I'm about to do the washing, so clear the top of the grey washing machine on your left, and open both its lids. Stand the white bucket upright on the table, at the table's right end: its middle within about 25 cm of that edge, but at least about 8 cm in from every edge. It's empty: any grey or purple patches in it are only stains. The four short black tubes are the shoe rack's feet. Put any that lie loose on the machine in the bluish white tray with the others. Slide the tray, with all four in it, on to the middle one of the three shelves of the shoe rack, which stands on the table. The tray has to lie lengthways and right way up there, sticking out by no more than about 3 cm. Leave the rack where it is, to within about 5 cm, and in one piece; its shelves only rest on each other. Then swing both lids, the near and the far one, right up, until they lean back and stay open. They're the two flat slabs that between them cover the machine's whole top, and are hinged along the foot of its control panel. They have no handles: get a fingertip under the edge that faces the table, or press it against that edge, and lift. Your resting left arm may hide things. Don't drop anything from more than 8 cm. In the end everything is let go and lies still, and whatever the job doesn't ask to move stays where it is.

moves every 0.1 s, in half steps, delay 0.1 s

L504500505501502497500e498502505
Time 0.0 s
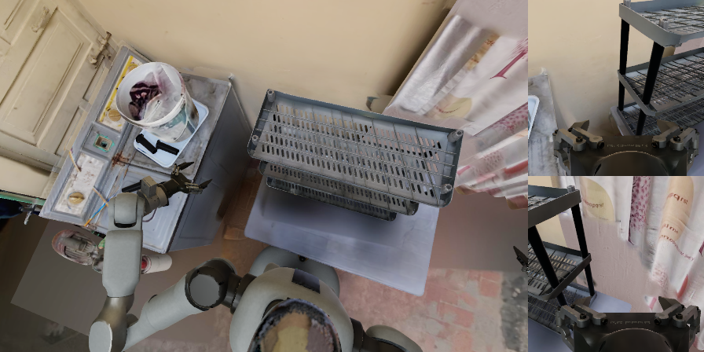C574 R674735255492556583599499510102e612719140 L417739321556559558573497432102e370706190

L517498519504508494500e491510524
L536496536508516487500e482520551
L550494553512524481500e476526576
L559494566514530480500e473528598
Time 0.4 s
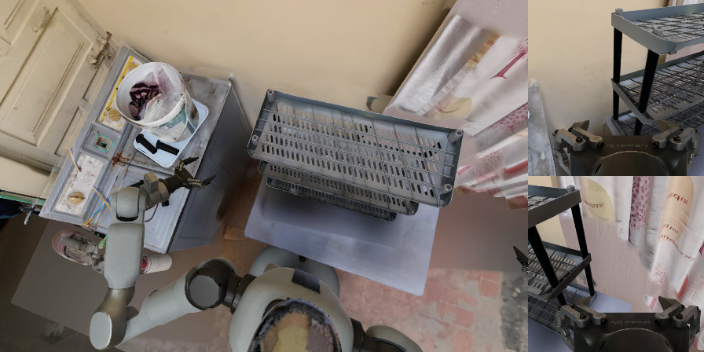C574 R674735255492556583599499510102e612719140 L422739327565553555566496425102e368708197

L564492575517534481500e472524620
L568492580518536483500e477512635
L562494582519538489500e483498646
L555494585525540498500e490478654
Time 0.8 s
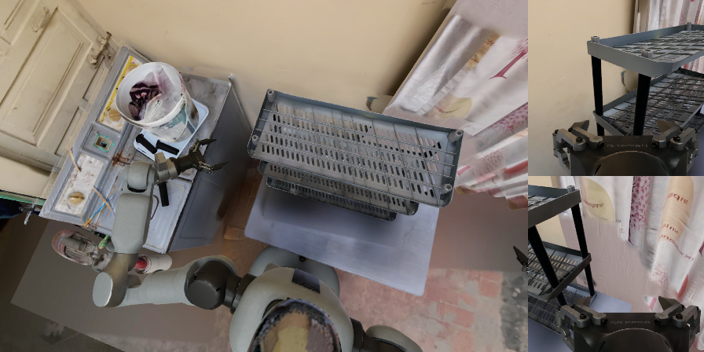C574 R674735255492556583599499510102e612719140 L440736343586535538539502408102e363710226

L536492587525538506500e499456651
L513488587528534514500e507432643
L484480588531530523500e514412626
L454470586532526531500e521396609
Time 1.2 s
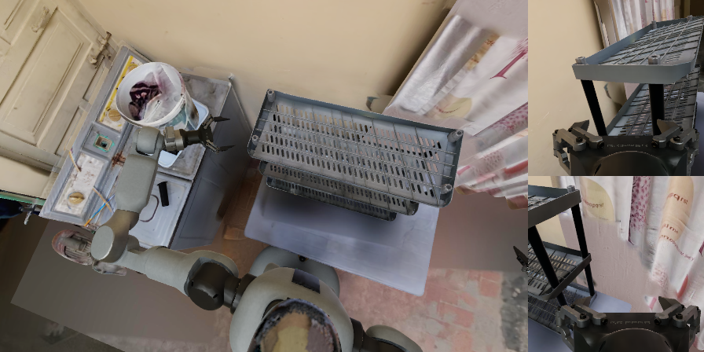C574 R674735255492556583599499510102e612719140 L446734357591536522514522403102e363700252

L424450588534520537500e526384586
L397436582535514541500e528382562
L381422573536510543500e529382541
L365406562534504543500e527386518
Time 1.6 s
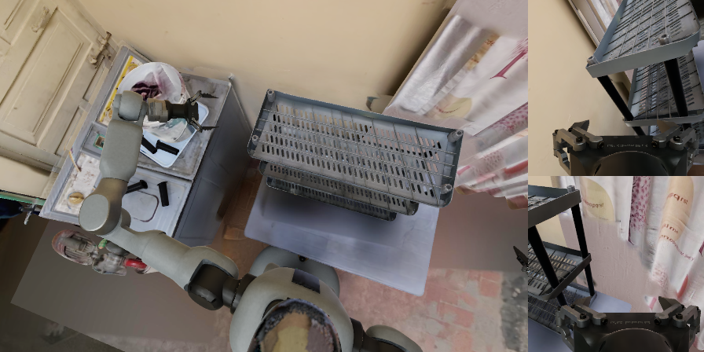C574 R674735255492556583599499510102e612719140 L431723373582555518489546412102e368678268

L370400547530500538500e525402506
L386408531526498531500e522422497
L411426518519498523500e517442494
L446454508509498514500e511466496
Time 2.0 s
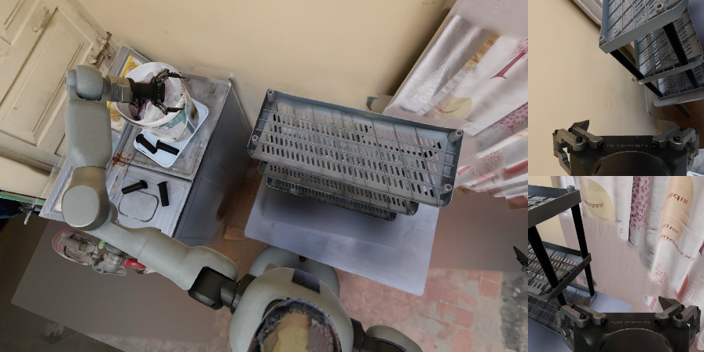C574 R674735255492556583599499510102e612719140 L405702382565569531473559424102e373659270

L478484503504498505500e504488499
L494498500
hold
hold
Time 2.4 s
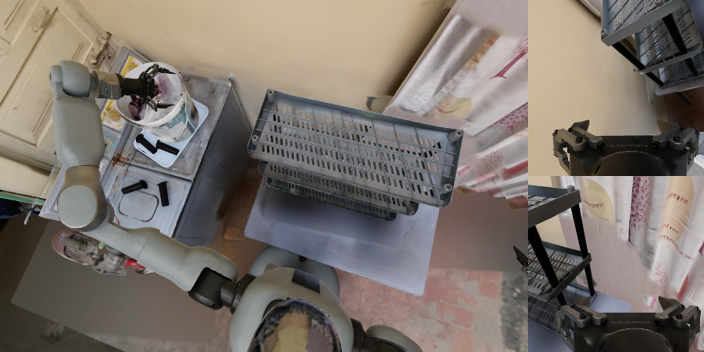C574 R674735255492556583599499510102e612719140 L402700382563570533472560425102e374655269

hold
L495506498496496501500e503494501
L480520492485486501500e506486498
L462534483472472499500e509476497
L437548471462458500500e509468490
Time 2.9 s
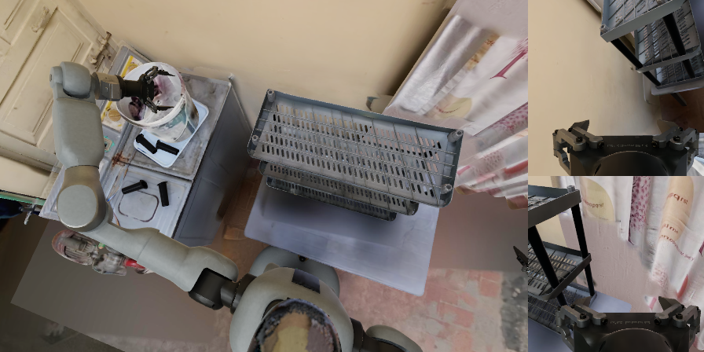C574 R674735255492556583599499510102e612719140 L399704380560573531481551416102e374652268

L416554459456448502500e510464486
L406550450456442502500e511462483
L400544444458442502500e511462482
L406534442465446502500e511468483
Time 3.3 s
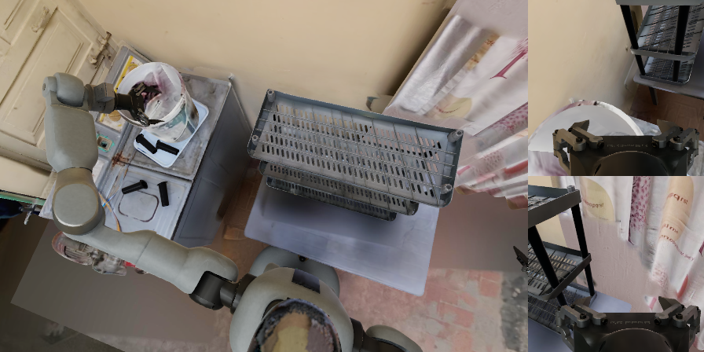C574 R674735255492556583599499510102e612719140 L380715370547583528519522404102e376646265

L419524450473456503500e507474485
L451510468484474503500e505484490
L481502488494490500500e503494497
L497496497
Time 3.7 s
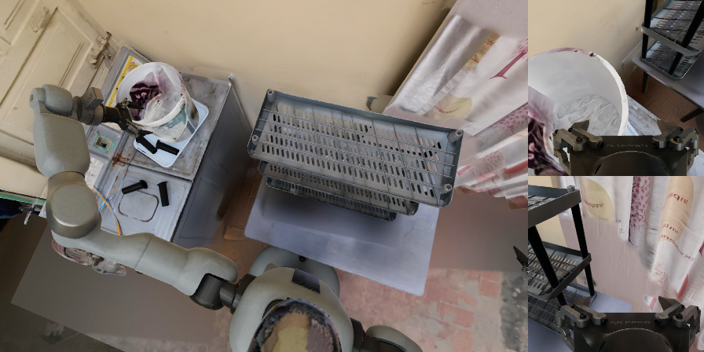C574 R674735255492556583599499510102e612719140 L369718363541588526538510408102e377642263

hold
hold
hold
hold
hold
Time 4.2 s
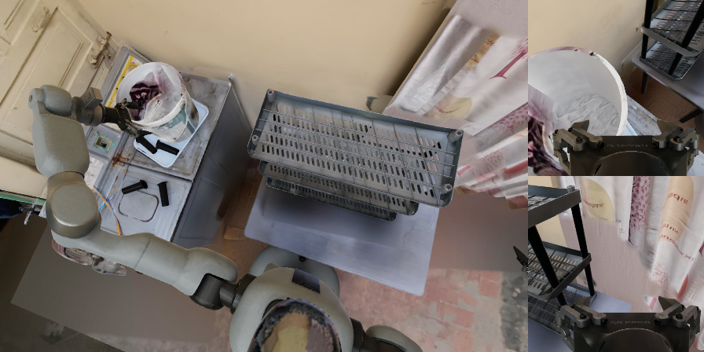C574 R674735255492556583599499510102e612719140 L369718363541587526539510408102e377642263

hold
hold
L503512503500500500482
L508522506500502500482
L513530506498504501487
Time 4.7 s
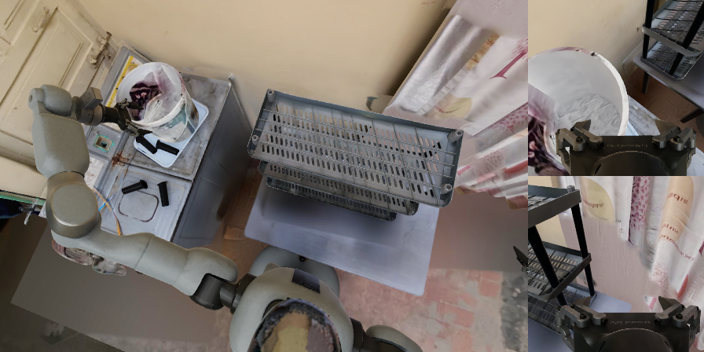C574 R674735255492556583599499510102e612719140 L369719364540587527539510408093e378642263

L515534506
L510526503
L510526503500502500482
L510530505500504500482e510498516
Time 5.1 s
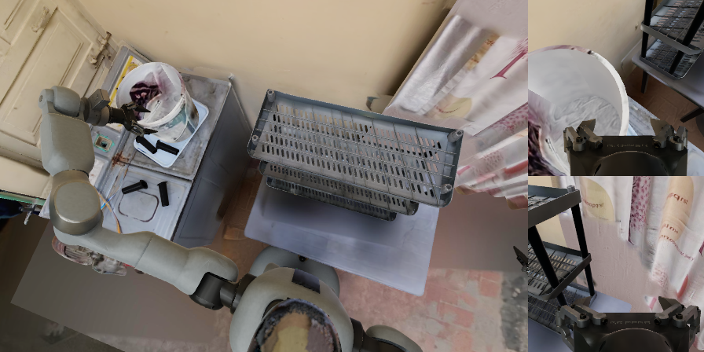C574 R674735255492556583599499510102e612719140 L371724365540588526537510408080e378643265

L514534504497504499487e510500518
L509532501
L510522505500502500500
L510528505500504500483
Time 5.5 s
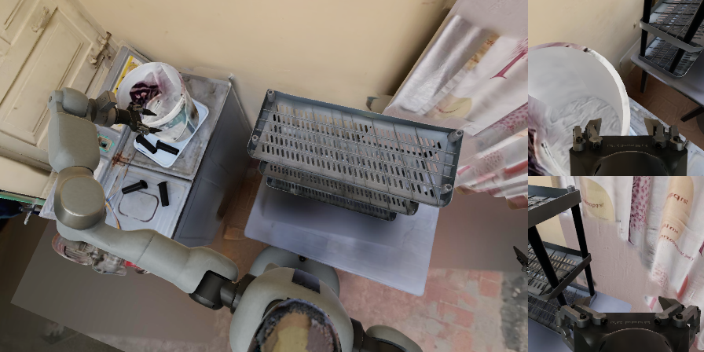C574 R674735255492556583599499510102e612719140 L373729366541588525536510407067e379644268

L512530504500504500483
L512532504498502501489
L512530504498504501500
L509520501499502498460
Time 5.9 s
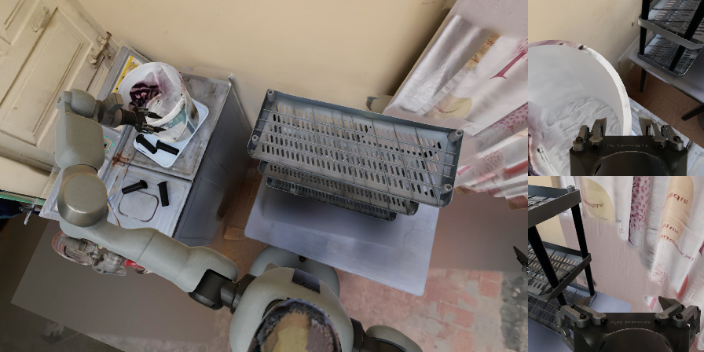C574 R674735255492556583599499510102e612719140 L376734367541588523533510406051e379645269

L502510499499500498460
L500504500500500500460e506496504
L500504500500500500479e506494504
L499502498498500501494
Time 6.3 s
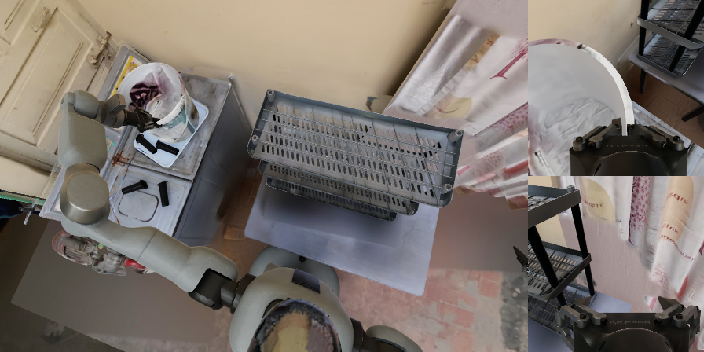C574 R674735255492556583599499510102e612719140 L376735368542588524533510406006e379646270

hold
hold
hold
L501490497
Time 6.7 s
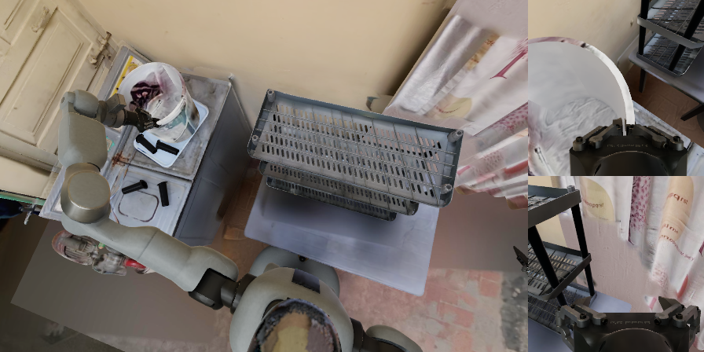C574 R674735255492556583599499510102e612719140 L376735368541588523533509406005e380645271

L501478497
L501470502
L499466509
L500458513506500500496
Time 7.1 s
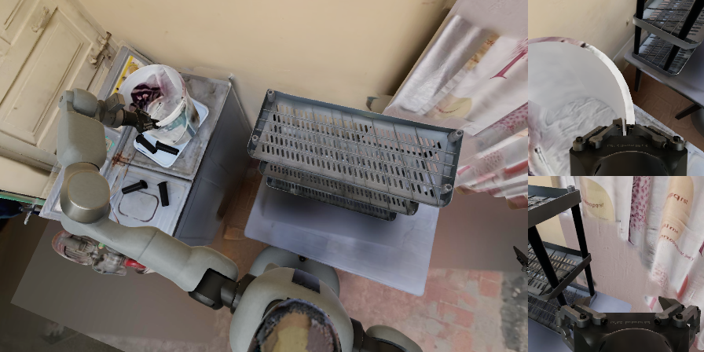C574 R674735255492556583599499510102e612719140 L376734365542589520533506406005e380644271

L501454515506500500496
L500456513
L500456513
L500464513e513484502
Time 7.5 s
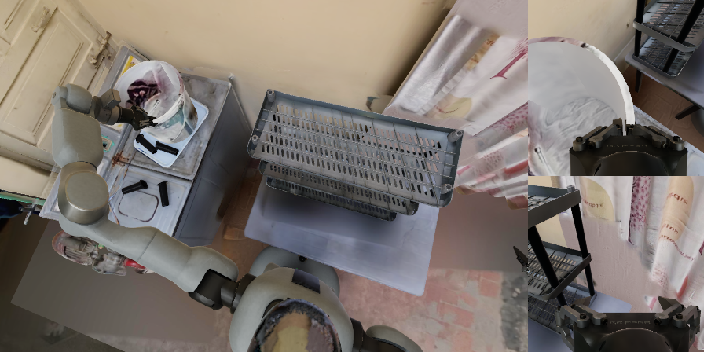C574 R674735255492556583599499510102e612719140 L376727366542589521532507406005e381642270

L500462513e514482504
L497462510
L497462510
L499470511
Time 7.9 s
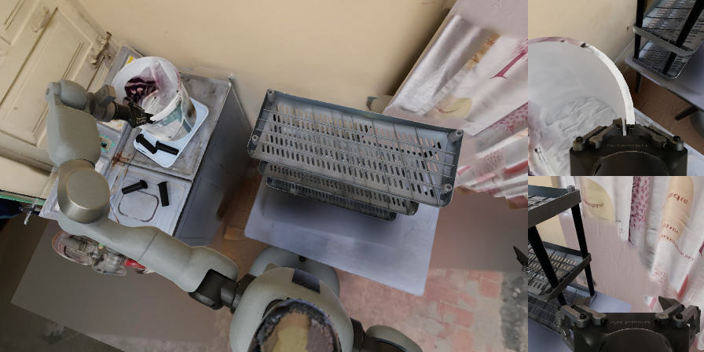C574 R674735255492556583599499510102e612719140 L376723366542588521532507406005e383640270

L499480511
L501486510
L501486510
L501486510
L501486510
L501486510
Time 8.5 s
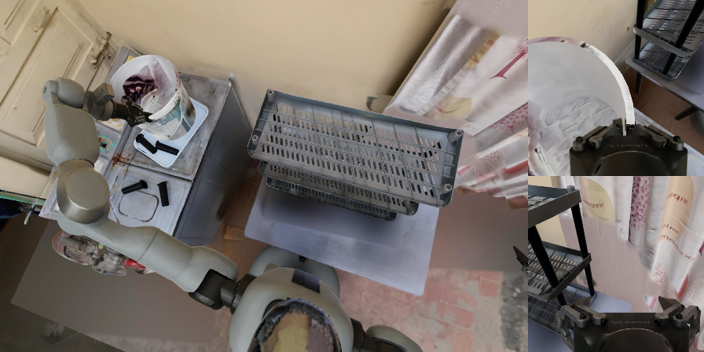C574 R674735255492556583599499510102e612719140 L376721366542588521532508406005e383640270

L499490509
L500494506
L499496504
hold
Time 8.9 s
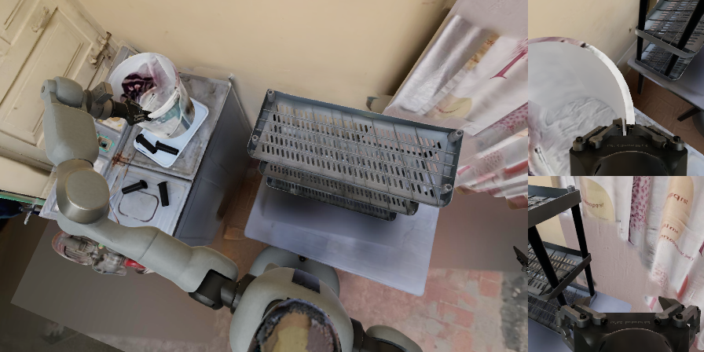C574 R674735255492556583599499510102e612719140 L376720367541588523533509406005e383639270

hold
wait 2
L510500492
L518500483498500501496
L521502476
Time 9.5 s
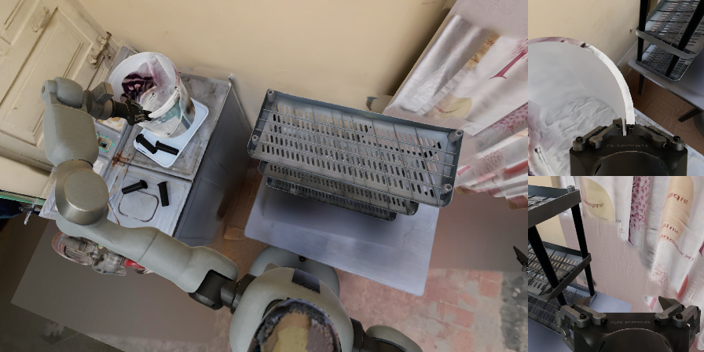C574 R674735255492556583599499510102e612719140 L377719366541588523533509406005e383638269

L521504476496500499496
L523504475
L518502479
L518502479498502501496
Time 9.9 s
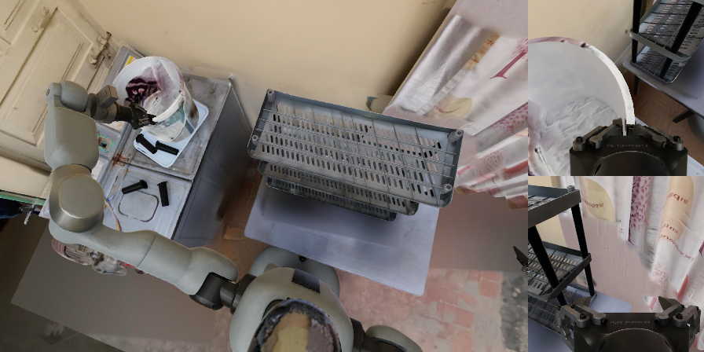C574 R674735255492556583599499510102e612719140 L381719362542588522533507406005e384634265

L519504476e514478491
L521504476496502499496e514478491
L521502476
L521504476
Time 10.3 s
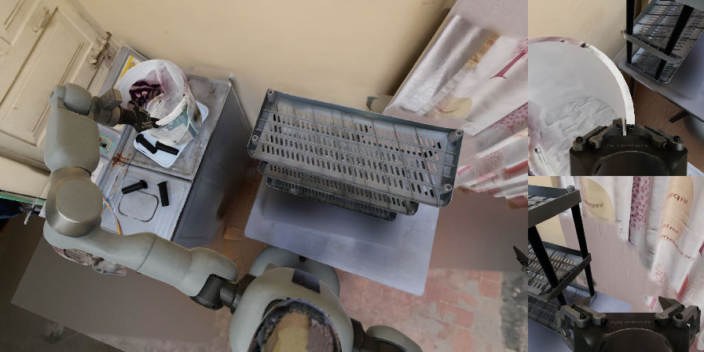C574 R674735255492556583599499510102e612719140 L385720358542589520532506405005e386630263

L521502476497500499496
L521502476
L517502477496500499496
L518502479
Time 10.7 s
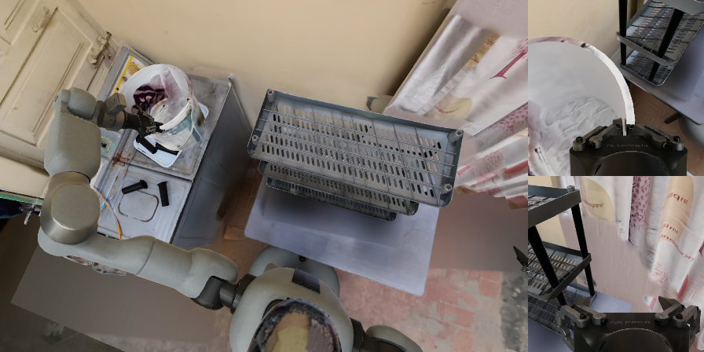C574 R674735255492556583599499510102e612719140 L389720353542589518532504405005e387627259

L519502476
L521502474
L522502473497502499496
L522504473e513484489
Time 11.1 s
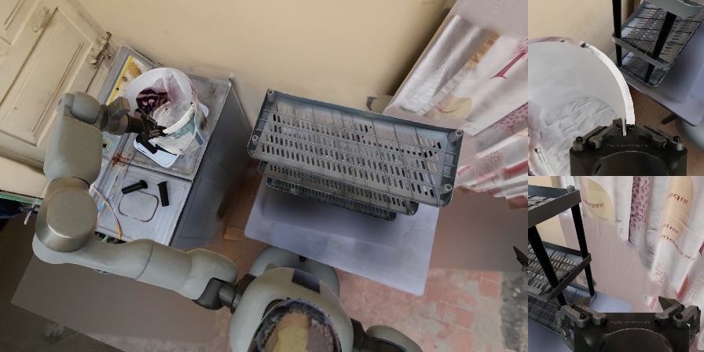C574 R674735255492556583599499510102e612719140 L392719350542589517532503405005e388625256

L521504474e513482489
L519502474497500499496
L519502476
L517504477497502497496
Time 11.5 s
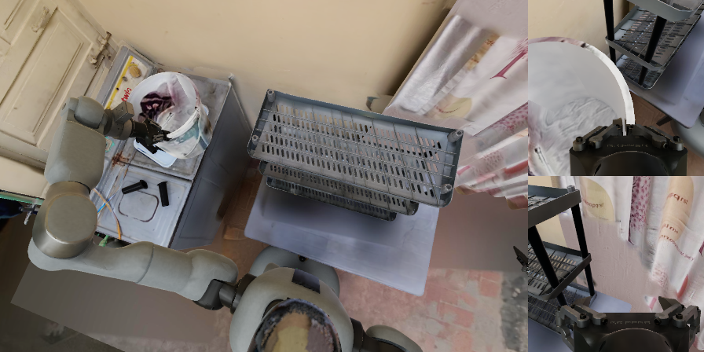C574 R674735255492556583599499510102e612719140 L396719345543589516532502405005e390621253

L517504475
L520504472
L521502474
L521502474499502496496
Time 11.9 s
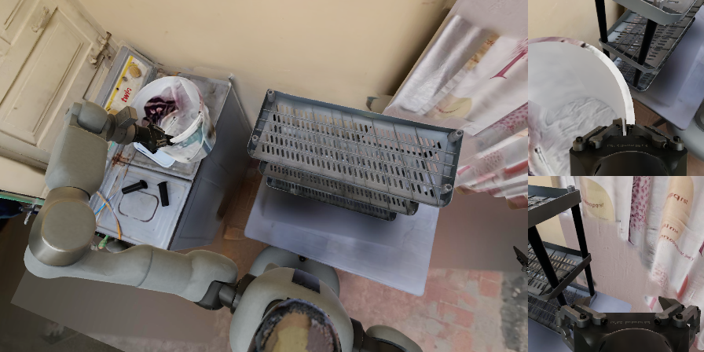C574 R674735255492556583599499510102e612719140 L400720341544588515531501405005e391620249

L520504472
L520504472
L517502475
L517502475497502497496
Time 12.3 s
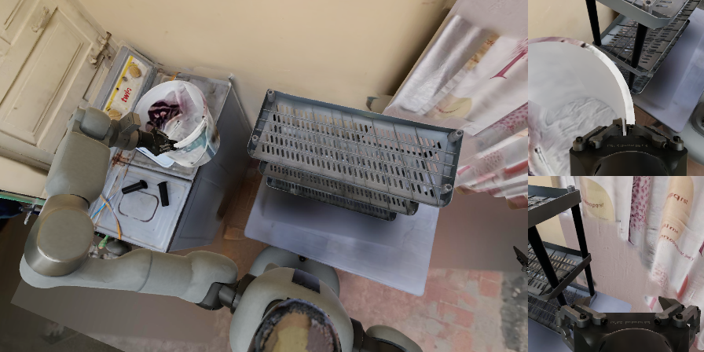C574 R674735255492556583599499510102e612719140 L403720336545588515530500405005e392618245

L519504474
L520504472e510488486
L520504472499500496496
L520504472
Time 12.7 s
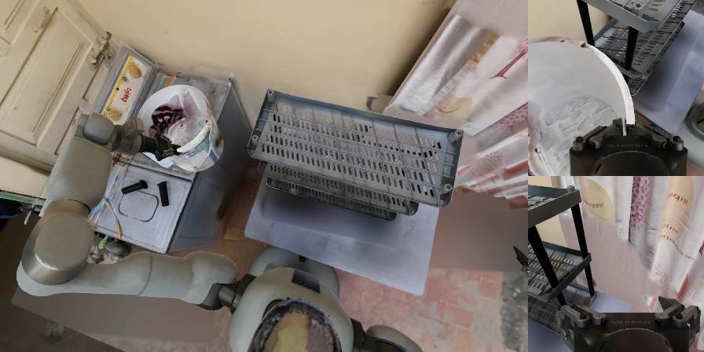C574 R674735255492556583599499510102e612719140 L407720331547587513530499405005e393616242

L518506473499502496496
L519502474
L517504475497502499496
L517504475497502497496
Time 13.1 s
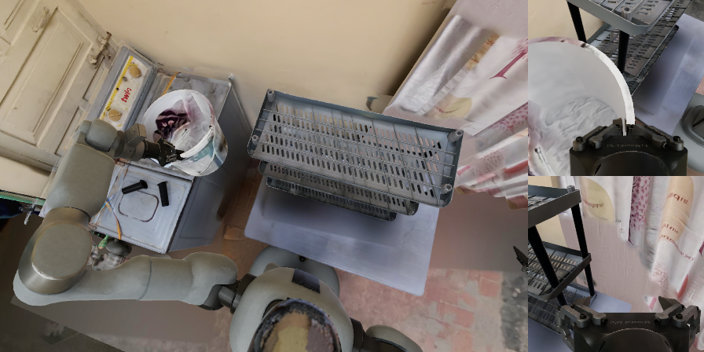C574 R674735255492556583599499510102e612719140 L410720326549587512529498404005e394615238

L518506473
L519506470499502496496
L520506472499502496496
L518506473497502497496
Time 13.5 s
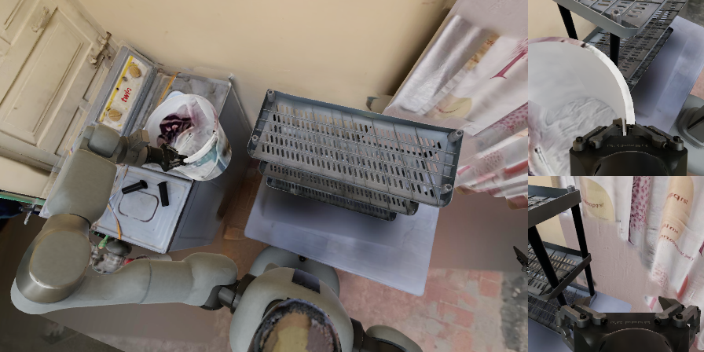C574 R674735255492556583599499510102e612719140 L413720322550586511528496404005e395614236

L518504473497502497496
L519504470
L518506473499502496496
L516508473496502495496
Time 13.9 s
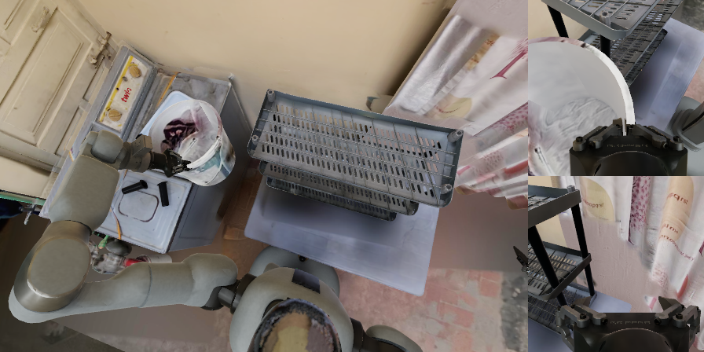C574 R674735255492556583599499510102e612719140 L417721316552585510527495404005e395613232

L516508473496502495496
L517508471
L519508470497502497496
L519510470496502495496
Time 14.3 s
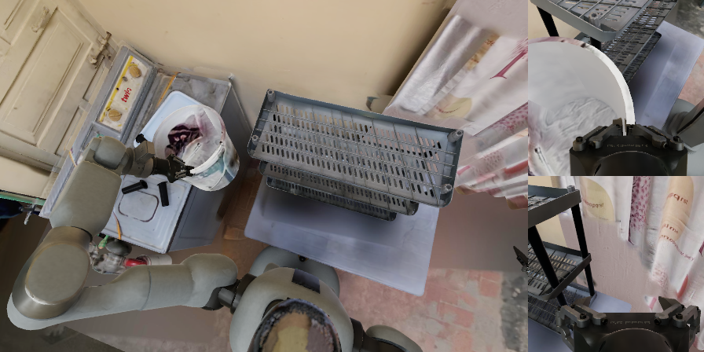C574 R674735255492556583599499510102e612719140 L420722312554584508526492404005e396613230

L517510469496502495496
L517508469e510494492
L516508473497502497496e511494494
L514512474494502496496
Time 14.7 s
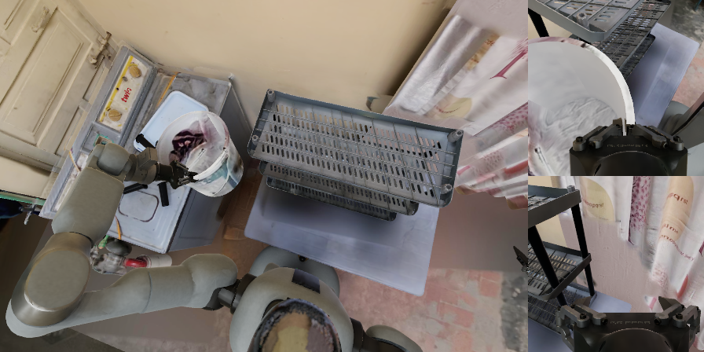C574 R674735255492556583599499510102e612719140 L422723307556583506525491404005e396613228

L513516470494500496496
L515516469494500496496
L515514469494502496496
L513514470
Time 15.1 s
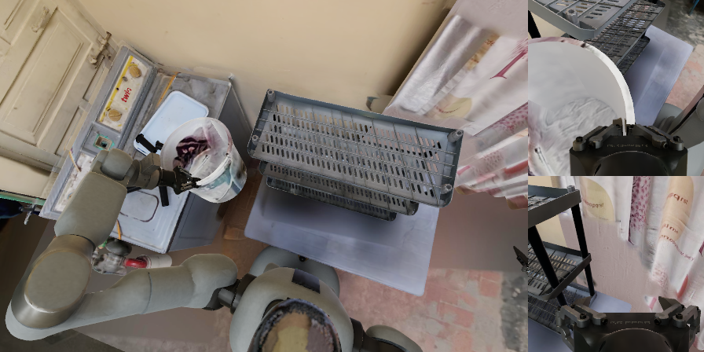C574 R674735255492556583599499510102e612719140 L425726302558581504525487404005e397612227

L514516468495502498496
L515516469494500496496
L512514473495500498496
L512516473495502498496
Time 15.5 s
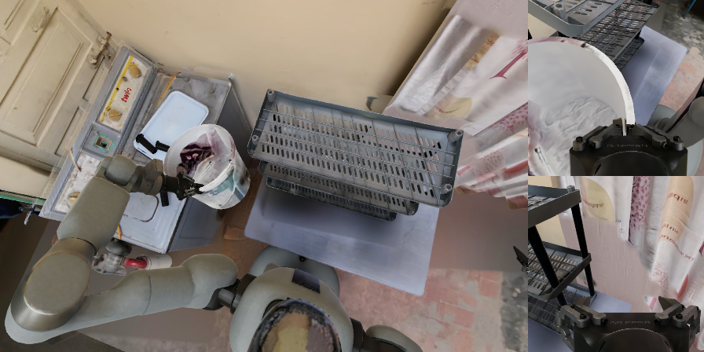C574 R674735255492556583599499510102e612719140 L427728298559581502525484404005e397612226

L511518471495502498496
L513518470495502498496
L515518469494504496496
L513518470494504496496
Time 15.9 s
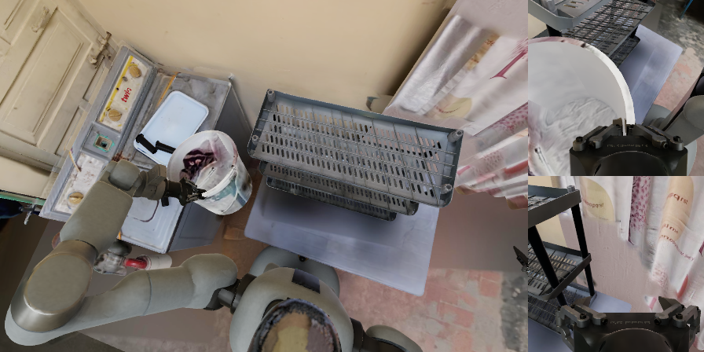C574 R674735255492556583599499510102e612719140 L428731293560580499524481405005e397612226

L513520470494502496496
L515520469495502498496
L515518471495502498496
L515518471495504498496
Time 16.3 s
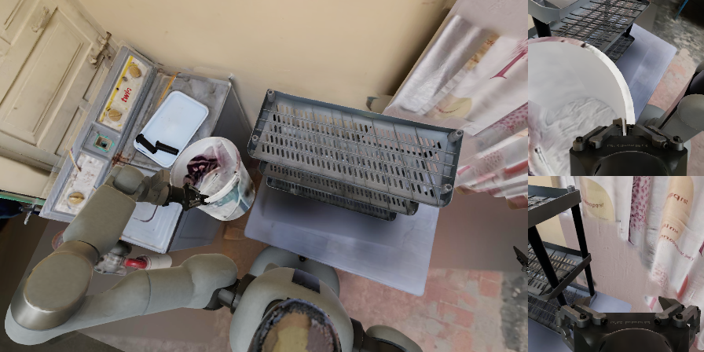C574 R674735255492556583599499510102e612719140 L430734289561579496523478405005e396613226

L514518472495506498496
L517520471494508496496
L517520469495508498496
L517520469495506498496
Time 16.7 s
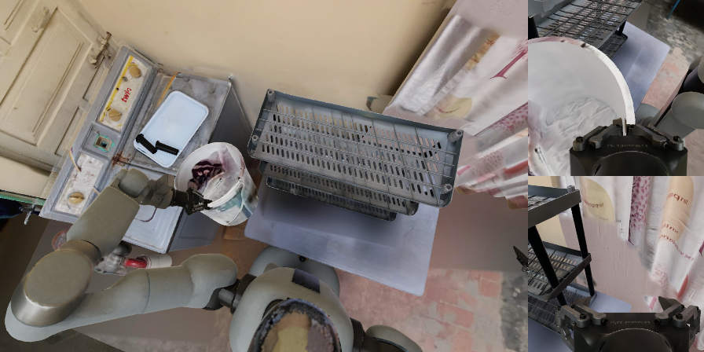C574 R674735255492556583599499510102e612719140 L432737285561579493519476405005e395613227

L517520469495506498496
L517520469495506498496
L515518471495506498496
L518518473495508498496
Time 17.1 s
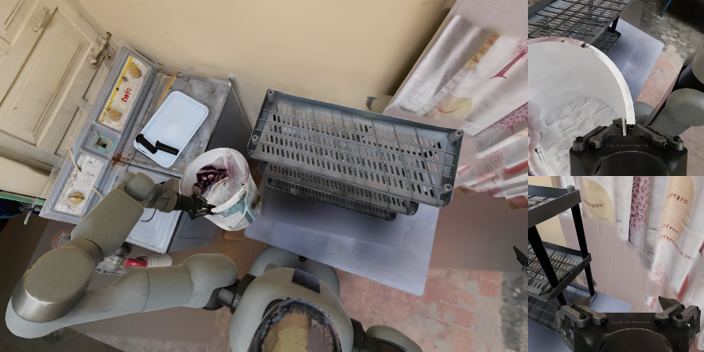C574 R674735255492556583599499510102e612719140 L434740280561578489516475405005e394614229

L522518471497512497496
L524516471497514497496
L524516471497512497496
L522518471497512497496
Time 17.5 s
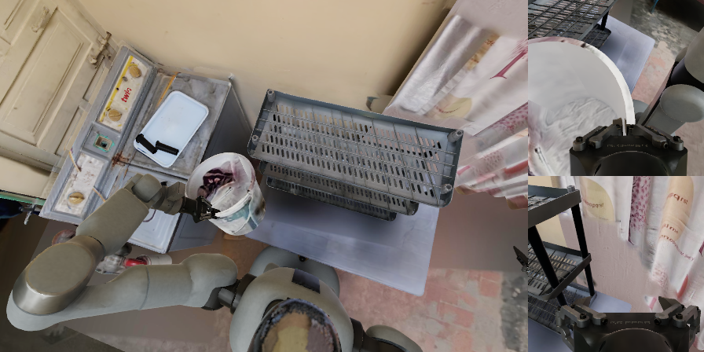C574 R674735255492556583599499510102e612719140 L437744276561578484508474404005e393615231

L523518469497512497496
L524516471497512497496
L524514473497514499496
L526514472499516498496
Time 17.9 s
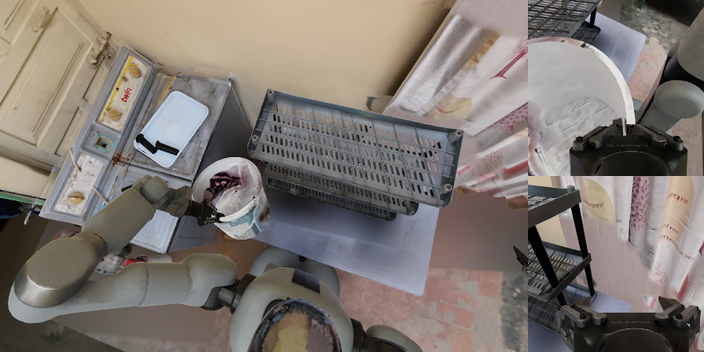C574 R674735255492556583599499510102e612719140 L441747272559578479500473404005e391616234

L526514472499516498496
L528514471499516498496
L526516472499518498496
L519510476497512497496
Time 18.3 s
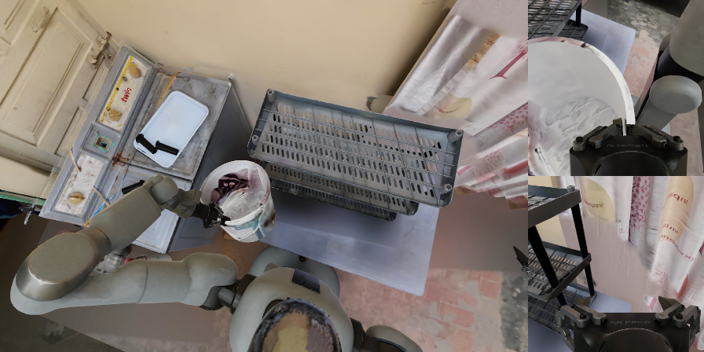C574 R674735255492556583599499510102e612719140 L444750269557578474491475404005e390618236

L520508478499512498496
L523512480502516499496
L529512475501518497496
L531512472499518498496
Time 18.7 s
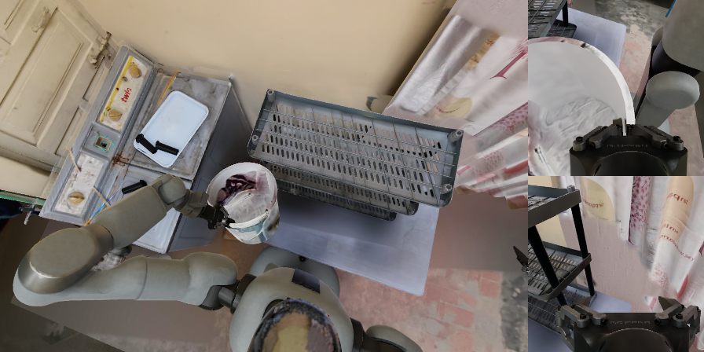C574 R674735255492556583599499510102e612719140 L447752267554579471482476404005e389619239

L524510477499514498496
L524510477501514497496
L526512476502518499496
L529510475502520499496
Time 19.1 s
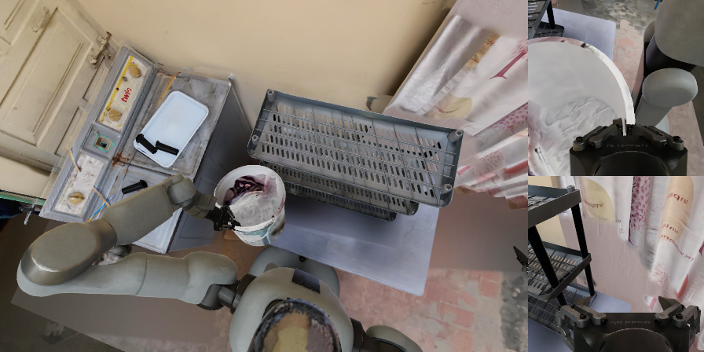C574 R674735255492556583599499510102e612719140 L452754265551580467471479407005e387622243

L529512475502518499496
L523508480501512497496
L522506478501514497496
L526508478502516499496
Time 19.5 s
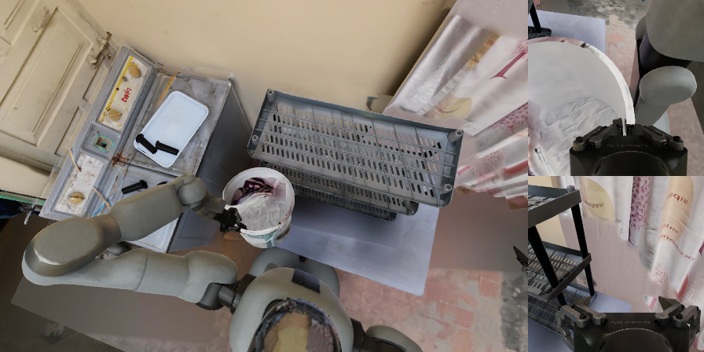C574 R674735255492556583599499510102e612719140 L456756263547581464462482409005e385624247

L533510478501518497496
L530510477501518497496
L527508480501514497496
L527508480501514497496
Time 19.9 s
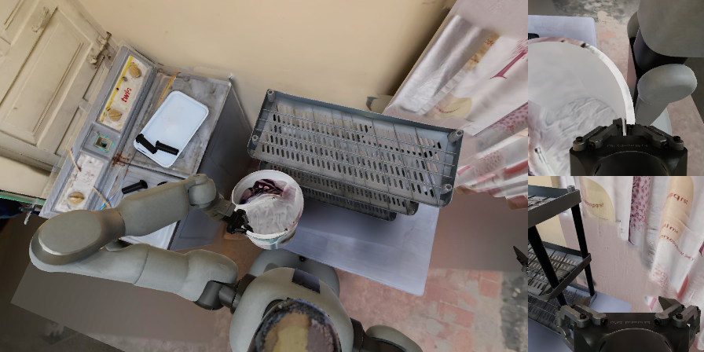C574 R674735255492556583599499510102e612719140 L461758261544581462454484413005e383628252

L529508479501516497496
L531508479501516497496
L530508481501514497496
L530508481501514496496
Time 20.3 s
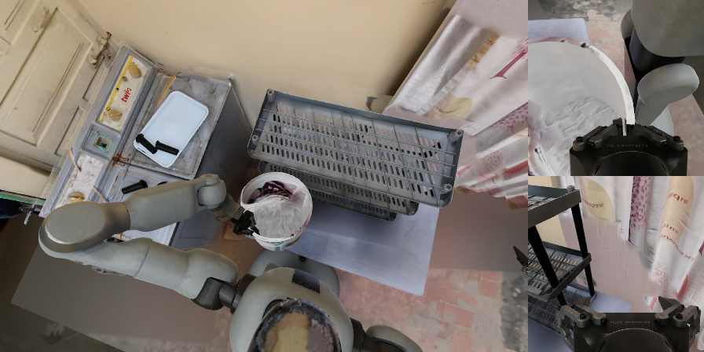C574 R674735255492556583599499510102e612719140 L467760259540582459445486418005e382633259

L528508482501514496496
L528506482501512497496
L528504482501512497496
L530504481501514496496
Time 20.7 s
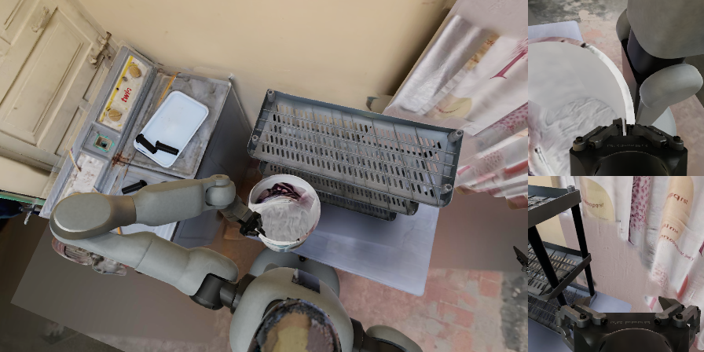C574 R674735255492556583599499510102e612719140 L471762258538582458439488422005e381638265

L530504481499514496496
L530504483499512496496
L529506486501512496496
L527506486501510496496
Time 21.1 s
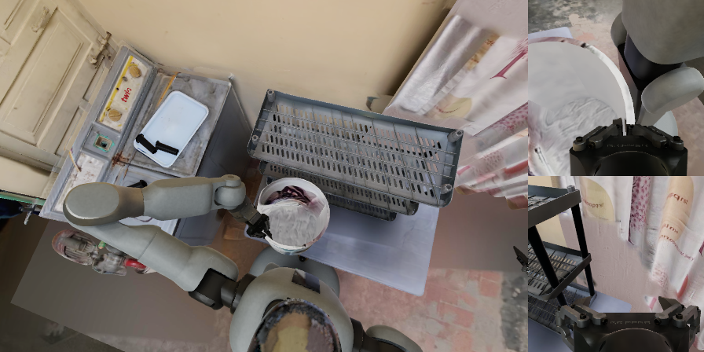C574 R674735255492556583599499510102e612719140 L478763256536582455432491428005e383643273

L527504486499510498496
L527502486499510498496
L528502488501510496496
L527502486499510496496
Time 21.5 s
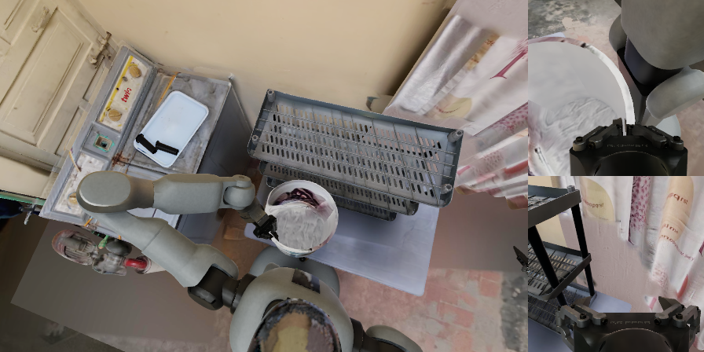C574 R674735255492556583599499510102e612719140 L483763255534582454427492432005e387645280

L529500486499512498496
L527502486499512498496
L528502488501510496496
L523502488499508496496
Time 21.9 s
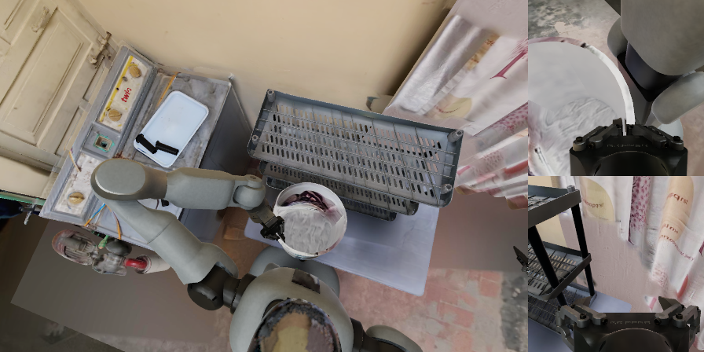C574 R674735255492556583599499510102e612719140 L489764253532582452422493438005e397643288

L524500490499508498496
L526500489499510498496
L528502490499510498496
L528502488499510498496
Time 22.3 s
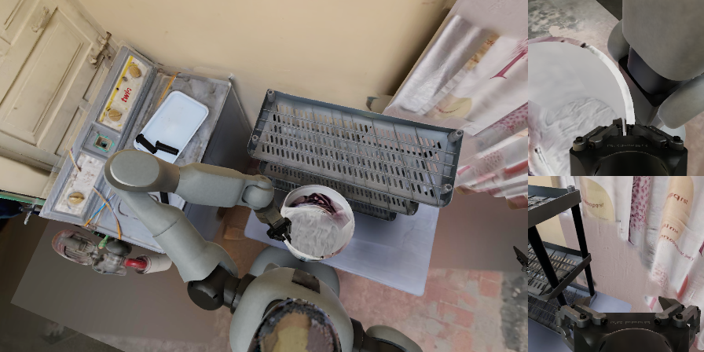C574 R674735255492556583599499510102e612719140 L494764252530581450419494442005e404642293

L526502491501510497496
L528500490499510496496
L528500490499510496496
L525502491499508498496
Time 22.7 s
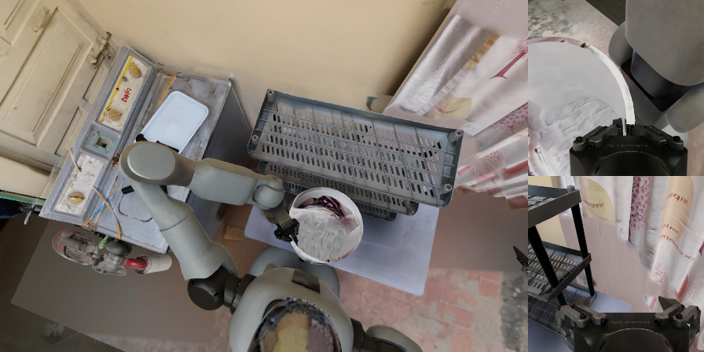C574 R674735255492556583599499510102e612719140 L500765251527581448415495447005e413641297

L525502491501508497496
L524502490501508497496
L528502490499510498496
L528502490499510498496
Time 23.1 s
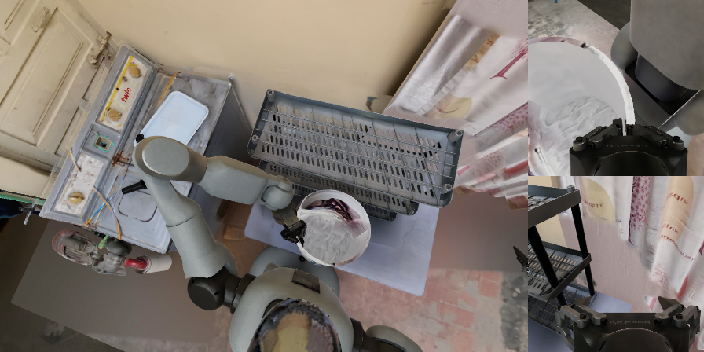C574 R674735255492556583599499510102e612719140 L506766250525581447412497453005e422641301

L527502493501508497496
L526502491501508497496
L526504491499510498496
L525502491499508498496
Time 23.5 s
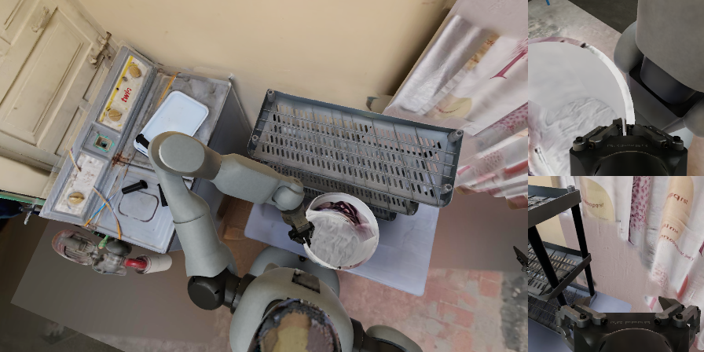C574 R674735255492556583599499510102e612719140 L511766249523582447409498458005e430641303

L523504494502506499496
L525506491502508499496
L526506491501508497496e531512510
L526506491501506497496e527514510
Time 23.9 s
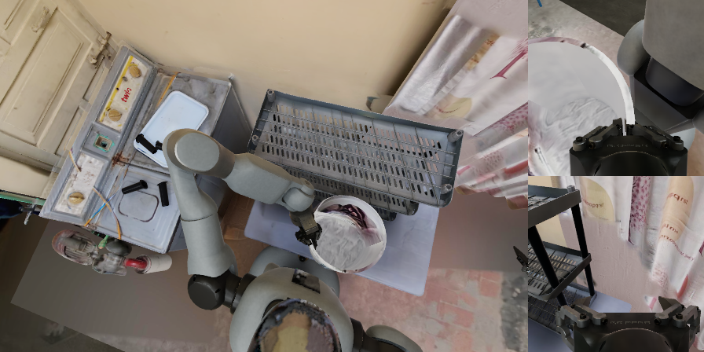C574 R674735255492556583599499510102e612719140 L516768248520582447407499463005e439641304

L525508493504506499496
L525508493504508499496
L527506493501508497496
L523506492501506497496
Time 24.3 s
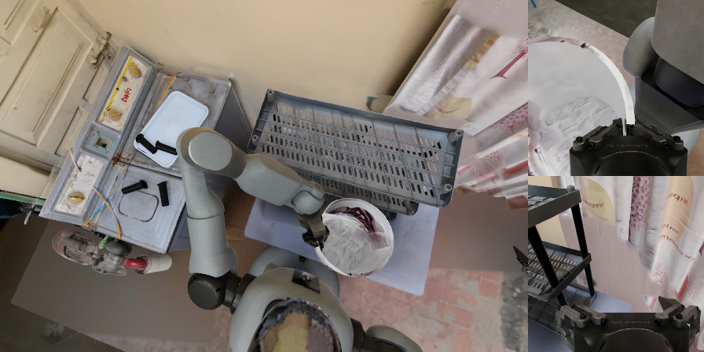C574 R674735255492556583599499510102e612719140 L522769246518583448405500467005e446643306

L521508493503506497496
L522512490503506497496
L524514490503506497496
L523514492503508497496
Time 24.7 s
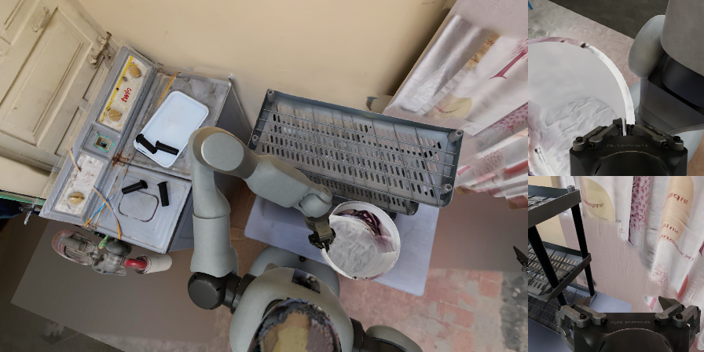C574 R674735255492556583599499510102e612719140 L527771245517584449404502471005e452644306

L523514492505508496496e517528513
L525514491505506496496e513534514
L523512488503506497496
L518510492503506497496
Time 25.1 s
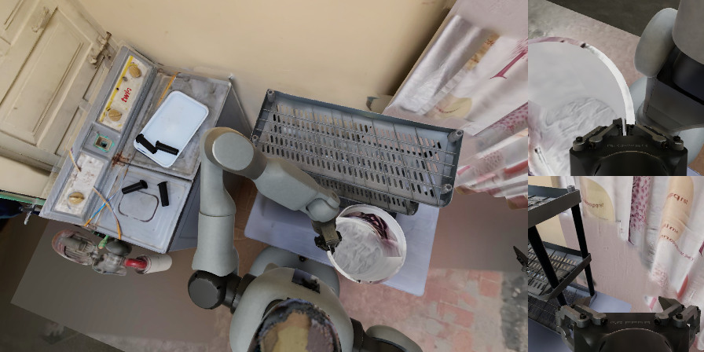C574 R674735255492556583599499510102e612719140 L531774243516585451403505476005e457649308

L518512492
L518516492503504497496e507538514
L519518489e506546517
L519516487501502497496
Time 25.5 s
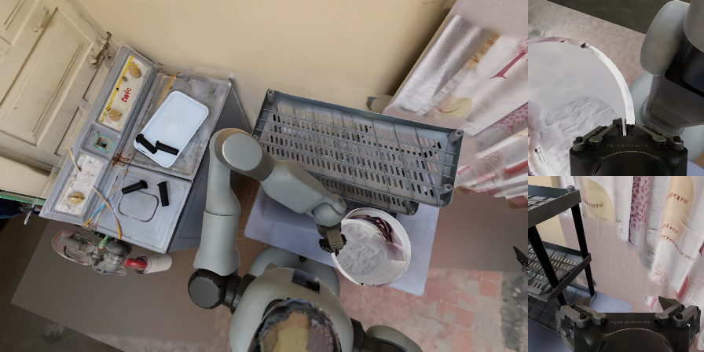C574 R674735255492556583599499510102e612719140 L536778241516586452402507479005e462654309

L520518491503504497496
L519518489502504495496e510538511
L520518491e505546513
L516514490501502497496
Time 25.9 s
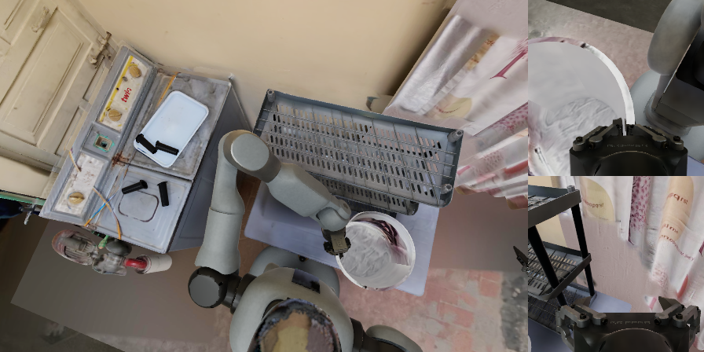C574 R674735255492556583599499510102e612719140 L540782239517587453402509481005e465660310

L518514492
L521514486499500498496e505544509
L519516487e498554513
L519516487499498498496
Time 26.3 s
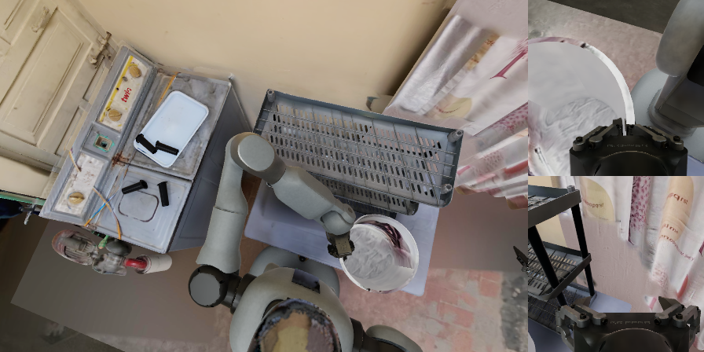C574 R674735255492556583599499510102e612719140 L543785237517587454402510482005e468667312

L522516490501498497496
L521516488e506540504
L521516488499498498496e504544505
L517512488
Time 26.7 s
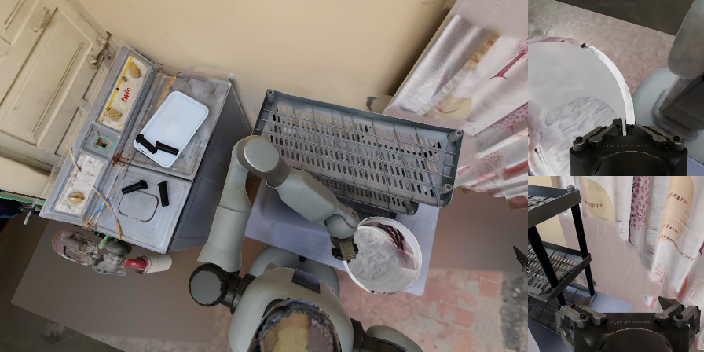C574 R674735255492556583599499510102e612719140 L547789235518587454402510481005e471674312

L522508490499498498496
L526506489499496498496
L528506488
L524506490502496499496e512526498
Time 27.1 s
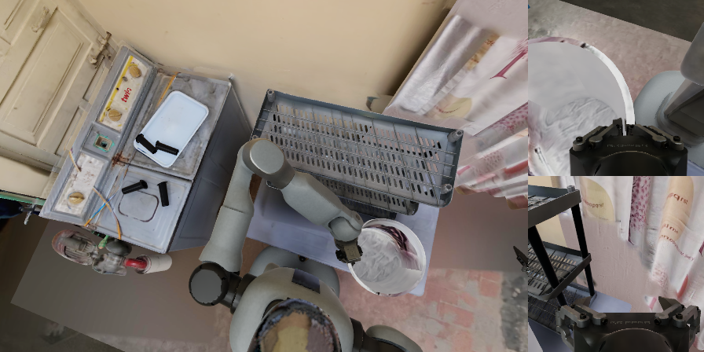C574 R674735255492556583599499510102e612719140 L553791232520587454403510478005e474679312

L522506490e512526498
L519504489499498498496
L518504490
L518504492500498500496
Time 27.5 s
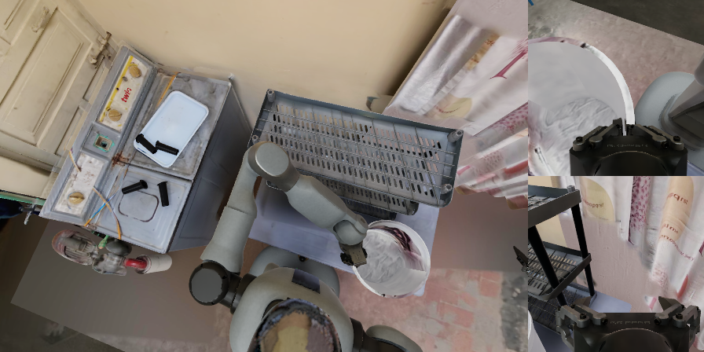C574 R674735255492556583599499510102e612719140 L556792231521587455404510476005e477682311

L516504492
L513502495499498498496
L510502499500496500496
L512500498
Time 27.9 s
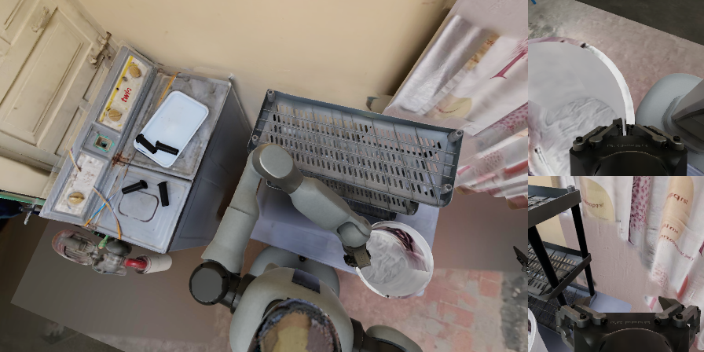C574 R674735255492556583599499510102e612719140 L559793229521587456404510474005e479684310

L511500496502498499496
L509500497
L509502497500498500496
L509500497
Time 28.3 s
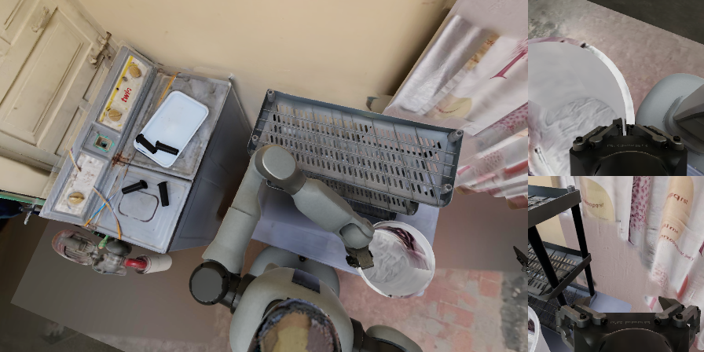C574 R674735255492556583599499510102e612719140 L561794229521588457404509472005e481684309

L509500497499498498496
L509500497502496499496
L510502499e513490494
L509500497e511488494
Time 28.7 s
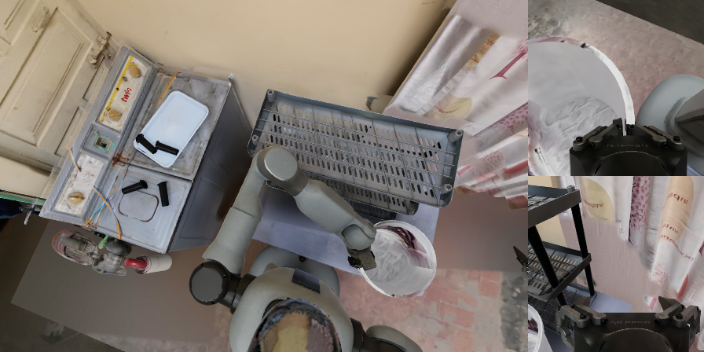C574 R674735255492556583599499510102e612719140 L563794229522588458405509469005e482685308

L509500501502498499496
L510502503
L510500499
L506500498
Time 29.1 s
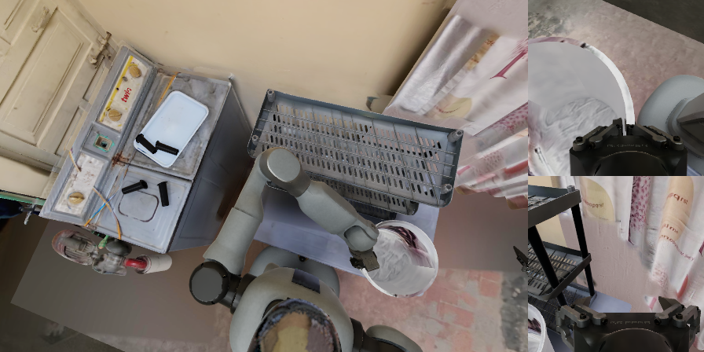C574 R674735255492556583599499510102e612719140 L565794228522588458406509468005e484685308

hold
hold
hold
hold
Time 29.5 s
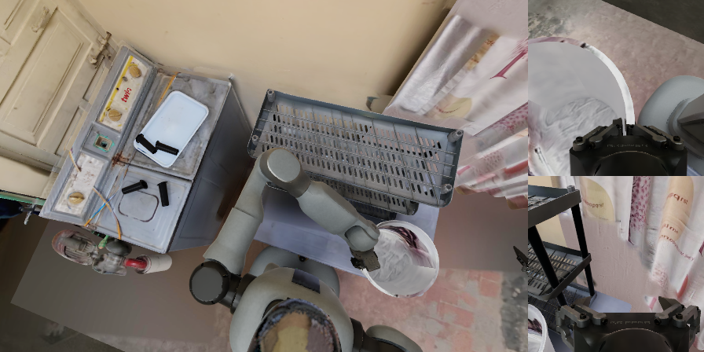C574 R674735255492556583599499510102e612719140 L566795228522588458406509468005e484687308

hold
hold
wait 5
L500510500
L500522500
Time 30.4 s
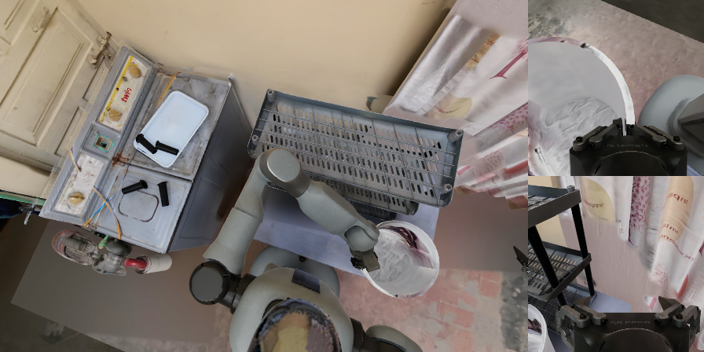C574 R674735255492556583599499510102e612719140 L566795228522588458405509469005e484687308

L500530500
L501532504498498501496
L501530504
L501530504
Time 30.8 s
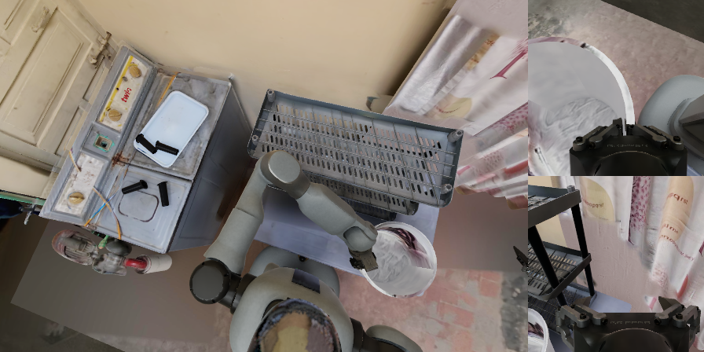C574 R674735255492556583599499510102e612719140 L566800228522588458406509468005e484692307

L503530503
L503530501
L501518502498500501540
L500506500498500501540
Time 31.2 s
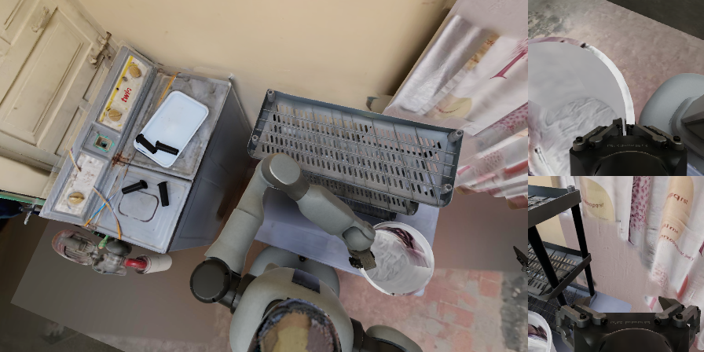C574 R674735255492556583599499510102e612719140 L567805228523587457406510468012e484697307

L495506504501500502538
L492508503501500504519
L492508503501500504507
L494506502
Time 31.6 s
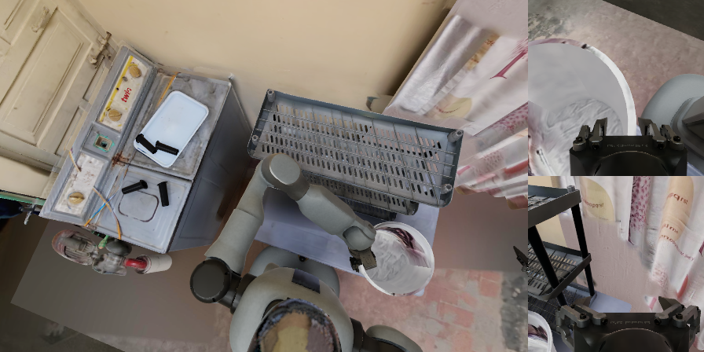C574 R674735255492556583599499510102e612719140 L567805228523587457406510468049e483698307

L494506500
L494506500
L494508500
L489498506
L487486511
L486480515e500452506
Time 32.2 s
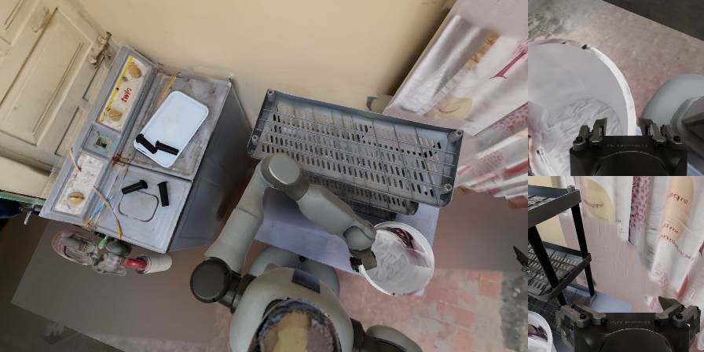C574 R674735255492556583599499510102e612719140 L567804229523587457406510468050e483697307

L486480513e502448506
L486484515
L484484510
L485480512
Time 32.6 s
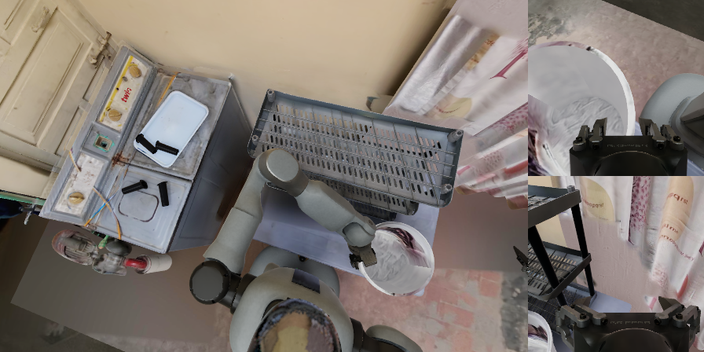C574 R674735255492556583599499510102e612719140 L565798232523588458406510468050e482689309

L485478512
L485480512e491466505
L482480510e491466503
L483480512
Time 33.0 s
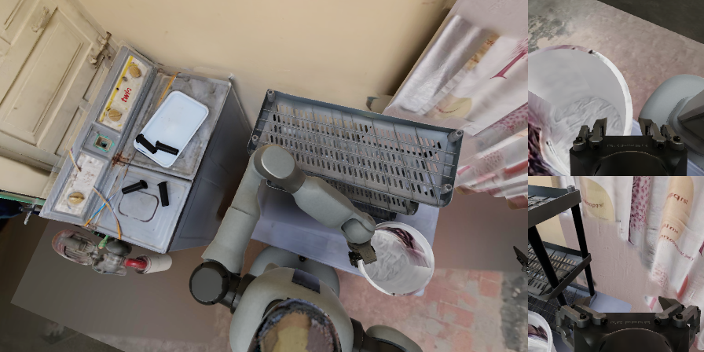C574 R674735255492556583599499510102e612719140 L564793234523587458406510468050e479684310

L483482512
L484480510
L484480508
L483480506
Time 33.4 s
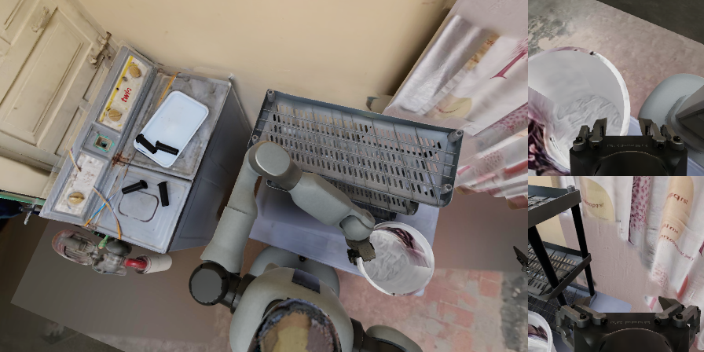C574 R674735255492556583599499510102e612719140 L562787236523587457406510468050e476680311

L481480507499500503500
L481478507
L482478508
L483480506
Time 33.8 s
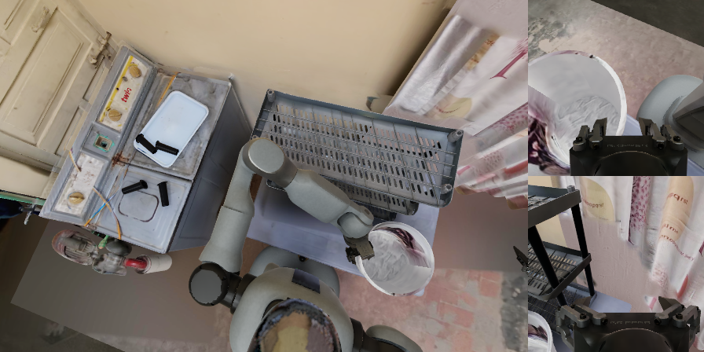C574 R674735255492556583599499510102e612719140 L560783237523587457406509468050e473676312

L481480507499502503500
L480480505
L483478506
L480478503
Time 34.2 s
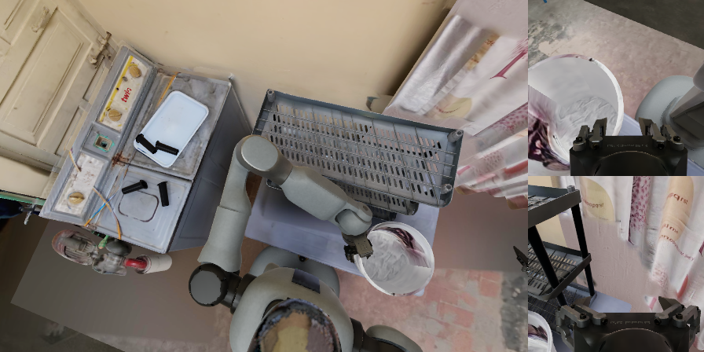C574 R674735255492556583599499510102e612719140 L558778238523587456405509469050e470673312

L480480505
L480480505499500503500
L482482504
L482482504499502503505
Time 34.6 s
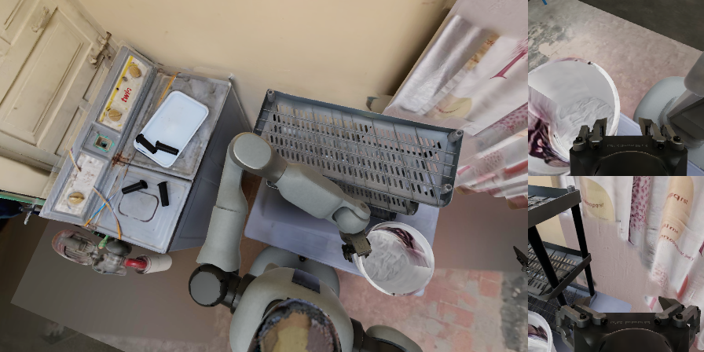C574 R674735255492556583599499510102e612719140 L555772239523587456405509469050e466669313

L480480503499502503505
L483478506e476492504
L482482504e480494503
L488492502
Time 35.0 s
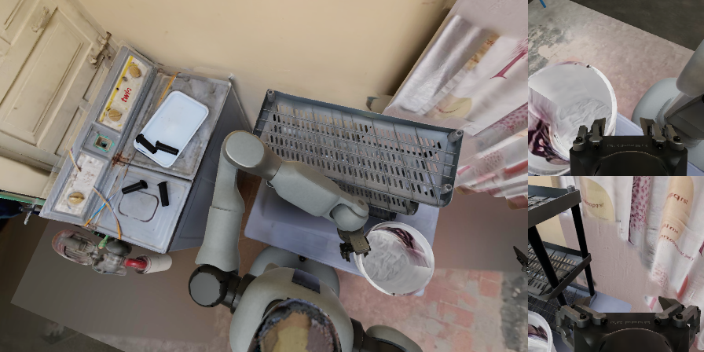C574 R674735255492556583599499510102e612719140 L553767240522587455405509470054e463667313

L492502501
L492506501
L492506501
L494506500
L494506502
L494506502
L494506500
L492506501
L494506502
L494506502
L494506502
L494506502
L489510506e498498501
L481522519507502502500e495488498
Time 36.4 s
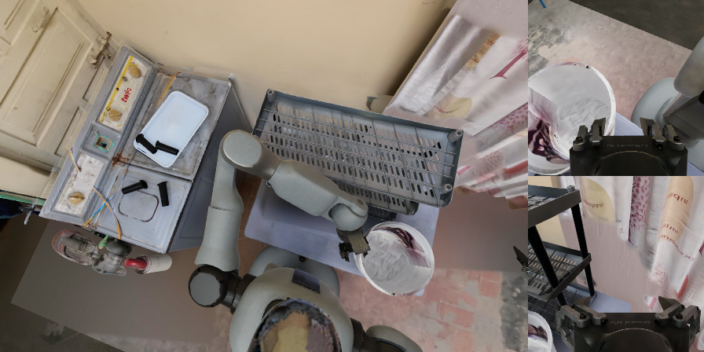C574 R674735255492556583599499510102e612719140 L551767240522587455405509471054e461666313

L470536542515504501500e492474496
L454550558522506501500e489462491
L438558577526506502500e483452489
L421560589528508503500e480442486
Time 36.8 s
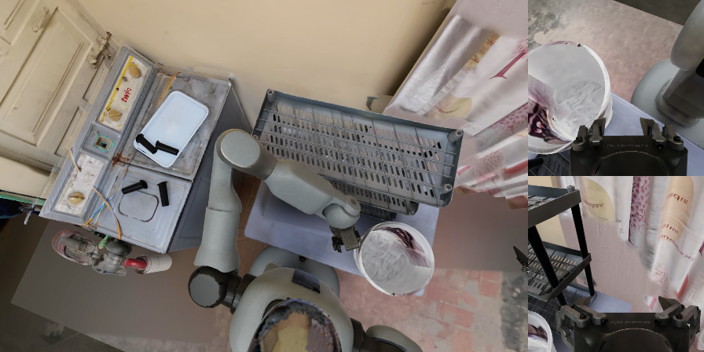C574 R674735255492556583599499510102e612719140 L544776252521592468404513476054e459659311

L406558600529510505500e478436480
L391552606530510507500e474432475
L377542608530510507500e471428470
L363528600526510508500e467426465
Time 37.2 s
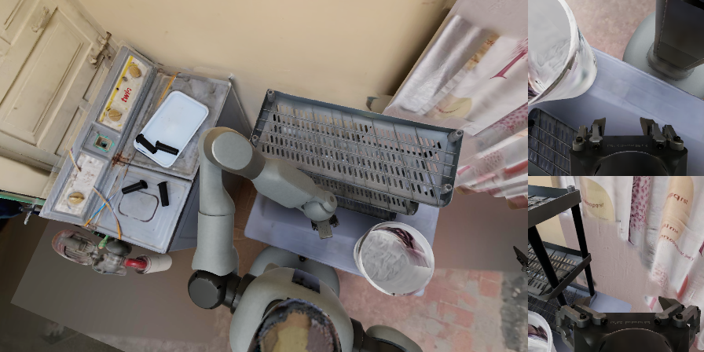C574 R674735255492556583599499510102e612719140 L526786272517597485402515485054e455647307

L356516590522508509500e465426459
L353504576518506509500e463428456
L353494557513506508500e462432452
L359486538509504507500e461438450
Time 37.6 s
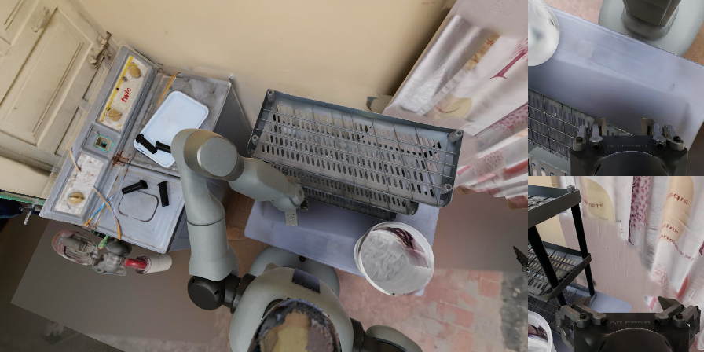C574 R674735255492556583599499510102e612719140 L499788291512599500401512494054e448633299

L367482519505500507500e461444450
L380478503e461450450
L397478489500496500500e464456451
L414480479497494499500e468464456
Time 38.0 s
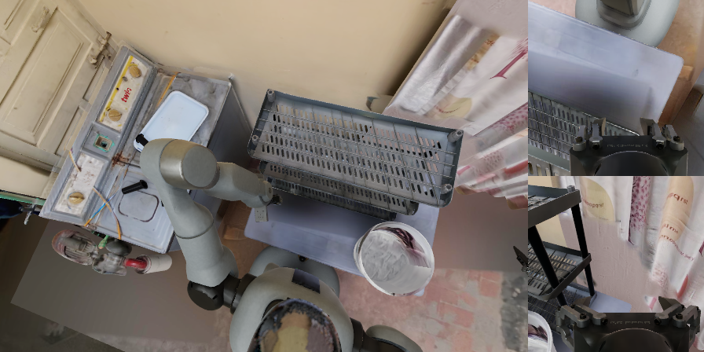C574 R674735255492556583599499510102e612719140 L473784295510599504401510496054e440621289

L431482471496494499500e472472461
L449484475497494499500e476478468
L465488478e483484476
L480494484497498499500e489492487
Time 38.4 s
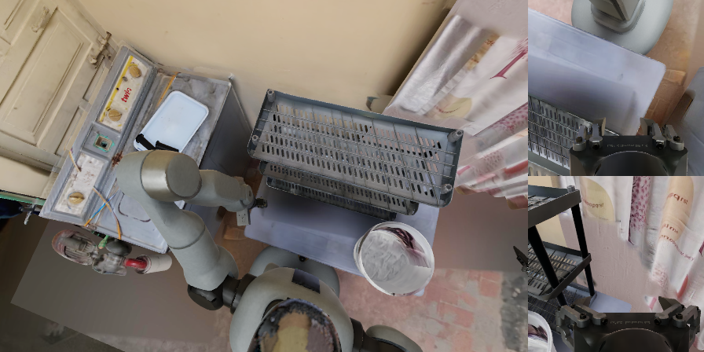C574 R674735255492556583599499510102e612719140 L460780290511599503401511492054e435616281

L492498490e496496495
L497500497
hold
hold
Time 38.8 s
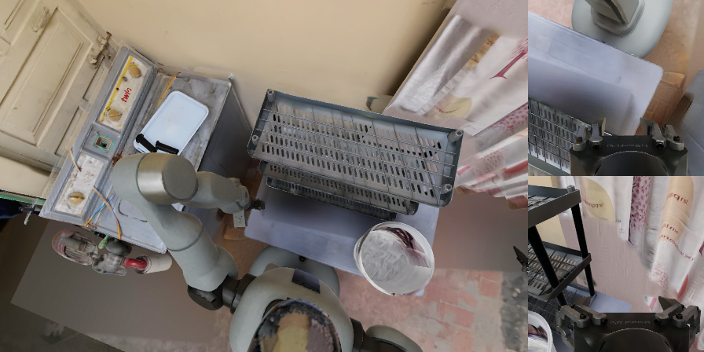C574 R674735255492556583599499510102e612719140 L459780289511599502401511491054e434615280

hold
L496500506502498499500e497500499
L485500529506496498500e493500498
L466502556509494497500e487502498
L445500585514490497500e481504500
L420498600518488498500e477504500
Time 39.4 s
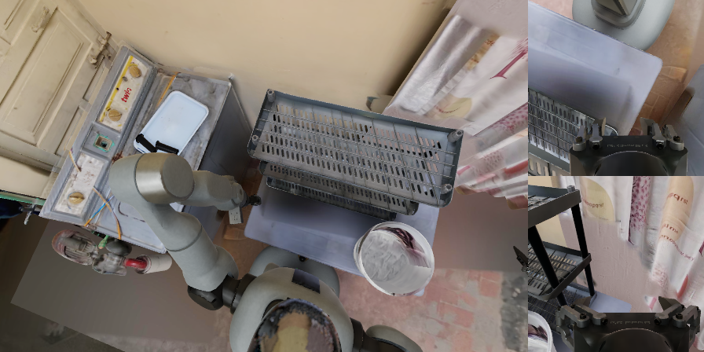C574 R674735255492556583599499510102e612719140 L453780299513599508402514488054e431615280

L395496606521488499500e474504498
L366492603520488504500e470506498
L342486593521488505500e467506497
L322482574518490509500e467508497
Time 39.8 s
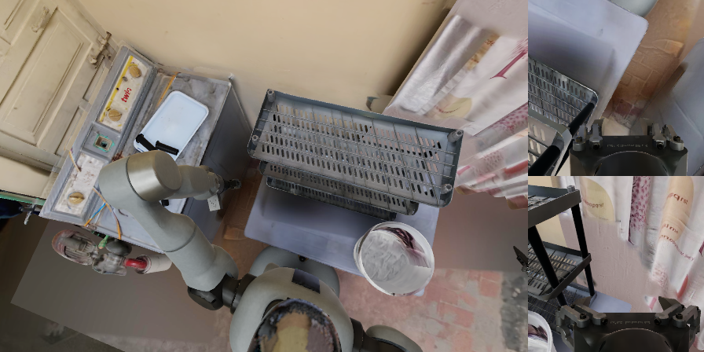C574 R674735255492556583599499510102e612719140 L432779316512597521402516484054e426616279

L308480545515492512500e467508497
L304474521511494513500e467510497
L305472493505494513500e467510497
L317470472503496514500e469510496
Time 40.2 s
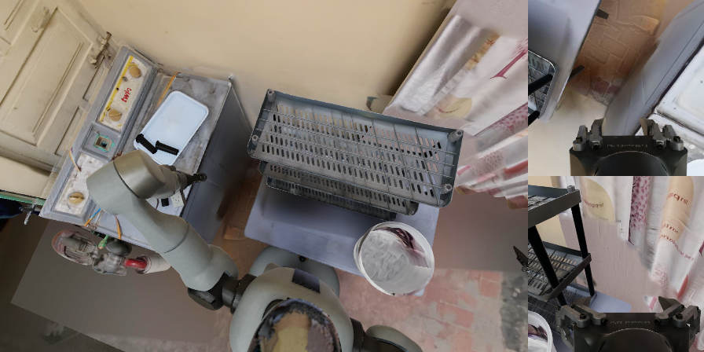C574 R674735255492556583599499510102e612719140 L390774322504595530402509481054e419618279

L334472456498498513500e472510497
L359474447495498510500e476510498
L386474451494500508500e480508498
L415480457496500508500e487506498
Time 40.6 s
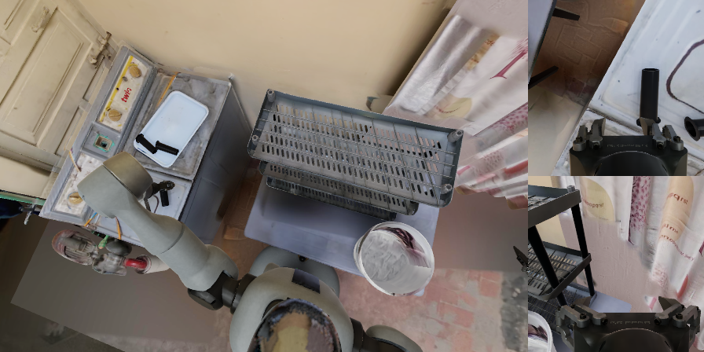C574 R674735255492556583599499510102e612719140 L361769311497596526402502481054e414620278

L451488475e493502498
L482496489e497500499
L494498500
hold
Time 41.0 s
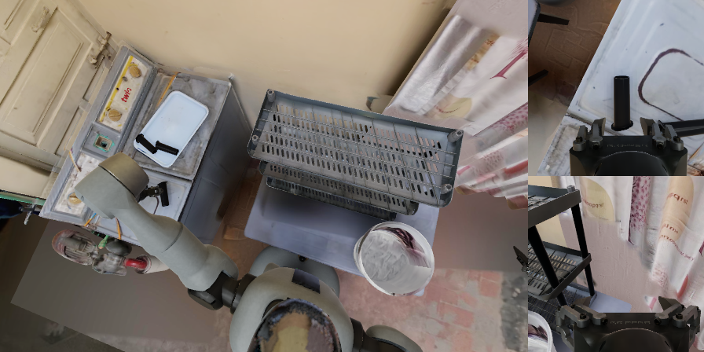C574 R674735255492556583599499510102e612719140 L355767307495596526402500481054e413620278

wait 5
L501512502
L501524502498500501500
L501530502
L499528504
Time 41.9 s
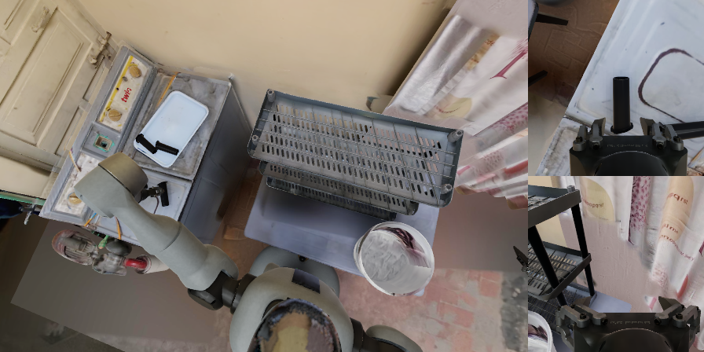C574 R674735255492556583599499510102e612719140 L355770308495597525402500481054e411622279

L499518503
L499520503
L499524504
L501530502
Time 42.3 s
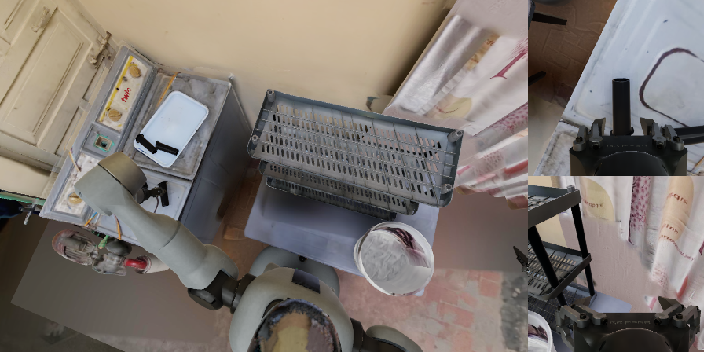C574 R674735255492556583599499510102e612719140 L355776308495597525402500481054e408625281

L499528504500498500500
L499520503
L499520504
L497526503
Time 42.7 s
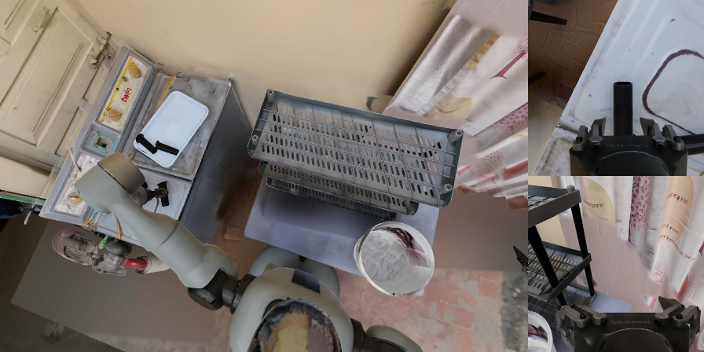C574 R674735255492556583599499510102e612719140 L355780309495597525402500480054e405628282

L501530502
L499526504
L499514504498498501460
L499504503499498503460
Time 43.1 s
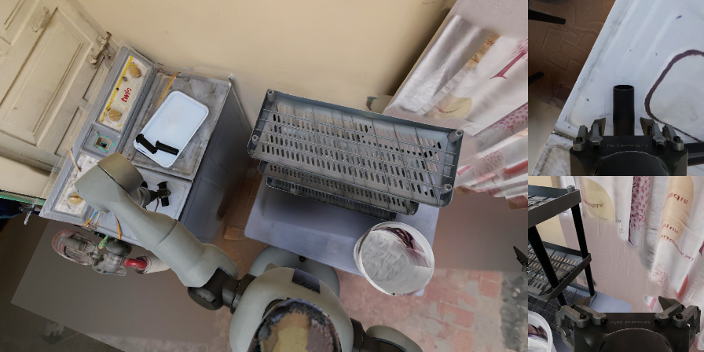C574 R674735255492556583599499510102e612719140 L355786309495597525402500479044e402631283

L498498501501500502460
L500498500500500500469
L500498500500500500469
L500498500500500500469
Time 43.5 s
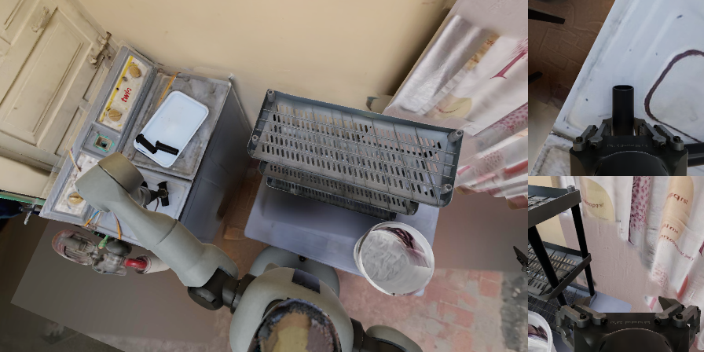C574 R674735255492556583599499510102e612719140 L355786309494597525402499479032e402631283

L501486502
L500476500
L501470502
L501470497
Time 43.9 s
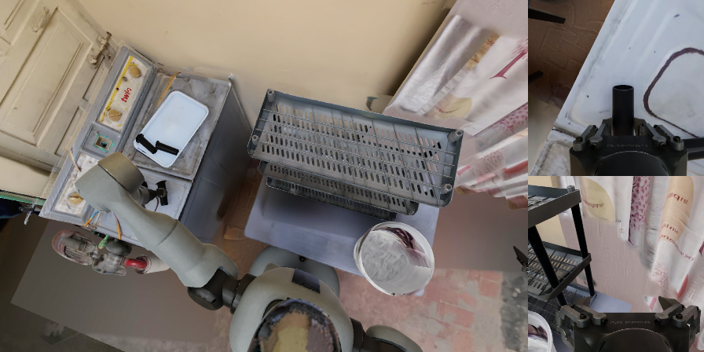C574 R674735255492556583599499510102e612719140 L355783309494597525402499479032e404629282

L500470500
L500476500
L502476499
L501472497
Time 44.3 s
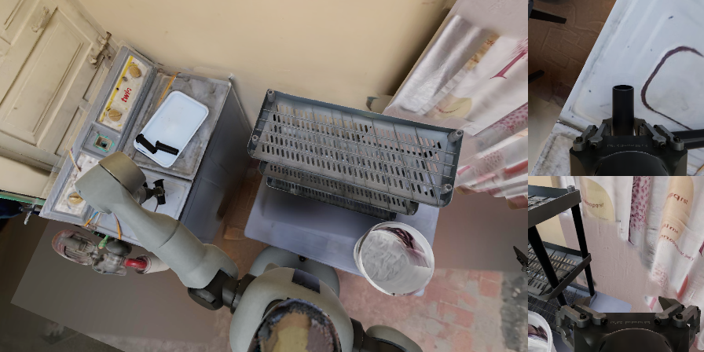C574 R674735255492556583599499510102e612719140 L355777310494597525402499479032e407626281

L499470498
L500470500
L502476499
L502488499
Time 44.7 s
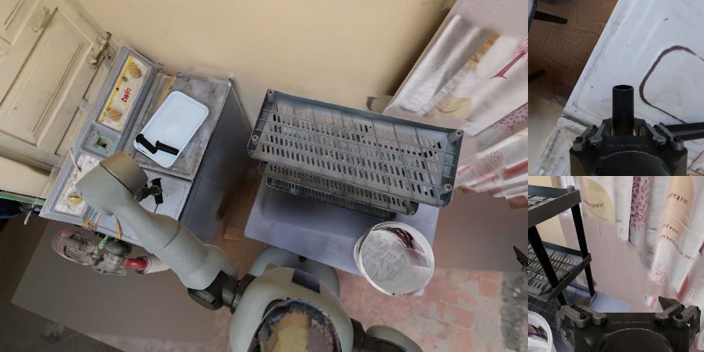C574 R674735255492556583599499510102e612719140 L355771310494597525402499479032e410623280

L501498497
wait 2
L501500510501496502490
L500500523501492502490
L502500531501490502490
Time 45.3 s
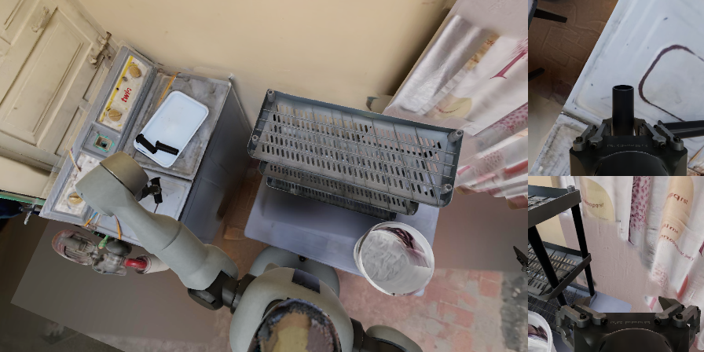C574 R674735255492556583599499510102e612719140 L355771311493597525403499476032e411622280

L497498533501490504490
L498498530501490504490
L497498528501490502490
L500498530501490502490
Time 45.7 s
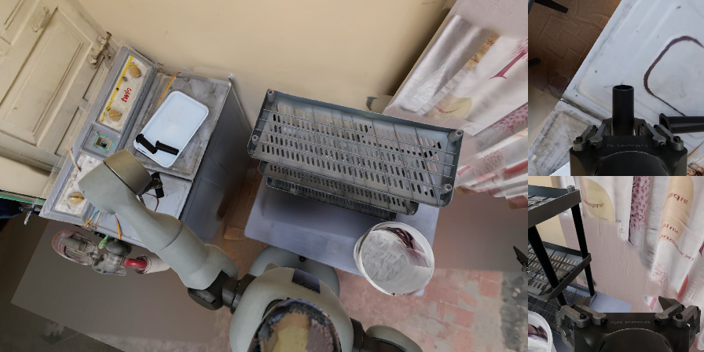C574 R674735255492556583599499510102e612719140 L355771317490596524405498468032e412623281

L497498533501490504490
L498498532501492504490
L498496532501492502490
L498496532501490502490
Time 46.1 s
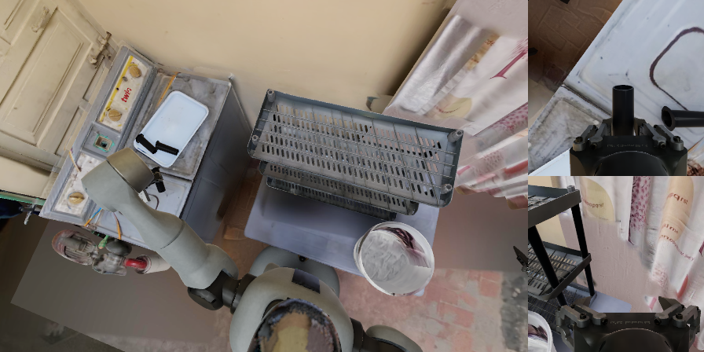C574 R674735255492556583599499510102e612719140 L355771323487596524408497462032e413623282

L497496533501490504490
L500496532501490502490
L500496532501490502490
L498496532501492502490
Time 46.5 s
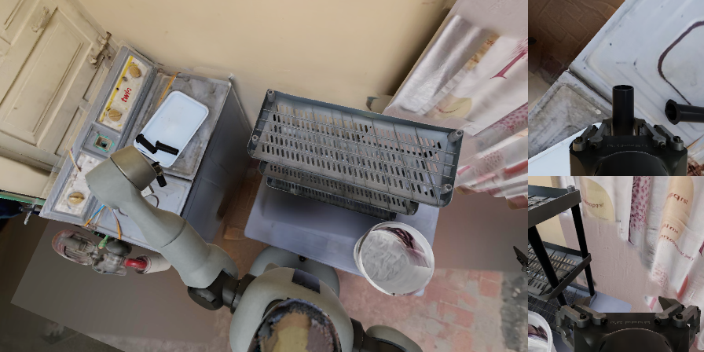C574 R674735255492556583599499510102e612719140 L354771329483596523411496454032e414624284

L500496532499492503490
L498496532501490502490
L499496534501490502490
L498496532501490502490
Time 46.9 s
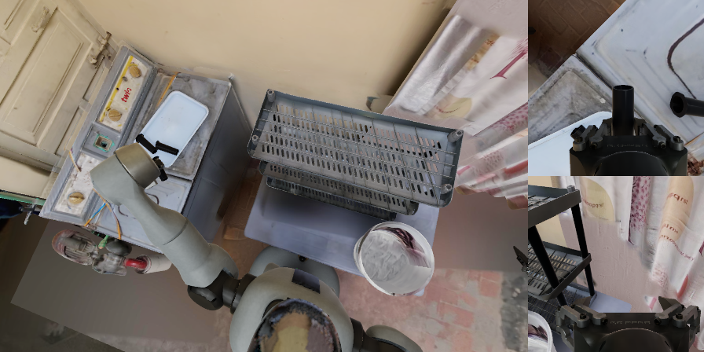C574 R674735255492556583599499510102e612719140 L354770334481596522415495448032e415625285

L500498523
L499496522501494502490
L500496525499490503490
L503496533501492502490
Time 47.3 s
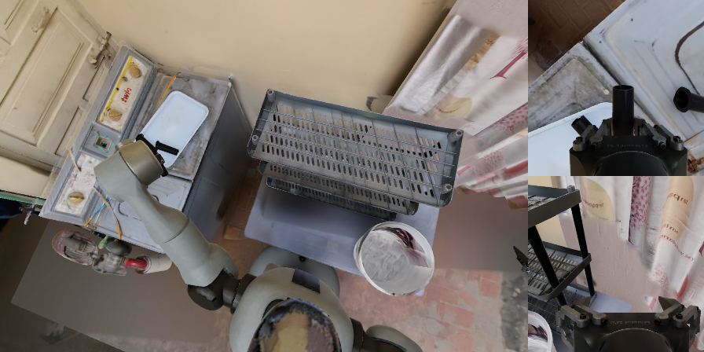C574 R674735255492556583599499510102e612719140 L354770338479596521418494443032e416626287

L502494535501492502490
L500496532500490500490
L501494534500492500490
L500496532501492502490
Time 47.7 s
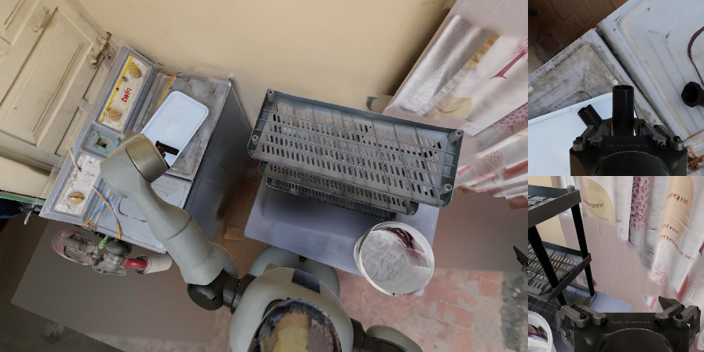C574 R674735255492556583599499510102e612719140 L355769344478595519422494438032e417628289

L500498525501492502490
L502498525500492500490
L502496529500492500490
L503496533502492499490
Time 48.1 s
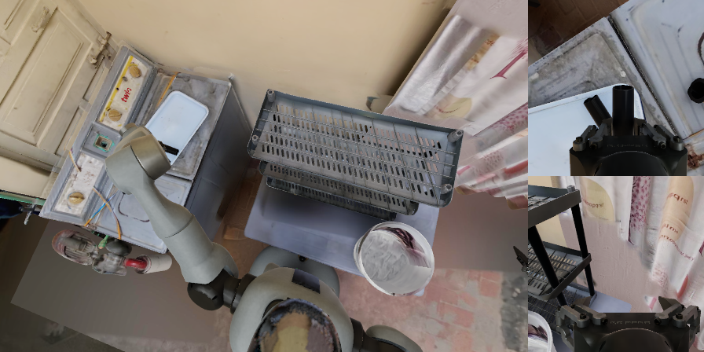C574 R674735255492556583599499510102e612719140 L355769350476595518426494433032e418630291

L502496531502492499490
L502498529500492500490
L502498531500492500490
L503498533499492498490
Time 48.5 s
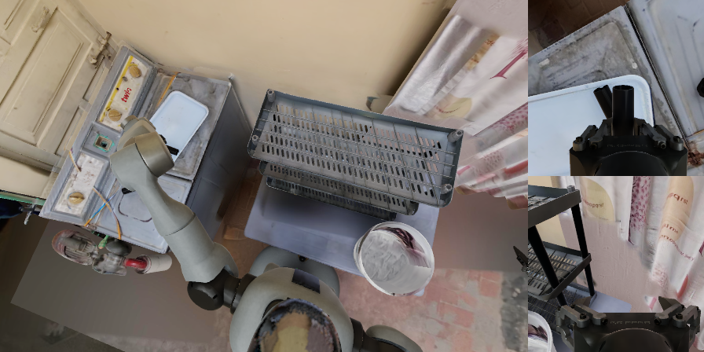C574 R674735255492556583599499510102e612719140 L355768356475595517431495428032e419632294

L502496529499492498490
L502498529502492499490e484510501
L502500531502494499490e481512500
L505500532501492497490
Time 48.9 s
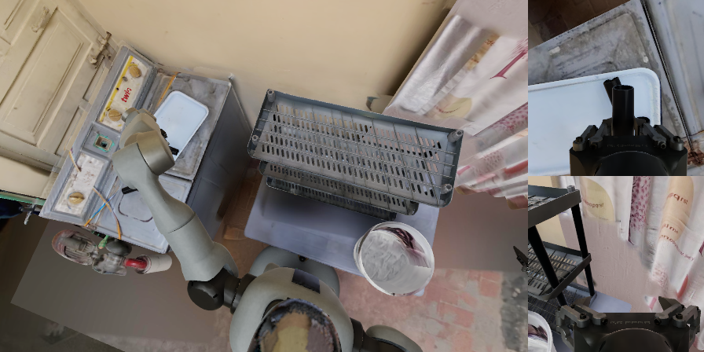C574 R674735255492556583599499510102e612719140 L356768361475596515435495424032e418635295

L505498534501492497490
L503500533501494497490
L502500531501494497490
L502500531499492498490e477518502
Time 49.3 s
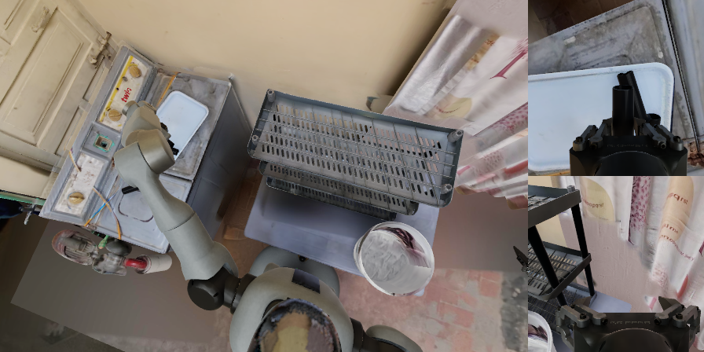C574 R674735255492556583599499510102e612719140 L357768368476596515439497420032e415639297

L503500528500494500490e474516498
L505508528503496497490
L504516524503496497490
L502524518
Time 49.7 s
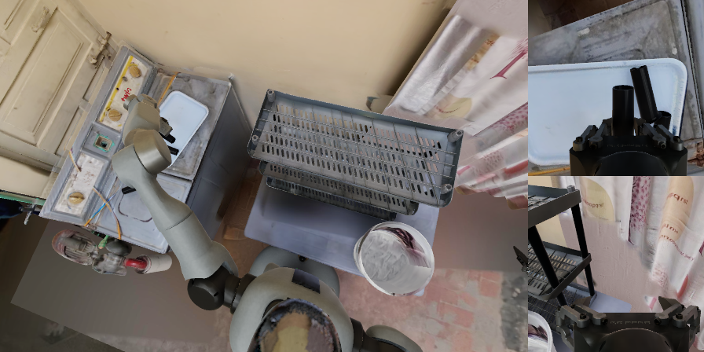C574 R674735255492556583599499510102e612719140 L357769373477596514443499418032e412643298

L503522520499496498490
L503522522501494497490e479528507
L500516517e477522500
L501520510
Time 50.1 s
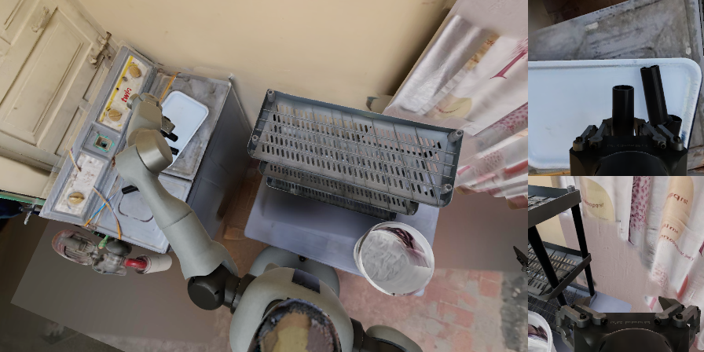C574 R674735255492556583599499510102e612719140 L358773376478597514445499417032e410647300

L502524506
L500530500
L500522500
L500522500e485516499
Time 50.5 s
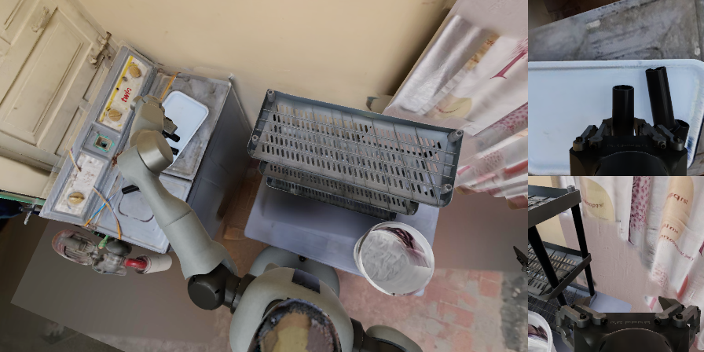C574 R674735255492556583599499510102e612719140 L358779376478597514445499417032e409651301

L501526502e483518500
L502528499
L500516500500500500515
L501504502500500500515
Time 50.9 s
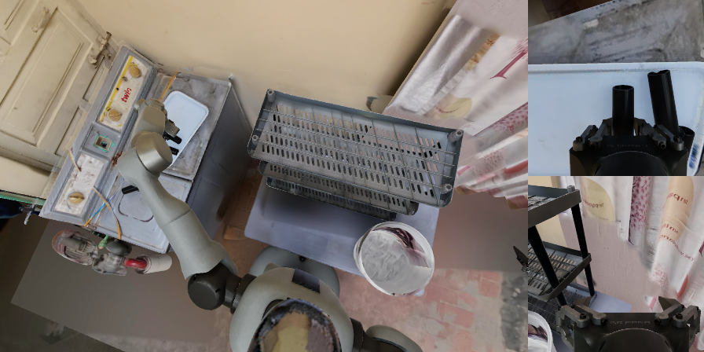C574 R674735255492556583599499510102e612719140 L358783377478597514445500417032e407654301

L500500500500500500513
L500502500500500500505
hold
hold
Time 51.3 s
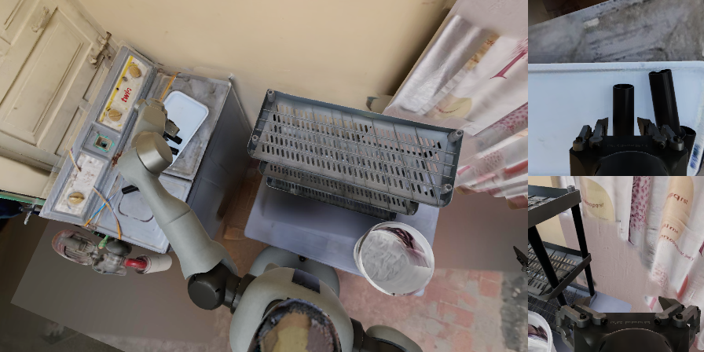C574 R674735255492556583599499510102e612719140 L358783377478596514445500417045e407653301

hold
L501490497500500500505
L502476499500500500505
L500470500
L503470501
L502470499
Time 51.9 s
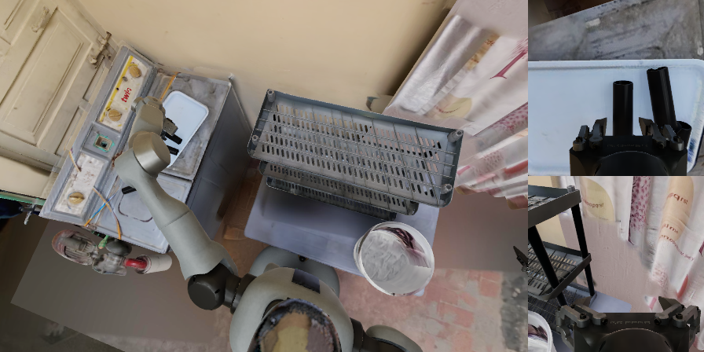C574 R674735255492556583599499510102e612719140 L357779377478596515445500416050e406651300

L504474499e487488486
L504474499498500501505e484488484
L504476501499498498505
L503472501
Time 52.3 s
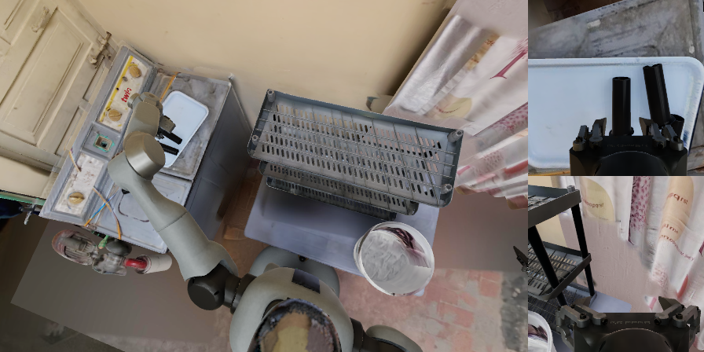C574 R674735255492556583599499510102e612719140 L358773377478597514445499416054e405648297

L501470502
L503476501
L504486501
L504496499e492498494
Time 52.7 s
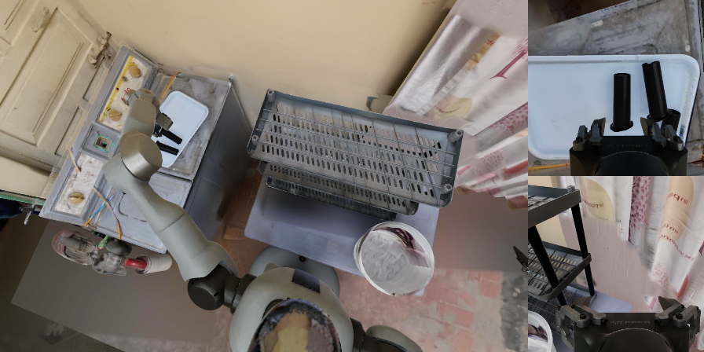C574 R674735255492556583599499510102e612719140 L357768377478597514446500416055e404646296

Le492500494
hold
hold
hold
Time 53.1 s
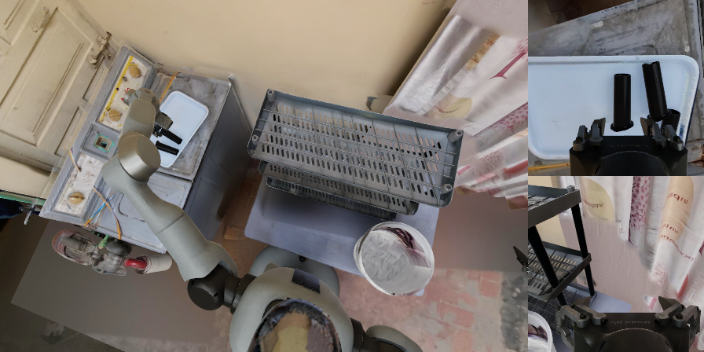C574 R674735255492556583599499510102e612719140 L358768377478597514445500416055e403646295

L490494497e496498495
L464476489502490499500e485492486
L430454475504480499500e471488472
L400438461508472497500e458484457
L382432441507464495500e446486447
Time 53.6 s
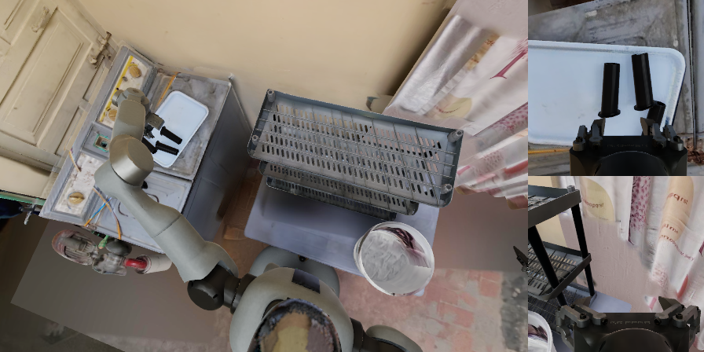C574 R674735255492556583599499510102e612719140 L346760372478597513456502410055e397644289

L375438420506458492500e439494439
L381450406506456485500e432502432
L390468390504458482500e431512429
L409490383503460478500e433524430
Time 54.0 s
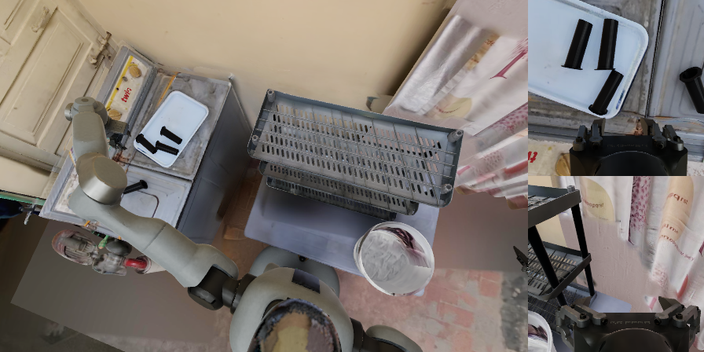C574 R674735255492556583599499510102e612719140 L324751354482598510482507402055e386644278

L432510384501462472500e437536435
L456530392500466470500e442546442
L476540405498472471500e449552450
L497546423498478471500e457556462
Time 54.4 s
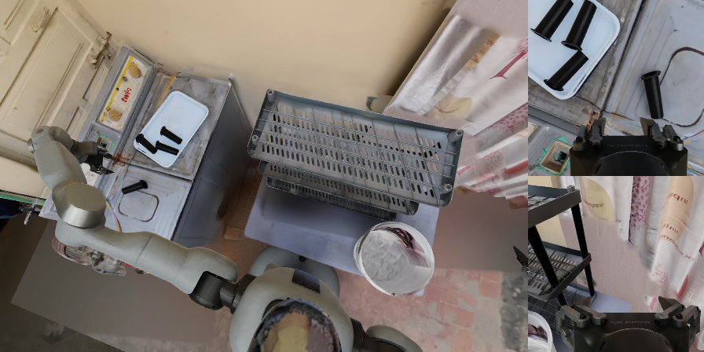C574 R674735255492556583599499510102e612719140 L313755330501600507510507401055e373651265

L509546440499482473500e467554471
L516542454498488475500e474550481
L519534468499492479500e482544489
L515524482499494485500e489530493
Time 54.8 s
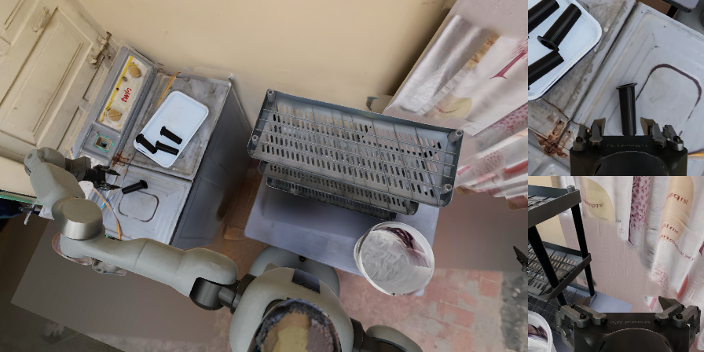C574 R674735255492556583599499510102e612719140 L316765318520598506522501402055e367661259

L507512489500498494500e495518498
Le497506499
hold
L496496501
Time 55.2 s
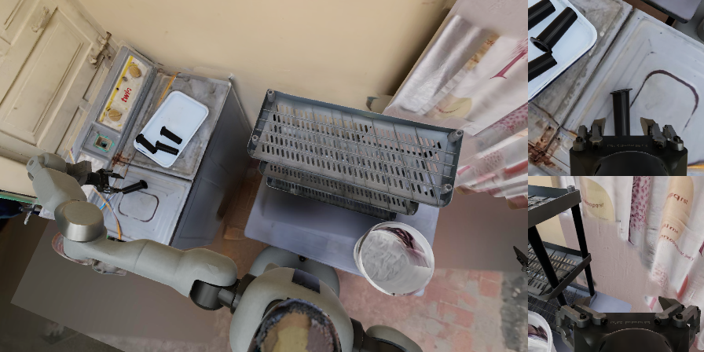C574 R674735255492556583599499510102e612719140 L318768316525597506524500403055e365664258

L496496501
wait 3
L500510500
L502524499
L504532499
L506534498499498498500
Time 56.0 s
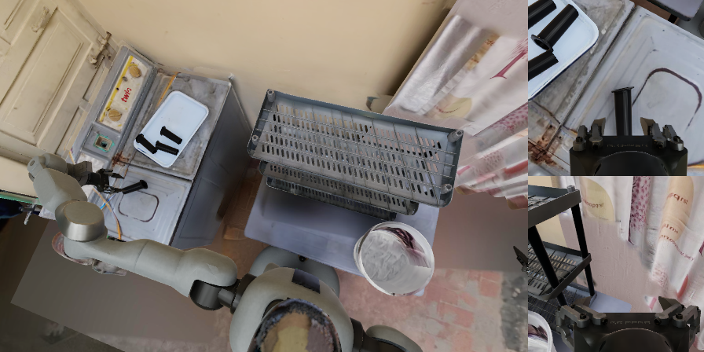C574 R674735255492556583599499510102e612719140 L318770317524597507524501403055e365665258

L503522497
L502522499
L503526501
L506534500
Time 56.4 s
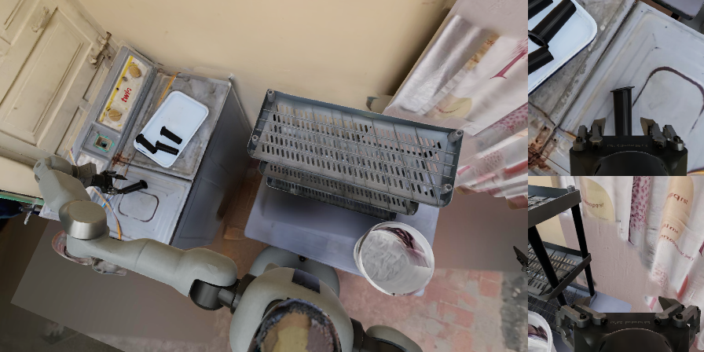C574 R674735255492556583599499510102e612719140 L318775317525597507525501403055e365667259

L503532497
L501522497
L501524497497498499500
L500528500
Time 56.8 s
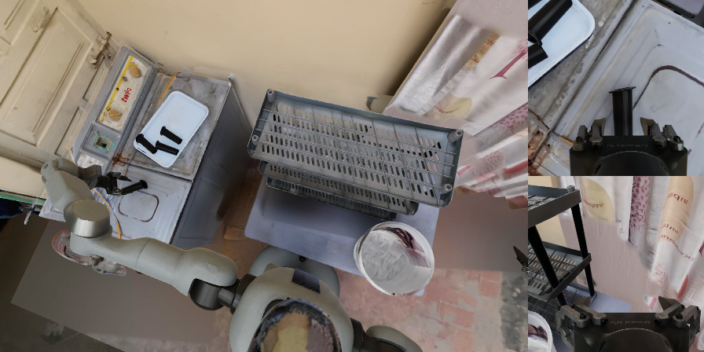C574 R674735255492556583599499510102e612719140 L319780317525597507525500403055e365670260

L502532499
L502528499
L499516498500498500460
L499506498500498500460
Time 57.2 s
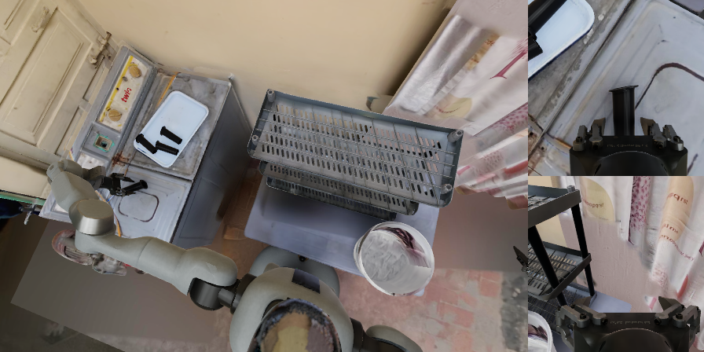C574 R674735255492556583599499510102e612719140 L320786317526596506526499403044e365674262

L499502498501500502460
L499500498500500500469
L501500497498500501469
L500502500500500500469
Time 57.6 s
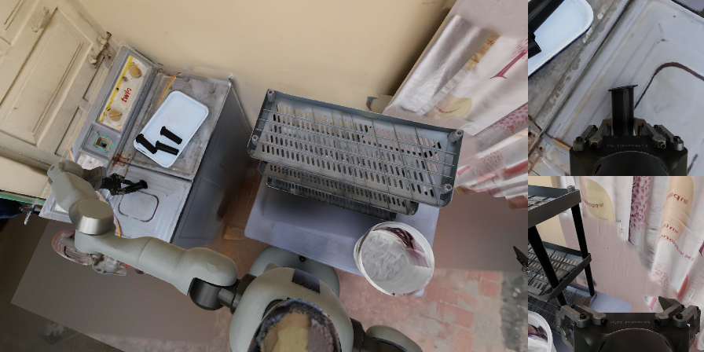C574 R674735255492556583599499510102e612719140 L319785316525597506526500403032e365673262

L503490501
L499478498
L498468501
L501470502e496486482
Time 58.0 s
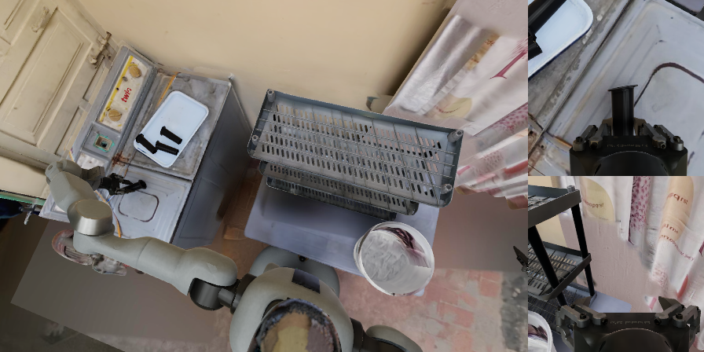C574 R674735255492556583599499510102e612719140 L319783316525597506525499403032e365672261

L503472503e495488480
L503472503
L503472501
L503472501
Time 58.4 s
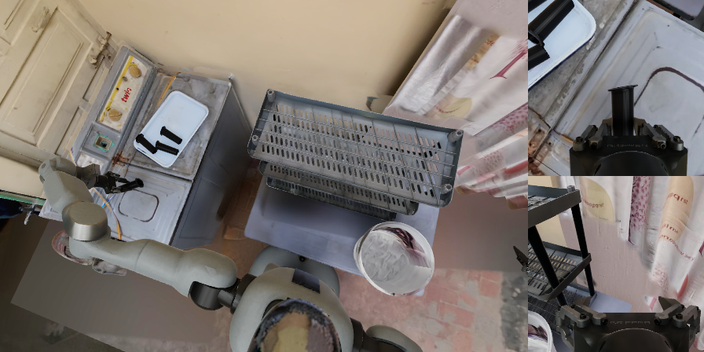C574 R674735255492556583599499510102e612719140 L319777316525597506525500403032e364669258

L502474499
L500472500
L501470502
L501470502
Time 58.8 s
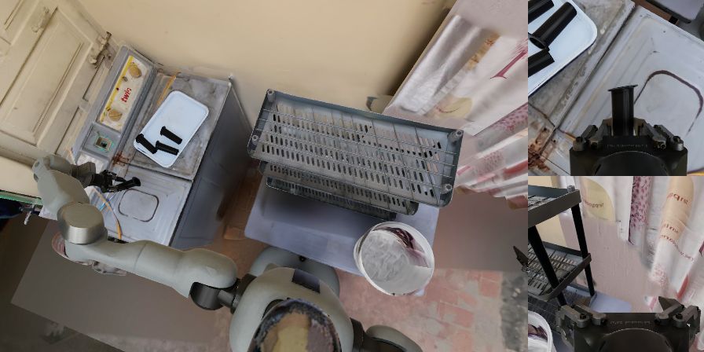C574 R674735255492556583599499510102e612719140 L319771316525597506525500403032e365666257

L500484500
L502496499
L503500501
hold
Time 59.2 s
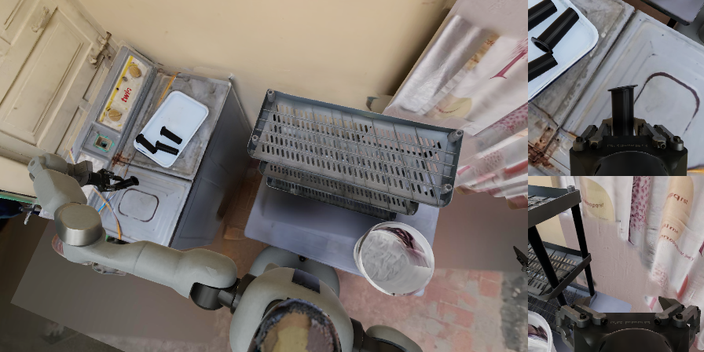C574 R674735255492556583599499510102e612719140 L319768316525597506525500403032e365665256

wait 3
L504500511504492501490
L506500523508484499490
L508498523508484497490
L509498525508484497490
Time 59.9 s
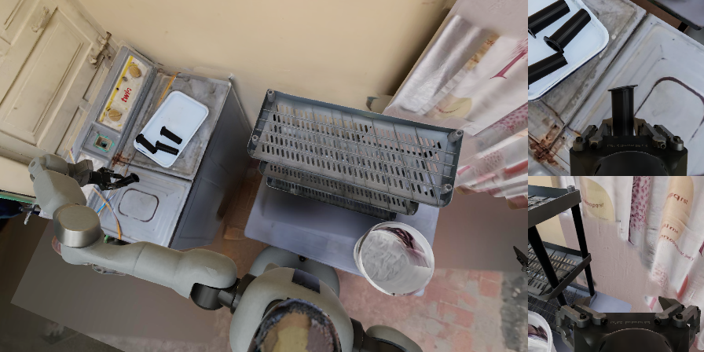C574 R674735255492556583599499510102e612719140 L320768320525596513534504406032e365663255

L507498527510484499490
L507498527510484499490
L510500524508484497490
L510498524509484497490
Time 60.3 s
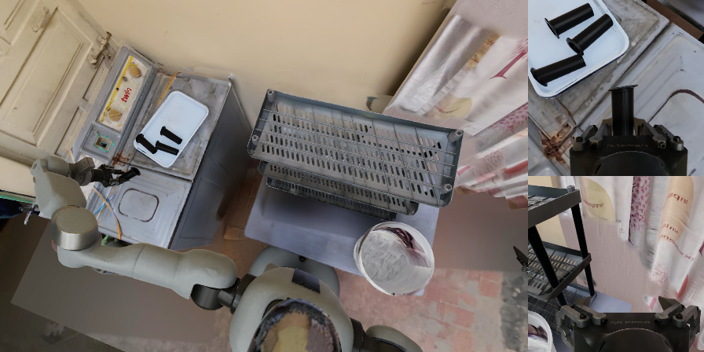C574 R674735255492556583599499510102e612719140 L321768326523595522545510411032e365661253

L509498526509482497490
L507498525509482497490
L509500525509486497490
L508498523508486497490
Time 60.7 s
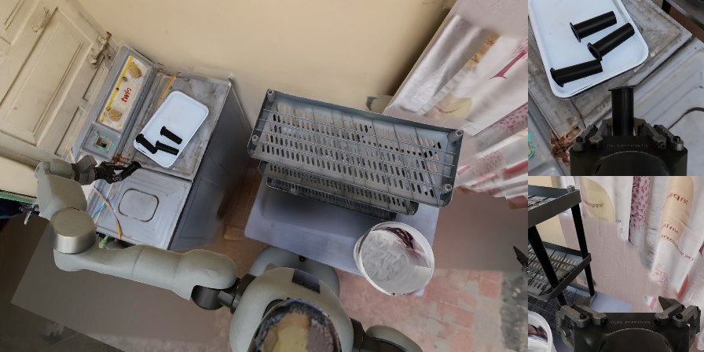C574 R674735255492556583599499510102e612719140 L322767331522593531555514418032e365659251

L509498526509482497490
L509498526509482497490
L509500520507486495490
L509498525509484495490
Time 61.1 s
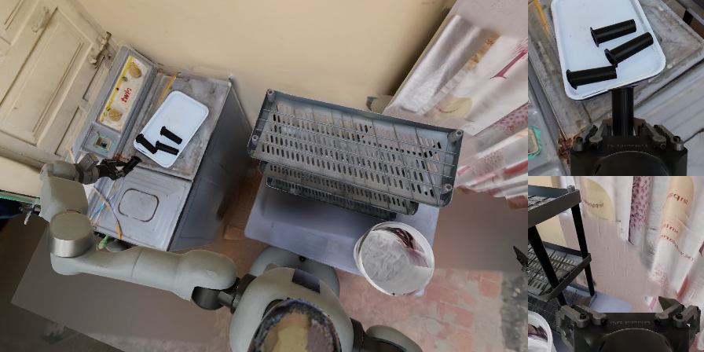C574 R674735255492556583599499510102e612719140 L324767337520590540566518427032e365658249

L505498526509482497490
L509498525509482497490
L510498522507484495490
L510498522507486495490
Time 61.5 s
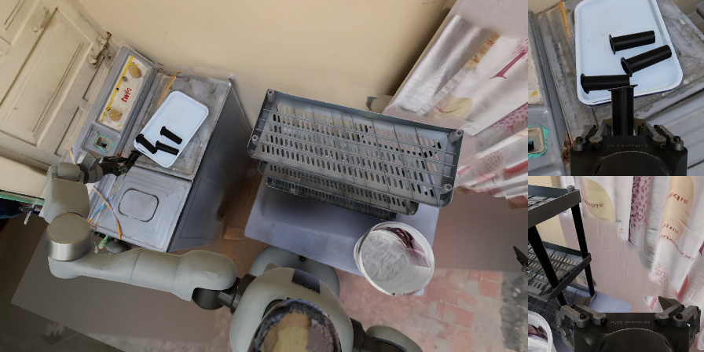C574 R674735255492556583599499510102e612719140 L324766343516586548575521438032e365657247

L507498527509484495490
L509498526509482495490
L508498523507484495490
L510498522507484495490
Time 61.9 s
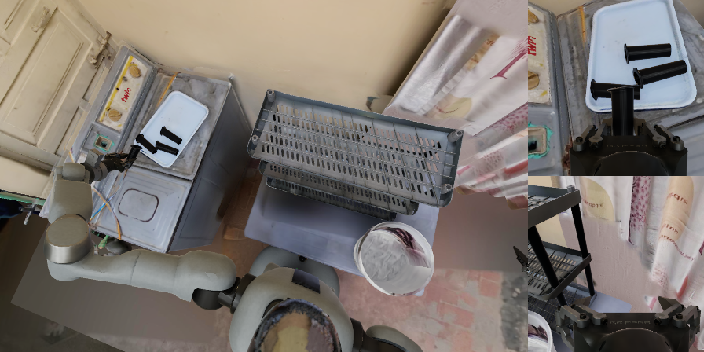C574 R674735255492556583599499510102e612719140 L325766348513583554582522448032e364657246

L509496526507482495490
L511498526509482495490
L510496524509484495490
L509498520505484496490
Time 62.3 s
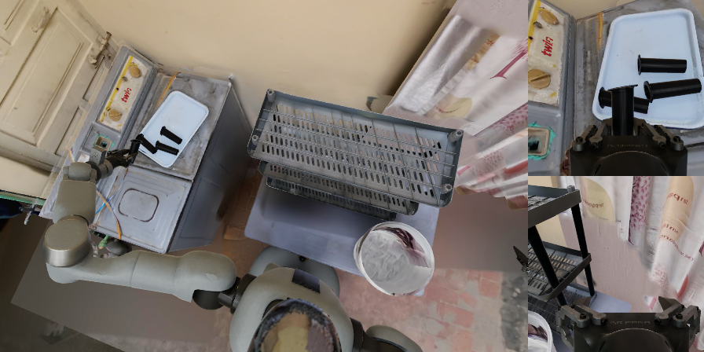C574 R674735255492556583599499510102e612719140 L327765354507579561590522461032e364657245

L509496525507482495490
L512496530509482495490
L510498524507486495490
L512496523506486494490
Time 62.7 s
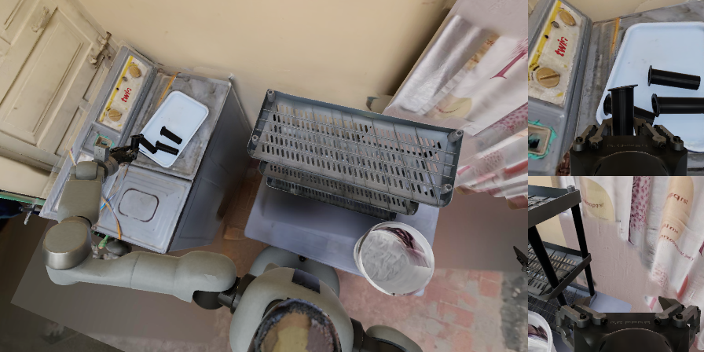C574 R674735255492556583599499510102e612719140 L327764359501576565594521473032e364657244

L511498526506482494490
L516500528506482494490
L517500526504484494490
L515498526504484494490
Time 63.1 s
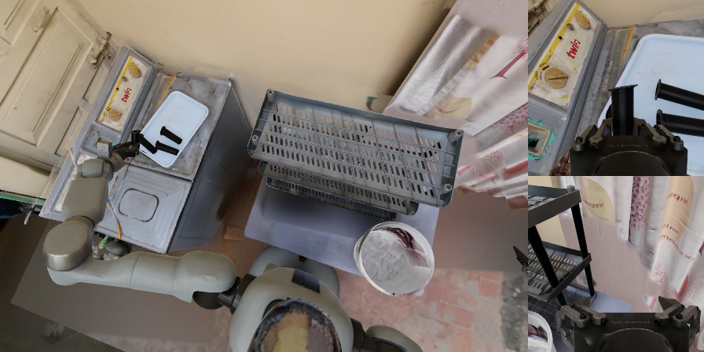C574 R674735255492556583599499510102e612719140 L328764364495573568597519487032e363658243

L516498528506484494490
L518498528506482494490
L517500524504484494490
L519498525504484492490
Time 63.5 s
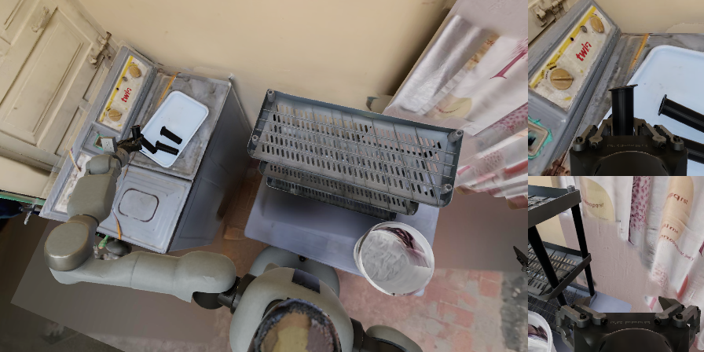C574 R674735255492556583599499510102e612719140 L330763369489571570599516500032e363660244

L517498526502482493490
L518496528504482494490
L517496526504484494490
L520498523502484493490
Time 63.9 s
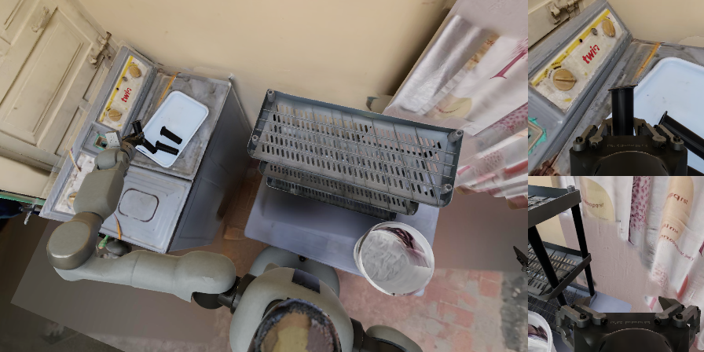C574 R674735255492556583599499510102e612719140 L332762375481569569598511516032e362663245

L521496524502482493490
L522498526501482491490
L520500523500486494490
L518498521500484494490
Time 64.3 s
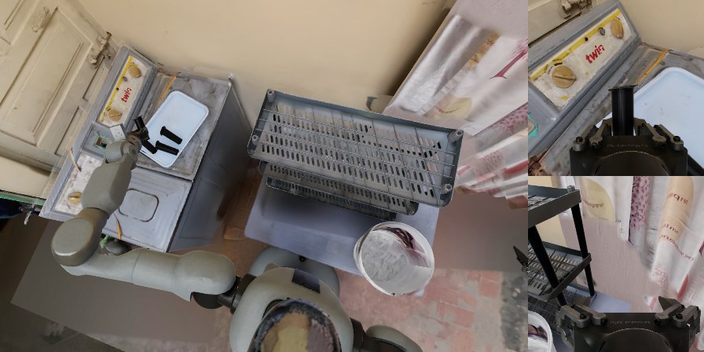C574 R674735255492556583599499510102e612719140 L335761379476570567596506527032e362666247

L520496521499482492490
L526498525499482492490
L520498521500484494490
L522498520497484492490
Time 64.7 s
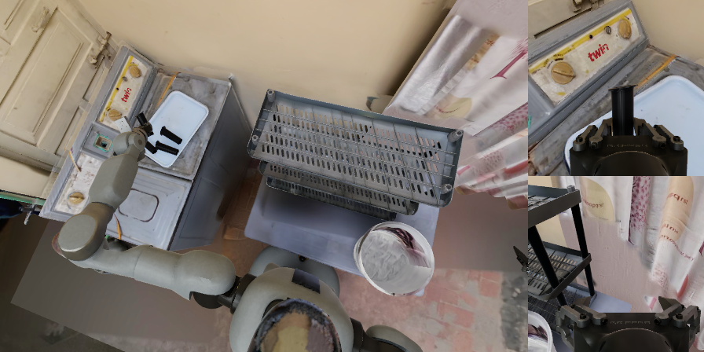C574 R674735255492556583599499510102e612719140 L339761384471572563591502541032e362672252

L519498519497482491490
L524498521497482491490
L518500515495484493490
L522500516497486492490
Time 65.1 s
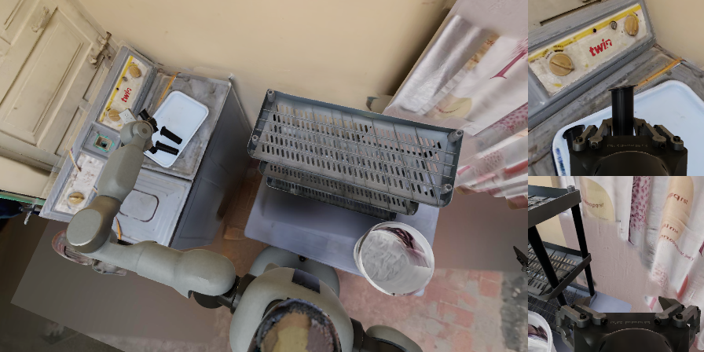C574 R674735255492556583599499510102e612719140 L343761387467575557586498551032e363677256

L522502514495484491490
L527504516492482490490
L522502516495486491490
L520502510495486491490
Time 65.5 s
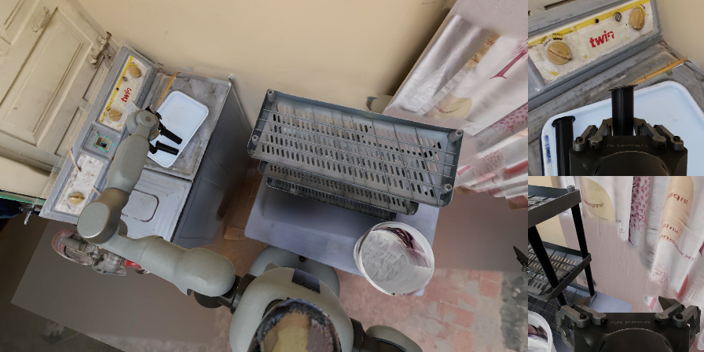C574 R674735255492556583599499510102e612719140 L348761390466580550579496561032e365684263

L521504505490484491490
L531506510490484489490
L522504509492486490490
L521504505492488490490
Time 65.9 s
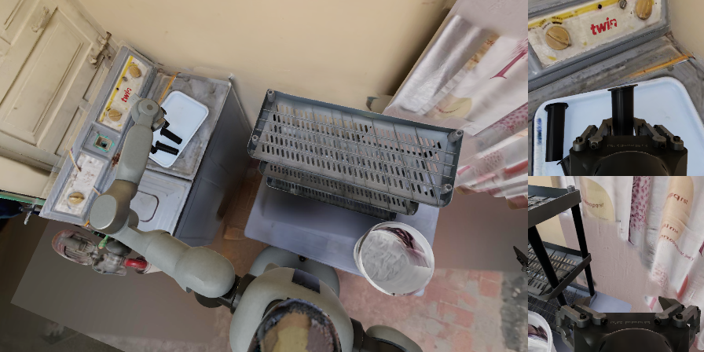C574 R674735255492556583599499510102e612719140 L353762391466585541572495569032e368690270

L524506502490486491490
L529506505488486489490
L527506503490488489490
L522508501490490491490
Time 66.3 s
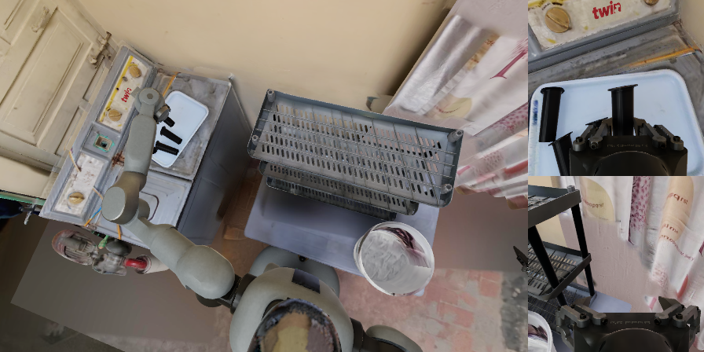C574 R674735255492556583599499510102e612719140 L358764391469590531565496576032e373695278

L520512497489490491490
L529514498490490489490
L525514498490490489490
L516510499491492493490
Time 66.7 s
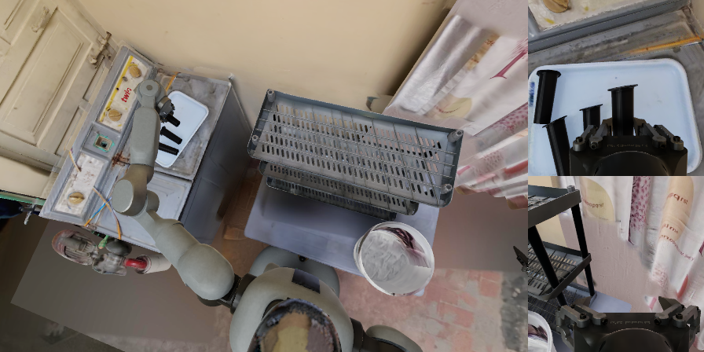C574 R674735255492556583599499510102e612719140 L363766391474594521559498581032e379698284

L513516500494496494490
L510524499496496495490e508492510
L509528497497496497490e505490509
L505528496495498498490
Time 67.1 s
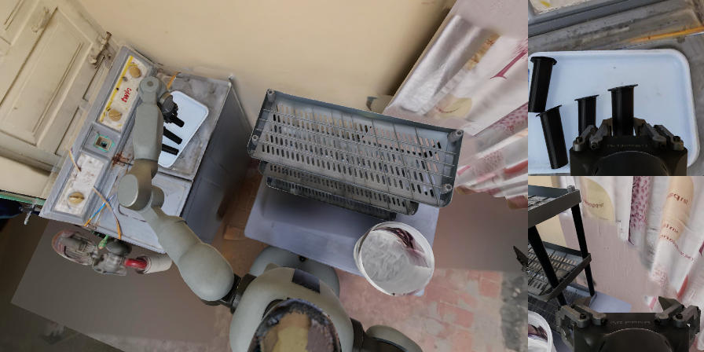C574 R674735255492556583599499510102e612719140 L366770391477596517556498583032e382698288

L508528497494498496490
L510520499
L504522499
L502528499
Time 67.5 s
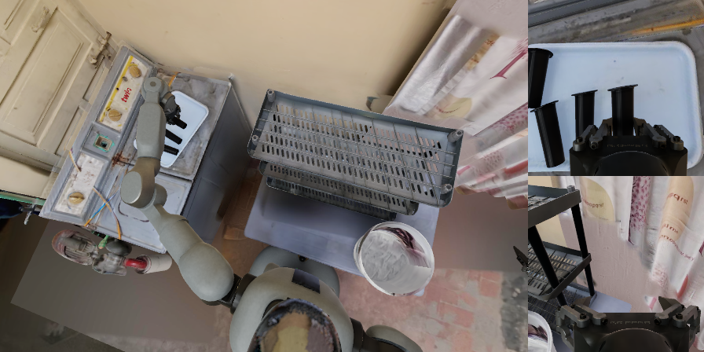C574 R674735255492556583599499510102e612719140 L367774391479597515556499583032e383699289

L501534497
L501522497
L499522496
L499528498
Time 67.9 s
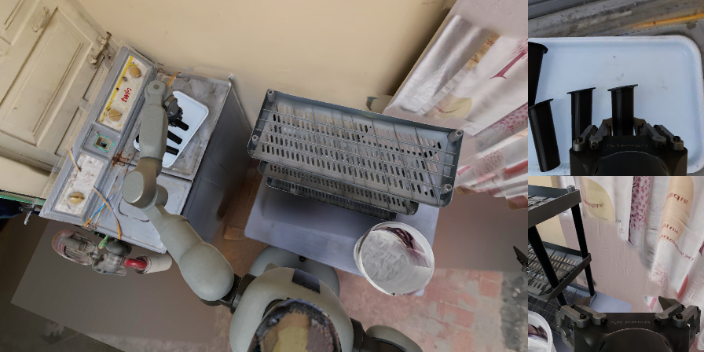C574 R674735255492556583599499510102e612719140 L367779391479597515556499583032e384700289

L499532496
L499520498498498501515
L499508498498498501515
L500502500500500500513
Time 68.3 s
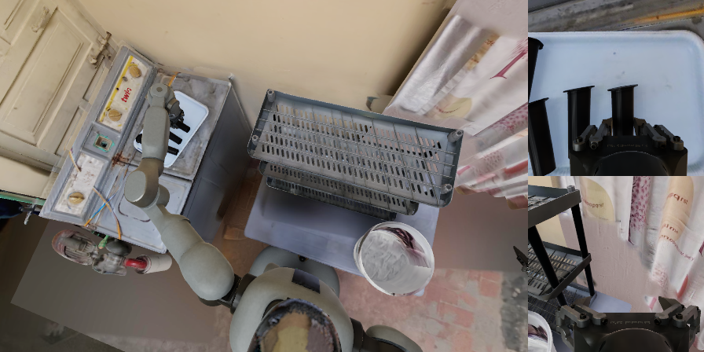C574 R674735255492556583599499510102e612719140 L367783391479597514555500583037e384701290

L500500500500500500505
hold
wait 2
L499488498500500500505
L499476498500500500505
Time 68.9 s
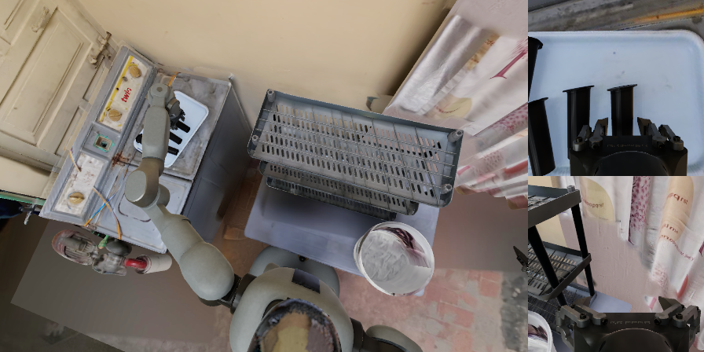C574 R674735255492556583599499510102e612719140 L367783391479597514555500583046e385701290

L500470500
L503470501
L503470501
L503474501e496482499
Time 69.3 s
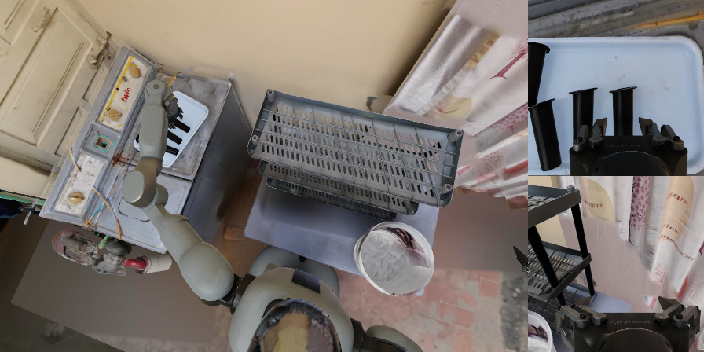C574 R674735255492556583599499510102e612719140 L367777390479597514555500584050e384699290

L501474502500500500505e496482499
L498472501501500502505
L502472499
L502472499
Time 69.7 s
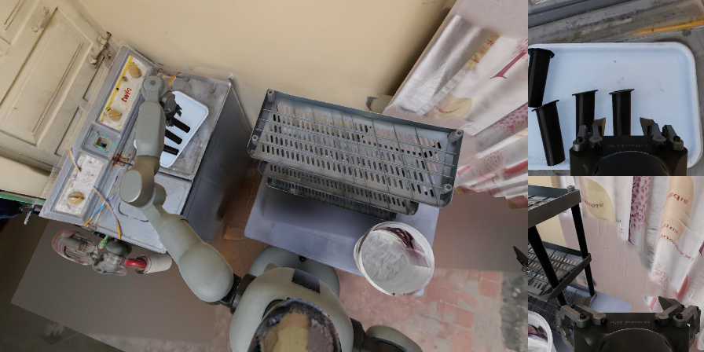C574 R674735255492556583599499510102e612719140 L367772391478597514555500583054e383697290

L503476501
L503486501
L500496500
hold
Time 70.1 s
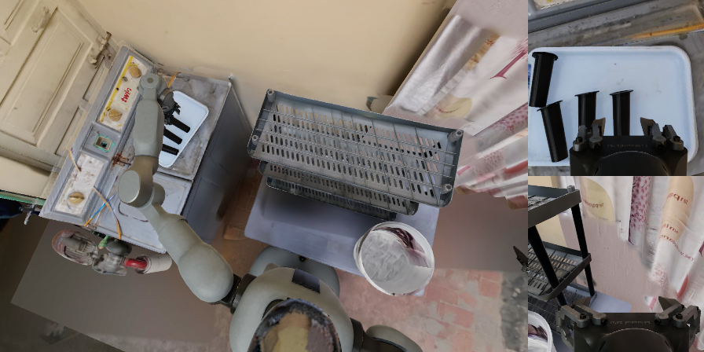C574 R674735255492556583599499510102e612719140 L367769391478597514555500584055e383696289

hold
L492498490502500506500
L485498480504500511500
L481502475505502513500
L488504479505502513500
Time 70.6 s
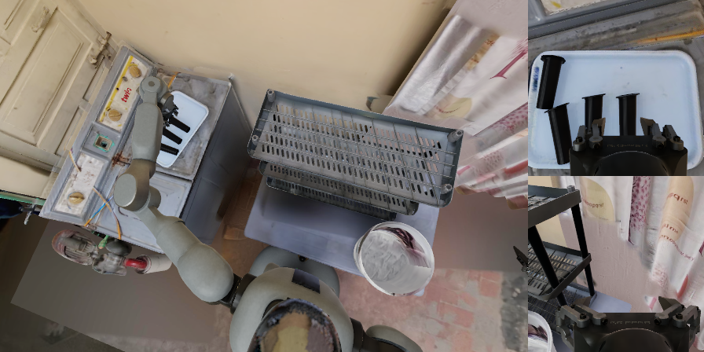C574 R674735255492556583599499510102e612719140 L365768388474595516554501584055e380695286

L488502479505502513500
L490500478505502513500
L487498475505502513500
L489500474506502513500
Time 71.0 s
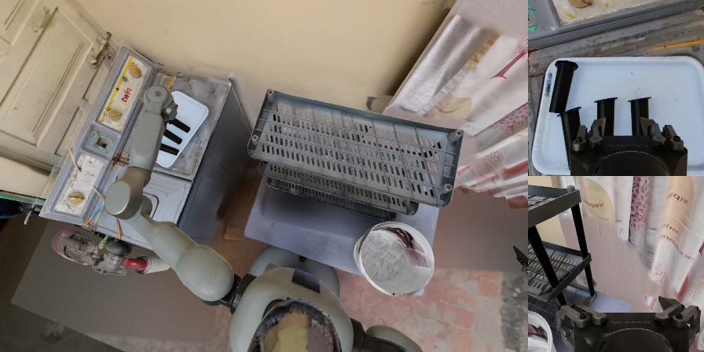C574 R674735255492556583599499510102e612719140 L361768383464591520554503584055e374693279

L487502475506502513500
L493502479503502509500
L495500479503502509500
L490498476506502511500
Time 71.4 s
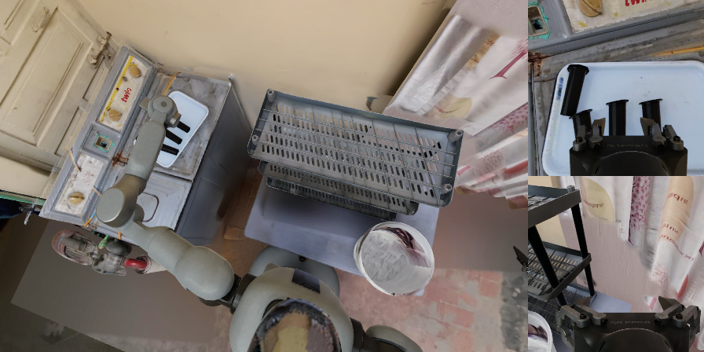C574 R674735255492556583599499510102e612719140 L358767379457587524554503584055e370690273

L488500472506502511500
L491500474506502511500
L493500473506502513500
L491500474506502513500
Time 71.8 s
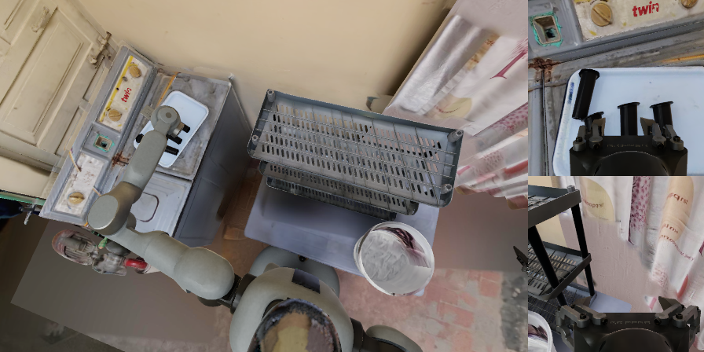C574 R674735255492556583599499510102e612719140 L355767374451582528554503584055e367687268

L499502484502502506500
L496502482502502506500
L492498477505502509500
L490500470505502509500
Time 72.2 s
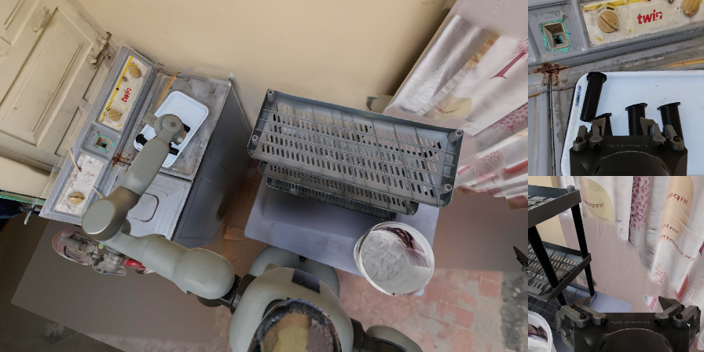C574 R674735255492556583599499510102e612719140 L353766371446578531554504584055e365685263

L495500472505502509500
L490500472506502511500
L492502471505502509500
L493502473505502507500
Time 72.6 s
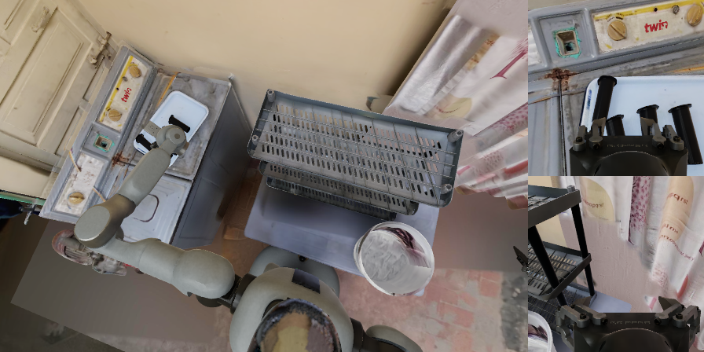C574 R674735255492556583599499510102e612719140 L351765365441573535554503584055e363681258

L493502475505502507500
L493502473505502509500
L492504471507502508500
L494506470506502506500
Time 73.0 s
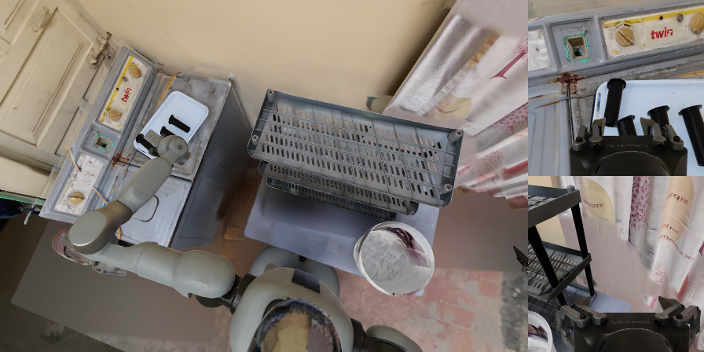C574 R674735255492556583599499510102e612719140 L348765360437567539554502584055e362677254

L495504472505500507500
L496504476502500506500
L495504479502502506500
L491502480504502505500
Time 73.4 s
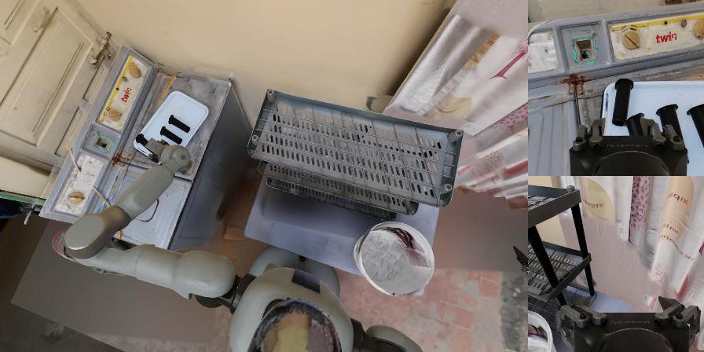C574 R674735255492556583599499510102e612719140 L347765356434563541555502584055e361675251

L495504480504500505500
L497502486
L500506487
L495506487501500502500
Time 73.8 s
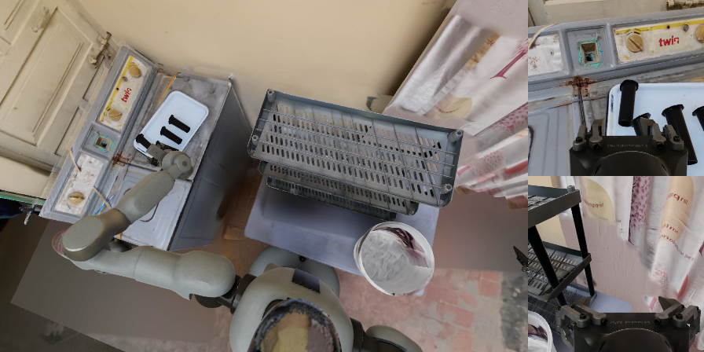C574 R674735255492556583599499510102e612719140 L346766353433560543555501584055e361673250

L495508487503502503500
L496508489
L498506488
L499504490501500502500
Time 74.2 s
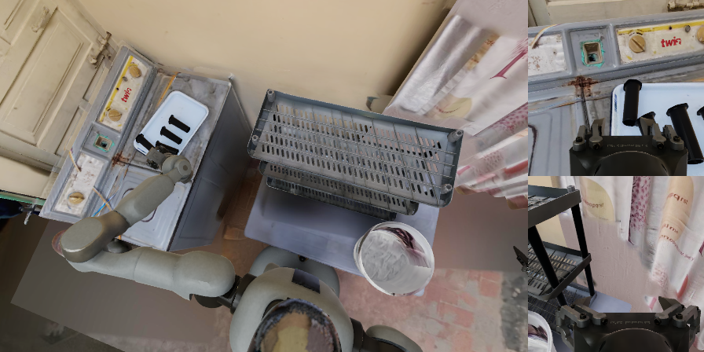C574 R674735255492556583599499510102e612719140 L345767351432559544555501583055e361672249

L497506491
L497508491501500504500
L497504491
L500508487
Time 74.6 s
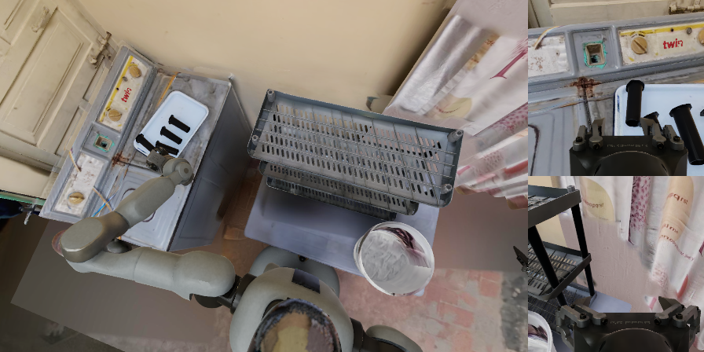C574 R674735255492556583599499510102e612719140 L344767349431557545555501584055e361671249

L499506490503500501500
L496506489
L497506491
L497504492501500502500
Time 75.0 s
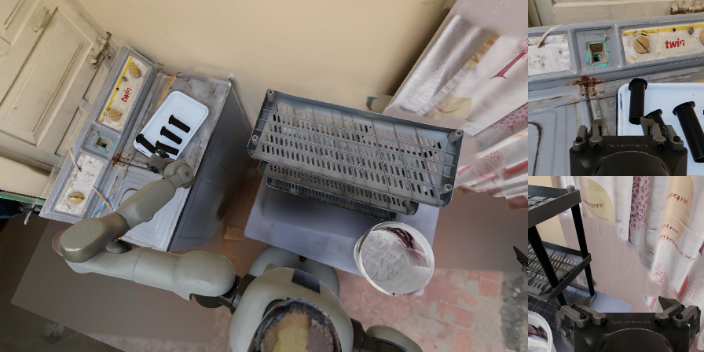C574 R674735255492556583599499510102e612719140 L343769347431556545555500584055e361671248

L498502494
L501504496
hold
hold
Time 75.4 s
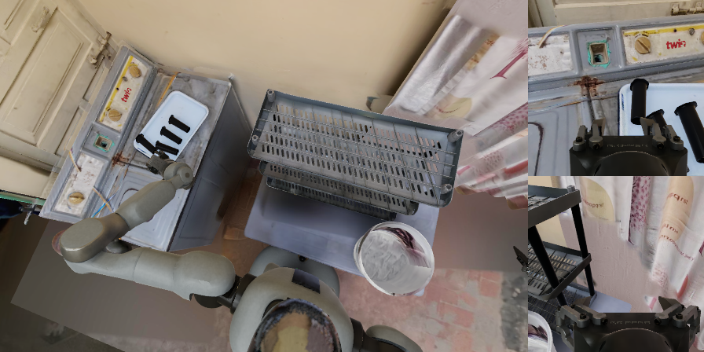C574 R674735255492556583599499510102e612719140 L343769347430555546555500584055e361671248

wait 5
L500512500500500500485
L500524500500500500485
L500526500500502500489
L498524501501502502485
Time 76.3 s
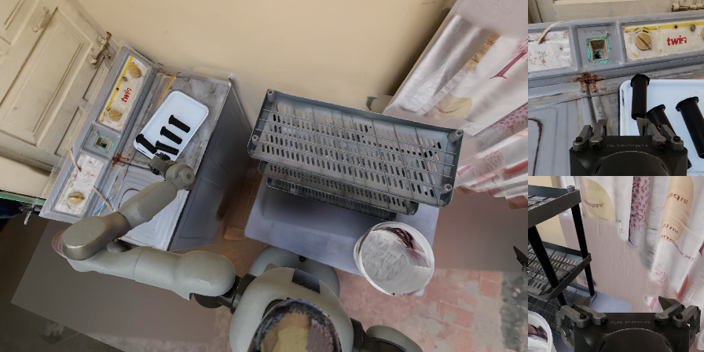C574 R674735255492556583599499510102e612719140 L343772347430555546555500584042e361672250

L496526501501500502487
L501526502498500501491
L496524501500500500494
L499526503
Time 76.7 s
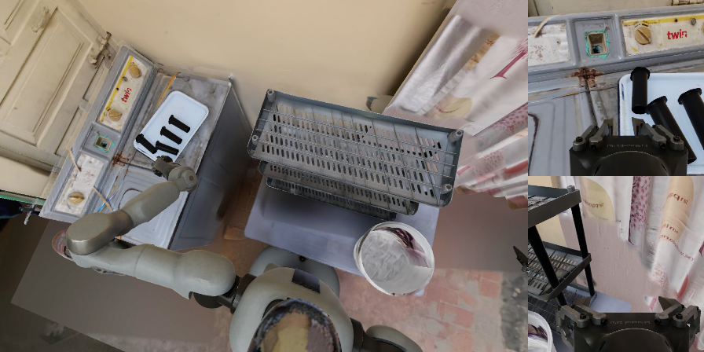C574 R674735255492556583599499510102e612719140 L343777347430555546556500583028e362674253

L497526499
L498526501
L496526501
L498524501
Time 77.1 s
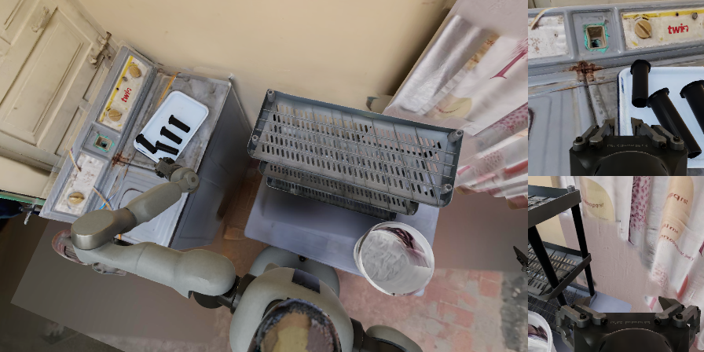C574 R674735255492556583599499510102e612719140 L343783347430554547556500583025e362676255

L498512501498498501475
L498504501498498501475
L501500502500500500485
L501500502502500499491
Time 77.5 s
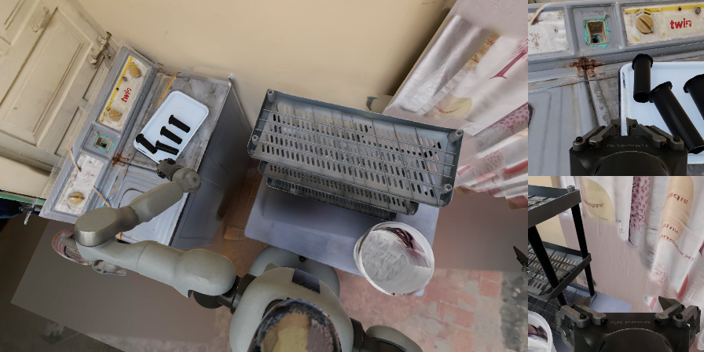C574 R674735255492556583599499510102e612719140 L343784347430555546555501584010e363677257

L501500502502500499491
L501500502500500500491
L501488502
L501476502
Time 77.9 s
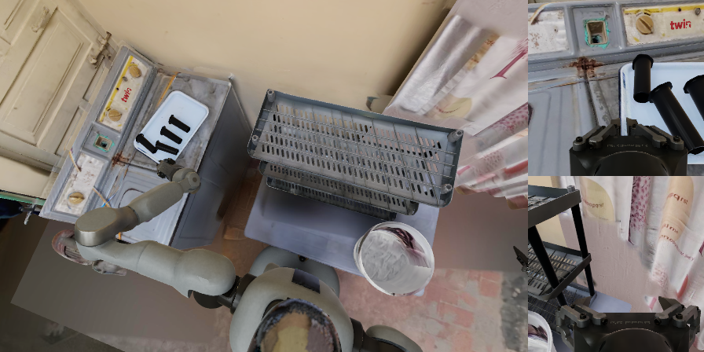C574 R674735255492556583599499510102e612719140 L343784347430554546555501584010e363677256

L501468502
L500464506
L501464508
L500464506
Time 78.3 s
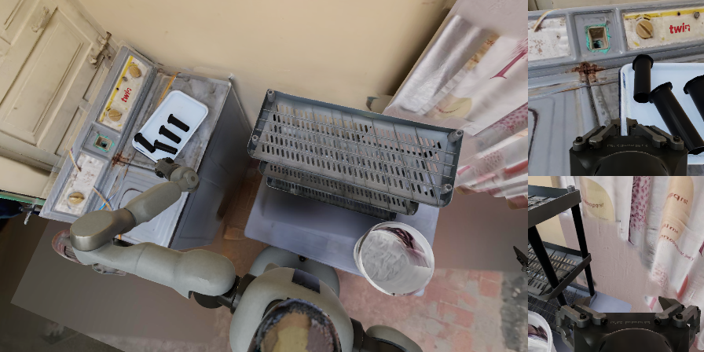C574 R674735255492556583599499510102e612719140 L343779346430555545555502584010e362675253

L499464504e493494473
L498468507e493498475
L499482504
L499490504
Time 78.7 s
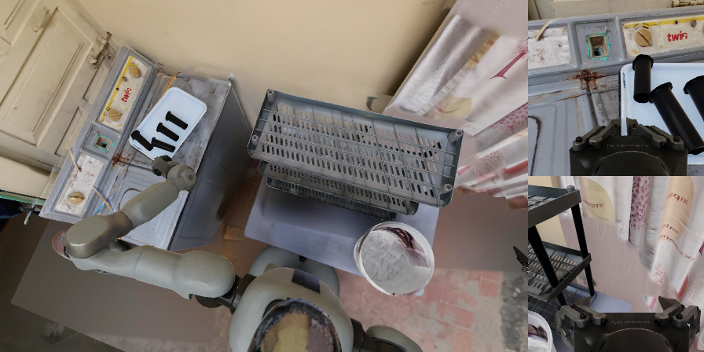C574 R674735255492556583599499510102e612719140 L343774346430555545555501583010e361674250

L497494503
L498492505
L498492505
L498492505
L497492503
L498492505
L499496504
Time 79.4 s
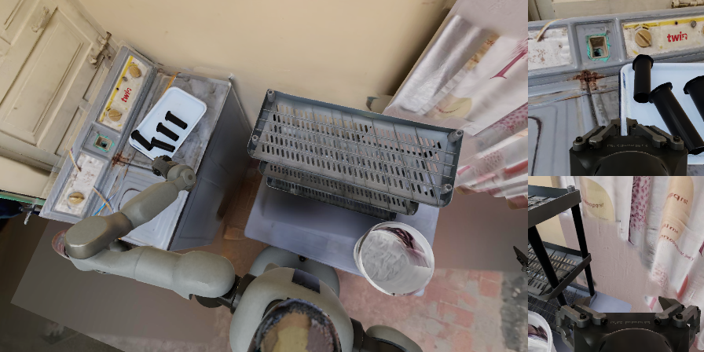C574 R674735255492556583599499510102e612719140 L343774346430555545555501584010e361673249

L499496504
L499496504
L499496504
L499496504
L499496504
L499496503
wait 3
L503498490502510499491
L508496480501520497491
L505500473497516499491
L510502475497516499491
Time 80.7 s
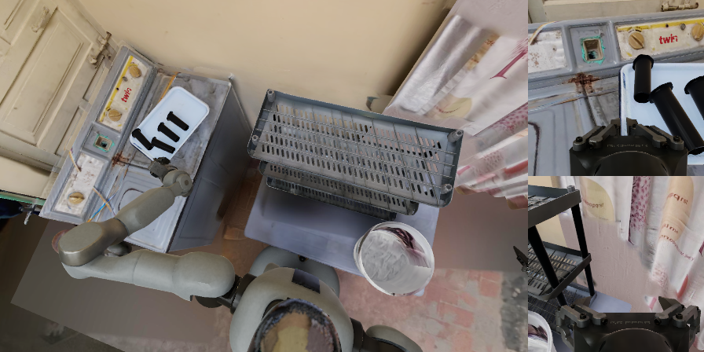C574 R674735255492556583599499510102e612719140 L343772345434554552562499579010e361670245

L515502476499520498491
L511502464497520499491
L509502471497516499491
L510502473498514501491
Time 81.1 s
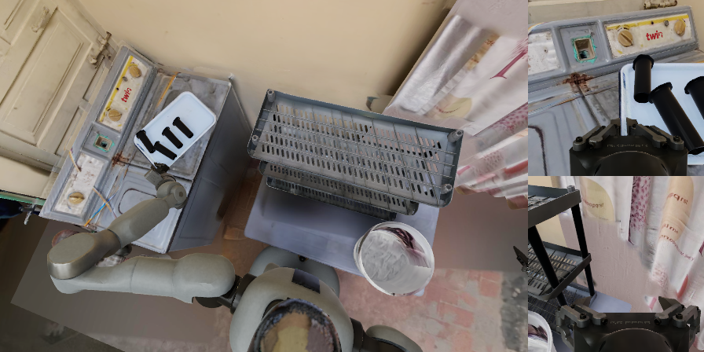C574 R674735255492556583599499510102e612719140 L345771341442555560572499569010e361663237

L514500472500516500491
L514500468497518499491e504478456
L510500469497518499491e506480456
L511500471500516500491
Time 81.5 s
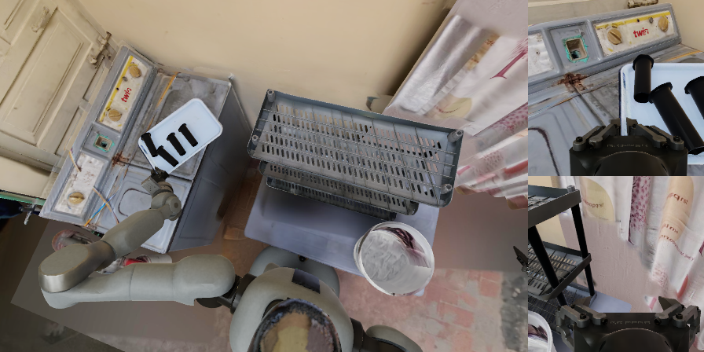C574 R674735255492556583599499510102e612719140 L348771336451555567580499560010e362658230

L512500468500516500491
L512502468499516498491
L510500467497514499491
L508500474498510501491
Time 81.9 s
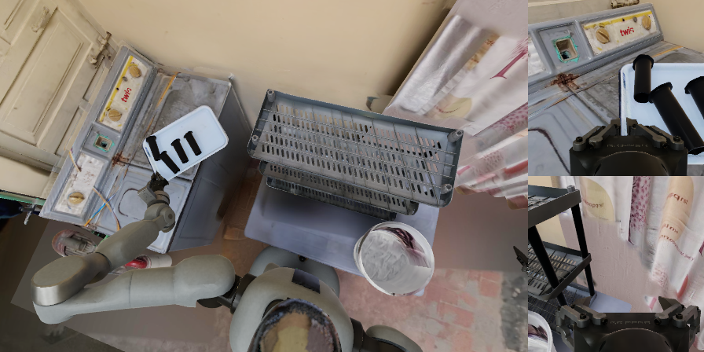C574 R674735255492556583599499510102e612719140 L350770330461555574588499548010e364653223

L510502475498512501491
L514502472499514498491e508492468
L508502468500512500491e508492463
L510500469500512500491
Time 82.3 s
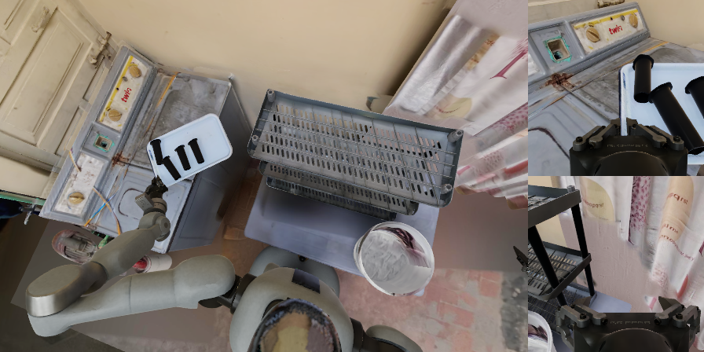C574 R674735255492556583599499510102e612719140 L352769325467555577592500540010e366650219

L515500471499514498491
L511500471499512498491
L511502471498512501491
L511502471498512501491
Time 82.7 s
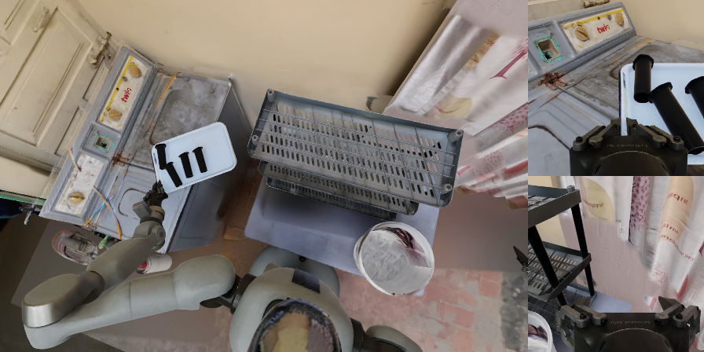C574 R674735255492556583599499510102e612719140 L356769320476555580596499529010e368647213

L510502469500512500491e509498465
L509500470500512500491e510502461
L505500477499508498491
L509502478500508500491
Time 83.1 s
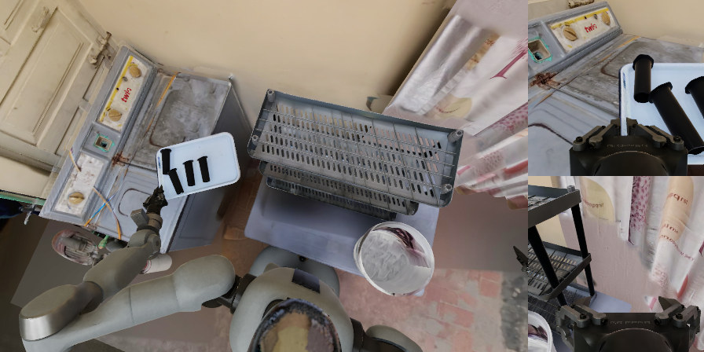C574 R674735255492556583599499510102e612719140 L358769315483555582598499521010e370646208

L515502476500510500491
L514502472497510499491e509500471
L514500474498510501491e509502465
L512500475500510500491
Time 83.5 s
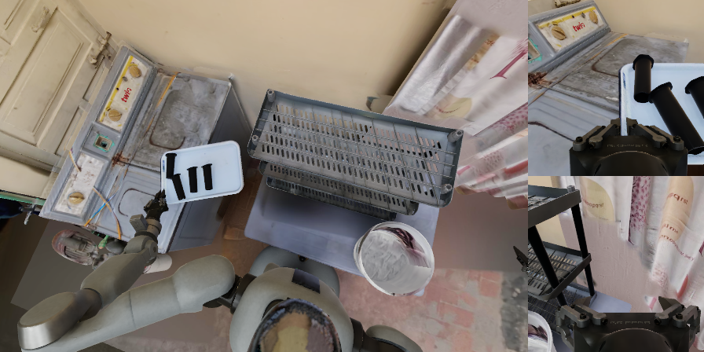C574 R674735255492556583599499510102e612719140 L361769310490556583599500512010e371645205

L517502475499512498491
L516502478500510500491
L516502480500508500491e508506474
L523502480500510500491e508510468
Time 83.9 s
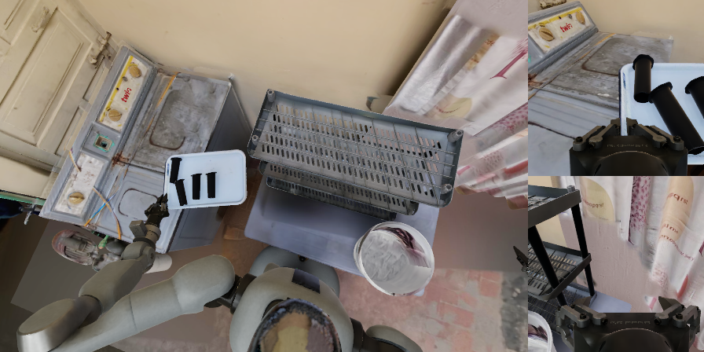C574 R674735255492556583599499510102e612719140 L365769306497555583600500504010e373645201

L524502483500510500491
L526502483499510498491
L526500483499510498491
L519502483499508498491e508508474
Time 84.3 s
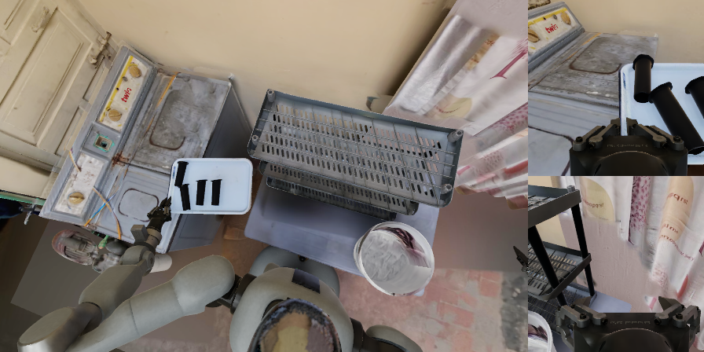C574 R674735255492556583599499510102e612719140 L370769303504555583600500495010e374646197

L521502488499506498491e507512470
L525502493500504500491
L532502495500506500491
L534502495499506498491
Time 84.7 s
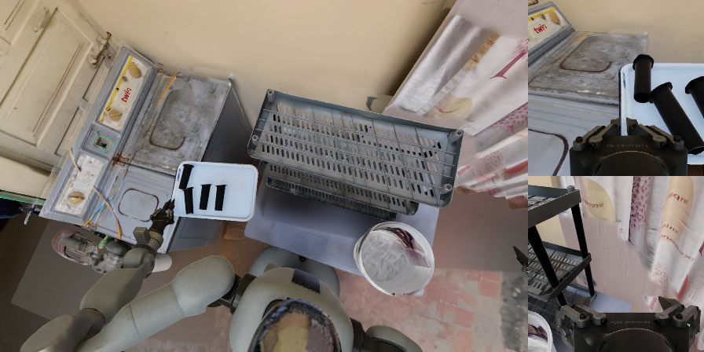C574 R674735255492556583599499510102e612719140 L375769301509556583599500489010e375647193

L532502493499506498491e503508484
L532502493499508498491e504510482
L532500495501506497491
L528502495501506497491
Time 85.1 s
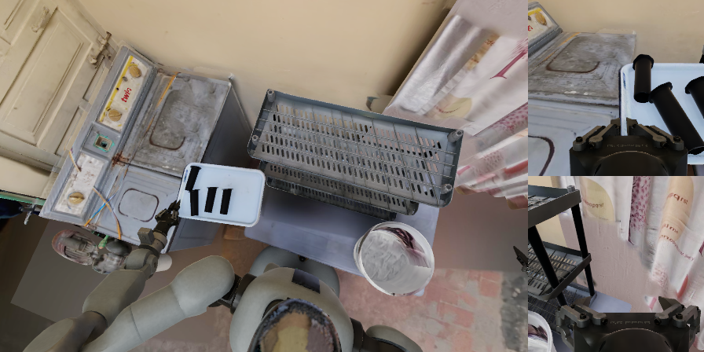C574 R674735255492556583599499510102e612719140 L380769299513556582599500484010e376647192

L528502497
L531502498499504498491
L535500498499506498491
L535502496499506498491e502506489
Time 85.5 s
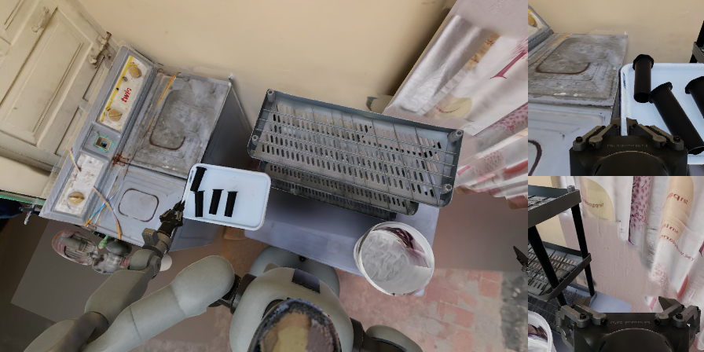C574 R674735255492556583599499510102e612719140 L386769299517555582598500480010e376648191

L535502496499506498491e502508487
L533500497
L535502496499504498491
L531502498499504498491
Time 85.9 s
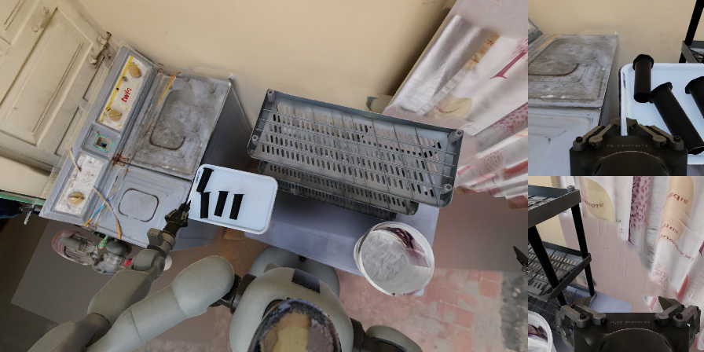C574 R674735255492556583599499510102e612719140 L393770298520555581597500476010e376649190

L529502498499504498491
L533502497499506498491
L537502496
L537502496499504498491
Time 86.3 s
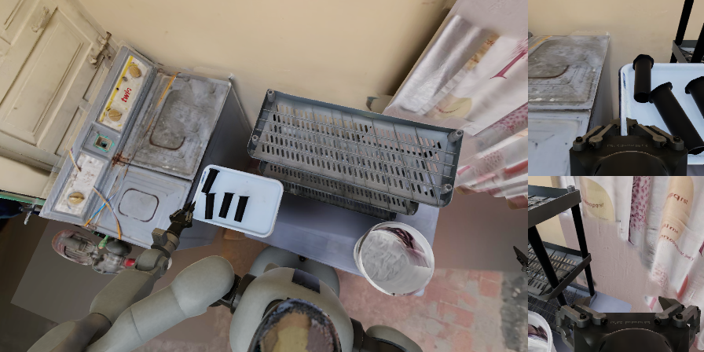C574 R674735255492556583599499510102e612719140 L398770298522555580596500473010e376649190

L537504496499506498491
L535504496
L535502496499504498491
L535502498499506496491
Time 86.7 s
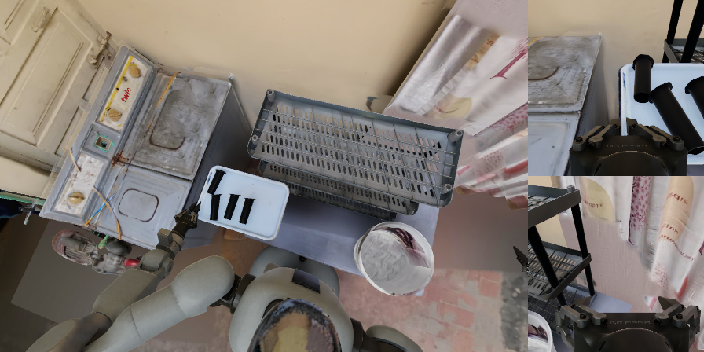C574 R674735255492556583599499510102e612719140 L404770297525555579595500469010e375649191

L534502499
L533502497499504498491e497506499
L537500498
L535500498499504498491
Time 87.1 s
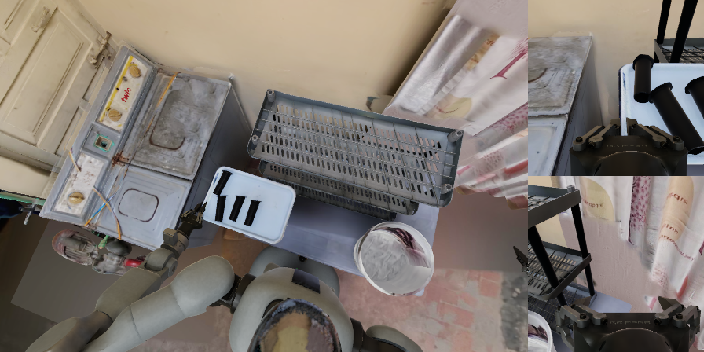C574 R674735255492556583599499510102e612719140 L409770297528556578594500467010e375650191

L537500498499506498491
L537502496499506496491
L537502496
L533502497499504498491
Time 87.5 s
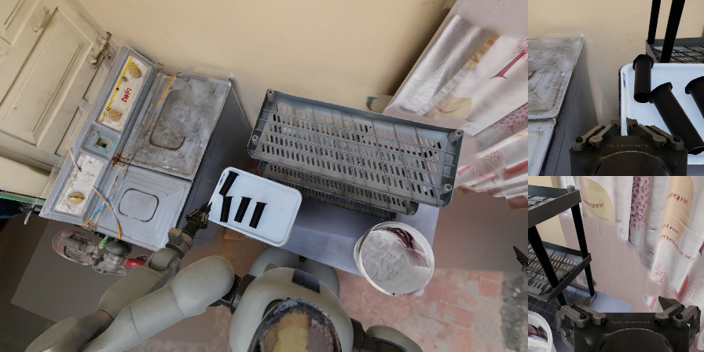C574 R674735255492556583599499510102e612719140 L414771297531556577593500464010e374651192

L534500499
L534502499499504496491
L540500499499504496491
L537500498499504496491
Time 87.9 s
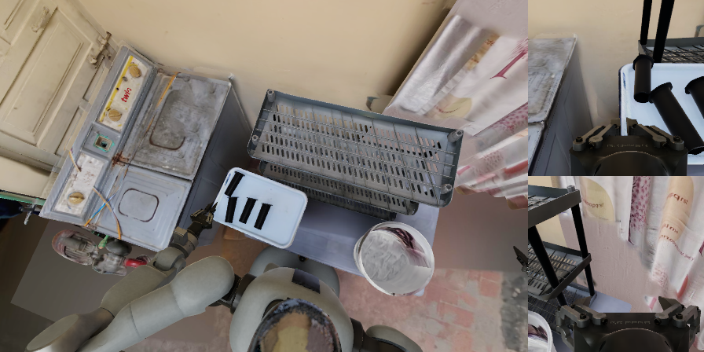C574 R674735255492556583599499510102e612719140 L420771296533556576592499461010e373652193

L537500498499504496491
L537502498499504498491
L538500500499504496491
L535500498499504496491
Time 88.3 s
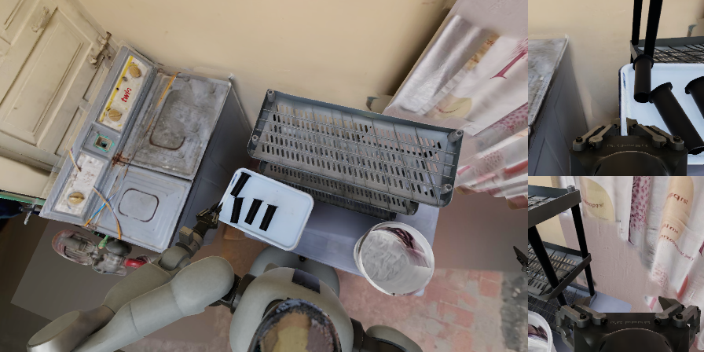C574 R674735255492556583599499510102e612719140 L426771296535556575591499458010e371653195

L532500500499504498491
L534500501499506498491
L537500502501506496491
L537500502501504496491
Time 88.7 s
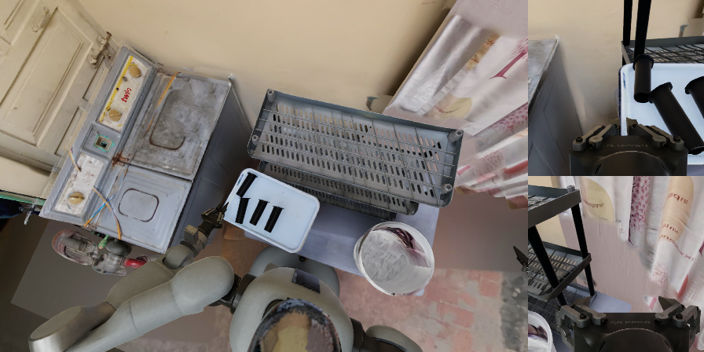C574 R674735255492556583599499510102e612719140 L432771297538555574589498455010e370655197

L537500502499504496491
L539500501499506498491
L537500502501506497491
L532500502
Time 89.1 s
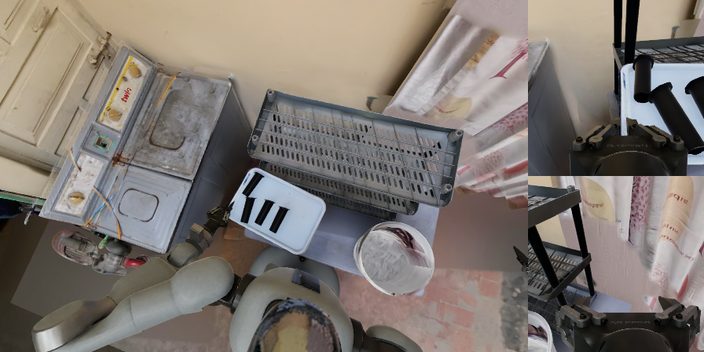C574 R674735255492556583599499510102e612719140 L438772298541555573588498452010e367658200

L531500504499504498491
L535500505499506498491
L536498507501506497491
L534498507
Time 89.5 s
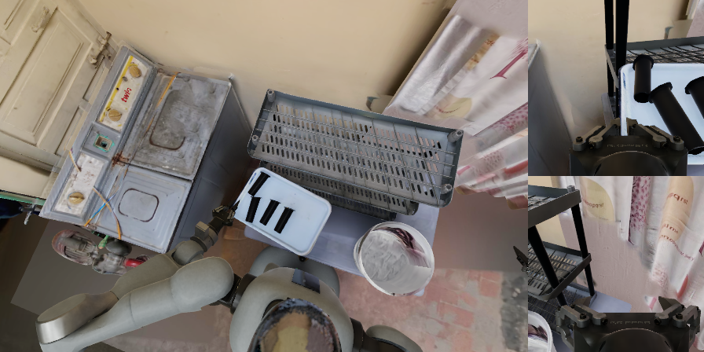C574 R674735255492556583599499510102e612719140 L444772299544554572586498449010e365662204

L534500507499504498491
L538500506499506496491
L536498507501506497491
L529498505
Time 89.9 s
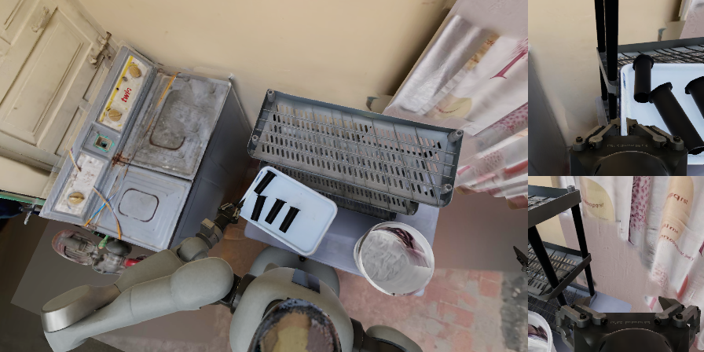C574 R674735255492556583599499510102e612719140 L449772301546553571584498446010e363666208

L528500507e490514533
L530498513e488518538
L532498514
L532496514501502497491
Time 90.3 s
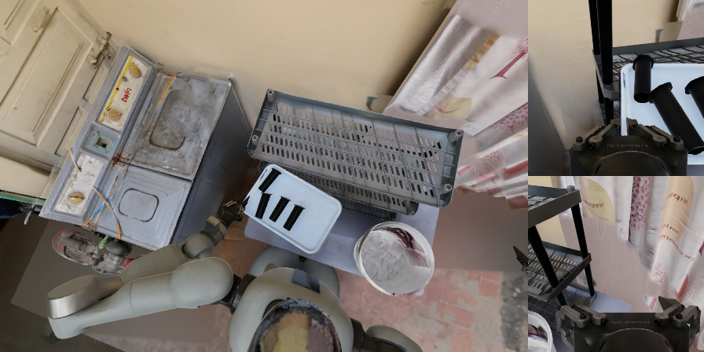C574 R674735255492556583599499510102e612719140 L453772304547553571584498446010e361670214

L532498512
L530500513
L530498513
L529498509501502497491
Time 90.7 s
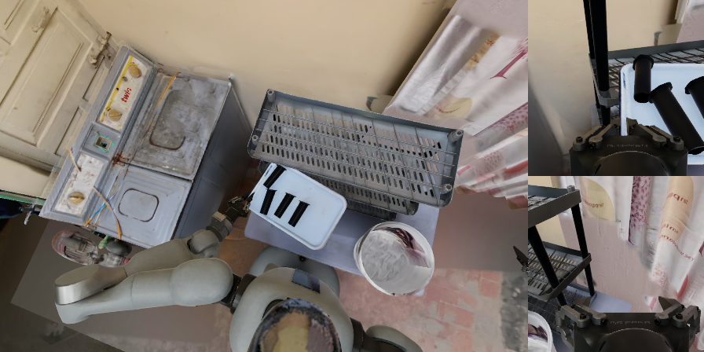C574 R674735255492556583599499510102e612719140 L459772308547552571584498445010e359675221

L527498510
L525498512499498498491
L527500516
L532498512
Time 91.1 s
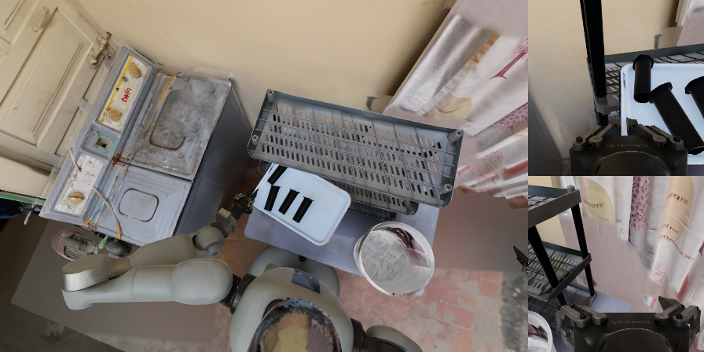C574 R674735255492556583599499510102e612719140 L463772311547551572584499446010e358679229

L530496513499498498491
L528498514
L532498512
L525498510499498498491
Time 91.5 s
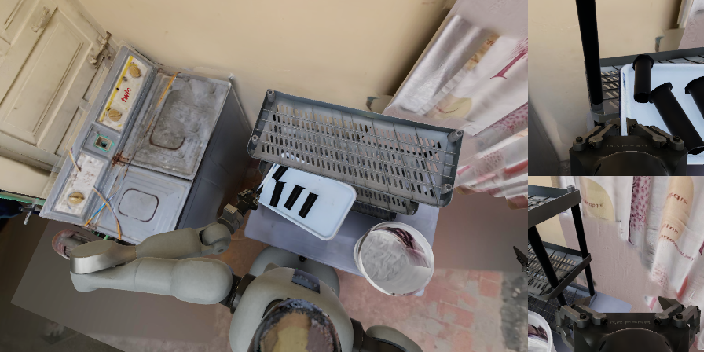C574 R674735255492556583599499510102e612719140 L468772314546551573585498447010e359683238

L523500511
L525500512498496501491
L526498514498496501491
L529496511497496499491
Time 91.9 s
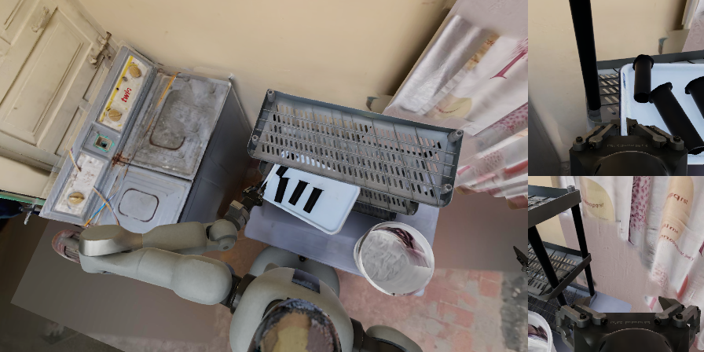C574 R674735255492556583599499510102e612719140 L472772318543552574587499450010e361685250

L529496511
L532496512499498498491
L528498514497494499491e533500577
L523500511
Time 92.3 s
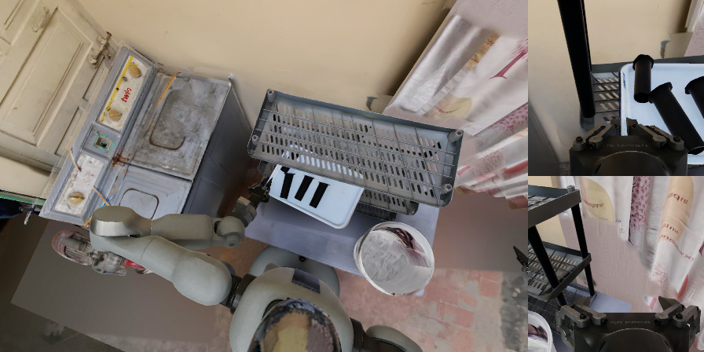C574 R674735255492556583599499510102e612719140 L477771321541552575588498453010e366686264

L525500510498496501491
L524502513496494501491
L530500513498496501491
L525498512498494501491
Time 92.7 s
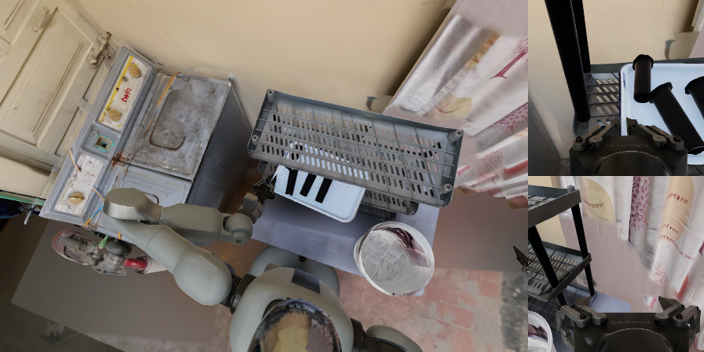C574 R674735255492556583599499510102e612719140 L482771325537554576590498458010e374686279

L525500510496494501491
L522500509
L520498510500496500491
L516500509498494501491
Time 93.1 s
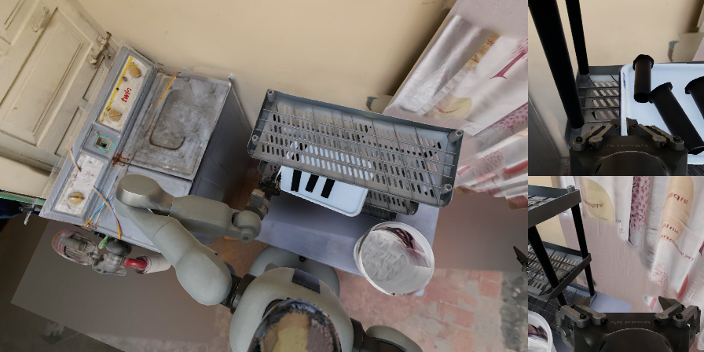C574 R674735255492556583599499510102e612719140 L485771328533555577592498462010e381686288

L519502506
L514500504498498501491
L510502505
L514502504498498501491
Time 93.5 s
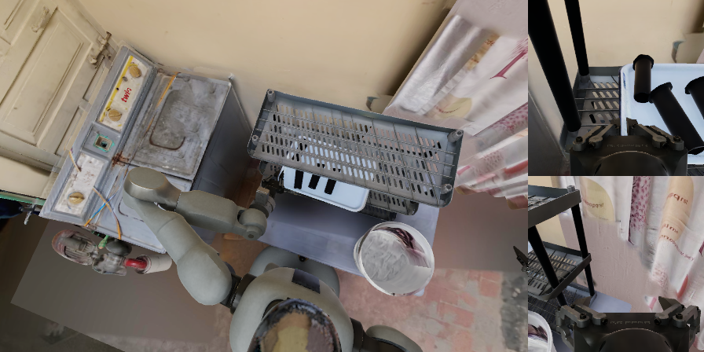C574 R674735255492556583599499510102e612719140 L488771329532556577593498463010e385687293

L512502504498496501491
L511502502
L509504501498498501491
L509506501496496501491
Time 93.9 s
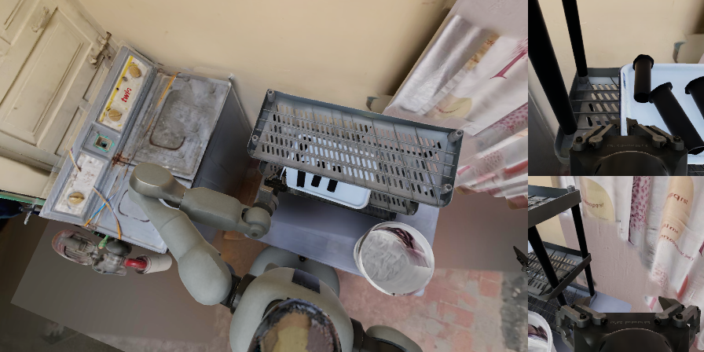C574 R674735255492556583599499510102e612719140 L490771330530557577594498465010e389687296

L511502502
L511502502
L509504501498498501491
L509504501496496501491
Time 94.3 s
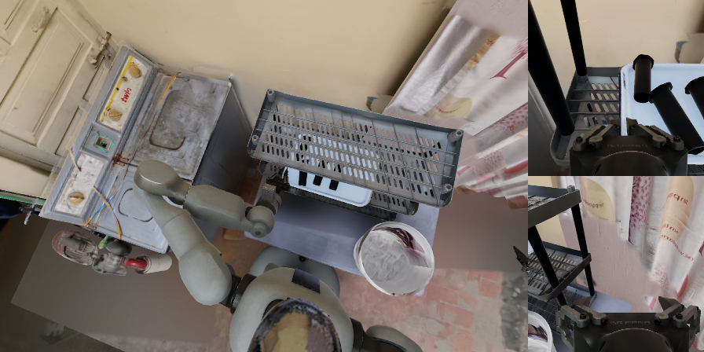C574 R674735255492556583599499510102e612719140 L492771331528558577594498467010e392687298

L509504501
L511502502498498501491
L509502501
L506502500
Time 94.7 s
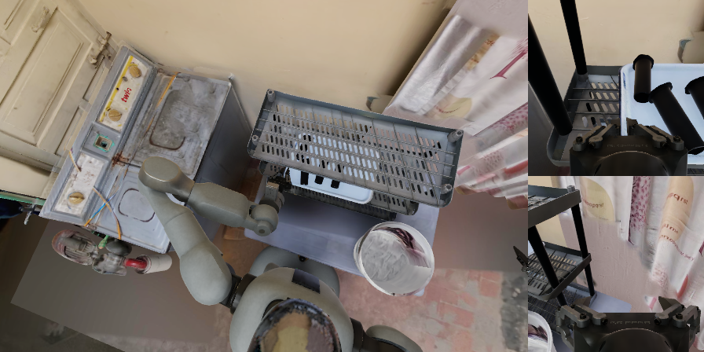C574 R674735255492556583599499510102e612719140 L493772332526559576595498469010e395687301

hold
L501502497
L501502497
L501502497
L503502497e509498507
L503502497e509498507
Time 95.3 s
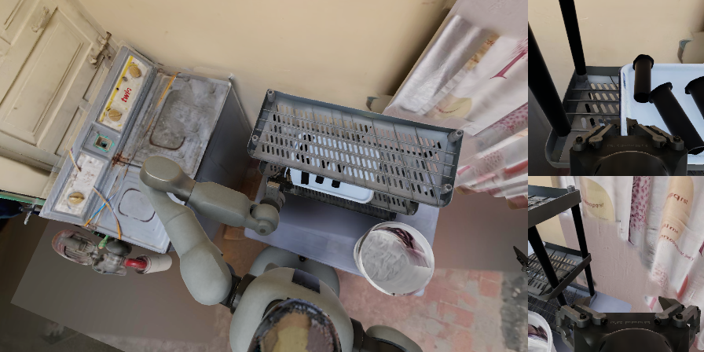C574 R674735255492556583599499510102e612719140 L493772332526559576595498470010e396687301

L503502497
L501502497
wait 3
L505508507
L508514516498500501491
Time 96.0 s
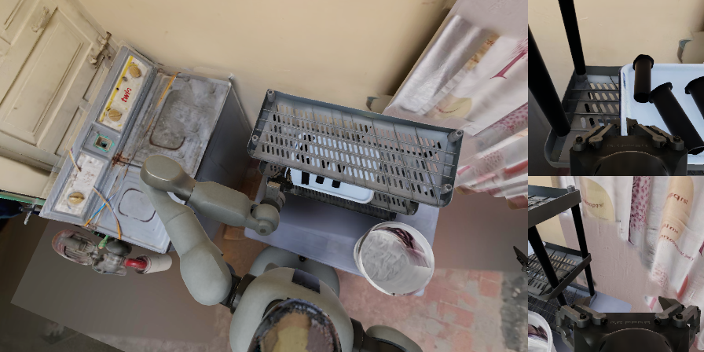C574 R674735255492556583599499510102e612719140 L494772332526559576595498469010e396687302

L505516521
L503508514
L504510511499498503491
L506512513
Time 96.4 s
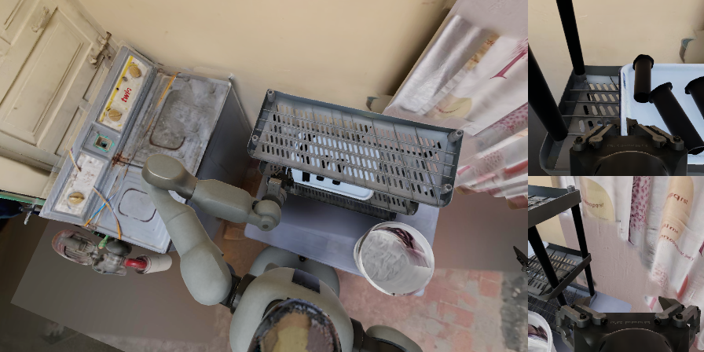C574 R674735255492556583599499510102e612719140 L495775335525561576595498470010e398687303

L507510514
L505512513
L505510507498500501491
L502510506
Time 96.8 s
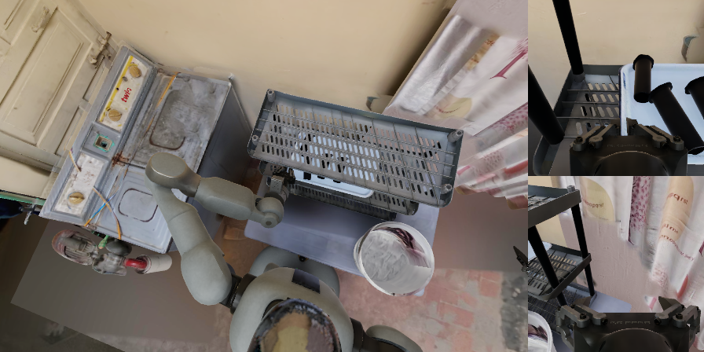C574 R674735255492556583599499510102e612719140 L496776338524561576596499470010e400687304

L503510503
L501512504
L503512503
L503512501
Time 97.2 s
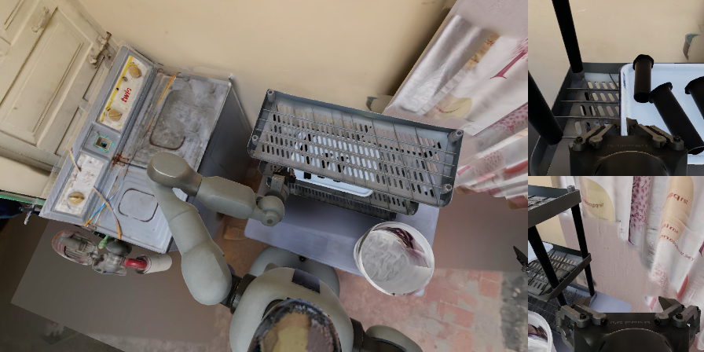C574 R674735255492556583599499510102e612719140 L496778339524561575596499471010e401688304

L502510499e508494506
L499510498e508492504
L500508500
L500510500
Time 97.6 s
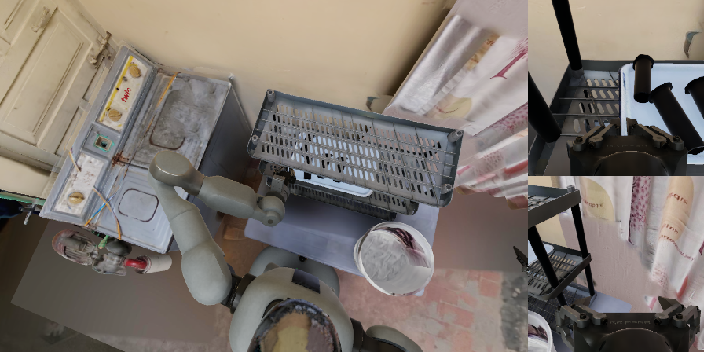C574 R674735255492556583599499510102e612719140 L496780339524561575596499471010e402688305

L502508499
L501510497
L501510497
L499512498
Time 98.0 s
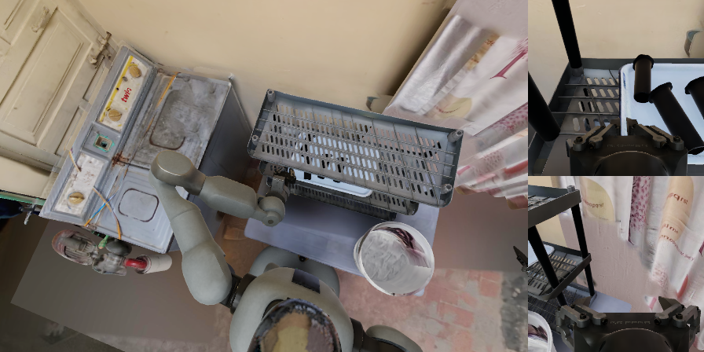C574 R674735255492556583599499510102e612719140 L497782339524561575596499471010e403688306

L499512498
L499512496
L499508498
L499504498
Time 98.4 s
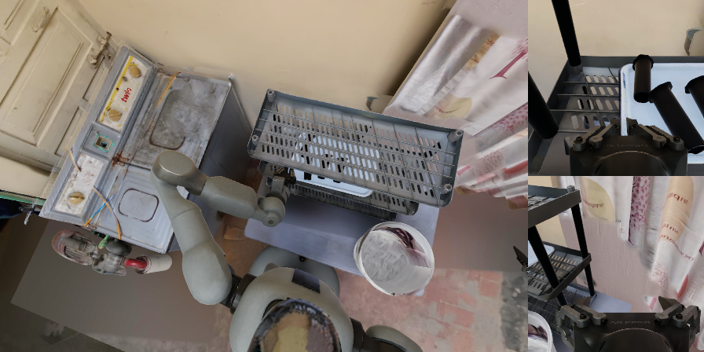C574 R674735255492556583599499510102e612719140 L497783339524561575596498470010e403689306

hold
L499504498
L499504498
L497502499
L497502497
L499504496
L497504499
L497502499
L497502499
L497504499
L499502498
L499502496498500501517
L497502497498500501517
L497502499498500501514
L495504498
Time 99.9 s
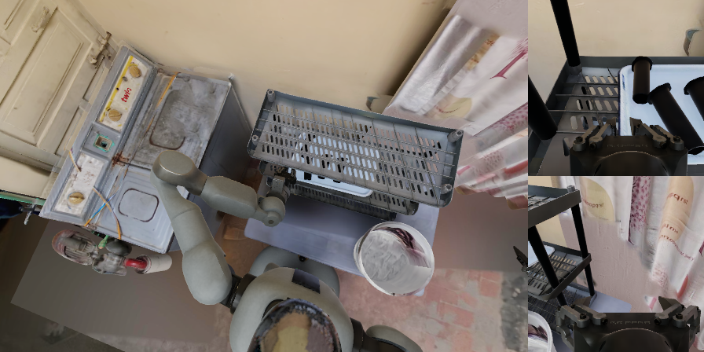C574 R674735255492556583599499510102e612719140 L497783339525561575595498470025e403689306

L497504497
L497504497
L497504497
L494494494
L492482488
L494474487
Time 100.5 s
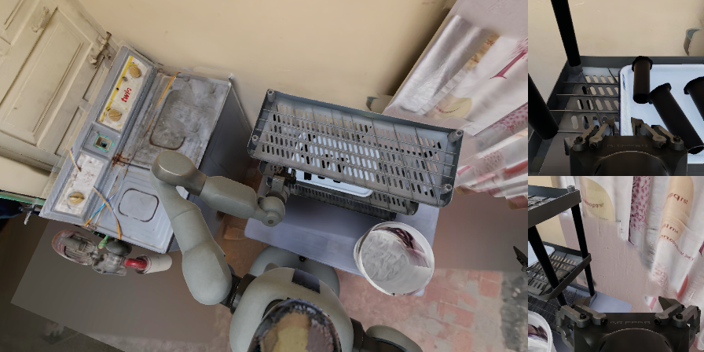C574 R674735255492556583599499510102e612719140 L497782339524561575595498470026e403688305

L495474487
L494476487
L494486489
L496484489
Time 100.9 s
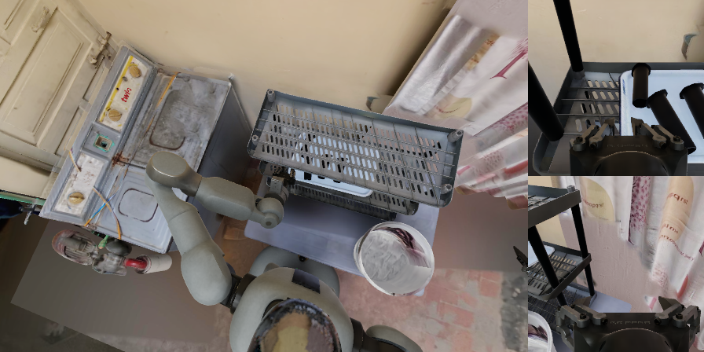C574 R674735255492556583599499510102e612719140 L496777337525561575595498470026e400686304

L494478487
L494474487
L494476487
L495484491
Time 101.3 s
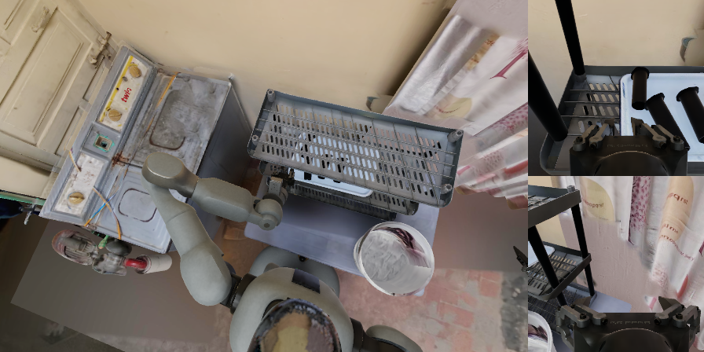C574 R674735255492556583599499510102e612719140 L495771335524561575596498470026e398684303

L498494494
L497502497
L497502497
L497502497
L497502497
L497502499
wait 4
L494502500499500496500e483500489
L480506503499498490500e461502473
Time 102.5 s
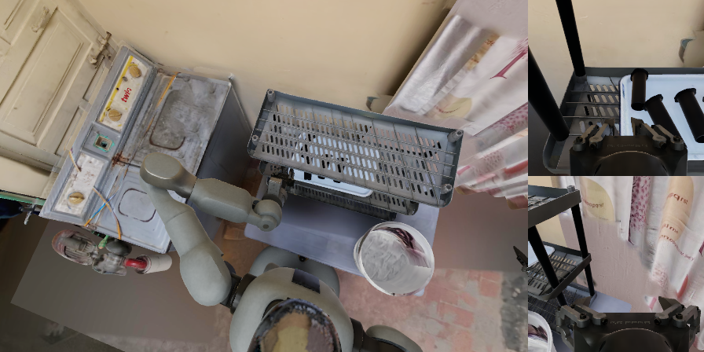C574 R674735255492556583599499510102e612719140 L495771334525562575595498470026e396684301

L461512503501498485500e437502452
L446514496503498478500e418504429
L437510484503496472500e407506407
L436500469504496469500e405508389
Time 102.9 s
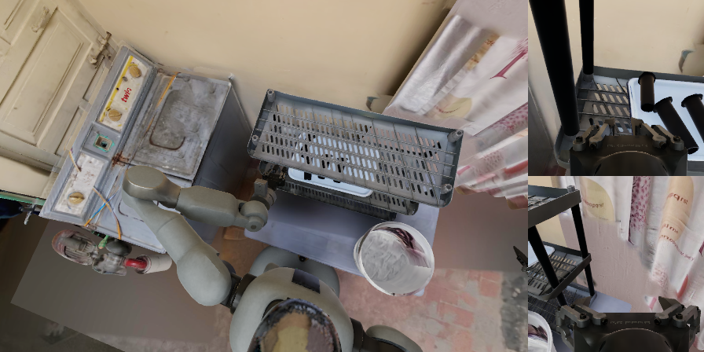C574 R674735255492556583599499510102e612719140 L487772334533556576594484471026e383684290

L443490456506498468500e413508376
L451480445508498468500e423506370
L463472441509500470500e440506375
L474468443508500474500e456502386
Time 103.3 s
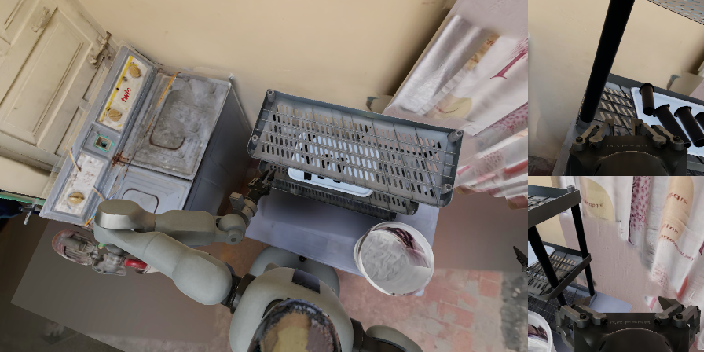C574 R674735255492556583599499510102e612719140 L476768326544541580588464470026e366686265

L484468455507498478500e472506412
L494478470506500485500e486502448
L498490488502500495500e495500480
hold
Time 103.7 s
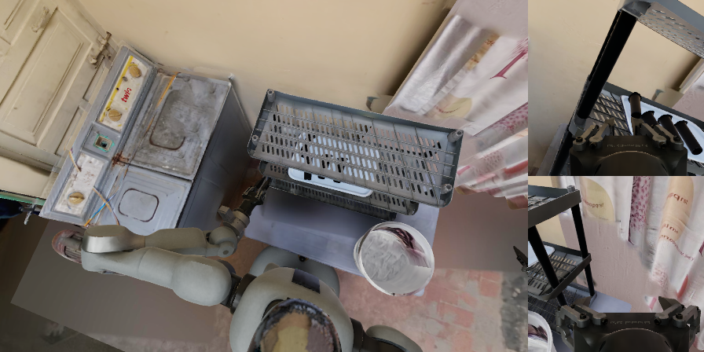C574 R674735255492556583599499510102e612719140 L473762318548531582583454468026e360687249

hold
hold
hold
L490500508503498501500e499502490
L456498532511490507500e493508467
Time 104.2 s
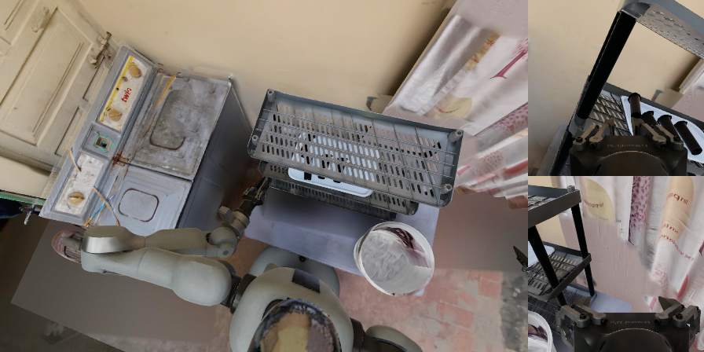C574 R674735255492556583599499510102e612719140 L473762318548531582583455468026e360687246

L408496564520478516500e489516436
L361496582529468522500e489530408
L328494583532460525500e496548385
L302500571531450529500e509570372
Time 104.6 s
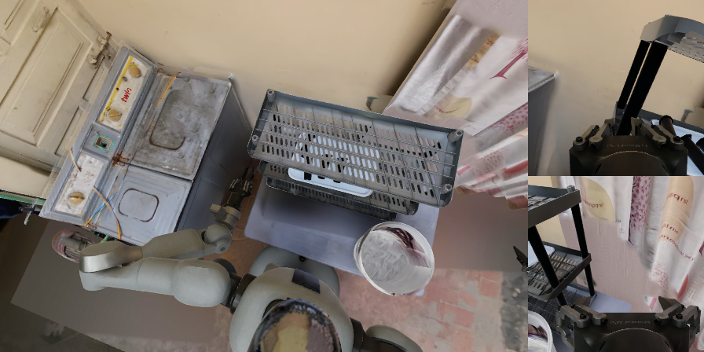C574 R674735255492556583599499510102e612719140 L447759333526518595594473480026e360695230

L294508548529446528500e527592370
L305524519524446526500e545608374
L326542492519444523500e564620387
L361558472513448519500e582626406
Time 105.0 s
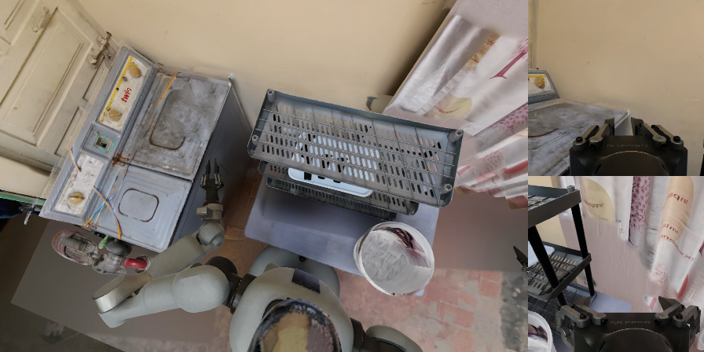C574 R674735255492556583599499510102e612719140 L412761339490502599599491510026e366711207

L406570461507454514500e593620426
L443574458503462509500e596608446
L476568466502470506500e588590465
L491554475501478504500e569566480
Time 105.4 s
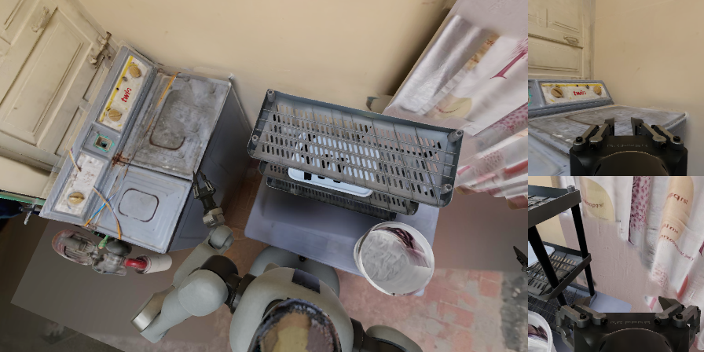C574 R674735255492556583599499510102e612719140 L394773331460494591592499540026e383733192

L502534487500488500500e542538492
L501516496e516512497
L502504499
hold
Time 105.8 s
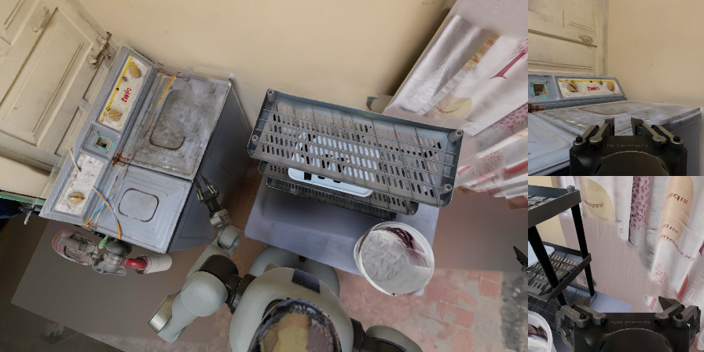C574 R674735255492556583599499510102e612719140 L394778328453493588588500547026e391741189

hold
hold
L498514501498500501489
L494526502499500503489
L494530502500502500492
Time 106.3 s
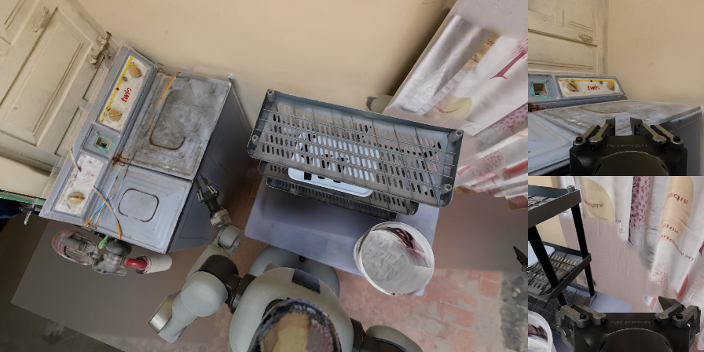C574 R674735255492556583599499510102e612719140 L394780329453493588588501547020e392742189

L494532502e521516495
L494528502e525518493
L492526501501498502491
L492526503501500502491
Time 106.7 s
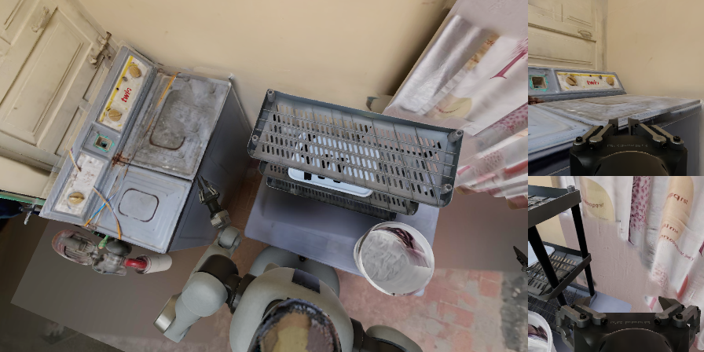C574 R674735255492556583599499510102e612719140 L393786329454493588588500547014e395744189

L492530503498500501495
L492532503
L493526505
L487522505500500500496e513510502
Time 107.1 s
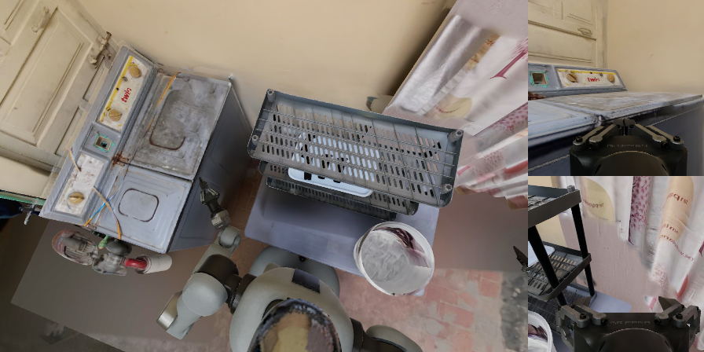C574 R674735255492556583599499510102e612719140 L392791329453493588588501547003e396747191

L479518507e511508501
L478514503
L479506505
L477502508
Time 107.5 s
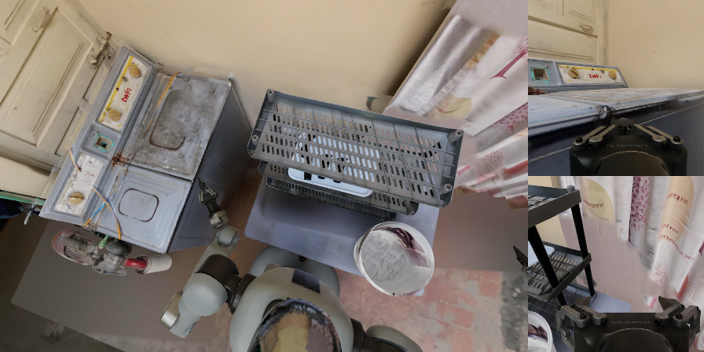C574 R674735255492556583599499510102e612719140 L388795330453494588588501547000e398748191

L480496509
L485498505
L489496504e508502493
L488496502e511502490
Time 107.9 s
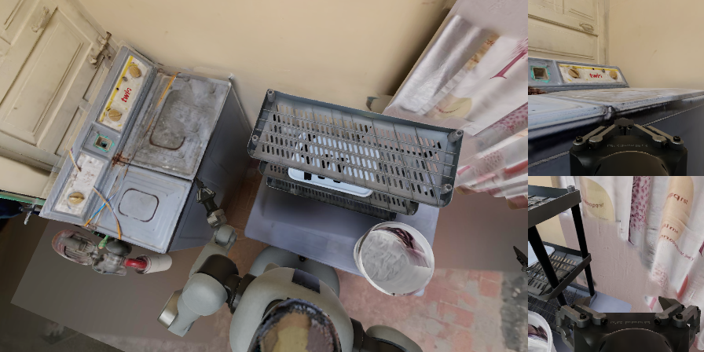C574 R674735255492556583599499510102e612719140 L386794332455493589589501545000e397747192

L487492498
L487488498
L487484498
L487482500
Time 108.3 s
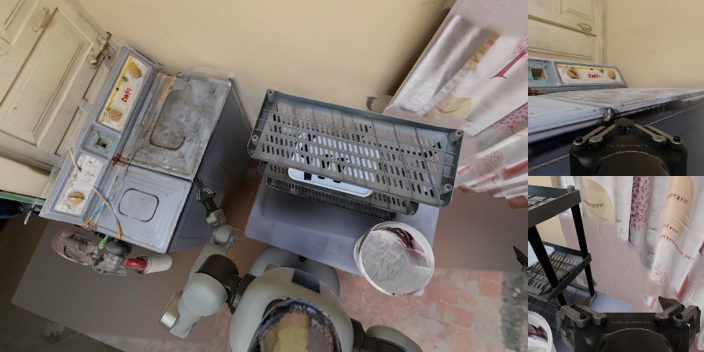C574 R674735255492556583599499510102e612719140 L386794332455494589589502545000e398747191

L487480500
L487480500
L487480500
L488478502e504498492
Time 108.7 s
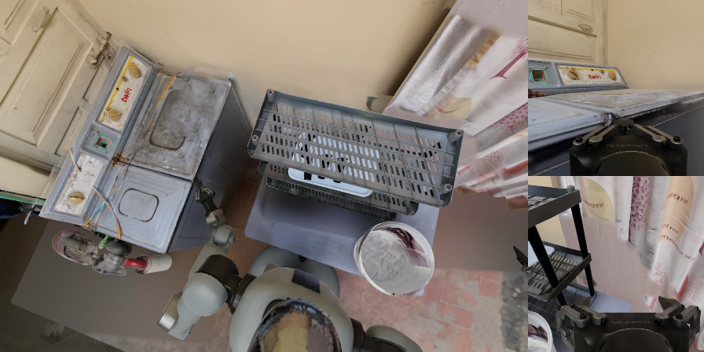C574 R674735255492556583599499510102e612719140 L386792331454495589589502546000e397746190

L489474504e504498492
L489470504
L489464504
L492460503
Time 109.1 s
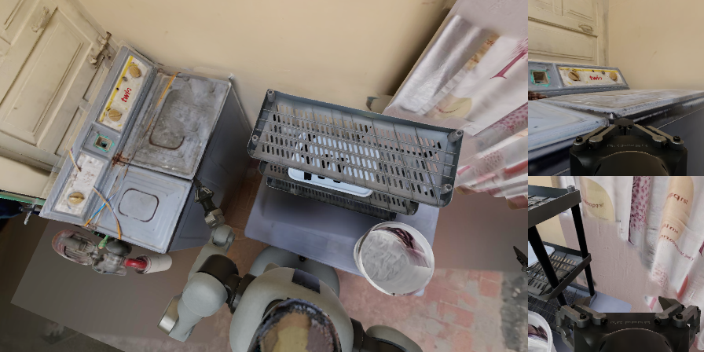C574 R674735255492556583599499510102e612719140 L385790331454495589589502546000e397746188

L492466503
L493466505
L495462504
L495456504
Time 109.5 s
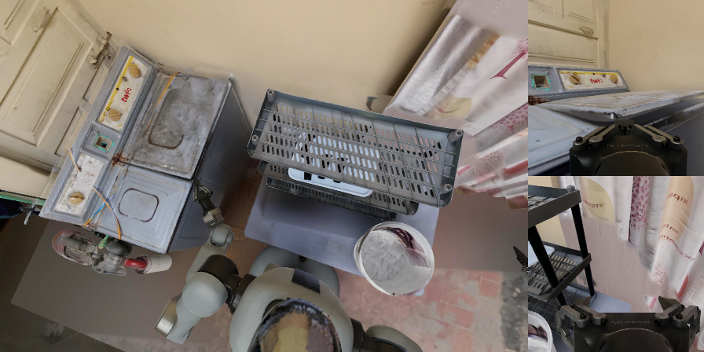C574 R674735255492556583599499510102e612719140 L385786331454495589589502546000e396744187

L495466504
L495478504
L497486503
L497486503
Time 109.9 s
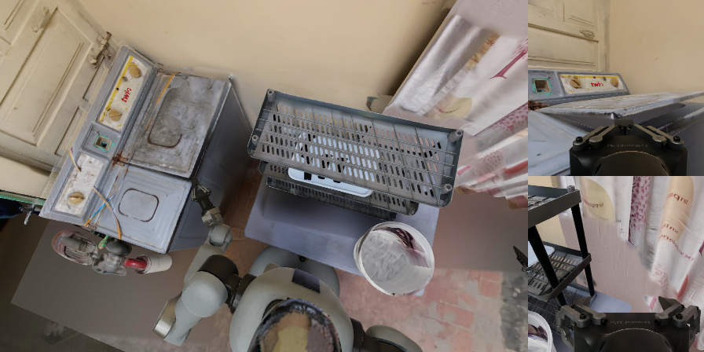C574 R674735255492556583599499510102e612719140 L385782331454495588588501547000e395743186

L497486503
L497486503
L497488503
L497488503
L497490503
L497490503
L497490503
L497492503
L499494503
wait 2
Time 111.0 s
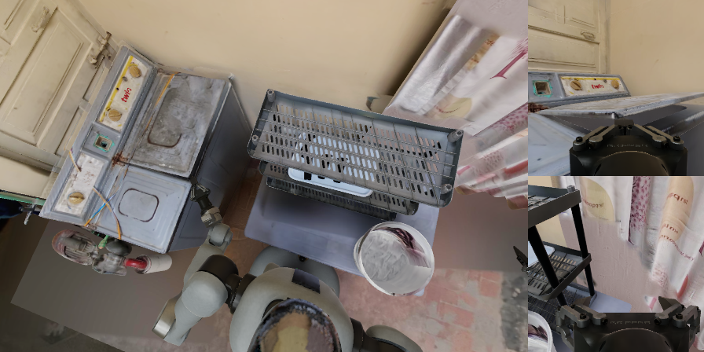C574 R674735255492556583599499510102e612719140 L384781331453494588588501547000e395743187

hold
L498488507
L494480515
L494476519
L494478519
L494476519
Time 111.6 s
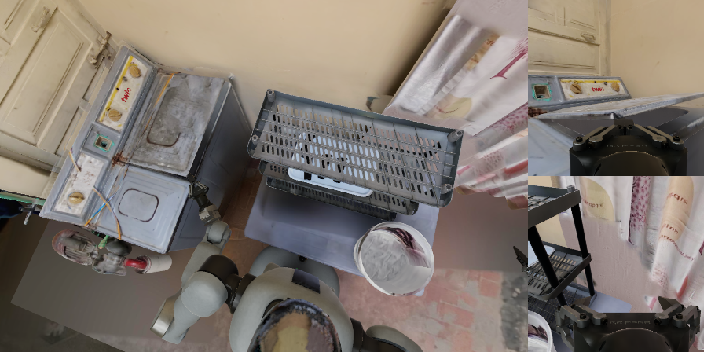C574 R674735255492556583599499510102e612719140 L383777334453494588588501547000e394742188

L495480517
L494480515
L494482515
L493476517
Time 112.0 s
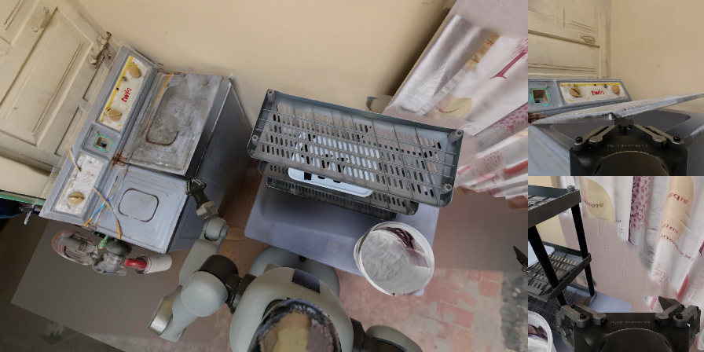C574 R674735255492556583599499510102e612719140 L381773337453494588588501547000e392741189

L493478517
L493478517e498504507
L493478517500500500500e498504507
L493478517
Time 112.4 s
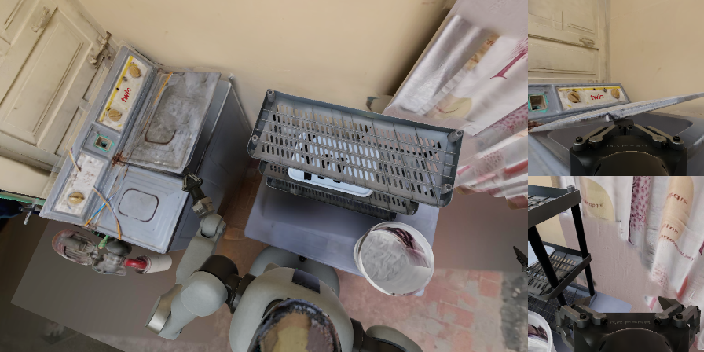C574 R674735255492556583599499510102e612719140 L379769340453494588588502547000e390741191

L494478515
L490478514503498501500
L487478513
L486478513
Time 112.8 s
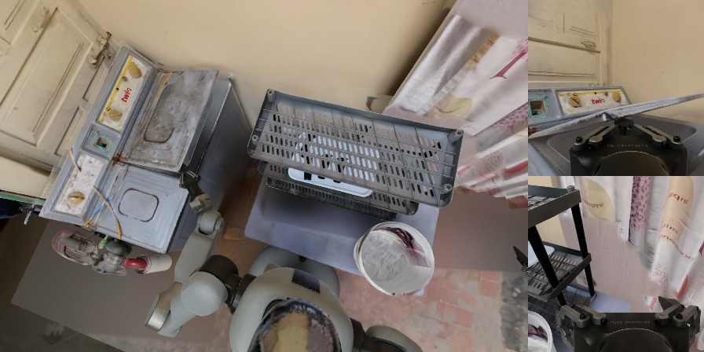C574 R674735255492556583599499510102e612719140 L376764343452493587588501548000e389741193

L485476512
L484478510500498500500
L484478510
L485478512
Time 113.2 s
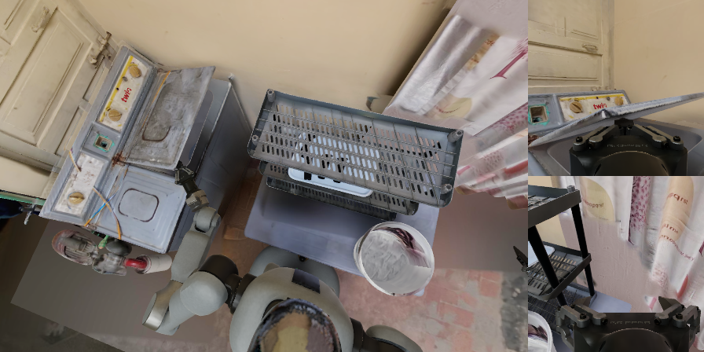C574 R674735255492556583599499510102e612719140 L373759346451493587587501549000e387740194

L485480512502498499500
L484482508
L481482507500498500500
L479480507501496502500
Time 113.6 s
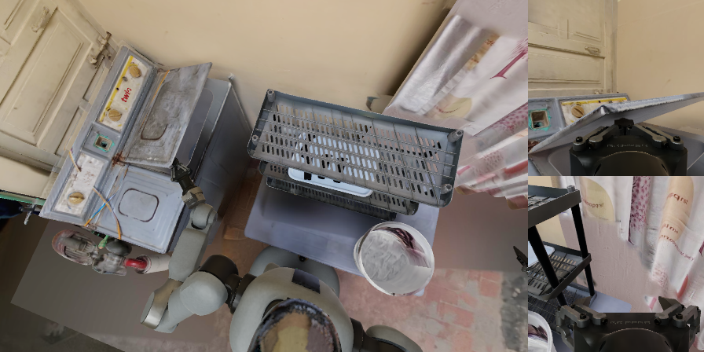C574 R674735255492556583599499510102e612719140 L371755347450492586587500550000e386740195

L479482505
L479482505
L479482505500496500500
L479484505
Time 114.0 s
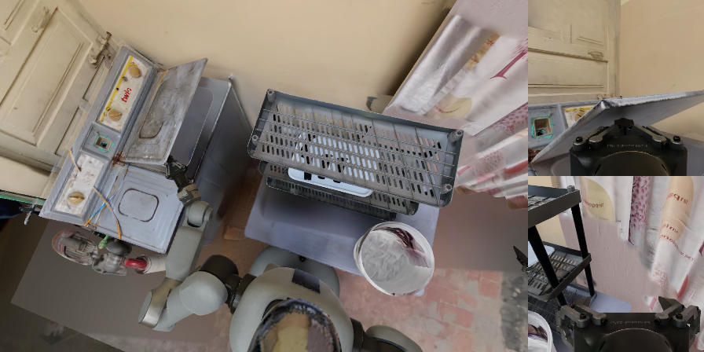C574 R674735255492556583599499510102e612719140 L367751349449491586586501551000e385739196

L479484505
L479484505500498500500
L477488506500496500500
L475488507
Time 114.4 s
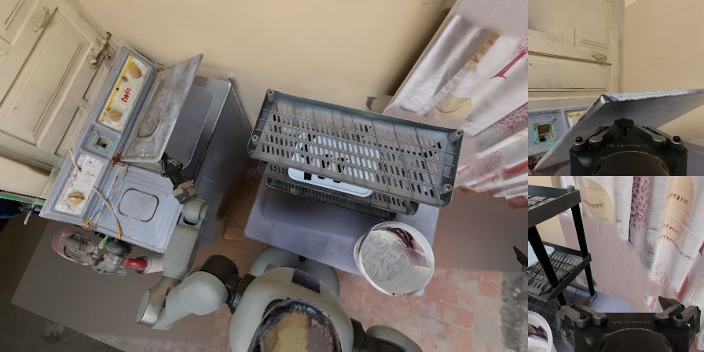C574 R674735255492556583599499510102e612719140 L363746350447490584585500553000e383738197

L472488505
L472488505498496501500
L472492505
L472490505500496500500
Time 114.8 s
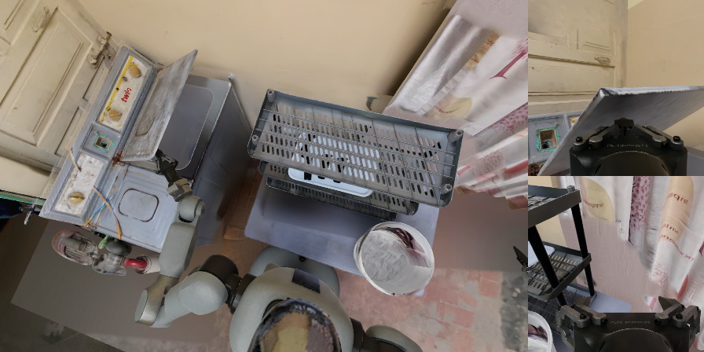C574 R674735255492556583599499510102e612719140 L358742352446490584584500554000e382737199

L473492503
L472496503498496501500
L470496504
L468496505
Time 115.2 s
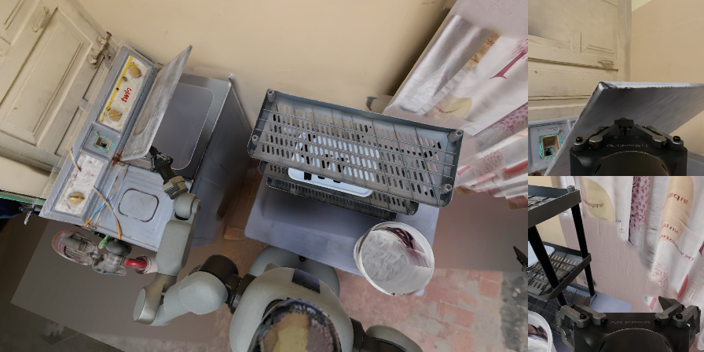C574 R674735255492556583599499510102e612719140 L355739353445489583583500555000e381737200

L468496505498496501500
L468498505
L466498505497496499500
L466496505497496499500
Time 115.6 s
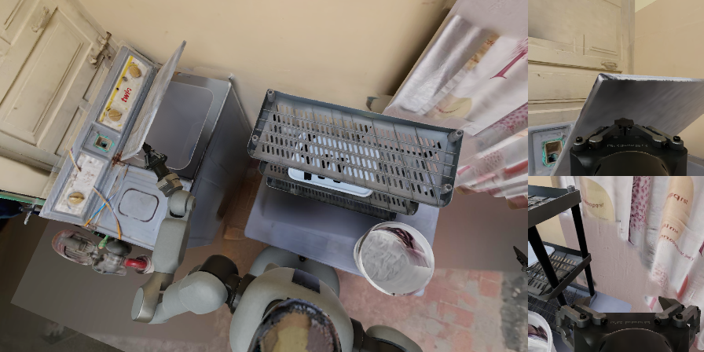C574 R674735255492556583599499510102e612719140 L350736355444489582583500556000e380736201

L470498504
L470500504498496501500
L468502505
L466502505497496499500
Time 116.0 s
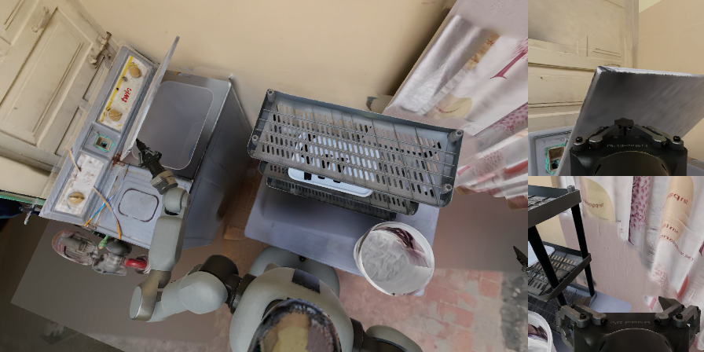C574 R674735255492556583599499510102e612719140 L344733356443489581582500557000e379735203

L465502504
L466500505
L463502504497496499500
L463504504
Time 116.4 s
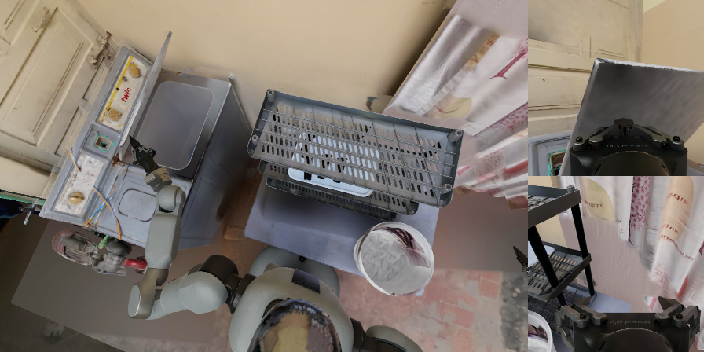C574 R674735255492556583599499510102e612719140 L339731358442489581581500558000e377734205

L468506505
L468506505497496499500
L465508504
L465508504496496499500
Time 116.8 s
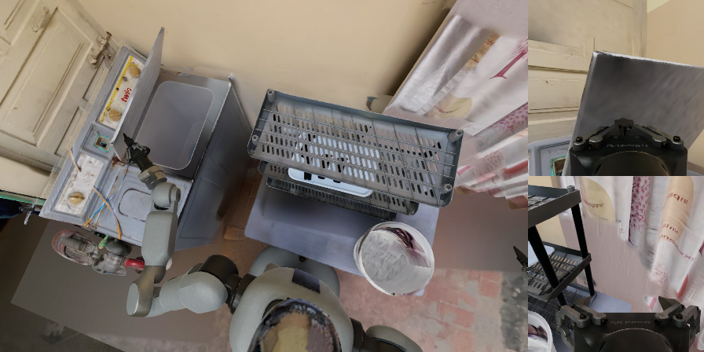C574 R674735255492556583599499510102e612719140 L335729359441488580581500559000e376734207

L463508504496496499500
L464506506
L463508504497496499500
L463510504496496499500
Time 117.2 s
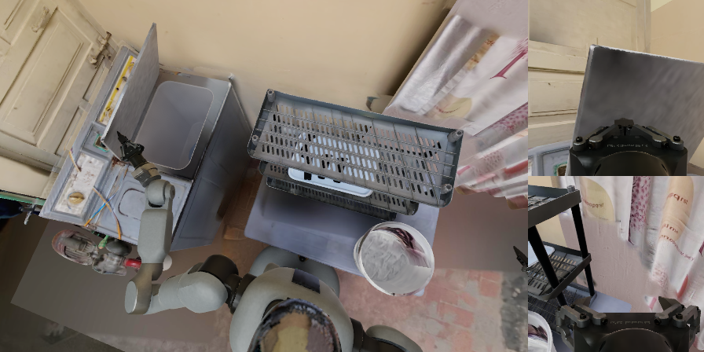C574 R674735255492556583599499510102e612719140 L329727361440488579580501560000e375733209

L467512503495496498500
L467510503
L466512505
L464512506
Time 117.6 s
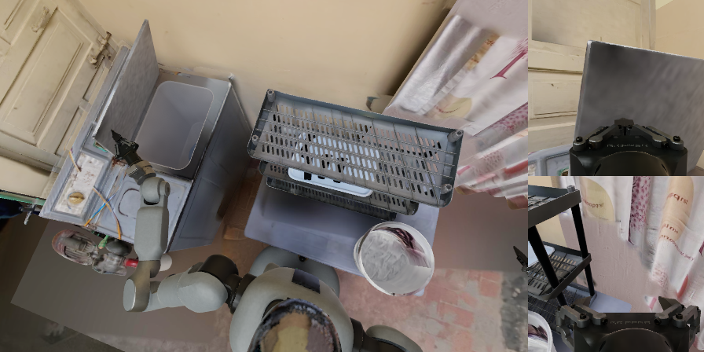C574 R674735255492556583599499510102e612719140 L324726362439489579579501561000e374732211

L463514504495496498500
L463512504495496498500
L465512504
L465514504496496499500
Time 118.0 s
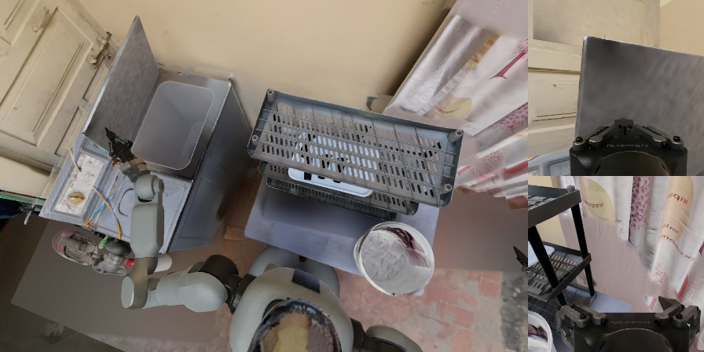C574 R674735255492556583599499510102e612719140 L317725364438490578578501562000e373731214

L467516503495496498500
L468516505495498498500
L466516505495498498500
L463518504495498498500
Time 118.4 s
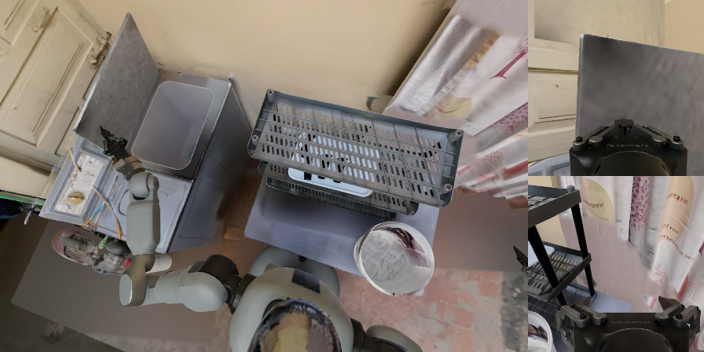C574 R674735255492556583599499510102e612719140 L312725366437491577577502563000e372730216

L465516504495498498500
L465518504495496498500
L466516505495498498500
L466518505495498498500
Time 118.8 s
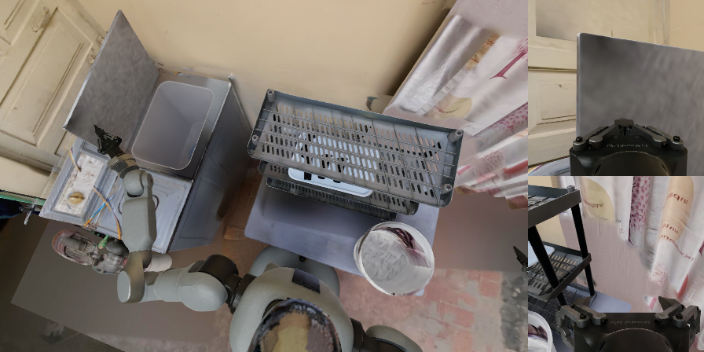C574 R674735255492556583599499510102e612719140 L307724367436492577577502564000e371729219

L467518503495498498500
L470518504495498498500
L468518505495498498500
L468518505494498496500
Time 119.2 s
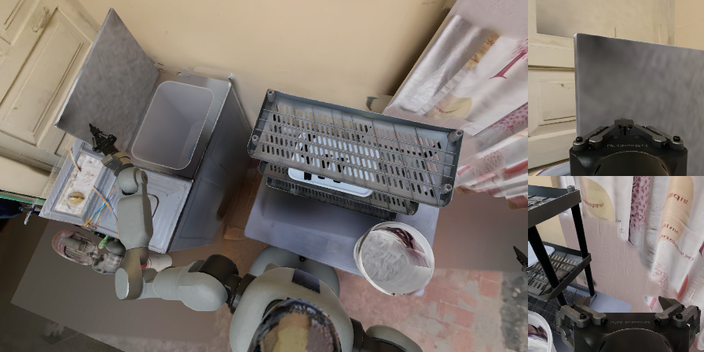C574 R674735255492556583599499510102e612719140 L301724369436493576576503565000e370728221

L465518504494498496500
L468516505495498498500
L468516505495498498500
L468518505495498498500
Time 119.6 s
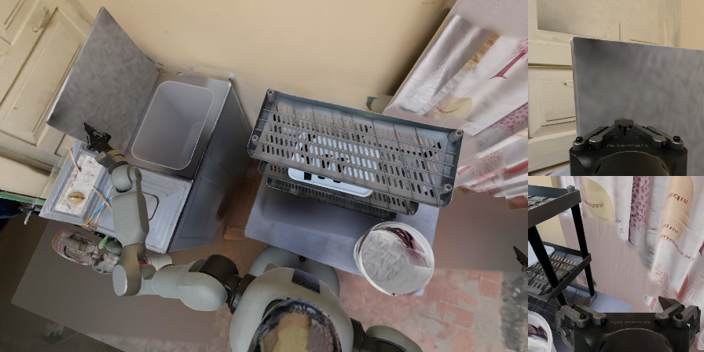C574 R674735255492556583599499510102e612719140 L295724371435495576576503565000e368726224

L470516504
L492512496497502499500
L511506490
L520506485501504497500
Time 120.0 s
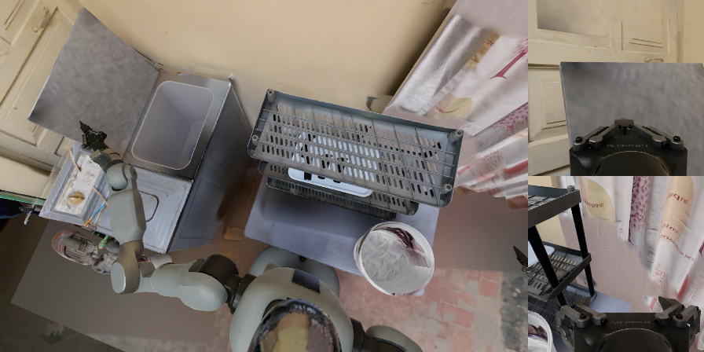C574 R674735255492556583599499510102e612719140 L293723371435495576576503565000e368725225

L523504486502504499500
L519506487500504500500
L518504490500504500500
L516506490502504499500
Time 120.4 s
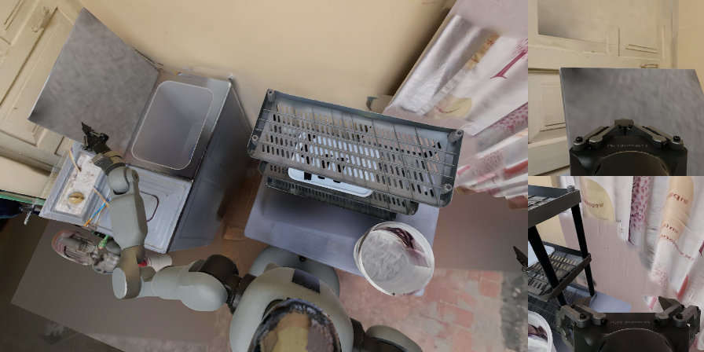C574 R674735255492556583599499510102e612719140 L296721369437493577577502563000e369726222

L516508490
L513510489
L510510492499502498500
L508514493
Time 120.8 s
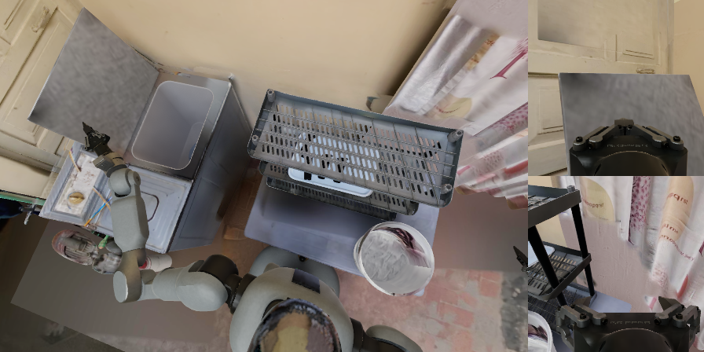C574 R674735255492556583599499510102e612719140 L300718368438491578579501562000e369727219

L506514492
L508512493497502499500
L506514494
L506514494499502498500
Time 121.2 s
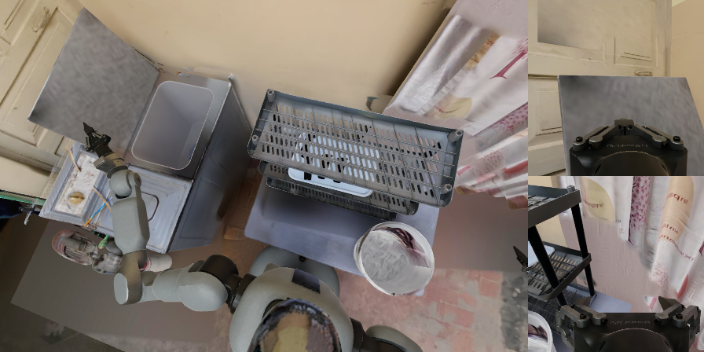C574 R674735255492556583599499510102e612719140 L302717367439491579579500561000e370728218

L506514494
L506514492
L506512494498502501500
L506514494
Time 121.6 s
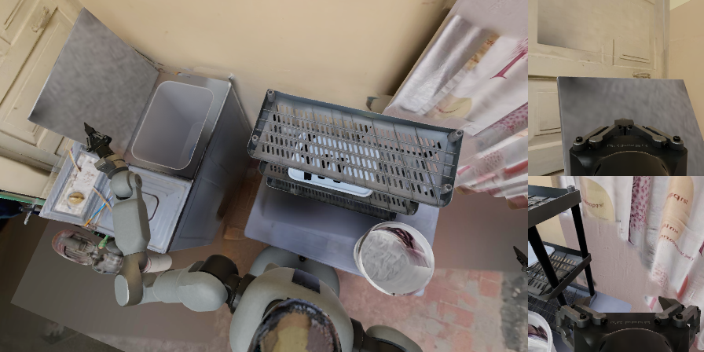C574 R674735255492556583599499510102e612719140 L303716366440489579580500560000e370728217

L506516492
L506514494499502498500
L506514494
L506514494
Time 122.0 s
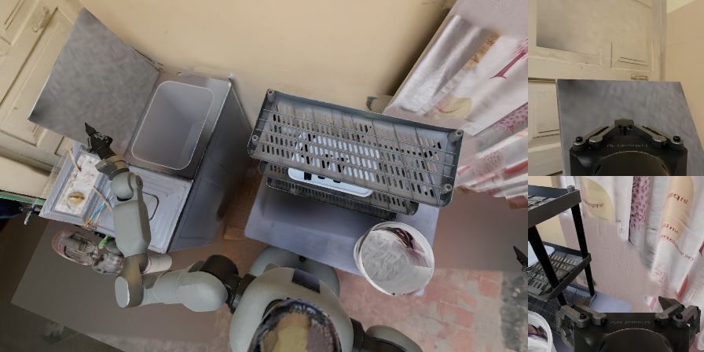C574 R674735255492556583599499510102e612719140 L305716365441488580581500559000e371728216

L502514495
L499516496
L496520495
L497520497
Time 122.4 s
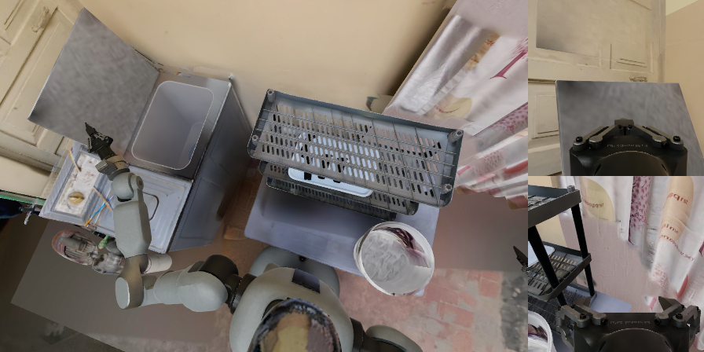C574 R674735255492556583599499510102e612719140 L306715365441488580581499559000e371728215

L499520496
L499518496
L497520497
L497520497
L497520497
L497520497
L497520497
L497520497
L497516497
L497508499
L500504500
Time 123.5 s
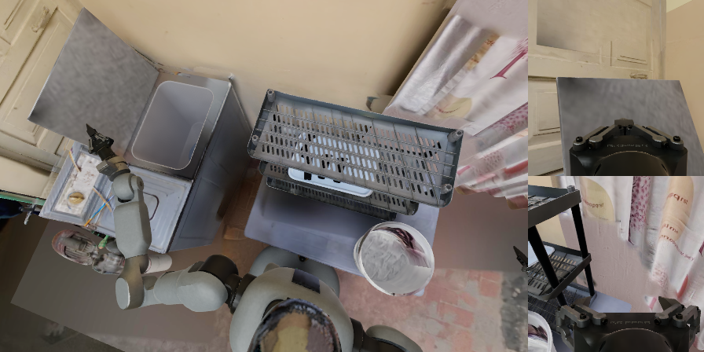C574 R674735255492556583599499510102e612719140 L305717365441489580581500559000e371729214

hold
hold
L509508495
L518516490501502502500
L523518488
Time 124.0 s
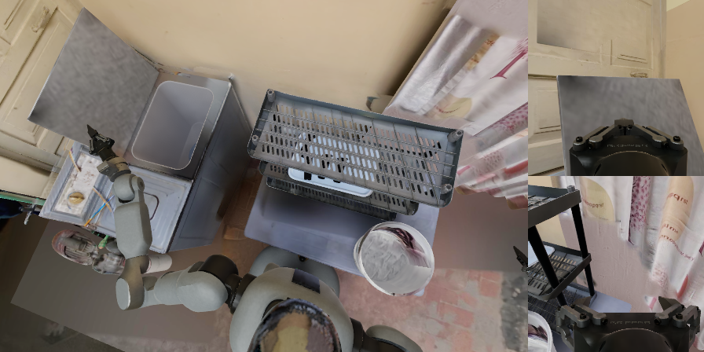C574 R674735255492556583599499510102e612719140 L306719364441489580581500559000e372729213

L524516490499500503500
L525512491
L521510493501502502500
L520512491
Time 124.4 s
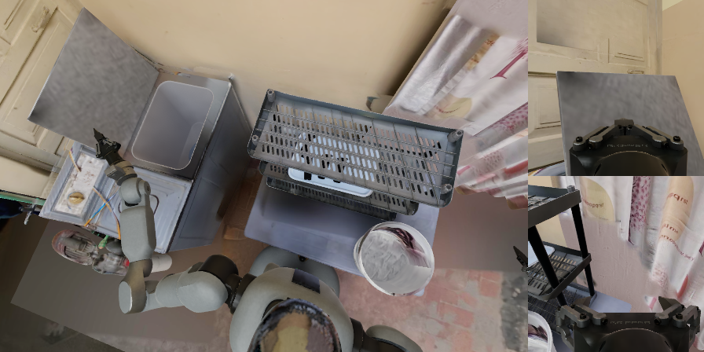C574 R674735255492556583599499510102e612719140 L310722361442489580581501559000e373730210

L522514490501502504500
L526514489
L523516488
L524512490501500502500
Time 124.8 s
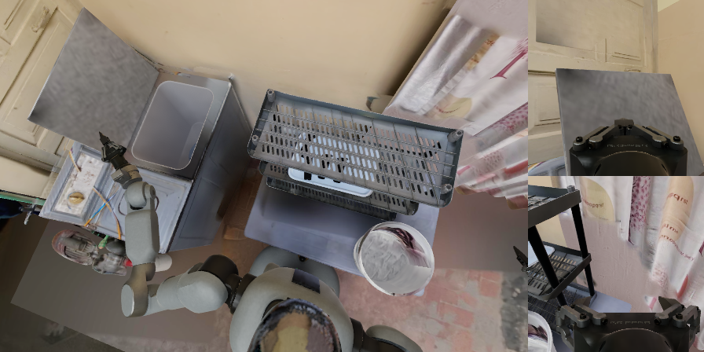C574 R674735255492556583599499510102e612719140 L315725359442488581581502558000e375732207

L526512491
L526516489499502503500
L522512490
L520512491
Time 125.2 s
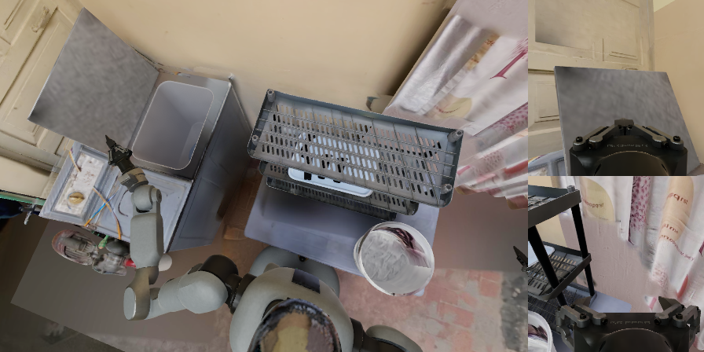C574 R674735255492556583599499510102e612719140 L319728357443487581581504558000e376732204

L525512491501502502500
L526514489
L523514488
L524512490501500502500
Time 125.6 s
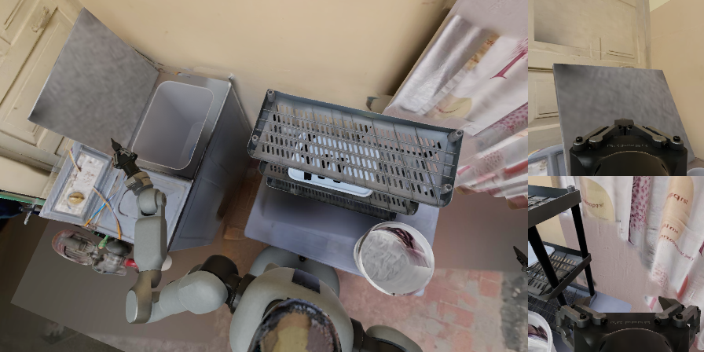C574 R674735255492556583599499510102e612719140 L323731354443487581582505557000e378733202

L524514490
L526514489501502502500
L522510490
L521512488
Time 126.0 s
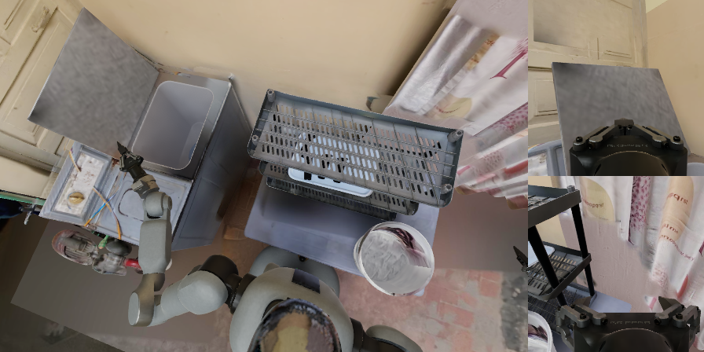C574 R674735255492556583599499510102e612719140 L327734352444486582582506557000e379734199

L523512488
L524514490
L524512490501502502500
L526514489
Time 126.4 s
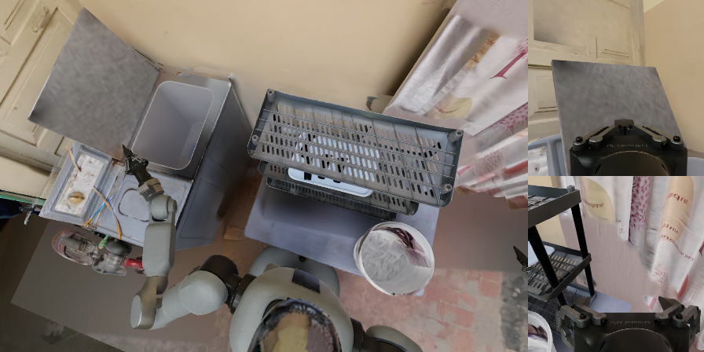C574 R674735255492556583599499510102e612719140 L331737350444486582582506557000e381735197

L523516488
L524512490
L522510490500502500500
L521510488
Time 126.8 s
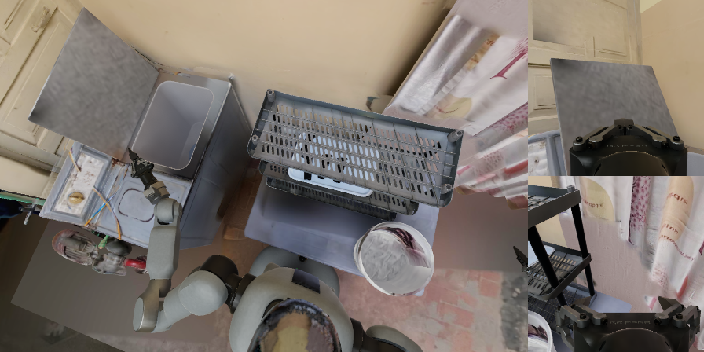C574 R674735255492556583599499510102e612719140 L336740348445485582582506556000e383735195

L523512488
L525514487
L526514489501502502500
L523512488
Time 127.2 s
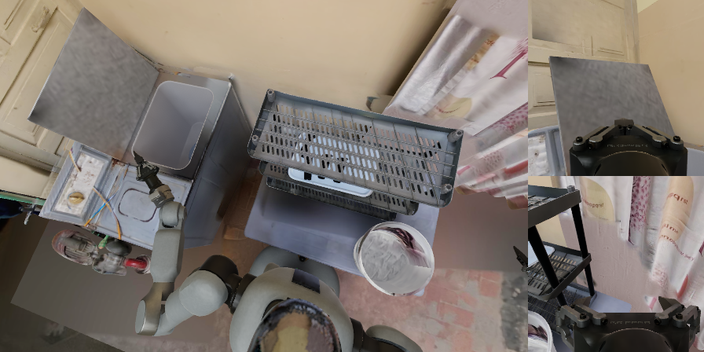C574 R674735255492556583599499510102e612719140 L340743345446485583583507556000e385736192

L523514488
L523512488500502500500
L522510490
L521510488
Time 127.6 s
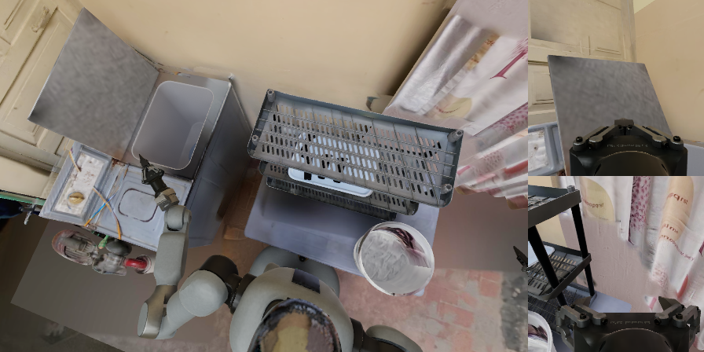C574 R674735255492556583599499510102e612719140 L344746343446485583583507555000e387736190

L523512488500502500500
L523514488
L523514488
L523512488499502498500
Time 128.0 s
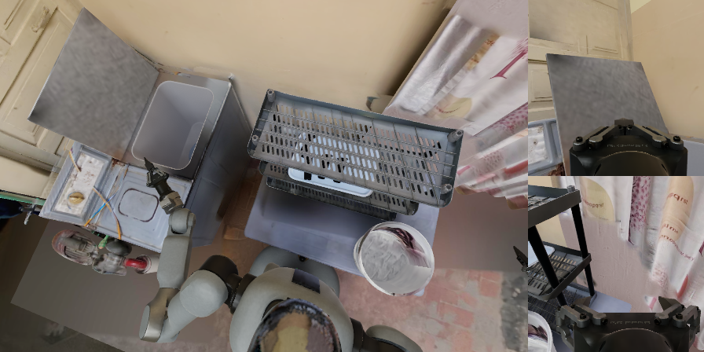C574 R674735255492556583599499510102e612719140 L349749340447485584584508554000e388736187

L523512488
L526512489
L522512490
L520510491502502499500
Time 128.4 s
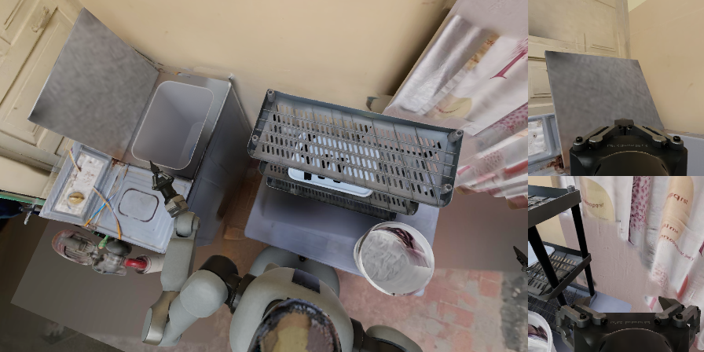C574 R674735255492556583599499510102e612719140 L353752337448486584584508554000e390737185

L521508488
L523514488499502498500
L525512487
L525510487
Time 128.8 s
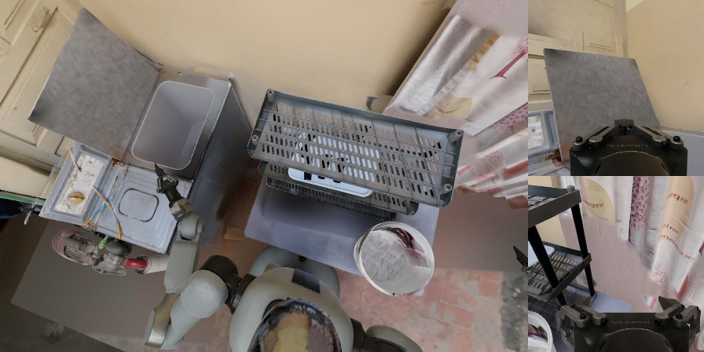C574 R674735255492556583599499510102e612719140 L358755335449487585585507553000e392737183

L523512488500502500500e497490492
L523514488e494486494
L522510490
L523510492499504498500
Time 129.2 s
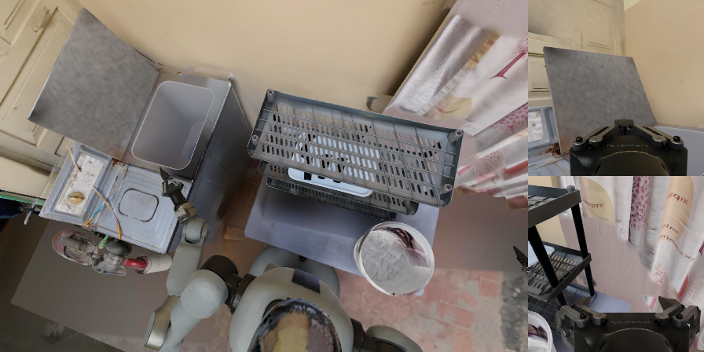C574 R674735255492556583599499510102e612719140 L362757332449487585585507552000e393736181

L521512488
L523514486
L523512486e496492495
L523512488499502498500e491488499
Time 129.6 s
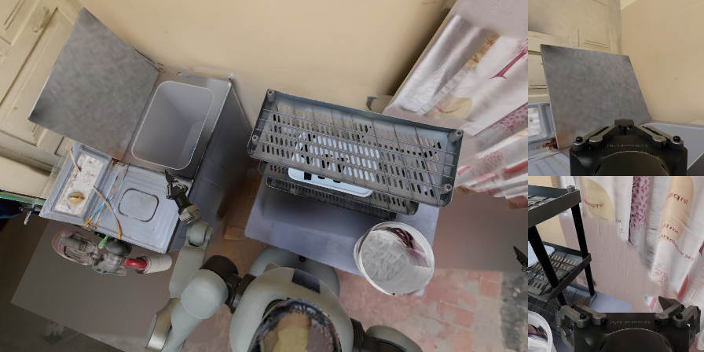C574 R674735255492556583599499510102e612719140 L366760330450488586586507551000e394735179

L526512491
L524510490
L519510489501500497500
L519510489e496494499
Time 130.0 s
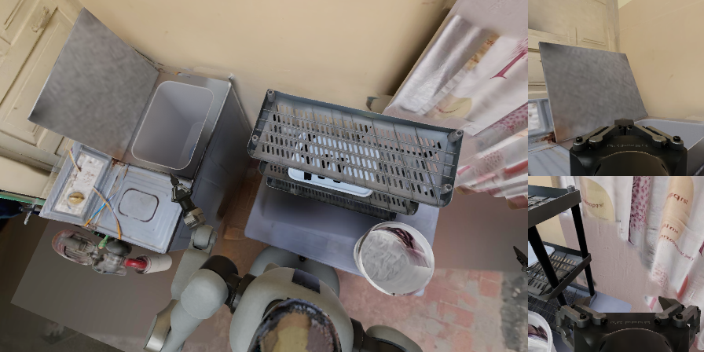C574 R674735255492556583599499510102e612719140 L370763327451489586586507550000e394734178

L523510488501502497500e491490499
L526514489
L524512490499502498500
L521514488
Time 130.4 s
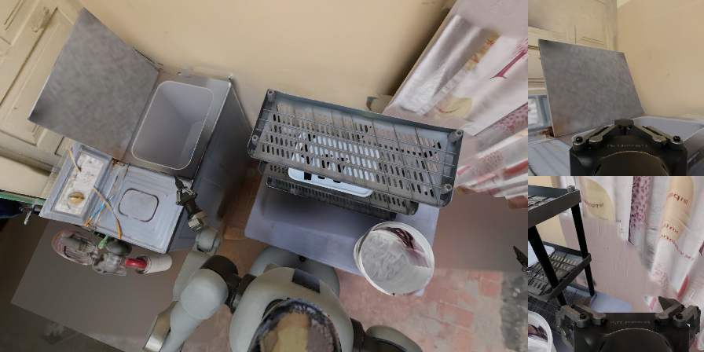C574 R674735255492556583599499510102e612719140 L375767324451490587587505549000e394733178

L521512488499502498500
L523514488e494494500
L519512489e489492504
L520512491501502497500
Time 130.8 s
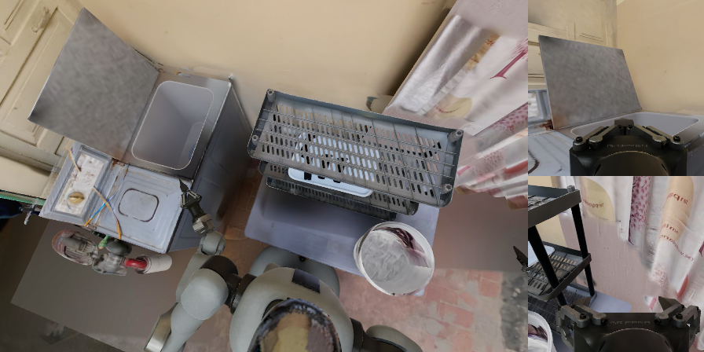C574 R674735255492556583599499510102e612719140 L379769321452490587587504549000e395733177

L519516489
L519520487499502498500
L519520487e496498501
L519518489499502498500e494498502
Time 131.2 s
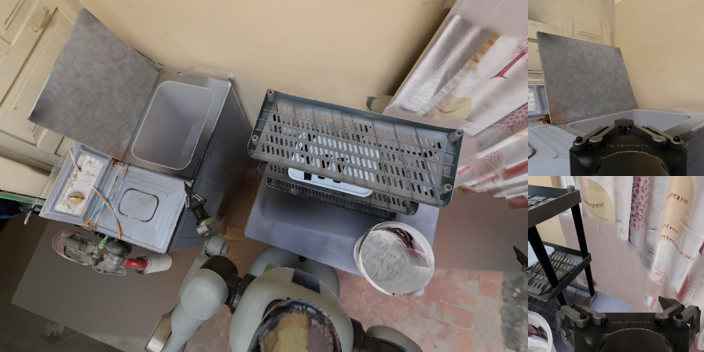C574 R674735255492556583599499510102e612719140 L383772319452491587588503548000e395733176

L522518490
L519516489499500498500
L515516488499500496500
L511520494e491502510
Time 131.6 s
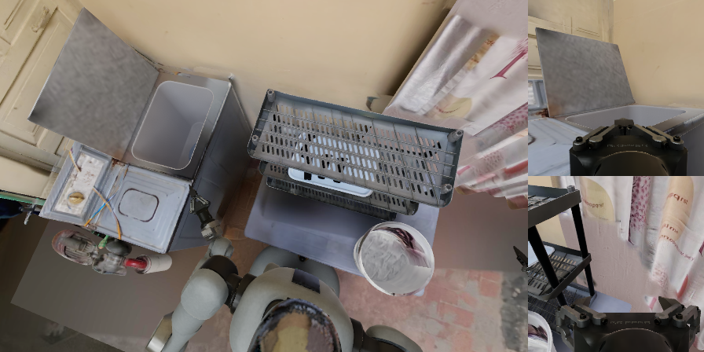C574 R674735255492556583599499510102e612719140 L387776317453492588588502547000e396734176

L505526496e490504514
L506530498
L506528498501500497500
L503528497
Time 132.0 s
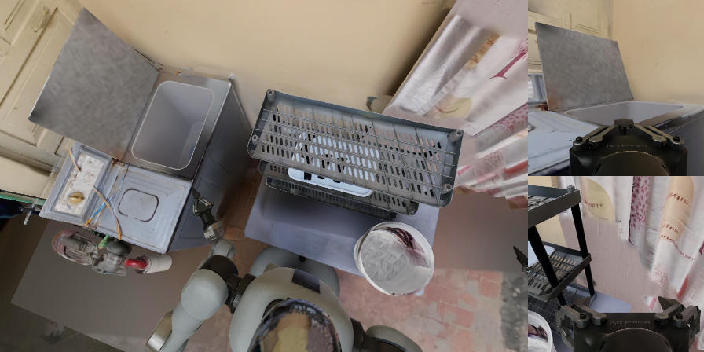C574 R674735255492556583599499510102e612719140 L388781316453493588588501547000e395735178

L503528497
L499530498e494508515
L496530501e493508515
L493528505
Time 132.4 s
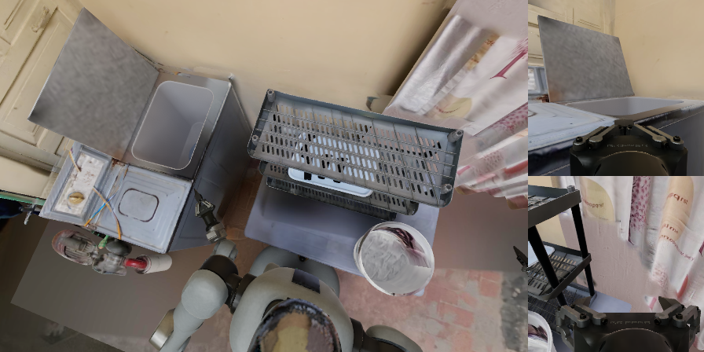C574 R674735255492556583599499510102e612719140 L388787315453493588588500547000e396738180

L495530504
L495526504
L489522506
L482518508
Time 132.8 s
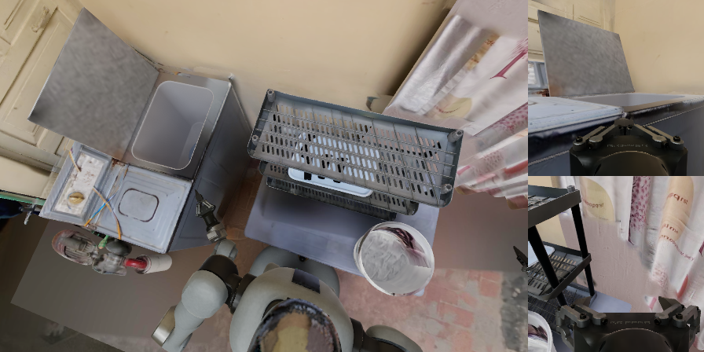C574 R674735255492556583599499510102e612719140 L386793315453493588588500547000e396740182

L482514508
L480506509
L478500510
L482496508e505500496
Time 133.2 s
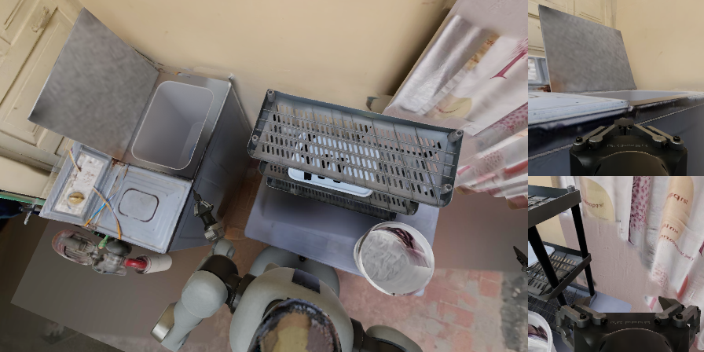C574 R674735255492556583599499510102e612719140 L383795317453494588588500547000e395740183

L487498506e510502492
L490498501
L492494503
L492490501
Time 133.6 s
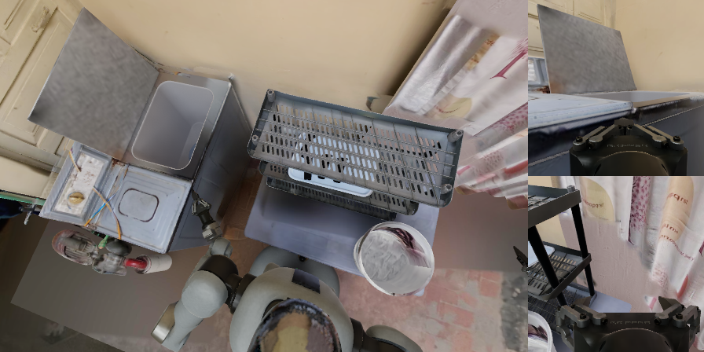C574 R674735255492556583599499510102e612719140 L381795318454493588589500546000e396740183

L492486501
L492482503e508498487
L492482503e510498486
L492482501
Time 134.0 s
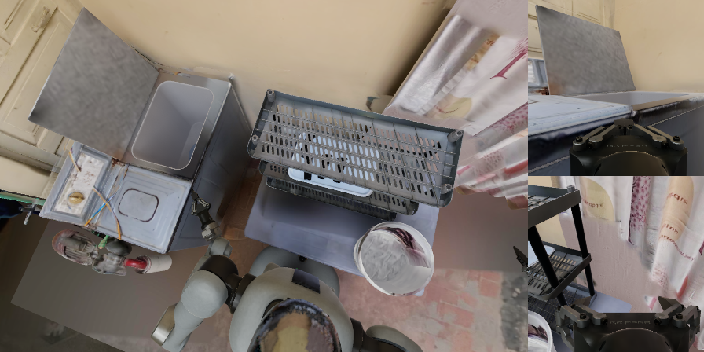C574 R674735255492556583599499510102e612719140 L382793318454494589589501546000e396740182

L492482501
L492480501
L492478501
L492478503
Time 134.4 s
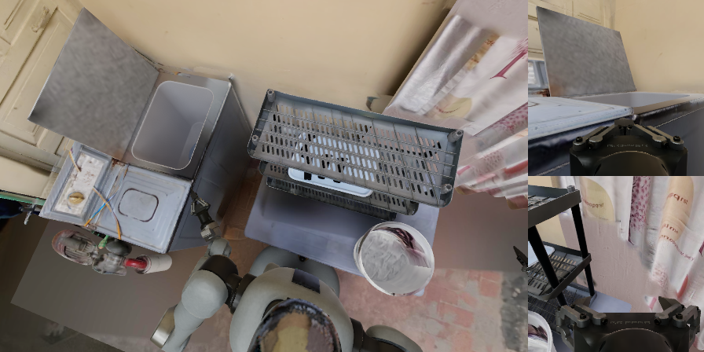C574 R674735255492556583599499510102e612719140 L381791317454494588589501546000e396739180

L495480504
L497472503
L497464503
L497470503
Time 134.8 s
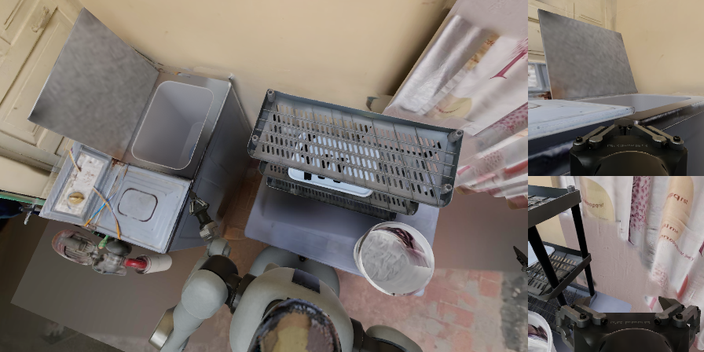C574 R674735255492556583599499510102e612719140 L381788317453494588588501547000e396737179

L498468505
L498464505
L499460504
L499472504
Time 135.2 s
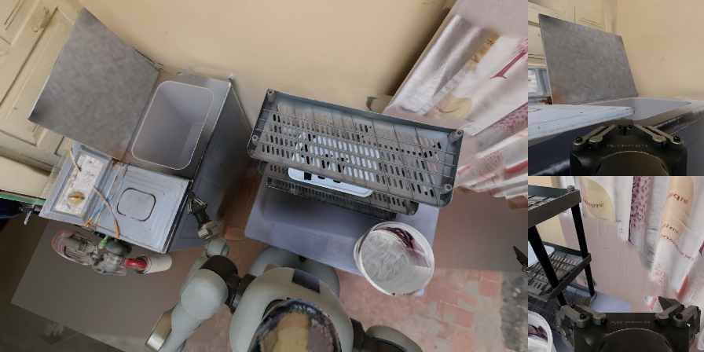C574 R674735255492556583599499510102e612719140 L380783317453494588588501547000e394735178

L499484504
L499490504
L499490504
L499490504
L499492504
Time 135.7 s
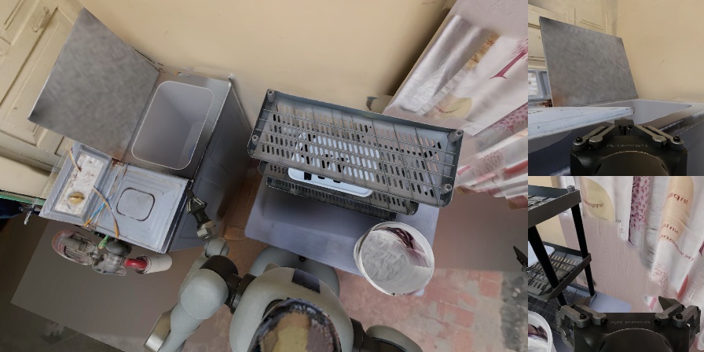C574 R674735255492556583599499510102e612719140 L380781317453494588588501547000e394734178

L501494502
hold
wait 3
L494488502
L489478504
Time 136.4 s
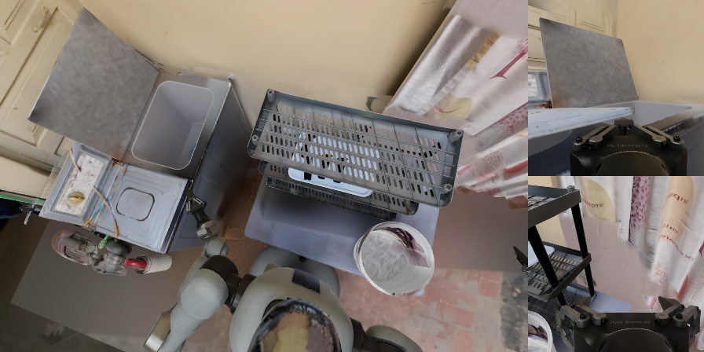C574 R674735255492556583599499510102e612719140 L380780318453493588588500547000e393733178

L485474505
L485476505
L485476505
L488482502e503492490
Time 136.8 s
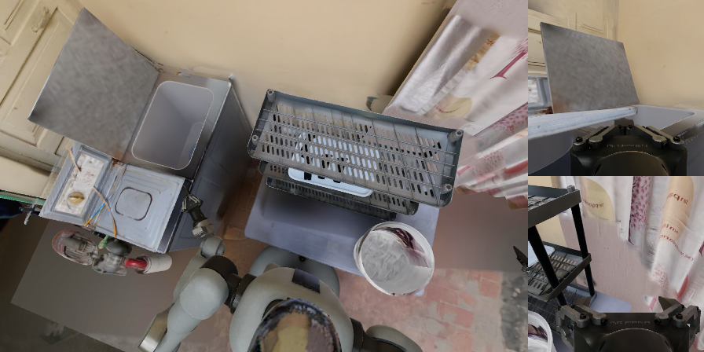C574 R674735255492556583599499510102e612719140 L377775319453493588588500547000e391730177

L488484502e507496489
L484482501
L482478502
L484478503
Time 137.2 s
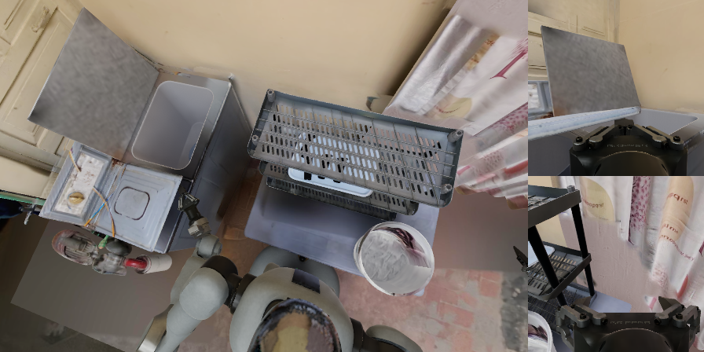C574 R674735255492556583599499510102e612719140 L374770320453493588588500547000e391728176

L484478503
L482476504500498500500e504496492
L482476504e507498491
L484482501
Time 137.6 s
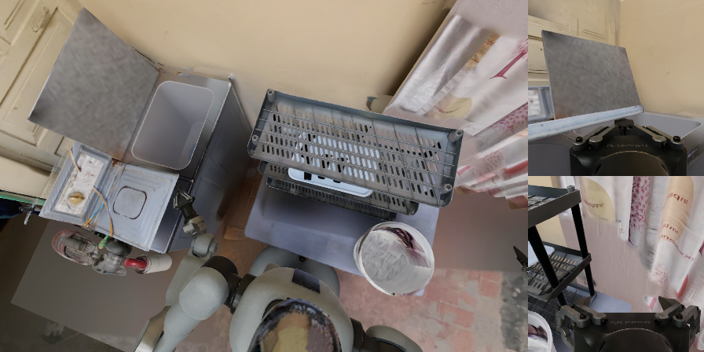C574 R674735255492556583599499510102e612719140 L372766321453493588588500547000e389726176

L484484501
L480484503498496501500
L479478505
L480478505
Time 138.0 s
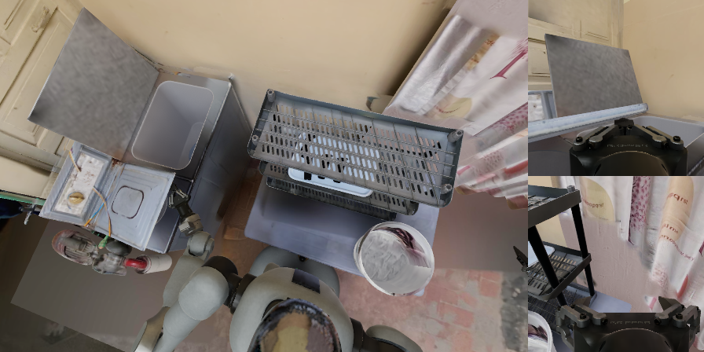C574 R674735255492556583599499510102e612719140 L369761322452493587587500549000e389724175

L480480505501498502500e504498494
L478480503e507502495
L478480503
L481484500500496500500
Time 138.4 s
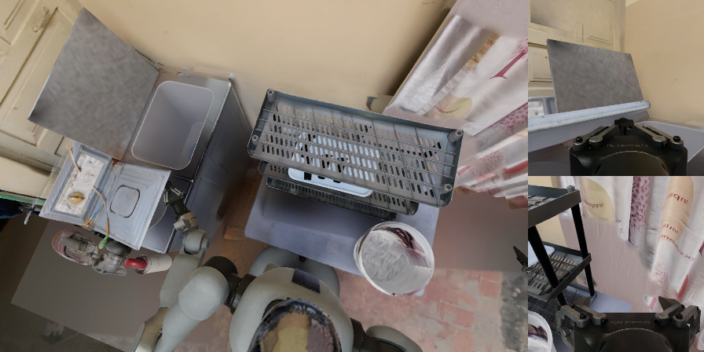C574 R674735255492556583599499510102e612719140 L365757323451492587587501549000e389723175

L482486502
L476484504
L474482505500498500500
L476482504500496500500e500502500
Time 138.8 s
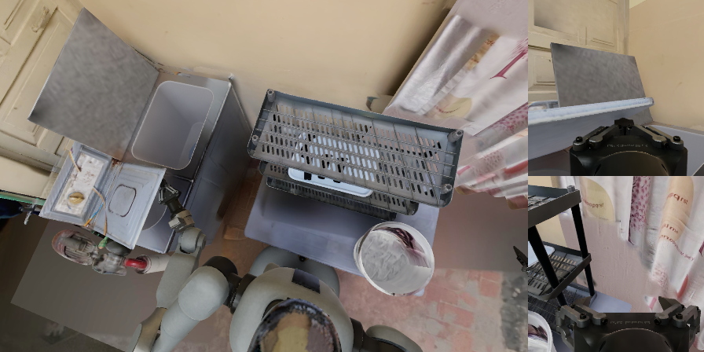C574 R674735255492556583599499510102e612719140 L361752324450491586586500550000e387722175

L478484503e502504499
L478482503502496499500
L476484504
L478488503
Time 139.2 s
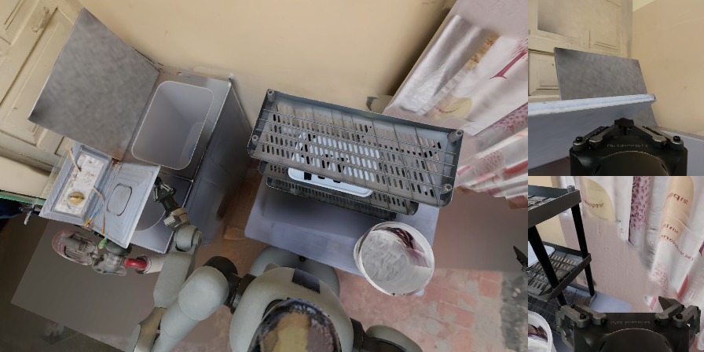C574 R674735255492556583599499510102e612719140 L357748325448491585586500552000e387722175

L478488503500498500500
L476488504500496500500
L472486505
L472488503
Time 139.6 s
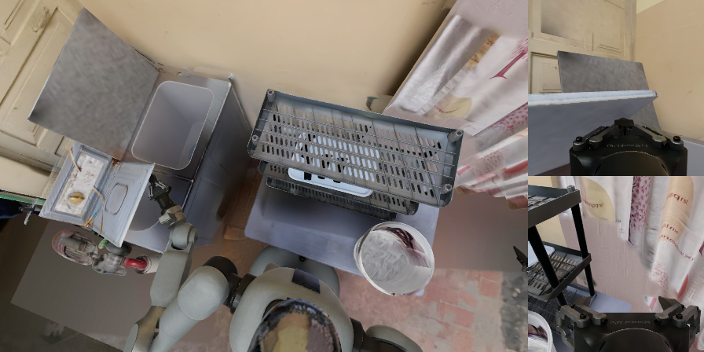C574 R674735255492556583599499510102e612719140 L353744327447490584585499553000e386721176

L472488503498496501500
L470490504
L470488504
L473492501499496503500
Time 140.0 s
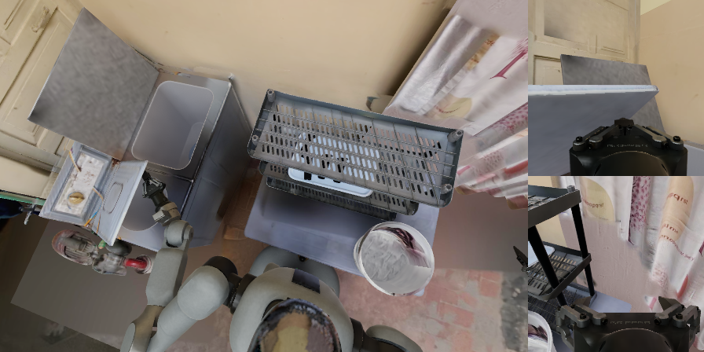C574 R674735255492556583599499510102e612719140 L349741328446490584584499554000e384720177

L473496501
L469496502
L468494505500496500500
L467494503
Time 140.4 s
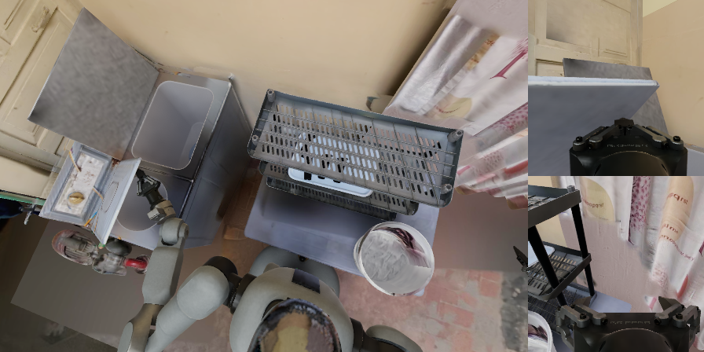C574 R674735255492556583599499510102e612719140 L345738329446489583584500555000e383719178

L465494504
L465494504497496499500
L465496504497494499500
L471496502
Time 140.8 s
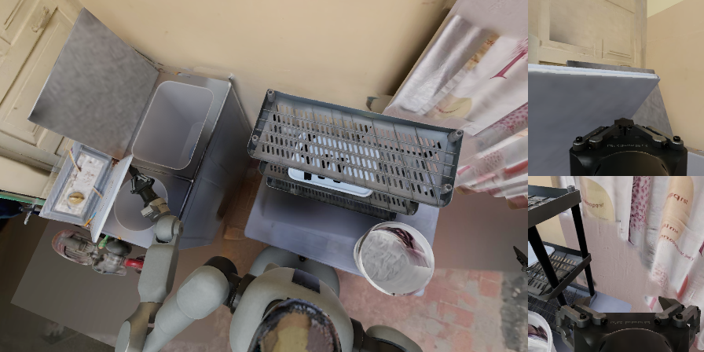C574 R674735255492556583599499510102e612719140 L340735331444489582583499556000e381718180

L469498502
L467500503
L465500504496496501500
L463500502496496501500
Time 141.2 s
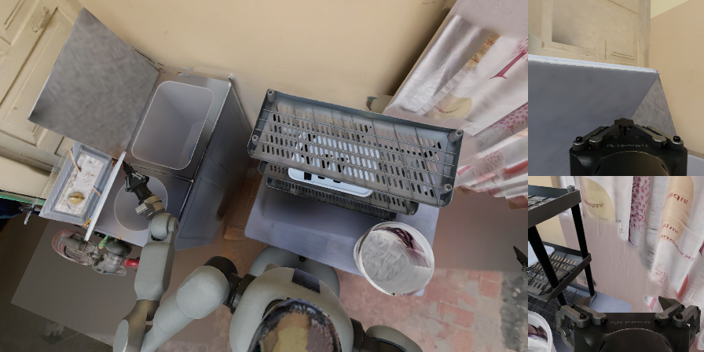C574 R674735255492556583599499510102e612719140 L335733333444489582582499557000e380718181

L463498502
L463500502498496501500
L463500502
L468502500497494499500
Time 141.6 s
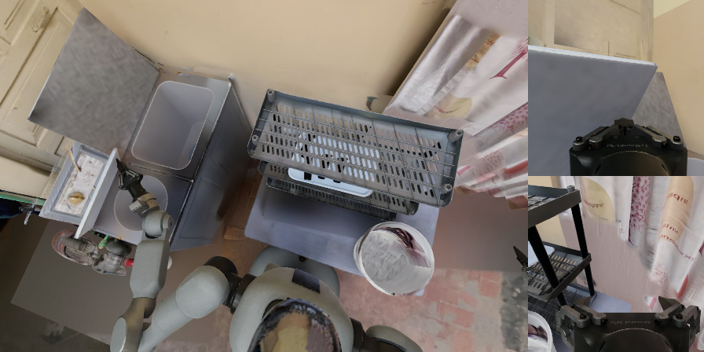C574 R674735255492556583599499510102e612719140 L330731334443488581582500558000e378717183

L466502501497494499500
L465502504
L463502504
L463502504
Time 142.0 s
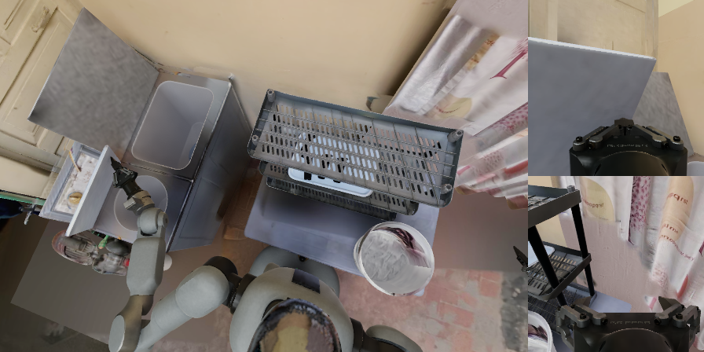C574 R674735255492556583599499510102e612719140 L325729336441489580581500559000e377717185

L463502504497496499500
L463502502497494499500
L463504502
L466504501
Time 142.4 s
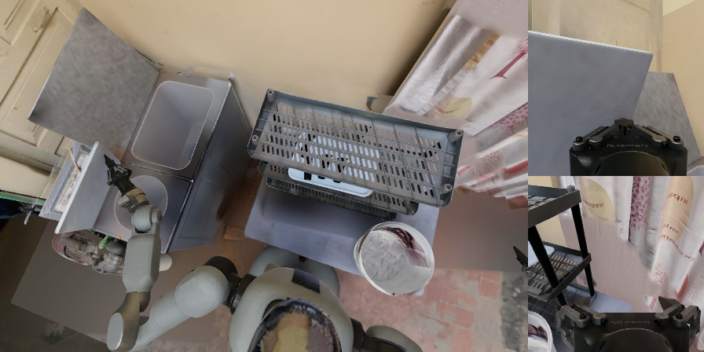C574 R674735255492556583599499510102e612719140 L319727337440489580580500560000e375717187

L466506501
L465506504496496499500
L463508502496494499500
L463506502
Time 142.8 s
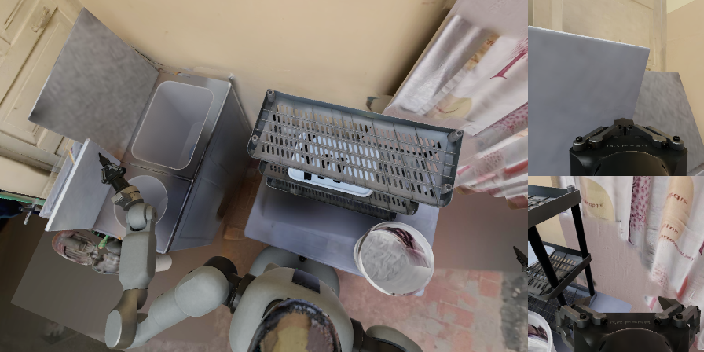C574 R674735255492556583599499510102e612719140 L313726339439489579579501561000e374716190

L463508502
L461506503497496497500
L461508503495496498500
L469506502
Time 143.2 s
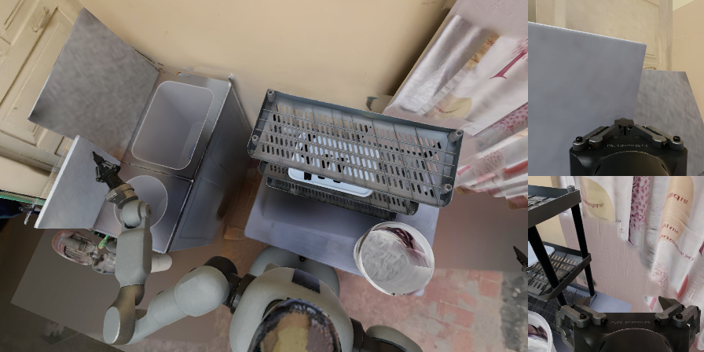C574 R674735255492556583599499510102e612719140 L307726341438490578578501562000e372716193

L469508502
L465510504497496497500
L463510502497494497500
L463510502
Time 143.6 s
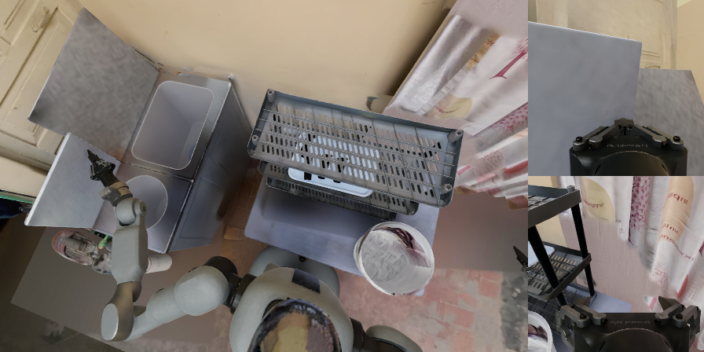C574 R674735255492556583599499510102e612719140 L303725342437491578578502563000e371715195

L463512502495496498500
L463512502495496498500
L465508504
L468510500
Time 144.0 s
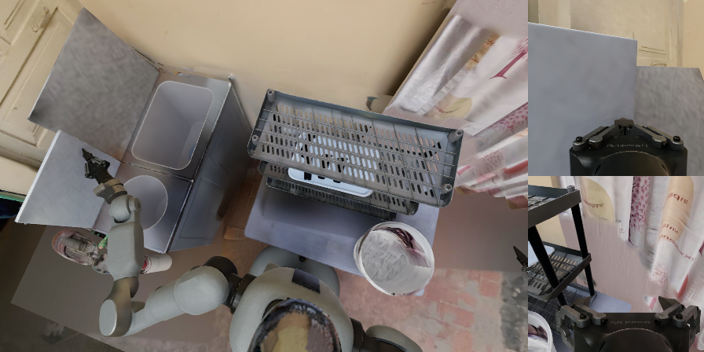C574 R674735255492556583599499510102e612719140 L297725344436493577577502564000e369715198

L466510501497496497514
L465510504497496497507
L465508504497498497505
L465510502
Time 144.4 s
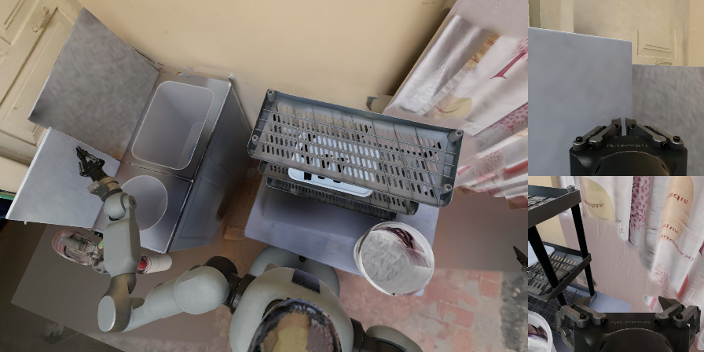C574 R674735255492556583599499510102e612719140 L291725345435494576576502565006e368715201

L465508502496496499500
L465508504495496498500
L465508504
L472508499
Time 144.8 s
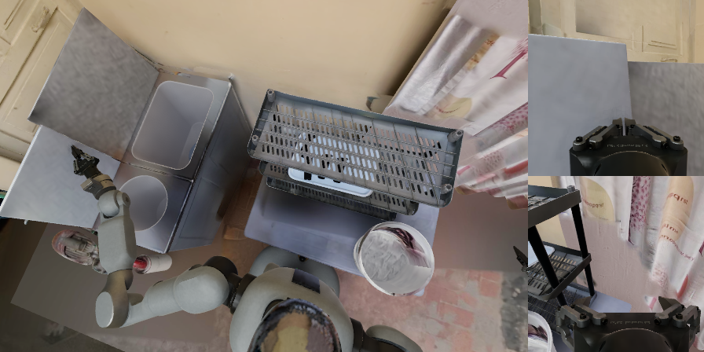C574 R674735255492556583599499510102e612719140 L286724347435495576576502565005e367714204

L493506492499500498536
L511500488500502500536
L518498483502504499526
L520498485502504499508
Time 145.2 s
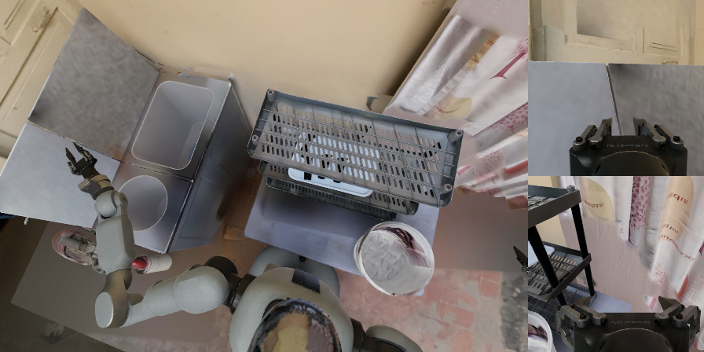C574 R674735255492556583599499510102e612719140 L286723346436495576576502565036e367714203

L518498485
L517498488500502500500
L513500487500502500500
L511502488500502500500
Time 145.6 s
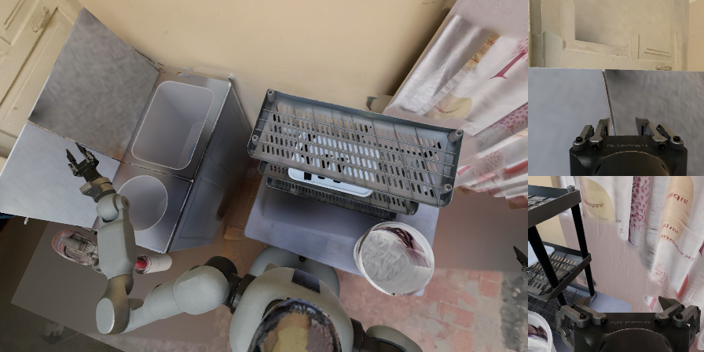C574 R674735255492556583599499510102e612719140 L290721344437493578578501563040e368714200

L511500490
L507502491499502498500
L506504492499502498521
L504508488499502498521
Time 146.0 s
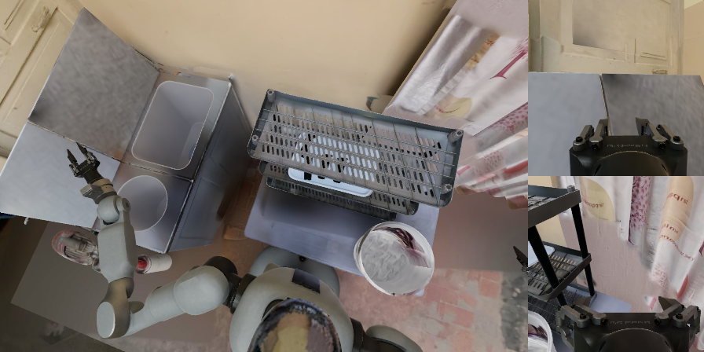C574 R674735255492556583599499510102e612719140 L293719343439492579579501561043e369714197

L505508490500502500514
L503506490
L506506492
L506506492
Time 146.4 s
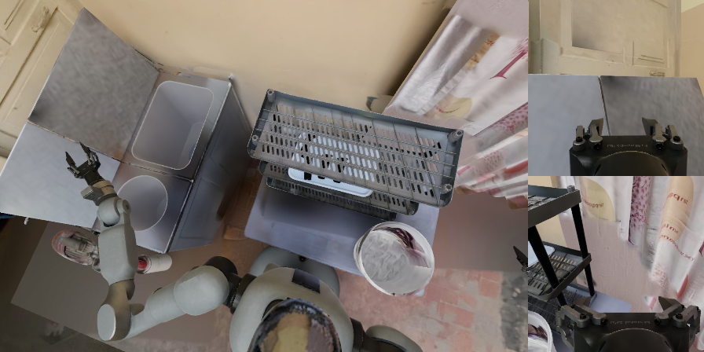C574 R674735255492556583599499510102e612719140 L295718342440491579580500560061e370714196

L503506490499500498500
L503508490
L503508490
L504506492500502500500
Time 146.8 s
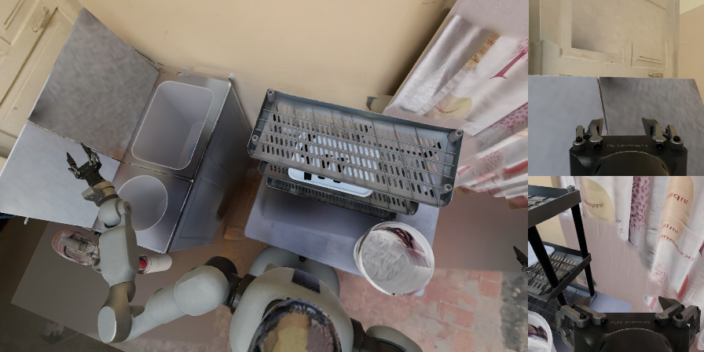C574 R674735255492556583599499510102e612719140 L296717342440490580580500560061e370714194

L503504490
L501508489
L502506493
L500508494
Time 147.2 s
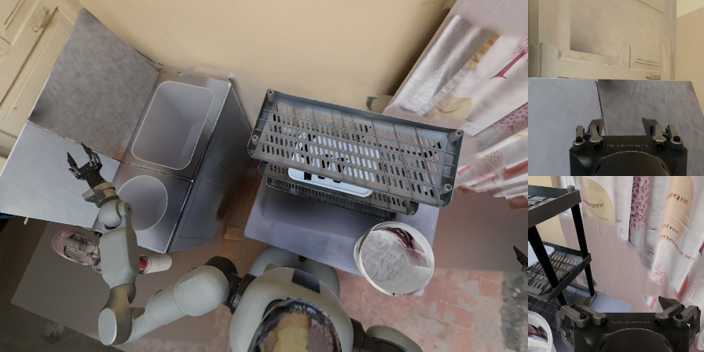C574 R674735255492556583599499510102e612719140 L298716341441489580581500559061e371714193

L497510492
L495512493
L494512494
L494512494
L494512496
L494512496
L494512496
L494512494
L494512494
L496510495
L496510495
L496510495
L496510495
L496510495
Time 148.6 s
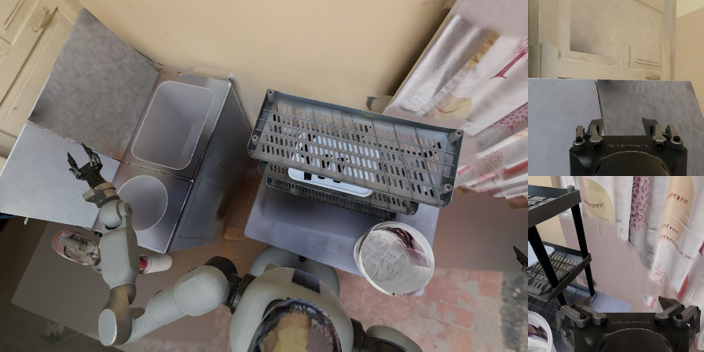C574 R674735255492556583599499510102e612719140 L298717341441490580581500559061e371714193

L497506497
L497504499
hold
hold
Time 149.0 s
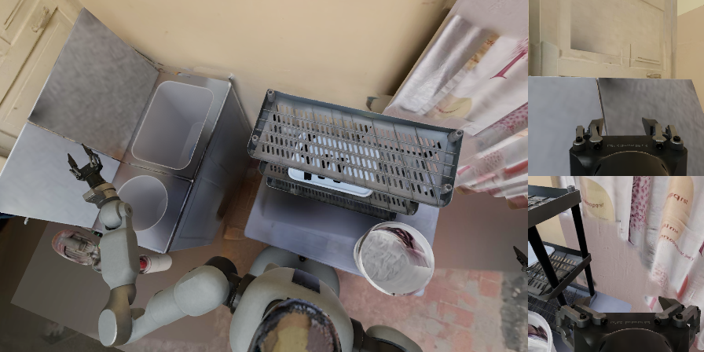C574 R674735255492556583599499510102e612719140 L298717340441490580581500559061e371714193

hold
hold
hold
hold
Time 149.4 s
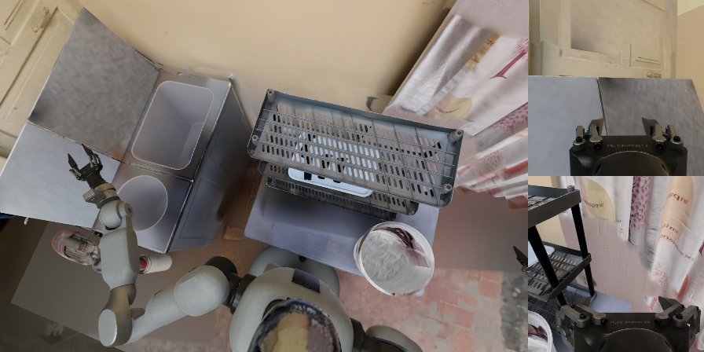C574 R674735255492556583599499510102e612719140 L298718340441490580581500559061e371714193

hold
hold
hold
hold
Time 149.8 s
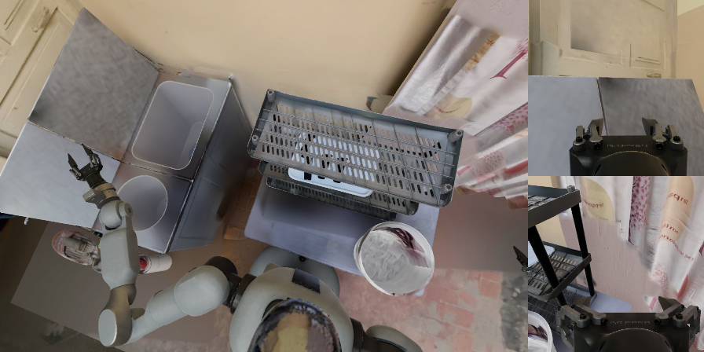C574 R674735255492556583599499510102e612719140 L298718340441490580581500559061e371714193

hold
hold
hold
hold
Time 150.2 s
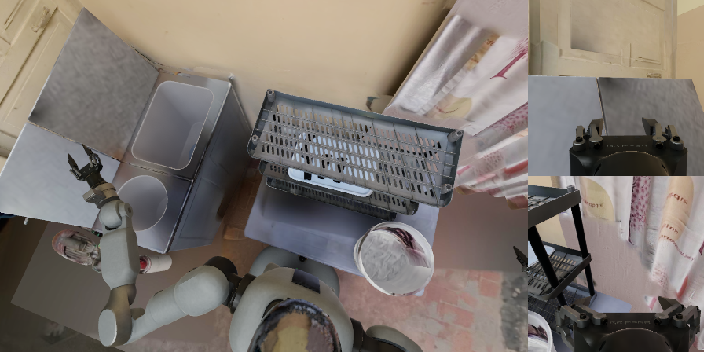C574 R674735255492556583599499510102e612719140 L298718340441490580581500559061e371714193

done
